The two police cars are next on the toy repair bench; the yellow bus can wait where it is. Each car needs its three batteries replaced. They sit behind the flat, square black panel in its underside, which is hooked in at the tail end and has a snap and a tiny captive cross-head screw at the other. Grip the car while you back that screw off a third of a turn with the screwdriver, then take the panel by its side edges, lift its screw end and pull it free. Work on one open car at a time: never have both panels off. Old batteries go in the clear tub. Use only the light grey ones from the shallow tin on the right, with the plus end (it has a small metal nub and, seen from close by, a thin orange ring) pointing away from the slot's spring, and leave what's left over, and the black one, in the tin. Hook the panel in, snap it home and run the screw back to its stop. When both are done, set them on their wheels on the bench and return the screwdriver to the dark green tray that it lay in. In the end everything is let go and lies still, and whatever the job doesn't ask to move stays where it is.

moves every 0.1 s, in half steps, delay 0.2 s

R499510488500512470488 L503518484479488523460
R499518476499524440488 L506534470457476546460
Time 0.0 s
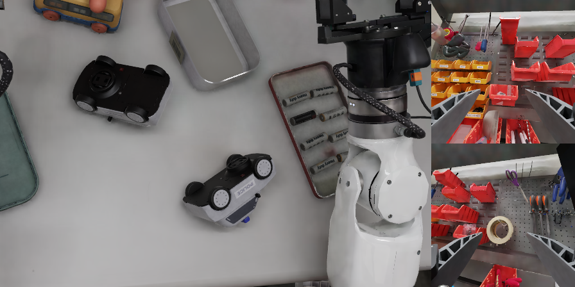C566 R582608347471455584596486525077e609667208 L463608334486460591599500515072e469662190

R500516466500526428493 L512530457451478557466
R496516464500526426500 L516530457451482557485
R494516464500522426500 L512528457451486557495
R492514461500518426500 L516530459449490557500
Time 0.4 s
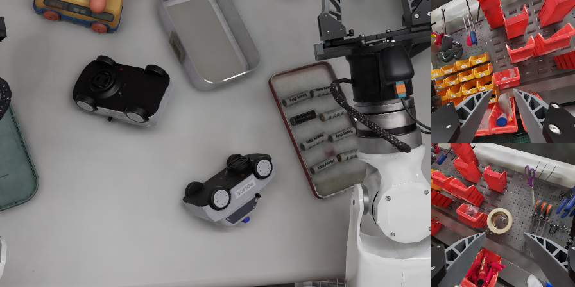C566 R583613342469471591580440508069e620666205 L464616326481489598587544522032e458655186

R494514464500516424500 L516528461447496559500
R490516463500512422500 L518526461447502559500
R490516463500508422500 L512524463449506557500
R490512465500504422500 L510530463451518555500
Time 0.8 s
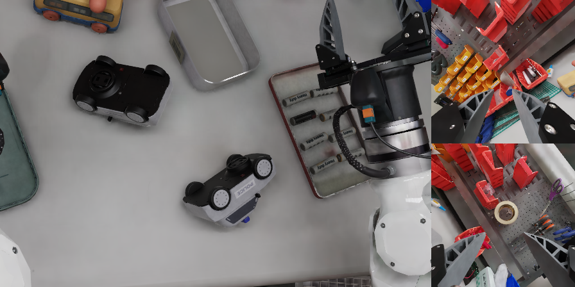C566 R582617336469488594542409502069e634661203 L466624319477516596564577502032e445638185

R491504479501502454500 L484524469464506540500e452294499
R494496492503500488500 L477500485485490517500e487362515
R495508486500498466500 L495512482472504527500e501356516
R497508486500498466500 L485508481472498528500e511338519
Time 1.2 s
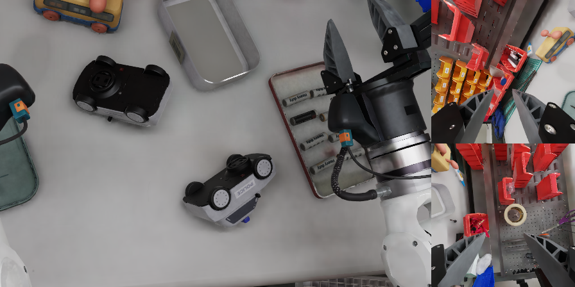C566 R581618331469498595510400501069e646653204 L470628315480532593544587479032e433609187

R495502480501498454500 L478524465453504545500e531288518
R491514473500496434500 L469534452436514563500e551258511
R490510467500492422500 L447540437421522580500e582224503
R488514467500488424500 L422542428413530591500e611208490
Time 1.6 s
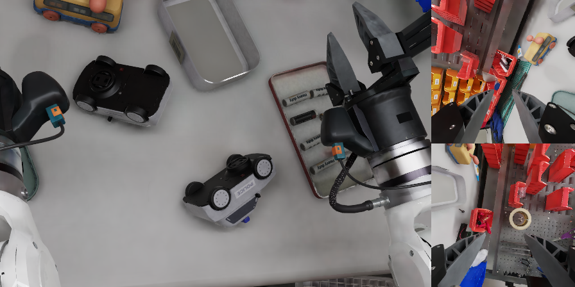C566 R581621327469511594472404502069e652645205 L480633314486542590533587464032e436593193

R488512469500486424500 L390538418408536599500e635214482
R490514469500484424500 L358528416410538599500e642254472
R488512469500480426500 L358512424421540588500e633322479
R488516471498476428500 L407508447435544560500e596406503
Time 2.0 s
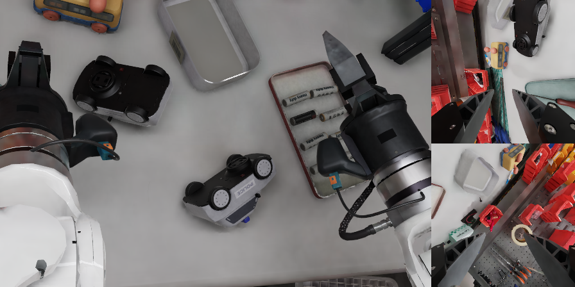C566 R578626320471531590421439496069e659632210 L481647303485577562475557422032e451563199

R488516471498474428500 L472526466444546535500
R490516471500470430500 L504544472447550521500
R486516471498466432500 L510548470447554515500
R488520471496464432500 L512548471447556509500
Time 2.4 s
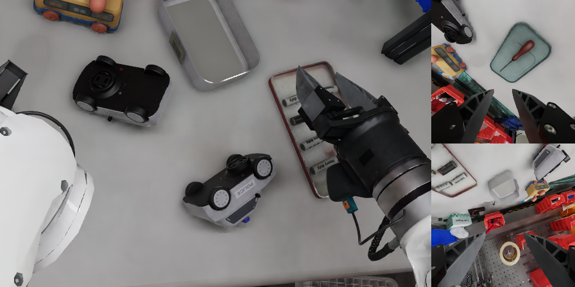C566 R575631313473548583404487477069e659625216 L475653294480593532435512425032e465549204

R486520471496462434500 L512550471448558507500
R486524471495460438500 L512552471450558501500
R486524471495456440500e513378517 L514554471450558497500
R488528469493452440500e518306499 L507534484472532498500
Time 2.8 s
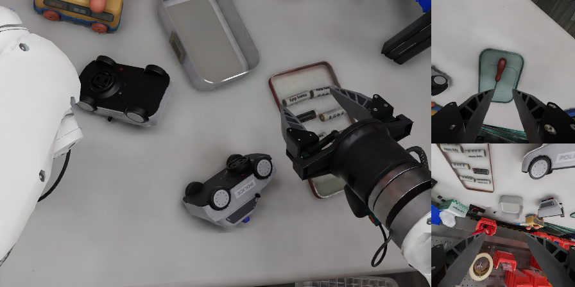C566 R573636307477562575415526453069e658616220 L478662287485599505411489455032e469553213

R504532468494450434500e501278488 L504512500492508500500e493522516
R512538465492442427500e473272478 Le486512501
R518542461490436421500e457304482
R530546460489432419500e445332481
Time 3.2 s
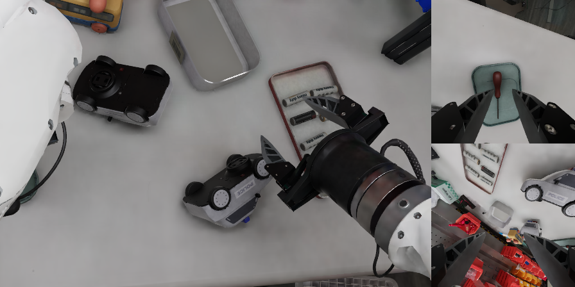C566 R565641301475571566445546430069e657592222 L478666285485599495406484470032e470558220

R532546460486430421500e431350482
R530546458486426425500e421366482
R528546458484422429500e415386485
R526540461485426439500e420416494
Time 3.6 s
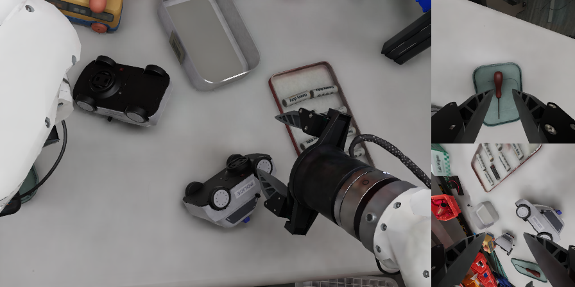C566 R564649293481584551502552415069e647568221 L479666285486599495406485470032e469559220

R518532469487438451500 Le488508499
R507518484493466474500 Le488508499
R504504500498492492500
R502498502
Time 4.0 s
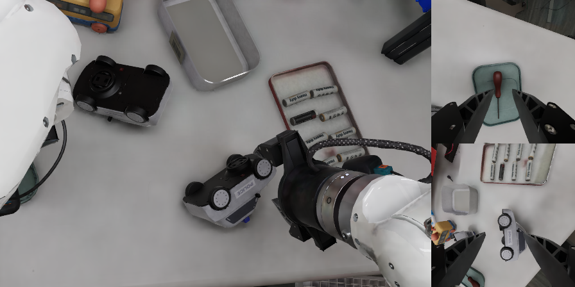C566 R567656286492593537554535423069e635554220 L479666285486599495406485470032e468559220

hold
hold
hold
hold
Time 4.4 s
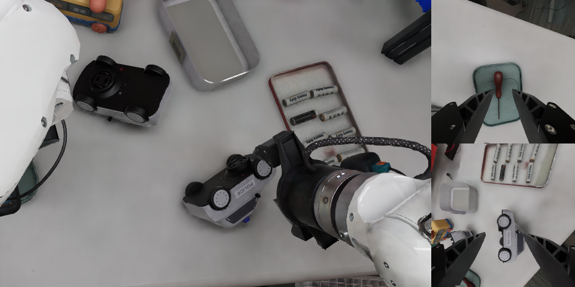C566 R567656286492593536554535423069e634554221 L479666285486599495406485470032e468560220

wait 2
R507516510504500496500 L502524498
R515532519506498492500 L504546498500498500500
R515546517505498490500 L506554492
R511548517504500492500 L506546494
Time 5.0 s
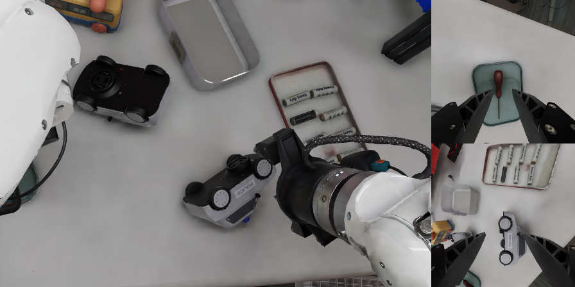C566 R569659289495592539555535425069e632554222 L479672285485599495406485469032e468561221

R505532510 L506526496
R504528508 L504518496
R501526512 L502514498
R501528512 L502516498
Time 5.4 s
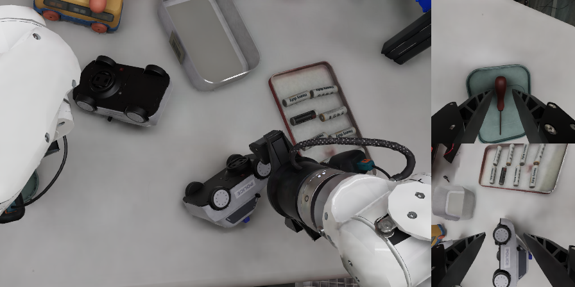C566 R569665291497591541556535425069e630556226 L479677285485599495406485469032e467564223

R499524510 L502514498e490512503
R500520508 L500510498e490512501
R502516506 L502506498
R502514506 L502504498
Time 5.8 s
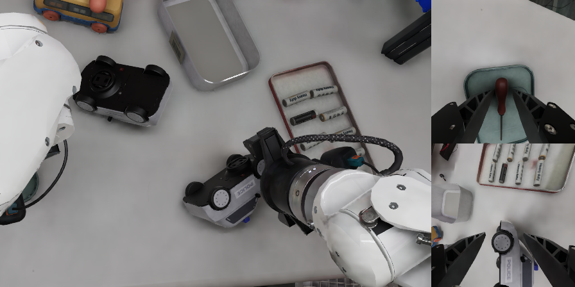C566 R569669293497591541556535425069e629558228 L480679285486599495406485469032e467566224

R500516506 L500504498
R500516506 L500504498
R500512504 L500504496
R500506502 L500504496
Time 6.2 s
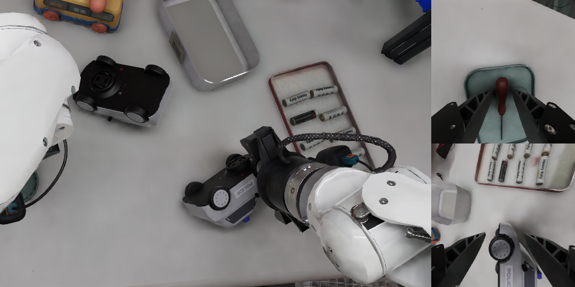C566 R569672294498591541556535425069e628559230 L480679285486599495406485469032e466566224

L500504496
L500504496
L500504496
L500504496
L500504496
L500504496
L500504496
L500504496
L500504496
L500504496
L500504496
L500504496
R500500500500500500460 L500504496500500500468
R500500500500500500460 L500504496500500500468
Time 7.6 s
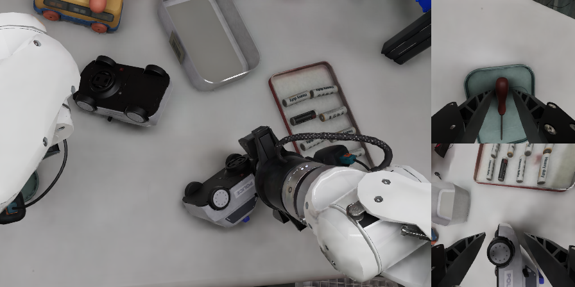C566 R569673294498591541556535425068e628560230 L480679285486599495406485469032e466566224

R500500500500500500460 L498504496498500502481
R500500498500500500460 L498502496498500502482
R500500498500500500460 L498502498500500500482
R500500498500500500460
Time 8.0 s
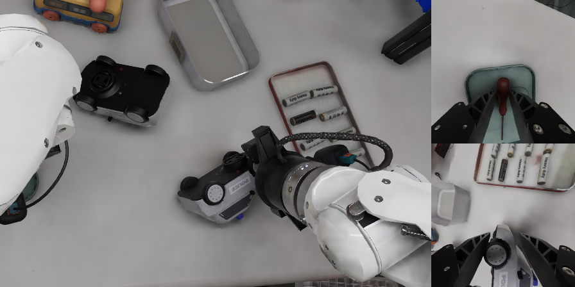C566 R570673294498591541556535425051e628560230 L480679285485599495406485469018e466566224

hold
hold
hold
hold
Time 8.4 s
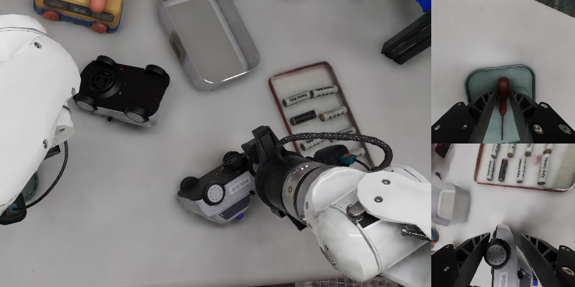C566 R570673294498591541556535425051e628559230 L480679285486599496406485469018e466566224

R500460500
R500422500
R500394508502510506460
R504392508501522512460
R512420505499546526460 L504474496500496500490
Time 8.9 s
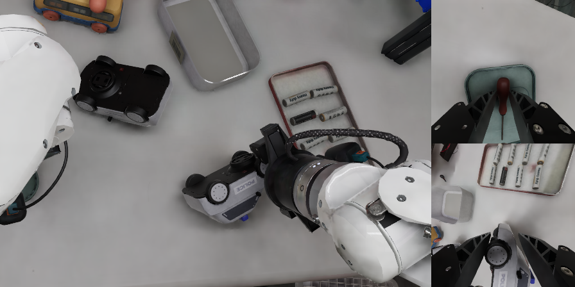C566 R571659292498592539552534422050e632556224 L480679285486599496406485469018e466565223

R516448501498564536490 L510446497500494500490
R520468497494570538490 L560444501508468498490
R516470493492568536490 L604462500512442497490
R516472493492568536490e543524482 L625480489510436495490e537482510
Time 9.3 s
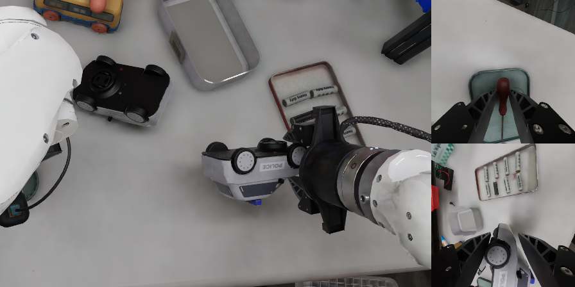C566 R574650292495593538510538408049e639557219 L484673284487599495411486457018e468563222

R512474493492568536490e531510476 L623486489512436495490e531490512
R518476493490570533490 L629494485510436493490
R522480493488570533490 L631498485508436492490
R522482493488574533490 L631506487506436492490
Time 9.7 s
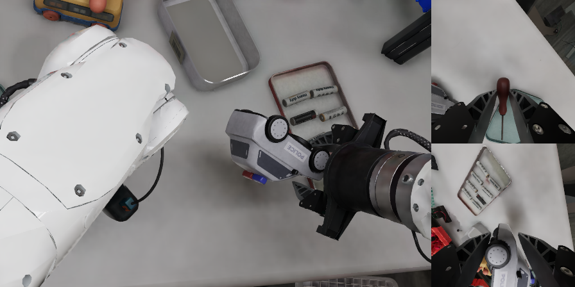C566 R577646289489593534456526414049e646559215 L509670281493600497443494418018e476559225

R523484491486576533490e481448451 L631510485504436492490
R523486489484580531490e467436446 L603526488504452492490e524532533
R531486492484580527490 L575538492504468494490e512542533
R525490489484576527490 L541540490500484496490
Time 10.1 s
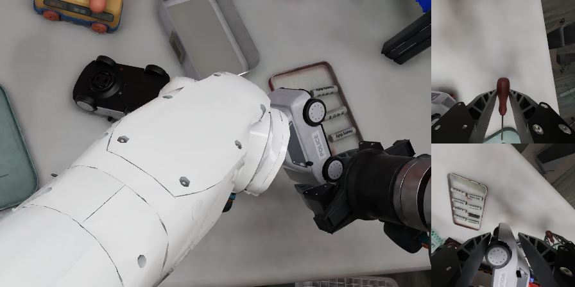C566 R580644286483594530411499454049e645553207 L533675279499600501487500401018e484562230

R519494489484572527490 L520532495
R512496495491540516490 L506514500
R508496502498510502490 L504502500
R502494504 L504498502
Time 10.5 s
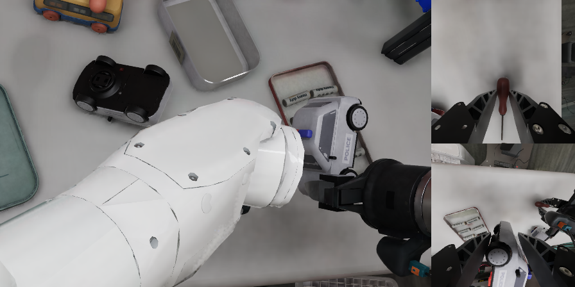C566 R583643284481594528402483491048e641547202 L537680277500600500491500400018e484566233

R502494506 L504498502
R500496504 L504498502
R500496504 L504498502
R500496504 L504498502
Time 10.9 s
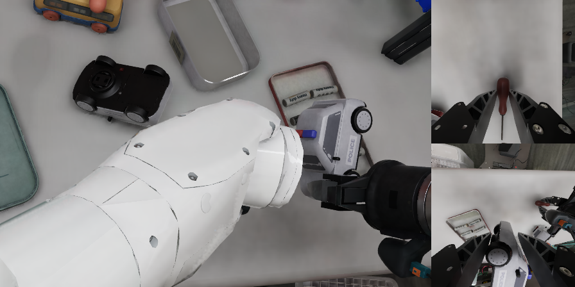C566 R583643284481594528402483491048e641547201 L537680278500600500491500400018e484567233

R500496504
hold
hold
hold
L500500500500500500516
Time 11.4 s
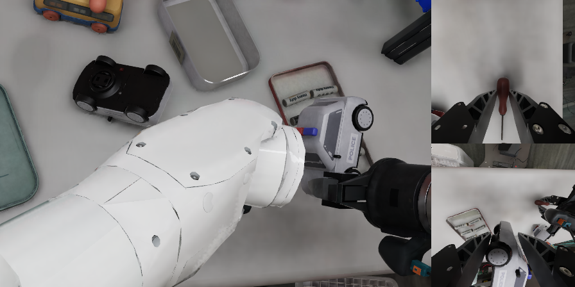C566 R583643284481594529402483491048e641547201 L537680278500600500491500400019e485567233

L500500500500500500516
L500500500498500500513
hold
hold
hold
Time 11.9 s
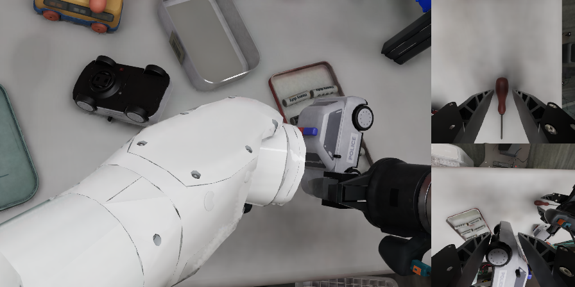C566 R583643284481594529402483491048e641547201 L537680278500600500491500400033e485566233

hold
L498464500502502498500
L498426500504502496500
L499418514527518481500
L499436520546532471500
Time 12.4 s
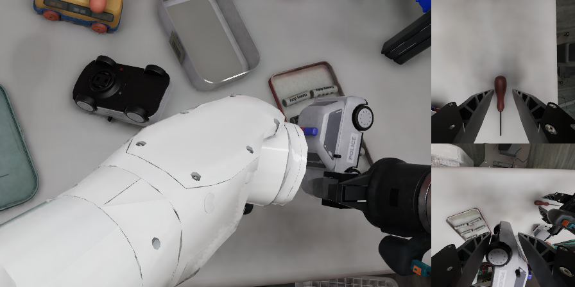C566 R583643284481594529402483491048e641547201 L537671279503600504488505401033e477564228

L492452506552536471500
L492458504557538475500
L490456505561540485500
L486452505560538493500e411540415
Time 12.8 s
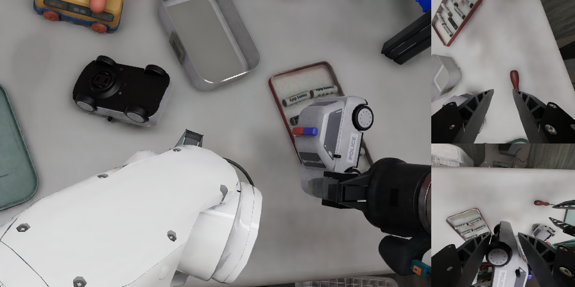C566 R583643284481594529402483491048e641547201 L535661284527588540467547418033e458563212

L483440509552546497500e421544413
L483436509544556500500
L479438517533560492500
L481444517521564483500
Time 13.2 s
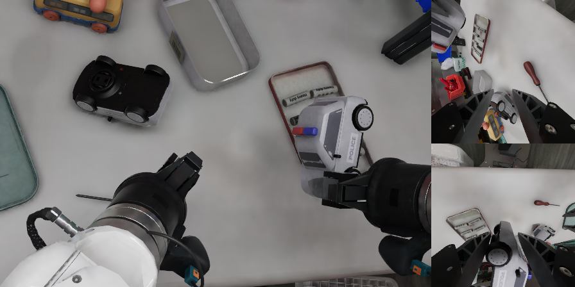C566 R583642284481594529402483491048e641547201 L534649285549569553444572458033e443571198

L474450527519562475500
L477458523520560469500
R451496487 L477468519520554465500e503544550
R401490476 L481470519522552461500
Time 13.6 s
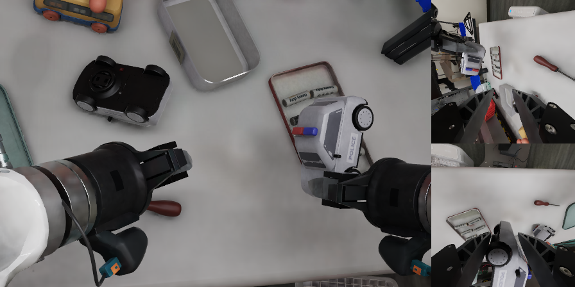C566 R582642284481594529402483492048e637545202 L533637286582548530450586499033e439580196

R374490467 L483472517524552457500
R378492467 L485470511527556451500e550556617
R380492469e428484526 L488482505518538465500e543538589
R379490471e430490528 L490494499509524478500e531522558
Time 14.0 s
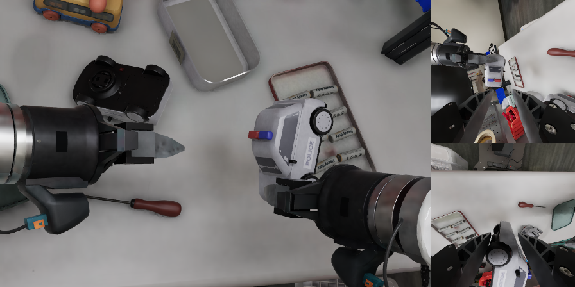C566 R558640278481594529402483492048e625540205 L531631289597523509475594525033e442587208

R425496482 L492506502502510492500e517510527
R474498495 L496504504
hold
hold
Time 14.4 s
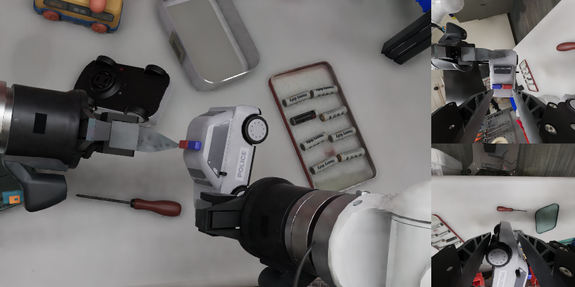C566 R545638275481594529402483491048e617539207 L530631288599517501484594529033e446589215

hold
hold
L500500502500500502540
L500500502500500502540
L500500500500500500532
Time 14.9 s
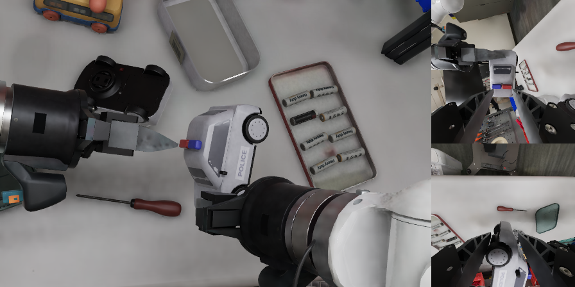C566 R545639275481594529402483491048e617539207 L530631289599517502483594529056e446589215

L500500500500500500513
hold
hold
hold
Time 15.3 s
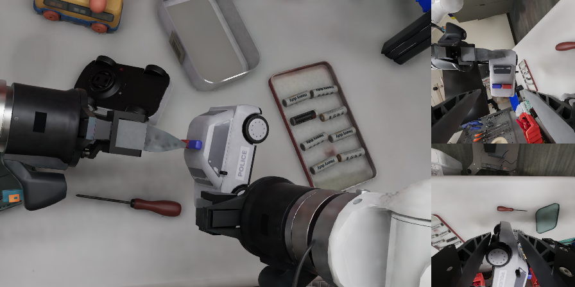C566 R546639275481594529402483491048e617539207 L530631289599517502483594529078e446589215

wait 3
L526504497500502502500
L550506493500506506500
L543500490502506504500
L534498496
L536504500e515486513
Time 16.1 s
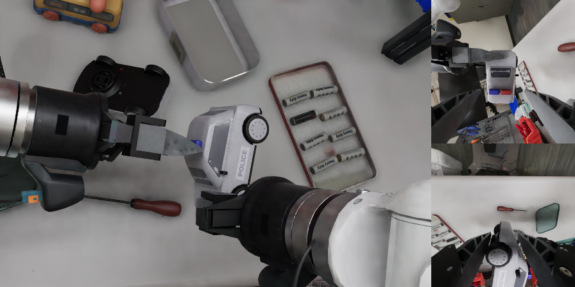C566 R546639275481594529402483491048e617539208 L536632288598520499481594529078e448588217

L540504496e519484517
L532508496
L522506499
L520504499
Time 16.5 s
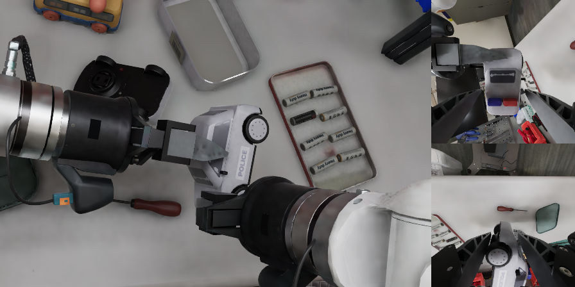C566 R546639275481594529402483491048e617539208 L543633288598520500481594530078e450586219

L518502499
L518502497
L518502499
L518502499e513488511
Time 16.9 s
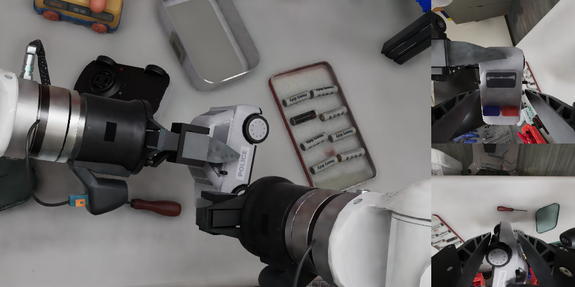C566 R546639275481594529402483491048e617539208 L546634288598520500481593530078e451585220

L516500499e514486509
L506502498
L502500498
hold
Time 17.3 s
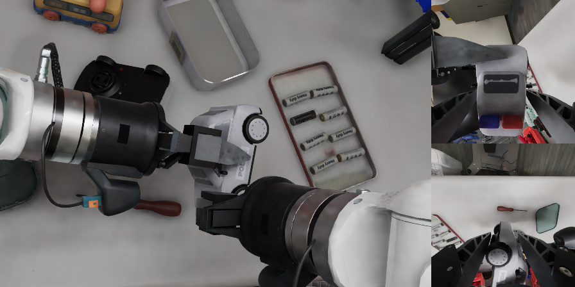C566 R546639275481594529402483491048e617539208 L549634288598520499481594530078e453584221

hold
hold
hold
L500498500500500500460
L500498500500500500460
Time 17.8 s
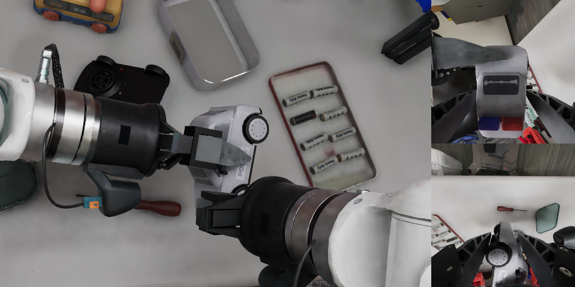C566 R546639275481594529402483491048e617539208 L549634288598520499481594530075e453584221

L500500500500500500460
L500500500500500500460
L500500500500500500460
hold
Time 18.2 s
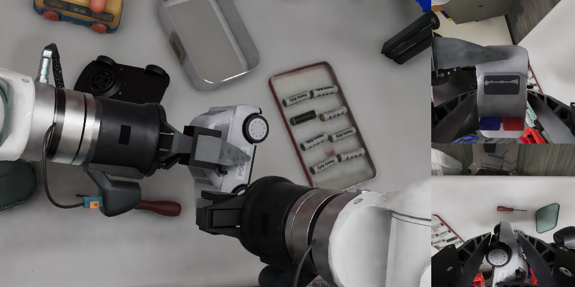C566 R546639275481594529402483491048e617539208 L549634288598520499481594530073e453584221

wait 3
R500502500500500500517
R500502500500500500517
R500500500500500500515
hold
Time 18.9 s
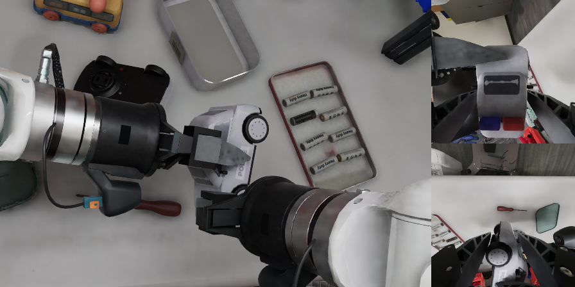C566 R546639276481594529402483491061e617539208 L549635288598520499481594530073e453584221

hold
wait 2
R509464486
R515428477
R515404477504502502500
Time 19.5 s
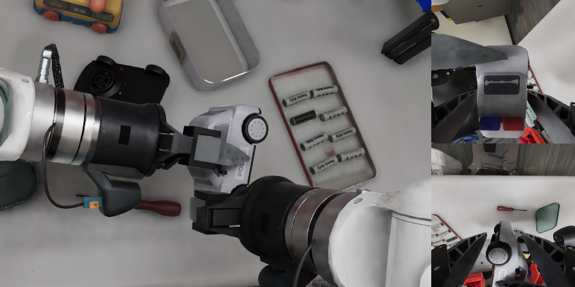C566 R547635273482594528402483492063e619538204 L549634288598520499481594530073e453584221

R515402477
R540454492493524522500e574518474
R563504512484546541500e611544490
R571548512473554549500
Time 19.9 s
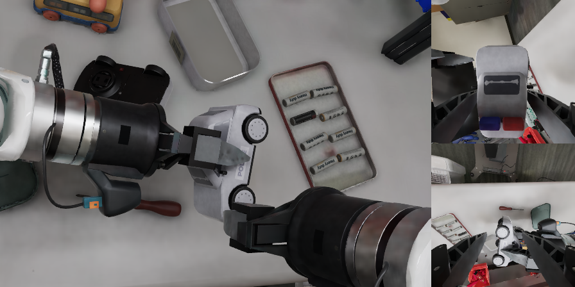C566 R551620271477593529403477499063e627539197 L549634288598520499481594530073e453584221

R557558511471554548500 Le508488504
R541564510465554548500 Le510488505
R530568510461554548500
R514574507457550546500
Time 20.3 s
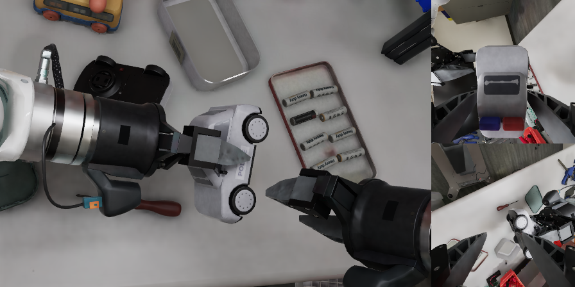C566 R563631274456586524424450542063e646550198 L549634287598520499481594530073e453583222

R502578506453548543500e546568535
R484582505449546543500e533566548
R470582506448544543500
R456588504444542539500 L494486500480474499490
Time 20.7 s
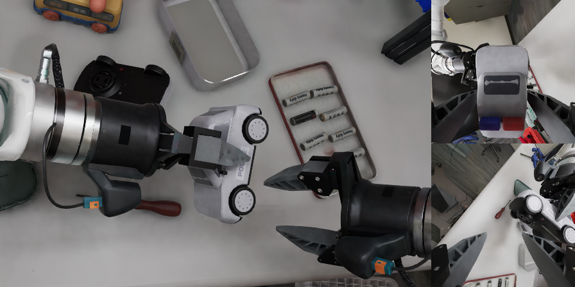C566 R562647276433573516468453583063e655563206 L549634288598520499481594530073e451582219

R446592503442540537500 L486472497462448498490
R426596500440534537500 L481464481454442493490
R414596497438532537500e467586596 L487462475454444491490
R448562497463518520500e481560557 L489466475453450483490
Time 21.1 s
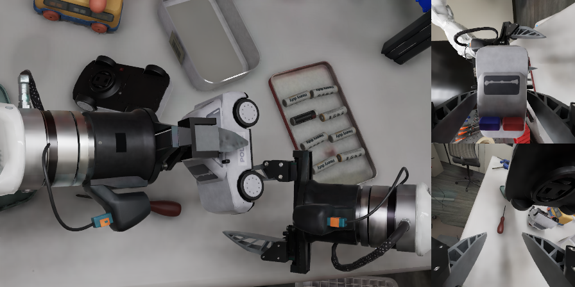C566 R551662277420559510500484599063e654573218 L546630289594521525478598501073e445579208

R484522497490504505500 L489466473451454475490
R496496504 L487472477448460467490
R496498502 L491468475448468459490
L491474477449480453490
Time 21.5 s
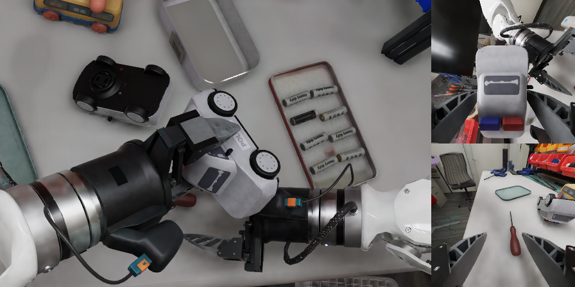C566 R545670276416553507509500600063e651581227 L542624286583520552506589456073e436582188

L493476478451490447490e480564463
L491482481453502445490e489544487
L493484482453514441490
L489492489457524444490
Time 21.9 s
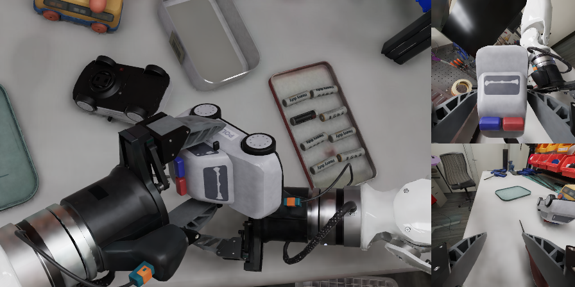C566 R544670276416553507509500600063e651581227 L541619281586508551535564431073e434587184

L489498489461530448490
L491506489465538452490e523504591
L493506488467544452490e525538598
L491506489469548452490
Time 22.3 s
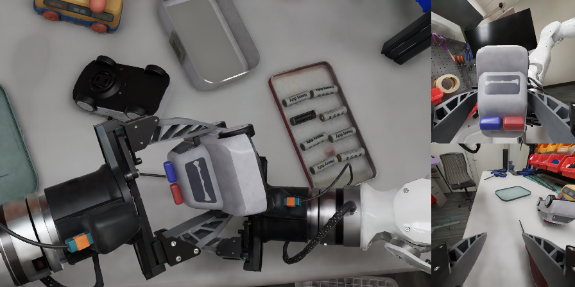C566 R544670276416553507509500600063e651581227 L540615277594483531534525409073e437588195

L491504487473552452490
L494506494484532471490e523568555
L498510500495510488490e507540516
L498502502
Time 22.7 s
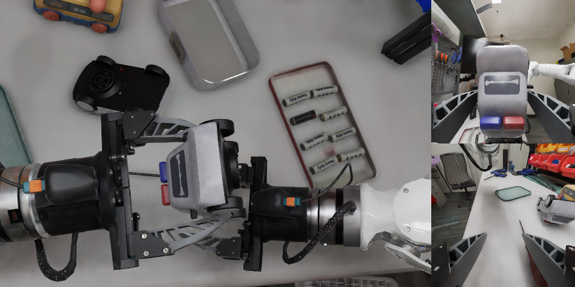C566 R544670276416553507509500600063e651581227 L539615275591460508509500400073e442596210

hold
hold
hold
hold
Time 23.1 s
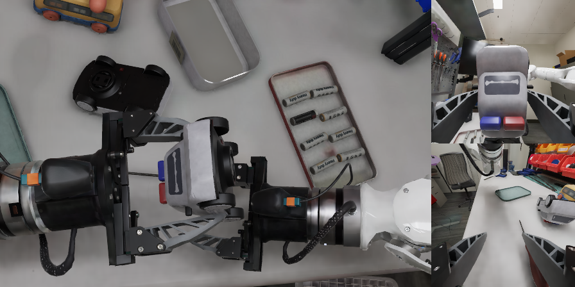C566 R544670276416553507509500600063e651581226 L538615275591459508509500400073e442599211

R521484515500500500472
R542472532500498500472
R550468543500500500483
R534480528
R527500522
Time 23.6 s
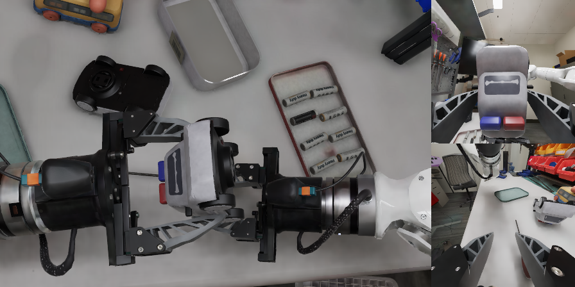C566 R550666281415553506507500600037e652581225 L538615275591459508509500400073e442599211

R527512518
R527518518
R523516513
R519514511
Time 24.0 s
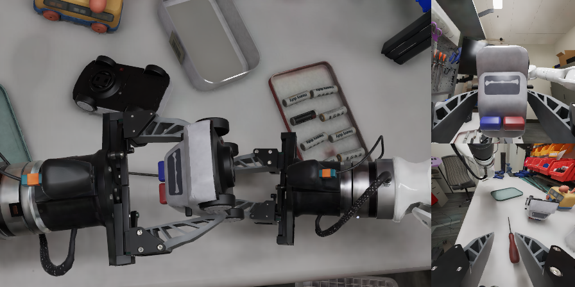C566 R555666285415553507508500600037e652581225 L538615275591459508509500400073e442599211

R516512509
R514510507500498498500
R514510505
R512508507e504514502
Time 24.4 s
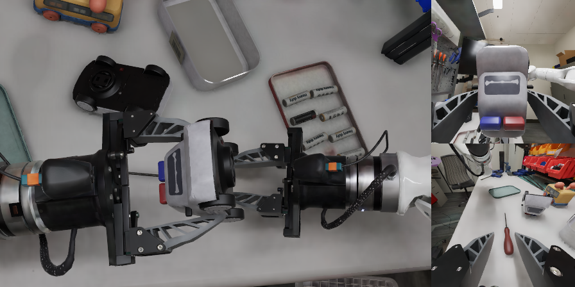C566 R558668287415553506507500600037e652583226 L538615275591459508509500400073e442599211

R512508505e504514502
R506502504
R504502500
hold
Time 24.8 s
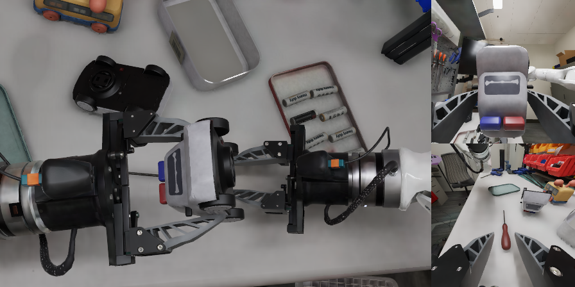C566 R560669288416553506507500600037e652584227 L538615275591459508509500400073e442599211

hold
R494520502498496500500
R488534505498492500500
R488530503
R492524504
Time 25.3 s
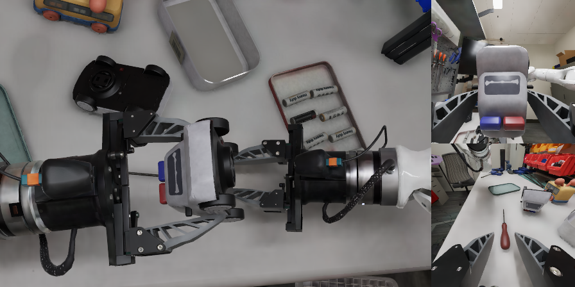C566 R558673289415553503504500600037e650586229 L538615275591459508509500400073e442599211

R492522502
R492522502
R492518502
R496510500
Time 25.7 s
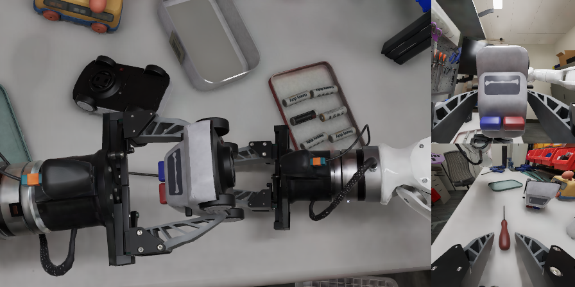C566 R557677289415553503503501600037e648588232 L538615275591459508509500400073e442599211

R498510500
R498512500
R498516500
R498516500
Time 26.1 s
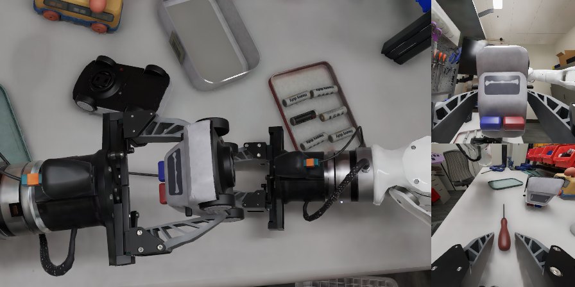C566 R556679289415553503504501600037e647589233 L538615275591459508509500400073e442599211

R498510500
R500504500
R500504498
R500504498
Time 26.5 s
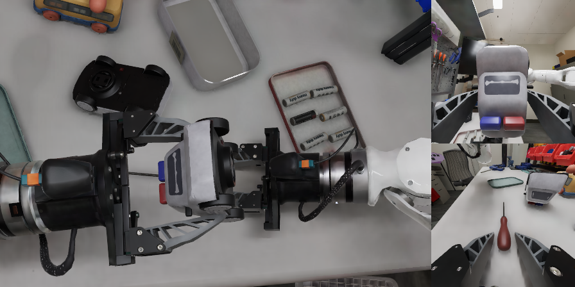C566 R555680290415553503503500600037e646590234 L538615275591459508509500400073e442599211

R502504498
R502504498
R502504498
R502504498
R502504498
R500504498
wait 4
R502504498500498500463
R502504498500498500463
R504504502500500500477
R504504502500500500479
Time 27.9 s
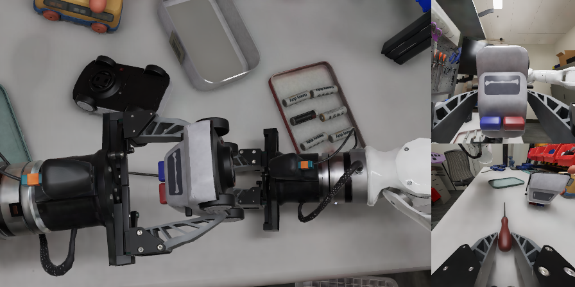C566 R555680289415553502502500600022e646590234 L538615275591459508509500400073e442599211

R504504502500500498479
R504504502500502498479
R504504502
R504504500
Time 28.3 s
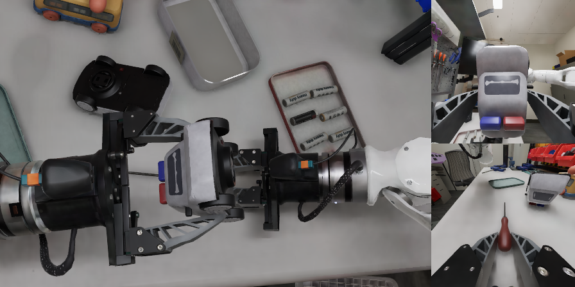C566 R555680290415553502503500600022e646590234 L538615275591459508509500400073e442599211

R506468498
R506432498
R518394501515514489490
R532380500527528479490
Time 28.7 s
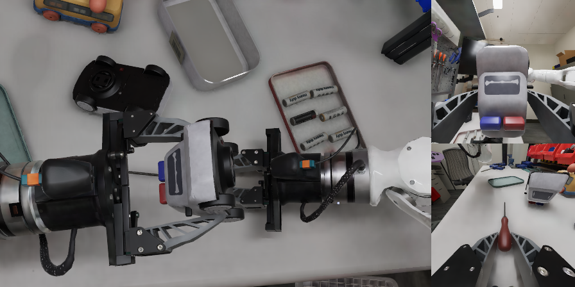C566 R557676289416555502503501600022e650586228 L538615275591459508509500400073e442599211

R539368488535534476490e588460359
R543368484540536472490e582500356
R535360482541530478490
R531360480541524482490
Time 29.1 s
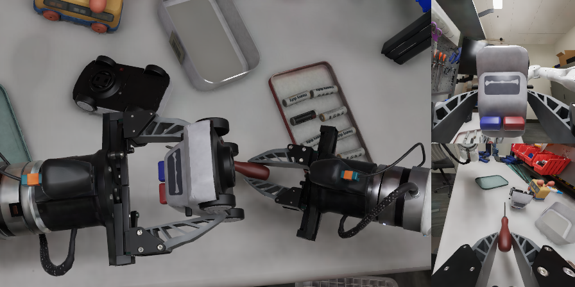C566 R568655289435568535527477594022e662579209 L538615275591459508509500400073e442599211

R529366480533514486490
R525366477525504489490
R523362479510488495490
R517360479498474496490e493470490
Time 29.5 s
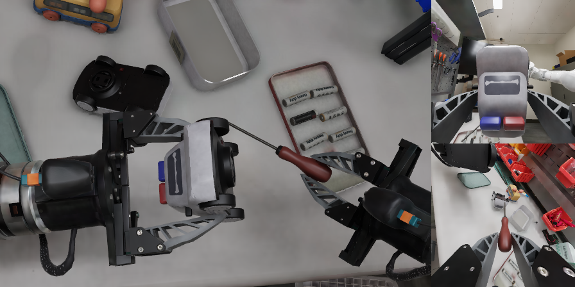C566 R576628284449566555531454583022e669581192 L538615275591459508509500400073e442599211

R519364485478464493490
R509370478461452490490
R499396484455454487490
R485420487457460486490e386400598
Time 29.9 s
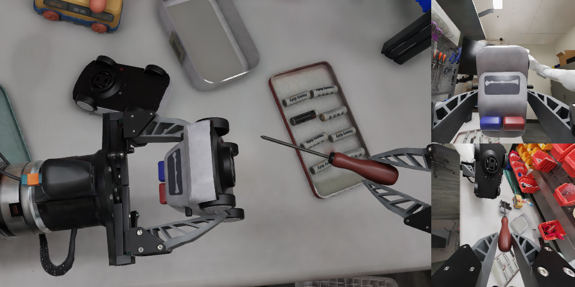C566 R579604277442578523501473596022e660568196 L538615275591459508509500400073e442599211

R464470494474476493490
R446502501494492500490
R466512496
R484500491
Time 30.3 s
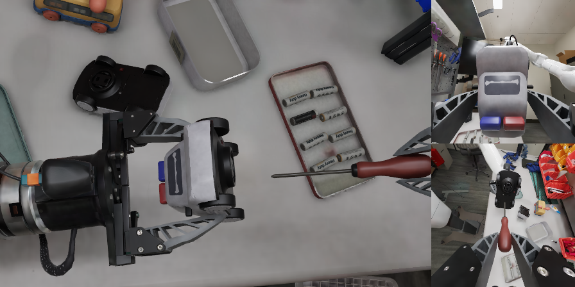C566 R573600277445583503488488599022e648555206 L538615275591459508509500400073e442599211

R496494496
R496494496
R496494496
R496494496
R496494498
R498496498
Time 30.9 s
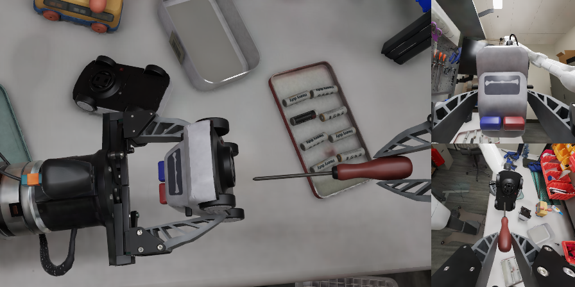C566 R572600276445583502487488598022e647555207 L538615275591459508509500400073e442599211

hold
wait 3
R492502500498498502490
R486504499496498502490
R484508501494498502490
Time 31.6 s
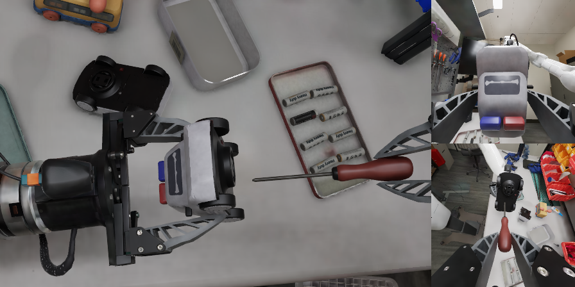C566 R571599276444583502486488598022e647555207 L538615275591459508509500400073e442599211

R488506501
R490506501
R488506501
R486508501e486488501
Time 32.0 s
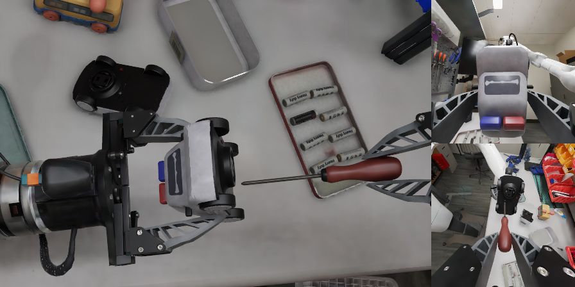C566 R568600276443582499485490598022e646554209 L538615275591459508509500400073e442599211

R492508500e488490499
R500506500
R502504502
hold
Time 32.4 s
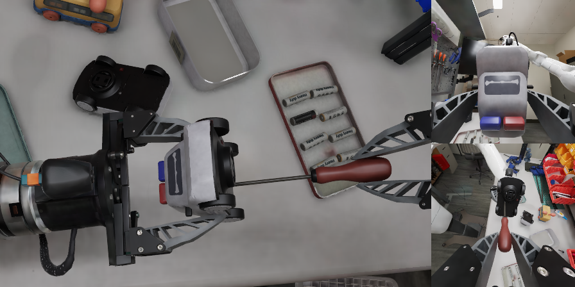C566 R567601276443582499485491598022e644553209 L538615275591459508509500400073e442600211

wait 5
R498502500
R494504500
R492506498
R492506498
R494502498
R494502498
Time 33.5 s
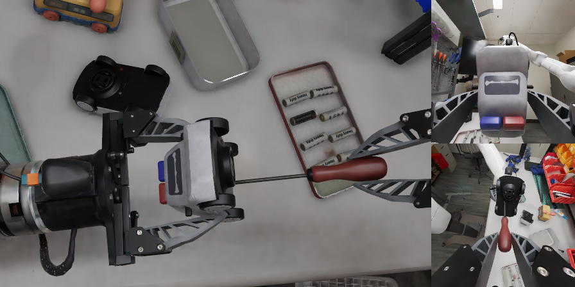C566 R566602276443582500485490598022e645553208 L538615275591459508509500400073e442600211

R496500498
R496500498
R496500498
R496500498
R496500498
R496500498
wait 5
R496500500520488501490
R496500500540476504490
R494498498548472505490
R494498498548472505490
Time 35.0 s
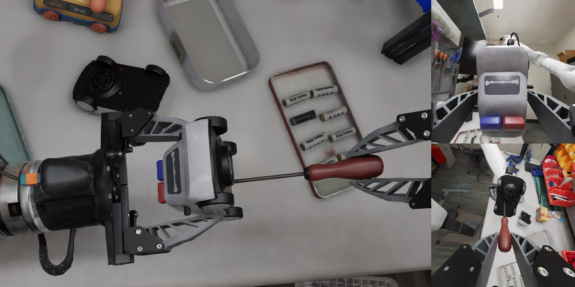C566 R565602277442581507478476595022e648555206 L538615276591459508509500400073e442600211

R494498498548472505490
R496498498548474505490
R496496498548474505490
R496496498548472505490
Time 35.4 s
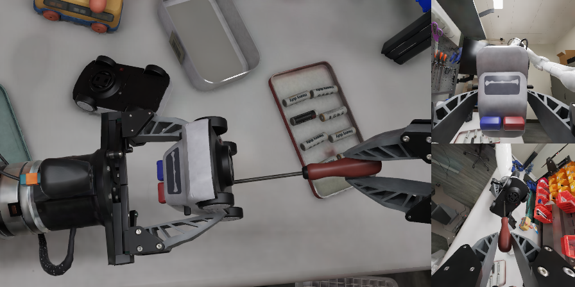C566 R565602278436573525460442571022e658564199 L538615275591459508509500400073e442600211

R496498498548472507490e545574482
R496498496548472507490e543580484
R494498496548472505490
R494498498546474505490
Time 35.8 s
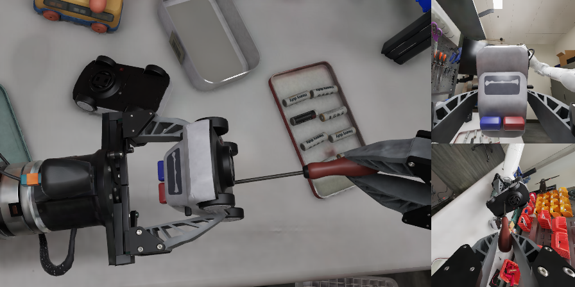C566 R565601279429562534452422541022e666575194 L538615275591459508509500400073e442600211

R494498496546474507490
R496500496546472507490
R496500496546472507490
R496500496546474505490
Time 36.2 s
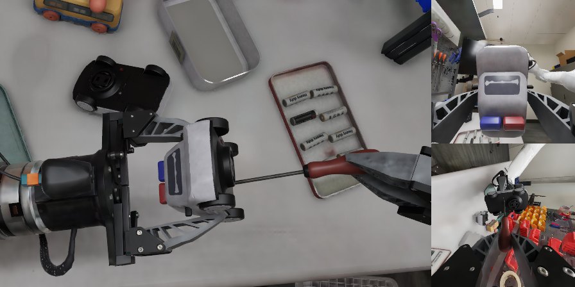C566 R564599279419544539451413496022e671590191 L538615275591459508509500400073e442600211

R494500496546474505490
R496502496546474505490
R496504494544472506490
R498504494544472504490
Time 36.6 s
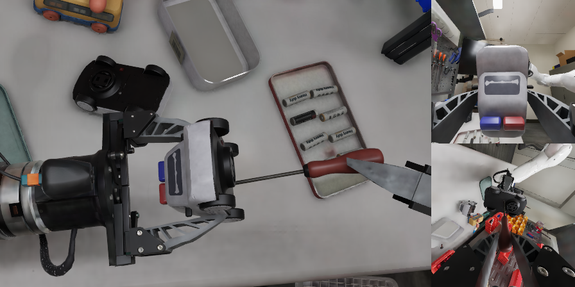C566 R563598279412530537456419461022e672597189 L538615275591459508509500400073e442600212

R498504494544474504490
R498504496544474504490
R498506496544474504490
R500508496544474502490
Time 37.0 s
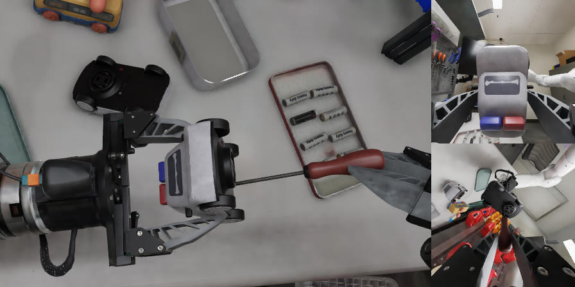C566 R562596278404513525472440425022e672596191 L538615275591459508509500400073e442600212

R500508496546474503490
R500508498546474503490e485480549
R500510498544474500490e483484553
R500510500546474503490
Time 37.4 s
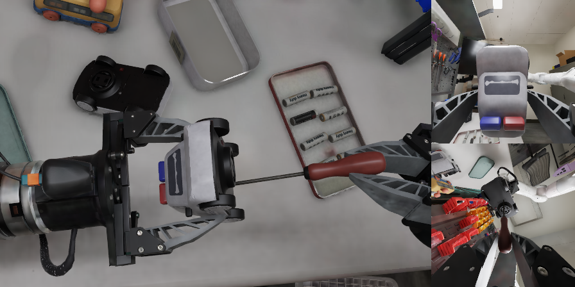C566 R562596276400504508491470405022e670591199 L538615275591459508509500400073e442600212

R508506502526486499490
R514504507504498498490
R520498505
R522492505
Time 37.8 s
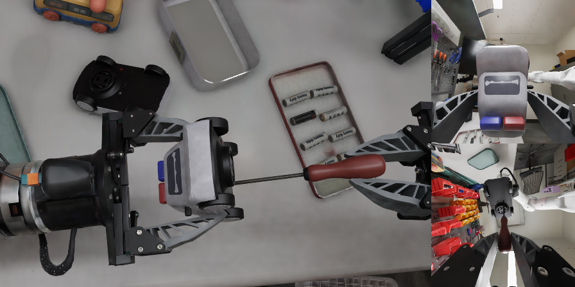C566 R563596276400503499500485401022e668589204 L538615275591459508509500400073e442600212

R516494507
R508496506
R506498504
R506498504
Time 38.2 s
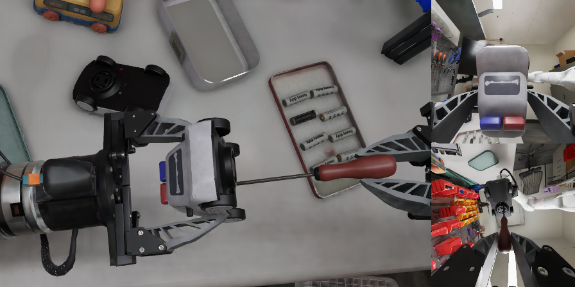C566 R564595276400503499500485401022e668589204 L538615275591459508509500400073e442599212

R506498504
R506500504
R504500502
hold
hold
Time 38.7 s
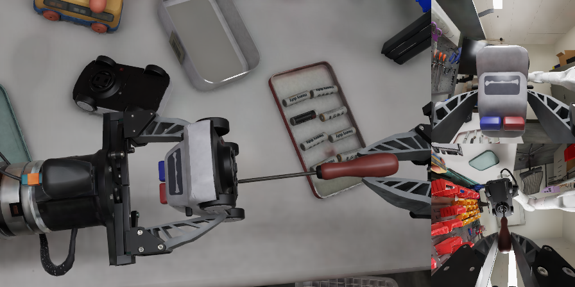C566 R565595276400503500500485401022e668589203 L538615275591459508509500400073e442599212

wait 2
R500498502
R502494502
R502490500
R502490500
R500492500
R500494500
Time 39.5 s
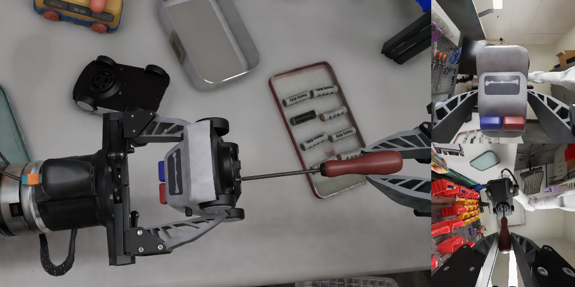C566 R566594277400503500499485401022e668589203 L538615275591459508509500400073e442599212

R498496498
R498496498
R498496498
R498496498
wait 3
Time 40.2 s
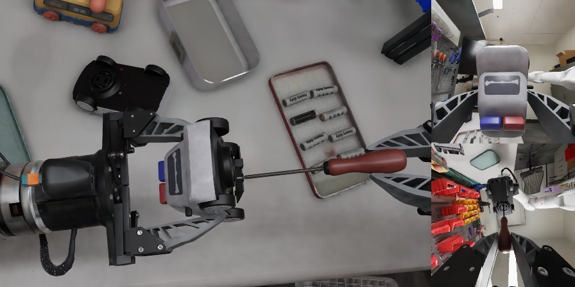C566 R565593277400503500499485401022e668589203 L538615275591459508509500400073e442600212

hold
R498502500
R496502500
R494504500
R494504500
R494506500
R496506500
R498506500
R498504500
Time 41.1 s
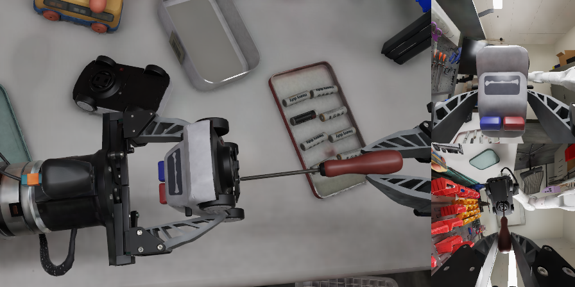C566 R565594276400503500499485401022e668589203 L538615275591459508509500400073e442600212

R498506500
R500506502
R500506502
R500506500
R500506500
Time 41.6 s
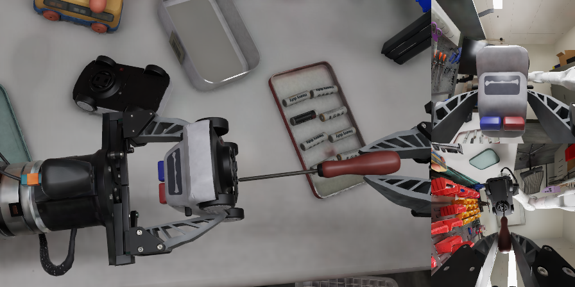C566 R564594276400503500500485401022e668589204 L538615275591459508509500400073e442600212

R502506500
R502506500
R500506500
R500504502
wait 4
L500500498500500496490
R500500500 L500500498500500492490
L502502500500500492490e500534498
R502498500 L502502500500500492490e498538496
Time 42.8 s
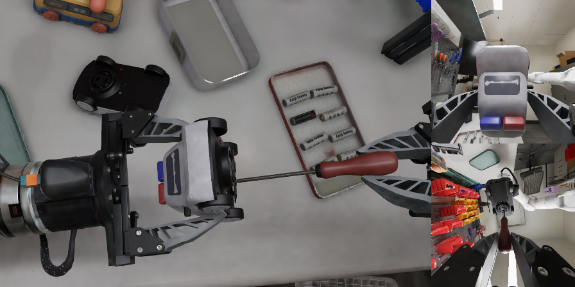C566 R564595276400503500499485401022e668589204 L538615275589456508509500400073e442602212

R502496500 L500502500500500492490
R502496500 L500502500500500492490
R502496500 L502502500500500492490
R504496500 L502504500500500492490e502534496
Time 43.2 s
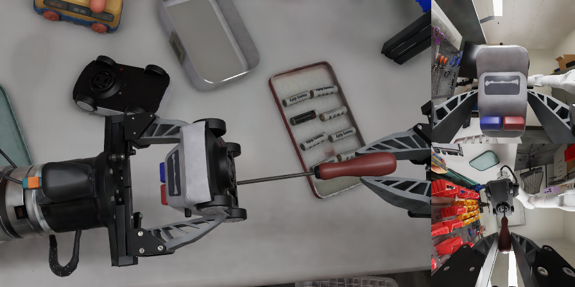C566 R565595276400503500499485401022e668589204 L539615275587451508509500400073e443607212

R504496500 L500504500500500494490e500536492
R504496502 L498502502500500494490
R504496502 L498504502
R504496500
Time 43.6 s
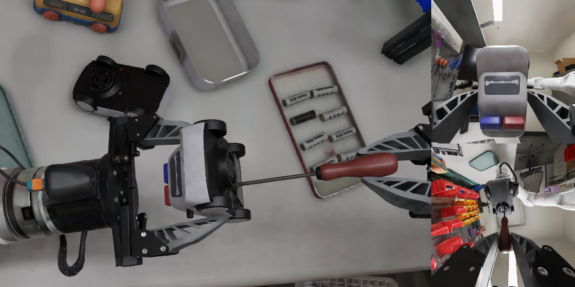C566 R565595277400503500499485401022e668589203 L539615275585447507508500400073e443611212

R504496498 Le497520490
R504496498 Le497524486
R502498498 L496500502
hold
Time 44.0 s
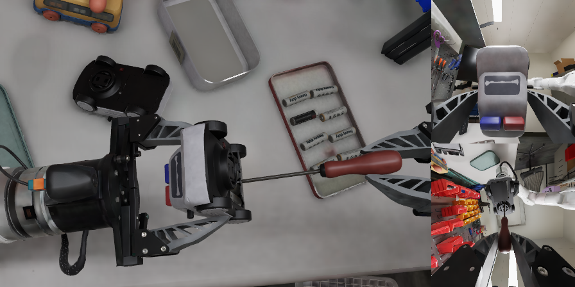C566 R566595277400503500499485401022e668589203 L539615275585447506508501400073e443613211

hold
hold
hold
hold
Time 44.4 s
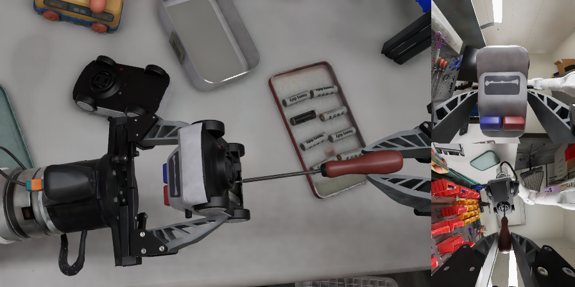C566 R566595277400503500499485401022e668590203 L539615275585447507508501400073e443614210

hold
hold
hold
R500498498512492501490
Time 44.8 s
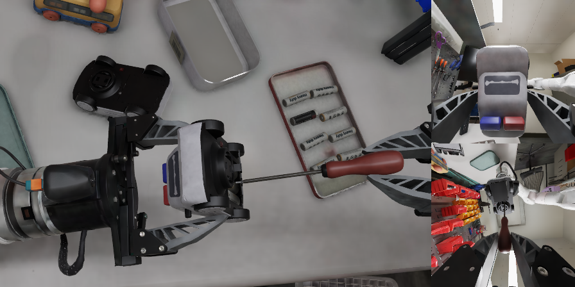C566 R566595277400503500499485401022e667589204 L539615275585447507508501400073e443614210

R500498496524484501490
R498504500528484502490
R500506500528484502490
R500504500528484502490
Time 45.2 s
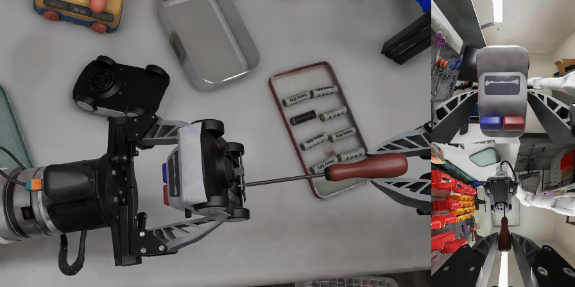C566 R566594275400502490510502401022e665587209 L539615275585447507508500400073e443614210

R498504500528484502490
R498504500526484501490
R500504500526484501490
R500502502516492501490
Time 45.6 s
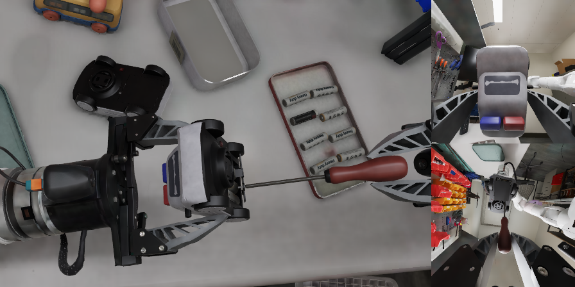C566 R566594274402504480520521404022e662586215 L539615275585447507508500400073e443614210

R498502504
hold
hold
hold
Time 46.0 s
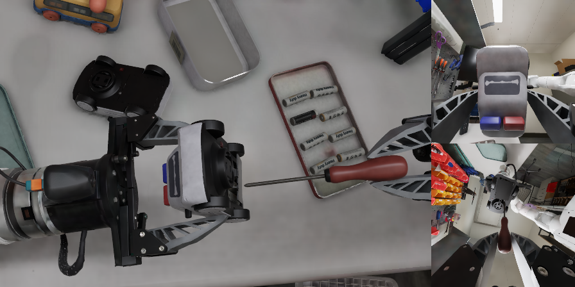C566 R566594275402505479522523405022e662586214 L539615275585447507508500400073e443614210

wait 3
R517496511470516494490
R539492522440532491490
R542514532433536486490
R528538540433532482490
R520550543433532482490
R520550543433534484490e516518471
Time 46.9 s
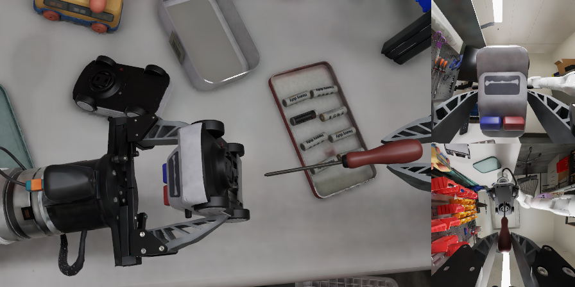C566 R573599283401511500497473404022e666588207 L539615275585447507508500400073e443614210

R516554535433536488490e516524471
R510552533432536492490
R505556524432536494490
R503558522432536496490
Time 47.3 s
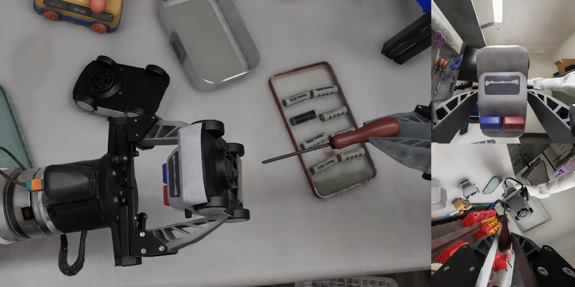C566 R576610291404523516473436429022e668590203 L539615275585447507508500400073e443614210

R495562516432536500490
R491564514432538502490
R486570505430536504490
R482570501430536506490
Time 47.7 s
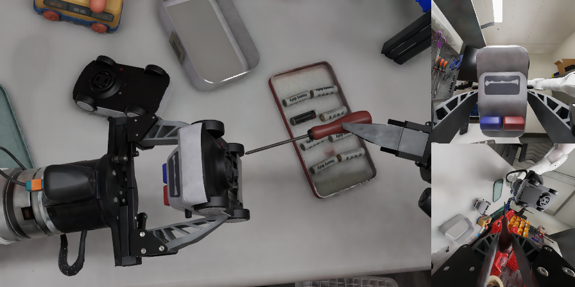C566 R575624297411536529459410486022e668589201 L539615275585447507508500400073e443614210

R474574495429534508490
R468574490429532510490e489490525
R463576486429532512490e486494531
R455574483429532514490
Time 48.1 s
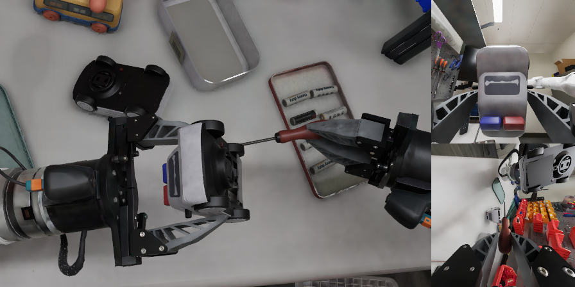C566 R570639297416546530469415543022e666585205 L539615275585447507508500400073e443614210

R449576475429530514490
R447580473427530512490
R442580467427530512490
R436578464427530512490e471516554
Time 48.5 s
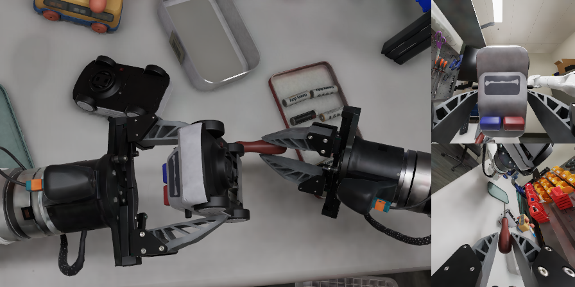C566 R560654293418552525492448585022e661584214 L539615275585447507508500400073e443614210

R430580462429530512490e469528556
R426580460429530514490
R453582473454518507490
R479582489480508503490
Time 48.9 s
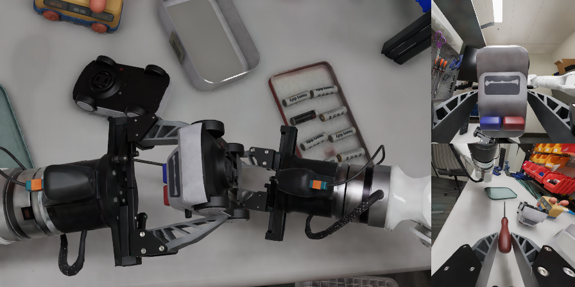C566 R547670285418555515515495599022e655587224 L539615275585447507508500400073e443614210

R494562502494504502490
R500542498
R502520502
R502508502
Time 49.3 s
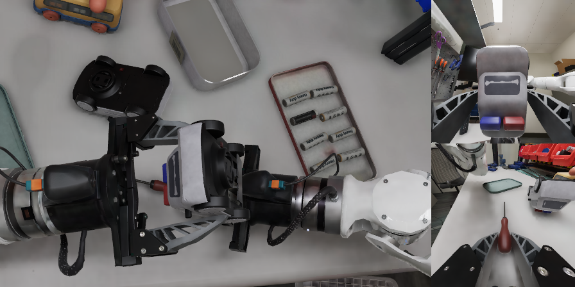C566 R545680285417554514517500599022e651591230 L539615275585447507508500400073e443614210

R504508500
R504508500
R504508500
R504508500
R504508500
R504508500
R504508500
R504508500
R506508500
R506508500
R504508500
R504508500498502498517
R506508500498502498517
R504506500500500498514
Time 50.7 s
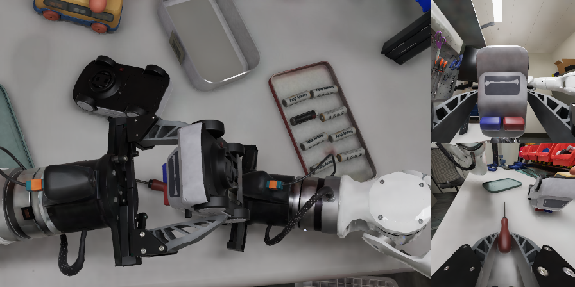C566 R544680285417554514517500599023e651592230 L539615275585447507508500400073e443614210

R502504496
R502504496
R502504496
R502504496
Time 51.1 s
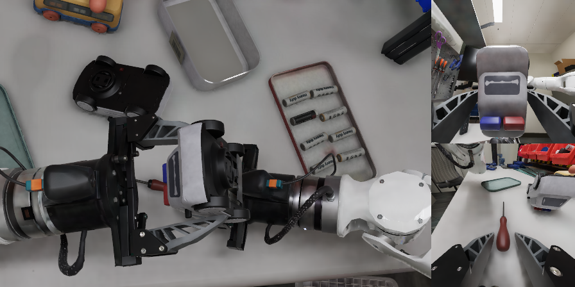C566 R545680285417555515517500598037e652591229 L539615275585447507508500400073e443614210

R512470495
R522436493
R524402499
R524392499504498502500
R528384496506494500500
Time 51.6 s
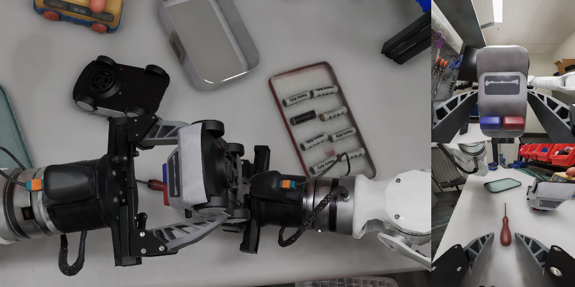C566 R549672283418556513517501599037e655588224 L539615275585447507508500400073e443614210

R528378496508492498500e535488444
R524372493510490499500e531494450
R520368493512490501500
R517368491512488499500
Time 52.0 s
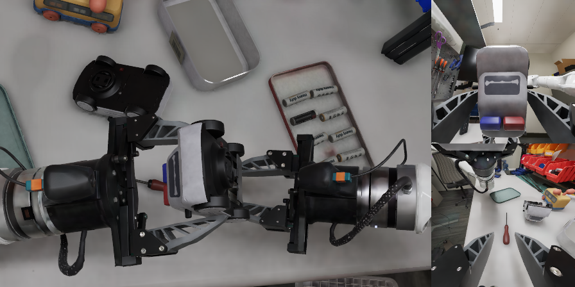C566 R556651281419558510512499599037e661584215 L539615275585447507508500400073e443614210

R513370489510488499500
R505370490510488499500
R499370486512488497500
R483384485512488497500e488474503
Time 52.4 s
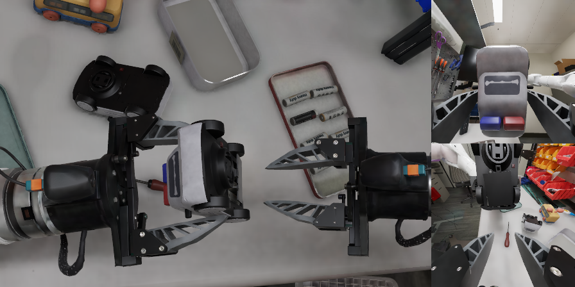C566 R559627278420560505503495600037e662580210 L539615275585447507508500400073e443614210

R469398484510488499500e481476513
R468448490506492500500
R476486499504496500500
R482504501
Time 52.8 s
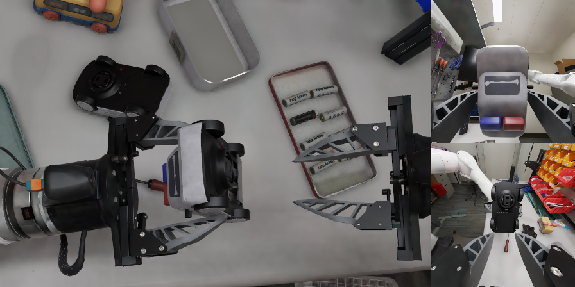C566 R555610275421562503496490599037e660575211 L539615275585447507508500400073e443614210

R482502497
R484500497
R484500499
R482502499
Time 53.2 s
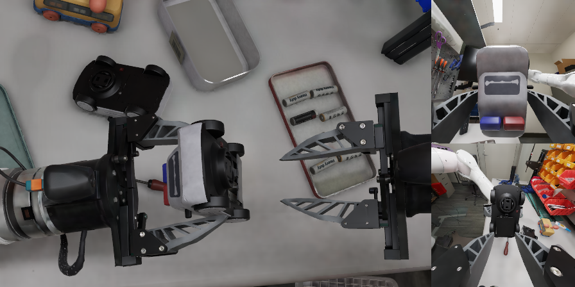C566 R552612275422562503496490599037e659574212 L539615275585447507508500400073e443614210

R486500497
R492494498
R496492498
R496492498
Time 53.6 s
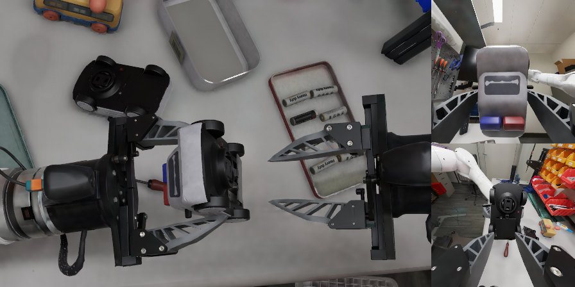C566 R551614275422562503496490599037e658574213 L539615275585447507508500400073e443614210

R496490500
R496490500
R498494500
R498496500
hold
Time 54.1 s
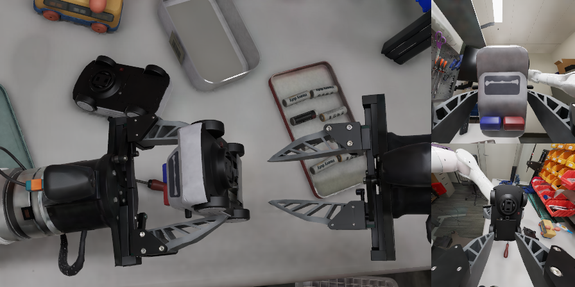C566 R550613275421562503495489599037e658574213 L539615275585447507508500400073e443614210

hold
hold
hold
R490502501500500500519
R482506501500498500519
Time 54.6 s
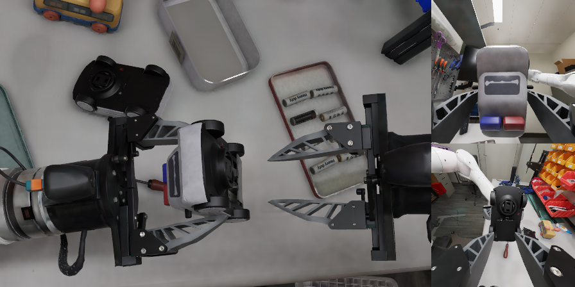C566 R550612275421561503495489599037e658574213 L539615275585447507508500400073e443614210

R478510501500496500511
R480512503
R488508503
R490508501
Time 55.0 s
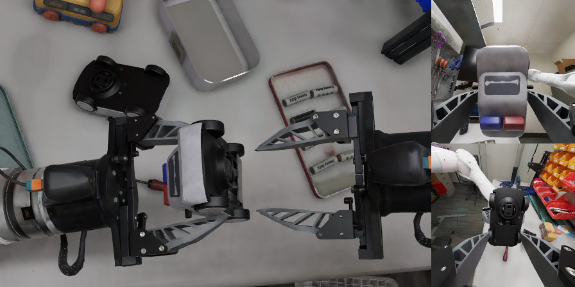C566 R546614275421561502494489599055e656573215 L539615275585447507508500400073e443614210

R488508501
R488508499
R488510497
R486512497
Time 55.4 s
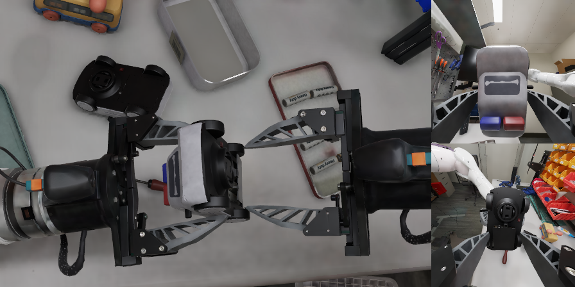C566 R544614276421561502494488599055e655573216 L539615275585447507508500400073e443614210

R488512497
R494508498
R498504500
hold
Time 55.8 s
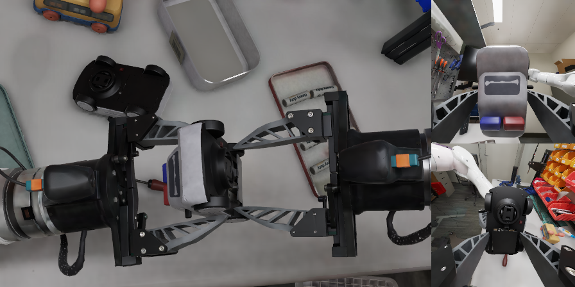C566 R542616276421561502494488599055e654572217 L539615275585447507508500400073e443614210

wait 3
R500500500498500500460
R500500500498500500460
R500502500500500500460
R500502498500500500460
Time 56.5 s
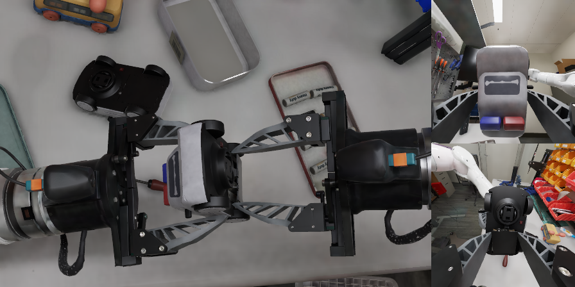C566 R542616276421561502494489599047e654572217 L539615275585447507508500400073e443614210

R500502498500500500460
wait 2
R504494498500498506490
R508490498499498510490
R528474504486500501490
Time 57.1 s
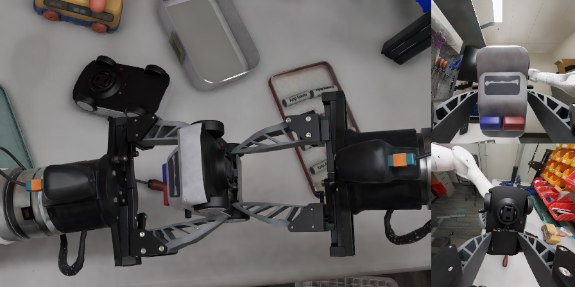C566 R542616275419559501493489599047e654572218 L539615275585447507508500400073e443614210

R546460509474500491490
R531468516486500493490
R509488513
hold
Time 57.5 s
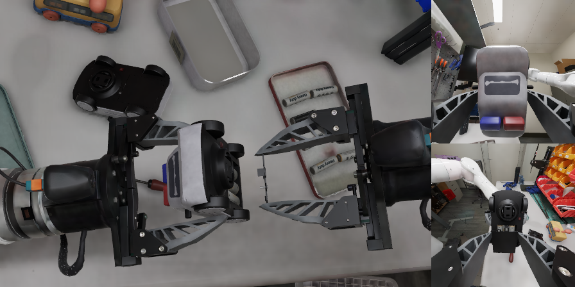C566 R548610276421561494492500600047e654572218 L539615275585447507508500400073e443614210

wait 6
R548526503509496486490
R596552505520492473490
R614560508522490469490
R610560504522486469490
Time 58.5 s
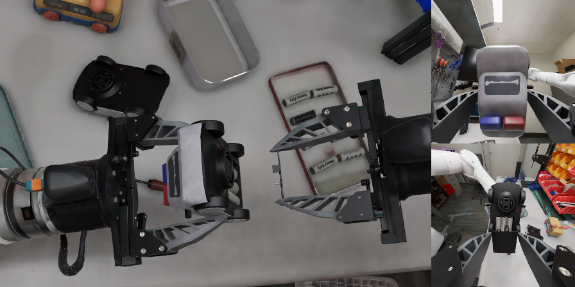C566 R561618277430571497487492599047e655571215 L539615275585447507508500400073e443615210

R610562504522486467490 Le499518490
R610562502520486467490 Le499520490
R608562502518484465490e523522477
R608564502518482465490e521522479
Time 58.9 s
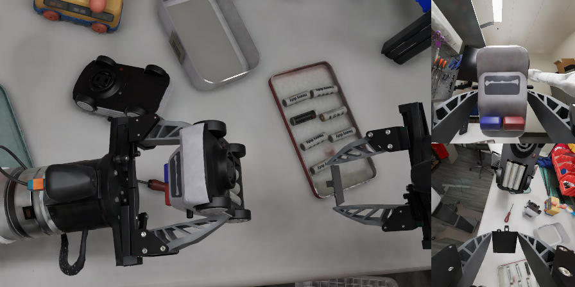C566 R584631278450587502473482595047e660574209 L539615275584447507508500400073e443616209

R602564502518480465490
R604568500516480463490
R602570500512478461490 L495502516
R600572500510478459490 L492502534e512526509
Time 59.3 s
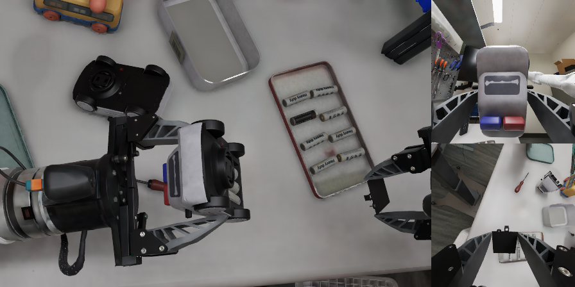C566 R607645280475596509454480587047e663577205 L539615275585447507508500400073e443618210

R598572499510478459490 L491498556500494496490e519532515
R596574497508476458490 L490494568500490494490
R590580497504476458490 L504488570503470490490
R584584497502478458490e498498504 L518480567505452486490
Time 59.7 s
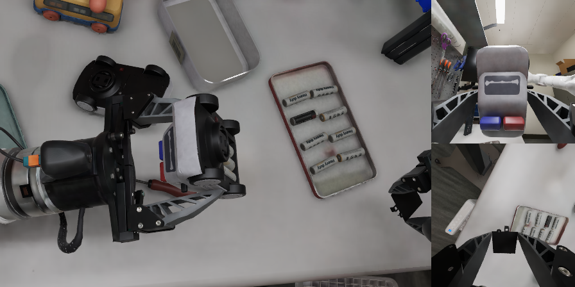C566 R628660281505599515436492576047e665580204 L537614287582445513516501401073e446621212

R550586493501486474490e495496510 L529482550503452486490
R521582491499494490490 L531486546501452488490e510532497
R504560494 L531490546501450490490e519562487
R500540496 L523490551501444486490
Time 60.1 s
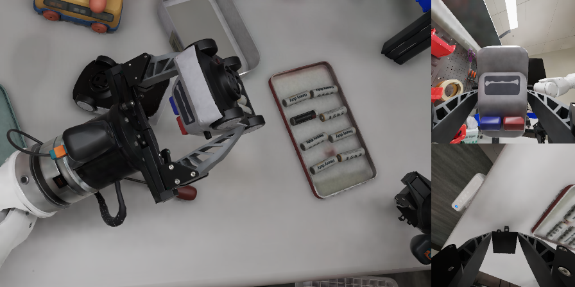C566 R638674281519597517429502570047e665580204 L542612298571439536546501411073e448624213

R498518500 L521494555499440488490e544580496
R500506498 L523496559499436490490e562592499
L521502561496430492490e580600502
L517508561494428492490e598598505
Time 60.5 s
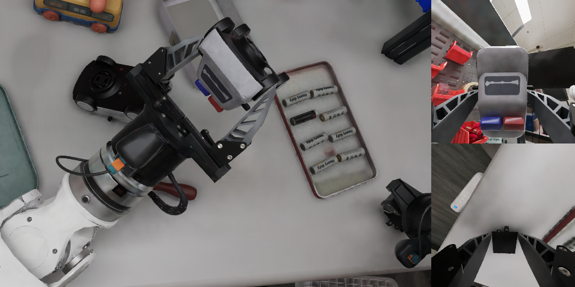C566 R638679280519597516429503570047e665581206 L548613310549438561577498436073e458638213

L515516557490432493490e607586512
L515524551488442495490
Re494488502 L513534553486446501490
Re494486502 L519538551484448503490
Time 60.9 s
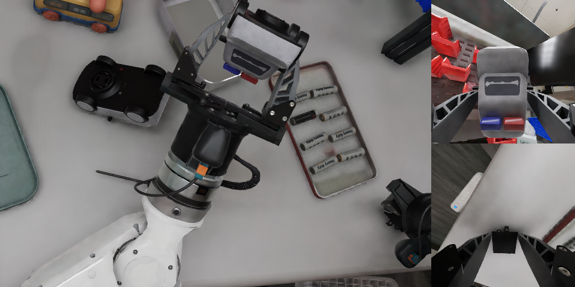C566 R638679280519597516429502570047e664581206 L551617322515442580597494477073e477652216

L521544549480448503490
L521548549480448505490
L519556549476452505490
L517564549472454504490
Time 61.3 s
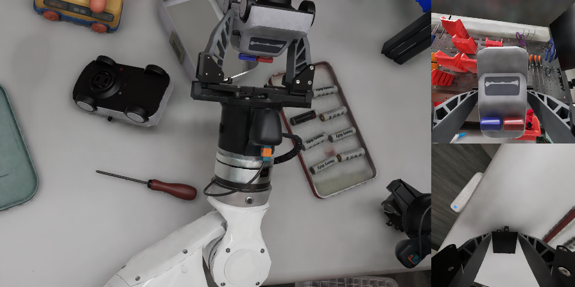C566 R638679280519597516429502570047e664580206 L555625331489453587599495510073e499655220

L510570535472468502490e608482496
L503572524472482498490e567492486
L489584515470492494490
L491580510472498492490
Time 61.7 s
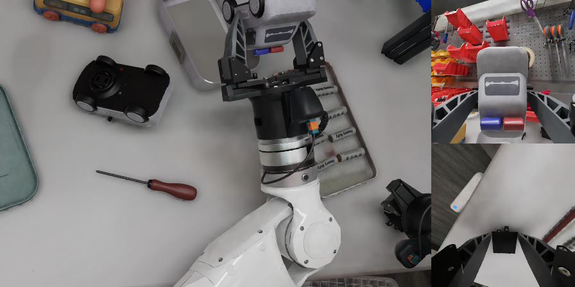C566 R638679280519597516429502570047e664580206 L558638338469470590595500533073e520652221

L494576506474498491490
L494574508472498490490
L495566512465500490490
Re496490502 L491556514457500486490
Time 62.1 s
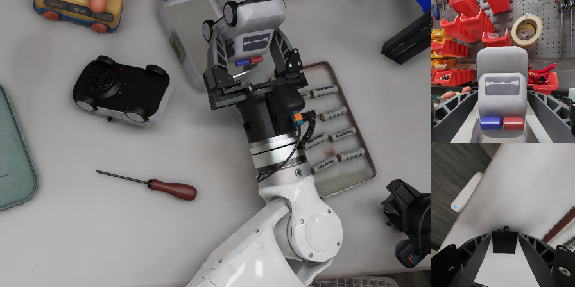C566 R638679280519597516429502570047e664579206 L557654340467491594594502533073e523652219

Re494490502 L493530516451498481490
L493516518449498481490
L493496522451498481490
L487496523451498481490
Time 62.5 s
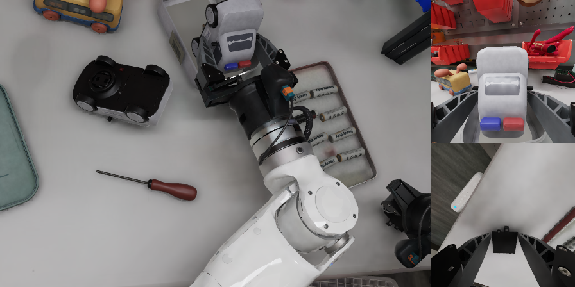C566 R638679280519597516429502570047e663578207 L557664343468528591595504532073e526649221

L487496523451498481490
L485500521449498483490
L489498513470498490490e508426542
L492492508492496498490e497470518
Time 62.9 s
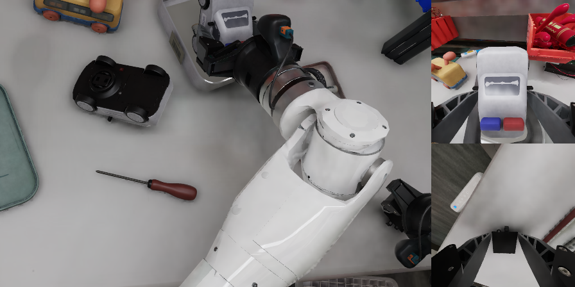C566 R638679280519597516429502570047e663578207 L555666347474563573595503530073e530638228

L494502502
L496502500
hold
L496502498
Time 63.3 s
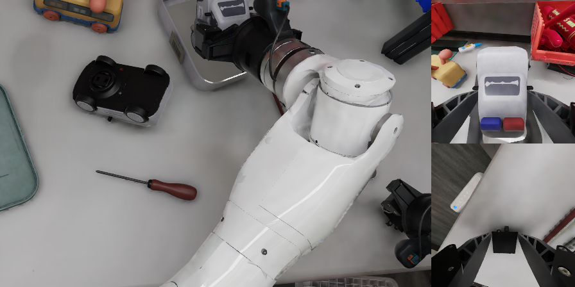C566 R638679280519597516429502570047e663578207 L555665348474566571595503532073e531631232

L498502498
hold
hold
hold
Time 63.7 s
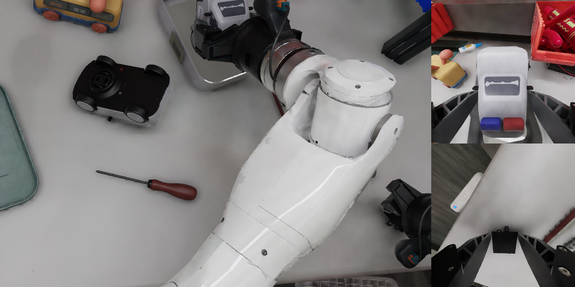C566 R638679280519597516429502570047e663578207 L555665348474566570595503532073e531633231

hold
R500500500500500500514 L503480488532500510490
R500500500500500500511 L507460478565500522490
R500500500500500500509 L522458463575504524490
L522446463573506526490
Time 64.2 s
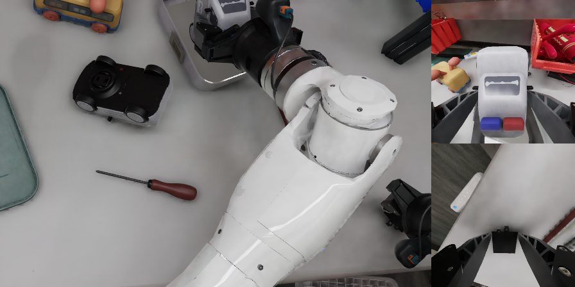C566 R638679280519597516429502570056e663578207 L554659347468545583594502535073e528639228

L518420467571504526490
L518406469569502526490
R494464506 L512398465567508522490
R487426509502502502500 L506402458565516520490
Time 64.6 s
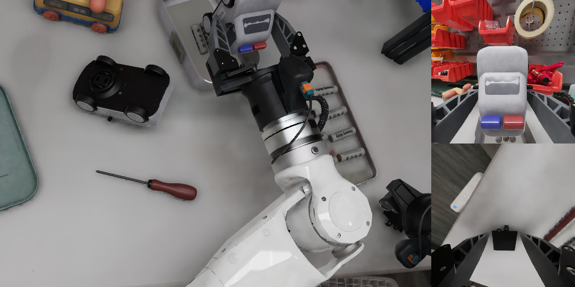C566 R638679280519597516429502570056e663577207 L557642340466491594594500534073e518652221

R447428545509514515500 L492422433552542509490
R412454569513524527500 L487446411534566502490
R399478578510526529500 L476456394524578499490e286522428
R399492578508526531500 L482456391518580499490e306486423
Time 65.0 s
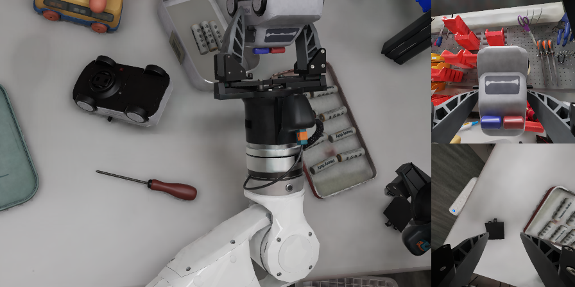C566 R627668287511598518437492577056e660574209 L556625329493454589600498506073e497654218

R427518560505518522500 L472462390512578499490
R456540542501510512500 L474466390510578501490
R481532517500506506500 L474474390506578506490
R494510506 L474478392501578510490
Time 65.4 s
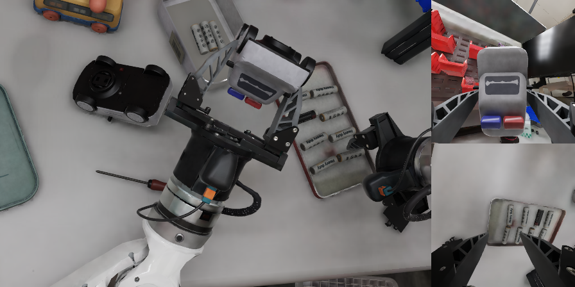C566 R612670299498598522450480584056e654573218 L552618306542446572586499449073e461648205

L470482394497578512490
L470486388495582516490
L461492378491586520490e458436466
L451494367489592523490e471450476
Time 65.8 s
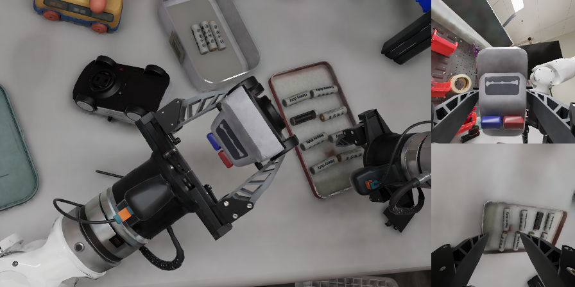C566 R611671300497598522451480585056e653574220 L550617284580453538544502410073e442630198

L457486405493564514490e483468487
L467480452498532504490e492482494
L486490493
hold
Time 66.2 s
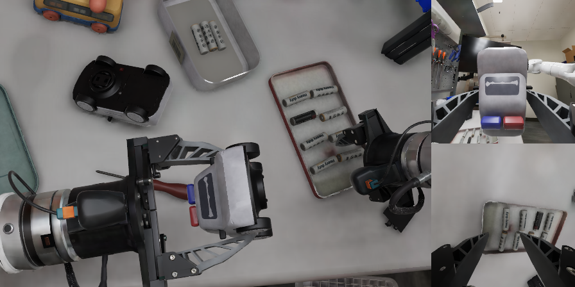C566 R611671300497598522451479585056e653574220 L544615270592461511512501401073e439624195

hold
R494510500500500500470
R490520501500500500470
R492516500500498498482
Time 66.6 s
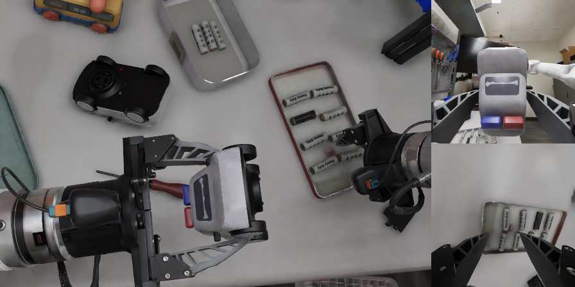C566 R611672300497597522451479585045e653574221 L544615270592461511512501401073e438624195

R492514500
R492516502
R492518500
R496510500
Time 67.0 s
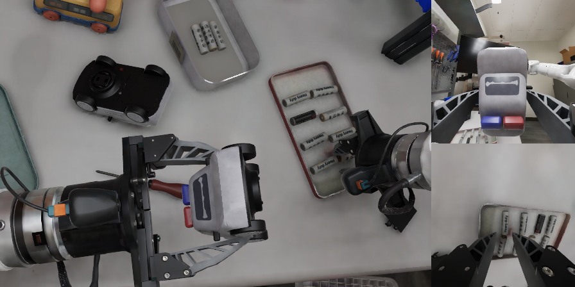C566 R609676300497597522451479585028e652575222 L544615270592461511512501401073e438623195

R498510502
R500512504
R500514504
R500514504
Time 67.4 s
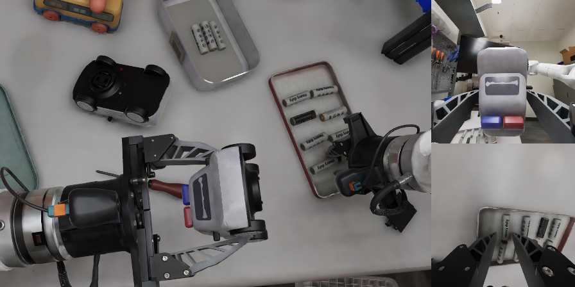C566 R609678301497597522451479585028e651576223 L544615270592461511512500401073e438623195

R500508502
hold
hold
hold
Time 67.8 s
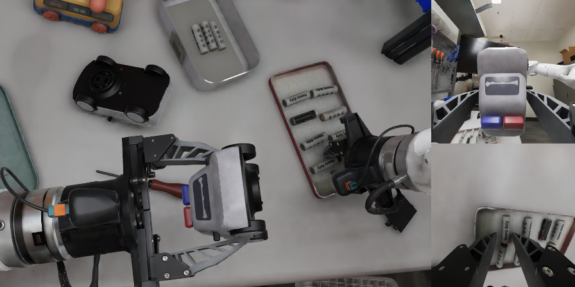C566 R609679301497597522451479584027e651576224 L544615270592461511512500401073e438623195

R500502500500500500494
R500502500500500500494
R500500500498500500488
R500500500498500500488
R500500498500500500489
R500500498500500500492
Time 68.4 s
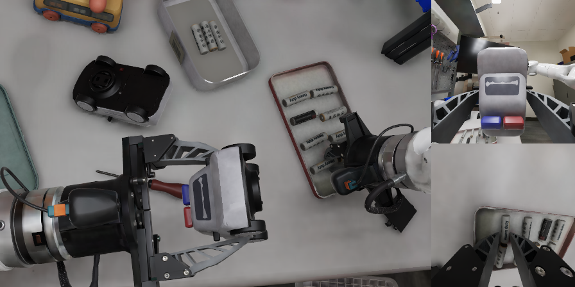C566 R609679301497598522451480585014e651576224 L544615270592461511512500401073e438623195

R498500498500500500495
R500500500500500500495
R500500500500500500504
hold
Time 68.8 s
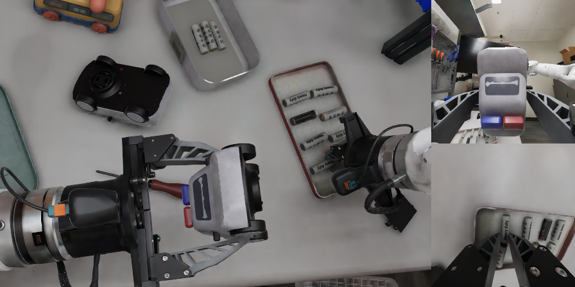C566 R609679301497597522451480585013e651576224 L544615270592461511512500401073e438623195

hold
hold
R499462490498502504500
R495424480498504506500
R477394475497508518500
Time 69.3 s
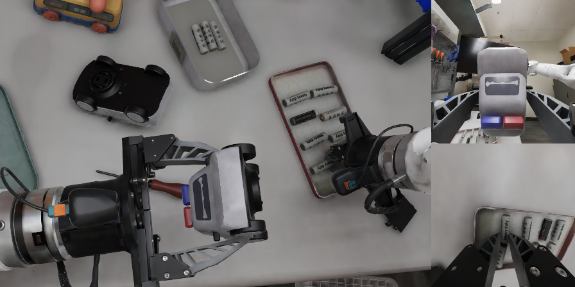C566 R609678299497598520451481585013e652576223 L544615270592461511512500401073e438623195

R462388466492512528500
R454388463488516531500
R448392465488516533500e520504471
R442396465486516533500e515504479
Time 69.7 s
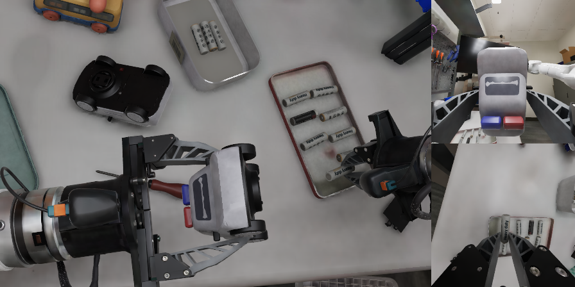C566 R601654290479597513464480591013e656573215 L544615270592461511512500401073e438623195

R434402460484516531500
R424408460484516529500
R420414457482516531500
R414420457480514529500
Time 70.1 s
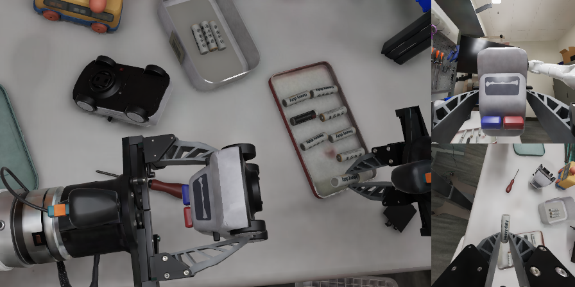C566 R588638282461592505478485596013e657572212 L544615270592461511512500401073e438623195

R410426457480514527500
R408442461483510523500
R408456463483508521500
R427486476489504511500
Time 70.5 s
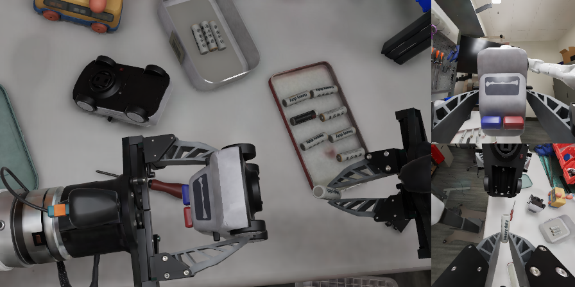C566 R570623273443582497490496599013e656571213 L544615270592461511512500401073e438623195

R447510489
R472514496
R490506497
hold
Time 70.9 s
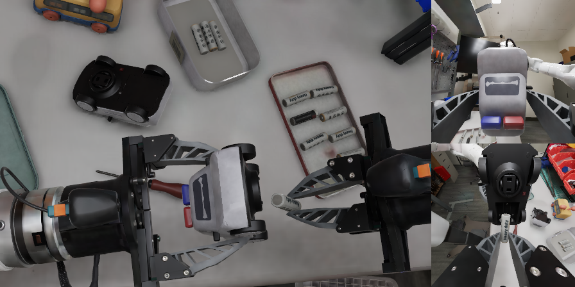C566 R558622270439579494492501600013e654570216 L544615270592461511512500401073e438623195

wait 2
R486508505500498504500
R471518508500494506500
R482514505
R484508501
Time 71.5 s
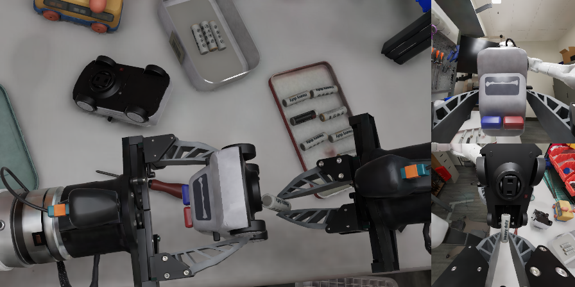C566 R555624271438578493490500599013e653570217 L544615270592461511512500401073e438623195

R478504503500498502500
R480500501
R488490501
R490492501499500510500
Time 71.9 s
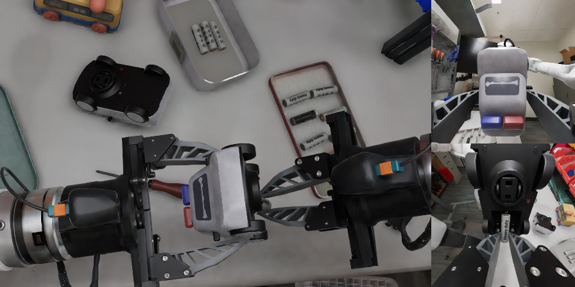C566 R552625271437577492488501599013e652571220 L544615270592461511512500401073e438623195

R490500499499500520500
R492506498497502524500
R494506498497502524500
R492506498497500524500
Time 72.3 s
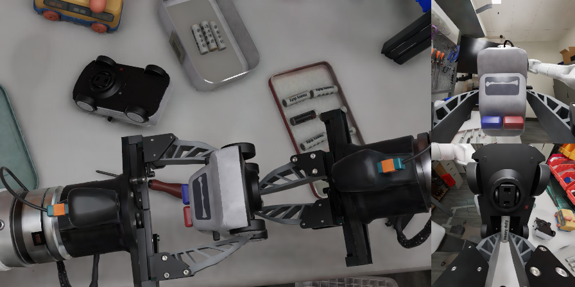C566 R550624271429570492488500599013e654574219 L544615270591461511512501401073e438623195

R492506498497500524500
R492506498497500524500
R492508496497500524500
R496506498497500514500e512530497
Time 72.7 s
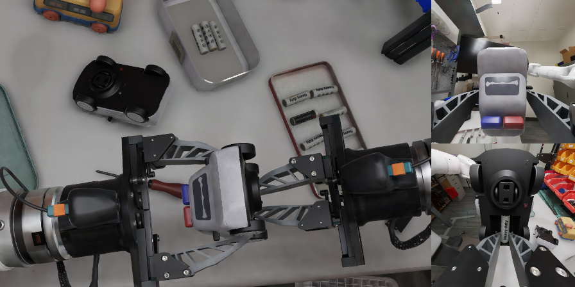C566 R548625271418556491488500599013e658581218 L544615270591461511512501401073e438623195

R500504498e506518498
hold
hold
hold
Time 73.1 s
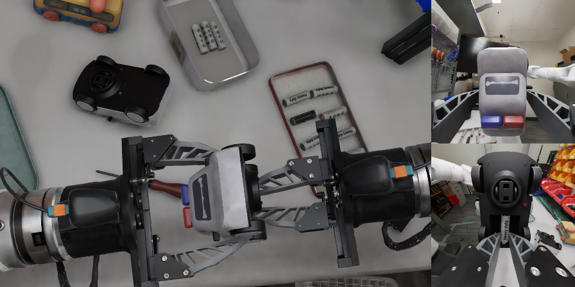C566 R547626271415551490489500599013e660585217 L544616270592461511512500401073e438623195

R500498498500500500514
R500500498500500500506
hold
hold
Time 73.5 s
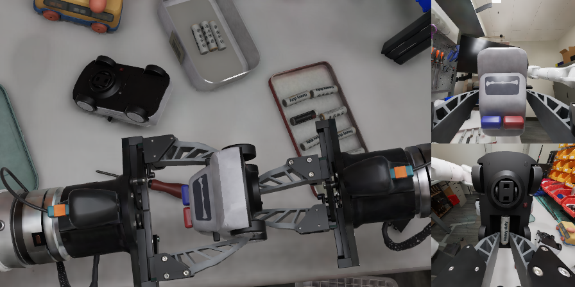C566 R547626271415551490488500599021e660585217 L544616270592461511512500401073e438623195

hold
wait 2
R516492501
R528486504
R526488507
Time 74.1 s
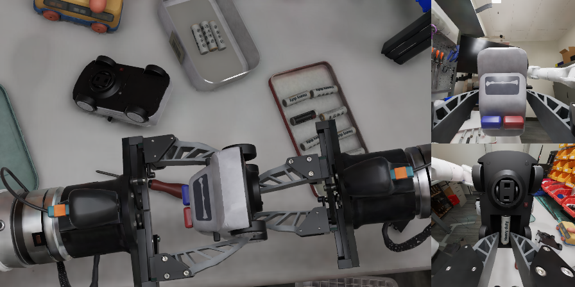C566 R549625270415551490488500599020e660585217 L544615270592461511512500401073e438623195

R522494505500502496500
R520498503498502492500
R518496505500500492500
R516498505500500494500
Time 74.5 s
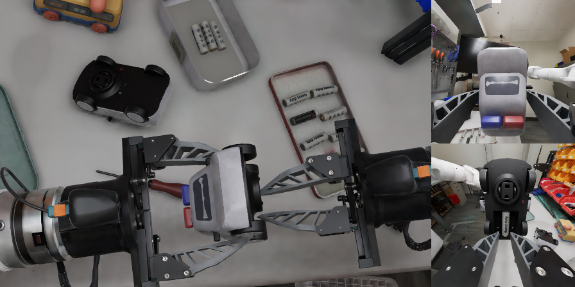C566 R553624271416554490489501599020e661585215 L544615270592461511512500401073e438623195

R516498503500500494500
R516500503498502494500
R516498503498502494500
R510500503
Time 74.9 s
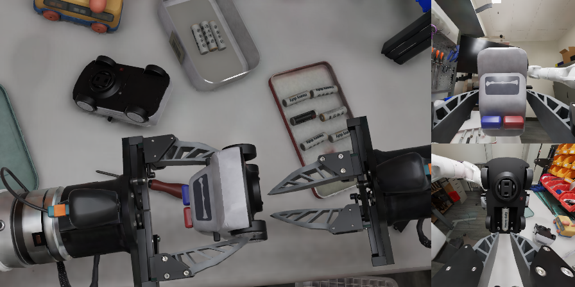C566 R556623271419557490489502599020e661584215 L544615270592461511512500401073e438623195

R504500504
hold
hold
hold
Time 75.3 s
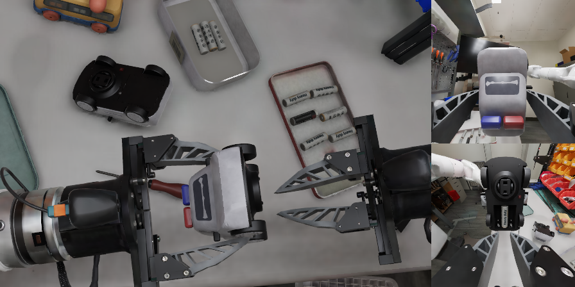C566 R557623272419558490490502599020e661583214 L544615270592461511512500401073e438623195

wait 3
R543522518513500481507
R586544539524500461507
R601550548527500455505
R601554548525500455500
R595558547523498453500
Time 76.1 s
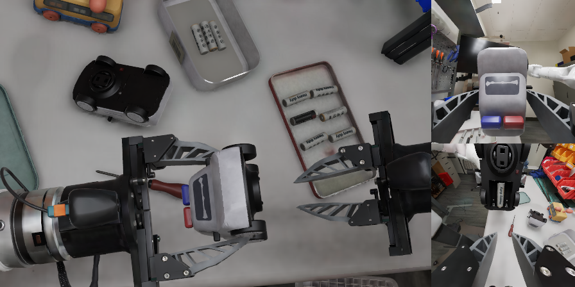C566 R574633279438578501488490599026e661580213 L544615270592461511512500401073e438623195

R592560547523496451500
R588566545521494449500
R586570541519494449500e489494513
R580574543519494449500e485494521
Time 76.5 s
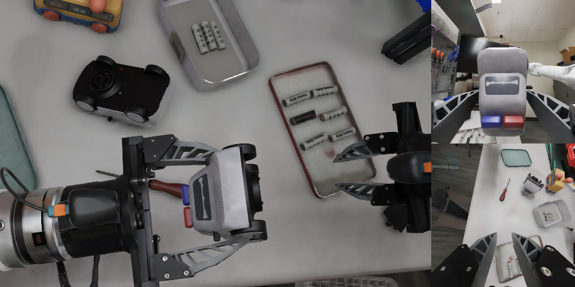C566 R594646290470594514479479596026e659577214 L544615270592461511512500401073e438623195

R574578540517494449500
R570584538513494447500
R568590538511494447500
R545578527506494466500
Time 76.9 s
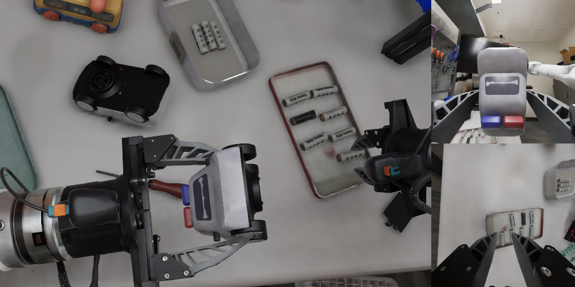C566 R610661300506596526468477592026e654576220 L544615270592461511512500401073e438623195

R523566515501496484500
R512534509
R504514500
hold
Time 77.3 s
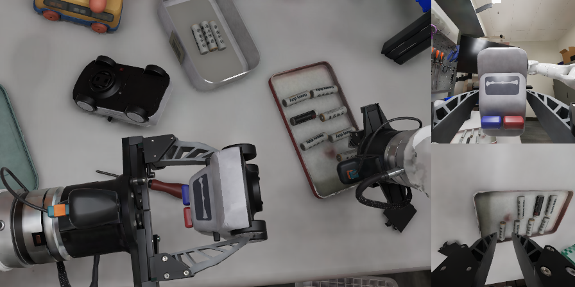C566 R615672302517595528463480591026e650576225 L544615270592461511512500401073e438623195

hold
R502512502500502502500
R504522504500504502500
R506524502500506500500
R504520502
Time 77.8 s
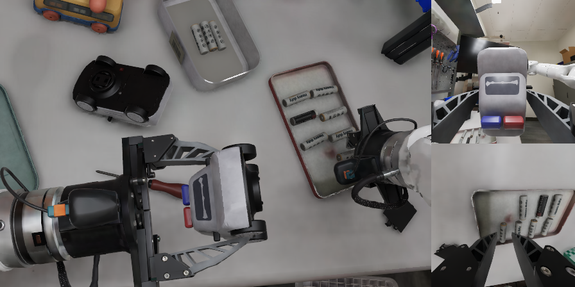C566 R616674303517595528465480591026e649577226 L544615270592461511512500401073e438623195

R500512500
R502512502
R502514504
R502516502
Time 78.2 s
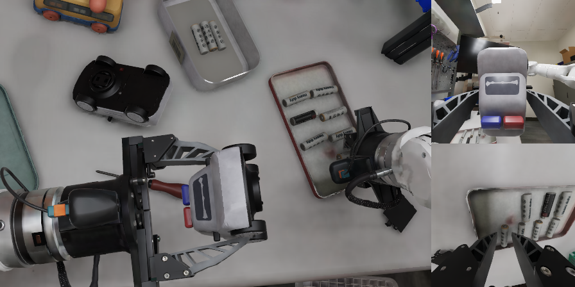C566 R616677304518594528466480592026e649578227 L544615270592461511512500401073e438623195

R502514502
R502508502
hold
hold
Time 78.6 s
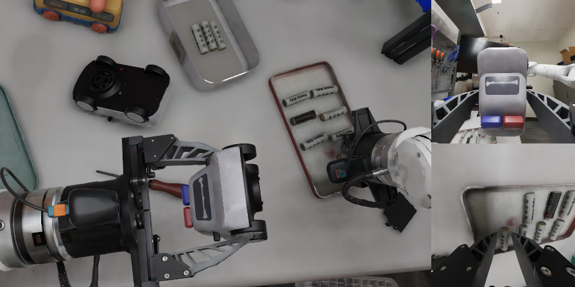C566 R617679304518595527466480592026e649579228 L544615270592461511512500401073e438623195

hold
R498502500500500500494
R498502500500500500494
R500500500500502500488
R500500500500502500488
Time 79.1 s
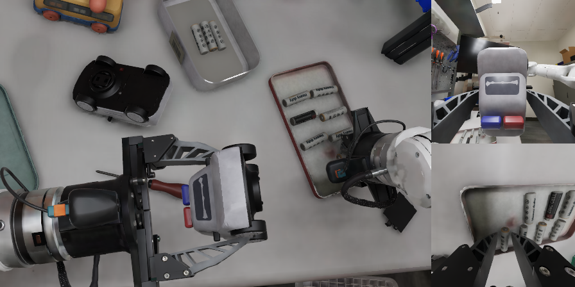C566 R617679304518595527465480592021e649579228 L544615270592461511512500401073e438623195

R498500500500500500490
R498500500500500500492
R500500500500500500495
R500500498500500502495
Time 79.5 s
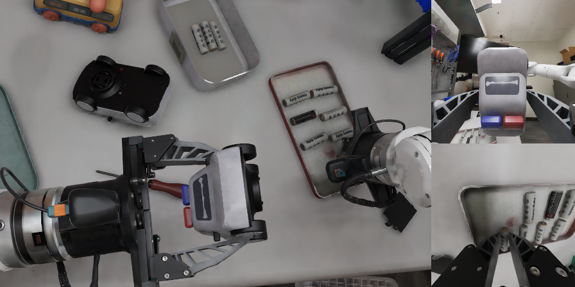C566 R617679304518594528466480592013e649579228 L544615270592461511512500401073e438623195

R500500498500500502504
hold
hold
hold
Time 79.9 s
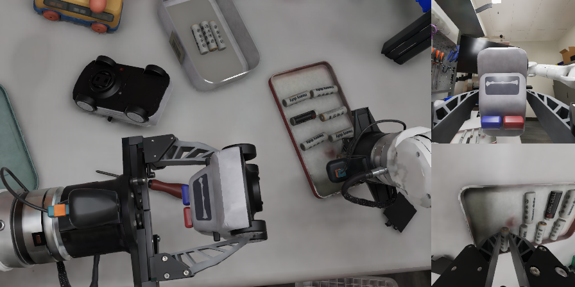C566 R617679304517595528466479592013e649579227 L544615270592461511512500401073e438623195

R491464489500500504500
R481428479497500510500
R465400478496502530500
R455394475493502548500
R449392475493504556500
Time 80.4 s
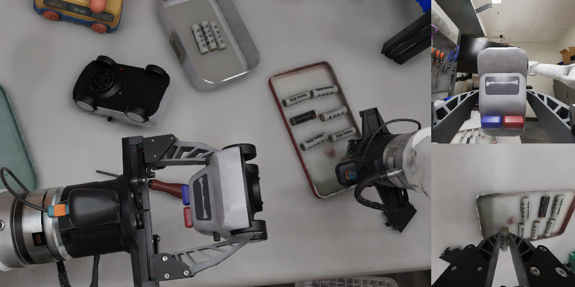C566 R611666298503597523469479593013e654578221 L544615270592461511512500401073e438623195

R445394475491506558500
R437398472487504557500
R435402472485504557500
R429406472483504555500
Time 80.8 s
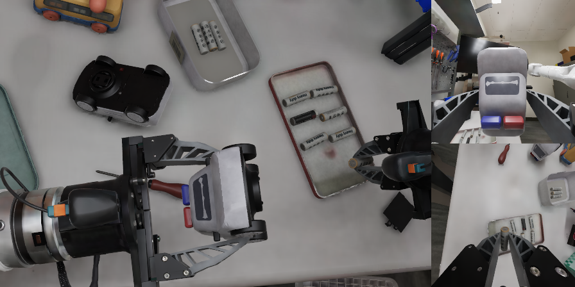C566 R598645291463592513481478596013e661580213 L544615270592461511512500401073e438623195

R426414470481504555500
R418420467481500555500
R416426467479500553500
R410430467477498551500
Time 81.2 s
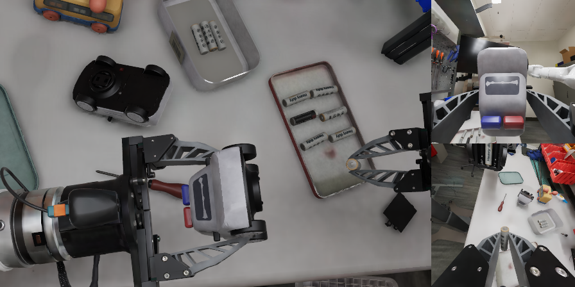C566 R580627284429571502489487598013e663583211 L544615270592461511512500401073e438623195

R408434467475498551500
R410450469477498545500
R410464469482496537500e497530520
R429490478489496519500e493524522
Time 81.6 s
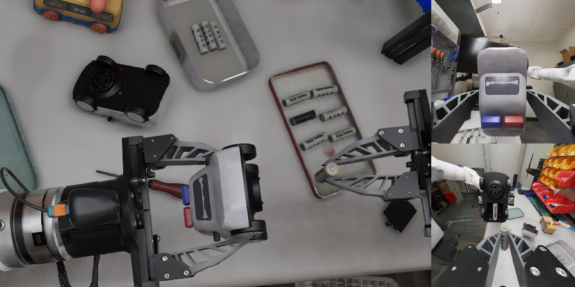C566 R563615278411544492491498600013e663587213 L544615270592461511512500401073e438623195

R447510487496498508500
R472510494
R490506495
hold
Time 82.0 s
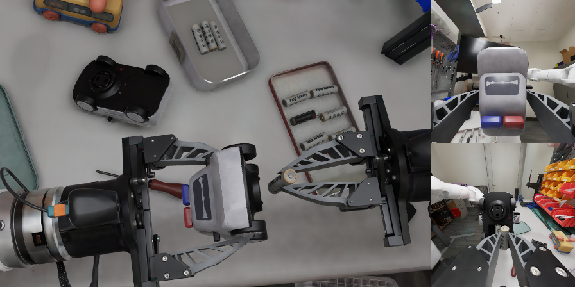C566 R552615275407535489489502599013e662590216 L544615270592461511512500401073e438623195

hold
R486506499500500498500
R478512499
R478512497500498496500
R484512497
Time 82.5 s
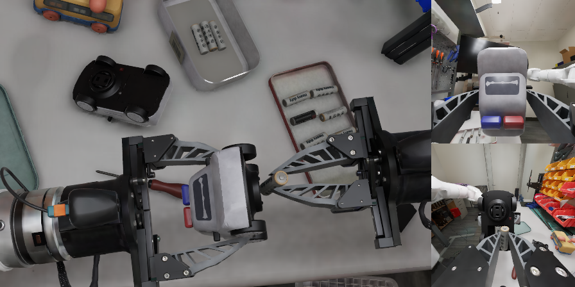C566 R550616275407536489489502599013e661590217 L544615270592461511512500401073e438623195

R488512499
R490512499
R496514500
R502518498
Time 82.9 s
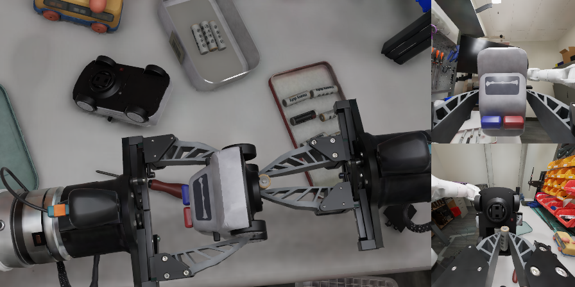C566 R547617274408537489489502599013e661590218 L544615270592461511512500401073e438623195

R504514500
R502508502500502492500
R498504502503502486500
R494500500503500484500
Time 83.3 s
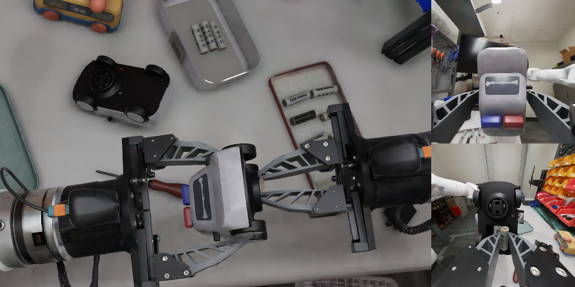C566 R548620274408539489489502599013e660589218 L544615270592461511512500401073e438623195

R494498500503498484500
R496498500503498490500
hold
hold
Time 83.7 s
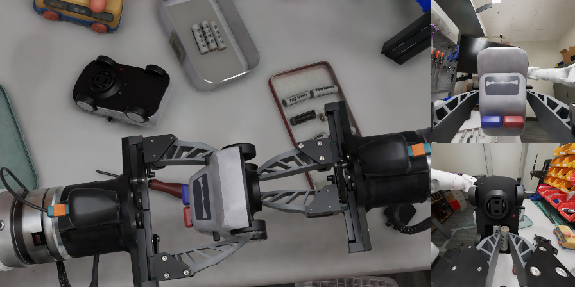C566 R547620274413547489489502599013e659587219 L544615270592461511512500401073e438623195

hold
R502500502500500498514
R502500500500500500506
hold
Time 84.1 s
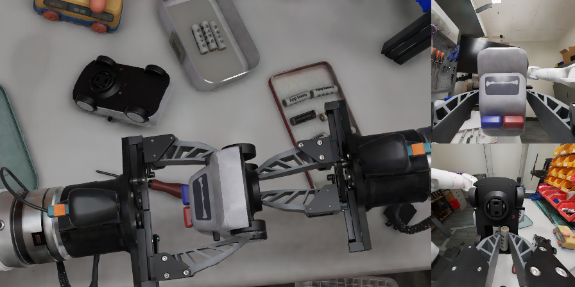C566 R547620274413548489489502599017e659586220 L544615271592461511512500401073e438623195

hold
hold
hold
R511490491
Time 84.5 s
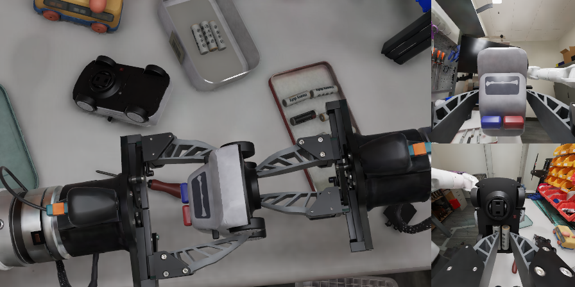C566 R547620274413548489489502599018e659586219 L544615271591461511512500401073e438623195

R521480483
R505488486
R480502491 L498502506
R482506493 L498502504
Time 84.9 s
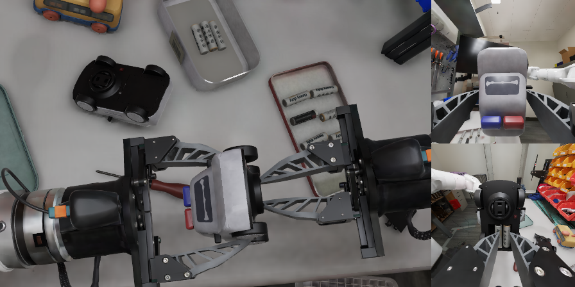C566 R549618272413547490490501599018e660586218 L544615270592461510511501401073e438623195

R492502494 L498502504
R518502499500500496500
R532504500
R532500502500500496500
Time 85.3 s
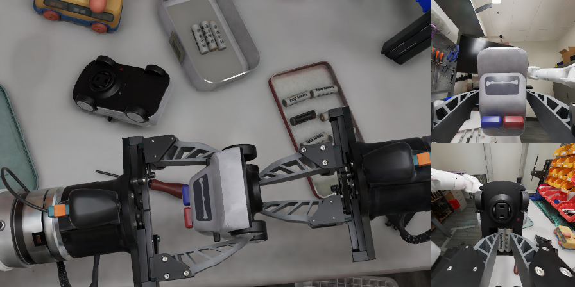C566 R548619271413549490489502599018e660586217 L544615270592461511512500401073e438624195

R526506503500500492500
R522510503501500490500
R520510503501500490500
R518508501500500492500
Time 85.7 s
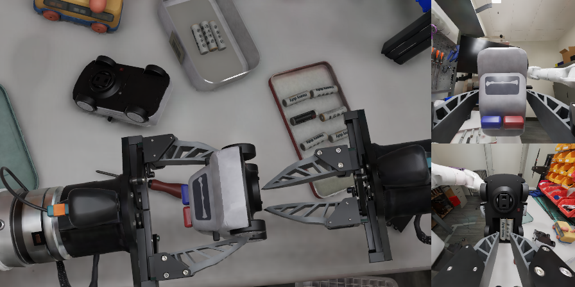C566 R553621272416553490489502599018e661586216 L544616270592461511512500401073e438624195

R514506501500500494500
R514506501500500494500
R516506501500500494500
R514506501500500494500
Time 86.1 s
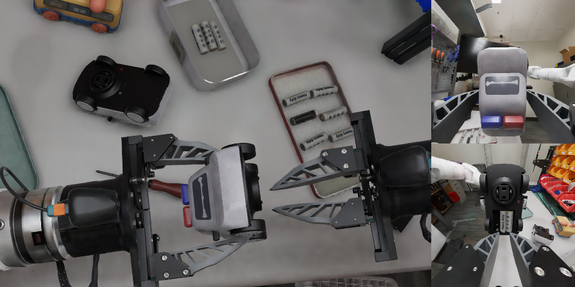C566 R556622272418557490489501599018e661585216 L544616270592461511512500401073e438624195

R508502500
hold
hold
hold
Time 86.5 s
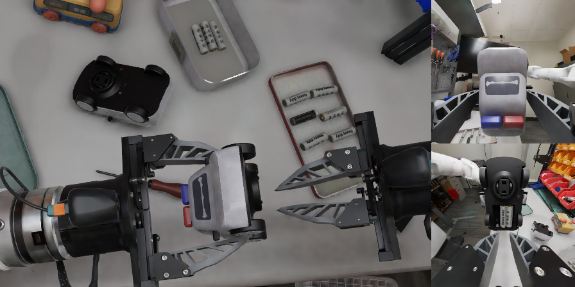C566 R557623272420559491489501599018e661585216 L544616270592461511512500401073e438624195

R540524530511498481509
R581548561524498463509
R592554573529498456505
R588556571529496456500
R584558571527494453500
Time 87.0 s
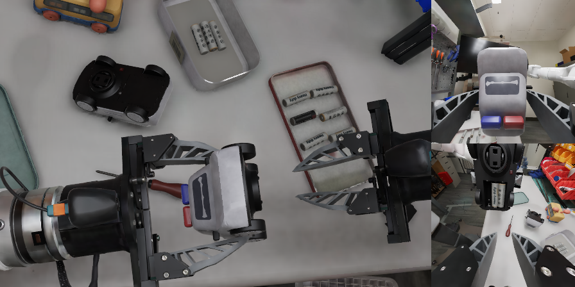C566 R571631282435576499487490599026e659582217 L544616270592461511512500401073e438624195

R582562571525494453500
R576566570523492451500
R576572570523492449500
R570576568521492449500
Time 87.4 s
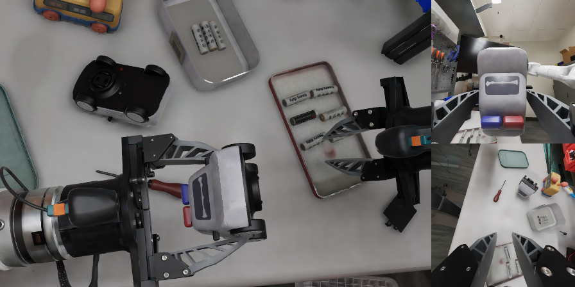C566 R590646299468594515475477594026e653577222 L544616270592461511512500401073e438624195

R566580566517492449500
R562584566513492449500
R560588565513492449500
R541578546508494464500e459526544
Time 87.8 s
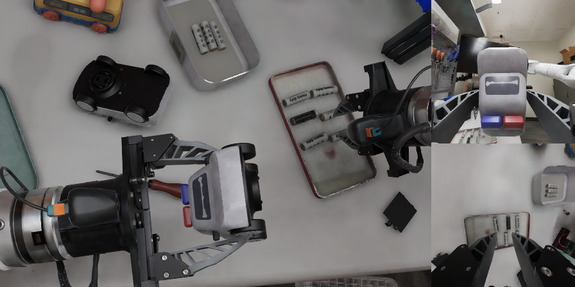C566 R602660312499597526462476589026e646576228 L544616270592461511512500401073e438624195

R523566525501496482500e476534533
R507536512
R498512504
hold
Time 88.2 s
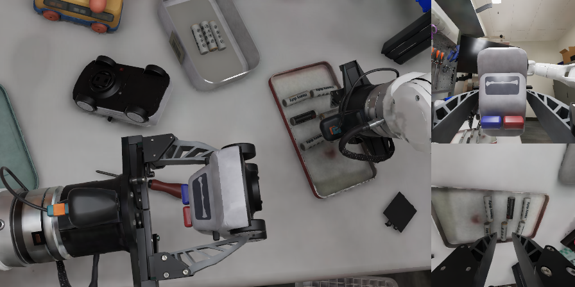C566 R608672319514595529456480587026e640579235 L544616270592461511512500401073e438624195

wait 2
R500510504500502500500
R504520506
R506522504500504500500
R506518502
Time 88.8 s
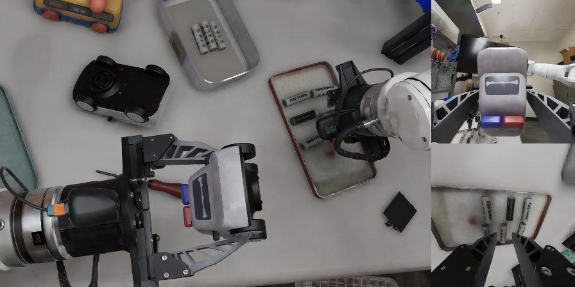C566 R608674320514595529457480588026e639580236 L544616270592461511512500401073e438624195

R504512502
R504512502
R504514504
R504516502
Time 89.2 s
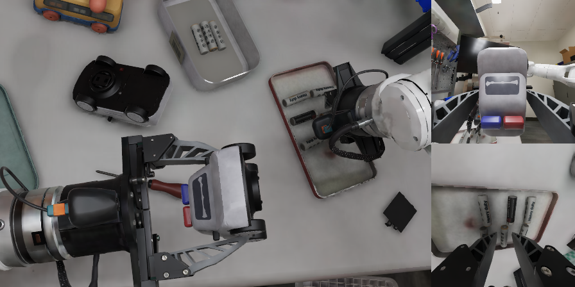C566 R609676321515595529458479588026e639582237 L544616270592461511512500401073e438624195

R504514502
R502508500
R502504500
hold
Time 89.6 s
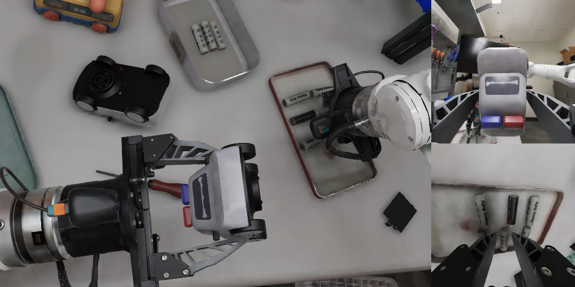C566 R610679321515595529458480588026e638583237 L544616270592461511512500401073e438624195

hold
R500502500500500500494
R500502500500500500494
R500502500500502500488
R500500500500502500488
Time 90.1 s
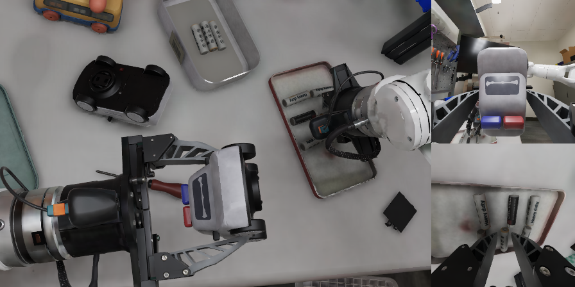C566 R610679321515595529458479588020e638583238 L544616270592461511512500401073e438624195

R500500500500500500490
R500500500500500500492
R500500500500500500495
R500500500500500500495
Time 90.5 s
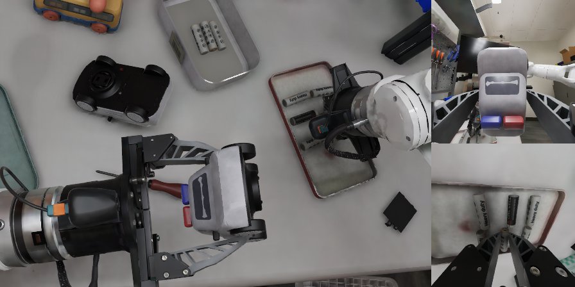C566 R610679321515595529458479588013e638583238 L544616270592461511512500401073e438624195

R500500500500500500504
hold
hold
hold
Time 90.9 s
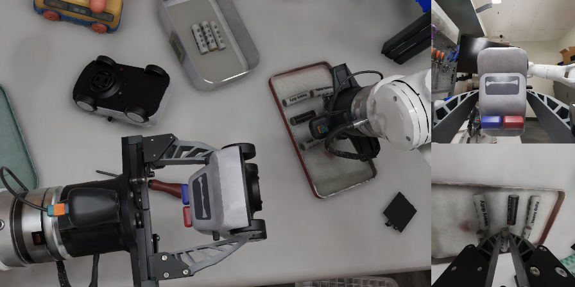C566 R610679321515595529458479588013e639582237 L544616270592461511512500401073e438624195

R493462484500500506500
R486426469497502512500
R470398458496504532500
R459394446493504548500
R457394440489506555500
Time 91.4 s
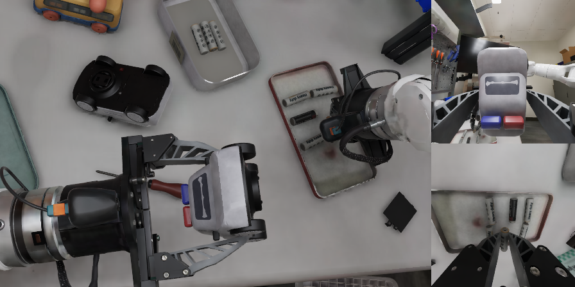C566 R606668315505597526462478590013e644580232 L544616270592461511512500401073e438624195

R451396439487504557500
R445400439487504555500
R441404437485506555500
R434408432481504555500
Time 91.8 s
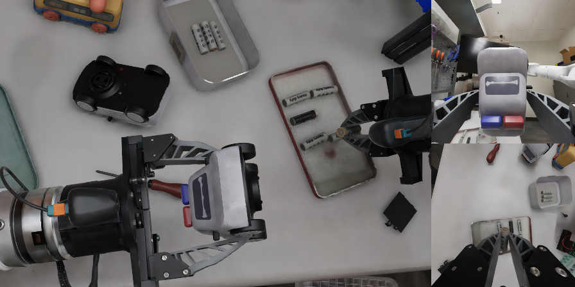C566 R595646300462591515477475594013e657581219 L544616270592461511512500401073e438624195

R434412432481502555500
R428418432479502553500
R424424430475502553500
R418430429473498551500
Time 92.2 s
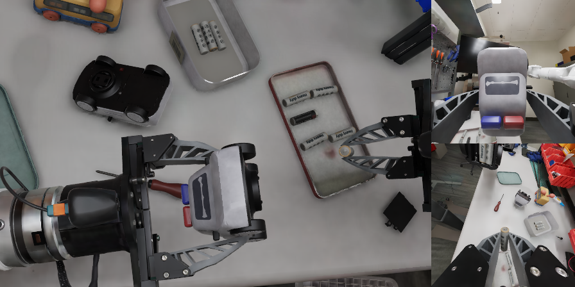C566 R582630287433574505487482597013e662585213 L544616270592461511512500401073e438624195

R416434431473498551500
R414446435475496545500
R415456437478496539500
R430484458487496523500
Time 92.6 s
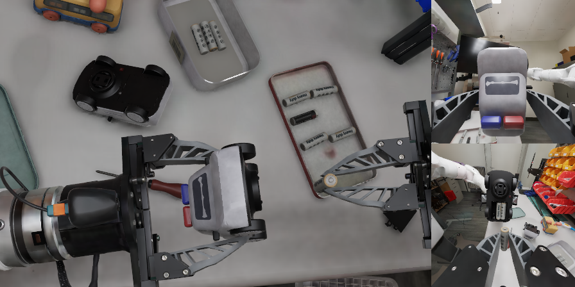C566 R564616274411545492490497599013e665589211 L544616270592461511512500401073e438624195

R447510479496498508500e497518514
R470512492e497514512
R490502493
hold
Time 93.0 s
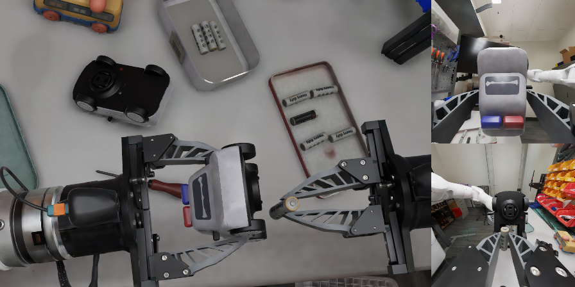C566 R553615268407535489489502599013e665592211 L544616270592461511512500401073e438624195

hold
hold
R488506499
R478510497500500498500
R476510495
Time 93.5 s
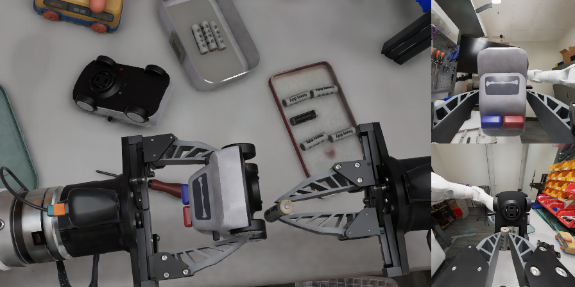C566 R552615268407535489489502599013e665593212 L544616270592461511512500401073e438624195

R482510495
R486512497
R488510495
R496512498
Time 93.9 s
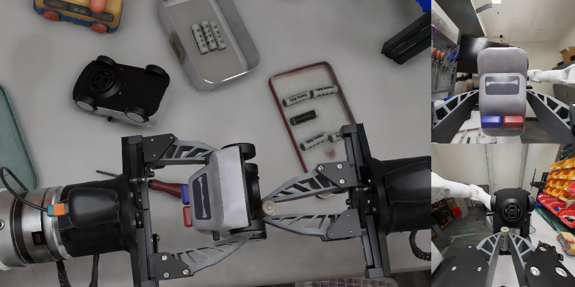C566 R548617268407536489489501599013e664593213 L544616270592461511512500401073e438624195

R500514498
R502512500
R500506500500502492500
R498504500503502486500
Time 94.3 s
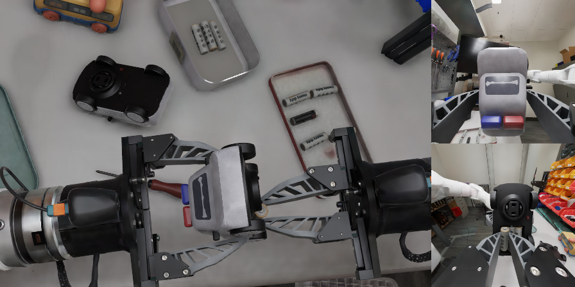C566 R548619268407536489488502599013e664593214 L544616270592461511512500401073e438624195

R494498498505498484500
R494498498503498482500
R496496498501500490500
R498496498
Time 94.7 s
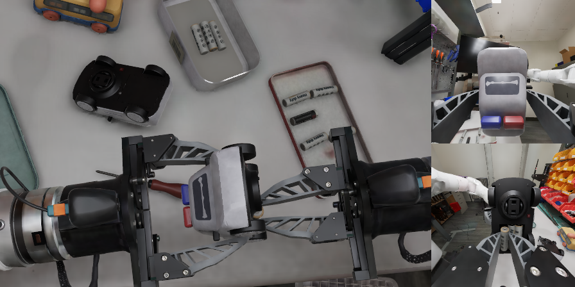C566 R547620268412546490490502599013e663591215 L544616270592461511512500401073e438624195

hold
hold
R500498498500498500514
R500498498500498500506
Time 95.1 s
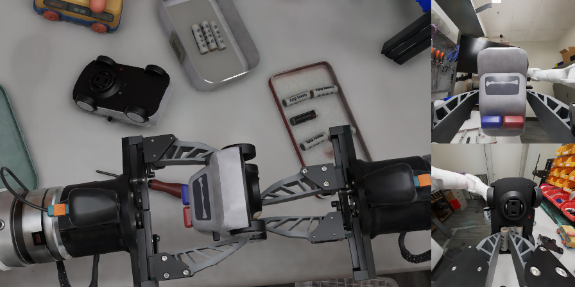C566 R547620268412547490490502599013e662590215 L544616270592461511512500401073e438624195

hold
R496500496
R498500496
hold
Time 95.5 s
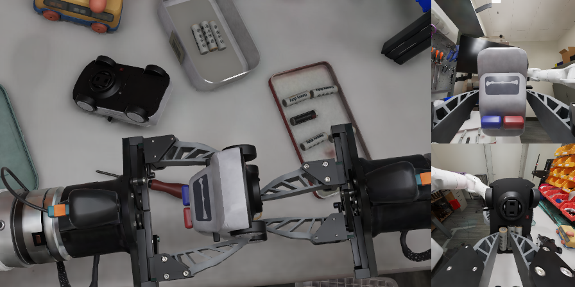C566 R547620268412547490490502599018e662589216 L544616270592461510511500401073e438624195

hold
R508492508
R517482521
R501492520
R483506519 L502498494
R485508509 L502498494
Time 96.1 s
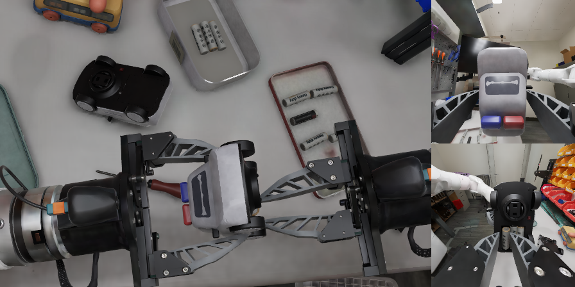C566 R548618269413547488488502599018e661589217 L544616271591461511512500401073e438624195

R496504508 L500500496
R520504509502504496500 L502498496
R535506510502504494500 L502498496
R535502514
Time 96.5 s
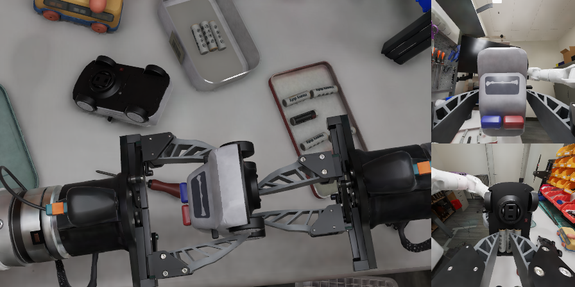C566 R548619269413548488488502599018e661589217 L544615270592461511512500401073e438623195

R529508516500504494500
R525512515503504490500
R523512515503504490500
R519510513502504492500
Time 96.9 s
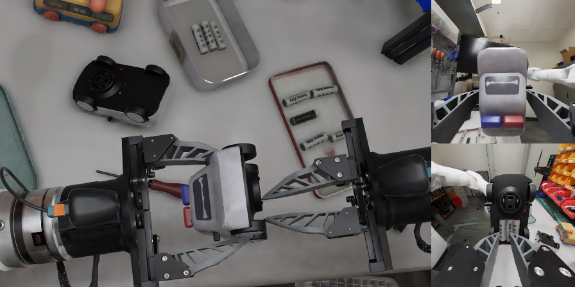C566 R552621269416552489488502599018e662589216 L544615270591461511512500401073e438623195

R519510513500504494500
R517508511500502494500
R519510513502504494500
R515508513502504494500
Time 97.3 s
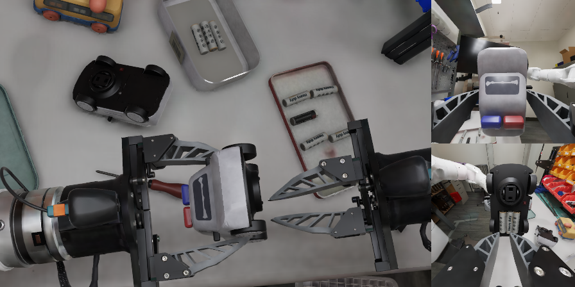C566 R556622270418557489487502599018e662588215 L544615270591461511512500401073e438623195

R511506511
R507502512
R505502512
R503502510
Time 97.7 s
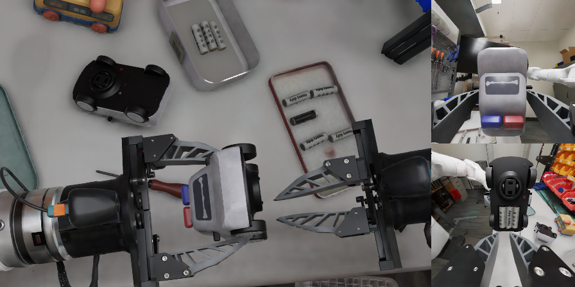C566 R557623270419558489488502599018e662588215 L544615270592461511512500401073e438623195

R503502510
R503502510
R504500508
R502500504
hold
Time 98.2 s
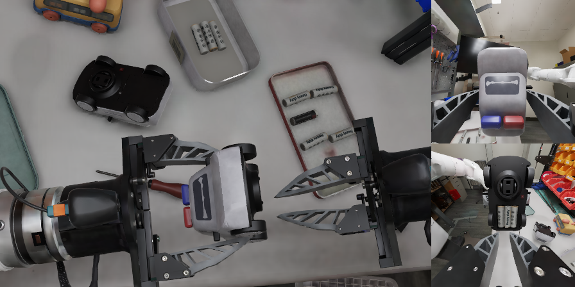C566 R557623271419558490489502599018e662588215 L544615270592461511512500401073e438623195

hold
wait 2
R548520507511496485539
R596542511524490469539
R613544514526486465526 L508500502522482503490
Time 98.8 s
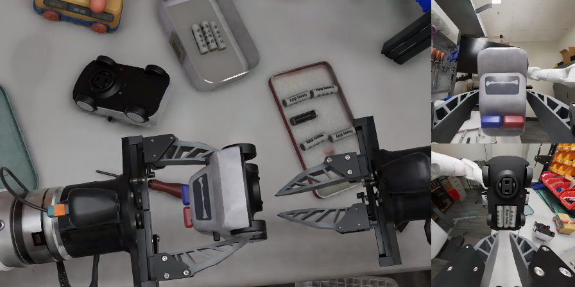C566 R564627272425565492486497599040e663587213 L544615270592461511512500401073e438623194

R614546510524486465507 L516498505542464506490
R611546512524484463500 L518496499548460509490
R610548510522482461500 L518496497548462509490
R608548508520480461500 L516494497550462509490
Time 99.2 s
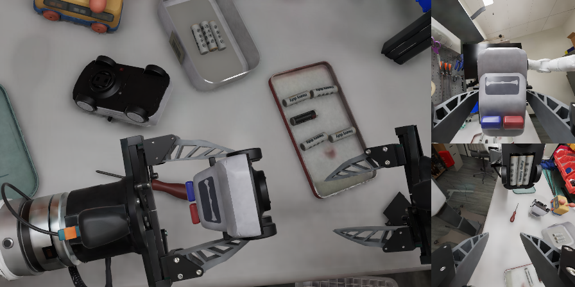C566 R585636275443582498475485596056e665587209 L546615272590462521532526409073e437623192

R608550508520480459500 L516492497549462511490
R608552508518478457500 L512492497549464511490
R606552506516476457500 L510492497549464513490e505532476
R604554506513474455500 L508492498549466515490e507534478
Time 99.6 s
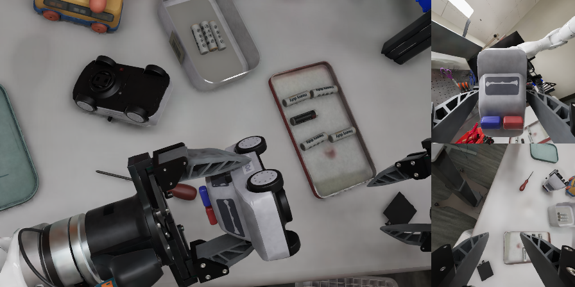C566 R611647278474596506453482586056e667588205 L549614273586460532551564442073e437625188

R604556504511474453500 L504488498551468513490
R598562503509474452500 L498488498553468515490
R592566503507474452500 L498492498551470517490
R552574499502484472500 L494490498553474517490
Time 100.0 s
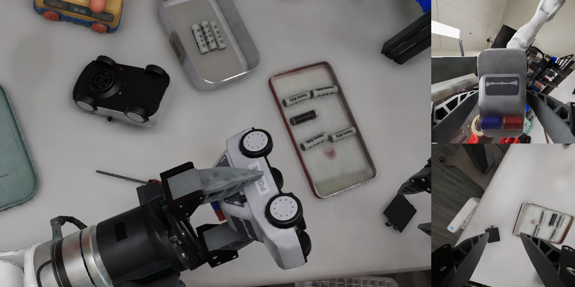C566 R631657280503599512436492576056e668590203 L550613273583458537551583479073e438629186

R516578493499494490500 L490490497555476519490
R504548494 L484492501557476519490
R500518494e498488500 L480492499559478517490
Re498482500 L476494501559482517490
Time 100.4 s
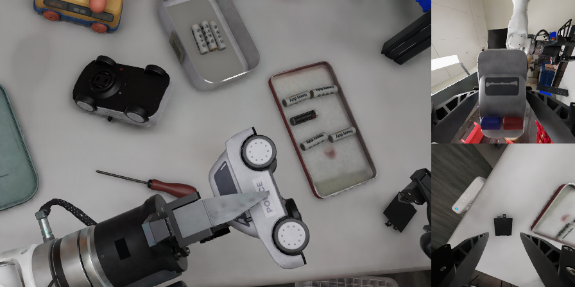C566 R638670280515598514430500571056e668591203 L548611272583455533536588530073e439632186

L474494501559484517490
L470492502561486515490
L466492500563490514490
L464492502564490510490
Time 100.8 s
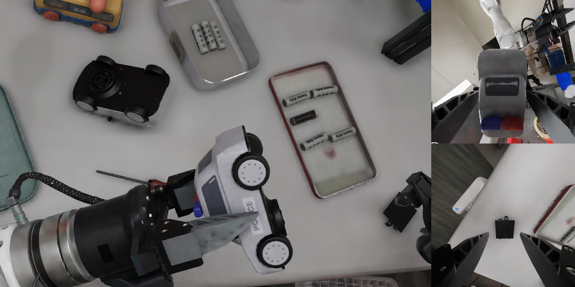C566 R638670280515598514430500571056e668590203 L544610271585453522523572565073e441633188

L464492504564490508490
Re496482500 L478496505536494504490
Re496484500 L490498505510498503490
L500500498
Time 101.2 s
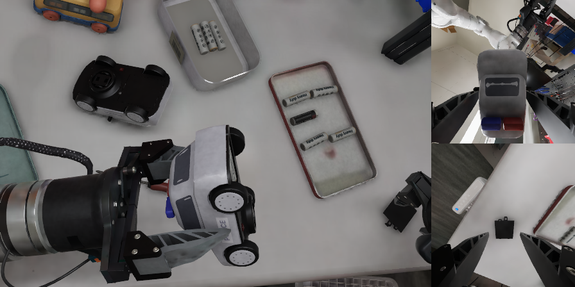C566 R638670280515598514430500571056e668590203 L537609271588452509514543589073e443636192

hold
hold
hold
hold
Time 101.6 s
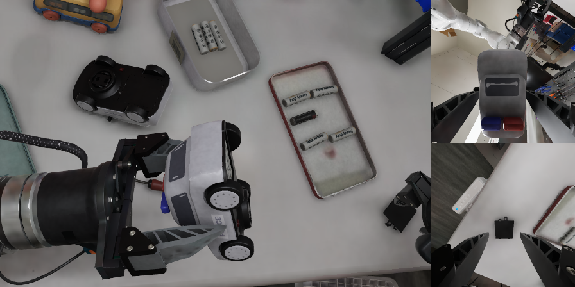C566 R638670280515598514430501571056e668589203 L537609271588453508514542589073e443636193

hold
hold
R498514500498498502500
R498526500496498504500
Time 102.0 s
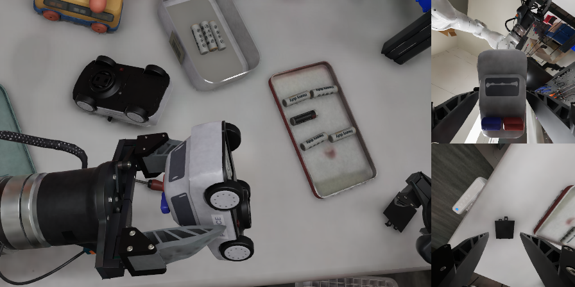C566 R638670280515598514430501571056e668589203 L537609271588453508514542589073e443636193

R500530498494498504500
R502518498
R502514498
R500516498e496488502
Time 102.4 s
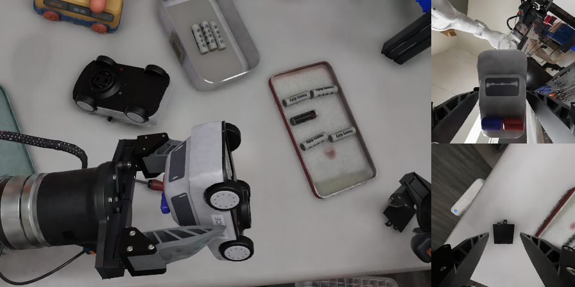C566 R638675280512599512429501570056e667588204 L537609271588453508514542589073e443636193

R500518498e496484504
R502514498
R502514498
R502516500
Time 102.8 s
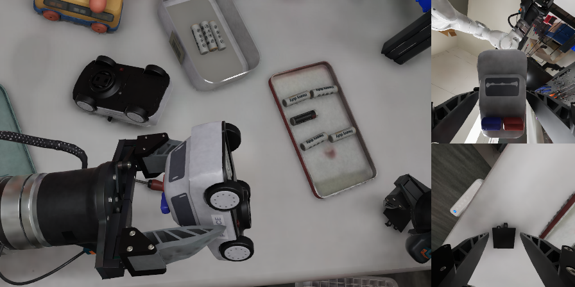C566 R638678280512599512429501570056e667587205 L537609271588453508514542589073e443636193

R500512498
R502504498
hold
hold
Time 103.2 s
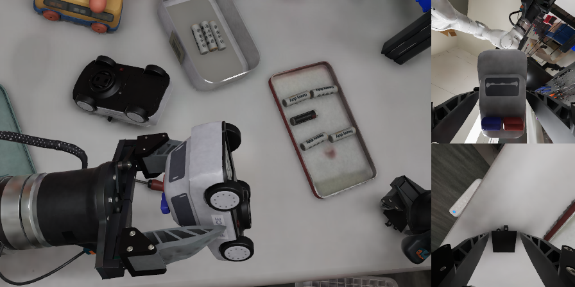C566 R638679280512599512429501570056e667587205 L537609271588453508515542589073e443636193

R500502500500500500460
R500502500500500500460
R500502500500500500460
R500500500500500500460
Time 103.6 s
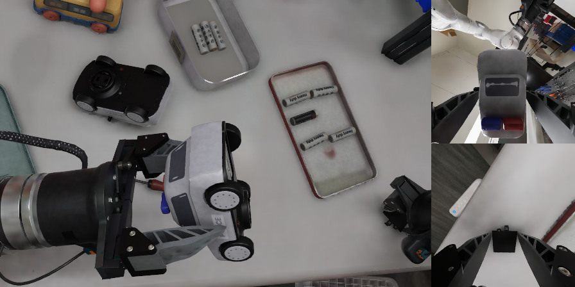C566 R638679280512599512429501570047e667587205 L537609271588453508515542589073e443636193

R500500500500500500460
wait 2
R500460500
R500420500
R498436508
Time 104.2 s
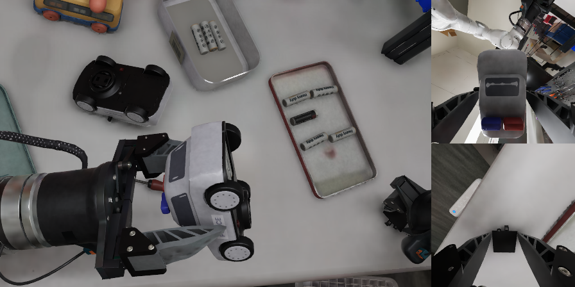C566 R638675279513599510429502570047e667587204 L537609271588453508515542589073e443636193

R500476506
hold
hold
hold
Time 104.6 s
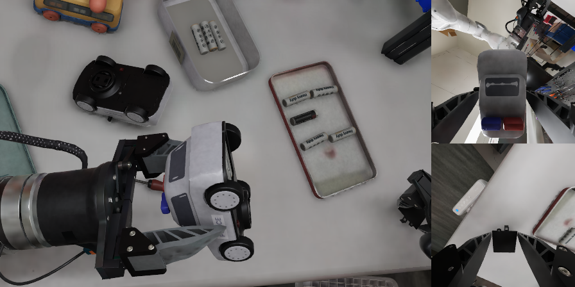C566 R638670280512599512429501570047e668587202 L537609271588453508515542589073e443636193

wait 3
R468462504518474501490
R437426509538448504490
R413402509546440503490
R407398509544442500490
R405398507540444498490
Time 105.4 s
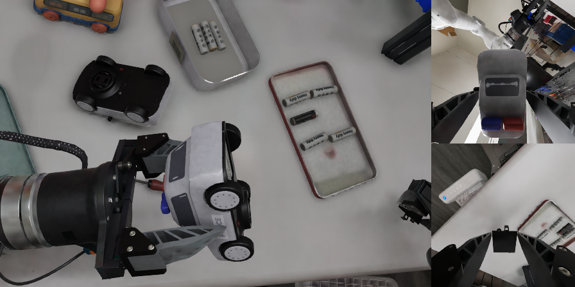C566 R628658281505594534412488546047e671593194 L537609271588453508515542589073e443636193

R408402505534450500490
R404404505528452504490
R404406503522452505490
R404408501516450507490
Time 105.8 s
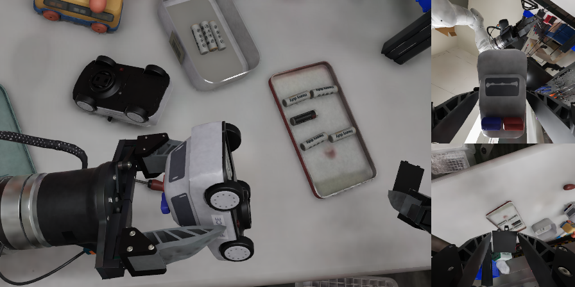C566 R609639282487583554402481506047e672597189 L537609271588453508515542589073e443636193

R406410503511448511490
R406412505507446516490
R406414503503446518490
R406418501499442520490
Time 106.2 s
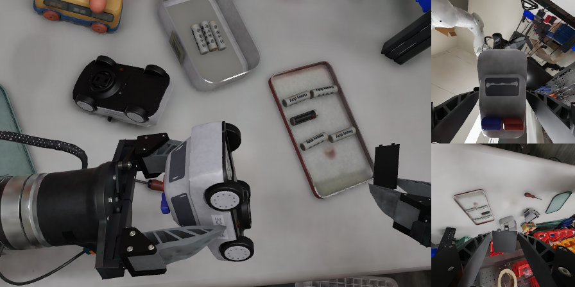C566 R587621281459576550410475466047e671590191 L537609271588453508515542589073e443636193

R402420501497438522490e447360517
R398416496495426524490e433370546
R384404492496412528490e417392589
R367398483496398532490e395406626
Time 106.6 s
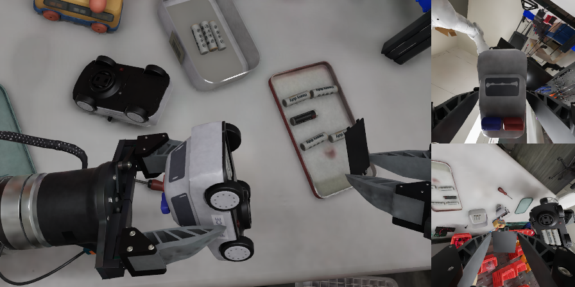C566 R570608282436569534429465439047e666576197 L537609271588453508515542589073e443636193

R349396474496386534490e363418659
R352428464497400526490e368434647
R360466458495416518490e379452627
R402492462496442508490e411474591
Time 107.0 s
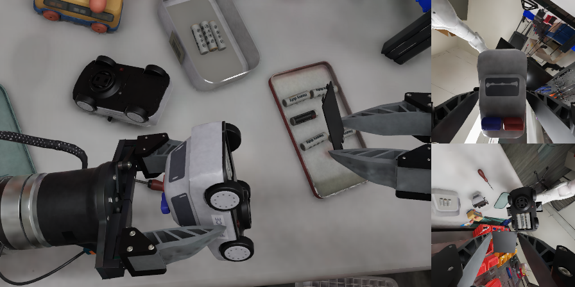C566 R554594283419558509461458418047e655566208 L537609271588453508515542589073e443636193

R455508481496474502490e457494544
R492500500
hold
hold
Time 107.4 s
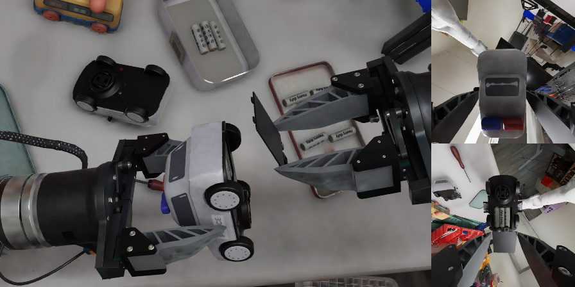C566 R542593278417555487484455412047e644561220 L537609271588453508515542589073e443636193

hold
R507526488502498496490
R517552475502498494490
R515538479
R509534482500498496490
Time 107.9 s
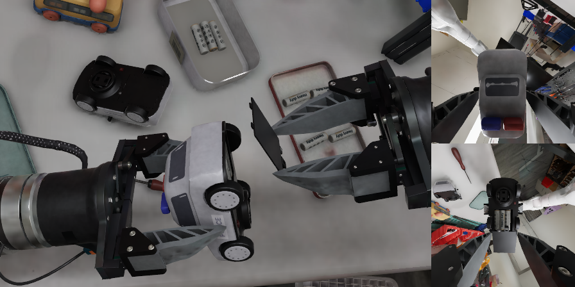C566 R543598276419557487484457411047e645562219 L537609271588453508515542589073e443636193

R505538482502498496490e509496486
R505532486e505492486
R494512496
R482502503
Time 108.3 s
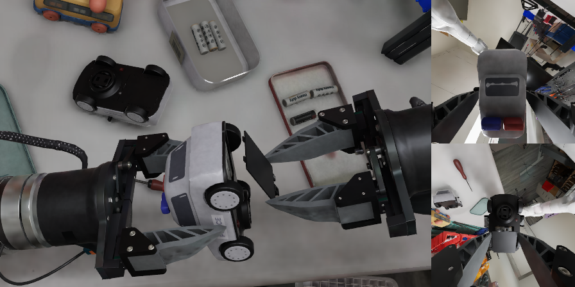C566 R544604273420558486484457411047e647563217 L537609271588453508515542589073e443636193

R480502501
R484500503
R486500503
R486500503502502502490
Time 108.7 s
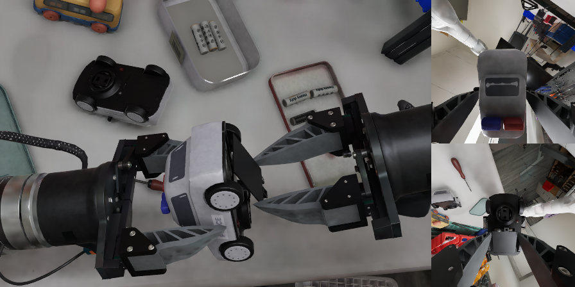C566 R541605273420558486484457411047e647562217 L537609271588453508515542589073e443636193

R488502501503506514490
R490502497505510522490
R492504496505512526490e545534475
R492504496504514528490
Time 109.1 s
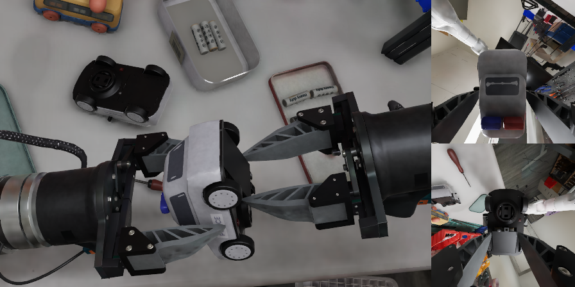C566 R539605274415552491483458411047e649565216 L537609271588453508514542589073e443635193

R492506496504514528490
R490506495504512528490
R488508493503510522490
R488508493501506516490 L504500496
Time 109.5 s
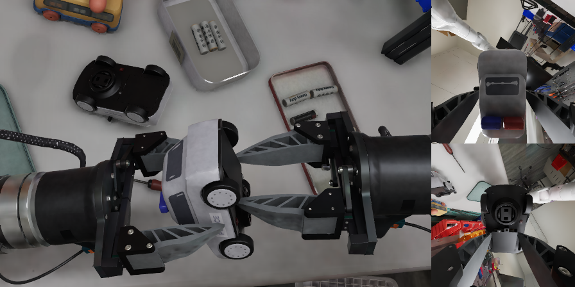C566 R538606274406534502483459411047e657572212 L537609272588453509514542590073e443635193

R494506496500502508490 L504500496
R498502498
hold
hold
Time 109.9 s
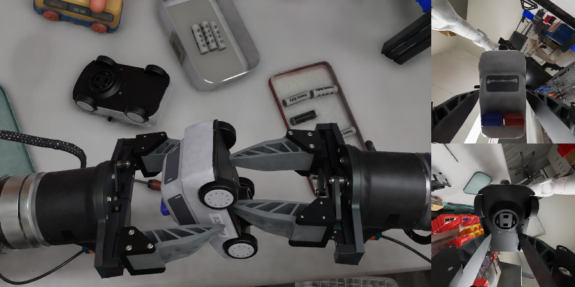C566 R536607274404527505484458411047e660576211 L537609271588453508514542589073e443635193

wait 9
R498502498498500500514
R498502498498500500510
R498502498500500500508
L498496500
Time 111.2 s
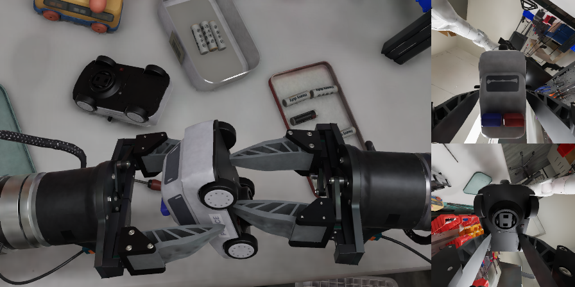C566 R536607273404527505484458411055e660576211 L537609271588453508514543589073e443635193

L498496500
hold
R530496500496502500500
R560490499494502500500
R562502509468512500500 L498500504
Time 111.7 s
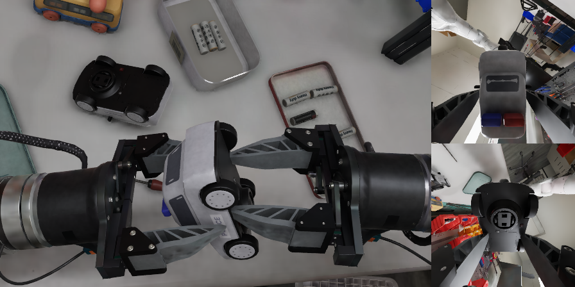C566 R540607273404528504483456412055e661577209 L537609271588453507515542589073e443636193

R547524519444522499500 L498502506
R535542518434524498500 L498502504
R531546520432526498500
R525552519432528498500e502508500
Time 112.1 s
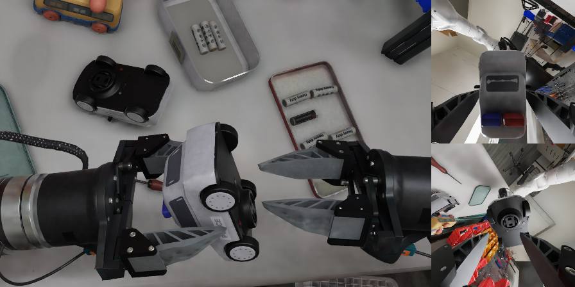C566 R548612275405531506473430434055e664579206 L537609271588453508515542589073e443636193

R523552517432528498500e500502504
R519556513432528498500
R517558515432528498500
R513560513434530498500
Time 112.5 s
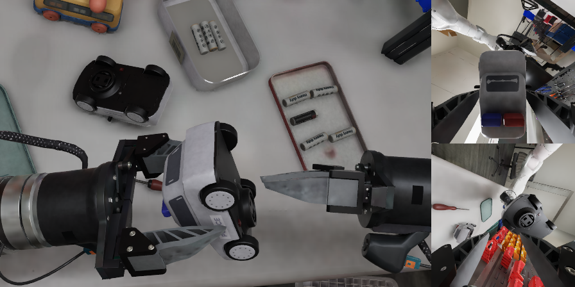C566 R553624279407537509462408490055e663577207 L537609271588453508515542589073e443636193

R513564515434532498500
R509566511434532498500e481480521
R507568510434534498500e481488525
R502568508434534500500
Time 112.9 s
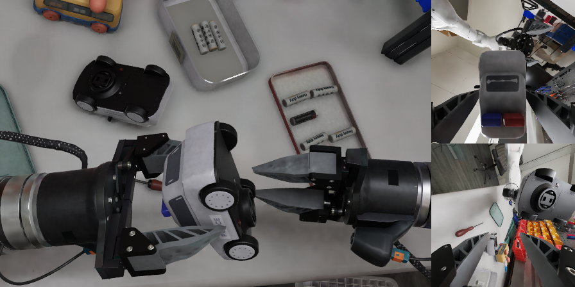C566 R555637281410542511466416543055e658572211 L537609271588453508515542589073e443636193

R500572508436534500500
R496574508436536500500
R494576506436538500500
R490576503436538500500e484520535
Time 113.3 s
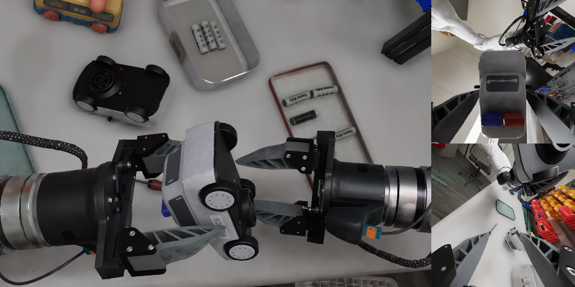C566 R554649283412546512481442579055e654571217 L537609271588453508515542589073e443636193

R486576503438538503500e488530537
R478570505440538505500
R478574505438538503500
R486544503464522502500
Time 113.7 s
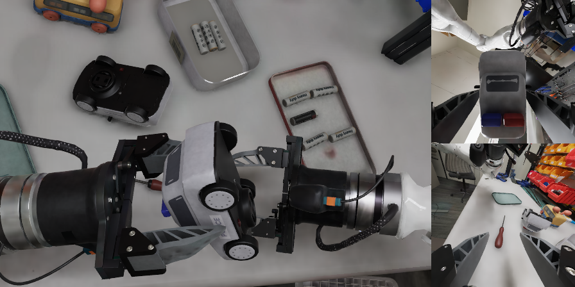C566 R551667284416552514511491599055e649574224 L537609271588453508515542589073e443636193

R494514502492506500500
R498498506
R500496504
R500496504
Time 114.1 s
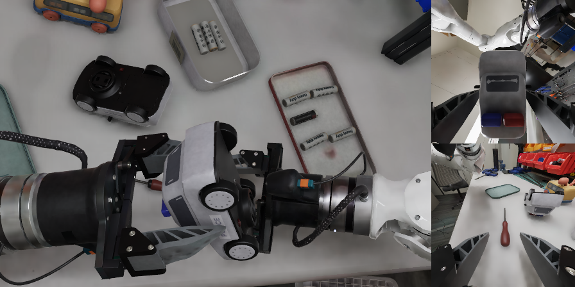C566 R550671283417553514517501599055e647576228 L537609271588453508515542589073e443636193

R500496504
R500498504
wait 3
R492512502500500500480
R484524501500500500480
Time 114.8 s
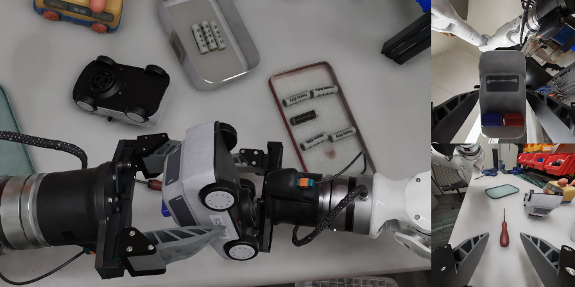C566 R550670284417553514517500599055e647577228 L537609271588453508515542589073e443636193

R482532499500500500488
R486530499
R490526499
R494518502
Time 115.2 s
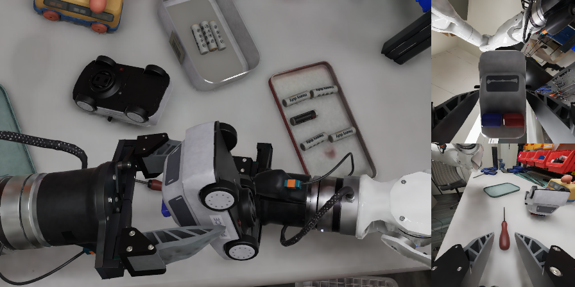C566 R546676284417553515517500598036e645579231 L537609271588453508515542589073e443636193

R496514502
R496514500
R498516500
R498518500
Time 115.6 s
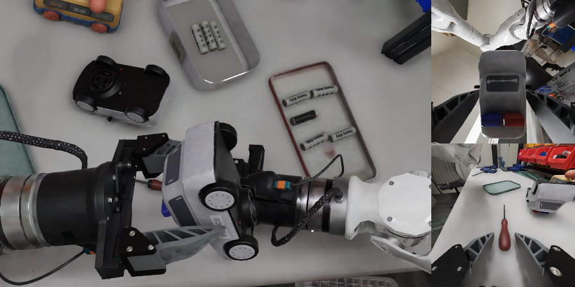C566 R545678284417553515517500598036e643580233 L537609271588453508515542589073e443636193

R498518500
R498510500
R498504500
hold
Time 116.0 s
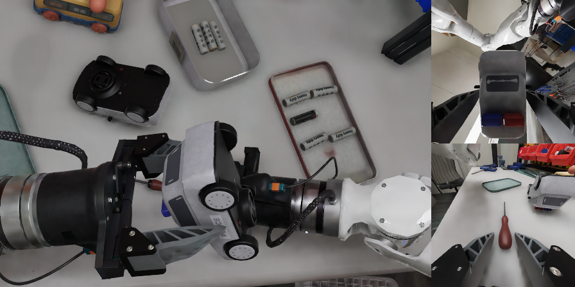C566 R545680285417553515517500598036e642582234 L537609271588453508515542589073e443636193

hold
R500504498
R500504498
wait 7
R502502500500500500464
R502502498500500500464
R502502500500500500477
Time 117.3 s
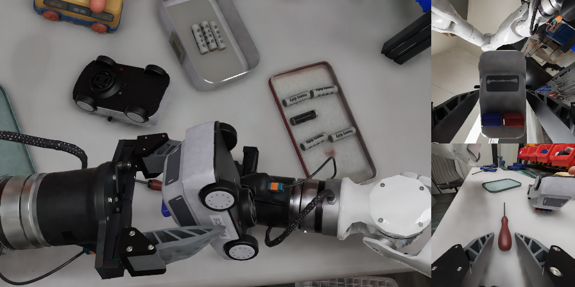C566 R545680284416553515517500599022e642582234 L537609271588453508515542589073e443636193

R502502500500500500479
R502502500498500500479
R502502500498500500479
hold
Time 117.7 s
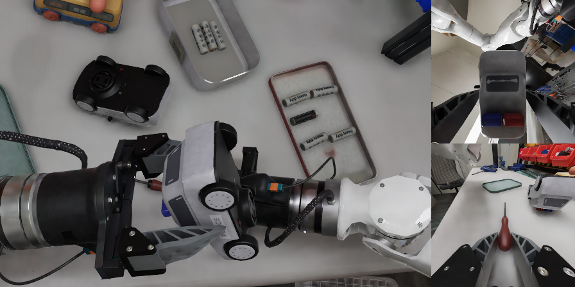C566 R545681284416553514517500599022e642582234 L537609271588453508515542589073e443636193

hold
R504466500502500498490
R506430500504500498490
R522398505530494494490
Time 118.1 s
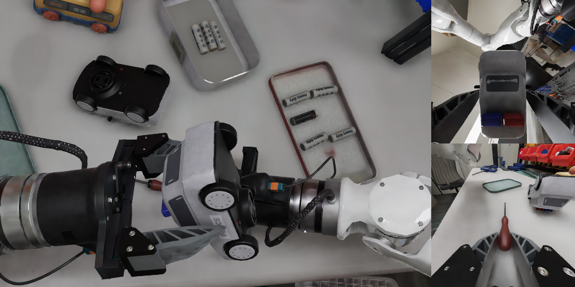C566 R546680284417554514517501598022e644579232 L537609271588453508515542589073e443636193

R540392508553490485490
R552398505565488478490e562452397
R554402503571488476490e564470389
R550400501569484476490
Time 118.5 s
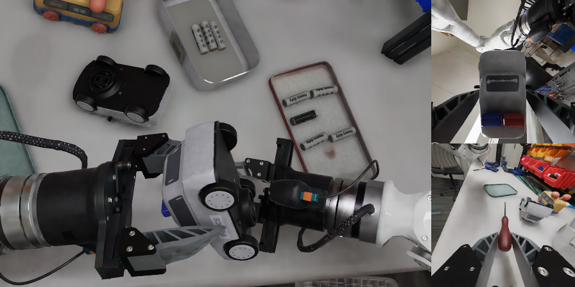C566 R555662286423558528509467594022e651570218 L537609271588453508515542589073e443636193

R548402499568482472490
R548402501568480470490
R542404498566478470490
R538404498564474470490e519500407
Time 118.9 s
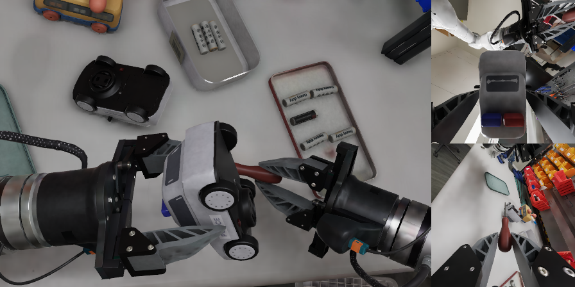C566 R566645287431555547486427566022e659565198 L537609271588453508515542589073e443636193

R534404496562470467490e513500415
R530406496562466469490
R526406495562462471490
R522412495559458475490
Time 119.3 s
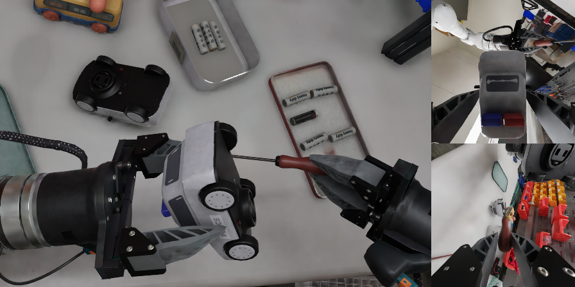C566 R574627286432547556457412521022e663565182 L537609271588453508515542589073e443636193

R518414495557456479490
R512418495555454483490
R508420494557452487490
R502422494556450493490
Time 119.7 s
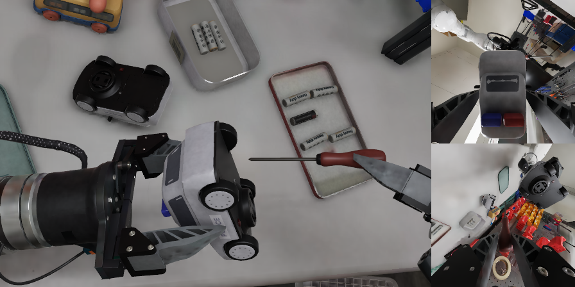C566 R577611284421537549444423469022e666572177 L537609271588453508515542589073e443636193

R498424492556448497490e527582560
R494428492556448501490e506538568
R494434492554448503490
R491444489554448505490
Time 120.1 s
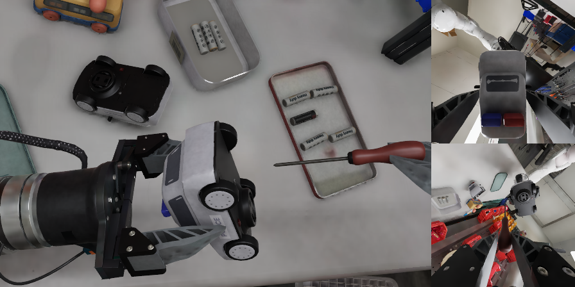C566 R576596282407524528463449422022e670582186 L537609271588453508515542589073e443636193

R485454489554450505490
R476464491548454509490
R468470490546458509490
R458498494526476505490
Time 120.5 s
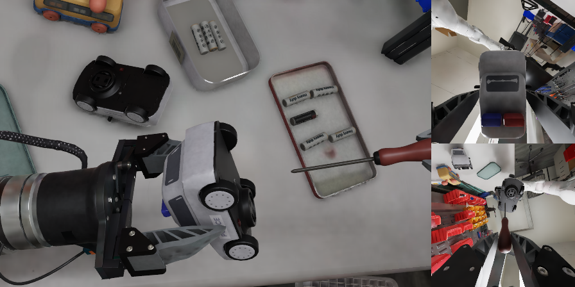C566 R573585278401512496503489401022e663574202 L537609271588453508515542589073e443636193

R450518497508492502490e492514528
R468514496e503516510
R488494497
R498490502
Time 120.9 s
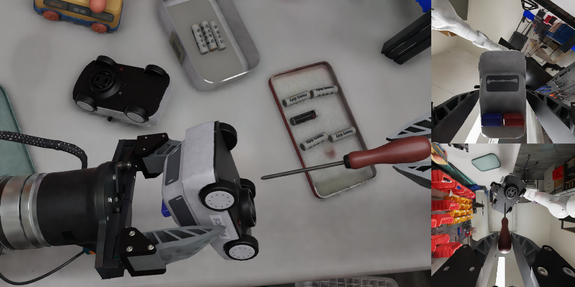C566 R566588277401512489511497401022e659573210 L537609271588453508515542589073e443636193

R498490502
R498492502
R498492502
R498494500
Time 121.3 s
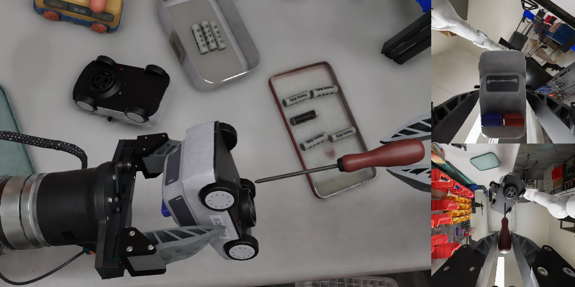C566 R566588277401511489511497401022e660574210 L537609271588453508515542589073e443636193

R500496500
hold
hold
hold
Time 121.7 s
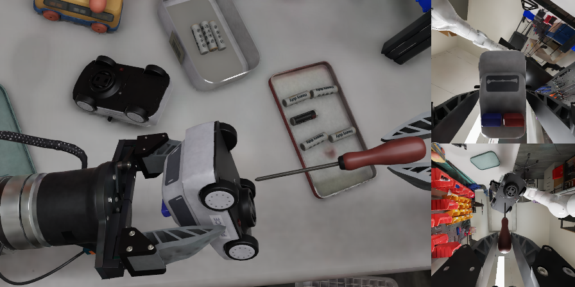C566 R565587277401511489510497401022e660574210 L537609271588453508515542589073e443636193

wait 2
R496506500500502498490
R494514500502504496490
R492518498502504496490
R494514498500504496490
R494512498
R492512500
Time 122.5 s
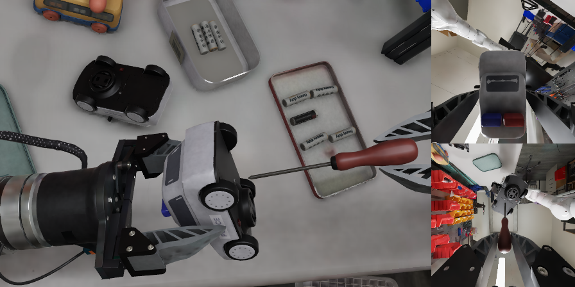C566 R564589277401513492508498400022e660574209 L537609271588453508515542589073e443636193

R490514499500502498490
R494512500
R498506498
R500504500
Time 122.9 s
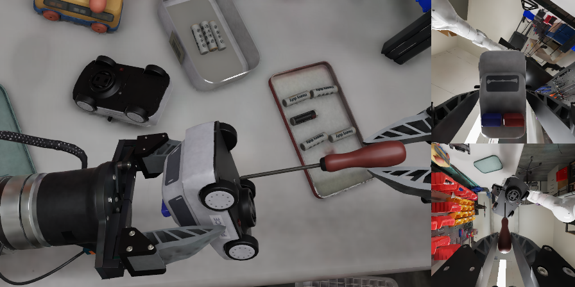C566 R563590277401514493507498400022e661574208 L537609271588453508515542589073e443636193

R500504500
R502504500
R502504502
hold
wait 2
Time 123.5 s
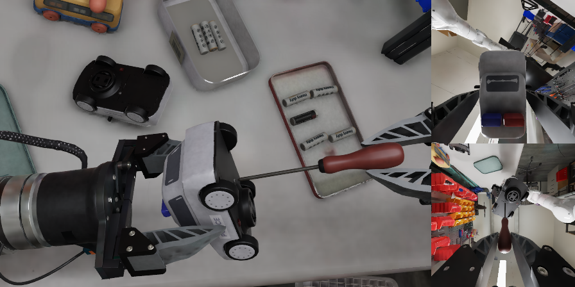C566 R563591277401514493506498400022e661574208 L537609271588453508515542589073e443636193

R496504500
R494506500
R492506498
R492506498
R494504498
R496504498
R496504498
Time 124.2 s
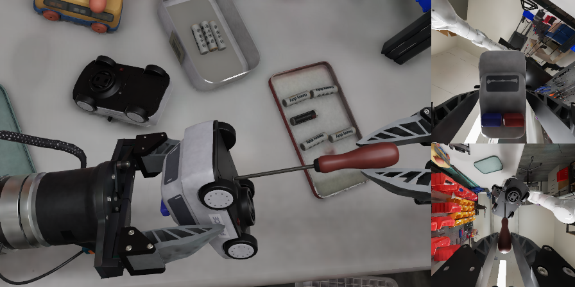C566 R562591277401514494506498400022e661574207 L537609271588453508514543589073e443635193

R496504498
R496502498
R498502498
hold
R498502498
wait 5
R498504500480512499490 L502498500504498500490
R498506502460526496490 L502498498506496500490
R500506500454532495490 L502498498508494500490
R500504498454530495490 L500498496510494501490
R500504496454530495490 L500498496510496501490
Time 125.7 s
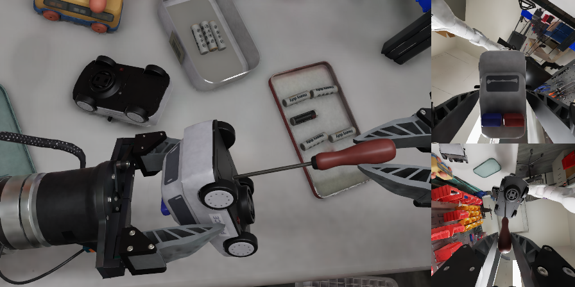C566 R562592279402517508487471405022e665577200 L537610272588453510511539592073e443636192

R500504496456530496490 L500498496510496501490
R500504496456530496490 L500496496510496501490
R500504496454530493490e514528473 L502496498510496501490
R500504496454530493490e507514478 L502496498510494501490
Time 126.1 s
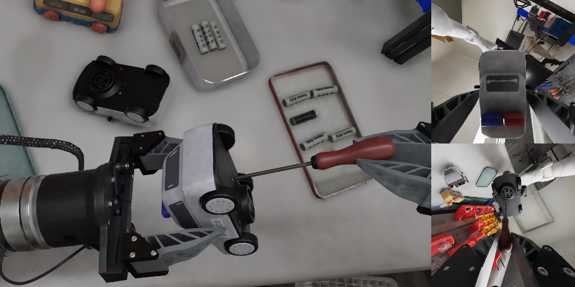C566 R562593279406525524465442426022e669580192 L537610271588453509507533594073e443636192

R500504496456530494490 L500496498510494501490
R500506494456530496490 L500498498508496500490
R500508492454528493490 L500500498508496500490
R500508492454528493490 L500500498510494501490
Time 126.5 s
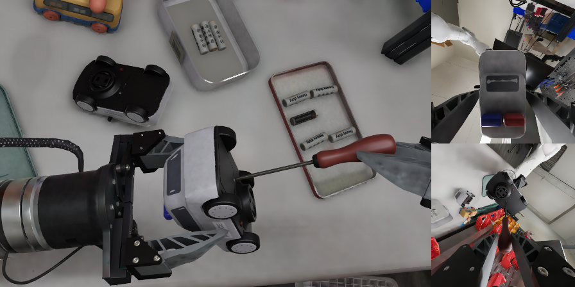C566 R563594280413536534451425455022e668577188 L538610271588453510504527596073e443636192

R500506492454530493490 L500500500510494503490
R500506494454530493490 L500500502508494502490
R500506494454530495490e443420483 L500498500508494500490
R500506494454530495490e440432491 L500500502508494500490
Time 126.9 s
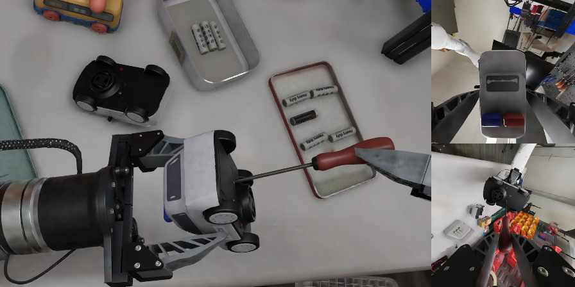C566 R563595280423552537442419495022e660561183 L538610270588454510500521598073e443636191

R500504492454530493490 L500500500510494503490
R498500494454530493490 L500498502510494503490
R498500494454530495490 L500498502508494500490
R498500494454530495490 L498498502508494500490
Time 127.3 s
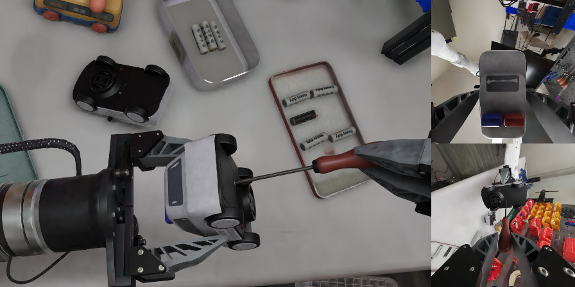C566 R565597279435569533444428541022e645546182 L538610270588454510496514599073e443636191

R496500494454528495490 L498500502508494500490
R496500496456528496490e460482540 L498500504510494501490
R496500496456530496490e463488544 L498500504508492502490
R494498494454530497490 L498498504508492500490
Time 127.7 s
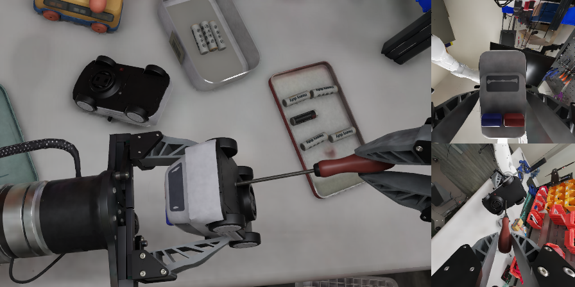C566 R565597278444580522453447570022e635540187 L538610270588454510493508599073e443636191

R494496494454530497490 L498498502510494501490
R494498496454530495490 L498500504508494500490
R492496498456530496490 L498500506508494502490
R492496500476516499490 L498500504506496500490
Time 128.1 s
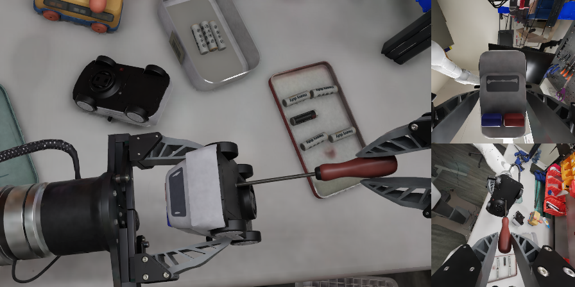C566 R566598276450587506471477593022e627538195 L538610270588454511489502599073e443636190

R494496502494504502490e503506514 L498498504
R494496500e510504505 L498498504
R492496500
R494494500
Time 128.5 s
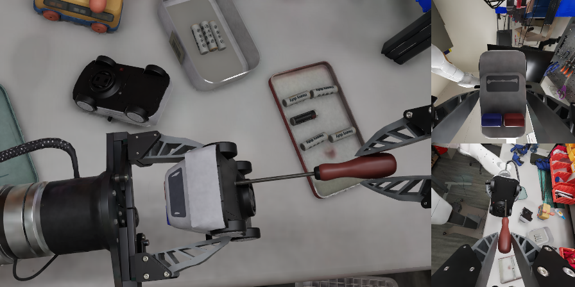C566 R566598276452588500479488597022e624538201 L538610270588454511488500599073e443637190

R494496500
R494496500
R494496500
R496496500
R496496500
R496496498
R496498498
R496498498
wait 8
L502502498510492503490
R498498498 L502502498522486505490
R498498496 L502502496526484505490
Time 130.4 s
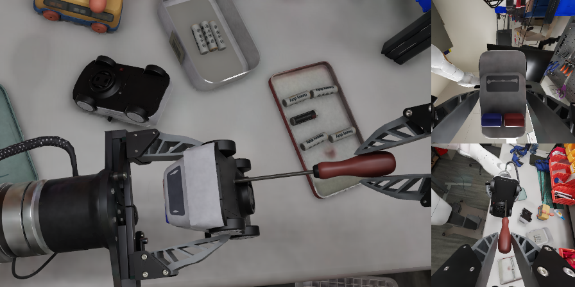C566 R565597276451587501479487597022e624538201 L538610271588454512485496599073e443637190

R496498496 L502504496526484503490
R496498494 L504504496526486503490
R498498494 L504504498526486503490
R498498496 L502502498516492503490
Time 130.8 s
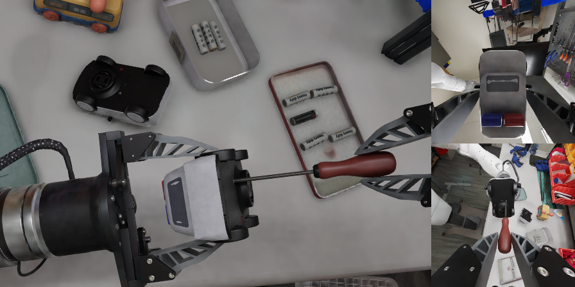C566 R565597276451587501479487597022e624538200 L538611270588454513473474593073e443637189

hold
hold
hold
hold
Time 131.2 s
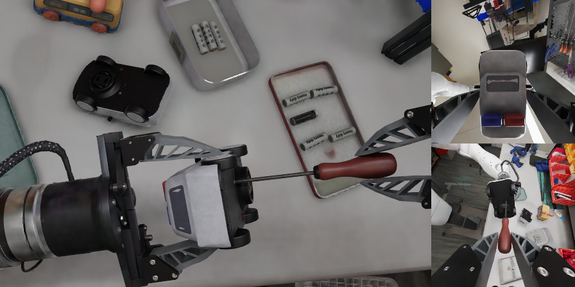C566 R565597276451587501479487597022e626538199 L538611270588454513471470591073e443637189

R524480501502504504490
R550458505506508506490
R547470523523534517490 L498504502
R530492538536556528490 L496508506
R519558525528552528490e598540403
R518604529521546523490e591554445
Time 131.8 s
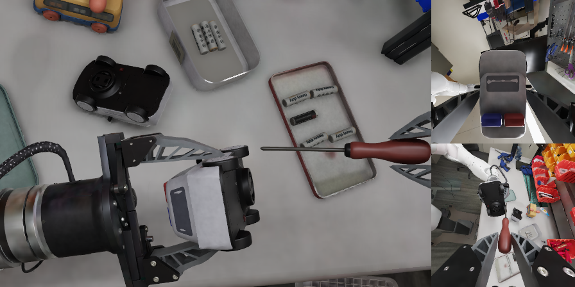C566 R571594281442576529507469595022e636542189 L538611270588454513471470591073e443637189

R517630527507534516490
R515630525501526512490
R516630529495520512490
R515634525489516511490e533538560
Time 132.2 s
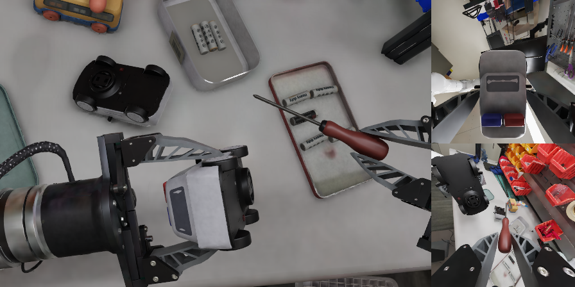C566 R573617288442566548533465588022e649549185 L538611270588455513471470591073e442636188

R517634527487512511490e532546574 L510518503490492530490
R513634523485508513490 L518536505483482557490
R515636523481504517490 L518536497486480569490
R515636525481502521490 L520534493486482569490
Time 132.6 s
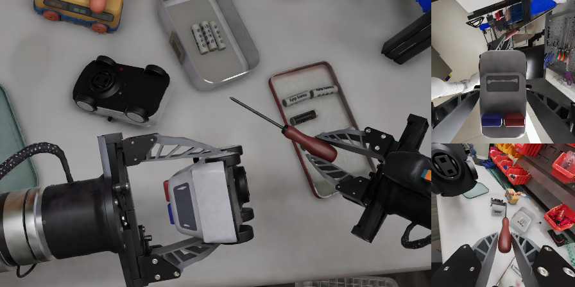C566 R574640292440565547541475587022e653557196 L540616272594475523471471591073e439628186

R515636521478498529490 L520536495490482570490
R511636513478496535490e521612583 L522538495492482570490
R515622511487498521490e511594563 L522544497494486572490
R514604505494500508490 L524544497498490572490
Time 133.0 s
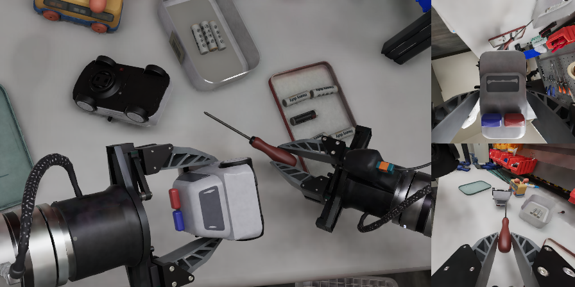C566 R574665296425556537542497591022e656570212 L543628273589528536473468591073e434613184

R506566502 L528550500496498570490
R508546500 L530558498492504570490
R506520504 L528562500482510567490
R506510502 L524564501474514565490
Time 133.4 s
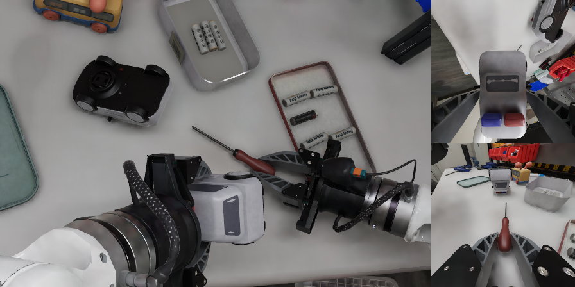C566 R575680296423553535542501591022e656581221 L546642272559572536488464592073e441613203

R508510500 L514564507468510566490
R508510500 L497568512464506572490e643294602
R508510500 L485576517466500576490e675338588
R510510499 L483574523474498569490
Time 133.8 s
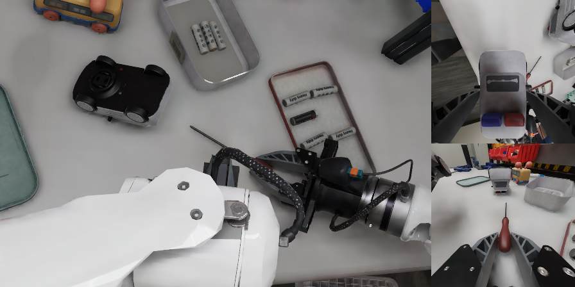C566 R575680296423553535542501591022e656582222 L551658270519598508510490599073e464591229

R508508498 L491572516486498537490
R508508498 L495572512497498514490
R508508498 L496554504e514506507
R508508498 L500536496e512490501
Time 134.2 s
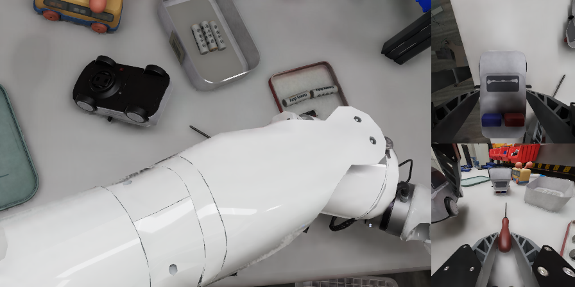C566 R575680296423553535542501591022e656582222 L549671272495600499510501599073e484578238

R508508498 L496510506
R508508498 L496502504
R506508498
R506508498
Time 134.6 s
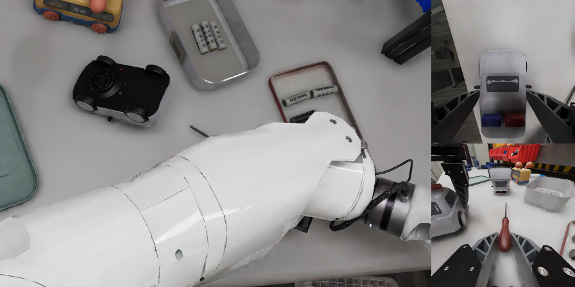C566 R575680296423553535542500591022e656582222 L549675272495600498510502599073e485579239

R506508498
R506508498
R506508498
R506508498
R506508498
R506508498
R506508498
R506508498
R506508498
R506508498498500498540 L500500500500500500514
R506508498498500498540 L500500500500500500506
R504504498500500498540 L500500500500500500505
R498504494498500500531
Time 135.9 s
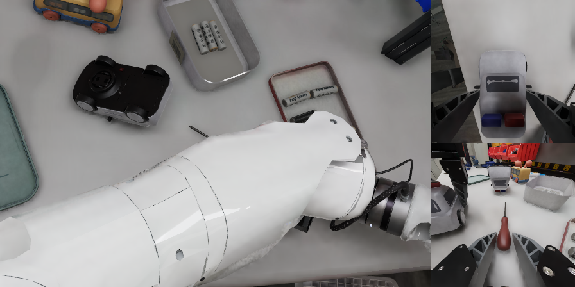C566 R576680297424554536543500590055e656582222 L549675272495600499510502599077e485579239

R498504492498498500517
R498504492498498500508
R498504494
R498504496
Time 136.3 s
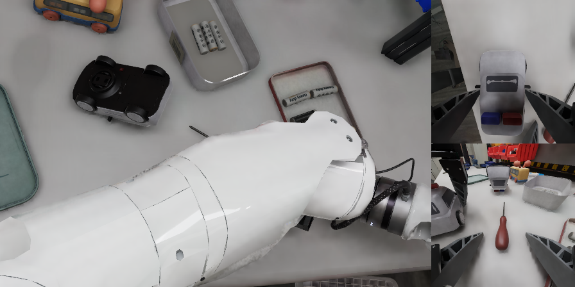C566 R576680297424554536542500591077e656582222 L549675272495600499510502599078e486577239

R500504496
R500504496 L502472498
R498504496 L504444500
R509468490 L504416506502498498500
R521432485 L502402506502496496500e508420462
R506392502500500492500 L496418508501472482500e466444460
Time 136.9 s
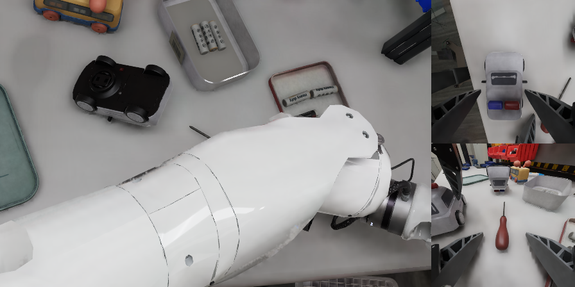C566 R577680295424556534542501591077e656580219 L550666271495600497510503599078e484573236

R485374515499500484500 L483440515503450474500
R440380529497496480500e464432498 L478460507498440466500
R410400541495496476500e434434532 L478464503496438464500
R385418548497494476500 L470468504490434463500
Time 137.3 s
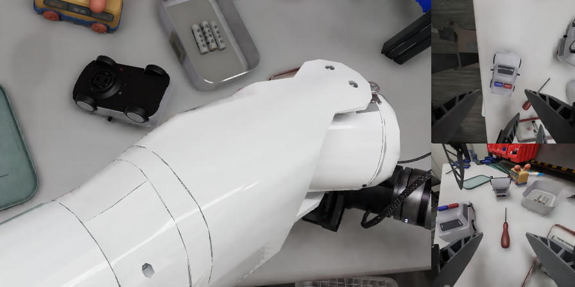C566 R577663295432567531543502590078e653569215 L550652272515599498482505598078e476565228

R379438549497494478500 L470470502484436463500
R377458549495494480500 L472472502480440463500
R373466549495496480500 L474472501476442461500e439504439
R373484549493496478500 L474470501472444460500e451498439
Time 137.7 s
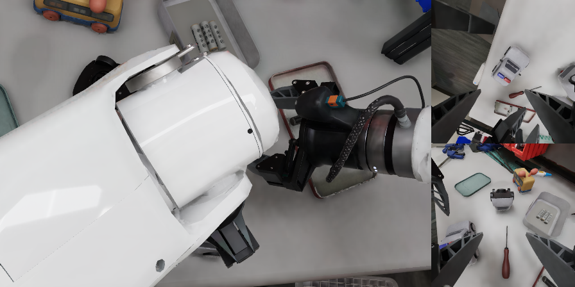C566 R553652305447582524541499591078e629560228 L545645273546589501441530575078e459563215

R369494547491494477500e356534566 L470472502468444462500
R387530542489494473500e348564564 L472474502464448460500
R398556536488494469500 L472476498460452460500
R439538521493498482500 L472476498456454459500e474510462
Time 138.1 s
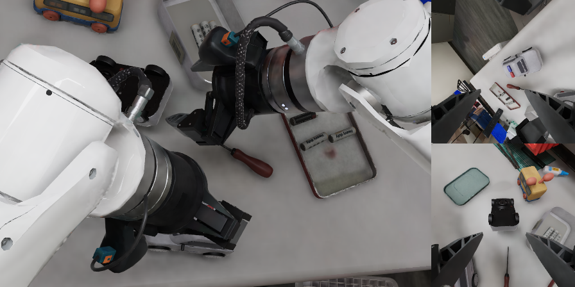C566 R534655312463591516538499592078e606563238 L542639273567574503432560542078e450565206

R471504514 L474476499454458459500e480506467
R494492506 L474476499450462459500
R492492504 L472478498448466459500
R492492504 L472478498446470459500
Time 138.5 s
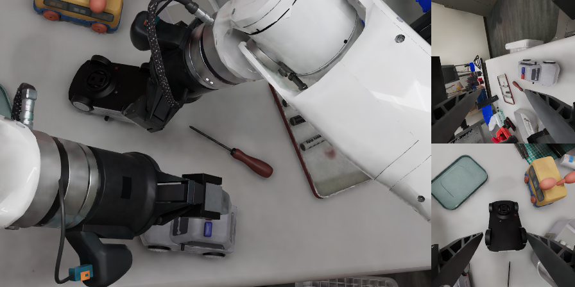C566 R527661314472595512537499593078e589572242 L538632272586551505449586498078e444570199

R494492504 L474480499442474459500
R494494502 L478478495440482457500e443636475
R496496500e488492493 L476466493437482448500e463602480
Re488492493 L472466492433486448500e483564489
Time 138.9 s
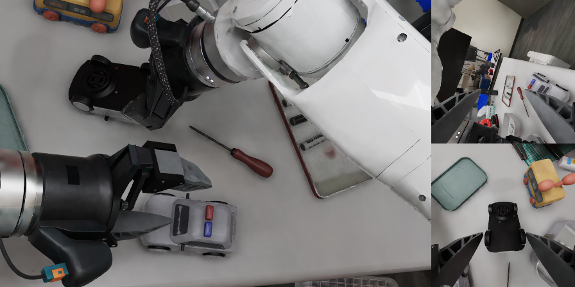C566 R526660315470595513537499593078e589572242 L533626272597524506482586451078e438581196

R504500500 L476476493434492454500
L480476495438498456500
L480482493438504458500
L482484493440510459500e499542514
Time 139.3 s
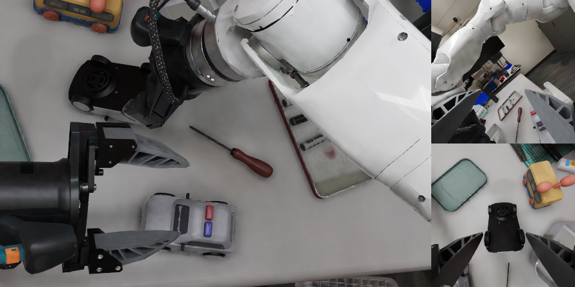C566 R526660315471595513537499593078e588571242 L529619270600495507509560420078e436592195

L482480491440512459500e498552508
L480474493440514455500
L482474491442518457500
L490490493467512476500
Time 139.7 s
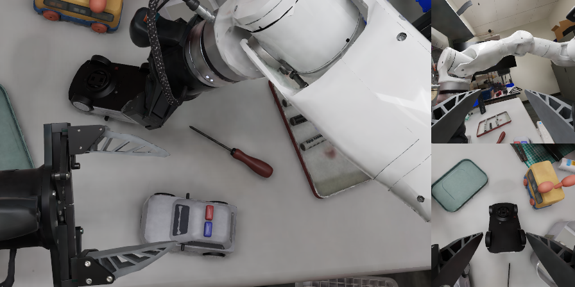C566 R526660315470595513537499593078e588571242 L525613269593463507512510401078e436598198

L498500498490502493500e498514496
Le498510494
hold
hold
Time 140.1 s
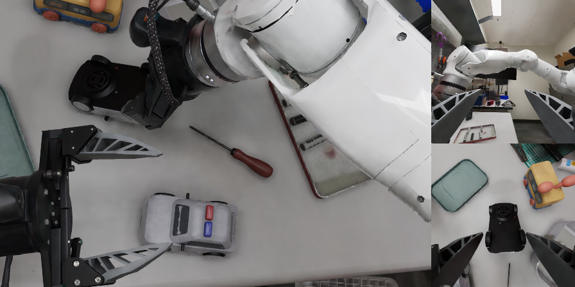C566 R526660315470595513537499593078e588571242 L525612269590458509509499400078e436600199

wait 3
R486516507500494502500
R469530512502488506500
R473542513500490504500
R483540509
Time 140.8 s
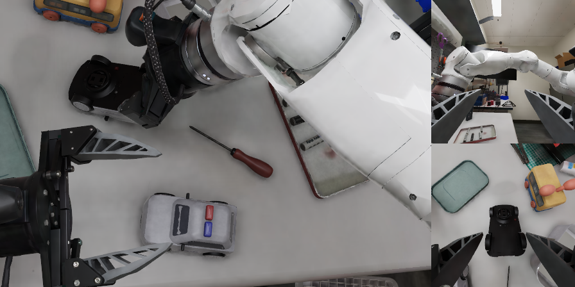C566 R523662316468594512533499594078e586574243 L524612268590458509509500400078e436601199

R488534507
R490528505
R494520506
R496518504
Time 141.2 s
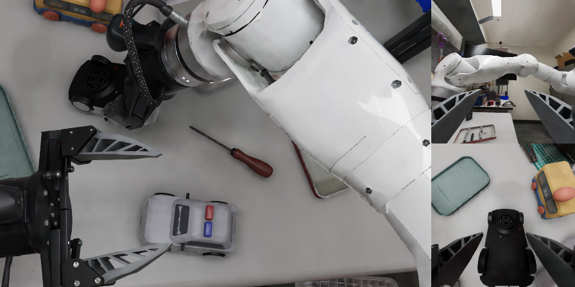C566 R519669317467594511531500595078e583581244 L525612268590458509509500400078e436601198

R498516506
R498516506
R498516504
R496516502
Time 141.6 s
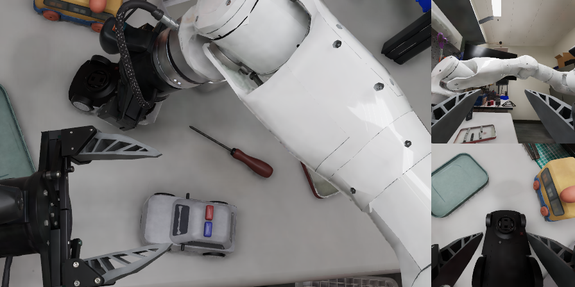C566 R519672317467594511531500595078e582583245 L525612268590458509509500400078e436601198

R498512502
R500506502e508508504
R502502502e510506505
hold
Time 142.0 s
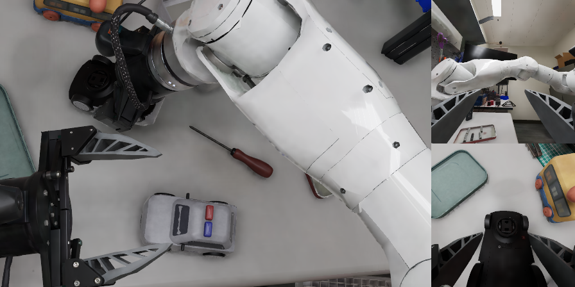C566 R518674317468594511531499595078e581585245 L525612268590458509509500400078e436601198

hold
hold
R502502502
hold
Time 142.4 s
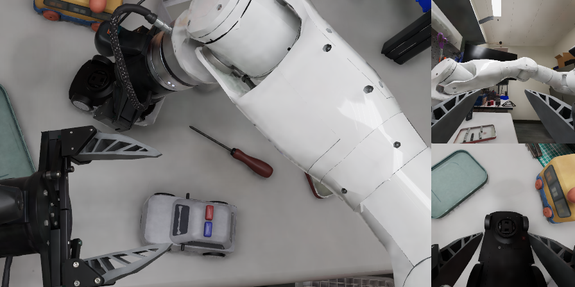C566 R518674317467594511531500595078e582586246 L525612268590458509509500400078e436601198

hold
hold
hold
R500500502500500500460
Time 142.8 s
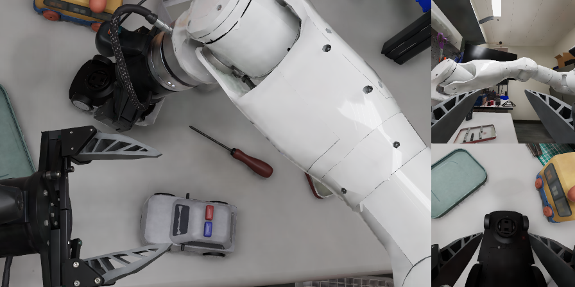C566 R518674318467594511531500595078e582586246 L525612268590458509509500400078e436601198

R500500500500500500460
R500500500500498500460
R500500498500498500460
R500500500500500500460
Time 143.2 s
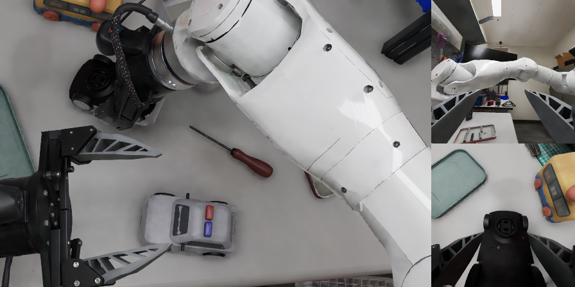C566 R518674318467594511531500595076e582586246 L525612268590458509509499400078e436601198

hold
hold
R500468500
R502438500
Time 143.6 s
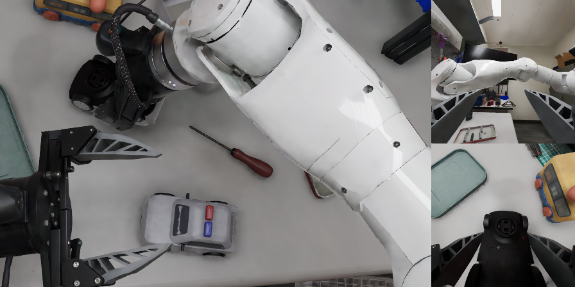C566 R518674318467594511531500595076e583584245 L525612268590458509509499400078e436601198

R515414491503496516490
R527412475504492530490
R545412452503490548490
R544414432503484560460e696464471
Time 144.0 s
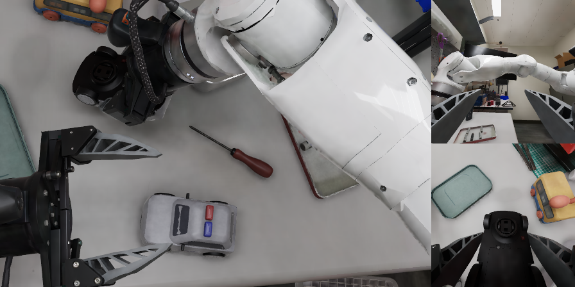C566 R522660316457590511529502596074e595577243 L525612268590458509509499400078e436601198

R552416425500484564460e698504461 Le498514494
R540414422502484568460 Le498516494
R535414420504486570490
R535418420504486570490
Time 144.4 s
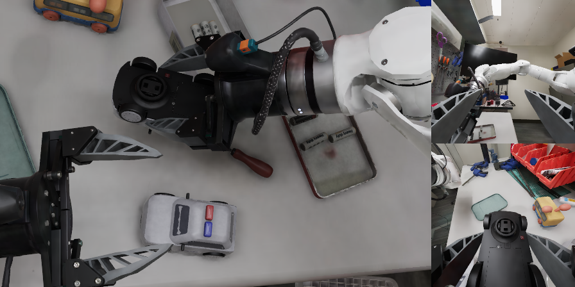C566 R531643303421561506515509598074e629573237 L524612268590458509509499400078e436602198

R527422419506486572490
R522426421506488572490e578588460
R515430419504490572490e556590469
R508430420506490572490
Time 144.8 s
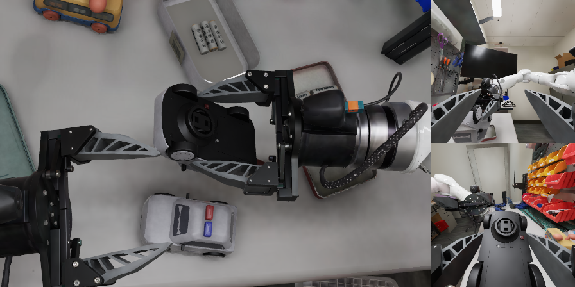C566 R537626287401513499500508600074e650586228 L525612268590458508509500400078e436602197

R501434418506490572490 L506536500499500520500
R497438418504492572490 L512574501498500540500e493500480
R497468450500496542490 L506546504499500526500e495504484
R495494482497496512490e498526500 L500506504
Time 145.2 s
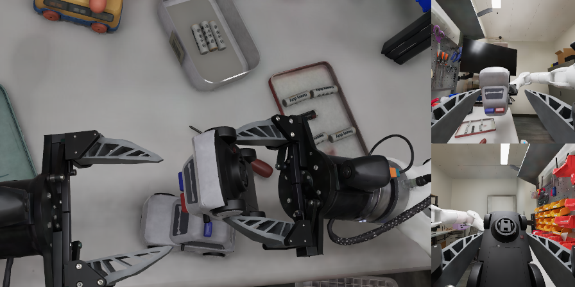C566 R538611271408461493492500600074e656600226 L526620268596472508508500400078e435602197

R500494500e502510498
R502494502
R502496500
hold
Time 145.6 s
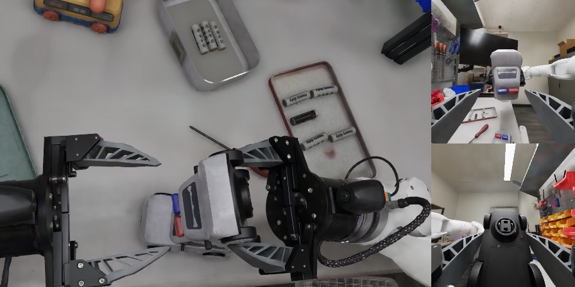C566 R537611268410456492490501600074e655605227 L526621269596474509509500400078e435603194

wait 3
L521494491496498502500
L543488482490496501500
L531486484494498500500
L529488492
L532490504
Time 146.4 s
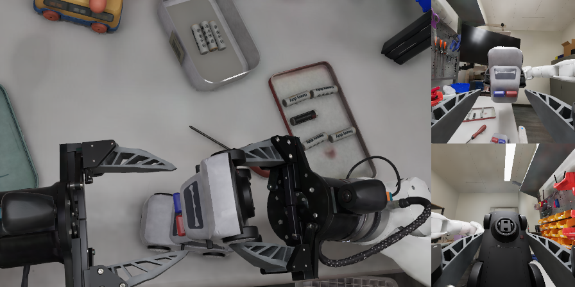C566 R537611268410456492491501600074e655605227 L532620266596475511510496401078e434602193

L538488500
L530490502
L522490501
L518492501
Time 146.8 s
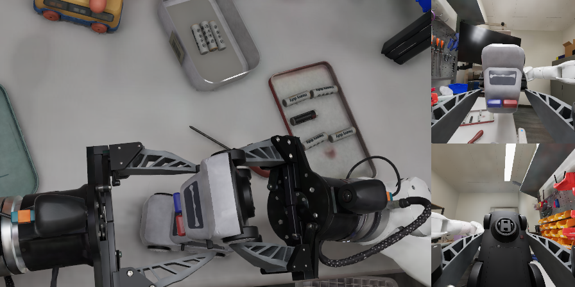C566 R537611268410456492491501600074e655605227 L538618267596476512511495401078e435602194

L516492501
L516494499
L516494499
L516494499
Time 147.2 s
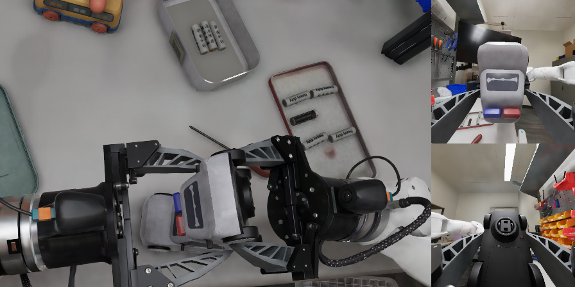C566 R537611268410456492491501600074e655605227 L541618268596476512511495401078e435602196

L512494501
L506494498
L502496498
hold
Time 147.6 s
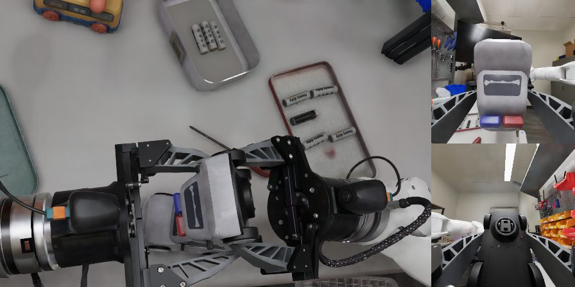C566 R537611268411456492491500600074e655605227 L543617268596475512511495401078e435601197

hold
L500498500500500500460
L500498500500500500460
L500498496500500500460
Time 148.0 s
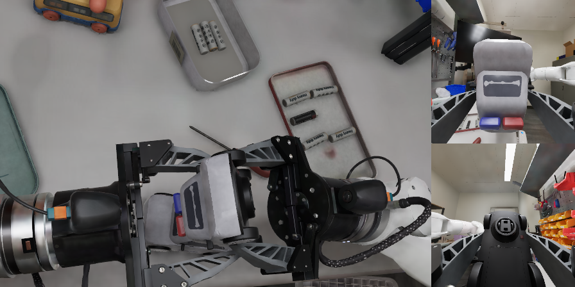C566 R537611268411456491490500600074e655605227 L543617268596476512511495401073e435601197

L500498498500500500460
L500498498500502500460
R500502504
hold
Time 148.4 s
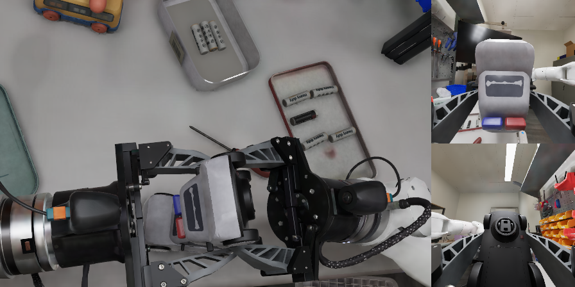C566 R537610268411456492490500600074e655605227 L543617268596476512511495401073e435601197

hold
hold
R500502502500502500514
R500502502500502500506
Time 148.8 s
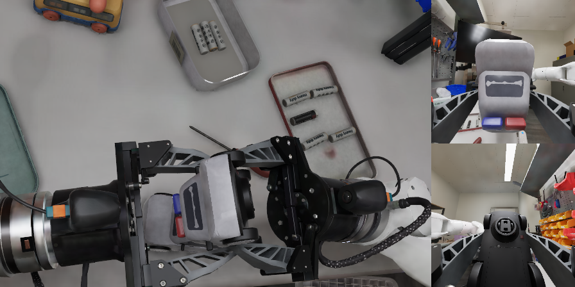C566 R537610268411456492490500600074e655605227 L543617268596476512511495401073e435601197

R500502502500500498505
hold
hold
hold
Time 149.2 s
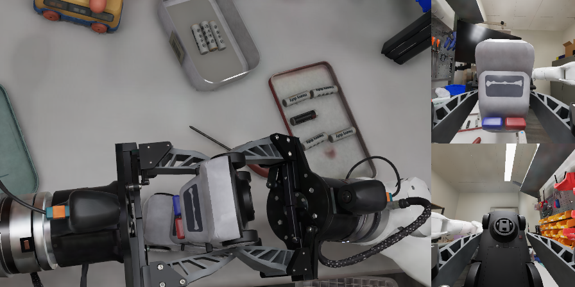C566 R537610268410456491490500600079e655605227 L543617268596476511510495401073e435601197

R534516504
R564532506
R577546516498506494500
R575552518497508486500
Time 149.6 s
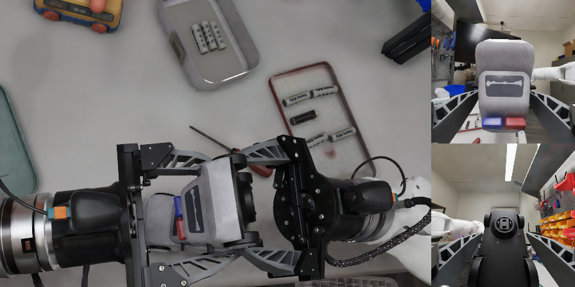C566 R545614270410457492492500600079e658605222 L543617267596476511510495401073e435601197

R568568530494516464500e544494436 L498502504
R564580544491524445500e549482421 L498502504
R561576548493526444500
R556580543493524446500
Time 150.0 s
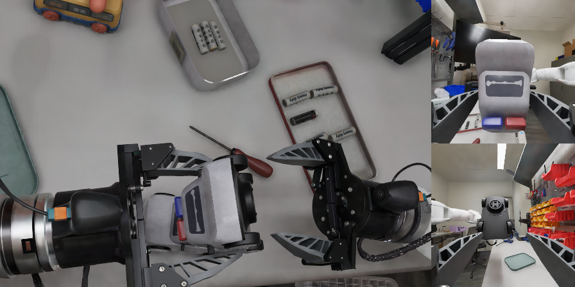C566 R558629277402481505504506600079e664605213 L543617267596476511510496401073e436601197

R550586539493524448500 L468504542504502500490
R548586537493522452500 L435504581506504500490
R544588533493520454500 L448504569
R542592532492520456500 L480506527
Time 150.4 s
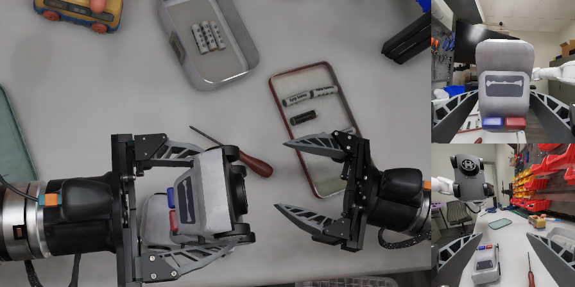C566 R570648286405520524525507596079e669602203 L537616275596475508507498400073e437601200

R538592530494518458500
R538596528494518458500
R515554513495508476500
R494512498e500508502
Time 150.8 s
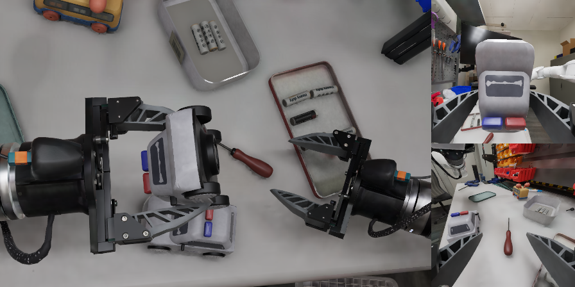C566 R581670295423552536543501590079e670601202 L535617278597475509509498400073e438602204

R492496496e500510498
R494498496
R496498496
R496498496
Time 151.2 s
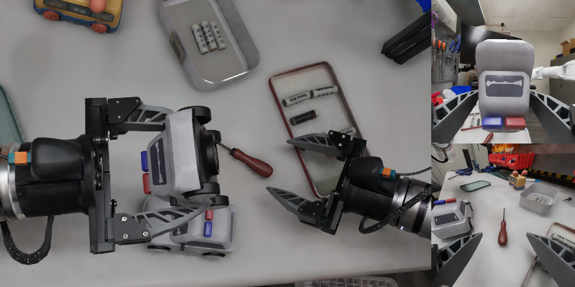C566 R581671295423553536543500590079e670602202 L535617278597476509508498400073e438602204

R496498496
R496498498
hold
hold
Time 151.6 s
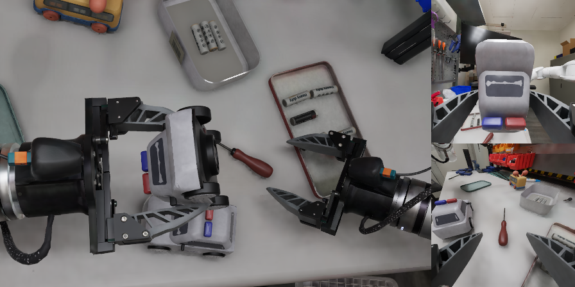C566 R580670295423553536542500591079e670602202 L535617278597475509508498400073e438602204

hold
R490512501500504500460
R482522507500506500460
R478528503500504500470
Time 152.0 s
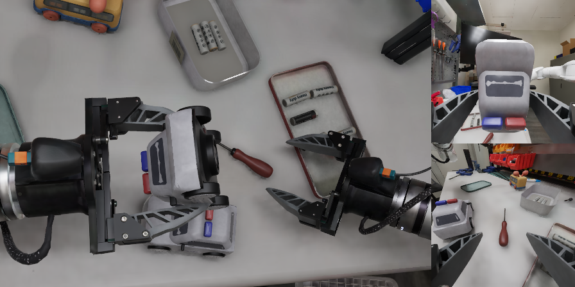C566 R580671295424553537543500590066e669602203 L535617278597475509508498400073e438602204

R484528503500502500489
R490526501
R496518504
R498516504
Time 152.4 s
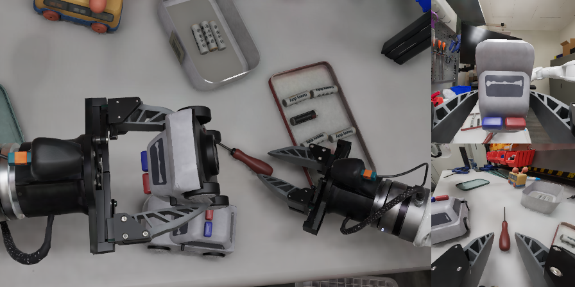C566 R576676296424553538545500589037e668603206 L535617278597475509508498400073e438602204

R498516502
R500518502
R500518502
R500516502
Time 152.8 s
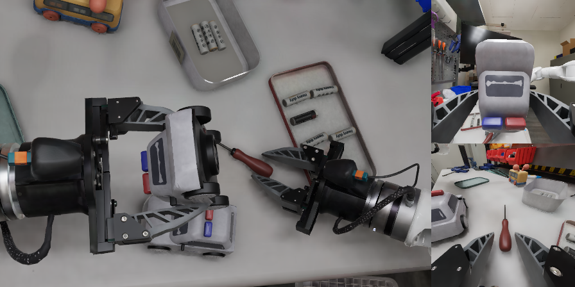C566 R576679296424553538545500589037e668603207 L535617278597475509508498400073e438602204

R500512502
R502506502
hold
hold
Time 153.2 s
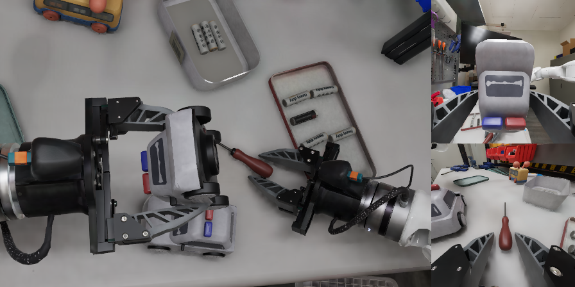C566 R575680296424553538545500589037e667604208 L535617278597475509508498400073e438602204

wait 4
R500500500500502500463
R500500500500502500463
R500502498500500500477
R500500500500500500479
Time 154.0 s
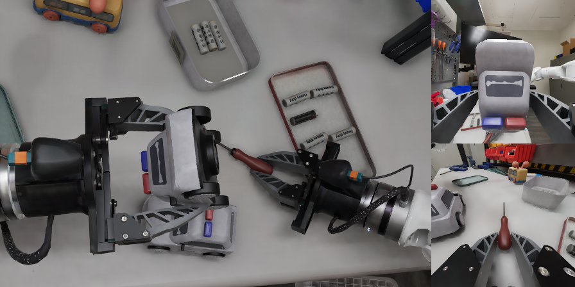C566 R576680296424553539546500589022e668603207 L535617278597475509508498400073e438602204

R500500500500500500479
R500500500500500500479
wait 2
R502462498
R502424498
R508384500504492494490
R516370495507486488490
R522358495509482484490
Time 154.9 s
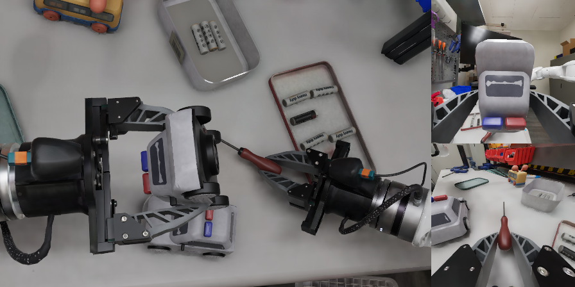C566 R577670294425556536543501590022e669601204 L535617278597475509508498400073e438602204

R523358489509478482490
R519354489511476483490
R515356489511474481490
R503358484509470480490
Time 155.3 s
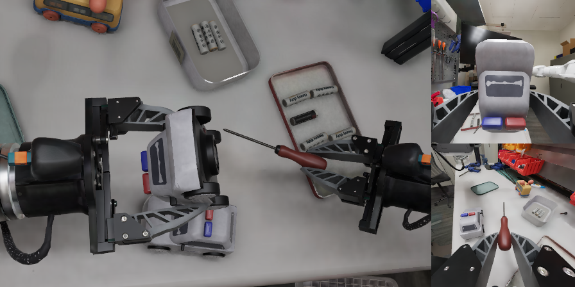C566 R582644290428565526529493596022e669596202 L535617278597475509508498400073e438602204

R497358484509470480490e473456549
R485360481509468478490e463446556
R471362476507466480490
R455382475507468482490
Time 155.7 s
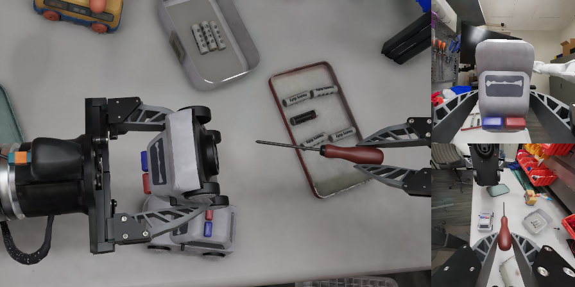C566 R582614284436576511501487599022e662583211 L535617278597475509508498400073e438602204

R443398477507470484490
R439454485505482490490
R448502497502498494490
R470518498
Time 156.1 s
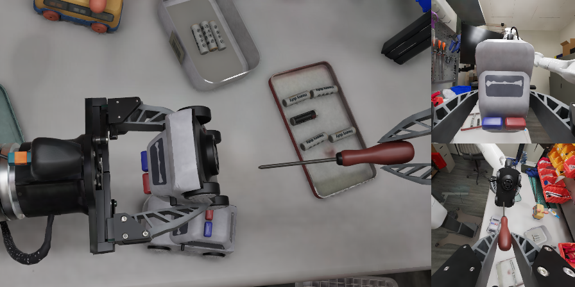C566 R570600281441581503484485598022e653571218 L535617278597475509508498400073e438602204

R488506495e496492498
Re498492494
hold
hold
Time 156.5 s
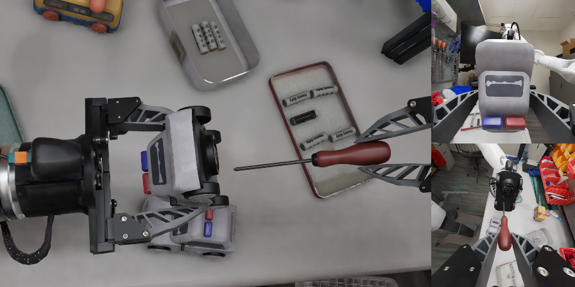C566 R568601280442581502484486598022e651568218 L535617278597475509508498400073e438602204

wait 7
R492502498500500502490
R486502497
R486504493496500502490
R490504495
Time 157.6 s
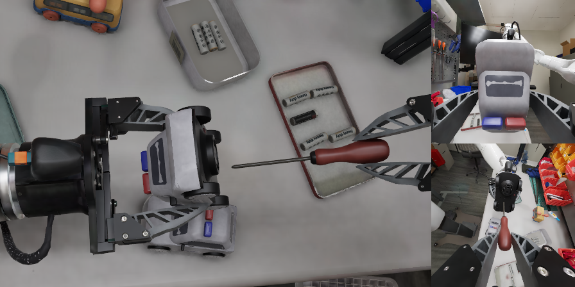C566 R566601280441581503484485598022e651568218 L535617278597475509508498400073e438602204

R490506497
R488506497e494486494
R488508495e494484492
R496508498
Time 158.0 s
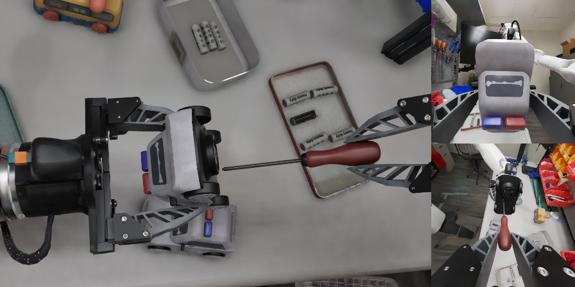C566 R564601279440580502484486598022e650567218 L535617278597475509508498400073e438602204

R500506500
hold
hold
R498504498
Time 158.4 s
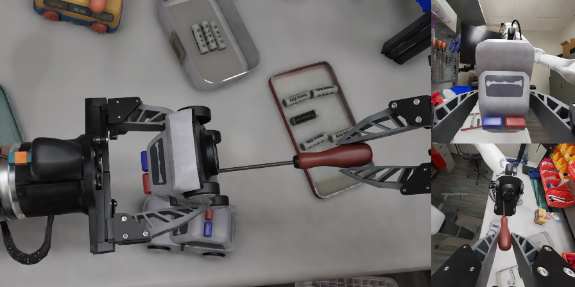C566 R563602279440580502484486598022e650566217 L535617278597475509508498400073e438602204

R496506498
R494506498
R494506498
R496506498
R496504498
R496504498
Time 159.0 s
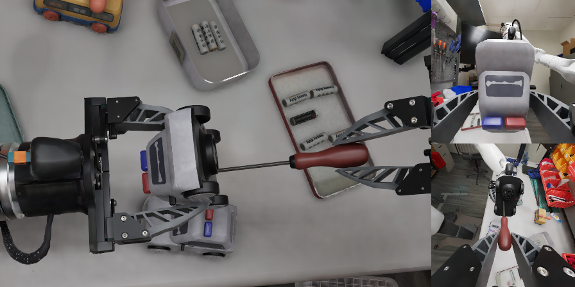C566 R563602279441580502485486598022e651566217 L535617278597476509509498400073e438602204

R498504498
R498504498
R498504498
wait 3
R498502500520490503490
R494502502540478506490
R494498500548474507490
R494498498550474505490
R496498496550474505490 L502498498
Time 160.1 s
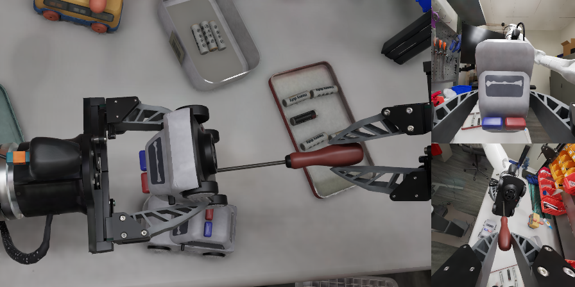C566 R562603281437576515472460587022e656571212 L534618278597476509509498400073e438602204

R496498496550474507490 L504498498
R496498496548474507490 L504498498
R496498494548474505490
R496498496548474505490
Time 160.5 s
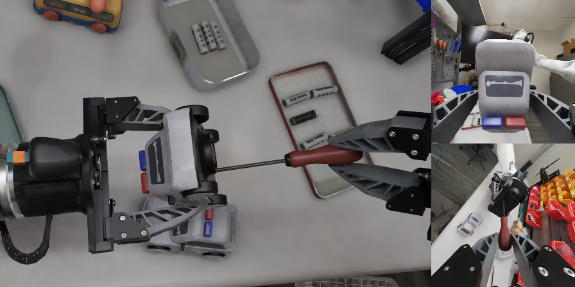C566 R561602281430565529461431560022e664579205 L534617278597476509509498400073e438602204

R494500496548474507490
R496500494548474507490
R496502494546474507490
R494502494546474505490
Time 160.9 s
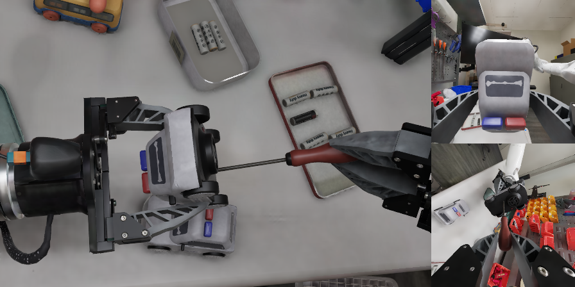C566 R561601282422550537455413523022e669589198 L535617278597475509509498400073e438602204

R494502494546474505490
R496504494546474507490
R496504494546474507490
R496506492546474505490
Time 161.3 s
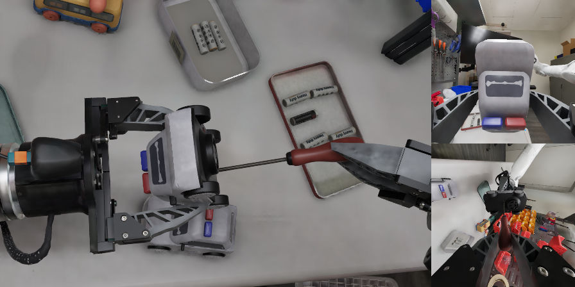C566 R560600282413533537458411482022e671595194 L535617278597475509509498400073e438602204

R496506492544474504490
R498506494544474504490
R498508494544474504490
R496508496544474504490
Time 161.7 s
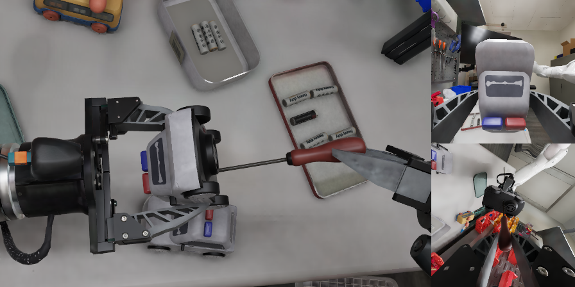C566 R560599281406518530468423444022e672598193 L535617278597475509508498400073e438602204

R496508496546476505490
R498508496546476505490e492504534
R500510496544474502490
R502508498546474503490
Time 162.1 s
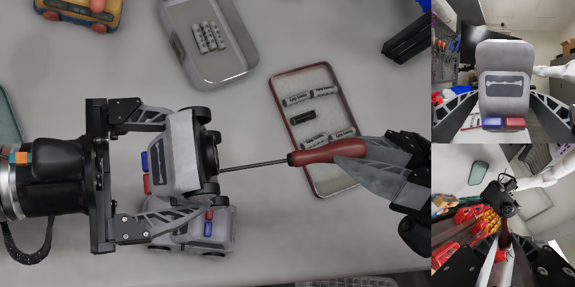C566 R560598280401505516484448416022e670598199 L535617278597476508508498400073e438602204

R502508498546476503490
R504506500546476503490
R504506500546476503490
R506506502526486501490
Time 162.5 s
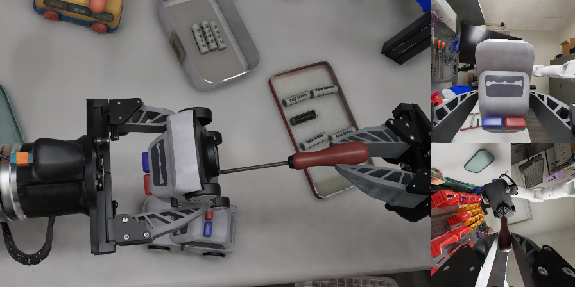C566 R560598279400499500500476403022e668597206 L535617278597476508508498400073e438602204

R508504506506498500490
R512500507
R518496505
R516496505
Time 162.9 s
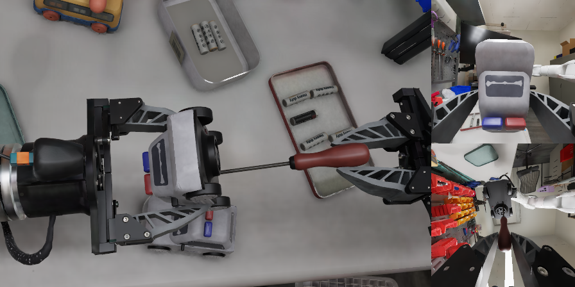C566 R560598279400499494507487401022e665597211 L535617278597475508508498400073e438602204

R510496507 L496502502
R508496506 L496502502
R506498504 L498502500
R504498504
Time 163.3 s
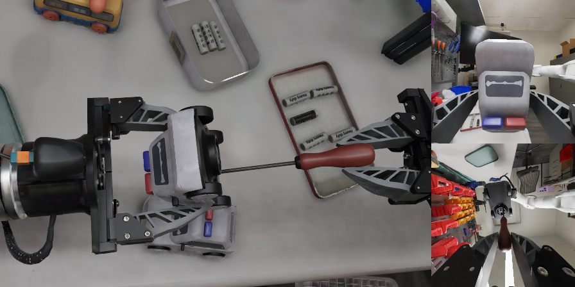C566 R562598279400499494506487401022e666597211 L535617278597475509508498400073e438602204

R504498504
R504498504
R504498504
hold
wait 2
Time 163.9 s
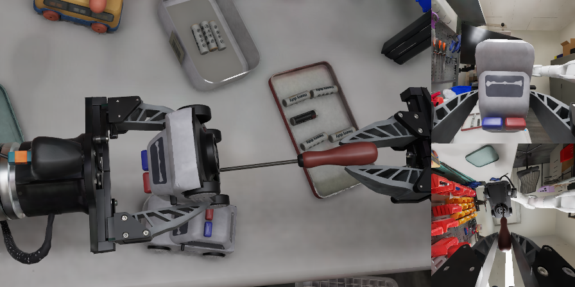C566 R562597279400499494506487401022e666597211 L535617278597475509509498400073e438602204

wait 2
L502500498500500496490
L502500500500500492490
R502500500 L504502500501500490490
L504502500503500488490
R502500498510494501490 L504502500501500486490
R500500496522488501490 L504502500501502488490
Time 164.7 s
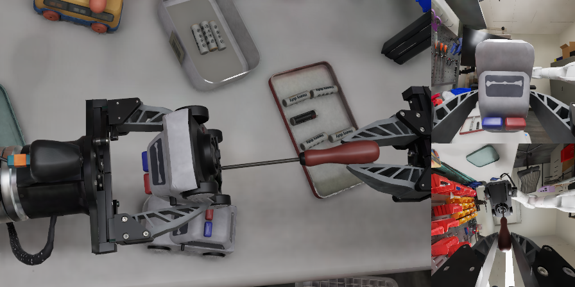C566 R563597279400499495506487401022e665596212 L535617278595469509509499400073e439604205

R498500498530486502490 L502502502500500492490
R500500498532484502490
R500500496532484502490
R500500498534484502490
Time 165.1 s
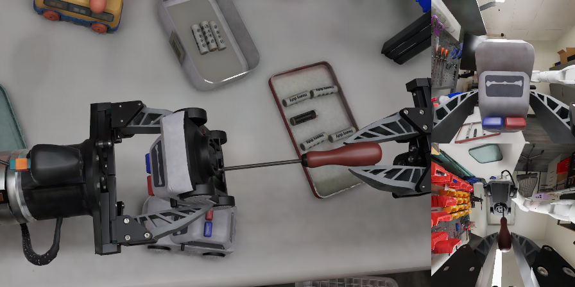C566 R563597279401500485515507401022e662596216 L536617278593464508508498400073e440606207

R500500498534484502490 Le500512498
R500500498534484504490 Le500514498
R500502498518490503490
hold
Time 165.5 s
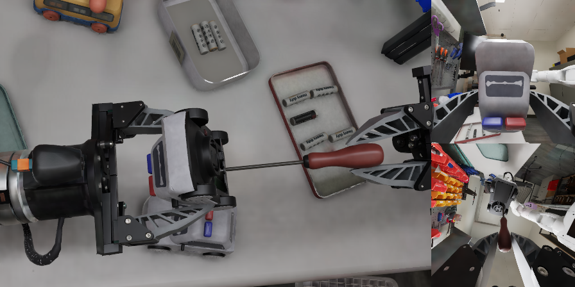C566 R563597278404503473526533409022e658595223 L536617278593463508508498400073e440607207

hold
hold
hold
hold
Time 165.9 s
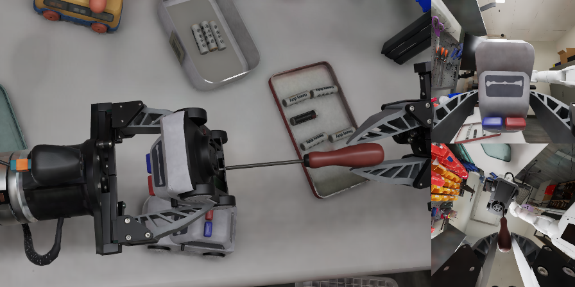C566 R563597278404503473527534410022e657595224 L536617278593463508508498400073e440607207

hold
hold
hold
L500502498488510497490
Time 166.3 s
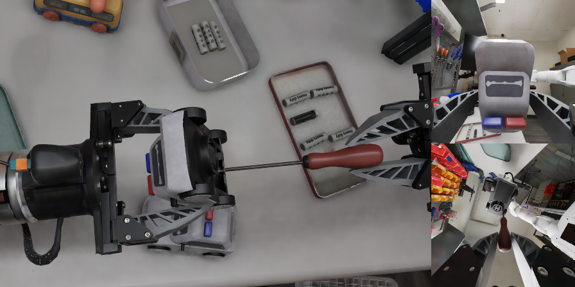C566 R563597278404503473527533410022e657595224 L536617278593463508508498400073e440607207

L502502496476518497490
L504502496472520496490
L502502494472520496490
L502502494472520496490
L502502494472520498490
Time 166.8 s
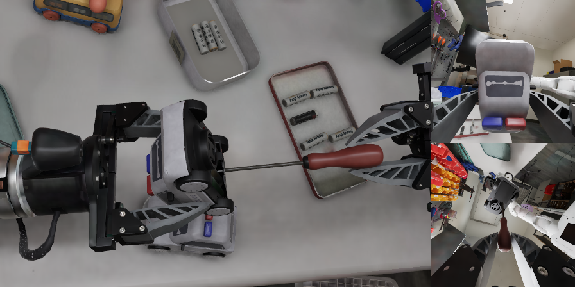C566 R563597278404503472527533410022e657595224 L536618277592462503495479402073e442608210

L504502494470520498490e508518508
L502500496472520496490e510522509
L500498496484512497490
L502500500
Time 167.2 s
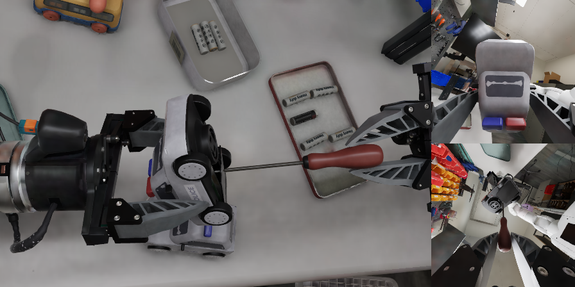C566 R563597278404503472527533410022e657595224 L536618276592461498480459411073e443610212

hold
hold
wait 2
R520490507480514497490
R541482514458530494490
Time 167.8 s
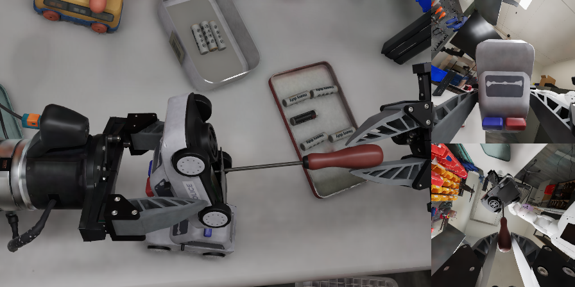C566 R563597278404503472527533410022e659595221 L536618276592461497479457412073e444611212

R536498528467554488490
R512518537481568483490
R502524532485570483490
R498528530481568483490
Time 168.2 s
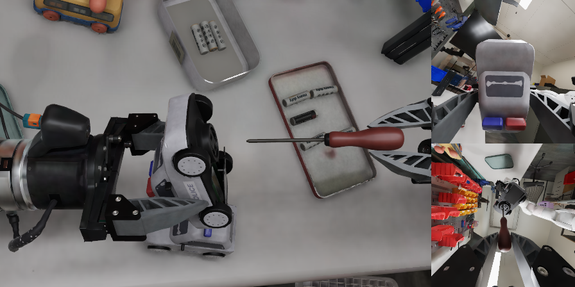C566 R569599287402510515486508401022e668597204 L536618276592461497479457412073e444611212

R498530530470564492490 Le498514494
R498528530462560502490 Le498516494
R500536532451554511490
R500536530449548519490
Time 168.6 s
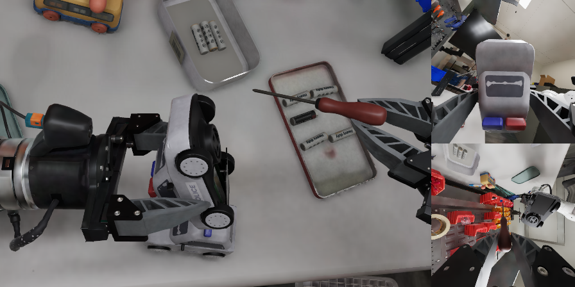C566 R571606296419524554442484420022e672601191 L536618276592460497479457412073e444612212

R502542530446542527490
R500546528444538533490
R504554528444538537490
R505556524446538539490
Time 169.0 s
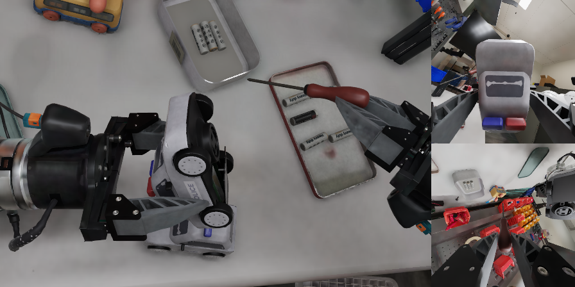C566 R572615303433532567430444456022e672600192 L536618276592460497479457412073e443613212

R505560518446540541490 Le498514494
R503560514448540543490 Le498516494
R504560508451540543490 L498498502506496498490
R506562506451542543490 L500500502512492501490
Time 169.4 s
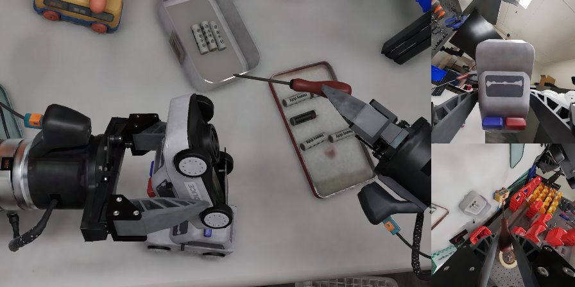C566 R574624307441538571443418497022e671599196 L536618276592460497479457412073e443614211

R502562500453542543490e495514522 L500500502516490501490
R502562496457544546490e493516524 L500498500516490501490
R500560492459546548490 L500498500514490503490
R501560490459546546490 L500500500514490503490
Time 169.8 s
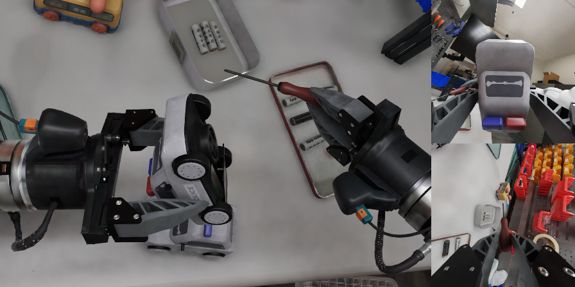C566 R576636309452545575480411540022e670600201 L536618277592461499485467407073e442614210

R499560486461544548490 L500498502514490501490
R499558484461542550490 L500498502514490501490e495514486
R499562478457536552490 L500500500514490501490e495514486
R499560478457532554490 L498498502516490501490
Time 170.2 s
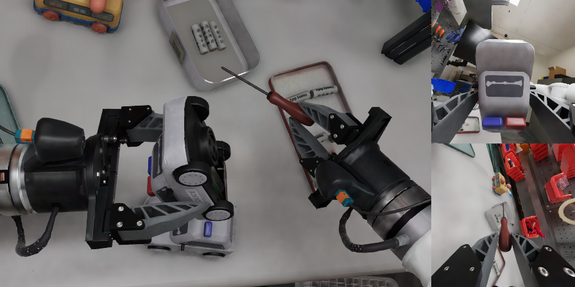C566 R576650305459553575533432566022e669603204 L536618277592462503493477403073e441614207

R505560478453514555490 L500498502516490503490
R507564474451496557490 L500498502514490501490
R519566479455478550490 L500498502514490501490
R517574475459464546490 L500500502514490503490
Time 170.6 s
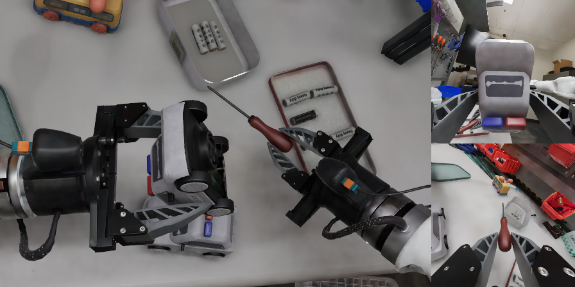C566 R574660300443556560555471578022e669606203 L536617277592462505500487401073e440615206

R523582489472476528490 L498498502516490501490
R518590497485490511490 L500498502516490501490
R504566494494496504490e491526516 L500500502508494502490
R502546496e496522506
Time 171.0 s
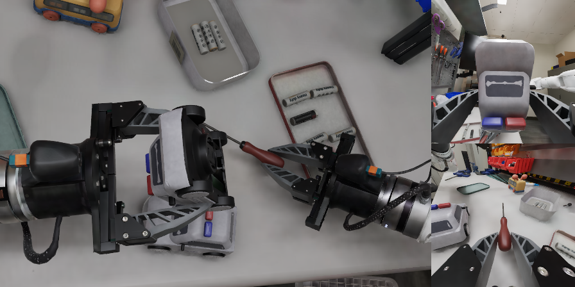C566 R576676296422550537542499591022e669609204 L536618278592462508508498400073e440615204

R498516500
R500504502
hold
hold
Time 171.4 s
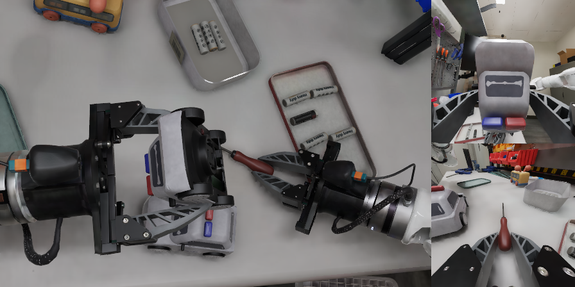C566 R576680296421550536542500591022e668611205 L536617278592463508508498400073e439615204

hold
hold
hold
hold
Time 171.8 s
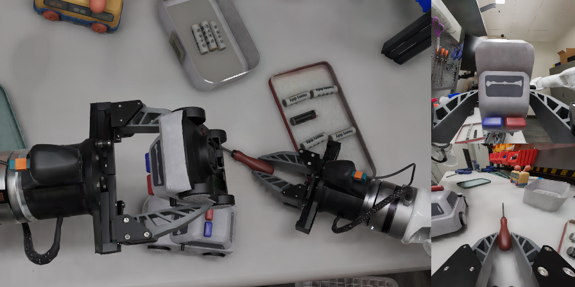C566 R576680296421550536542500591022e668611205 L536617278592463508508498400073e439615204

R500502500500500500535
R500502500500500500535
R500502498500500500528
R498500498500500500509
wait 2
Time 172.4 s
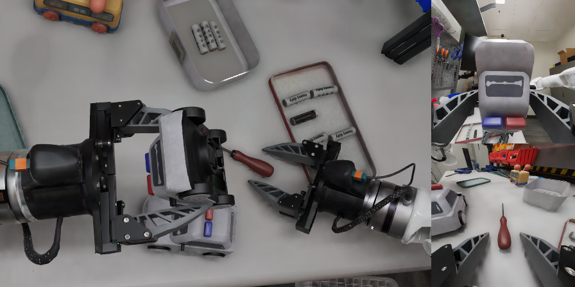C566 R576680296422550536542500591055e668610204 L536617278592463508508498400073e439615204

hold
R510462495
R523426491
R516390493502494498500
R505382488502488496500
R487370485504480494500
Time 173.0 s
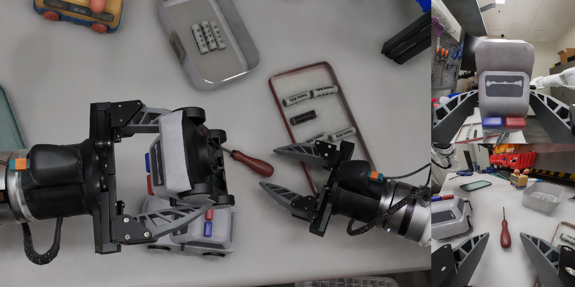C566 R579667293421552533539501592055e669607202 L536617278592463508508498400073e439615204

R477370483504476492500
R463368484506472492500
R459372484504472494500
R451376483504472494500
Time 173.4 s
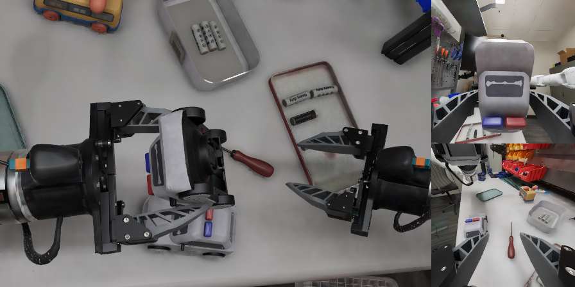C566 R575645289420556521525499597055e669603204 L536617278592463508508498400073e439615204

R447380483504472494500
R437384478504472494500e456476576
R431388478504472494500e447470579
R419406475502472498500
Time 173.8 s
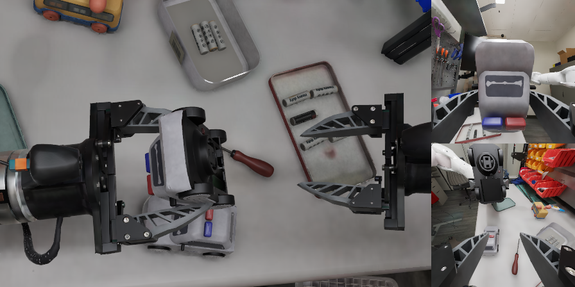C566 R564623284420560505505498600055e662598217 L536617278592463508508498400073e439615204

R417422479502474498500
R429472486502486498500
R442514495
R470522496
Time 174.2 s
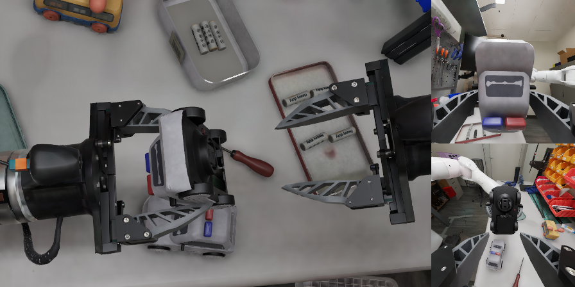C566 R547610280422562493488496599055e652593229 L536617278592463508508498400073e439615204

R488506493
hold
hold
hold
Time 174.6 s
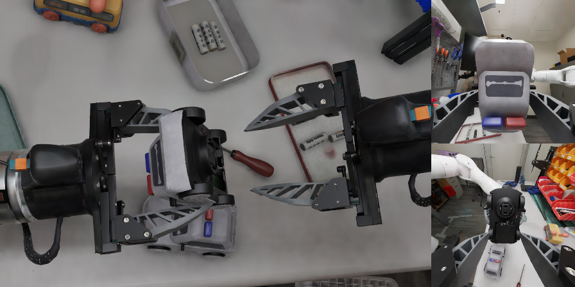C566 R545611279422562493488496599055e650594231 L536617278592463508508498400073e439615204

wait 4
R490510501496500502500
R484518503494500502500
R486520503
R488516503496500500500
R488514501
R488514501496500500500
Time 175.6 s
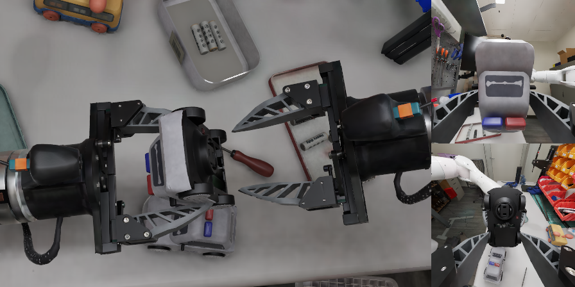C566 R541614280421561491488499599055e649595232 L536617278592463508508498400073e439615204

R492512502
R492512502
R490510499
R490510497e500494500
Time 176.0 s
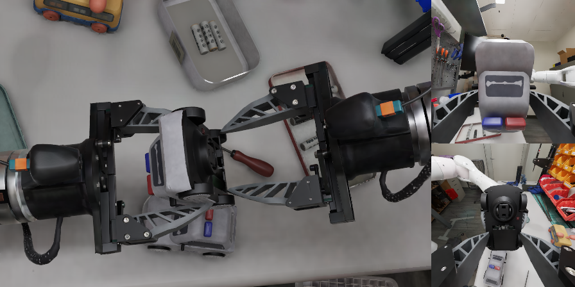C566 R539616280421561490488501599055e648595233 L536617278592463508508498400073e439615204

R494508498e502492498
hold
hold
hold
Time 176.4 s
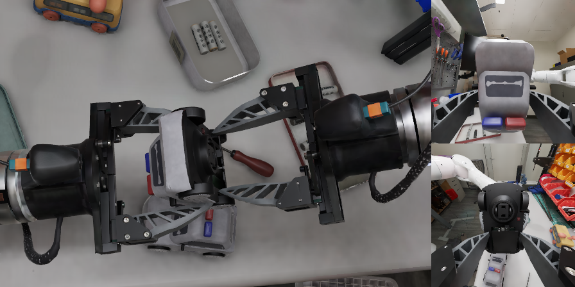C566 R538617279421561490488501599055e648595233 L536617278592463508508498400073e439615204

hold
R502500500500500500460
R502500500500500500460
R500500500500500500460
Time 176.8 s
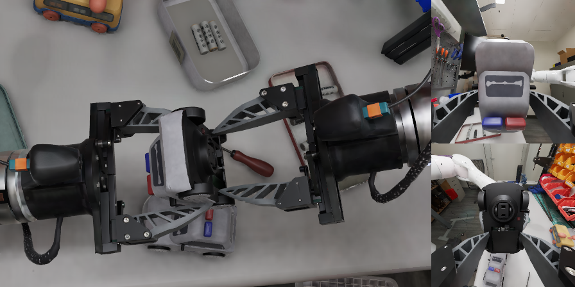C566 R538617279421561490488501599047e648595233 L536617278592463508508498400073e439615204

R500500500500500500460
R500500500500500500460
hold
hold
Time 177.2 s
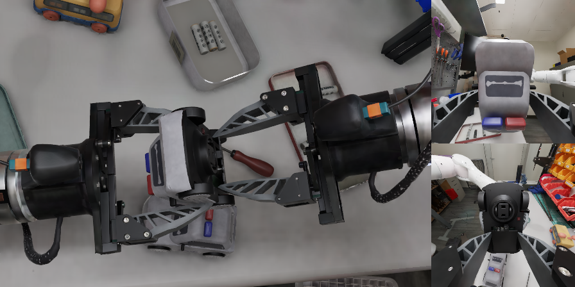C566 R538617279421561490488501599047e648595233 L536617278592463508508498400073e439615204

R504494500500500506490
R508490500499500510490
R528474500500502504490
R542460498500502496490
R530466502
R508486502
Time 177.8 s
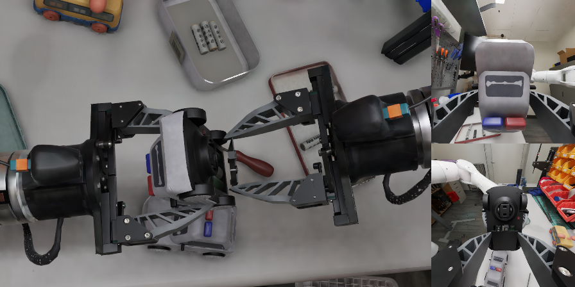C566 R543613279420559489488501599047e650595232 L536617278593463508508498400073e439615204

hold
hold
R550526501501500484490
R598552499502500468490
R618560503502502462490
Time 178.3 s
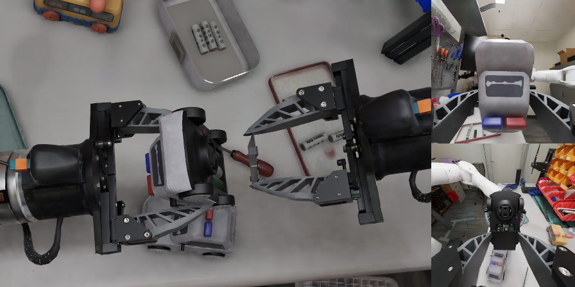C566 R551615279425565490488501599047e652592229 L536617278592463508508498400073e439615204

R616560499502500462490
R616562499502500460490
R616562499504502460490
R614564496504502458490
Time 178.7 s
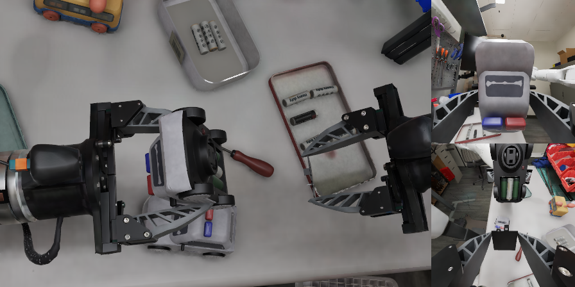C566 R572626279443582491489503599047e655587224 L536617278592463508508498400073e439615204

R616566495502502456490
R617568493502500456490
R616568495502500456490
R613570492503502454490 L497500516
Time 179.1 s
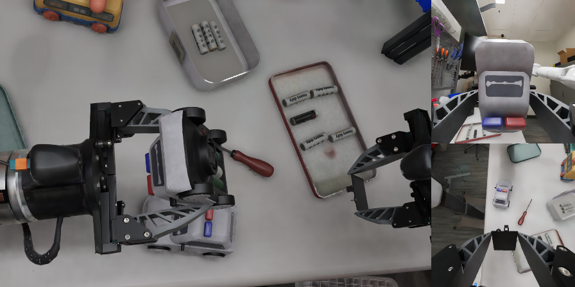C566 R599642278474597495490503600047e658579217 L536617278592463508508498400073e440615204

R611570492505502454490 L492500532
R605572490505500454490 L493500554500498500490
R605574490503500452490e490476495 L492500568500496500490
R601578488503500452490e482472505 L507508583500482502490
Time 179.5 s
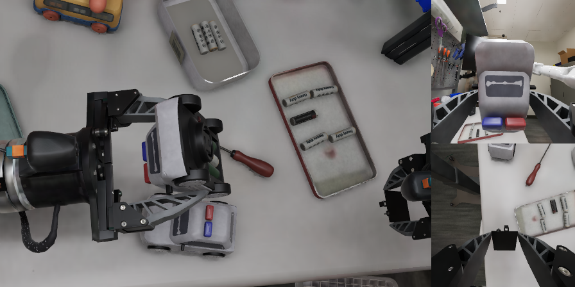C566 R619654278504600498493502600047e658576215 L534618284592463509509498400073e442616207

R603578490505500452490 L521516589498468502490
R563582489502500470490 L531524582496464504490e510518507
R525584489499500486490 L538530576496466504490e512520509
R506562494e485502523 L536528576498466504490
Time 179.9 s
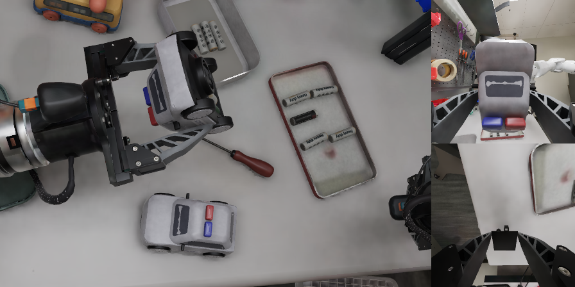C566 R638672277533594502494500600047e655574217 L537622305588466531532497405073e446618213

R500542494e483494517 L536532574498468506490
R502516500 L534538572496468506490
R502506498 L536540572496468506490
L536544570496470508490
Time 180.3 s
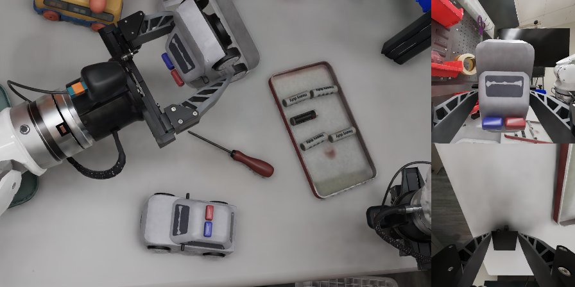C566 R638679276534594501494501600047e654575220 L542628320580469552553496416073e449621216

L534544570496470508490
Re490484503 L530548570496470508490e544528531
Re488482503 L532550566495472510490e550532531
R502496502 L525562549483480517490
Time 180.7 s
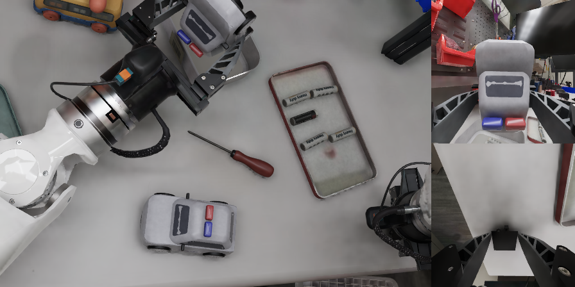C566 R638679276534594501494501600047e654574220 L548637335567476570572497430073e455623222

L520570531475490523490
L515566517470496526490
L515566511466500528490
L516552509462502530490
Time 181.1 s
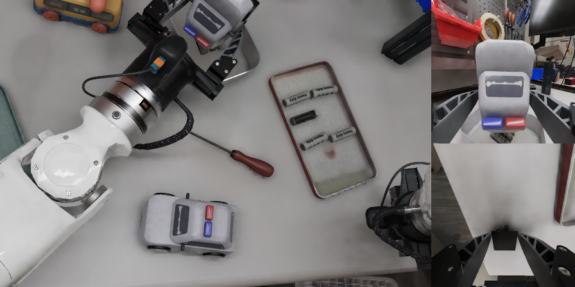C566 R638679276535594501494501600047e652573220 L551655344561504579579498439073e461623227

L515540513458502534490
Re492488502 L521518513460502534490
Re490488501 L517504517460502534490e546452541
L515502517458502536490
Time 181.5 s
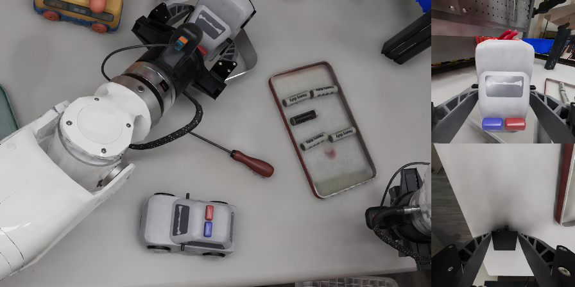C566 R638679276534594501494501600047e652572220 L554664346556542571579497439073e466614233

L511502517458500536490
L511504517458500536490
L509504519456500536490
L499502516475498523490
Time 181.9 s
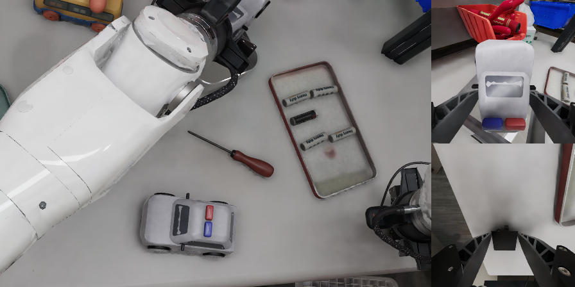C566 R638679276535594501494501600047e651571220 L557666348543574551579497439073e482604241

L489496513495496510490
L484500507
hold
hold
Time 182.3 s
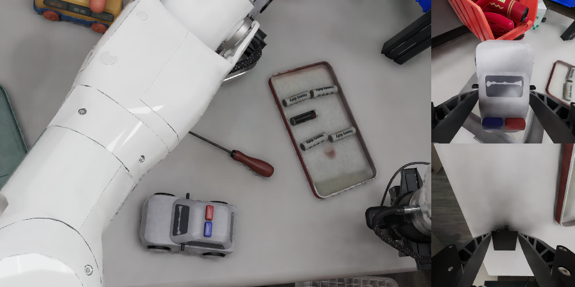C566 R638679276535594501494501600047e651571220 L556666350537580547580499440073e495600245

hold
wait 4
R500500500500500500514 L496486494523500481490
R500500500500500500511 L491470485548500461490
R496466506500498502509 L484466467557502451490e326574428
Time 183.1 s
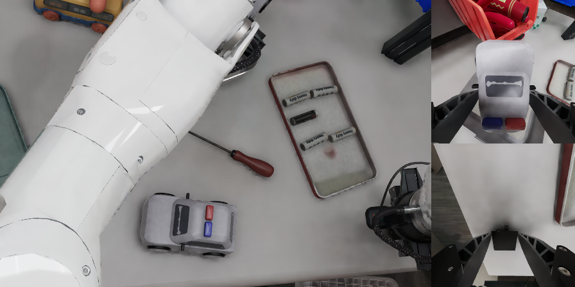C566 R638679276535594501494501600052e651570220 L556662351542570557580500440073e483604240

R489430509500496504500 L494466456555504451490
R455434548505482514500 L500456460553504453490
R419460580509470525500 L492450467553502455490
R407480591511466527500 L488442467553502455490
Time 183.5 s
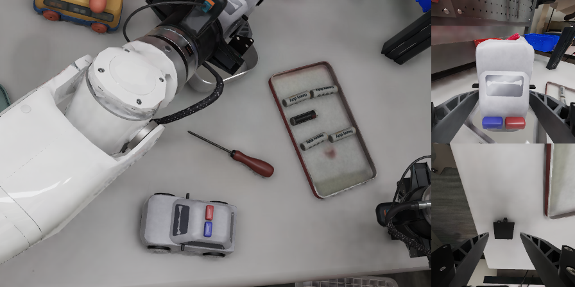C566 R632669282527596505484499599056e650569219 L553651346560522577579499439073e462616230

R407488591511466527500 L486440467552504457490
R405496589513466525500 L485442441536514468490
R405502591515466525500 L485446417519524481490
R432522564511476517500 L482438401509530488490
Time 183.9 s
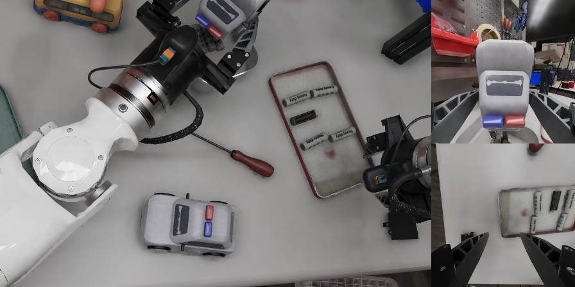C566 R615666299509598516463488592056e648570223 L552639338565483574575498434073e456624222

R461540544506488508500 L486444393502534494490e443486441
R483532517502494504500 L488450387502536498490e447484439
R496512506 L486450387502536498490
R500500500 L486460385500536498490
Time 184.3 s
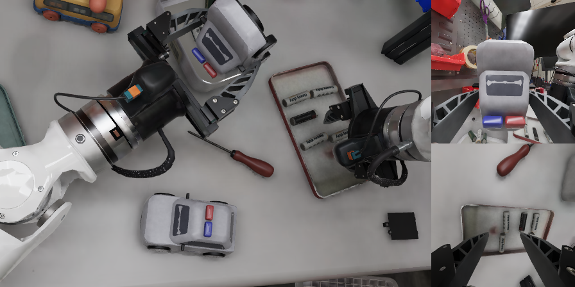C566 R605672309498598522454480586056e645573228 L549627316580476555557498418073e447622212

L487462383500538498490
L489470381500538500490
L487472383500538502490
L485480381500538502490
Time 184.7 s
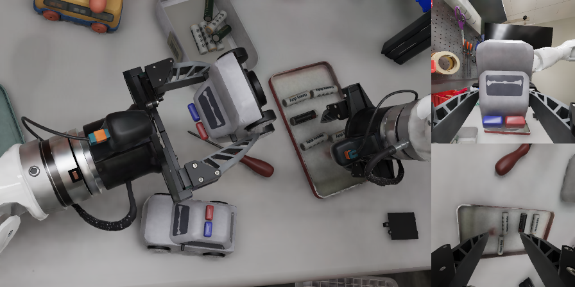C566 R605672309498597522454479586056e645574228 L546620288593476528528498404073e439617202

L483484381500538500490e486494463
L490492431500522500490e493502480
L497496484
hold
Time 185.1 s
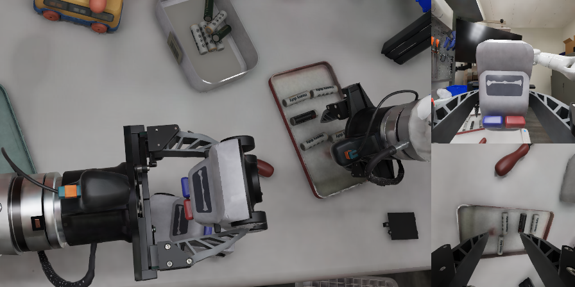C566 R605672309498597522454479586056e645574228 L544617270597477508508498400073e436614196

hold
hold
R500510502500500500470
R502520506500500500470
R502514504500500500482
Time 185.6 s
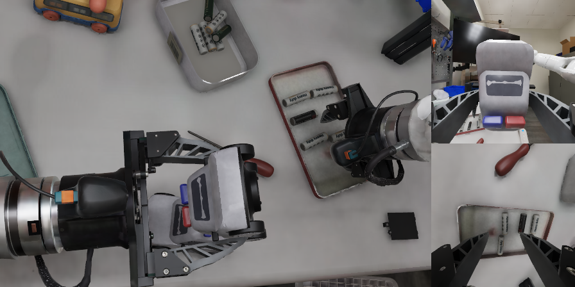C566 R605672309497597522454479586045e645574229 L544617270597477508508498400073e436615196

R502512504
R502514506
R502516506
R502516504
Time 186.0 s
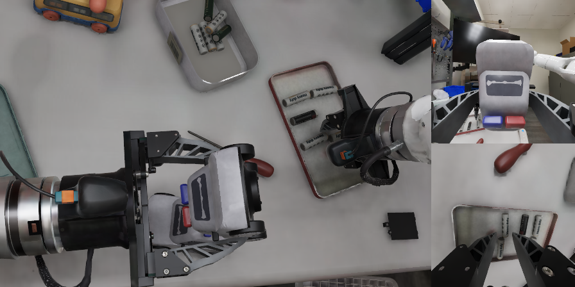C566 R605675310497597522454479586028e645575230 L544617270597477508508498400073e436615196

R502516504
R502516504
R502512504
R502506502
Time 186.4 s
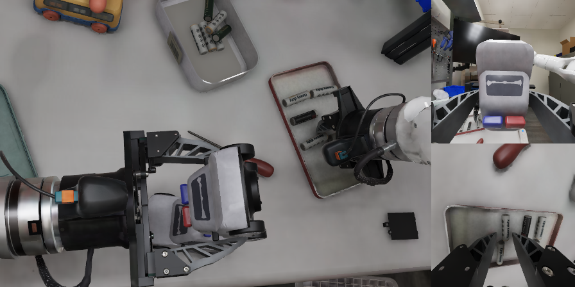C566 R605678310497597522454479586028e644577231 L544617270597477508508498400073e436615196

hold
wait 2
R500500502500500498494
R500500500500500498494
R500500500500500500488
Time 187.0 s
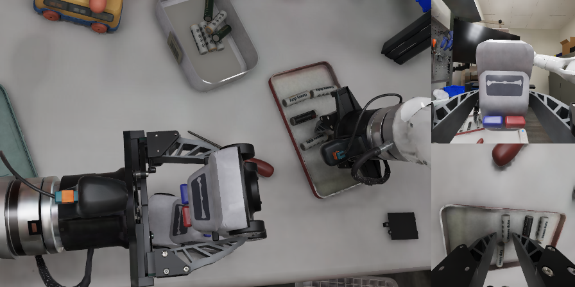C566 R605679311498597522454479586026e644577231 L544617270597477508508498400073e436615196

R500500500500500500488
R500500500500500500489
R500500500500502500492
R500500500500502500495
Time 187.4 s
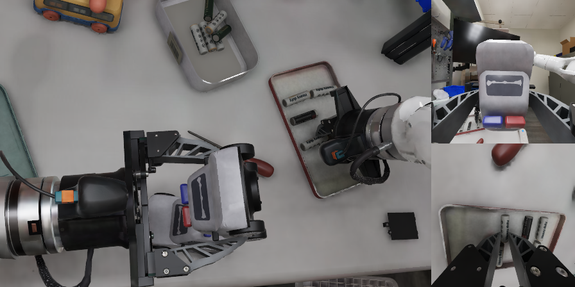C566 R605679311498597523454479586013e644577231 L544617270597477508508498400073e436615196

R500500498498500500495
R500500500498500500504
hold
hold
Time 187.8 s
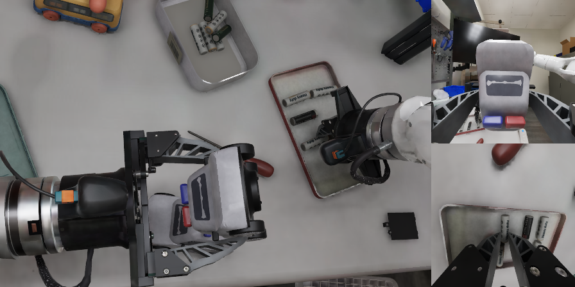C566 R605679311498598522454480586013e644577231 L544617270597477508508498400073e436615196

hold
R497462488500500504500
R495424476498502506500
R480394467495508518500
R466390456492512530500
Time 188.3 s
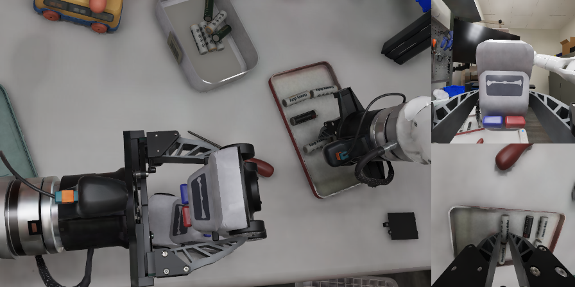C566 R604670306495598519456480588013e647575227 L544617270597477508508498400073e436615196

R461392452490514533500
R455394449488514533500
R445398447486512531500e526502471
R439402446484512531500e519504477
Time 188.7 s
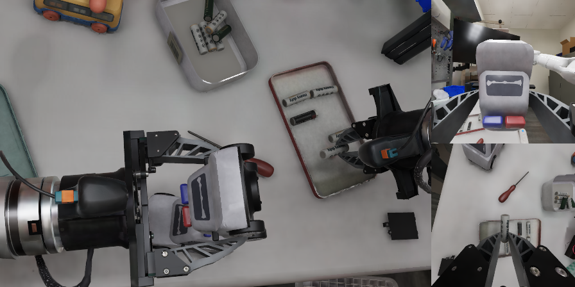C566 R596649295474596511470481593013e652572220 L544617270597477508508498400073e436615196

R427410444482512533500
R425416444482514531500
R419424443482512529500
R413428441480510529500
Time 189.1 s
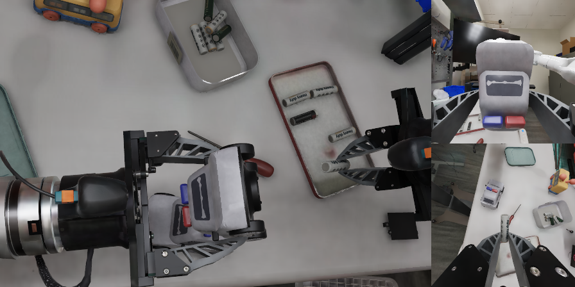C566 R580632283454589502483489598013e655572216 L544617270597477508508498400073e436615196

R411442447482510527500
R412454453485508523500
R432486470491504514500
R449510487
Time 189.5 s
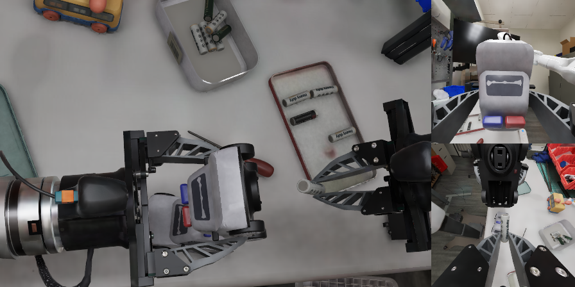C566 R564621273439579495491499600013e655572216 L544617270597477508508498400073e436615196

R472512494
R490504495
hold
hold
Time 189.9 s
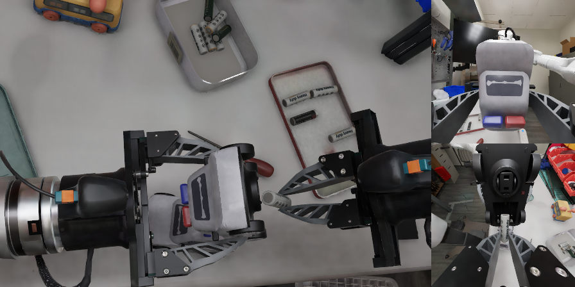C566 R558623272438578495491500600013e654572218 L544617270597477508508498400073e436615196

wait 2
R486504501500496500500
R472512500500494502500
R478510499
R484504499
R480502499
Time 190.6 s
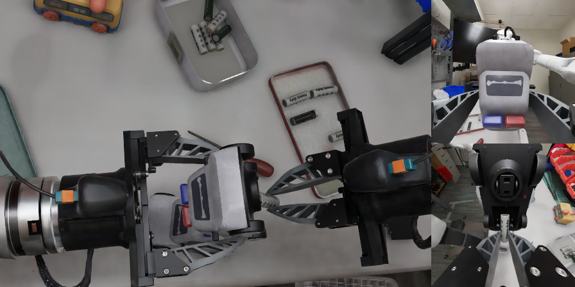C566 R554624272437578493489500599013e652571219 L544617270597477508508498400073e436615196

R482498497
R488492497
R490494499497498510500
R492498502497498520500
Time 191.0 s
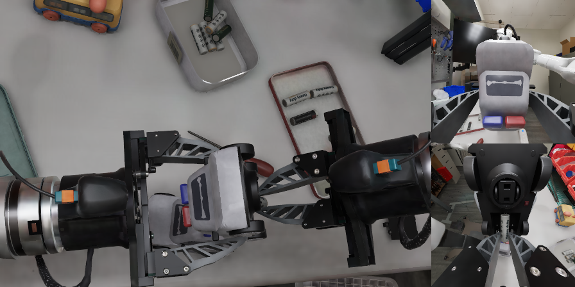C566 R551624271437577492488500599013e652573220 L544617270597477508508498400073e436615196

R494506502497500524500
R494506498497502524500
R492508496497500524500
R492508498497500524500
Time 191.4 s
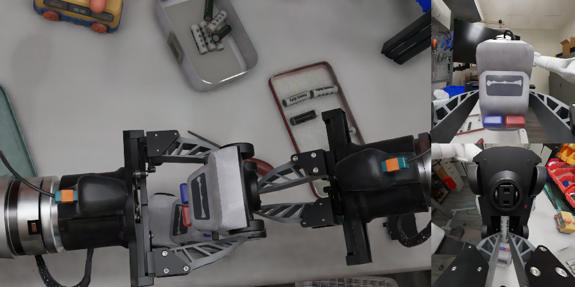C566 R549624271425565491488500599013e655578219 L544617270597476508508498400073e436615196

R494508500497500524500
R494506498497500524500
R496504498497500514500
R500504500
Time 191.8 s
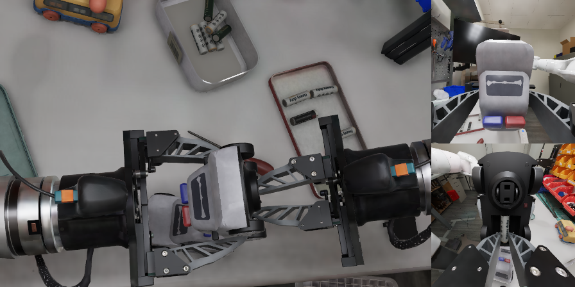C566 R547625271416553490488499599013e658582218 L544617270597477508508498400073e436615196

hold
hold
hold
R500500500500500500514
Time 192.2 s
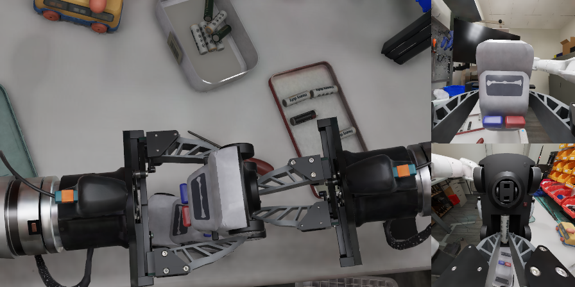C566 R547625271415551490488500599013e659584218 L544617270597477508508498400073e436615196

R500500500500500500506
hold
hold
hold
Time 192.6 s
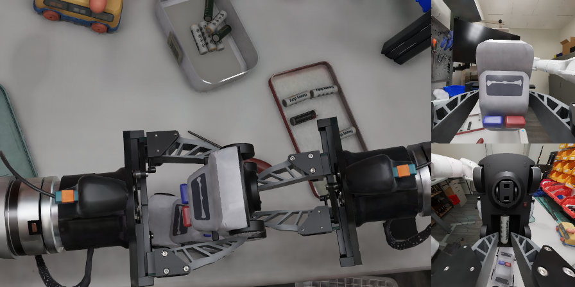C566 R547625271415551490488500599020e659584217 L544617270597477508508498400073e436615196

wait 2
R514494501
R526488501
R526488507
R524494507500502496500
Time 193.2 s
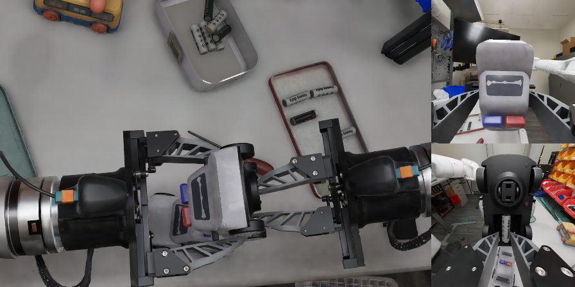C566 R550624271415551489487500599020e660584217 L544617270597477508508498400073e436615196

R522498505500502492500
R520496505502502492500
R518496503502500494500
R518498503500500494500
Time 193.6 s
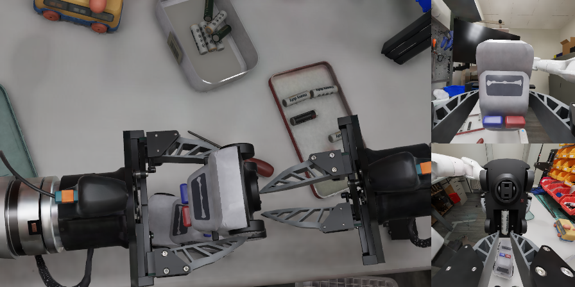C566 R553623271417555490488500599020e660584216 L544617270597477508508498400073e436615196

R518500505
R516498505500502496500
R510498503
R506498502
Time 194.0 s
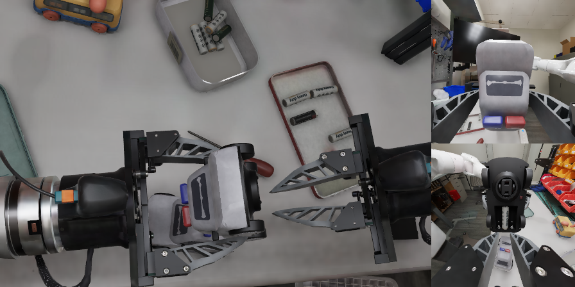C566 R556623272419557490488500599020e661583215 L544617270597477508508498400073e436615196

hold
hold
R517510519533496490508
R534520538565490482508
R534516540573484478505
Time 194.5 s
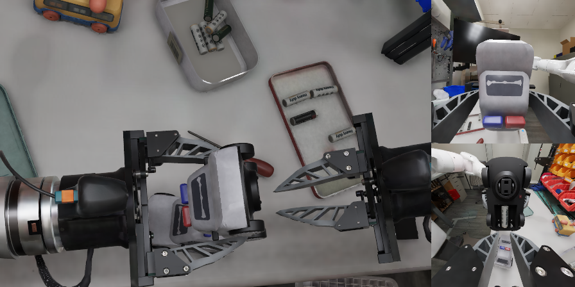C566 R558625274421561495487492599022e662583213 L544617270597477508508498400073e436615196

R534518538571484476500
R532518538570482472500
R532518536568478470500
R530516536564474466500e513522483
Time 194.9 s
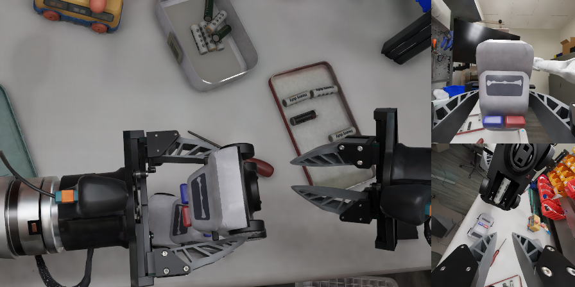C566 R567629285434571525467443575026e666585206 L544617270597477508508498400073e436615196

R530518534560474461500e511522487
R524518533558470459500
R524520533555468455500
R524524533549466453500
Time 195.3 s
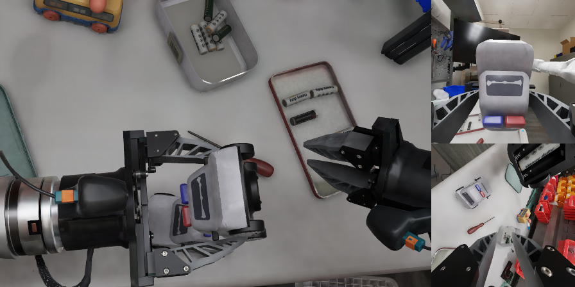C566 R573632292447572544439431540026e667588204 L544617270597477508508498400073e436615196

R524524531545462450500
R522528531541460448500
R520530533537458448500
R518532531529454446500
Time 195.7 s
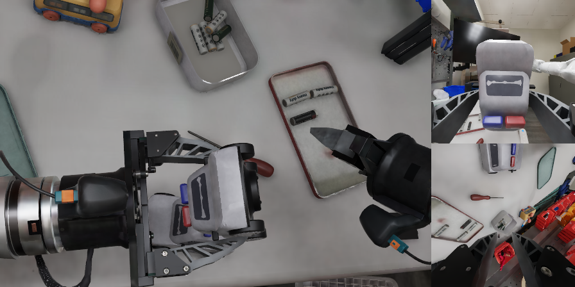C566 R580637301461572558410457493026e667588205 L544617270597477508508498400073e436615196

R520532533525452445500
R520532535523450447500e491506526
R520538533517448449500e488506527
R516536533513444451500
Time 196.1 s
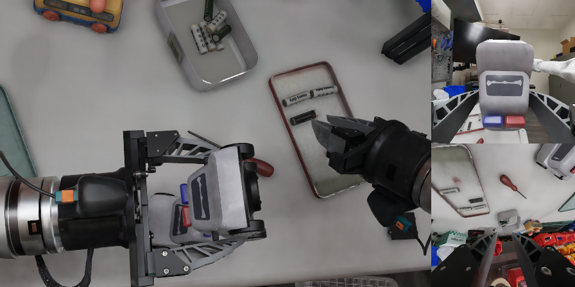C566 R583643307469574559409495459026e665587209 L544617270597477508508498400073e436615196

R518536535509442450500
R522542533505442452500
R522544533501438454500
R524544531496434456500e447446547
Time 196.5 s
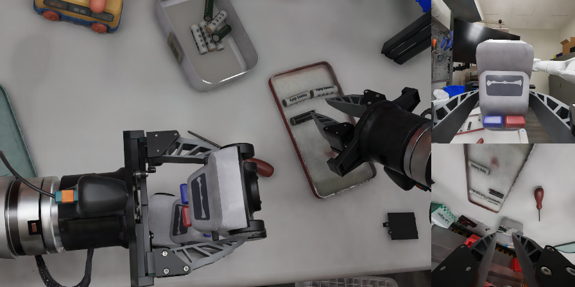C566 R586650313472580553439527426026e660584216 L544617270597477508508498400073e436615196

R528542532494434458500e435446552
R532542532492436460500
R530542534490434463500
R528546532486432467500
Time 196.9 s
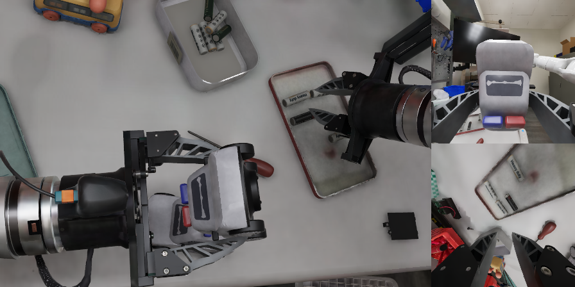C566 R590659320475591534499535406026e646577228 L544617270597477508508498400073e436615196

R530550532484432469500
R521554527487454479500
R511556523493476488500
R504534508496490494500
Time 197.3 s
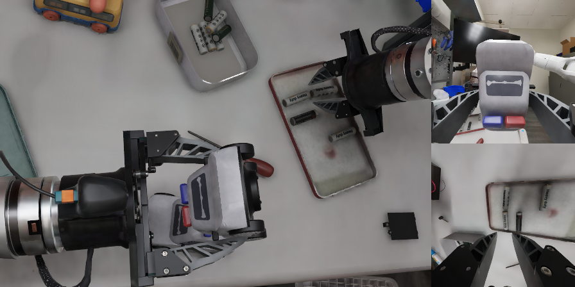C566 R594669325481597516543523412026e633579239 L544617270597477508508498400073e436615196

R500512502
hold
hold
hold
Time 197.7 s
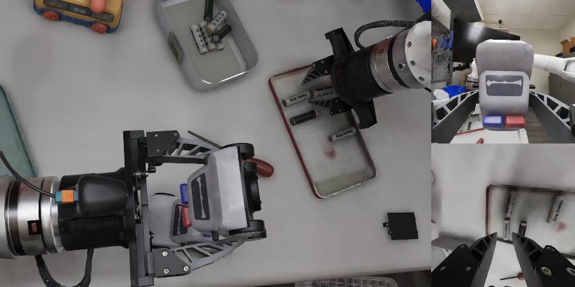C566 R594672326482597515545521413026e628582242 L544617270597477508508498400073e436615196

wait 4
R504512502500502500500
R506522502500504500500
R506524502
R506520502500504500500
R504514502
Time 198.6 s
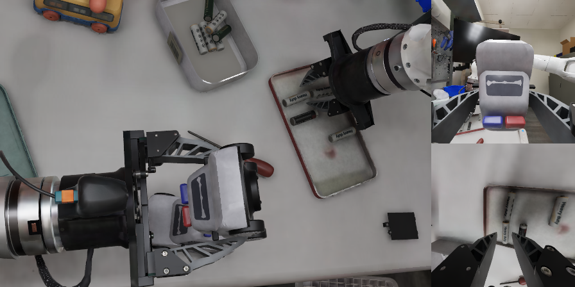C566 R594675326483597515544521413026e628583243 L544617270597477508508498400073e436615196

R502512502
R500512504
R500514504
R498514504
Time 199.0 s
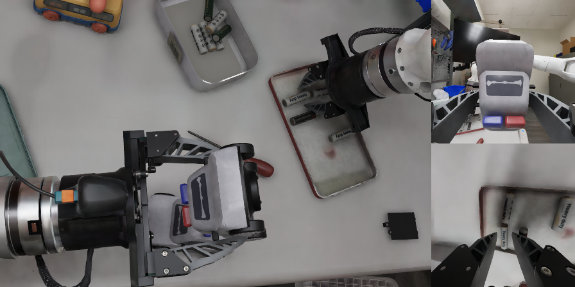C566 R595678327483597515543521412026e628585243 L544617270597477508508498400073e436615196

R498508502
hold
hold
hold
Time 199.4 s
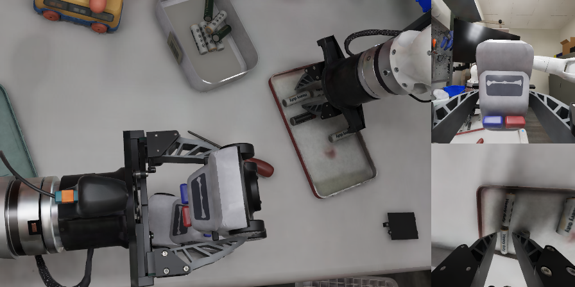C566 R595679327483597515543521412026e627586244 L544617270597477508508498400073e436615196

R500502500500500500494
R500502500500500500494
R500500500500500500488
R500500500500500500488
R500500500500500500490
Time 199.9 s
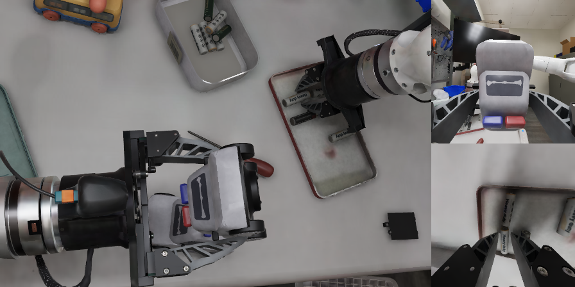C566 R595680327483597515543521412018e627586244 L544617270597477508508498400073e436615196

R500500500500500500492
R500500500500500500495
R500500500500500500495
R500500500500500500504
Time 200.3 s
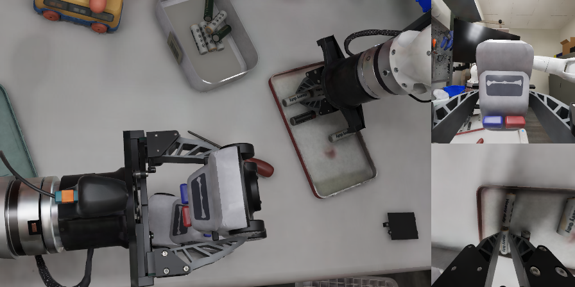C566 R595680327483597515543521412013e627586244 L544617270597477508508498400073e436615196

hold
hold
hold
R502466492502510504500
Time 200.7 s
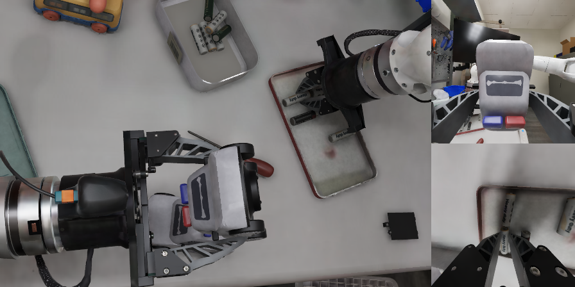C566 R595680327483597515543521412013e629584242 L544617270597477508508498400073e436615196

R505430486504518508500
R499418484511542521500
R487428477514560531500
R482438467512564537500
R478436469512564539500
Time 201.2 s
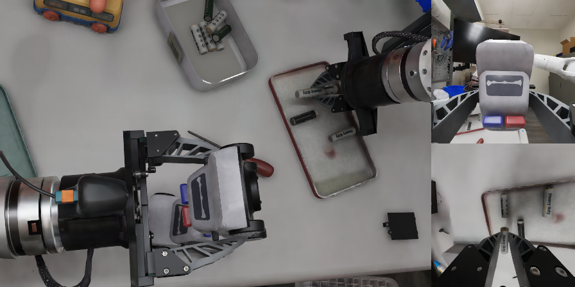C566 R595666323476593529504531405013e643579232 L544617270597477508508498400073e436615196

R480438469508564540500
R478440469504562542500
R480440471500560544500
R480442469497558546500
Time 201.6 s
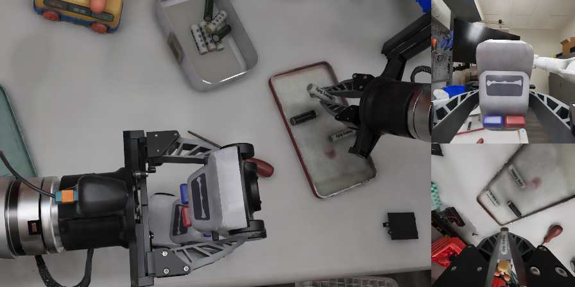C566 R592654318469583547450528418013e658583218 L544617270597477508508498400073e436615196

R480448469493556548500
R480452467489554551500
R482452467483552553500
R484454467481550553500
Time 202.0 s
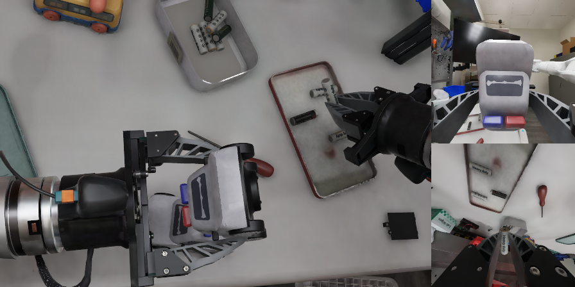C566 R588644312463574555416498446013e666589209 L544617270597477508508498400073e436615196

R482454469477548553500
R482456469473544555500
R480456471469540556500
R480458469467538556500
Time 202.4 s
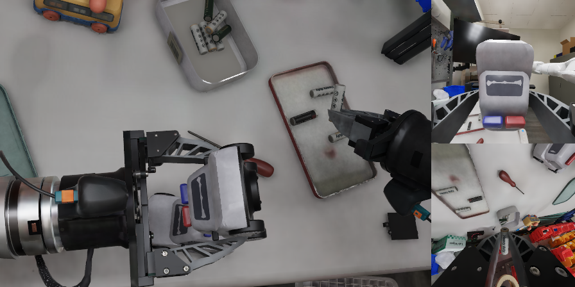C566 R585637306455569556411461478013e669592203 L544617270597477508508498400073e436615196

R478460469463534554500
R476462469459530556500
R476464471455526554500
R478466471451524553500
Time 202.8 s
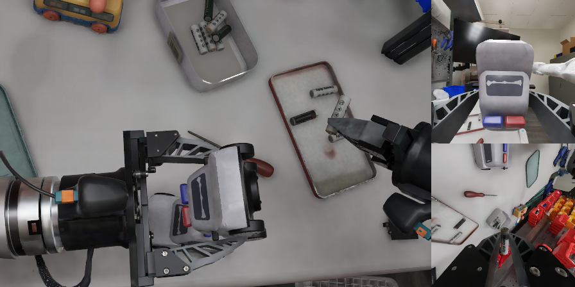C566 R579630299441564550434427515013e670594199 L544617270597477508508498400073e436615196

R474466470447520551500
R474466470445516549500
R472470470441512545500
R470472470439508545500
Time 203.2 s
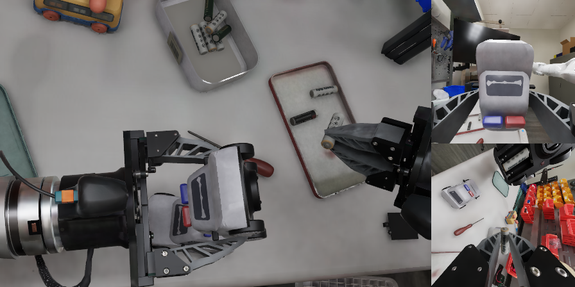C566 R573624292425555535468422554013e670594199 L544617270597477508508498400073e436615196

R466474470436504540500e492506530
R466478468434500538500e490508533
R462470466434494536500
R466474466432492532500
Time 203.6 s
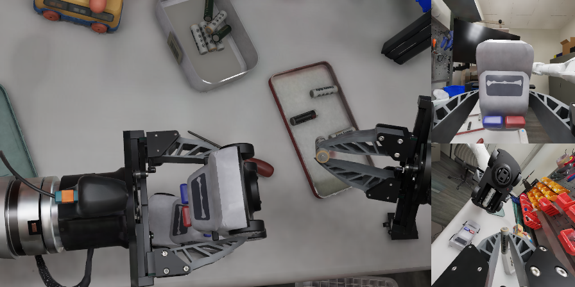C566 R564617283409539511491455589013e668594205 L544617270597477508508498400073e436615196

R462478470434490528500
R458484470439488525500
R455500479461492514500
R457516490484496505500
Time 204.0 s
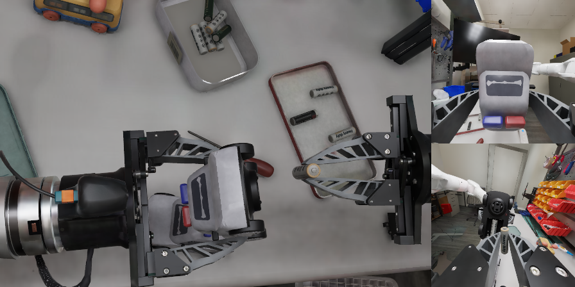C566 R557612276403522491489493599013e665594212 L544617270597477508508498400073e436615196

R472512494
R490504497e500510504
Re502510500
R502496502
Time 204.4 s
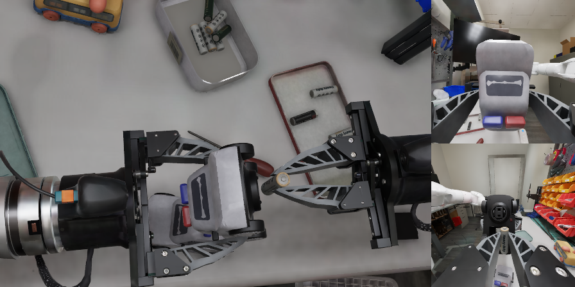C566 R551615275403520487487501599013e663595216 L544617270597477508508498400073e436615196

R502496502
R502498502
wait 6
R488506499
R478510497
R476510493
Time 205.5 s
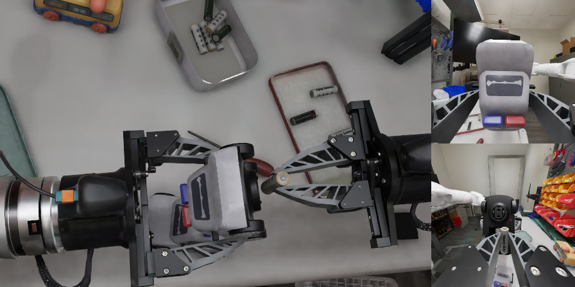C566 R551615275403519489488500599013e663595216 L544617270597477508508498400073e436615196

R482512495
R486514497
R488514495
R494514496
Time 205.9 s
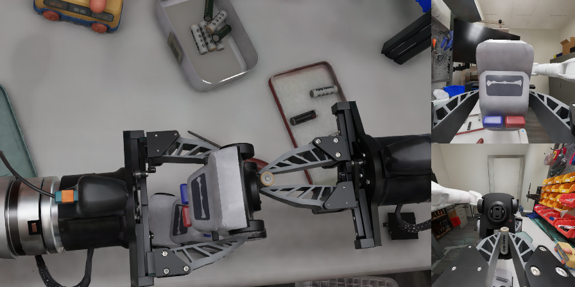C566 R547617275403519488488500599013e662596217 L544617270597477508508498400073e436615196

R500516496
R500512498
R498506498498500494500
R496504498501500488500
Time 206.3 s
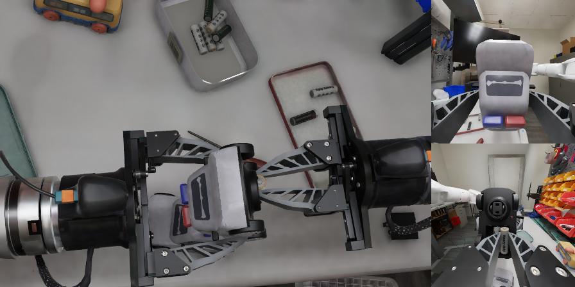C566 R547619275403520488488500599013e662596218 L544617270597477508508498400073e436615196

R494500498503498484500
R494500498503498482500
R494500498503498490500
R494500496
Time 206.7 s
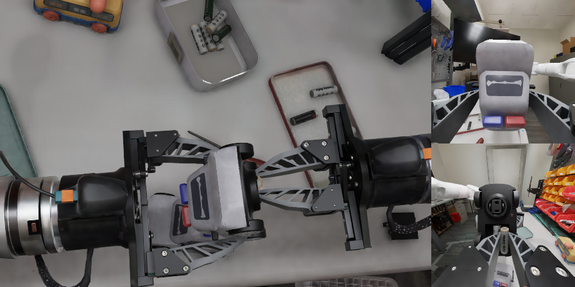C566 R547619275405530489488501599013e661594218 L544617271597477508508498400073e436615196

R496500496
R496500496
R496500496
R496502496
R496502496
R496500496
R496500496
R498500496
R498500496
R496502496
R496502496
R498500496498500500514
R498500496498500500506
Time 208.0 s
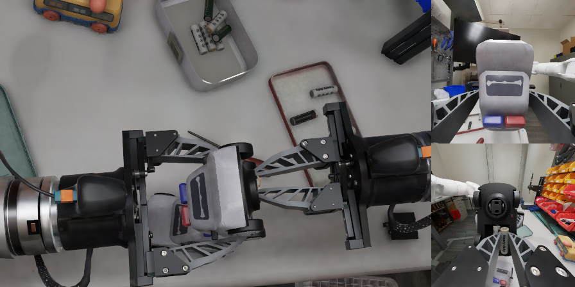C566 R546619275405530489488500599015e661593218 L544617271597477509508498400073e436615196

hold
hold
hold
hold
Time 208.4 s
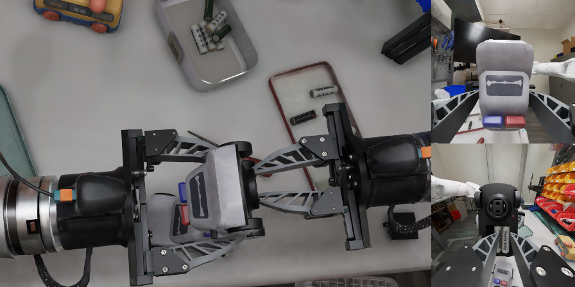C566 R546619275405530489488501599020e661593218 L544618271597477509509498400073e436615196

hold
R509492488
R521484479
R505492482
R482506495 L496502504
R482508497 L496502504
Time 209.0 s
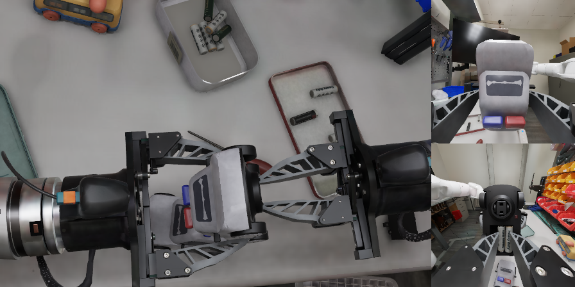C566 R548618272405530488488501599020e662593216 L545617270597476508508498400073e436615196

R494504498
R516502497500498494500
R532502500501498490500
R528498506500500492500
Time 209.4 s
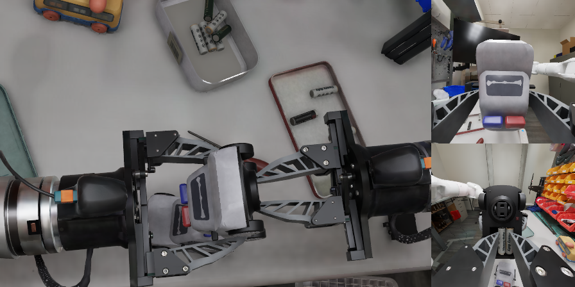C566 R547619271406532488487501599020e662593216 L544617270597477508508498400073e436615196

R526504509503502484500
R526512505503502476500
R522506505503500478500
R512504503503500488500
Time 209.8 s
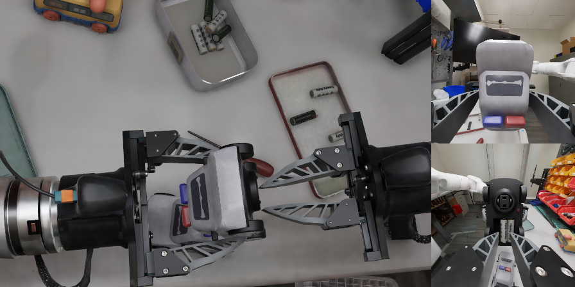C566 R552620272410543489488501599020e662591216 L544617270597477508508498400073e436615196

R512504505503500490500
R514508503501500486500
R516506505501502484500
R516506505503502484500
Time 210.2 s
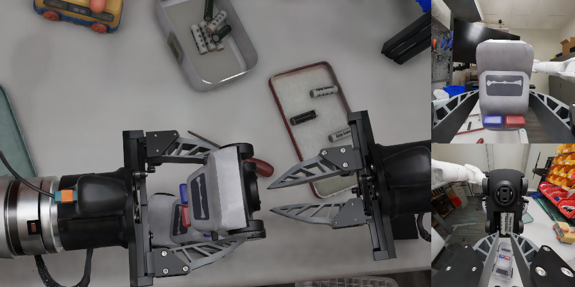C566 R555622272415551489487501599020e661589216 L544617270597477508508498400073e436615196

R516506503503500484500
R508502502500500492500
R504498502
hold
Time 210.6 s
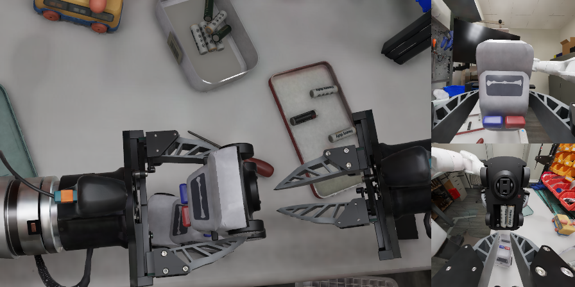C566 R557623273420559490487500599020e661587216 L544617270597477508508498400073e436615196

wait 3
R519508515527518489508
R536516528553534479508
R541514520566532474505
R539512516568528470500
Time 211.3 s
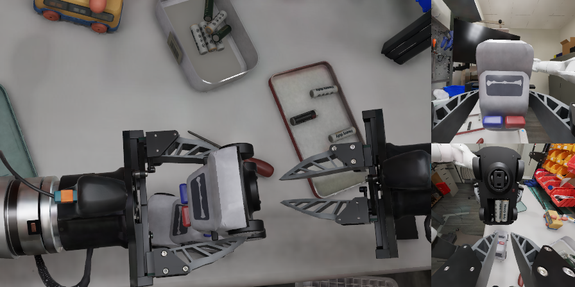C566 R562625277425565512501483599026e664588210 L544617270597477508508498400073e436615196

R539512518566514464500
R539512518565498456500
R541516522557484451500
R537518520551474447500
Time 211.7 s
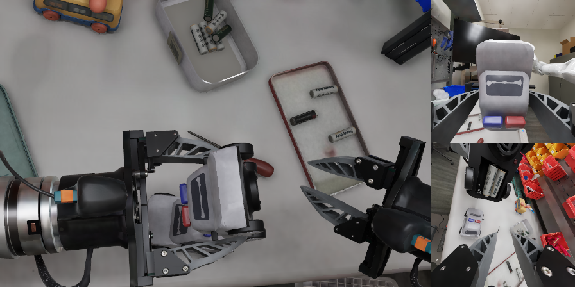C566 R571628283447566553500438578026e670593197 L544617270597477508508498400073e436615196

R539518522543470444500
R537520520537466442500
R539520524533462440500
R537522524527460439500
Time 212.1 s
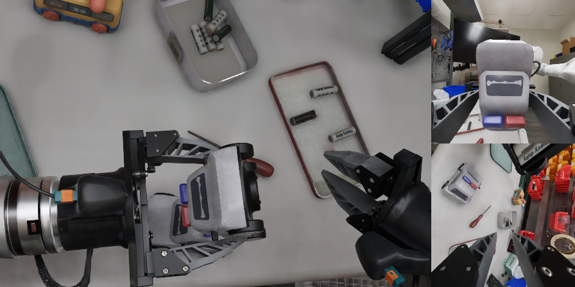C566 R580632289462565566450426545026e671595195 L544617270597477508508498400073e436615196

R539520526525460439500
R537520526523458439500
R535524524521458439500
R533526524519458439500
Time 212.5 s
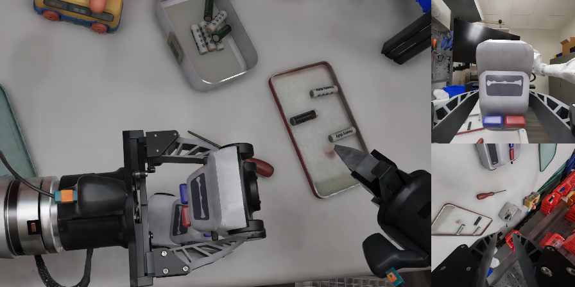C566 R588635294471567568413452510026e671595195 L544617270597477508508498400073e436615196

R529528522517458439500
R529528524517458439500e499512512
R529530522515456439500e499514510
R527530522515456439500
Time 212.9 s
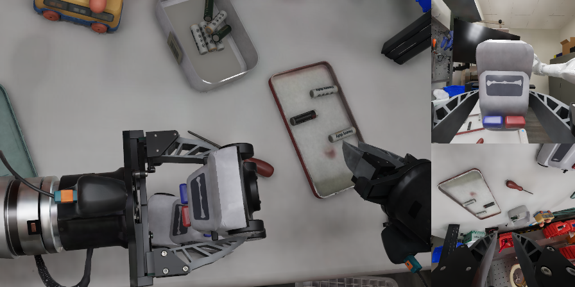C566 R594640298480568570402491480026e671596196 L544617270597477508508498400073e436615196

R529530522513456439500
R527536518510456436500
R529536520510456436500
R525538517507454438500
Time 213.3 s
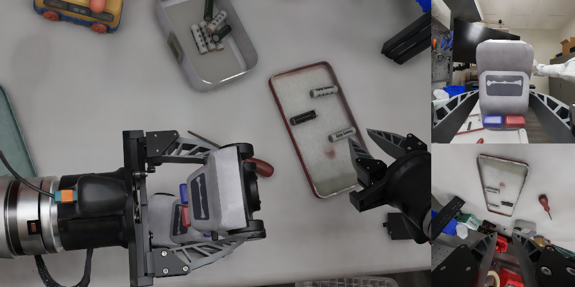C566 R600646304489568573425543449026e671597198 L544617270597477508508498400073e436615196

R529542516501450438500
R533544518500446436500
R539546520492440435500
R543550518484436433500
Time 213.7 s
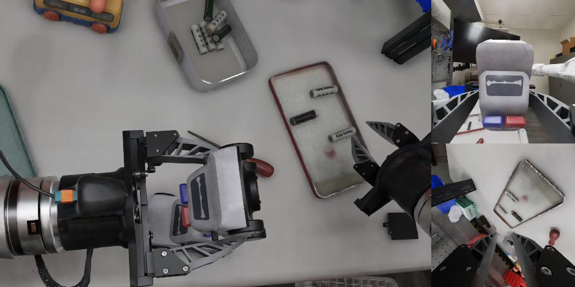C566 R604653307491570571467565432026e669594202 L544617270597477508508498400073e436615196

R553550521469436444500
R553544521458444464500
R549536527447454483500
R545538527438462493500
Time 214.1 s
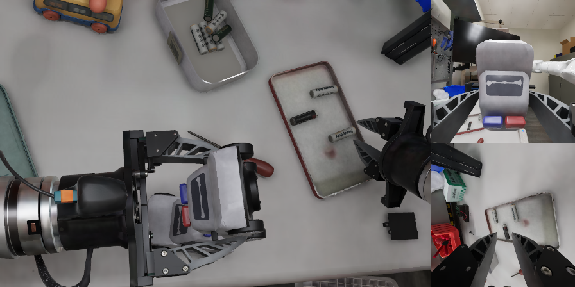C566 R610662309488585551519552417026e664587210 L544617270597477508508498400073e436615196

R534542528454478495500
R521546525474490497500
R506532508488494497500
R502510504
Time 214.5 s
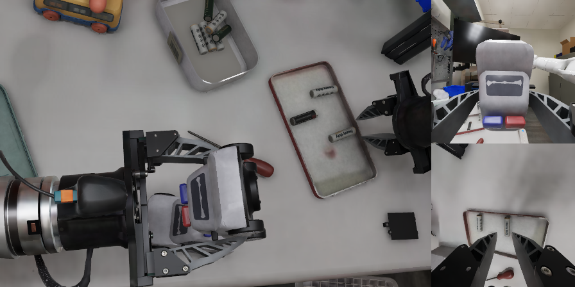C566 R615670313483597517539522410026e652581225 L544617270597477508508498400073e436615196

hold
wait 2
R498512500
R500522498
R500524498
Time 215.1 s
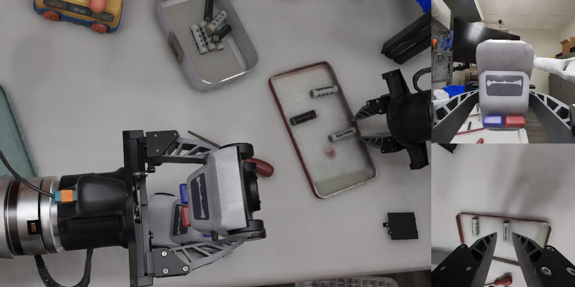C566 R615673313484597516539521411026e649583229 L544617270597477508508498400073e436615196

R502520496
R502514498
R500514498
R500516500
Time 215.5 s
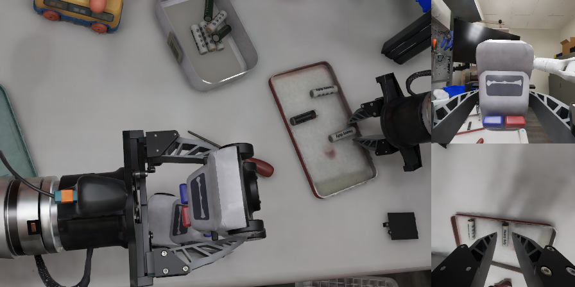C566 R615676313484597516539521411026e649584229 L544617270597477508508498400073e436615196

R500518500
R498516502
R500510500
R500504500
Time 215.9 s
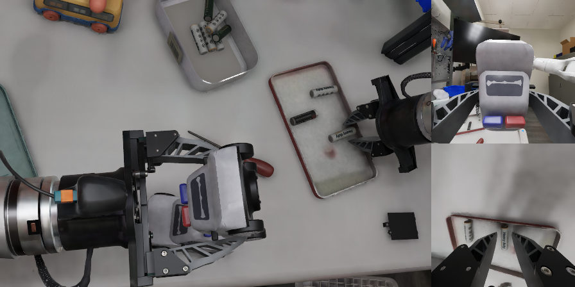C566 R615678313484597516539521411026e649584230 L544617270597477508508498400073e436615196

hold
hold
R502502500500500500494
R502502500500500500494
R502502500500500500488
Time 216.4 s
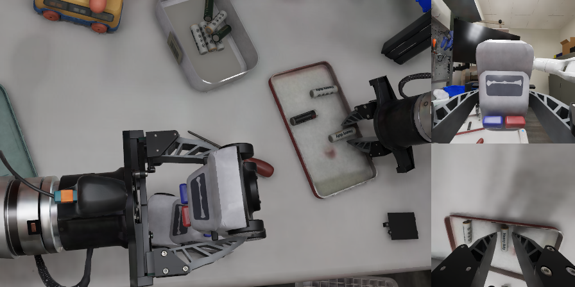C566 R615679313484597516540521411025e649585230 L544617270597477508508498400073e436615196

R500502500500500500488
R500500500500500500490
R500500500500500500492
R500500500500500500495
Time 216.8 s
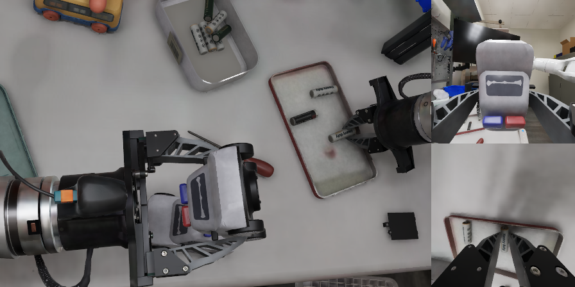C566 R615679313484597516540521411013e649585230 L544617270597477508508498400073e436615196

R500500500500500500495
R500500500500500500504
hold
hold
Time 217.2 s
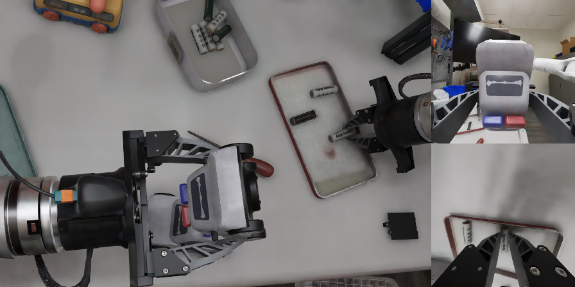C566 R615679313484597516540521411013e649584230 L544617270597477508508498400073e436615196

hold
R500464492500508504500
R501430484500518508500
R489418483499542520500
R473426480498562530500
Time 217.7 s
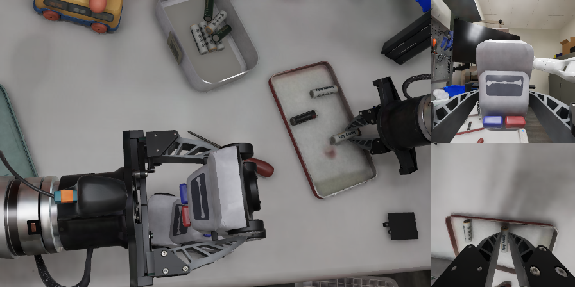C566 R615671311482597517528521406013e652583225 L544617270597477508508498400073e436615196

R469434476496566534500
R465434478496564536500
R467436478492564536500
R467438476488564537500
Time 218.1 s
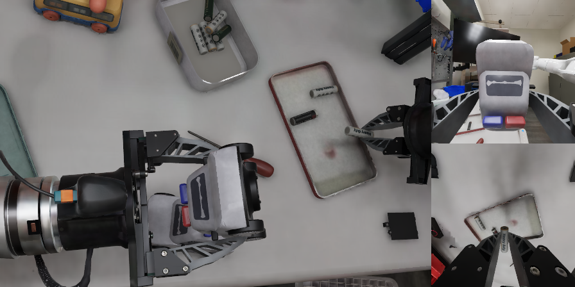C566 R611660307471593524481519404013e659583216 L544617270597477508508498400073e436615196

R465442476484562539500
R465444476482560539500
R465446476478556539500
R466448472476554541500
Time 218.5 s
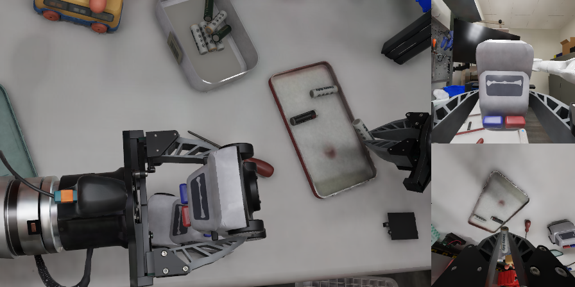C566 R605649303459586530436496423013e665586207 L544617270597477508508498400073e436615196

R468452472472554540500
R472454470463558544500e502456460
R466452466455560548500e500464466
R462452462447562551500e500466466
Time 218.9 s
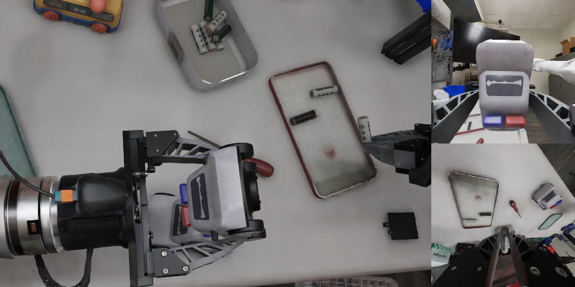C566 R597639298446578531419462456013e667583201 L544617270597477508508498400073e436615196

R456452457439560555500e494458470
R453454453433560556500e492454471
R451454453427556556500e485450479
R449456451425552554500e483450483
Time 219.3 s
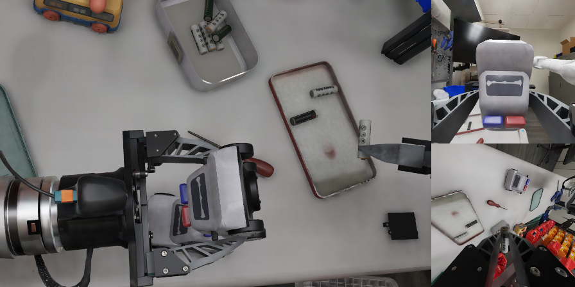C566 R591633293435571528425434491013e666578197 L544617270597477508508498400073e436615196

R449458453423546552500e480452493
R447462453423538550500e480462501
R446466457423530544500
R448470461428522538500
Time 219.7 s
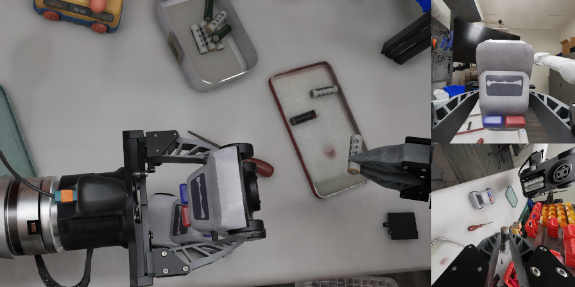C566 R581625285420557518456423545013e663571196 L544617270597477508508498400073e436615196

R452474465430516532500e491498526
R452476465430512530500e498514528
R444468463432506530500
R444470463430502526500
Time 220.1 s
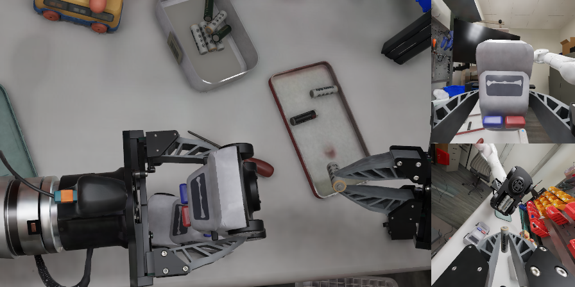C566 R569618276407538502484456588013e660567202 L544617270597477508508498400073e436615196

R440476465435500522500
R438480466439498521500e492516538
R443498473461498514500e494516532
R449510483486498507500
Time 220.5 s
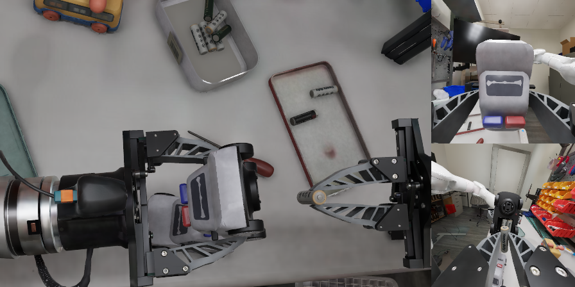C566 R557614269403521489488496599013e657568208 L544617270597477508508498400073e436615196

R468508492
R488500495
R498496500
R498496500
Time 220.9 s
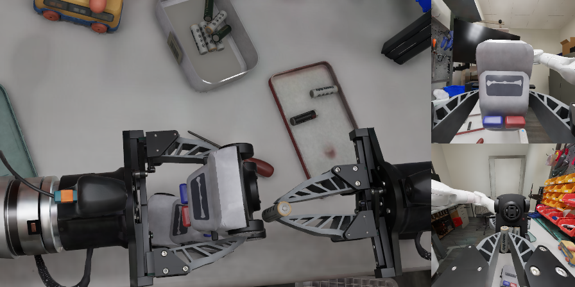C566 R552615268403519488488500599013e656569212 L544617270597477508508498400073e436615196

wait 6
R488506499
R478512499502502498500
R478514495
R484512495
R488512497
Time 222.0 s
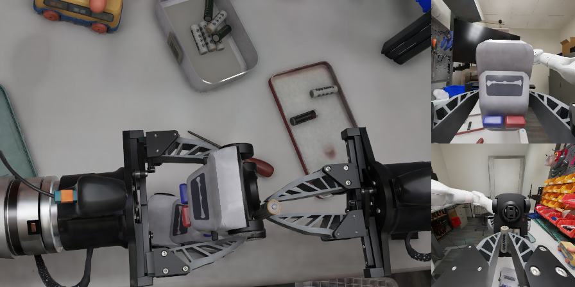C566 R549616268402519489489499599013e655569213 L544617270597477508508498400073e436615196

R492512498
R498514498
R502516500
R502512500
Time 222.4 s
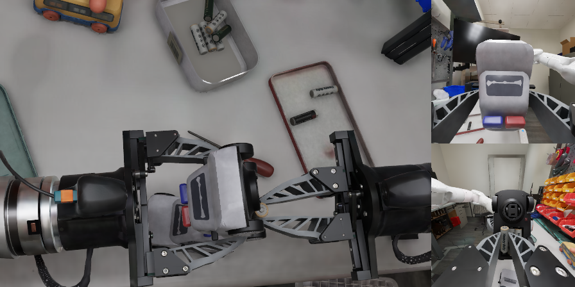C566 R547618268402519489489499599013e655569213 L544617270597477508508498400073e436615196

R500508500501500490500
R500506500501500484500
R498504500503500482500
R496504498501500482500
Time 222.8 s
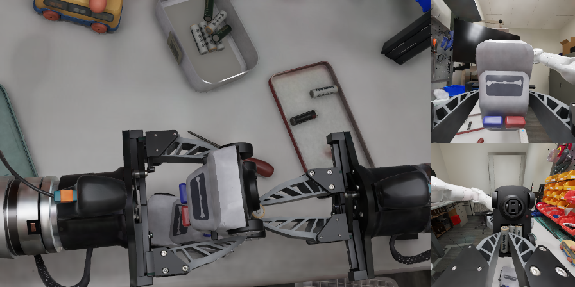C566 R547619268404524489489499599013e654567213 L544617271597477508508498400073e436615196

R496504498501500488500
R498504496e502502500
R498504496e506508500 L504498498
R498504496 L504498496
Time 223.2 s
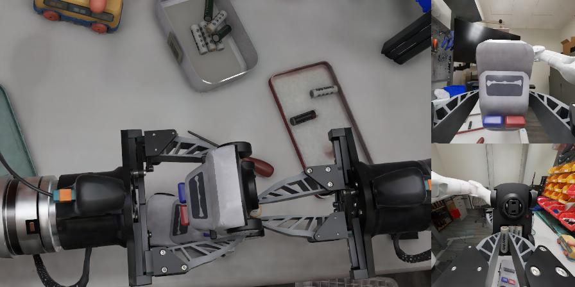C566 R547619268406532490489499599013e653564212 L544618271597477509508498400073e436615196

R498504496 L502498498
R498504496
R498502496 L502498498
R498502496 L502498498
R498504496 L502498498
R498504496 L502498498
R498502496 L502498498
R498502496 L502498498
R498504496 L502498498
R498504496500498500514 L502498498
R498502496500498500506 L502498498
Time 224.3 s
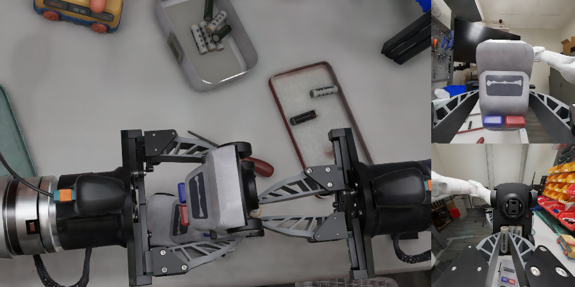C566 R547619268406532490489499599013e653565212 L544618271597477509508498400073e436615196

R498504496
R498504494
R498504494
R498504494
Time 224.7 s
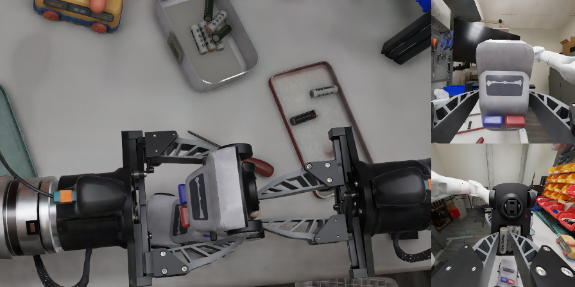C566 R547619268406532490489499599020e653565212 L544618270597477508508498400073e436615196

R498504494
R508492506
R515482517
R499492518
R480510505
R482512497
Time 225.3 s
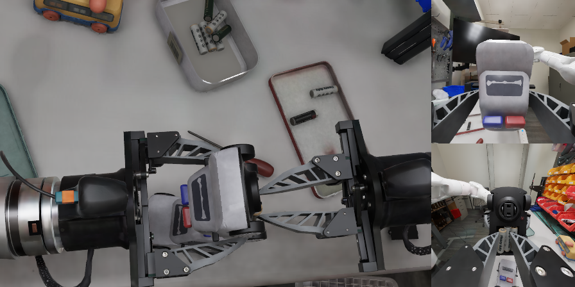C566 R547618271406532490489499599019e652565213 L544617270597477508508498400073e436615196

R492506498
R522510499499500488500
R548514501501500476500
R560518507506500458500
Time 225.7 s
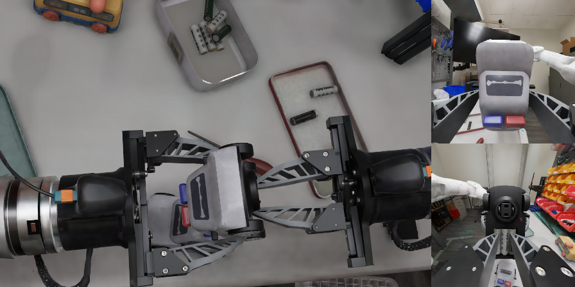C566 R549620270408537489489500599019e650562213 L544617270597477508508498400073e436615196

R555522511507500446500
R530510508506500468500e485476489
R510502505503500490500e504502496
hold
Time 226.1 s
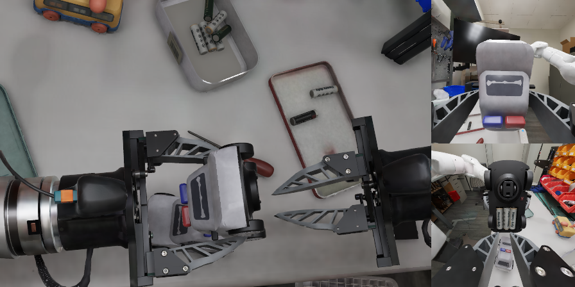C566 R557623271420559491488499599019e648557210 L544617270597477508508498400073e436615196

hold
hold
hold
R550522503501502484538
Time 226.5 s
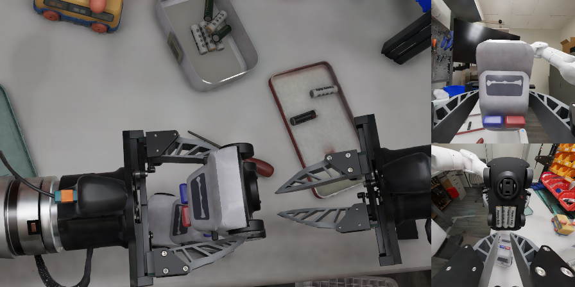C566 R557623271420559491488499599019e648557209 L544617270597477508508498400073e436615196

R596542505502502468538
R616546510504502460525 L510498505526486503490
R616548510504502458506 L519494511554474507490
R614548508504502458500e503494486 L522490507562470509490
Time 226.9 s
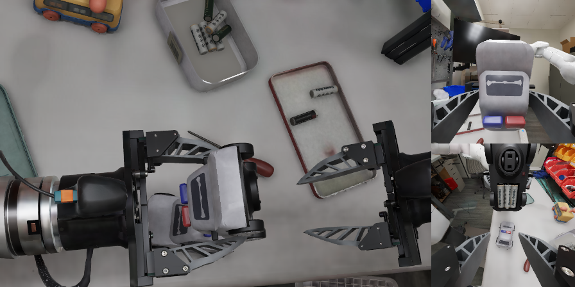C566 R575631272435576492488500599056e648556206 L545617272597477512515512402073e436614195

R614550508504502458500e503496490 L520490507562470507490
R608548508504502460500 L516488505562472507490
R610550506504502456500 L514490507560470507490
R612552504505502454500 L508486506560470507490
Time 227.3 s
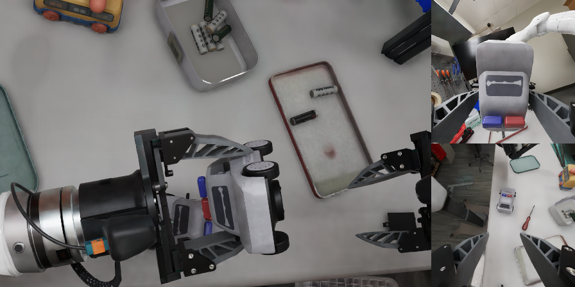C566 R596641274458591495490500599056e647553205 L549615274595476521531551420073e436614193

R610554502505502454500 L506486502562472507490
R608556502503502452500 L498484504562472507490
R606558502503502452500 L496486502562472505490e505530488
R602564500503500452500e481498523 L492486502562470505490e505532488
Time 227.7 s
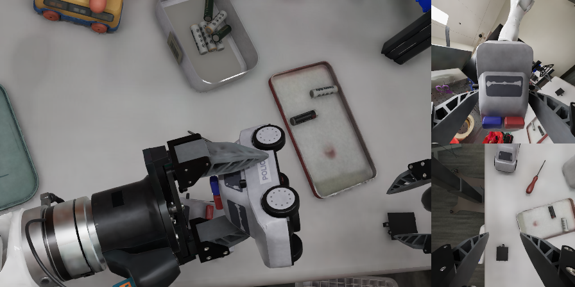C566 R619651276490600499491500600056e643550205 L550612275591470529540582460073e436617192

R598568497503500452500e482504531 L488486501562470505490
R554574495502500472500 L482486499562472507490
R520576493499500490500 L478486499562472507490
R506548492 L472488498564472508490
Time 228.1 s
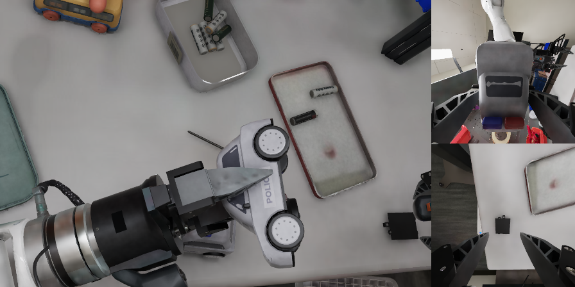C566 R637666277520598503492499600056e639550211 L547608275586459531538591517073e437622191

R502518494 L470488496564472508490
L466490498564472508490
L464490496564472508490
L464490496564472508490
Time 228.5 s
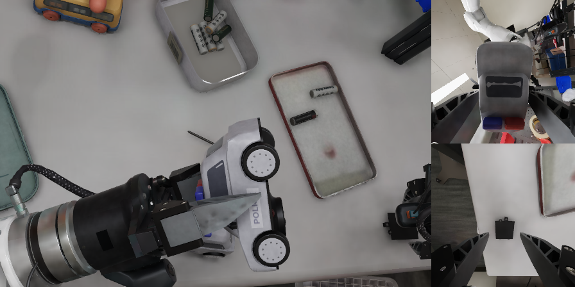C566 R637670276521598501492500600056e638552214 L542605273583451526527577558073e437624191

L464492494564472508490
L476496499536484504490
L490502503508494502490
hold
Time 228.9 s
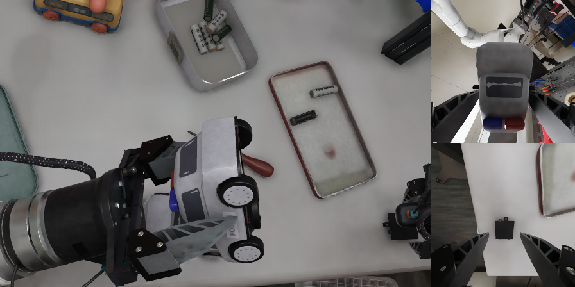C566 R637670276521598502492500600056e638552214 L536603272581445520512549587073e438626191

Le502508496
Le502510496
hold
hold
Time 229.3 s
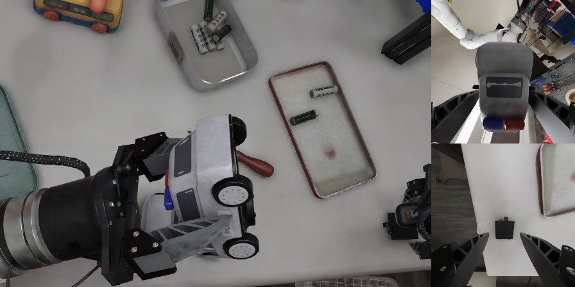C566 R637670276521598502492500600056e638552214 L536604272581445520511549587073e438626191

hold
hold
hold
hold
hold
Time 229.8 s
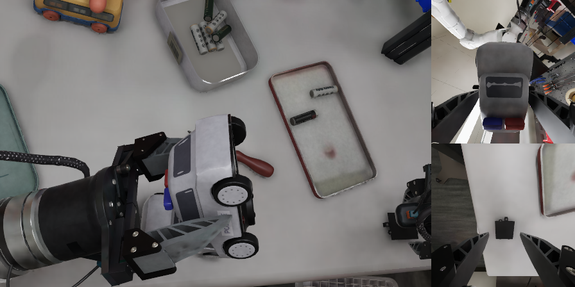C566 R637670276521598501492500600056e639552214 L536604272581446520511548587073e438627191

R500514500500500502500
R500526500500502504500
R500528498500502504500
R500514500
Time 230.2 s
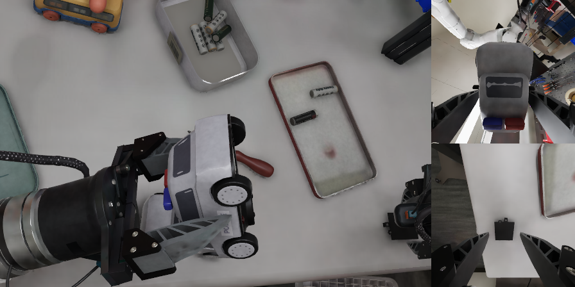C566 R637674276519598501492500600056e639553214 L536604272581446520511549587073e438627191

R500512500
R500514500500500502500
R500516500
R500514502
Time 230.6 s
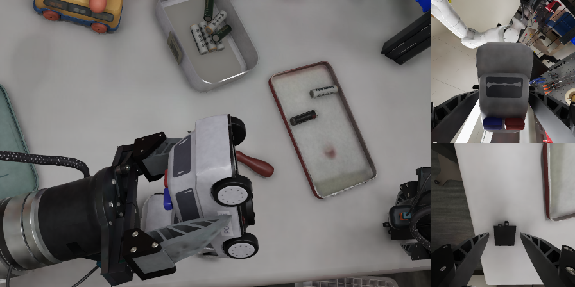C566 R638677275518598501493500600056e640555216 L536604272581446520511549587073e438627191

R500514502
R500512502
R500506502
hold
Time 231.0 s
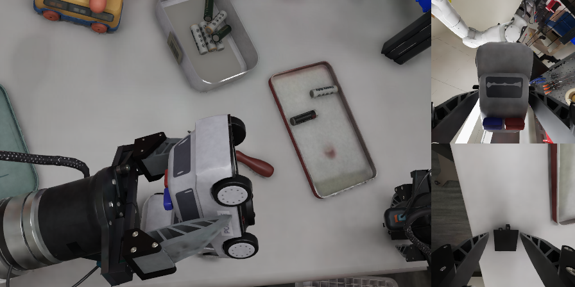C566 R638680275518598501493500600056e641556217 L536604272581446520511549587073e438627191

hold
hold
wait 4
R498500500500500500460
R498500500500500500460
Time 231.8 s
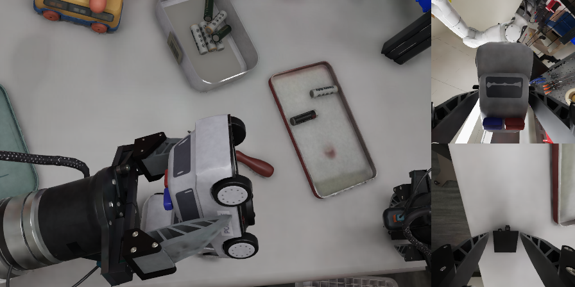C566 R638680276518598501493500600056e641556217 L536604272581446520511549587073e438627191

R500500500500500500460
R500500500500500500460
R500500500498500500460
hold
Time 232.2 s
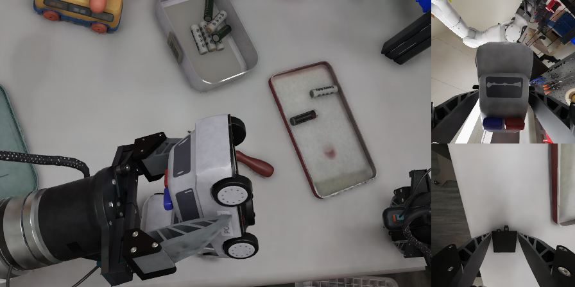C566 R638679276518598501493500600047e641556217 L536604272581446520511549587073e438627191

hold
R500460498
R500420498
R500438506
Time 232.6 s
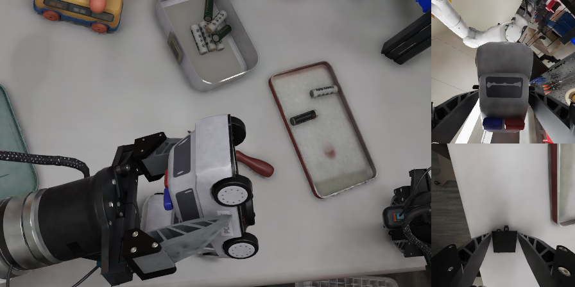C566 R637677275518598500493502600047e640555216 L536604272581446520511549587073e438627191

R502478506
hold
hold
R480472505514472505490
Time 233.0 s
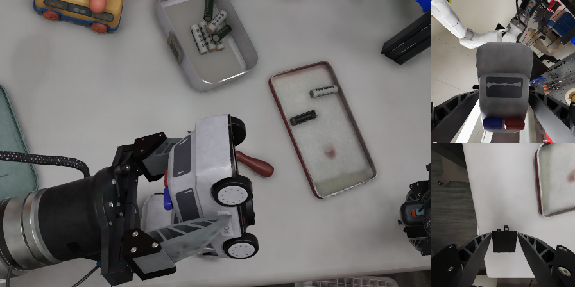C566 R637669276517598503488499599047e642551207 L536604272581446520511549587073e438627191

R457442510528442510490
R440426507533432510490
R438424507534434506490
R430418506534434502490
R425414508534434500490
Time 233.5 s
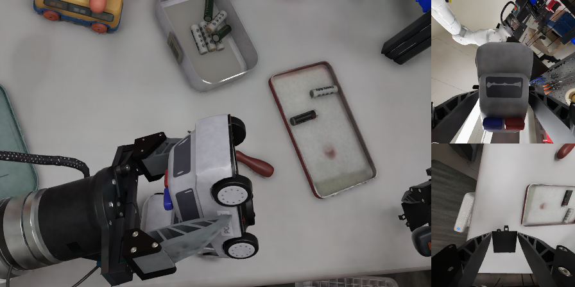C566 R627657278506596528450479584047e646549193 L536604272581446520511549587073e438627191

R417410507532432498490
R411406507530432498490
R407406507528434502490
R405404507526434503490
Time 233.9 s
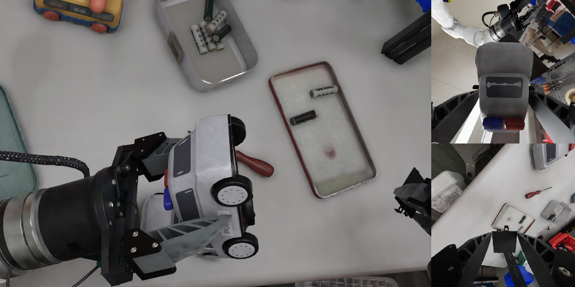C566 R608637280485586548414464537047e653552177 L536604272581446520511549587073e438627191

R403406507522434507490
R403404509517432511490
R403410507515430515490
R403412507515430519490
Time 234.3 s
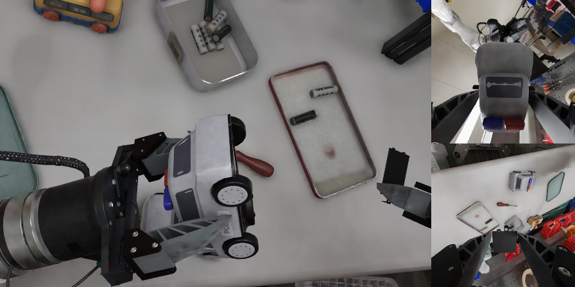C566 R590621280460579546409459492047e658559177 L536604272581446520511549587073e438627191

R404418503513430521490
R408420503513430521490
R410426501515430523490
R404426495519422523490e454486610
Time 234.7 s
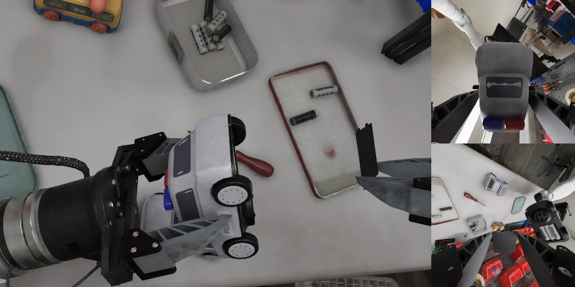C566 R569603280430567524434451443047e660564194 L536604272581446520511549587073e438627191

R392422490521414527490e439490627
R383420487522408531490e412486639
R391454484517430523490e418488614
R403490485509454513490e431492582
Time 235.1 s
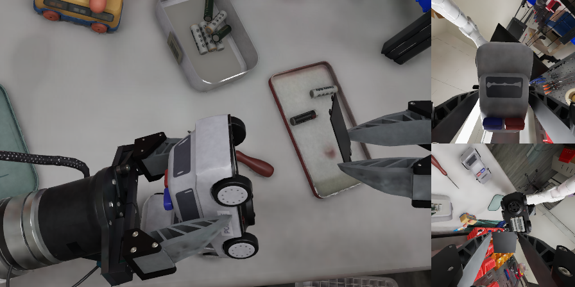C566 R554590280416555501468453418047e653562207 L536604272581446520511549587073e438627191

R450508495502484502490
R490502501
hold
hold
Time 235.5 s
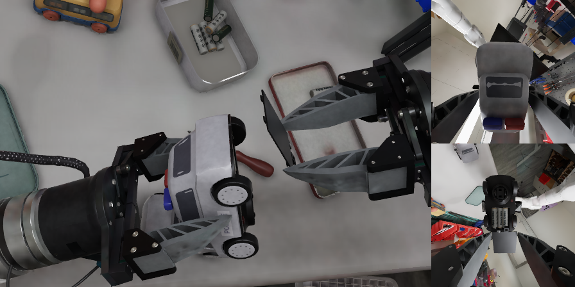C566 R542589277415551486487455412047e645561219 L536604272581446520511549587073e438627191

hold
R508526492500500498490
R517554481498498496490
R513542485
R507538486498498496490
R505542486500498494490
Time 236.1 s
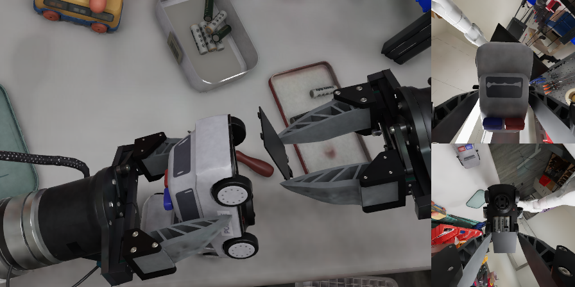C566 R544597275416552485488455412047e647562218 L536604272581446520511549587073e438627191

R505534488
R492514498
R482504505e484486503
R480502503e482484505
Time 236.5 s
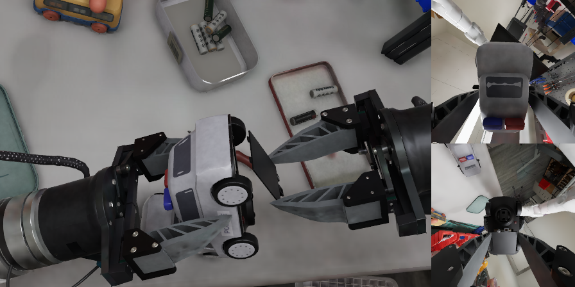C566 R543601273417554484487455412047e647562218 L536604272581446520511549587073e438627191

R488502505
R490500505500502502490
R488500503
R488502501501506512490
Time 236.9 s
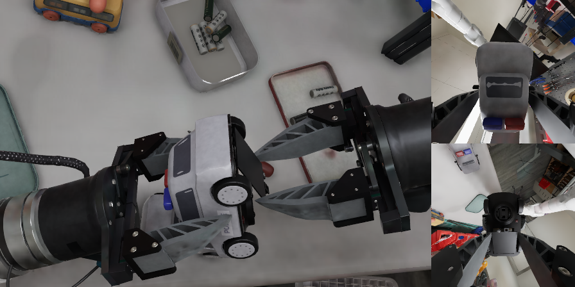C566 R540601274417554485487455412047e646562218 L536604273581446520511549587073e438627191

R490502499505510522490
R492506496502512528490 L502502496
R492506496502514528490 L502502498
R492506498502514528490
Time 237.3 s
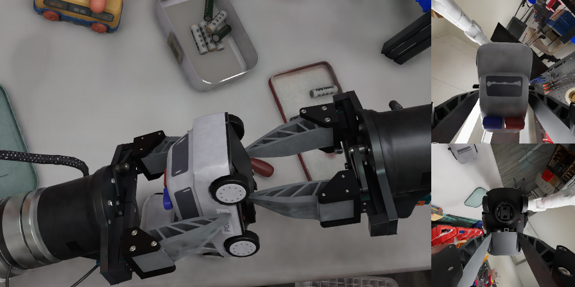C566 R538602274409540492487455411047e652567216 L536603273581445520511548587073e438627191

R492504498502514528490
R490506495503510522490 L502502498
R490506495501508516490 L502500496
R494502498500504508490
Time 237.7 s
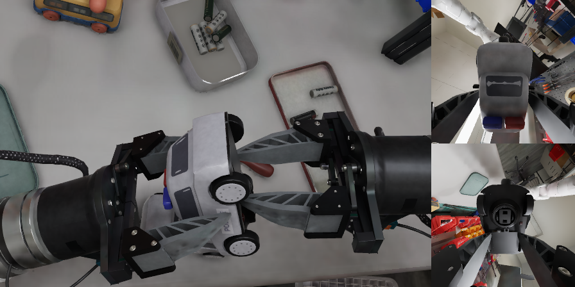C566 R536603274403524501488455411047e658574213 L536604273581446520511548587073e438627191

R496502498
R496502498 L504500498
R496502498 L504500498
L504500498
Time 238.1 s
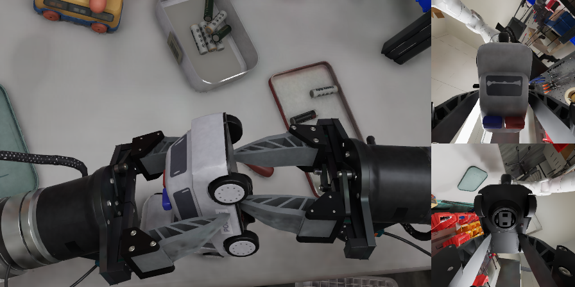C566 R536603274403522503487455412047e659576212 L535604273581446521510549587073e438627190

L504498498
L504498498
L504498498
L504498498
L504498498
L504498498
L504498498
L504498498
R496500498500500500514 L504498498
R496500498500500500510 L504498498
R498500496500498500508 L502498496
R498500496 L502496498
L502496498
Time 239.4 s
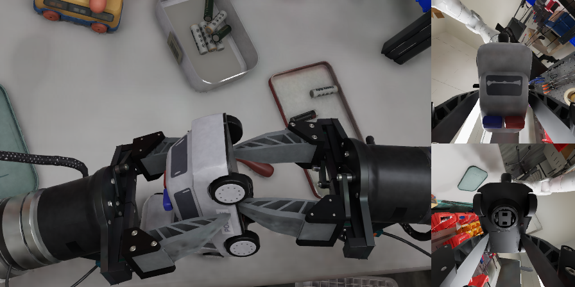C566 R536603274402522503487455412055e659576212 L536604273582446521510549587073e438627190

hold
R528498500496502500500
R558494499492502500500
R565512514466514498500 L496496504
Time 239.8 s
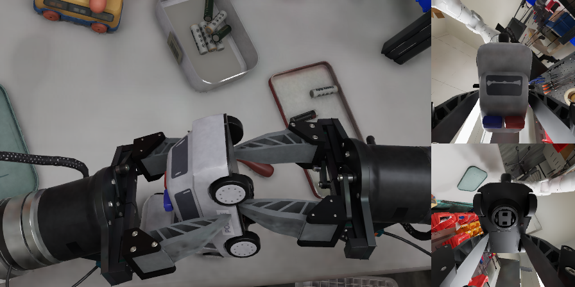C566 R538603273403522502488454412055e661577211 L536604272582446520511549587073e438627191

R553534527440526495500 L496496504
R542548528432530496500 L496498504
R539552526432528496500e513520487 L498498504
R537558524430530498500e511516491
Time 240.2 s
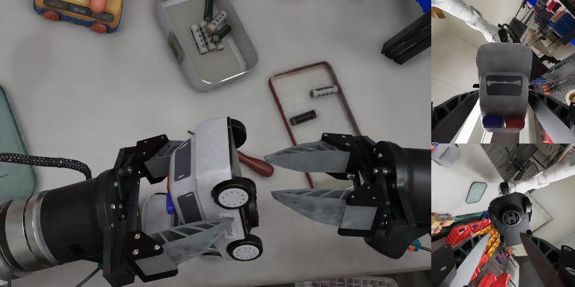C566 R550610278404528508473423442055e664580205 L536604272582446520511549587073e438627191

R537556526430532500500
R537562520430532500500
R539564520432534500500
R539568518432536500500
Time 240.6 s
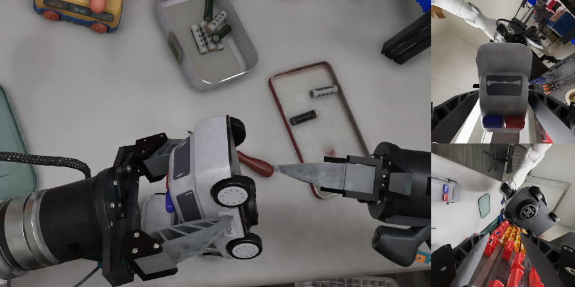C566 R556620282406532514466407488055e665581204 L536604272582446520511549587073e438627191

R537570518434536502500
R537572516434536504500e500500500
R539574516434538504500e502506502
R537572516434540506500
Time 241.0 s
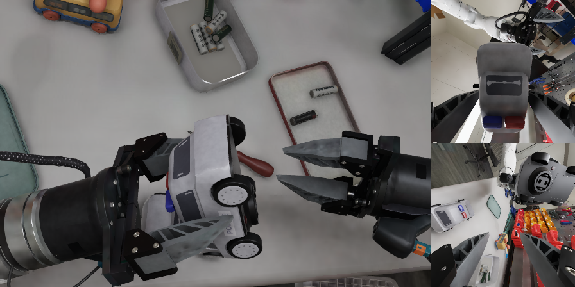C566 R564633286410539521472414542055e665578203 L536604272581446520511549587073e438627191

R537576516436542506500
R537578514437542509500
R537580512437542511500
R535580514437544513500e503522512
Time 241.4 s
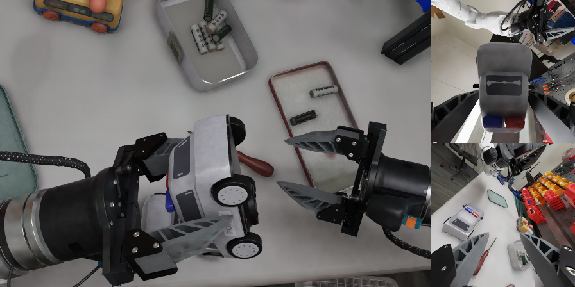C566 R571647290415545528497443582055e664579205 L536604272581446520511549587073e438627191

R535582514439546513500e503528512
R531578514441546515500
R531578514441546517500
R518548507465526508500
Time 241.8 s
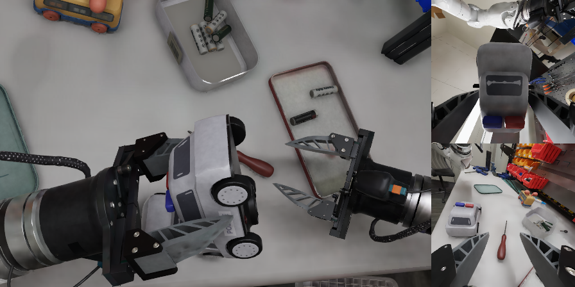C566 R578663293421551534531485594055e664582207 L536604272581446520511549587073e438627191

R506518500492506502500
hold
hold
hold
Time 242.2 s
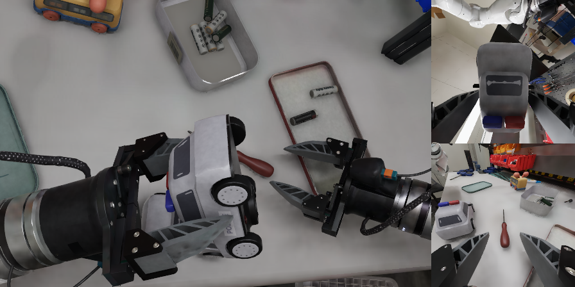C566 R580669294423553535542500591055e664583210 L536604272581446520511549587073e438627191

hold
R494512504500498500481
R486526507500496500481
R484534507498496498488
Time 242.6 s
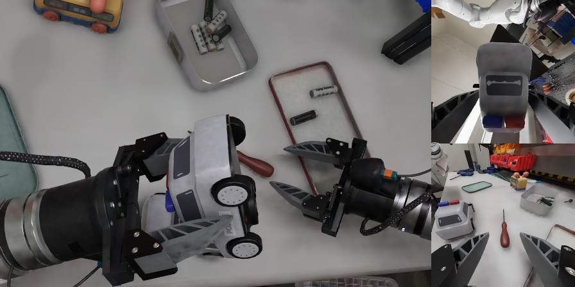C566 R579671295422552535541500591043e662583212 L536604272581446520511549587073e438627191

R488532505
R490524505
R494516504
R496514502
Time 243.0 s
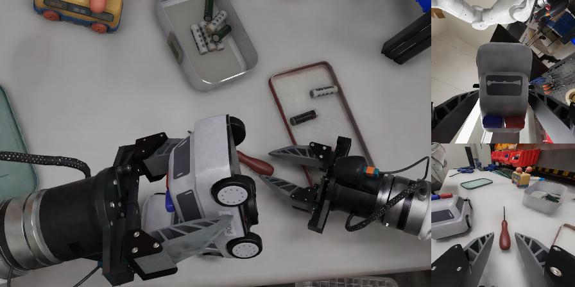C566 R577676296422553534540500592037e660584216 L536604272581446520511549587073e438627191

R496514502
R496516502
R496514502
R496514502
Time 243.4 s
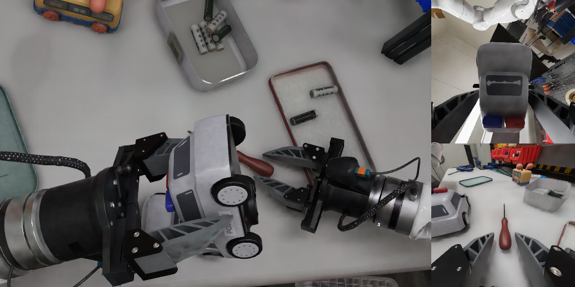C566 R576679296422553534540500592037e659585219 L536604272581446520511549587073e438627191

R498510502
R498504500
R500502500
hold
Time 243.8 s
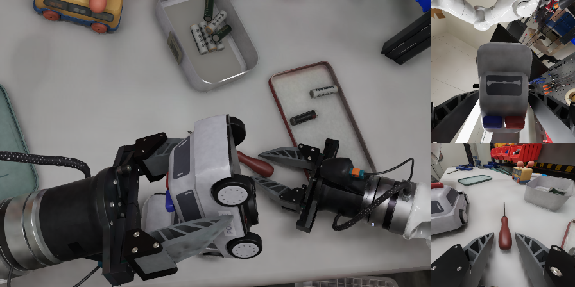C566 R576680296422553534540500592037e658586220 L536604272581446520511549587073e438627191

hold
R500502498500498500463
R500502498500498500463
R500502500500500500477
R500502500500500500479
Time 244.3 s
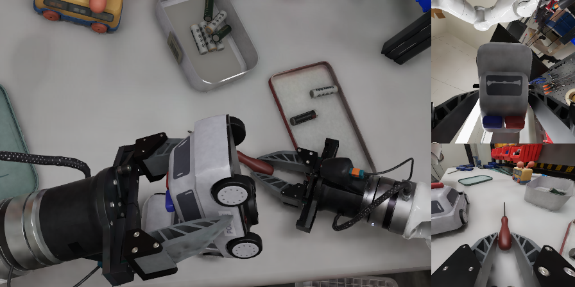C566 R576680296422553533539500592022e659585219 L536604272581446520511549587073e438627191

R500502500500500500479
R500502500500500500479
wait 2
R502464498500502498490
R502428498502504496490
R506402502521518483490
R514404501534532466490
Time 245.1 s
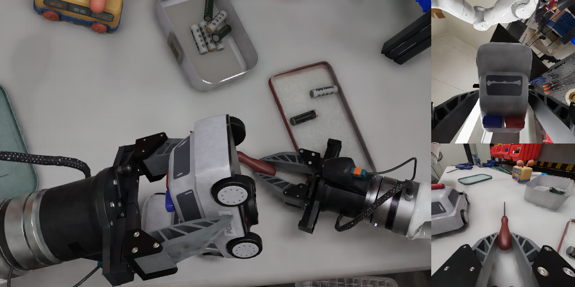C566 R578673296427557538543496590022e662583212 L536604272581446520511549587073e438627191

R509402486544528458490e542500398
R509402484551522453490e526504429
R505406484551498451490
R501414484547476447490
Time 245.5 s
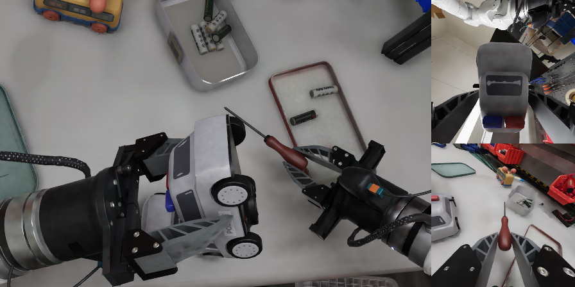C566 R583657295457560568550453573022e666578197 L536604272581446520511549587073e438627191

R512420493545466448490
R511422489543458450490e487448437
R513424491541454452490e478442431
R511426491541452454490
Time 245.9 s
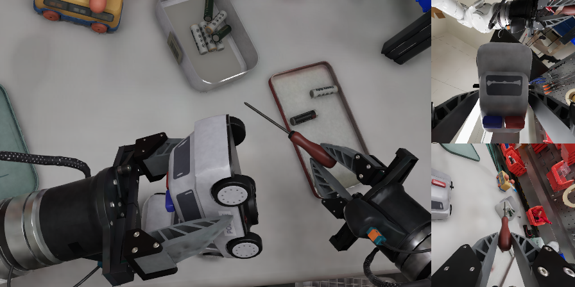C566 R585641293458552575507420560022e664569187 L536604272581446520511549587073e438627191

R512428493541454456490
R512430493543456456490
R508428492547456457490
R507428490549458457490
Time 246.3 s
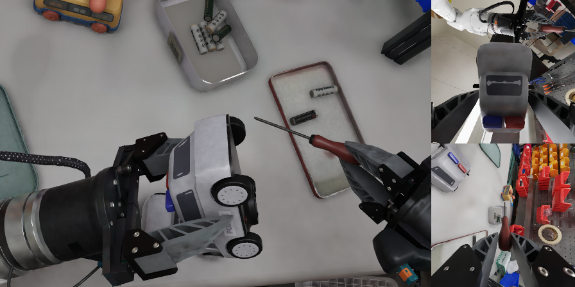C566 R585627291447544573463411527022e659560175 L536604272581446520511549587073e438627191

R503430490550460459490e476478461
R499432488552460459490e480484469
R497434486554464459490
R495434486556466461490
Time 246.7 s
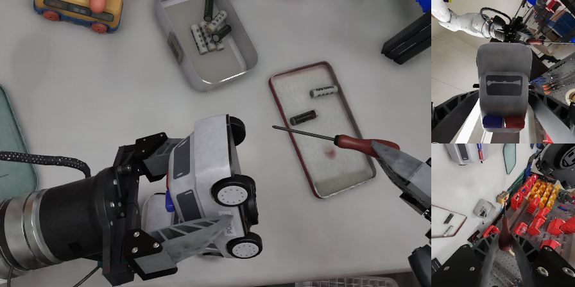C566 R585613288438535570435427479022e655556168 L536604272581446520511549587073e438627191

R491436483558464465490
R491438483558462469490
R489442483557460475490
R487444483559456479490e520518529
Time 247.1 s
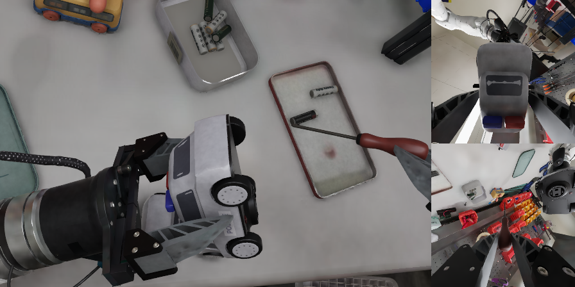C566 R582601285427523564433463436022e656558167 L536604272581446520511549587073e438627191

R487450481553448491490e537534560
R487456481544440498490
R491456487533434510490
R490456491527430518490
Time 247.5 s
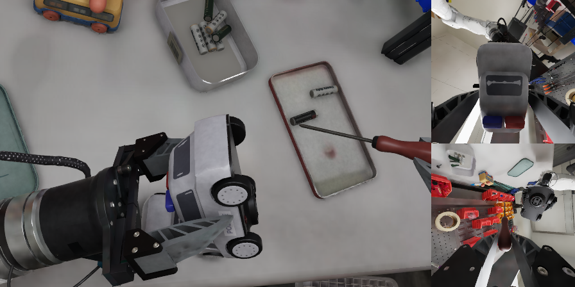C566 R579591279406509534466495406022e662566180 L536604272581446520511549587073e438627191

R486466495519438519490
R474476491517438519490e453504656
R456502496509460511490e460506610
R446522503502486504490
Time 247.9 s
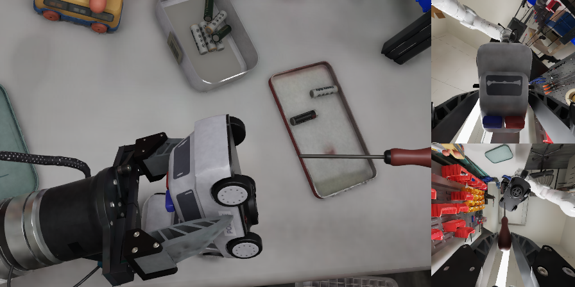C566 R574585276400496492508507401022e663574202 L536604272581446520511549587073e438627191

R468510498
R488500497
R498494500
R500494500
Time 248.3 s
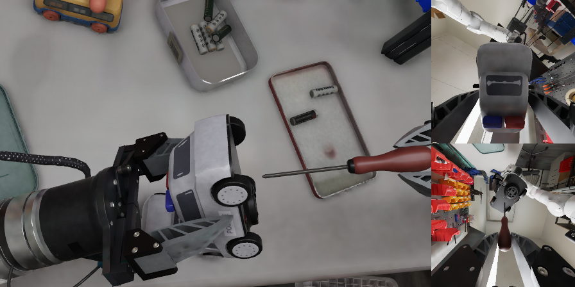C566 R569588276401495488511507401022e659574211 L536604272581446520511549587073e438627191

R500494500
R500494500
R500494500
hold
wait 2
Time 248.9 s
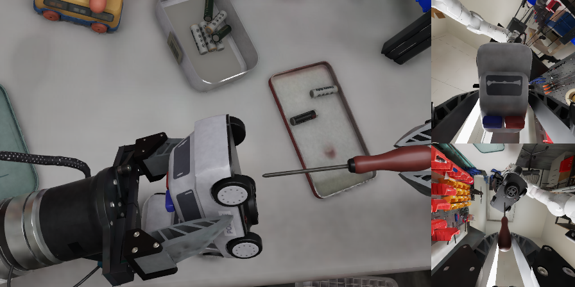C566 R569587276401495488511508401022e659574211 L536604272581446520511549587073e438627191

hold
R494504502500500494490
R488506503501500488490
R486510503503498486490
R490508503503500490490
R490508503e504510502
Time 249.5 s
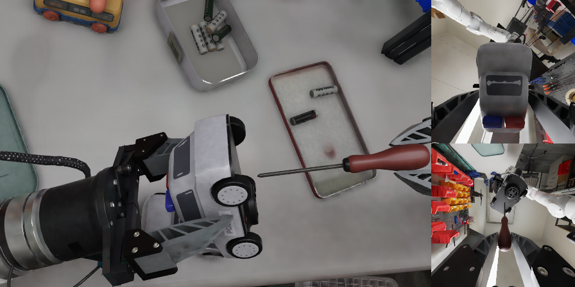C566 R567588276401501488512508401022e659573211 L536604272581446520511549587073e438627191

R488510501498500496490e506514502
R490508499
R494504498
R498504498
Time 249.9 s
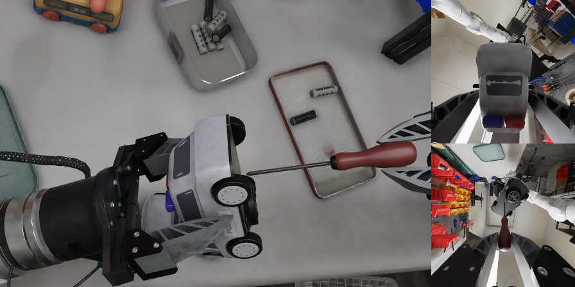C566 R565589277401504488512507401022e658573212 L536604272581446520511549587073e438627191

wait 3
R498504500
R496504502
R494506502
R492506500
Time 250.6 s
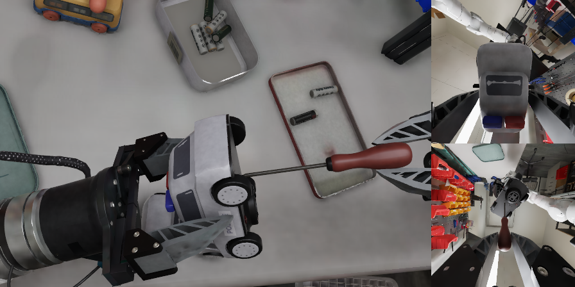C566 R565590277401504488512507401022e658573212 L536604272581446520511549587073e438627191

R494502500
R496502498
R496502498e502508502
R496502498
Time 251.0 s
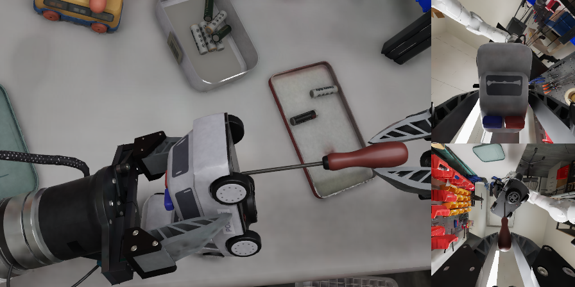C566 R564590277401504489512507401022e658574212 L536604273581446521511549587073e438627191

R496502498
R498502498
R498502498
hold
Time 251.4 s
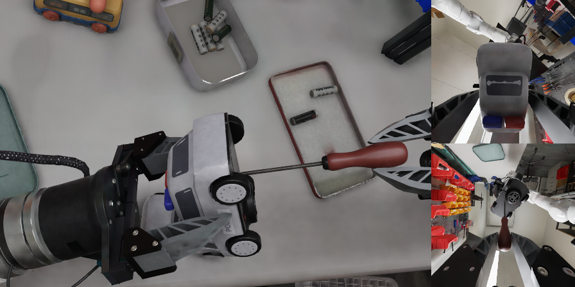C566 R564590277401503490510504401022e660574209 L536604273581446520510548587073e439627191

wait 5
R498504500480510499490 L500500496508498500490
R498504502458522498490 L500500496514496501490
R498504502452526495490 L502500496516494501490
R500502500452526495490 L502498494516494501490
R500502498452526495490e536534438 L502498494516494501490
R500504498452526495490e533544442 L502498494516494501490
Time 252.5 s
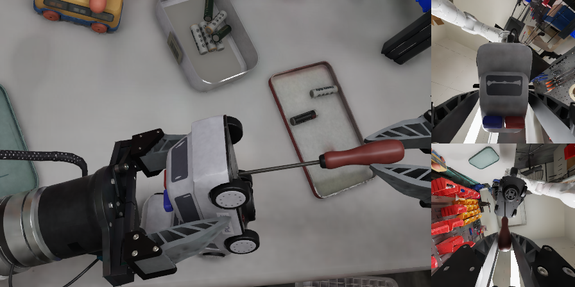C566 R564591278400506507491469405022e665578200 L536604272581445518505538592073e439628192

R498500496454526495490 L502496496516494501490
R498502496454526495490 L502498496516494501490
R498502496454526495490 L500498496518494501490
R498502494454524495490 L500498496518494501490
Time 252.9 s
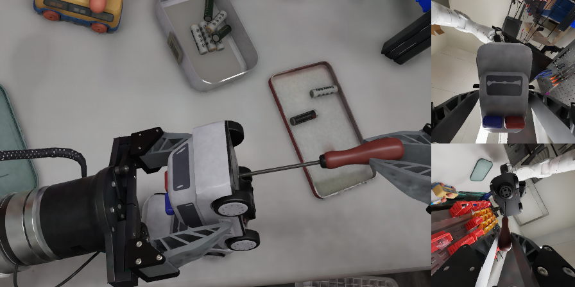C566 R564591279403513522474442422022e670583191 L536605272581444517501529596073e440629192

R498502494454524493490 L502498496516492501490
R498502494452524493490 L502498498516492503490
R498502492452524493490e489452477 L502500498516494503490
R500504492452524495490e479434475 L500500500516494501490
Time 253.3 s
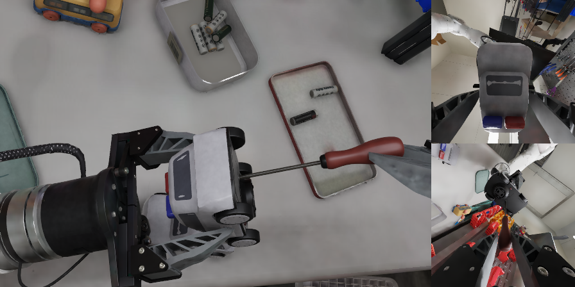C566 R565592280410527534460421454022e670583185 L536604271581444514495517598073e441630193

R498502492452524495490 L500500500516492501490
R498504492452526493490 L500502502516492503490
R498504492452526493490 L500502502514492503490
R498502494452524495490e437416486 L500502502514492501490
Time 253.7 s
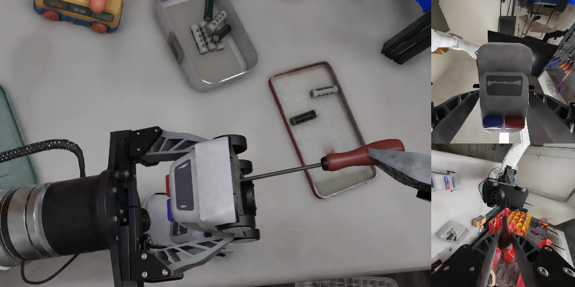C566 R565593279418543538451413494022e663567181 L537605270582443511491505599073e441631194

R498500494452524495490e438428497 L500502502516492501490
R496500496452524495490 L500502504516492501490
R494498496454524495490 L500502504514492503490
R494498496454524495490 L500502504514490503490
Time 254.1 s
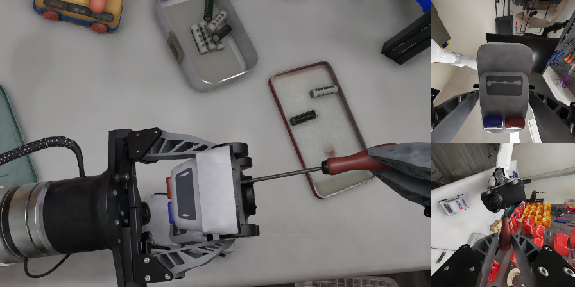C566 R566595278429561534451422539022e648549179 L537605269582443508485492599073e442632195

R494496496454524495490 L500500504516490501490
R494496496452526495490 L500502504516492501490
R494496496452526497490 L500502504514492503490
R492494498454524497490e467488550 L498502504514492503490
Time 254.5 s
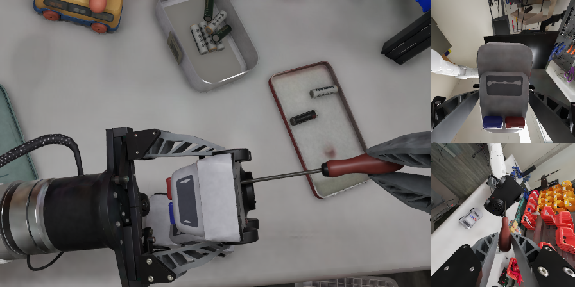C566 R567595277436573524459441569022e638541183 L537605269582443506480482596073e443633195

R492494498454524497490e469492556 L498502504516492501490
R492494498454524497490 L500502504516492501490
R492494500452524497490 L500502504514492503490
R492494500452526497490 L498502504514492503490e510520497
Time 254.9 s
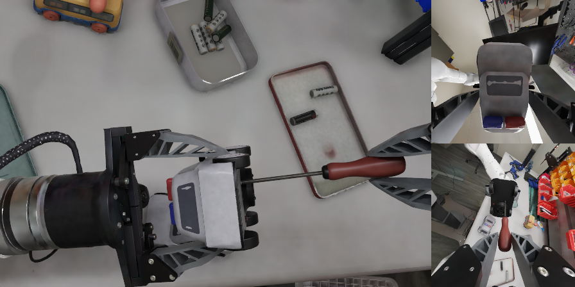C566 R567596276442581509473471592022e630539193 L538606269583444504476471593073e444634196

R492494502474514499490 L498500506508494500490e510520495
R492496504e503506514 L498500506
R494496502e510506505
R494496502
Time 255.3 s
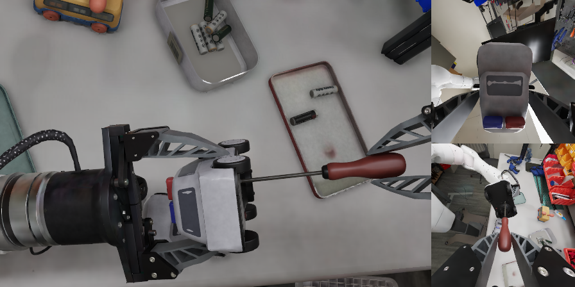C566 R567595275445583498484492598022e625538200 L538606269583445503473465590073e445636196

R494496502
R494494502
R494496500
R496496500
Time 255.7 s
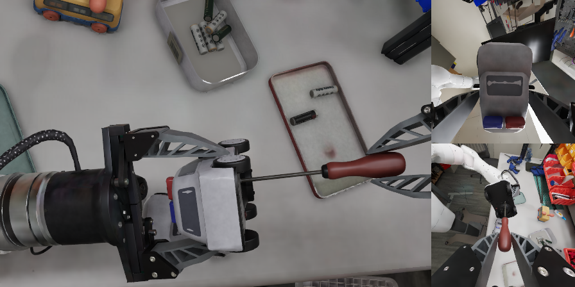C566 R567595276444583498484491598022e626539201 L538606269583445504473465590073e445636196

R496498500
R496498500
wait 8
R506494500
R514490501
R524486503510494503490
R532486508516492501490
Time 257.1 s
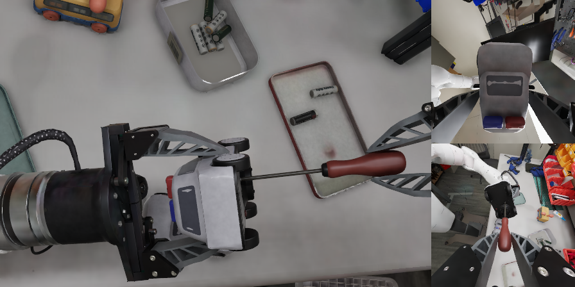C566 R567594275444583498483491598022e627539201 L538606269583444503473465590073e445637196

R535486510516494499490 L496504504
R522494507510498501490e525508491
R518496505508498500490e524510493
R516492503508496500490
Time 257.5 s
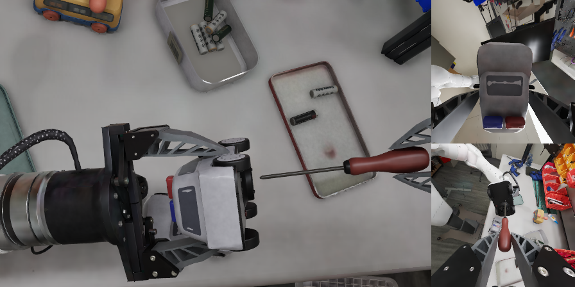C566 R571592277443582503478482596022e630540199 L538606269583445504473465590073e445637196

R518490505508496500490
R520492505508498500490
R520494505510498501490
R518494505510496499490
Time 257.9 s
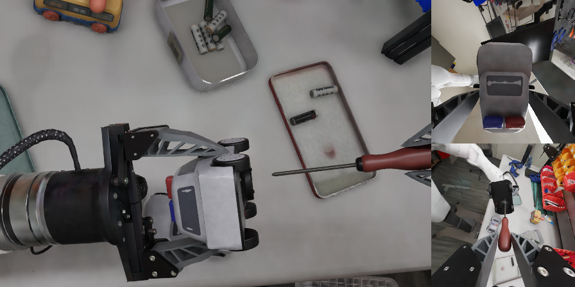C566 R574590277442581505475476594022e633541197 L538606269583445504473465590073e445637196

R514498503
R510500503
R508500502
R508500502
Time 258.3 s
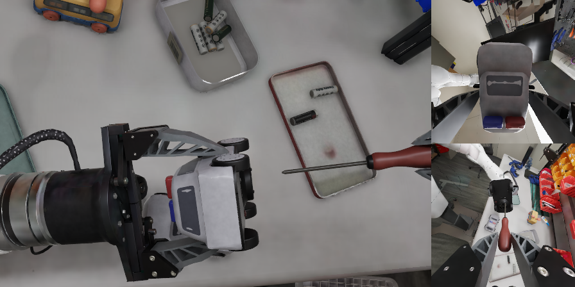C566 R575590277442581507473473593022e635541196 L537606269583445504473465590073e445637196

R508500502
R506500502
hold
hold
hold
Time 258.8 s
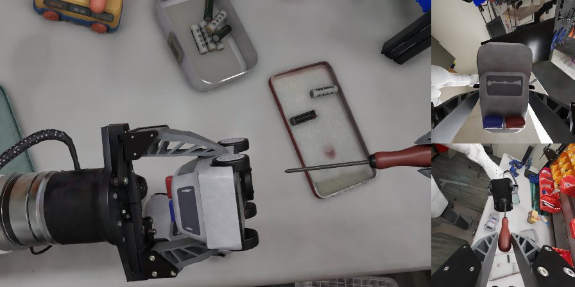C566 R576590278442581507474473593022e636542195 L537606269583445504473465590073e445637196

hold
R496500500520488503490
R492500502540476504490
R488502497546472507490
R488502497548472507490
R488502495548472505490
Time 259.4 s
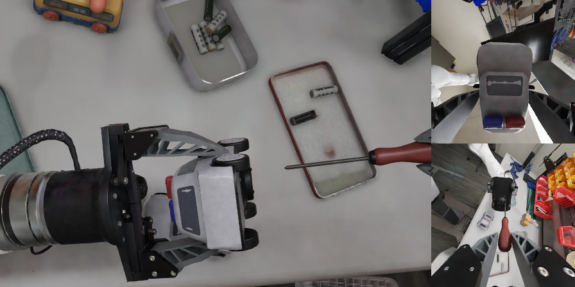C566 R575590279438576520461448576022e642545189 L537606269583445504473465590073e445637196

R486502493548472505490
R486502495548474507490e564554474
R486502495548474507490e567566482
R482496493548470507490
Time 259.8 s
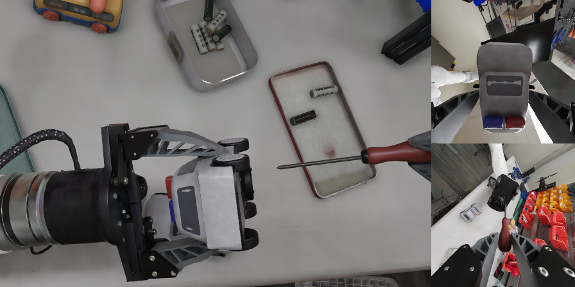C566 R573590280430564533451424544022e653554182 L537606269583445504473465590073e445637196

R482496491548470507490
R486500493548472507490
R484498491548472507490
R484496493548472507490
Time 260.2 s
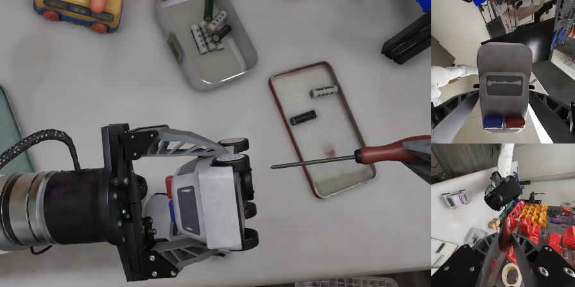C566 R571590279421549538449414503022e665570182 L537606269583445504473465590073e445637196

R482496493548472507490e536610528
R482496491548472507490e526602530
R485494489548470507490
R490498491526482505490
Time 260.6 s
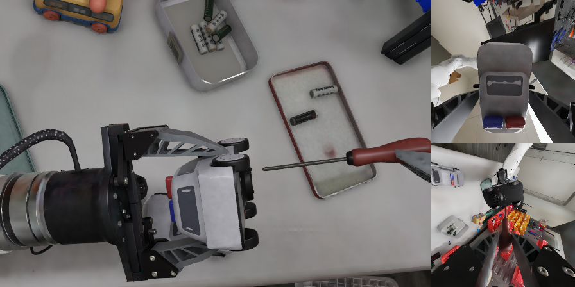C566 R569589279413534536454418467022e671585185 L537606269583445504473465590073e445637196

R496502498506496502490
hold
hold
hold
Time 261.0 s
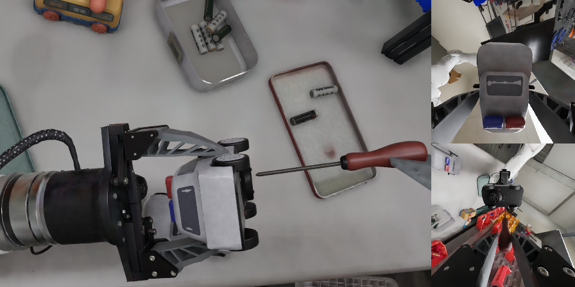C566 R568589278410529533458421455022e672592187 L537606269583445504473465590073e445637196

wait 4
R496504502498498498490
R494508504
R494512506498498496490
R492512506496496496490
R494508506
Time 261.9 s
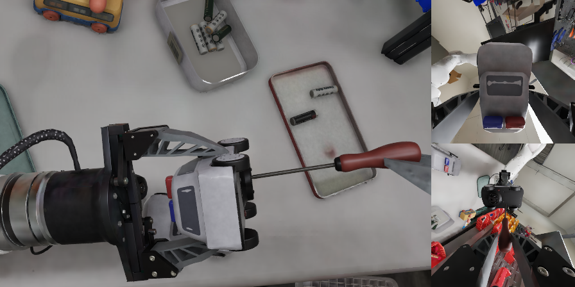C566 R566590278410530531458421455022e672589187 L537606269583445504473465590073e445637196

R500506504
hold
hold
hold
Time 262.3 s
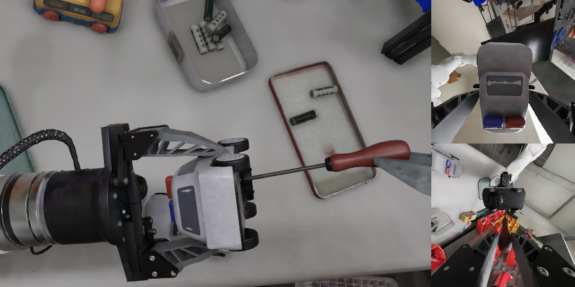C566 R565592278410531530458421455022e671586188 L537606269583445504473465590073e445637196

R502502502
R504504502
R498506502
R492506500
R492506500
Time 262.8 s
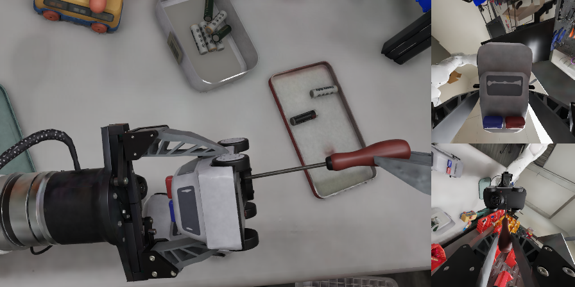C566 R565592279410531530457421455022e671586188 L537606269583445504473465590073e445636196

R496504498
R498504496
R498502496
R496502496
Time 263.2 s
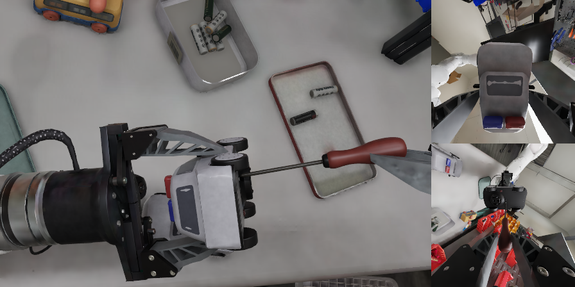C566 R565592279410531530458421455022e671586188 L537606269583445504473465590073e445637196

R496502496
R498502496
R498502498
R498502498
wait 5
R502500498
R506498500
R508498498
R506498498
R502500502
R496502504
R498502504
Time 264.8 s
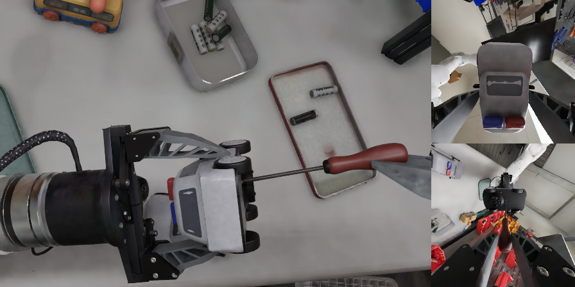C566 R565592278410532530458421455022e671587188 L538606269583445503473465590073e445637196

hold
hold
hold
R500502502494504500490
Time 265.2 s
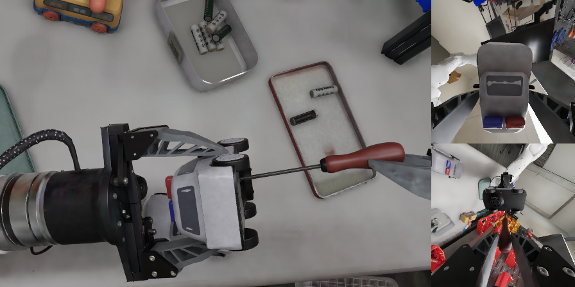C566 R565593278410532530457421456022e671585188 L537606269583445504473465590073e445637196

R498502502490506497490
R498502500478512497490
R500504500468518496490
R500504498460522494490
R500504498454526493490
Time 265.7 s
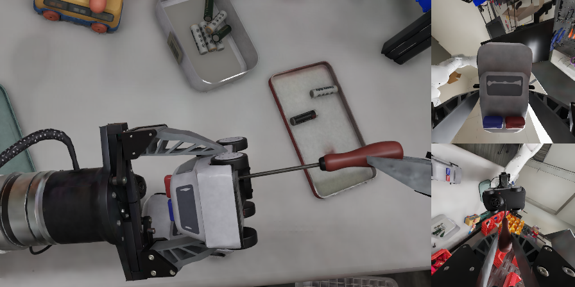C566 R565593279413538532453416472022e668579187 L537606269583445504472465590073e445636196

R502504496452526493490 L502498496
R502504496450526493490e454422491 L502498496
R500504498450526493490e452432499 L502500496
R500504498452526493490 L502500498
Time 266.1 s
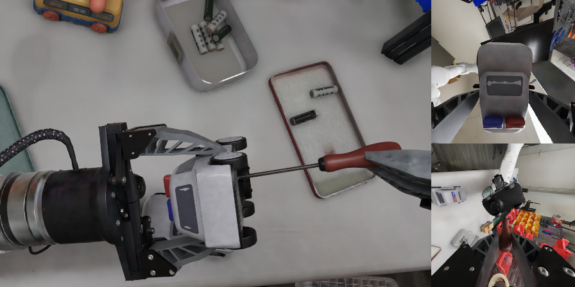C566 R565594278421552532449415512022e661563184 L537606269583445504472465590073e445636196

R500502498452526493490
R500502496452526495490
R498502496452526495490
R498500496452526493490
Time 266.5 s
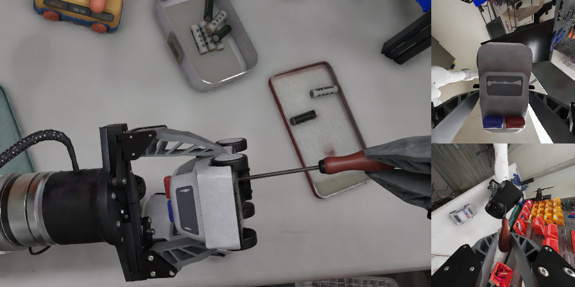C566 R565595277429566526452429551022e650550186 L537606269583445504473465590073e445636196

R498500496452526493490
R496500496452524495490e461482546
R496500498452524495490e463488550
R496498496452526495490
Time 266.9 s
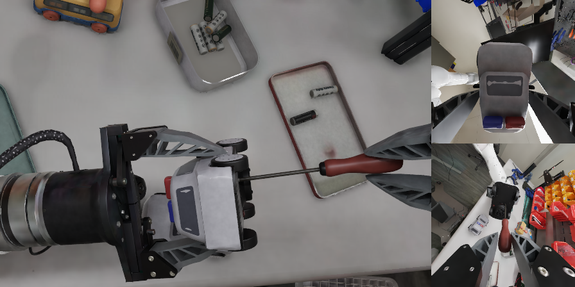C566 R566595276437576512465458584022e639544193 L537606269583445504473465590073e445636196

R494498496450526495490
R494498496450524495490
R494498498472514498490
R496500500492504500490e499504512
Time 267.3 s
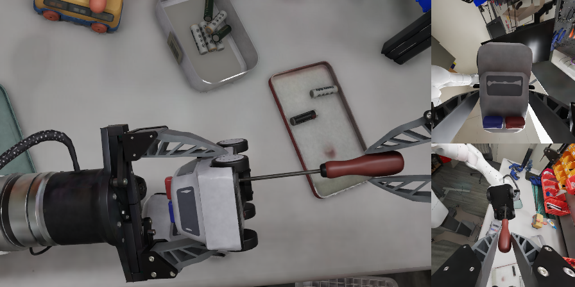C566 R566595276440580498480488597022e633542200 L537606269583445504473465590073e445636196

R496498498
R494498498
R494498498
R494498498
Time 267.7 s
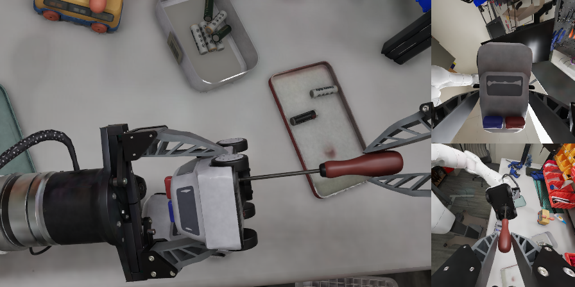C566 R566595276441580496482491598022e631542204 L537606269583445504473465590073e445637196

R494498498
R494496498
R494496498
R496498498
R496498498
R494496498
R494496498
R504492498
R512488499
R526480503510492503490
R534478508518490503490 L498502504
R538476508518492503490 L496504506
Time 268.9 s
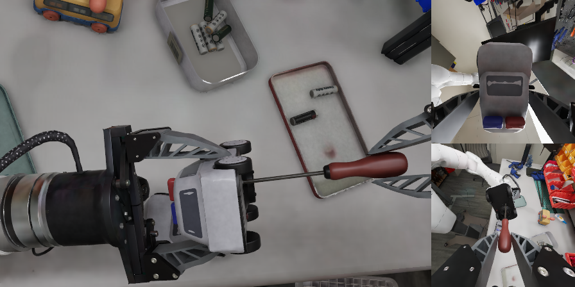C566 R569594276440580497478487597022e633543203 L538605268583444503473465590073e445637196

R518482505512496503490 L496504504
R516488505510498501490 L498502502
R516486505510496501490
R518486505510496503490e520510495
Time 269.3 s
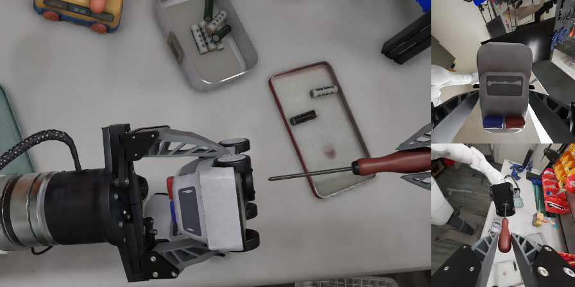C566 R573591276440580501474479594022e637544201 L538606269583445504473465590073e445637196

R516486505510496503490e520510495
R512484505510496503490
R512486505508496500490
R512488505508498502490
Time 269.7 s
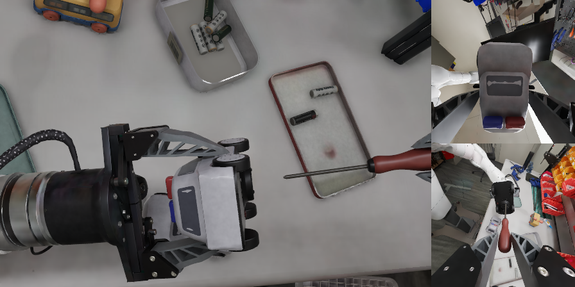C566 R575590277439579503471474592022e639545199 L538606269583445504473465590073e445636196

R508488502
R504492502
R504496502
R504496502
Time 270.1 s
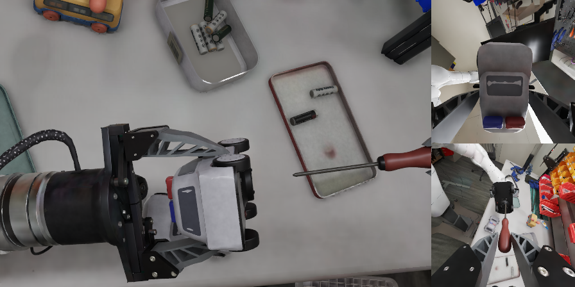C566 R577589277438579505470471591022e641546198 L538606269583445504473465590073e445636196

R504496502
R502494502
R502496502
R502496502
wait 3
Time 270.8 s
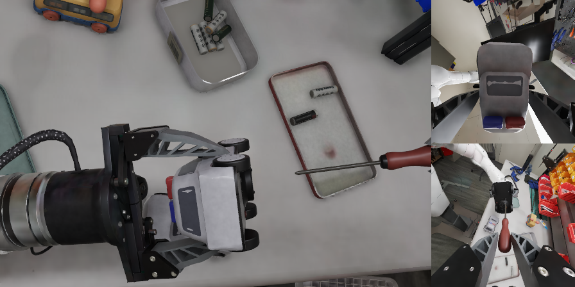C566 R577588277438578506471470591022e641546198 L538606269583445504473465590073e444634196

hold
L499524522488502529490
L499548546479504557490
L491550558476502567490
L495550556474502567490
L493552556474498565490
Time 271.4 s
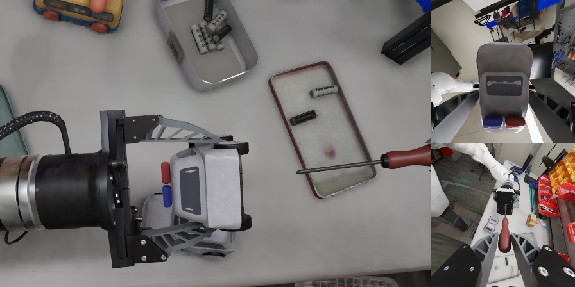C566 R577588277438578506471470591022e641546198 L538615276597476507486472595073e442628198

L493552558476496565490
L493556556474492565490
L495552556476490565490
L495556556476488565490
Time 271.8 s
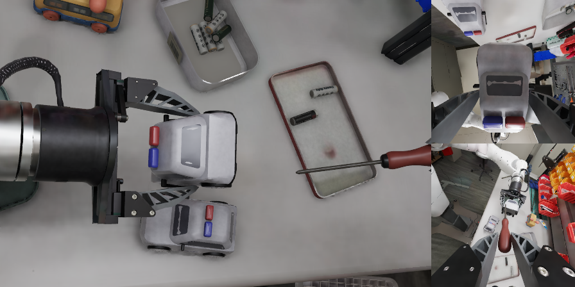C566 R577588277438578505471470591022e641546198 L536629288596526510493488599073e442619207

L495558556476486565490
L493562556478484565490
L493564556480482565490
L493568556482478565490
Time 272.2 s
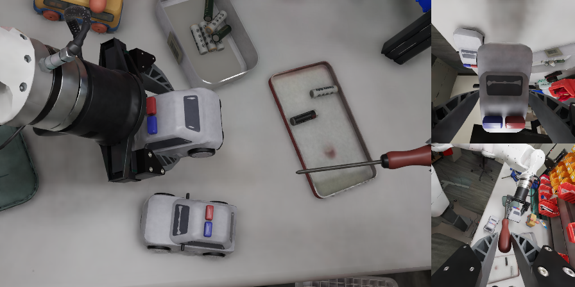C566 R577588277438578505471470591022e641546198 L534644299571570510484501599073e451609221

L491572556482478565490
L487578547487480559490e601430564
L486582543491480552490e603444550
L480578527496488532490
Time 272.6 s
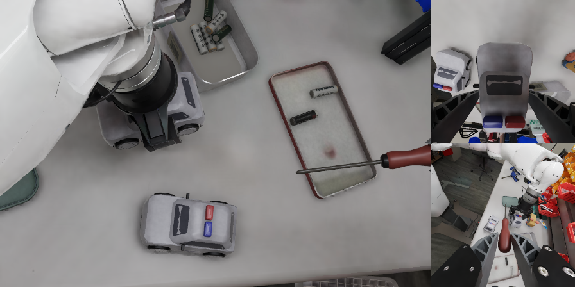C566 R577588277438578505471470591022e641546198 L533659309533594508469503595073e466599235

L489572511497496512490
L494552502
L500536496
L500514500
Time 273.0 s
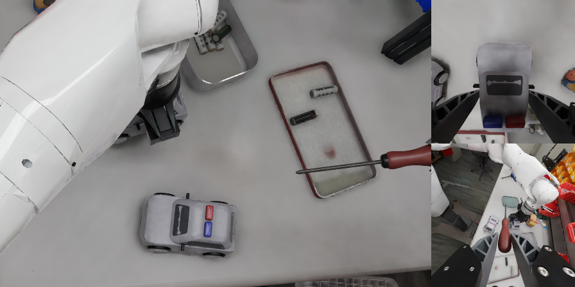C566 R577588277438578505471470591022e641546198 L531673312518598507463500593073e476596240

L502504498e500490500
Le500488500
hold
hold
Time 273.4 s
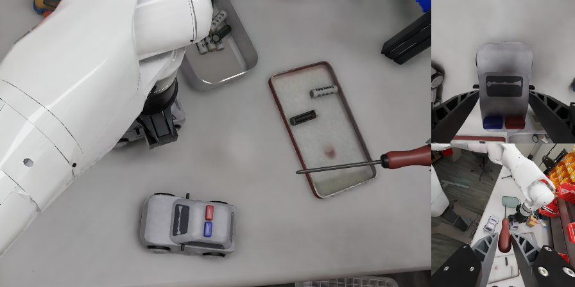C566 R577588277438578505471470591022e641546198 L531675312519598507463501593073e476597240

hold
hold
hold
hold
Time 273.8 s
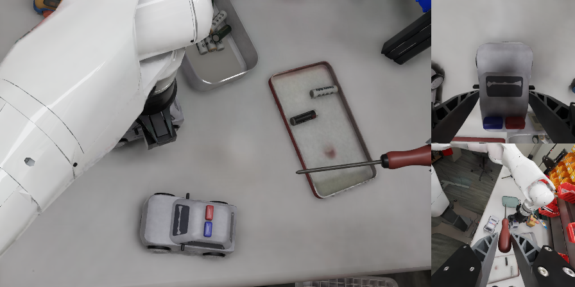C566 R577588277438578505471470591022e641546198 L531675312519598507463501593073e476597240

L500500500500500500514
L500500502500500500506
L500500502500500500505
hold
hold
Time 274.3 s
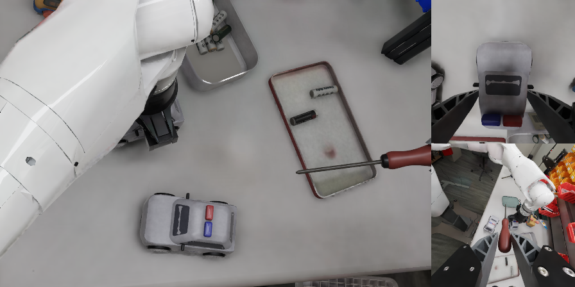C566 R577588277438578506471470591022e641546198 L531675313519598507463501593077e477596240

hold
L494474498
L490448495
L490418501
L492406502
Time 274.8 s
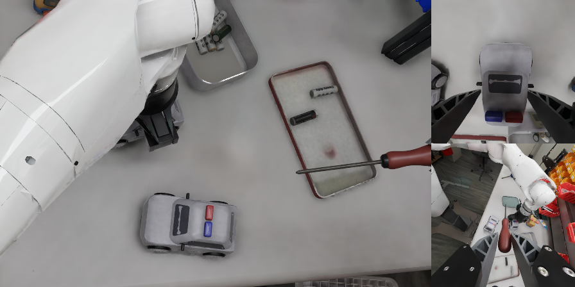C566 R577588277438578506471470591022e641546198 L530670312519598506464501593077e476593239

R460530502498514504490 L461408516510496505500e493426480
R420560506498526508490 L428418526515496511500e480426471
R406580497496528508490 L398428530517494515500
R406580495494528508490 L400432528519496513500
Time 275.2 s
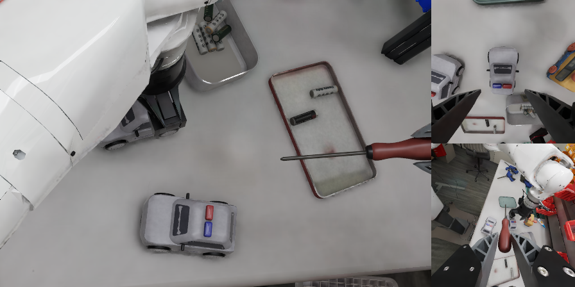C566 R569593279436576512482470593022e640545197 L523653314516598511462496593077e474582236

R406582495494528508490 L400436528519496513500
R406582495495528510490e497504520 L400436528519496513500e476452463
R406584493495526510490e498508534 L400434526517494513500e482452463
R404584491493524514490 L392432528519494515500
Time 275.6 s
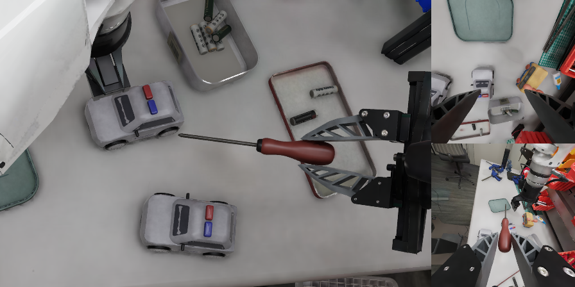C566 R550608281435572525506471596022e638544197 L504640319507597524461480590077e468574229

R404586493493524514490 L396434528519494513500
R406590495493524512490 L400434528517494513500
R406590493493524512490 L400434528517494513500
R408592493493524514490e441520587 L398434528519494513500
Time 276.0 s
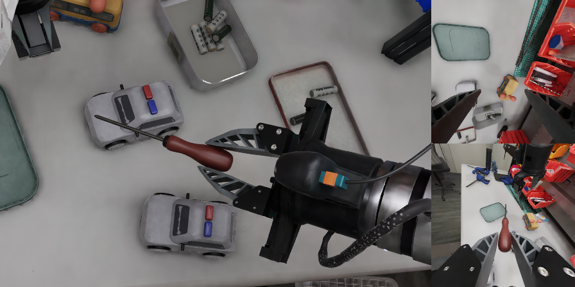C566 R531624282434565537528476593022e633545207 L483627325496593536461465585077e464568223

R408594491493522516490e437534595 L396434528519494511500e491478475
R406594491493522516490 L400434528519494511500e495480480
R408594491493520516490 L433458516512496509500
R408592493493520518490 L478486503
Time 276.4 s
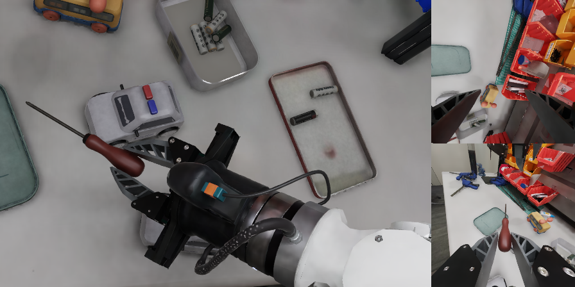C566 R510643283434557549549484585022e616552225 L462613331487586549462450578077e462565219

R412592497493522518490
R410594495495520518490e404598573
R412592497495520518490e406612563
R412594495493520520490
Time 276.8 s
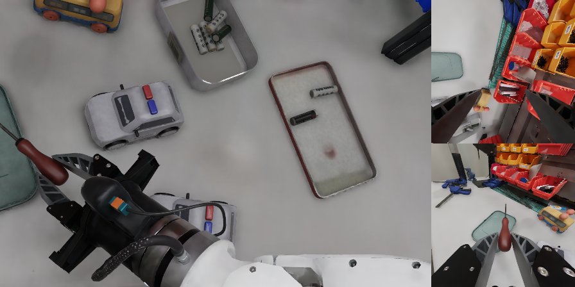C566 R493660284436550558564494577022e597566239 L461612332486586549462449577077e462564218

R444556495495512512490
R480524493
hold
hold
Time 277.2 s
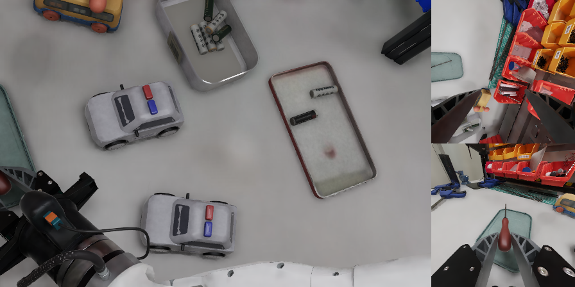C566 R484669284437547561570500572022e587578244 L461612332486586549462449577077e462564218

R498502496
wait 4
R502518504
R503530510
R507536512500498498490
R505528510
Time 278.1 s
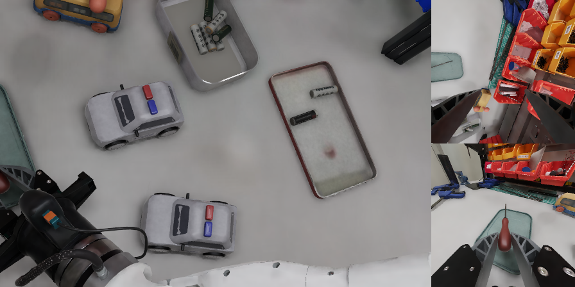C566 R484673284436547561569500572022e586580245 L460612332486586549462449577077e462564218

R506524508
R504518506
R502510504e508514506
R500510502e508516506
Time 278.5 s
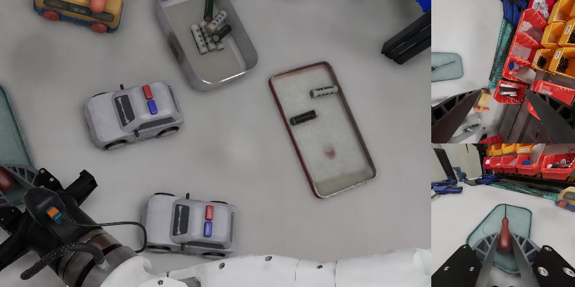C566 R484677286436547561569500572022e586583246 L460612332486586549462449577077e462564218

R502512504
R504514504
R504516504
R502512502
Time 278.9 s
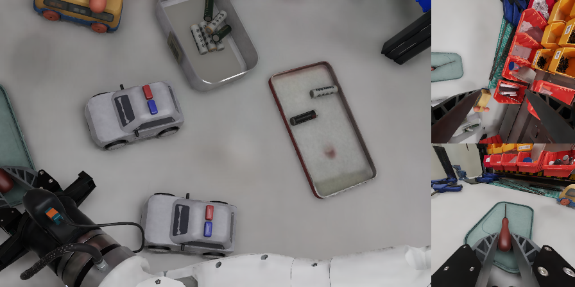C566 R484679286436547561569500572022e586586247 L460612332486586549462449577077e462564218

R504508502
R506508500
R506508500
R506508500
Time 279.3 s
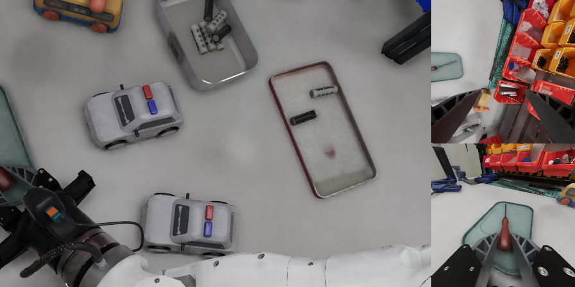C566 R484679286435546561569500573023e586586247 L460612332486586549462449577077e462564218

R506508500
R504506500
R504506500
R504506500
R504506500
R504506500
R504506500
R504506500
R504506500500498500517
R504506500500498500517
R504506500500500498514
hold
R498498496
hold
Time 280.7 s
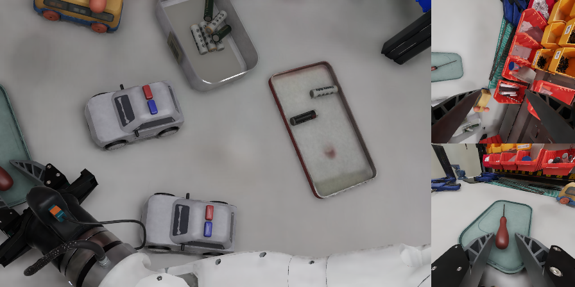C566 R485680287436547561569500573037e586586247 L460612332486586549462449577077e462564218

R498500496
R507466490
R515430483
R523402491
R526398497
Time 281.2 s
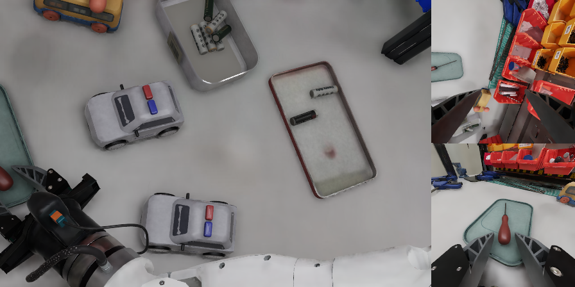C566 R487673283436548560568499573037e591580246 L460612332486586549462449577077e462564218

R532398504e575450486
R534396508e583456483
R520430507
R502468504
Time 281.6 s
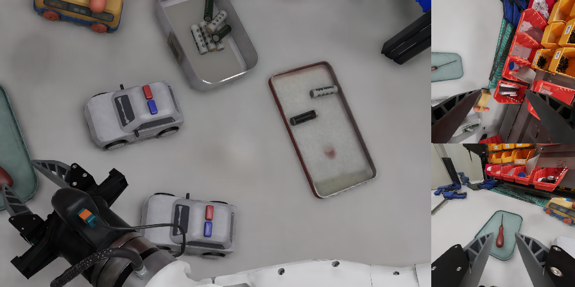C566 R494656283436548560568499573037e600572243 L460612332486586549462449577077e462564218

R498490502
R498490506
R498490506
R498490506
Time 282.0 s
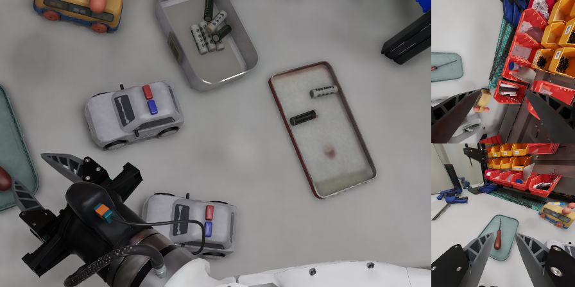C566 R494655283436548560568499573037e604570243 L460612332486586549462449577077e462564218

R498492506
R500494504
R500496502
hold
hold
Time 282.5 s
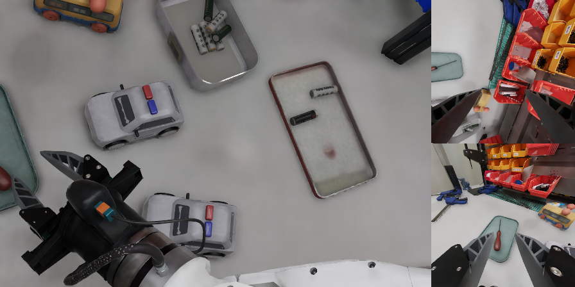C566 R494654284436547561568499573037e604570243 L460612332486586549462449577077e462564218

hold
hold
hold
hold
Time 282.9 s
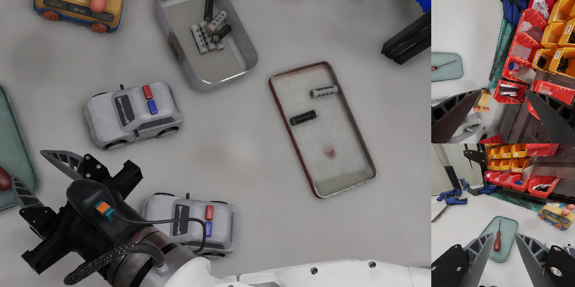C566 R494653284436547561568500573037e604570242 L460612332486586549462449577077e462564218

hold
hold
hold
hold
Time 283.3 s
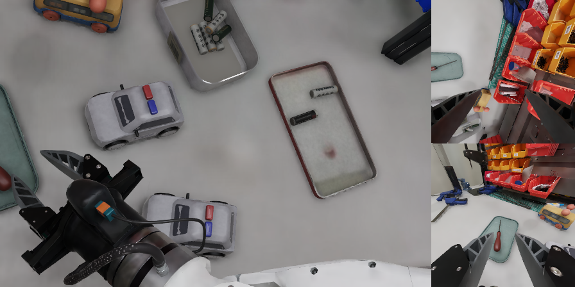C566 R494653284436547561568500573037e604570242 L460612332486586549462449577077e462564218

hold
hold
hold
hold
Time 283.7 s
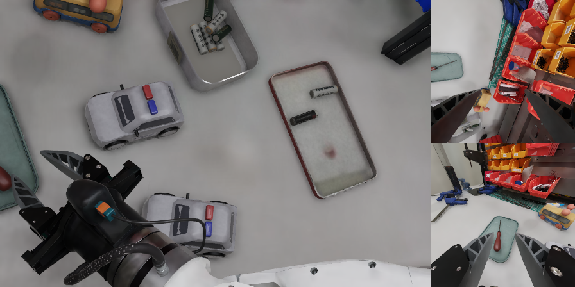C566 R494654284436547561568500573037e604570242 L460612332486586549462449577077e462564218

done
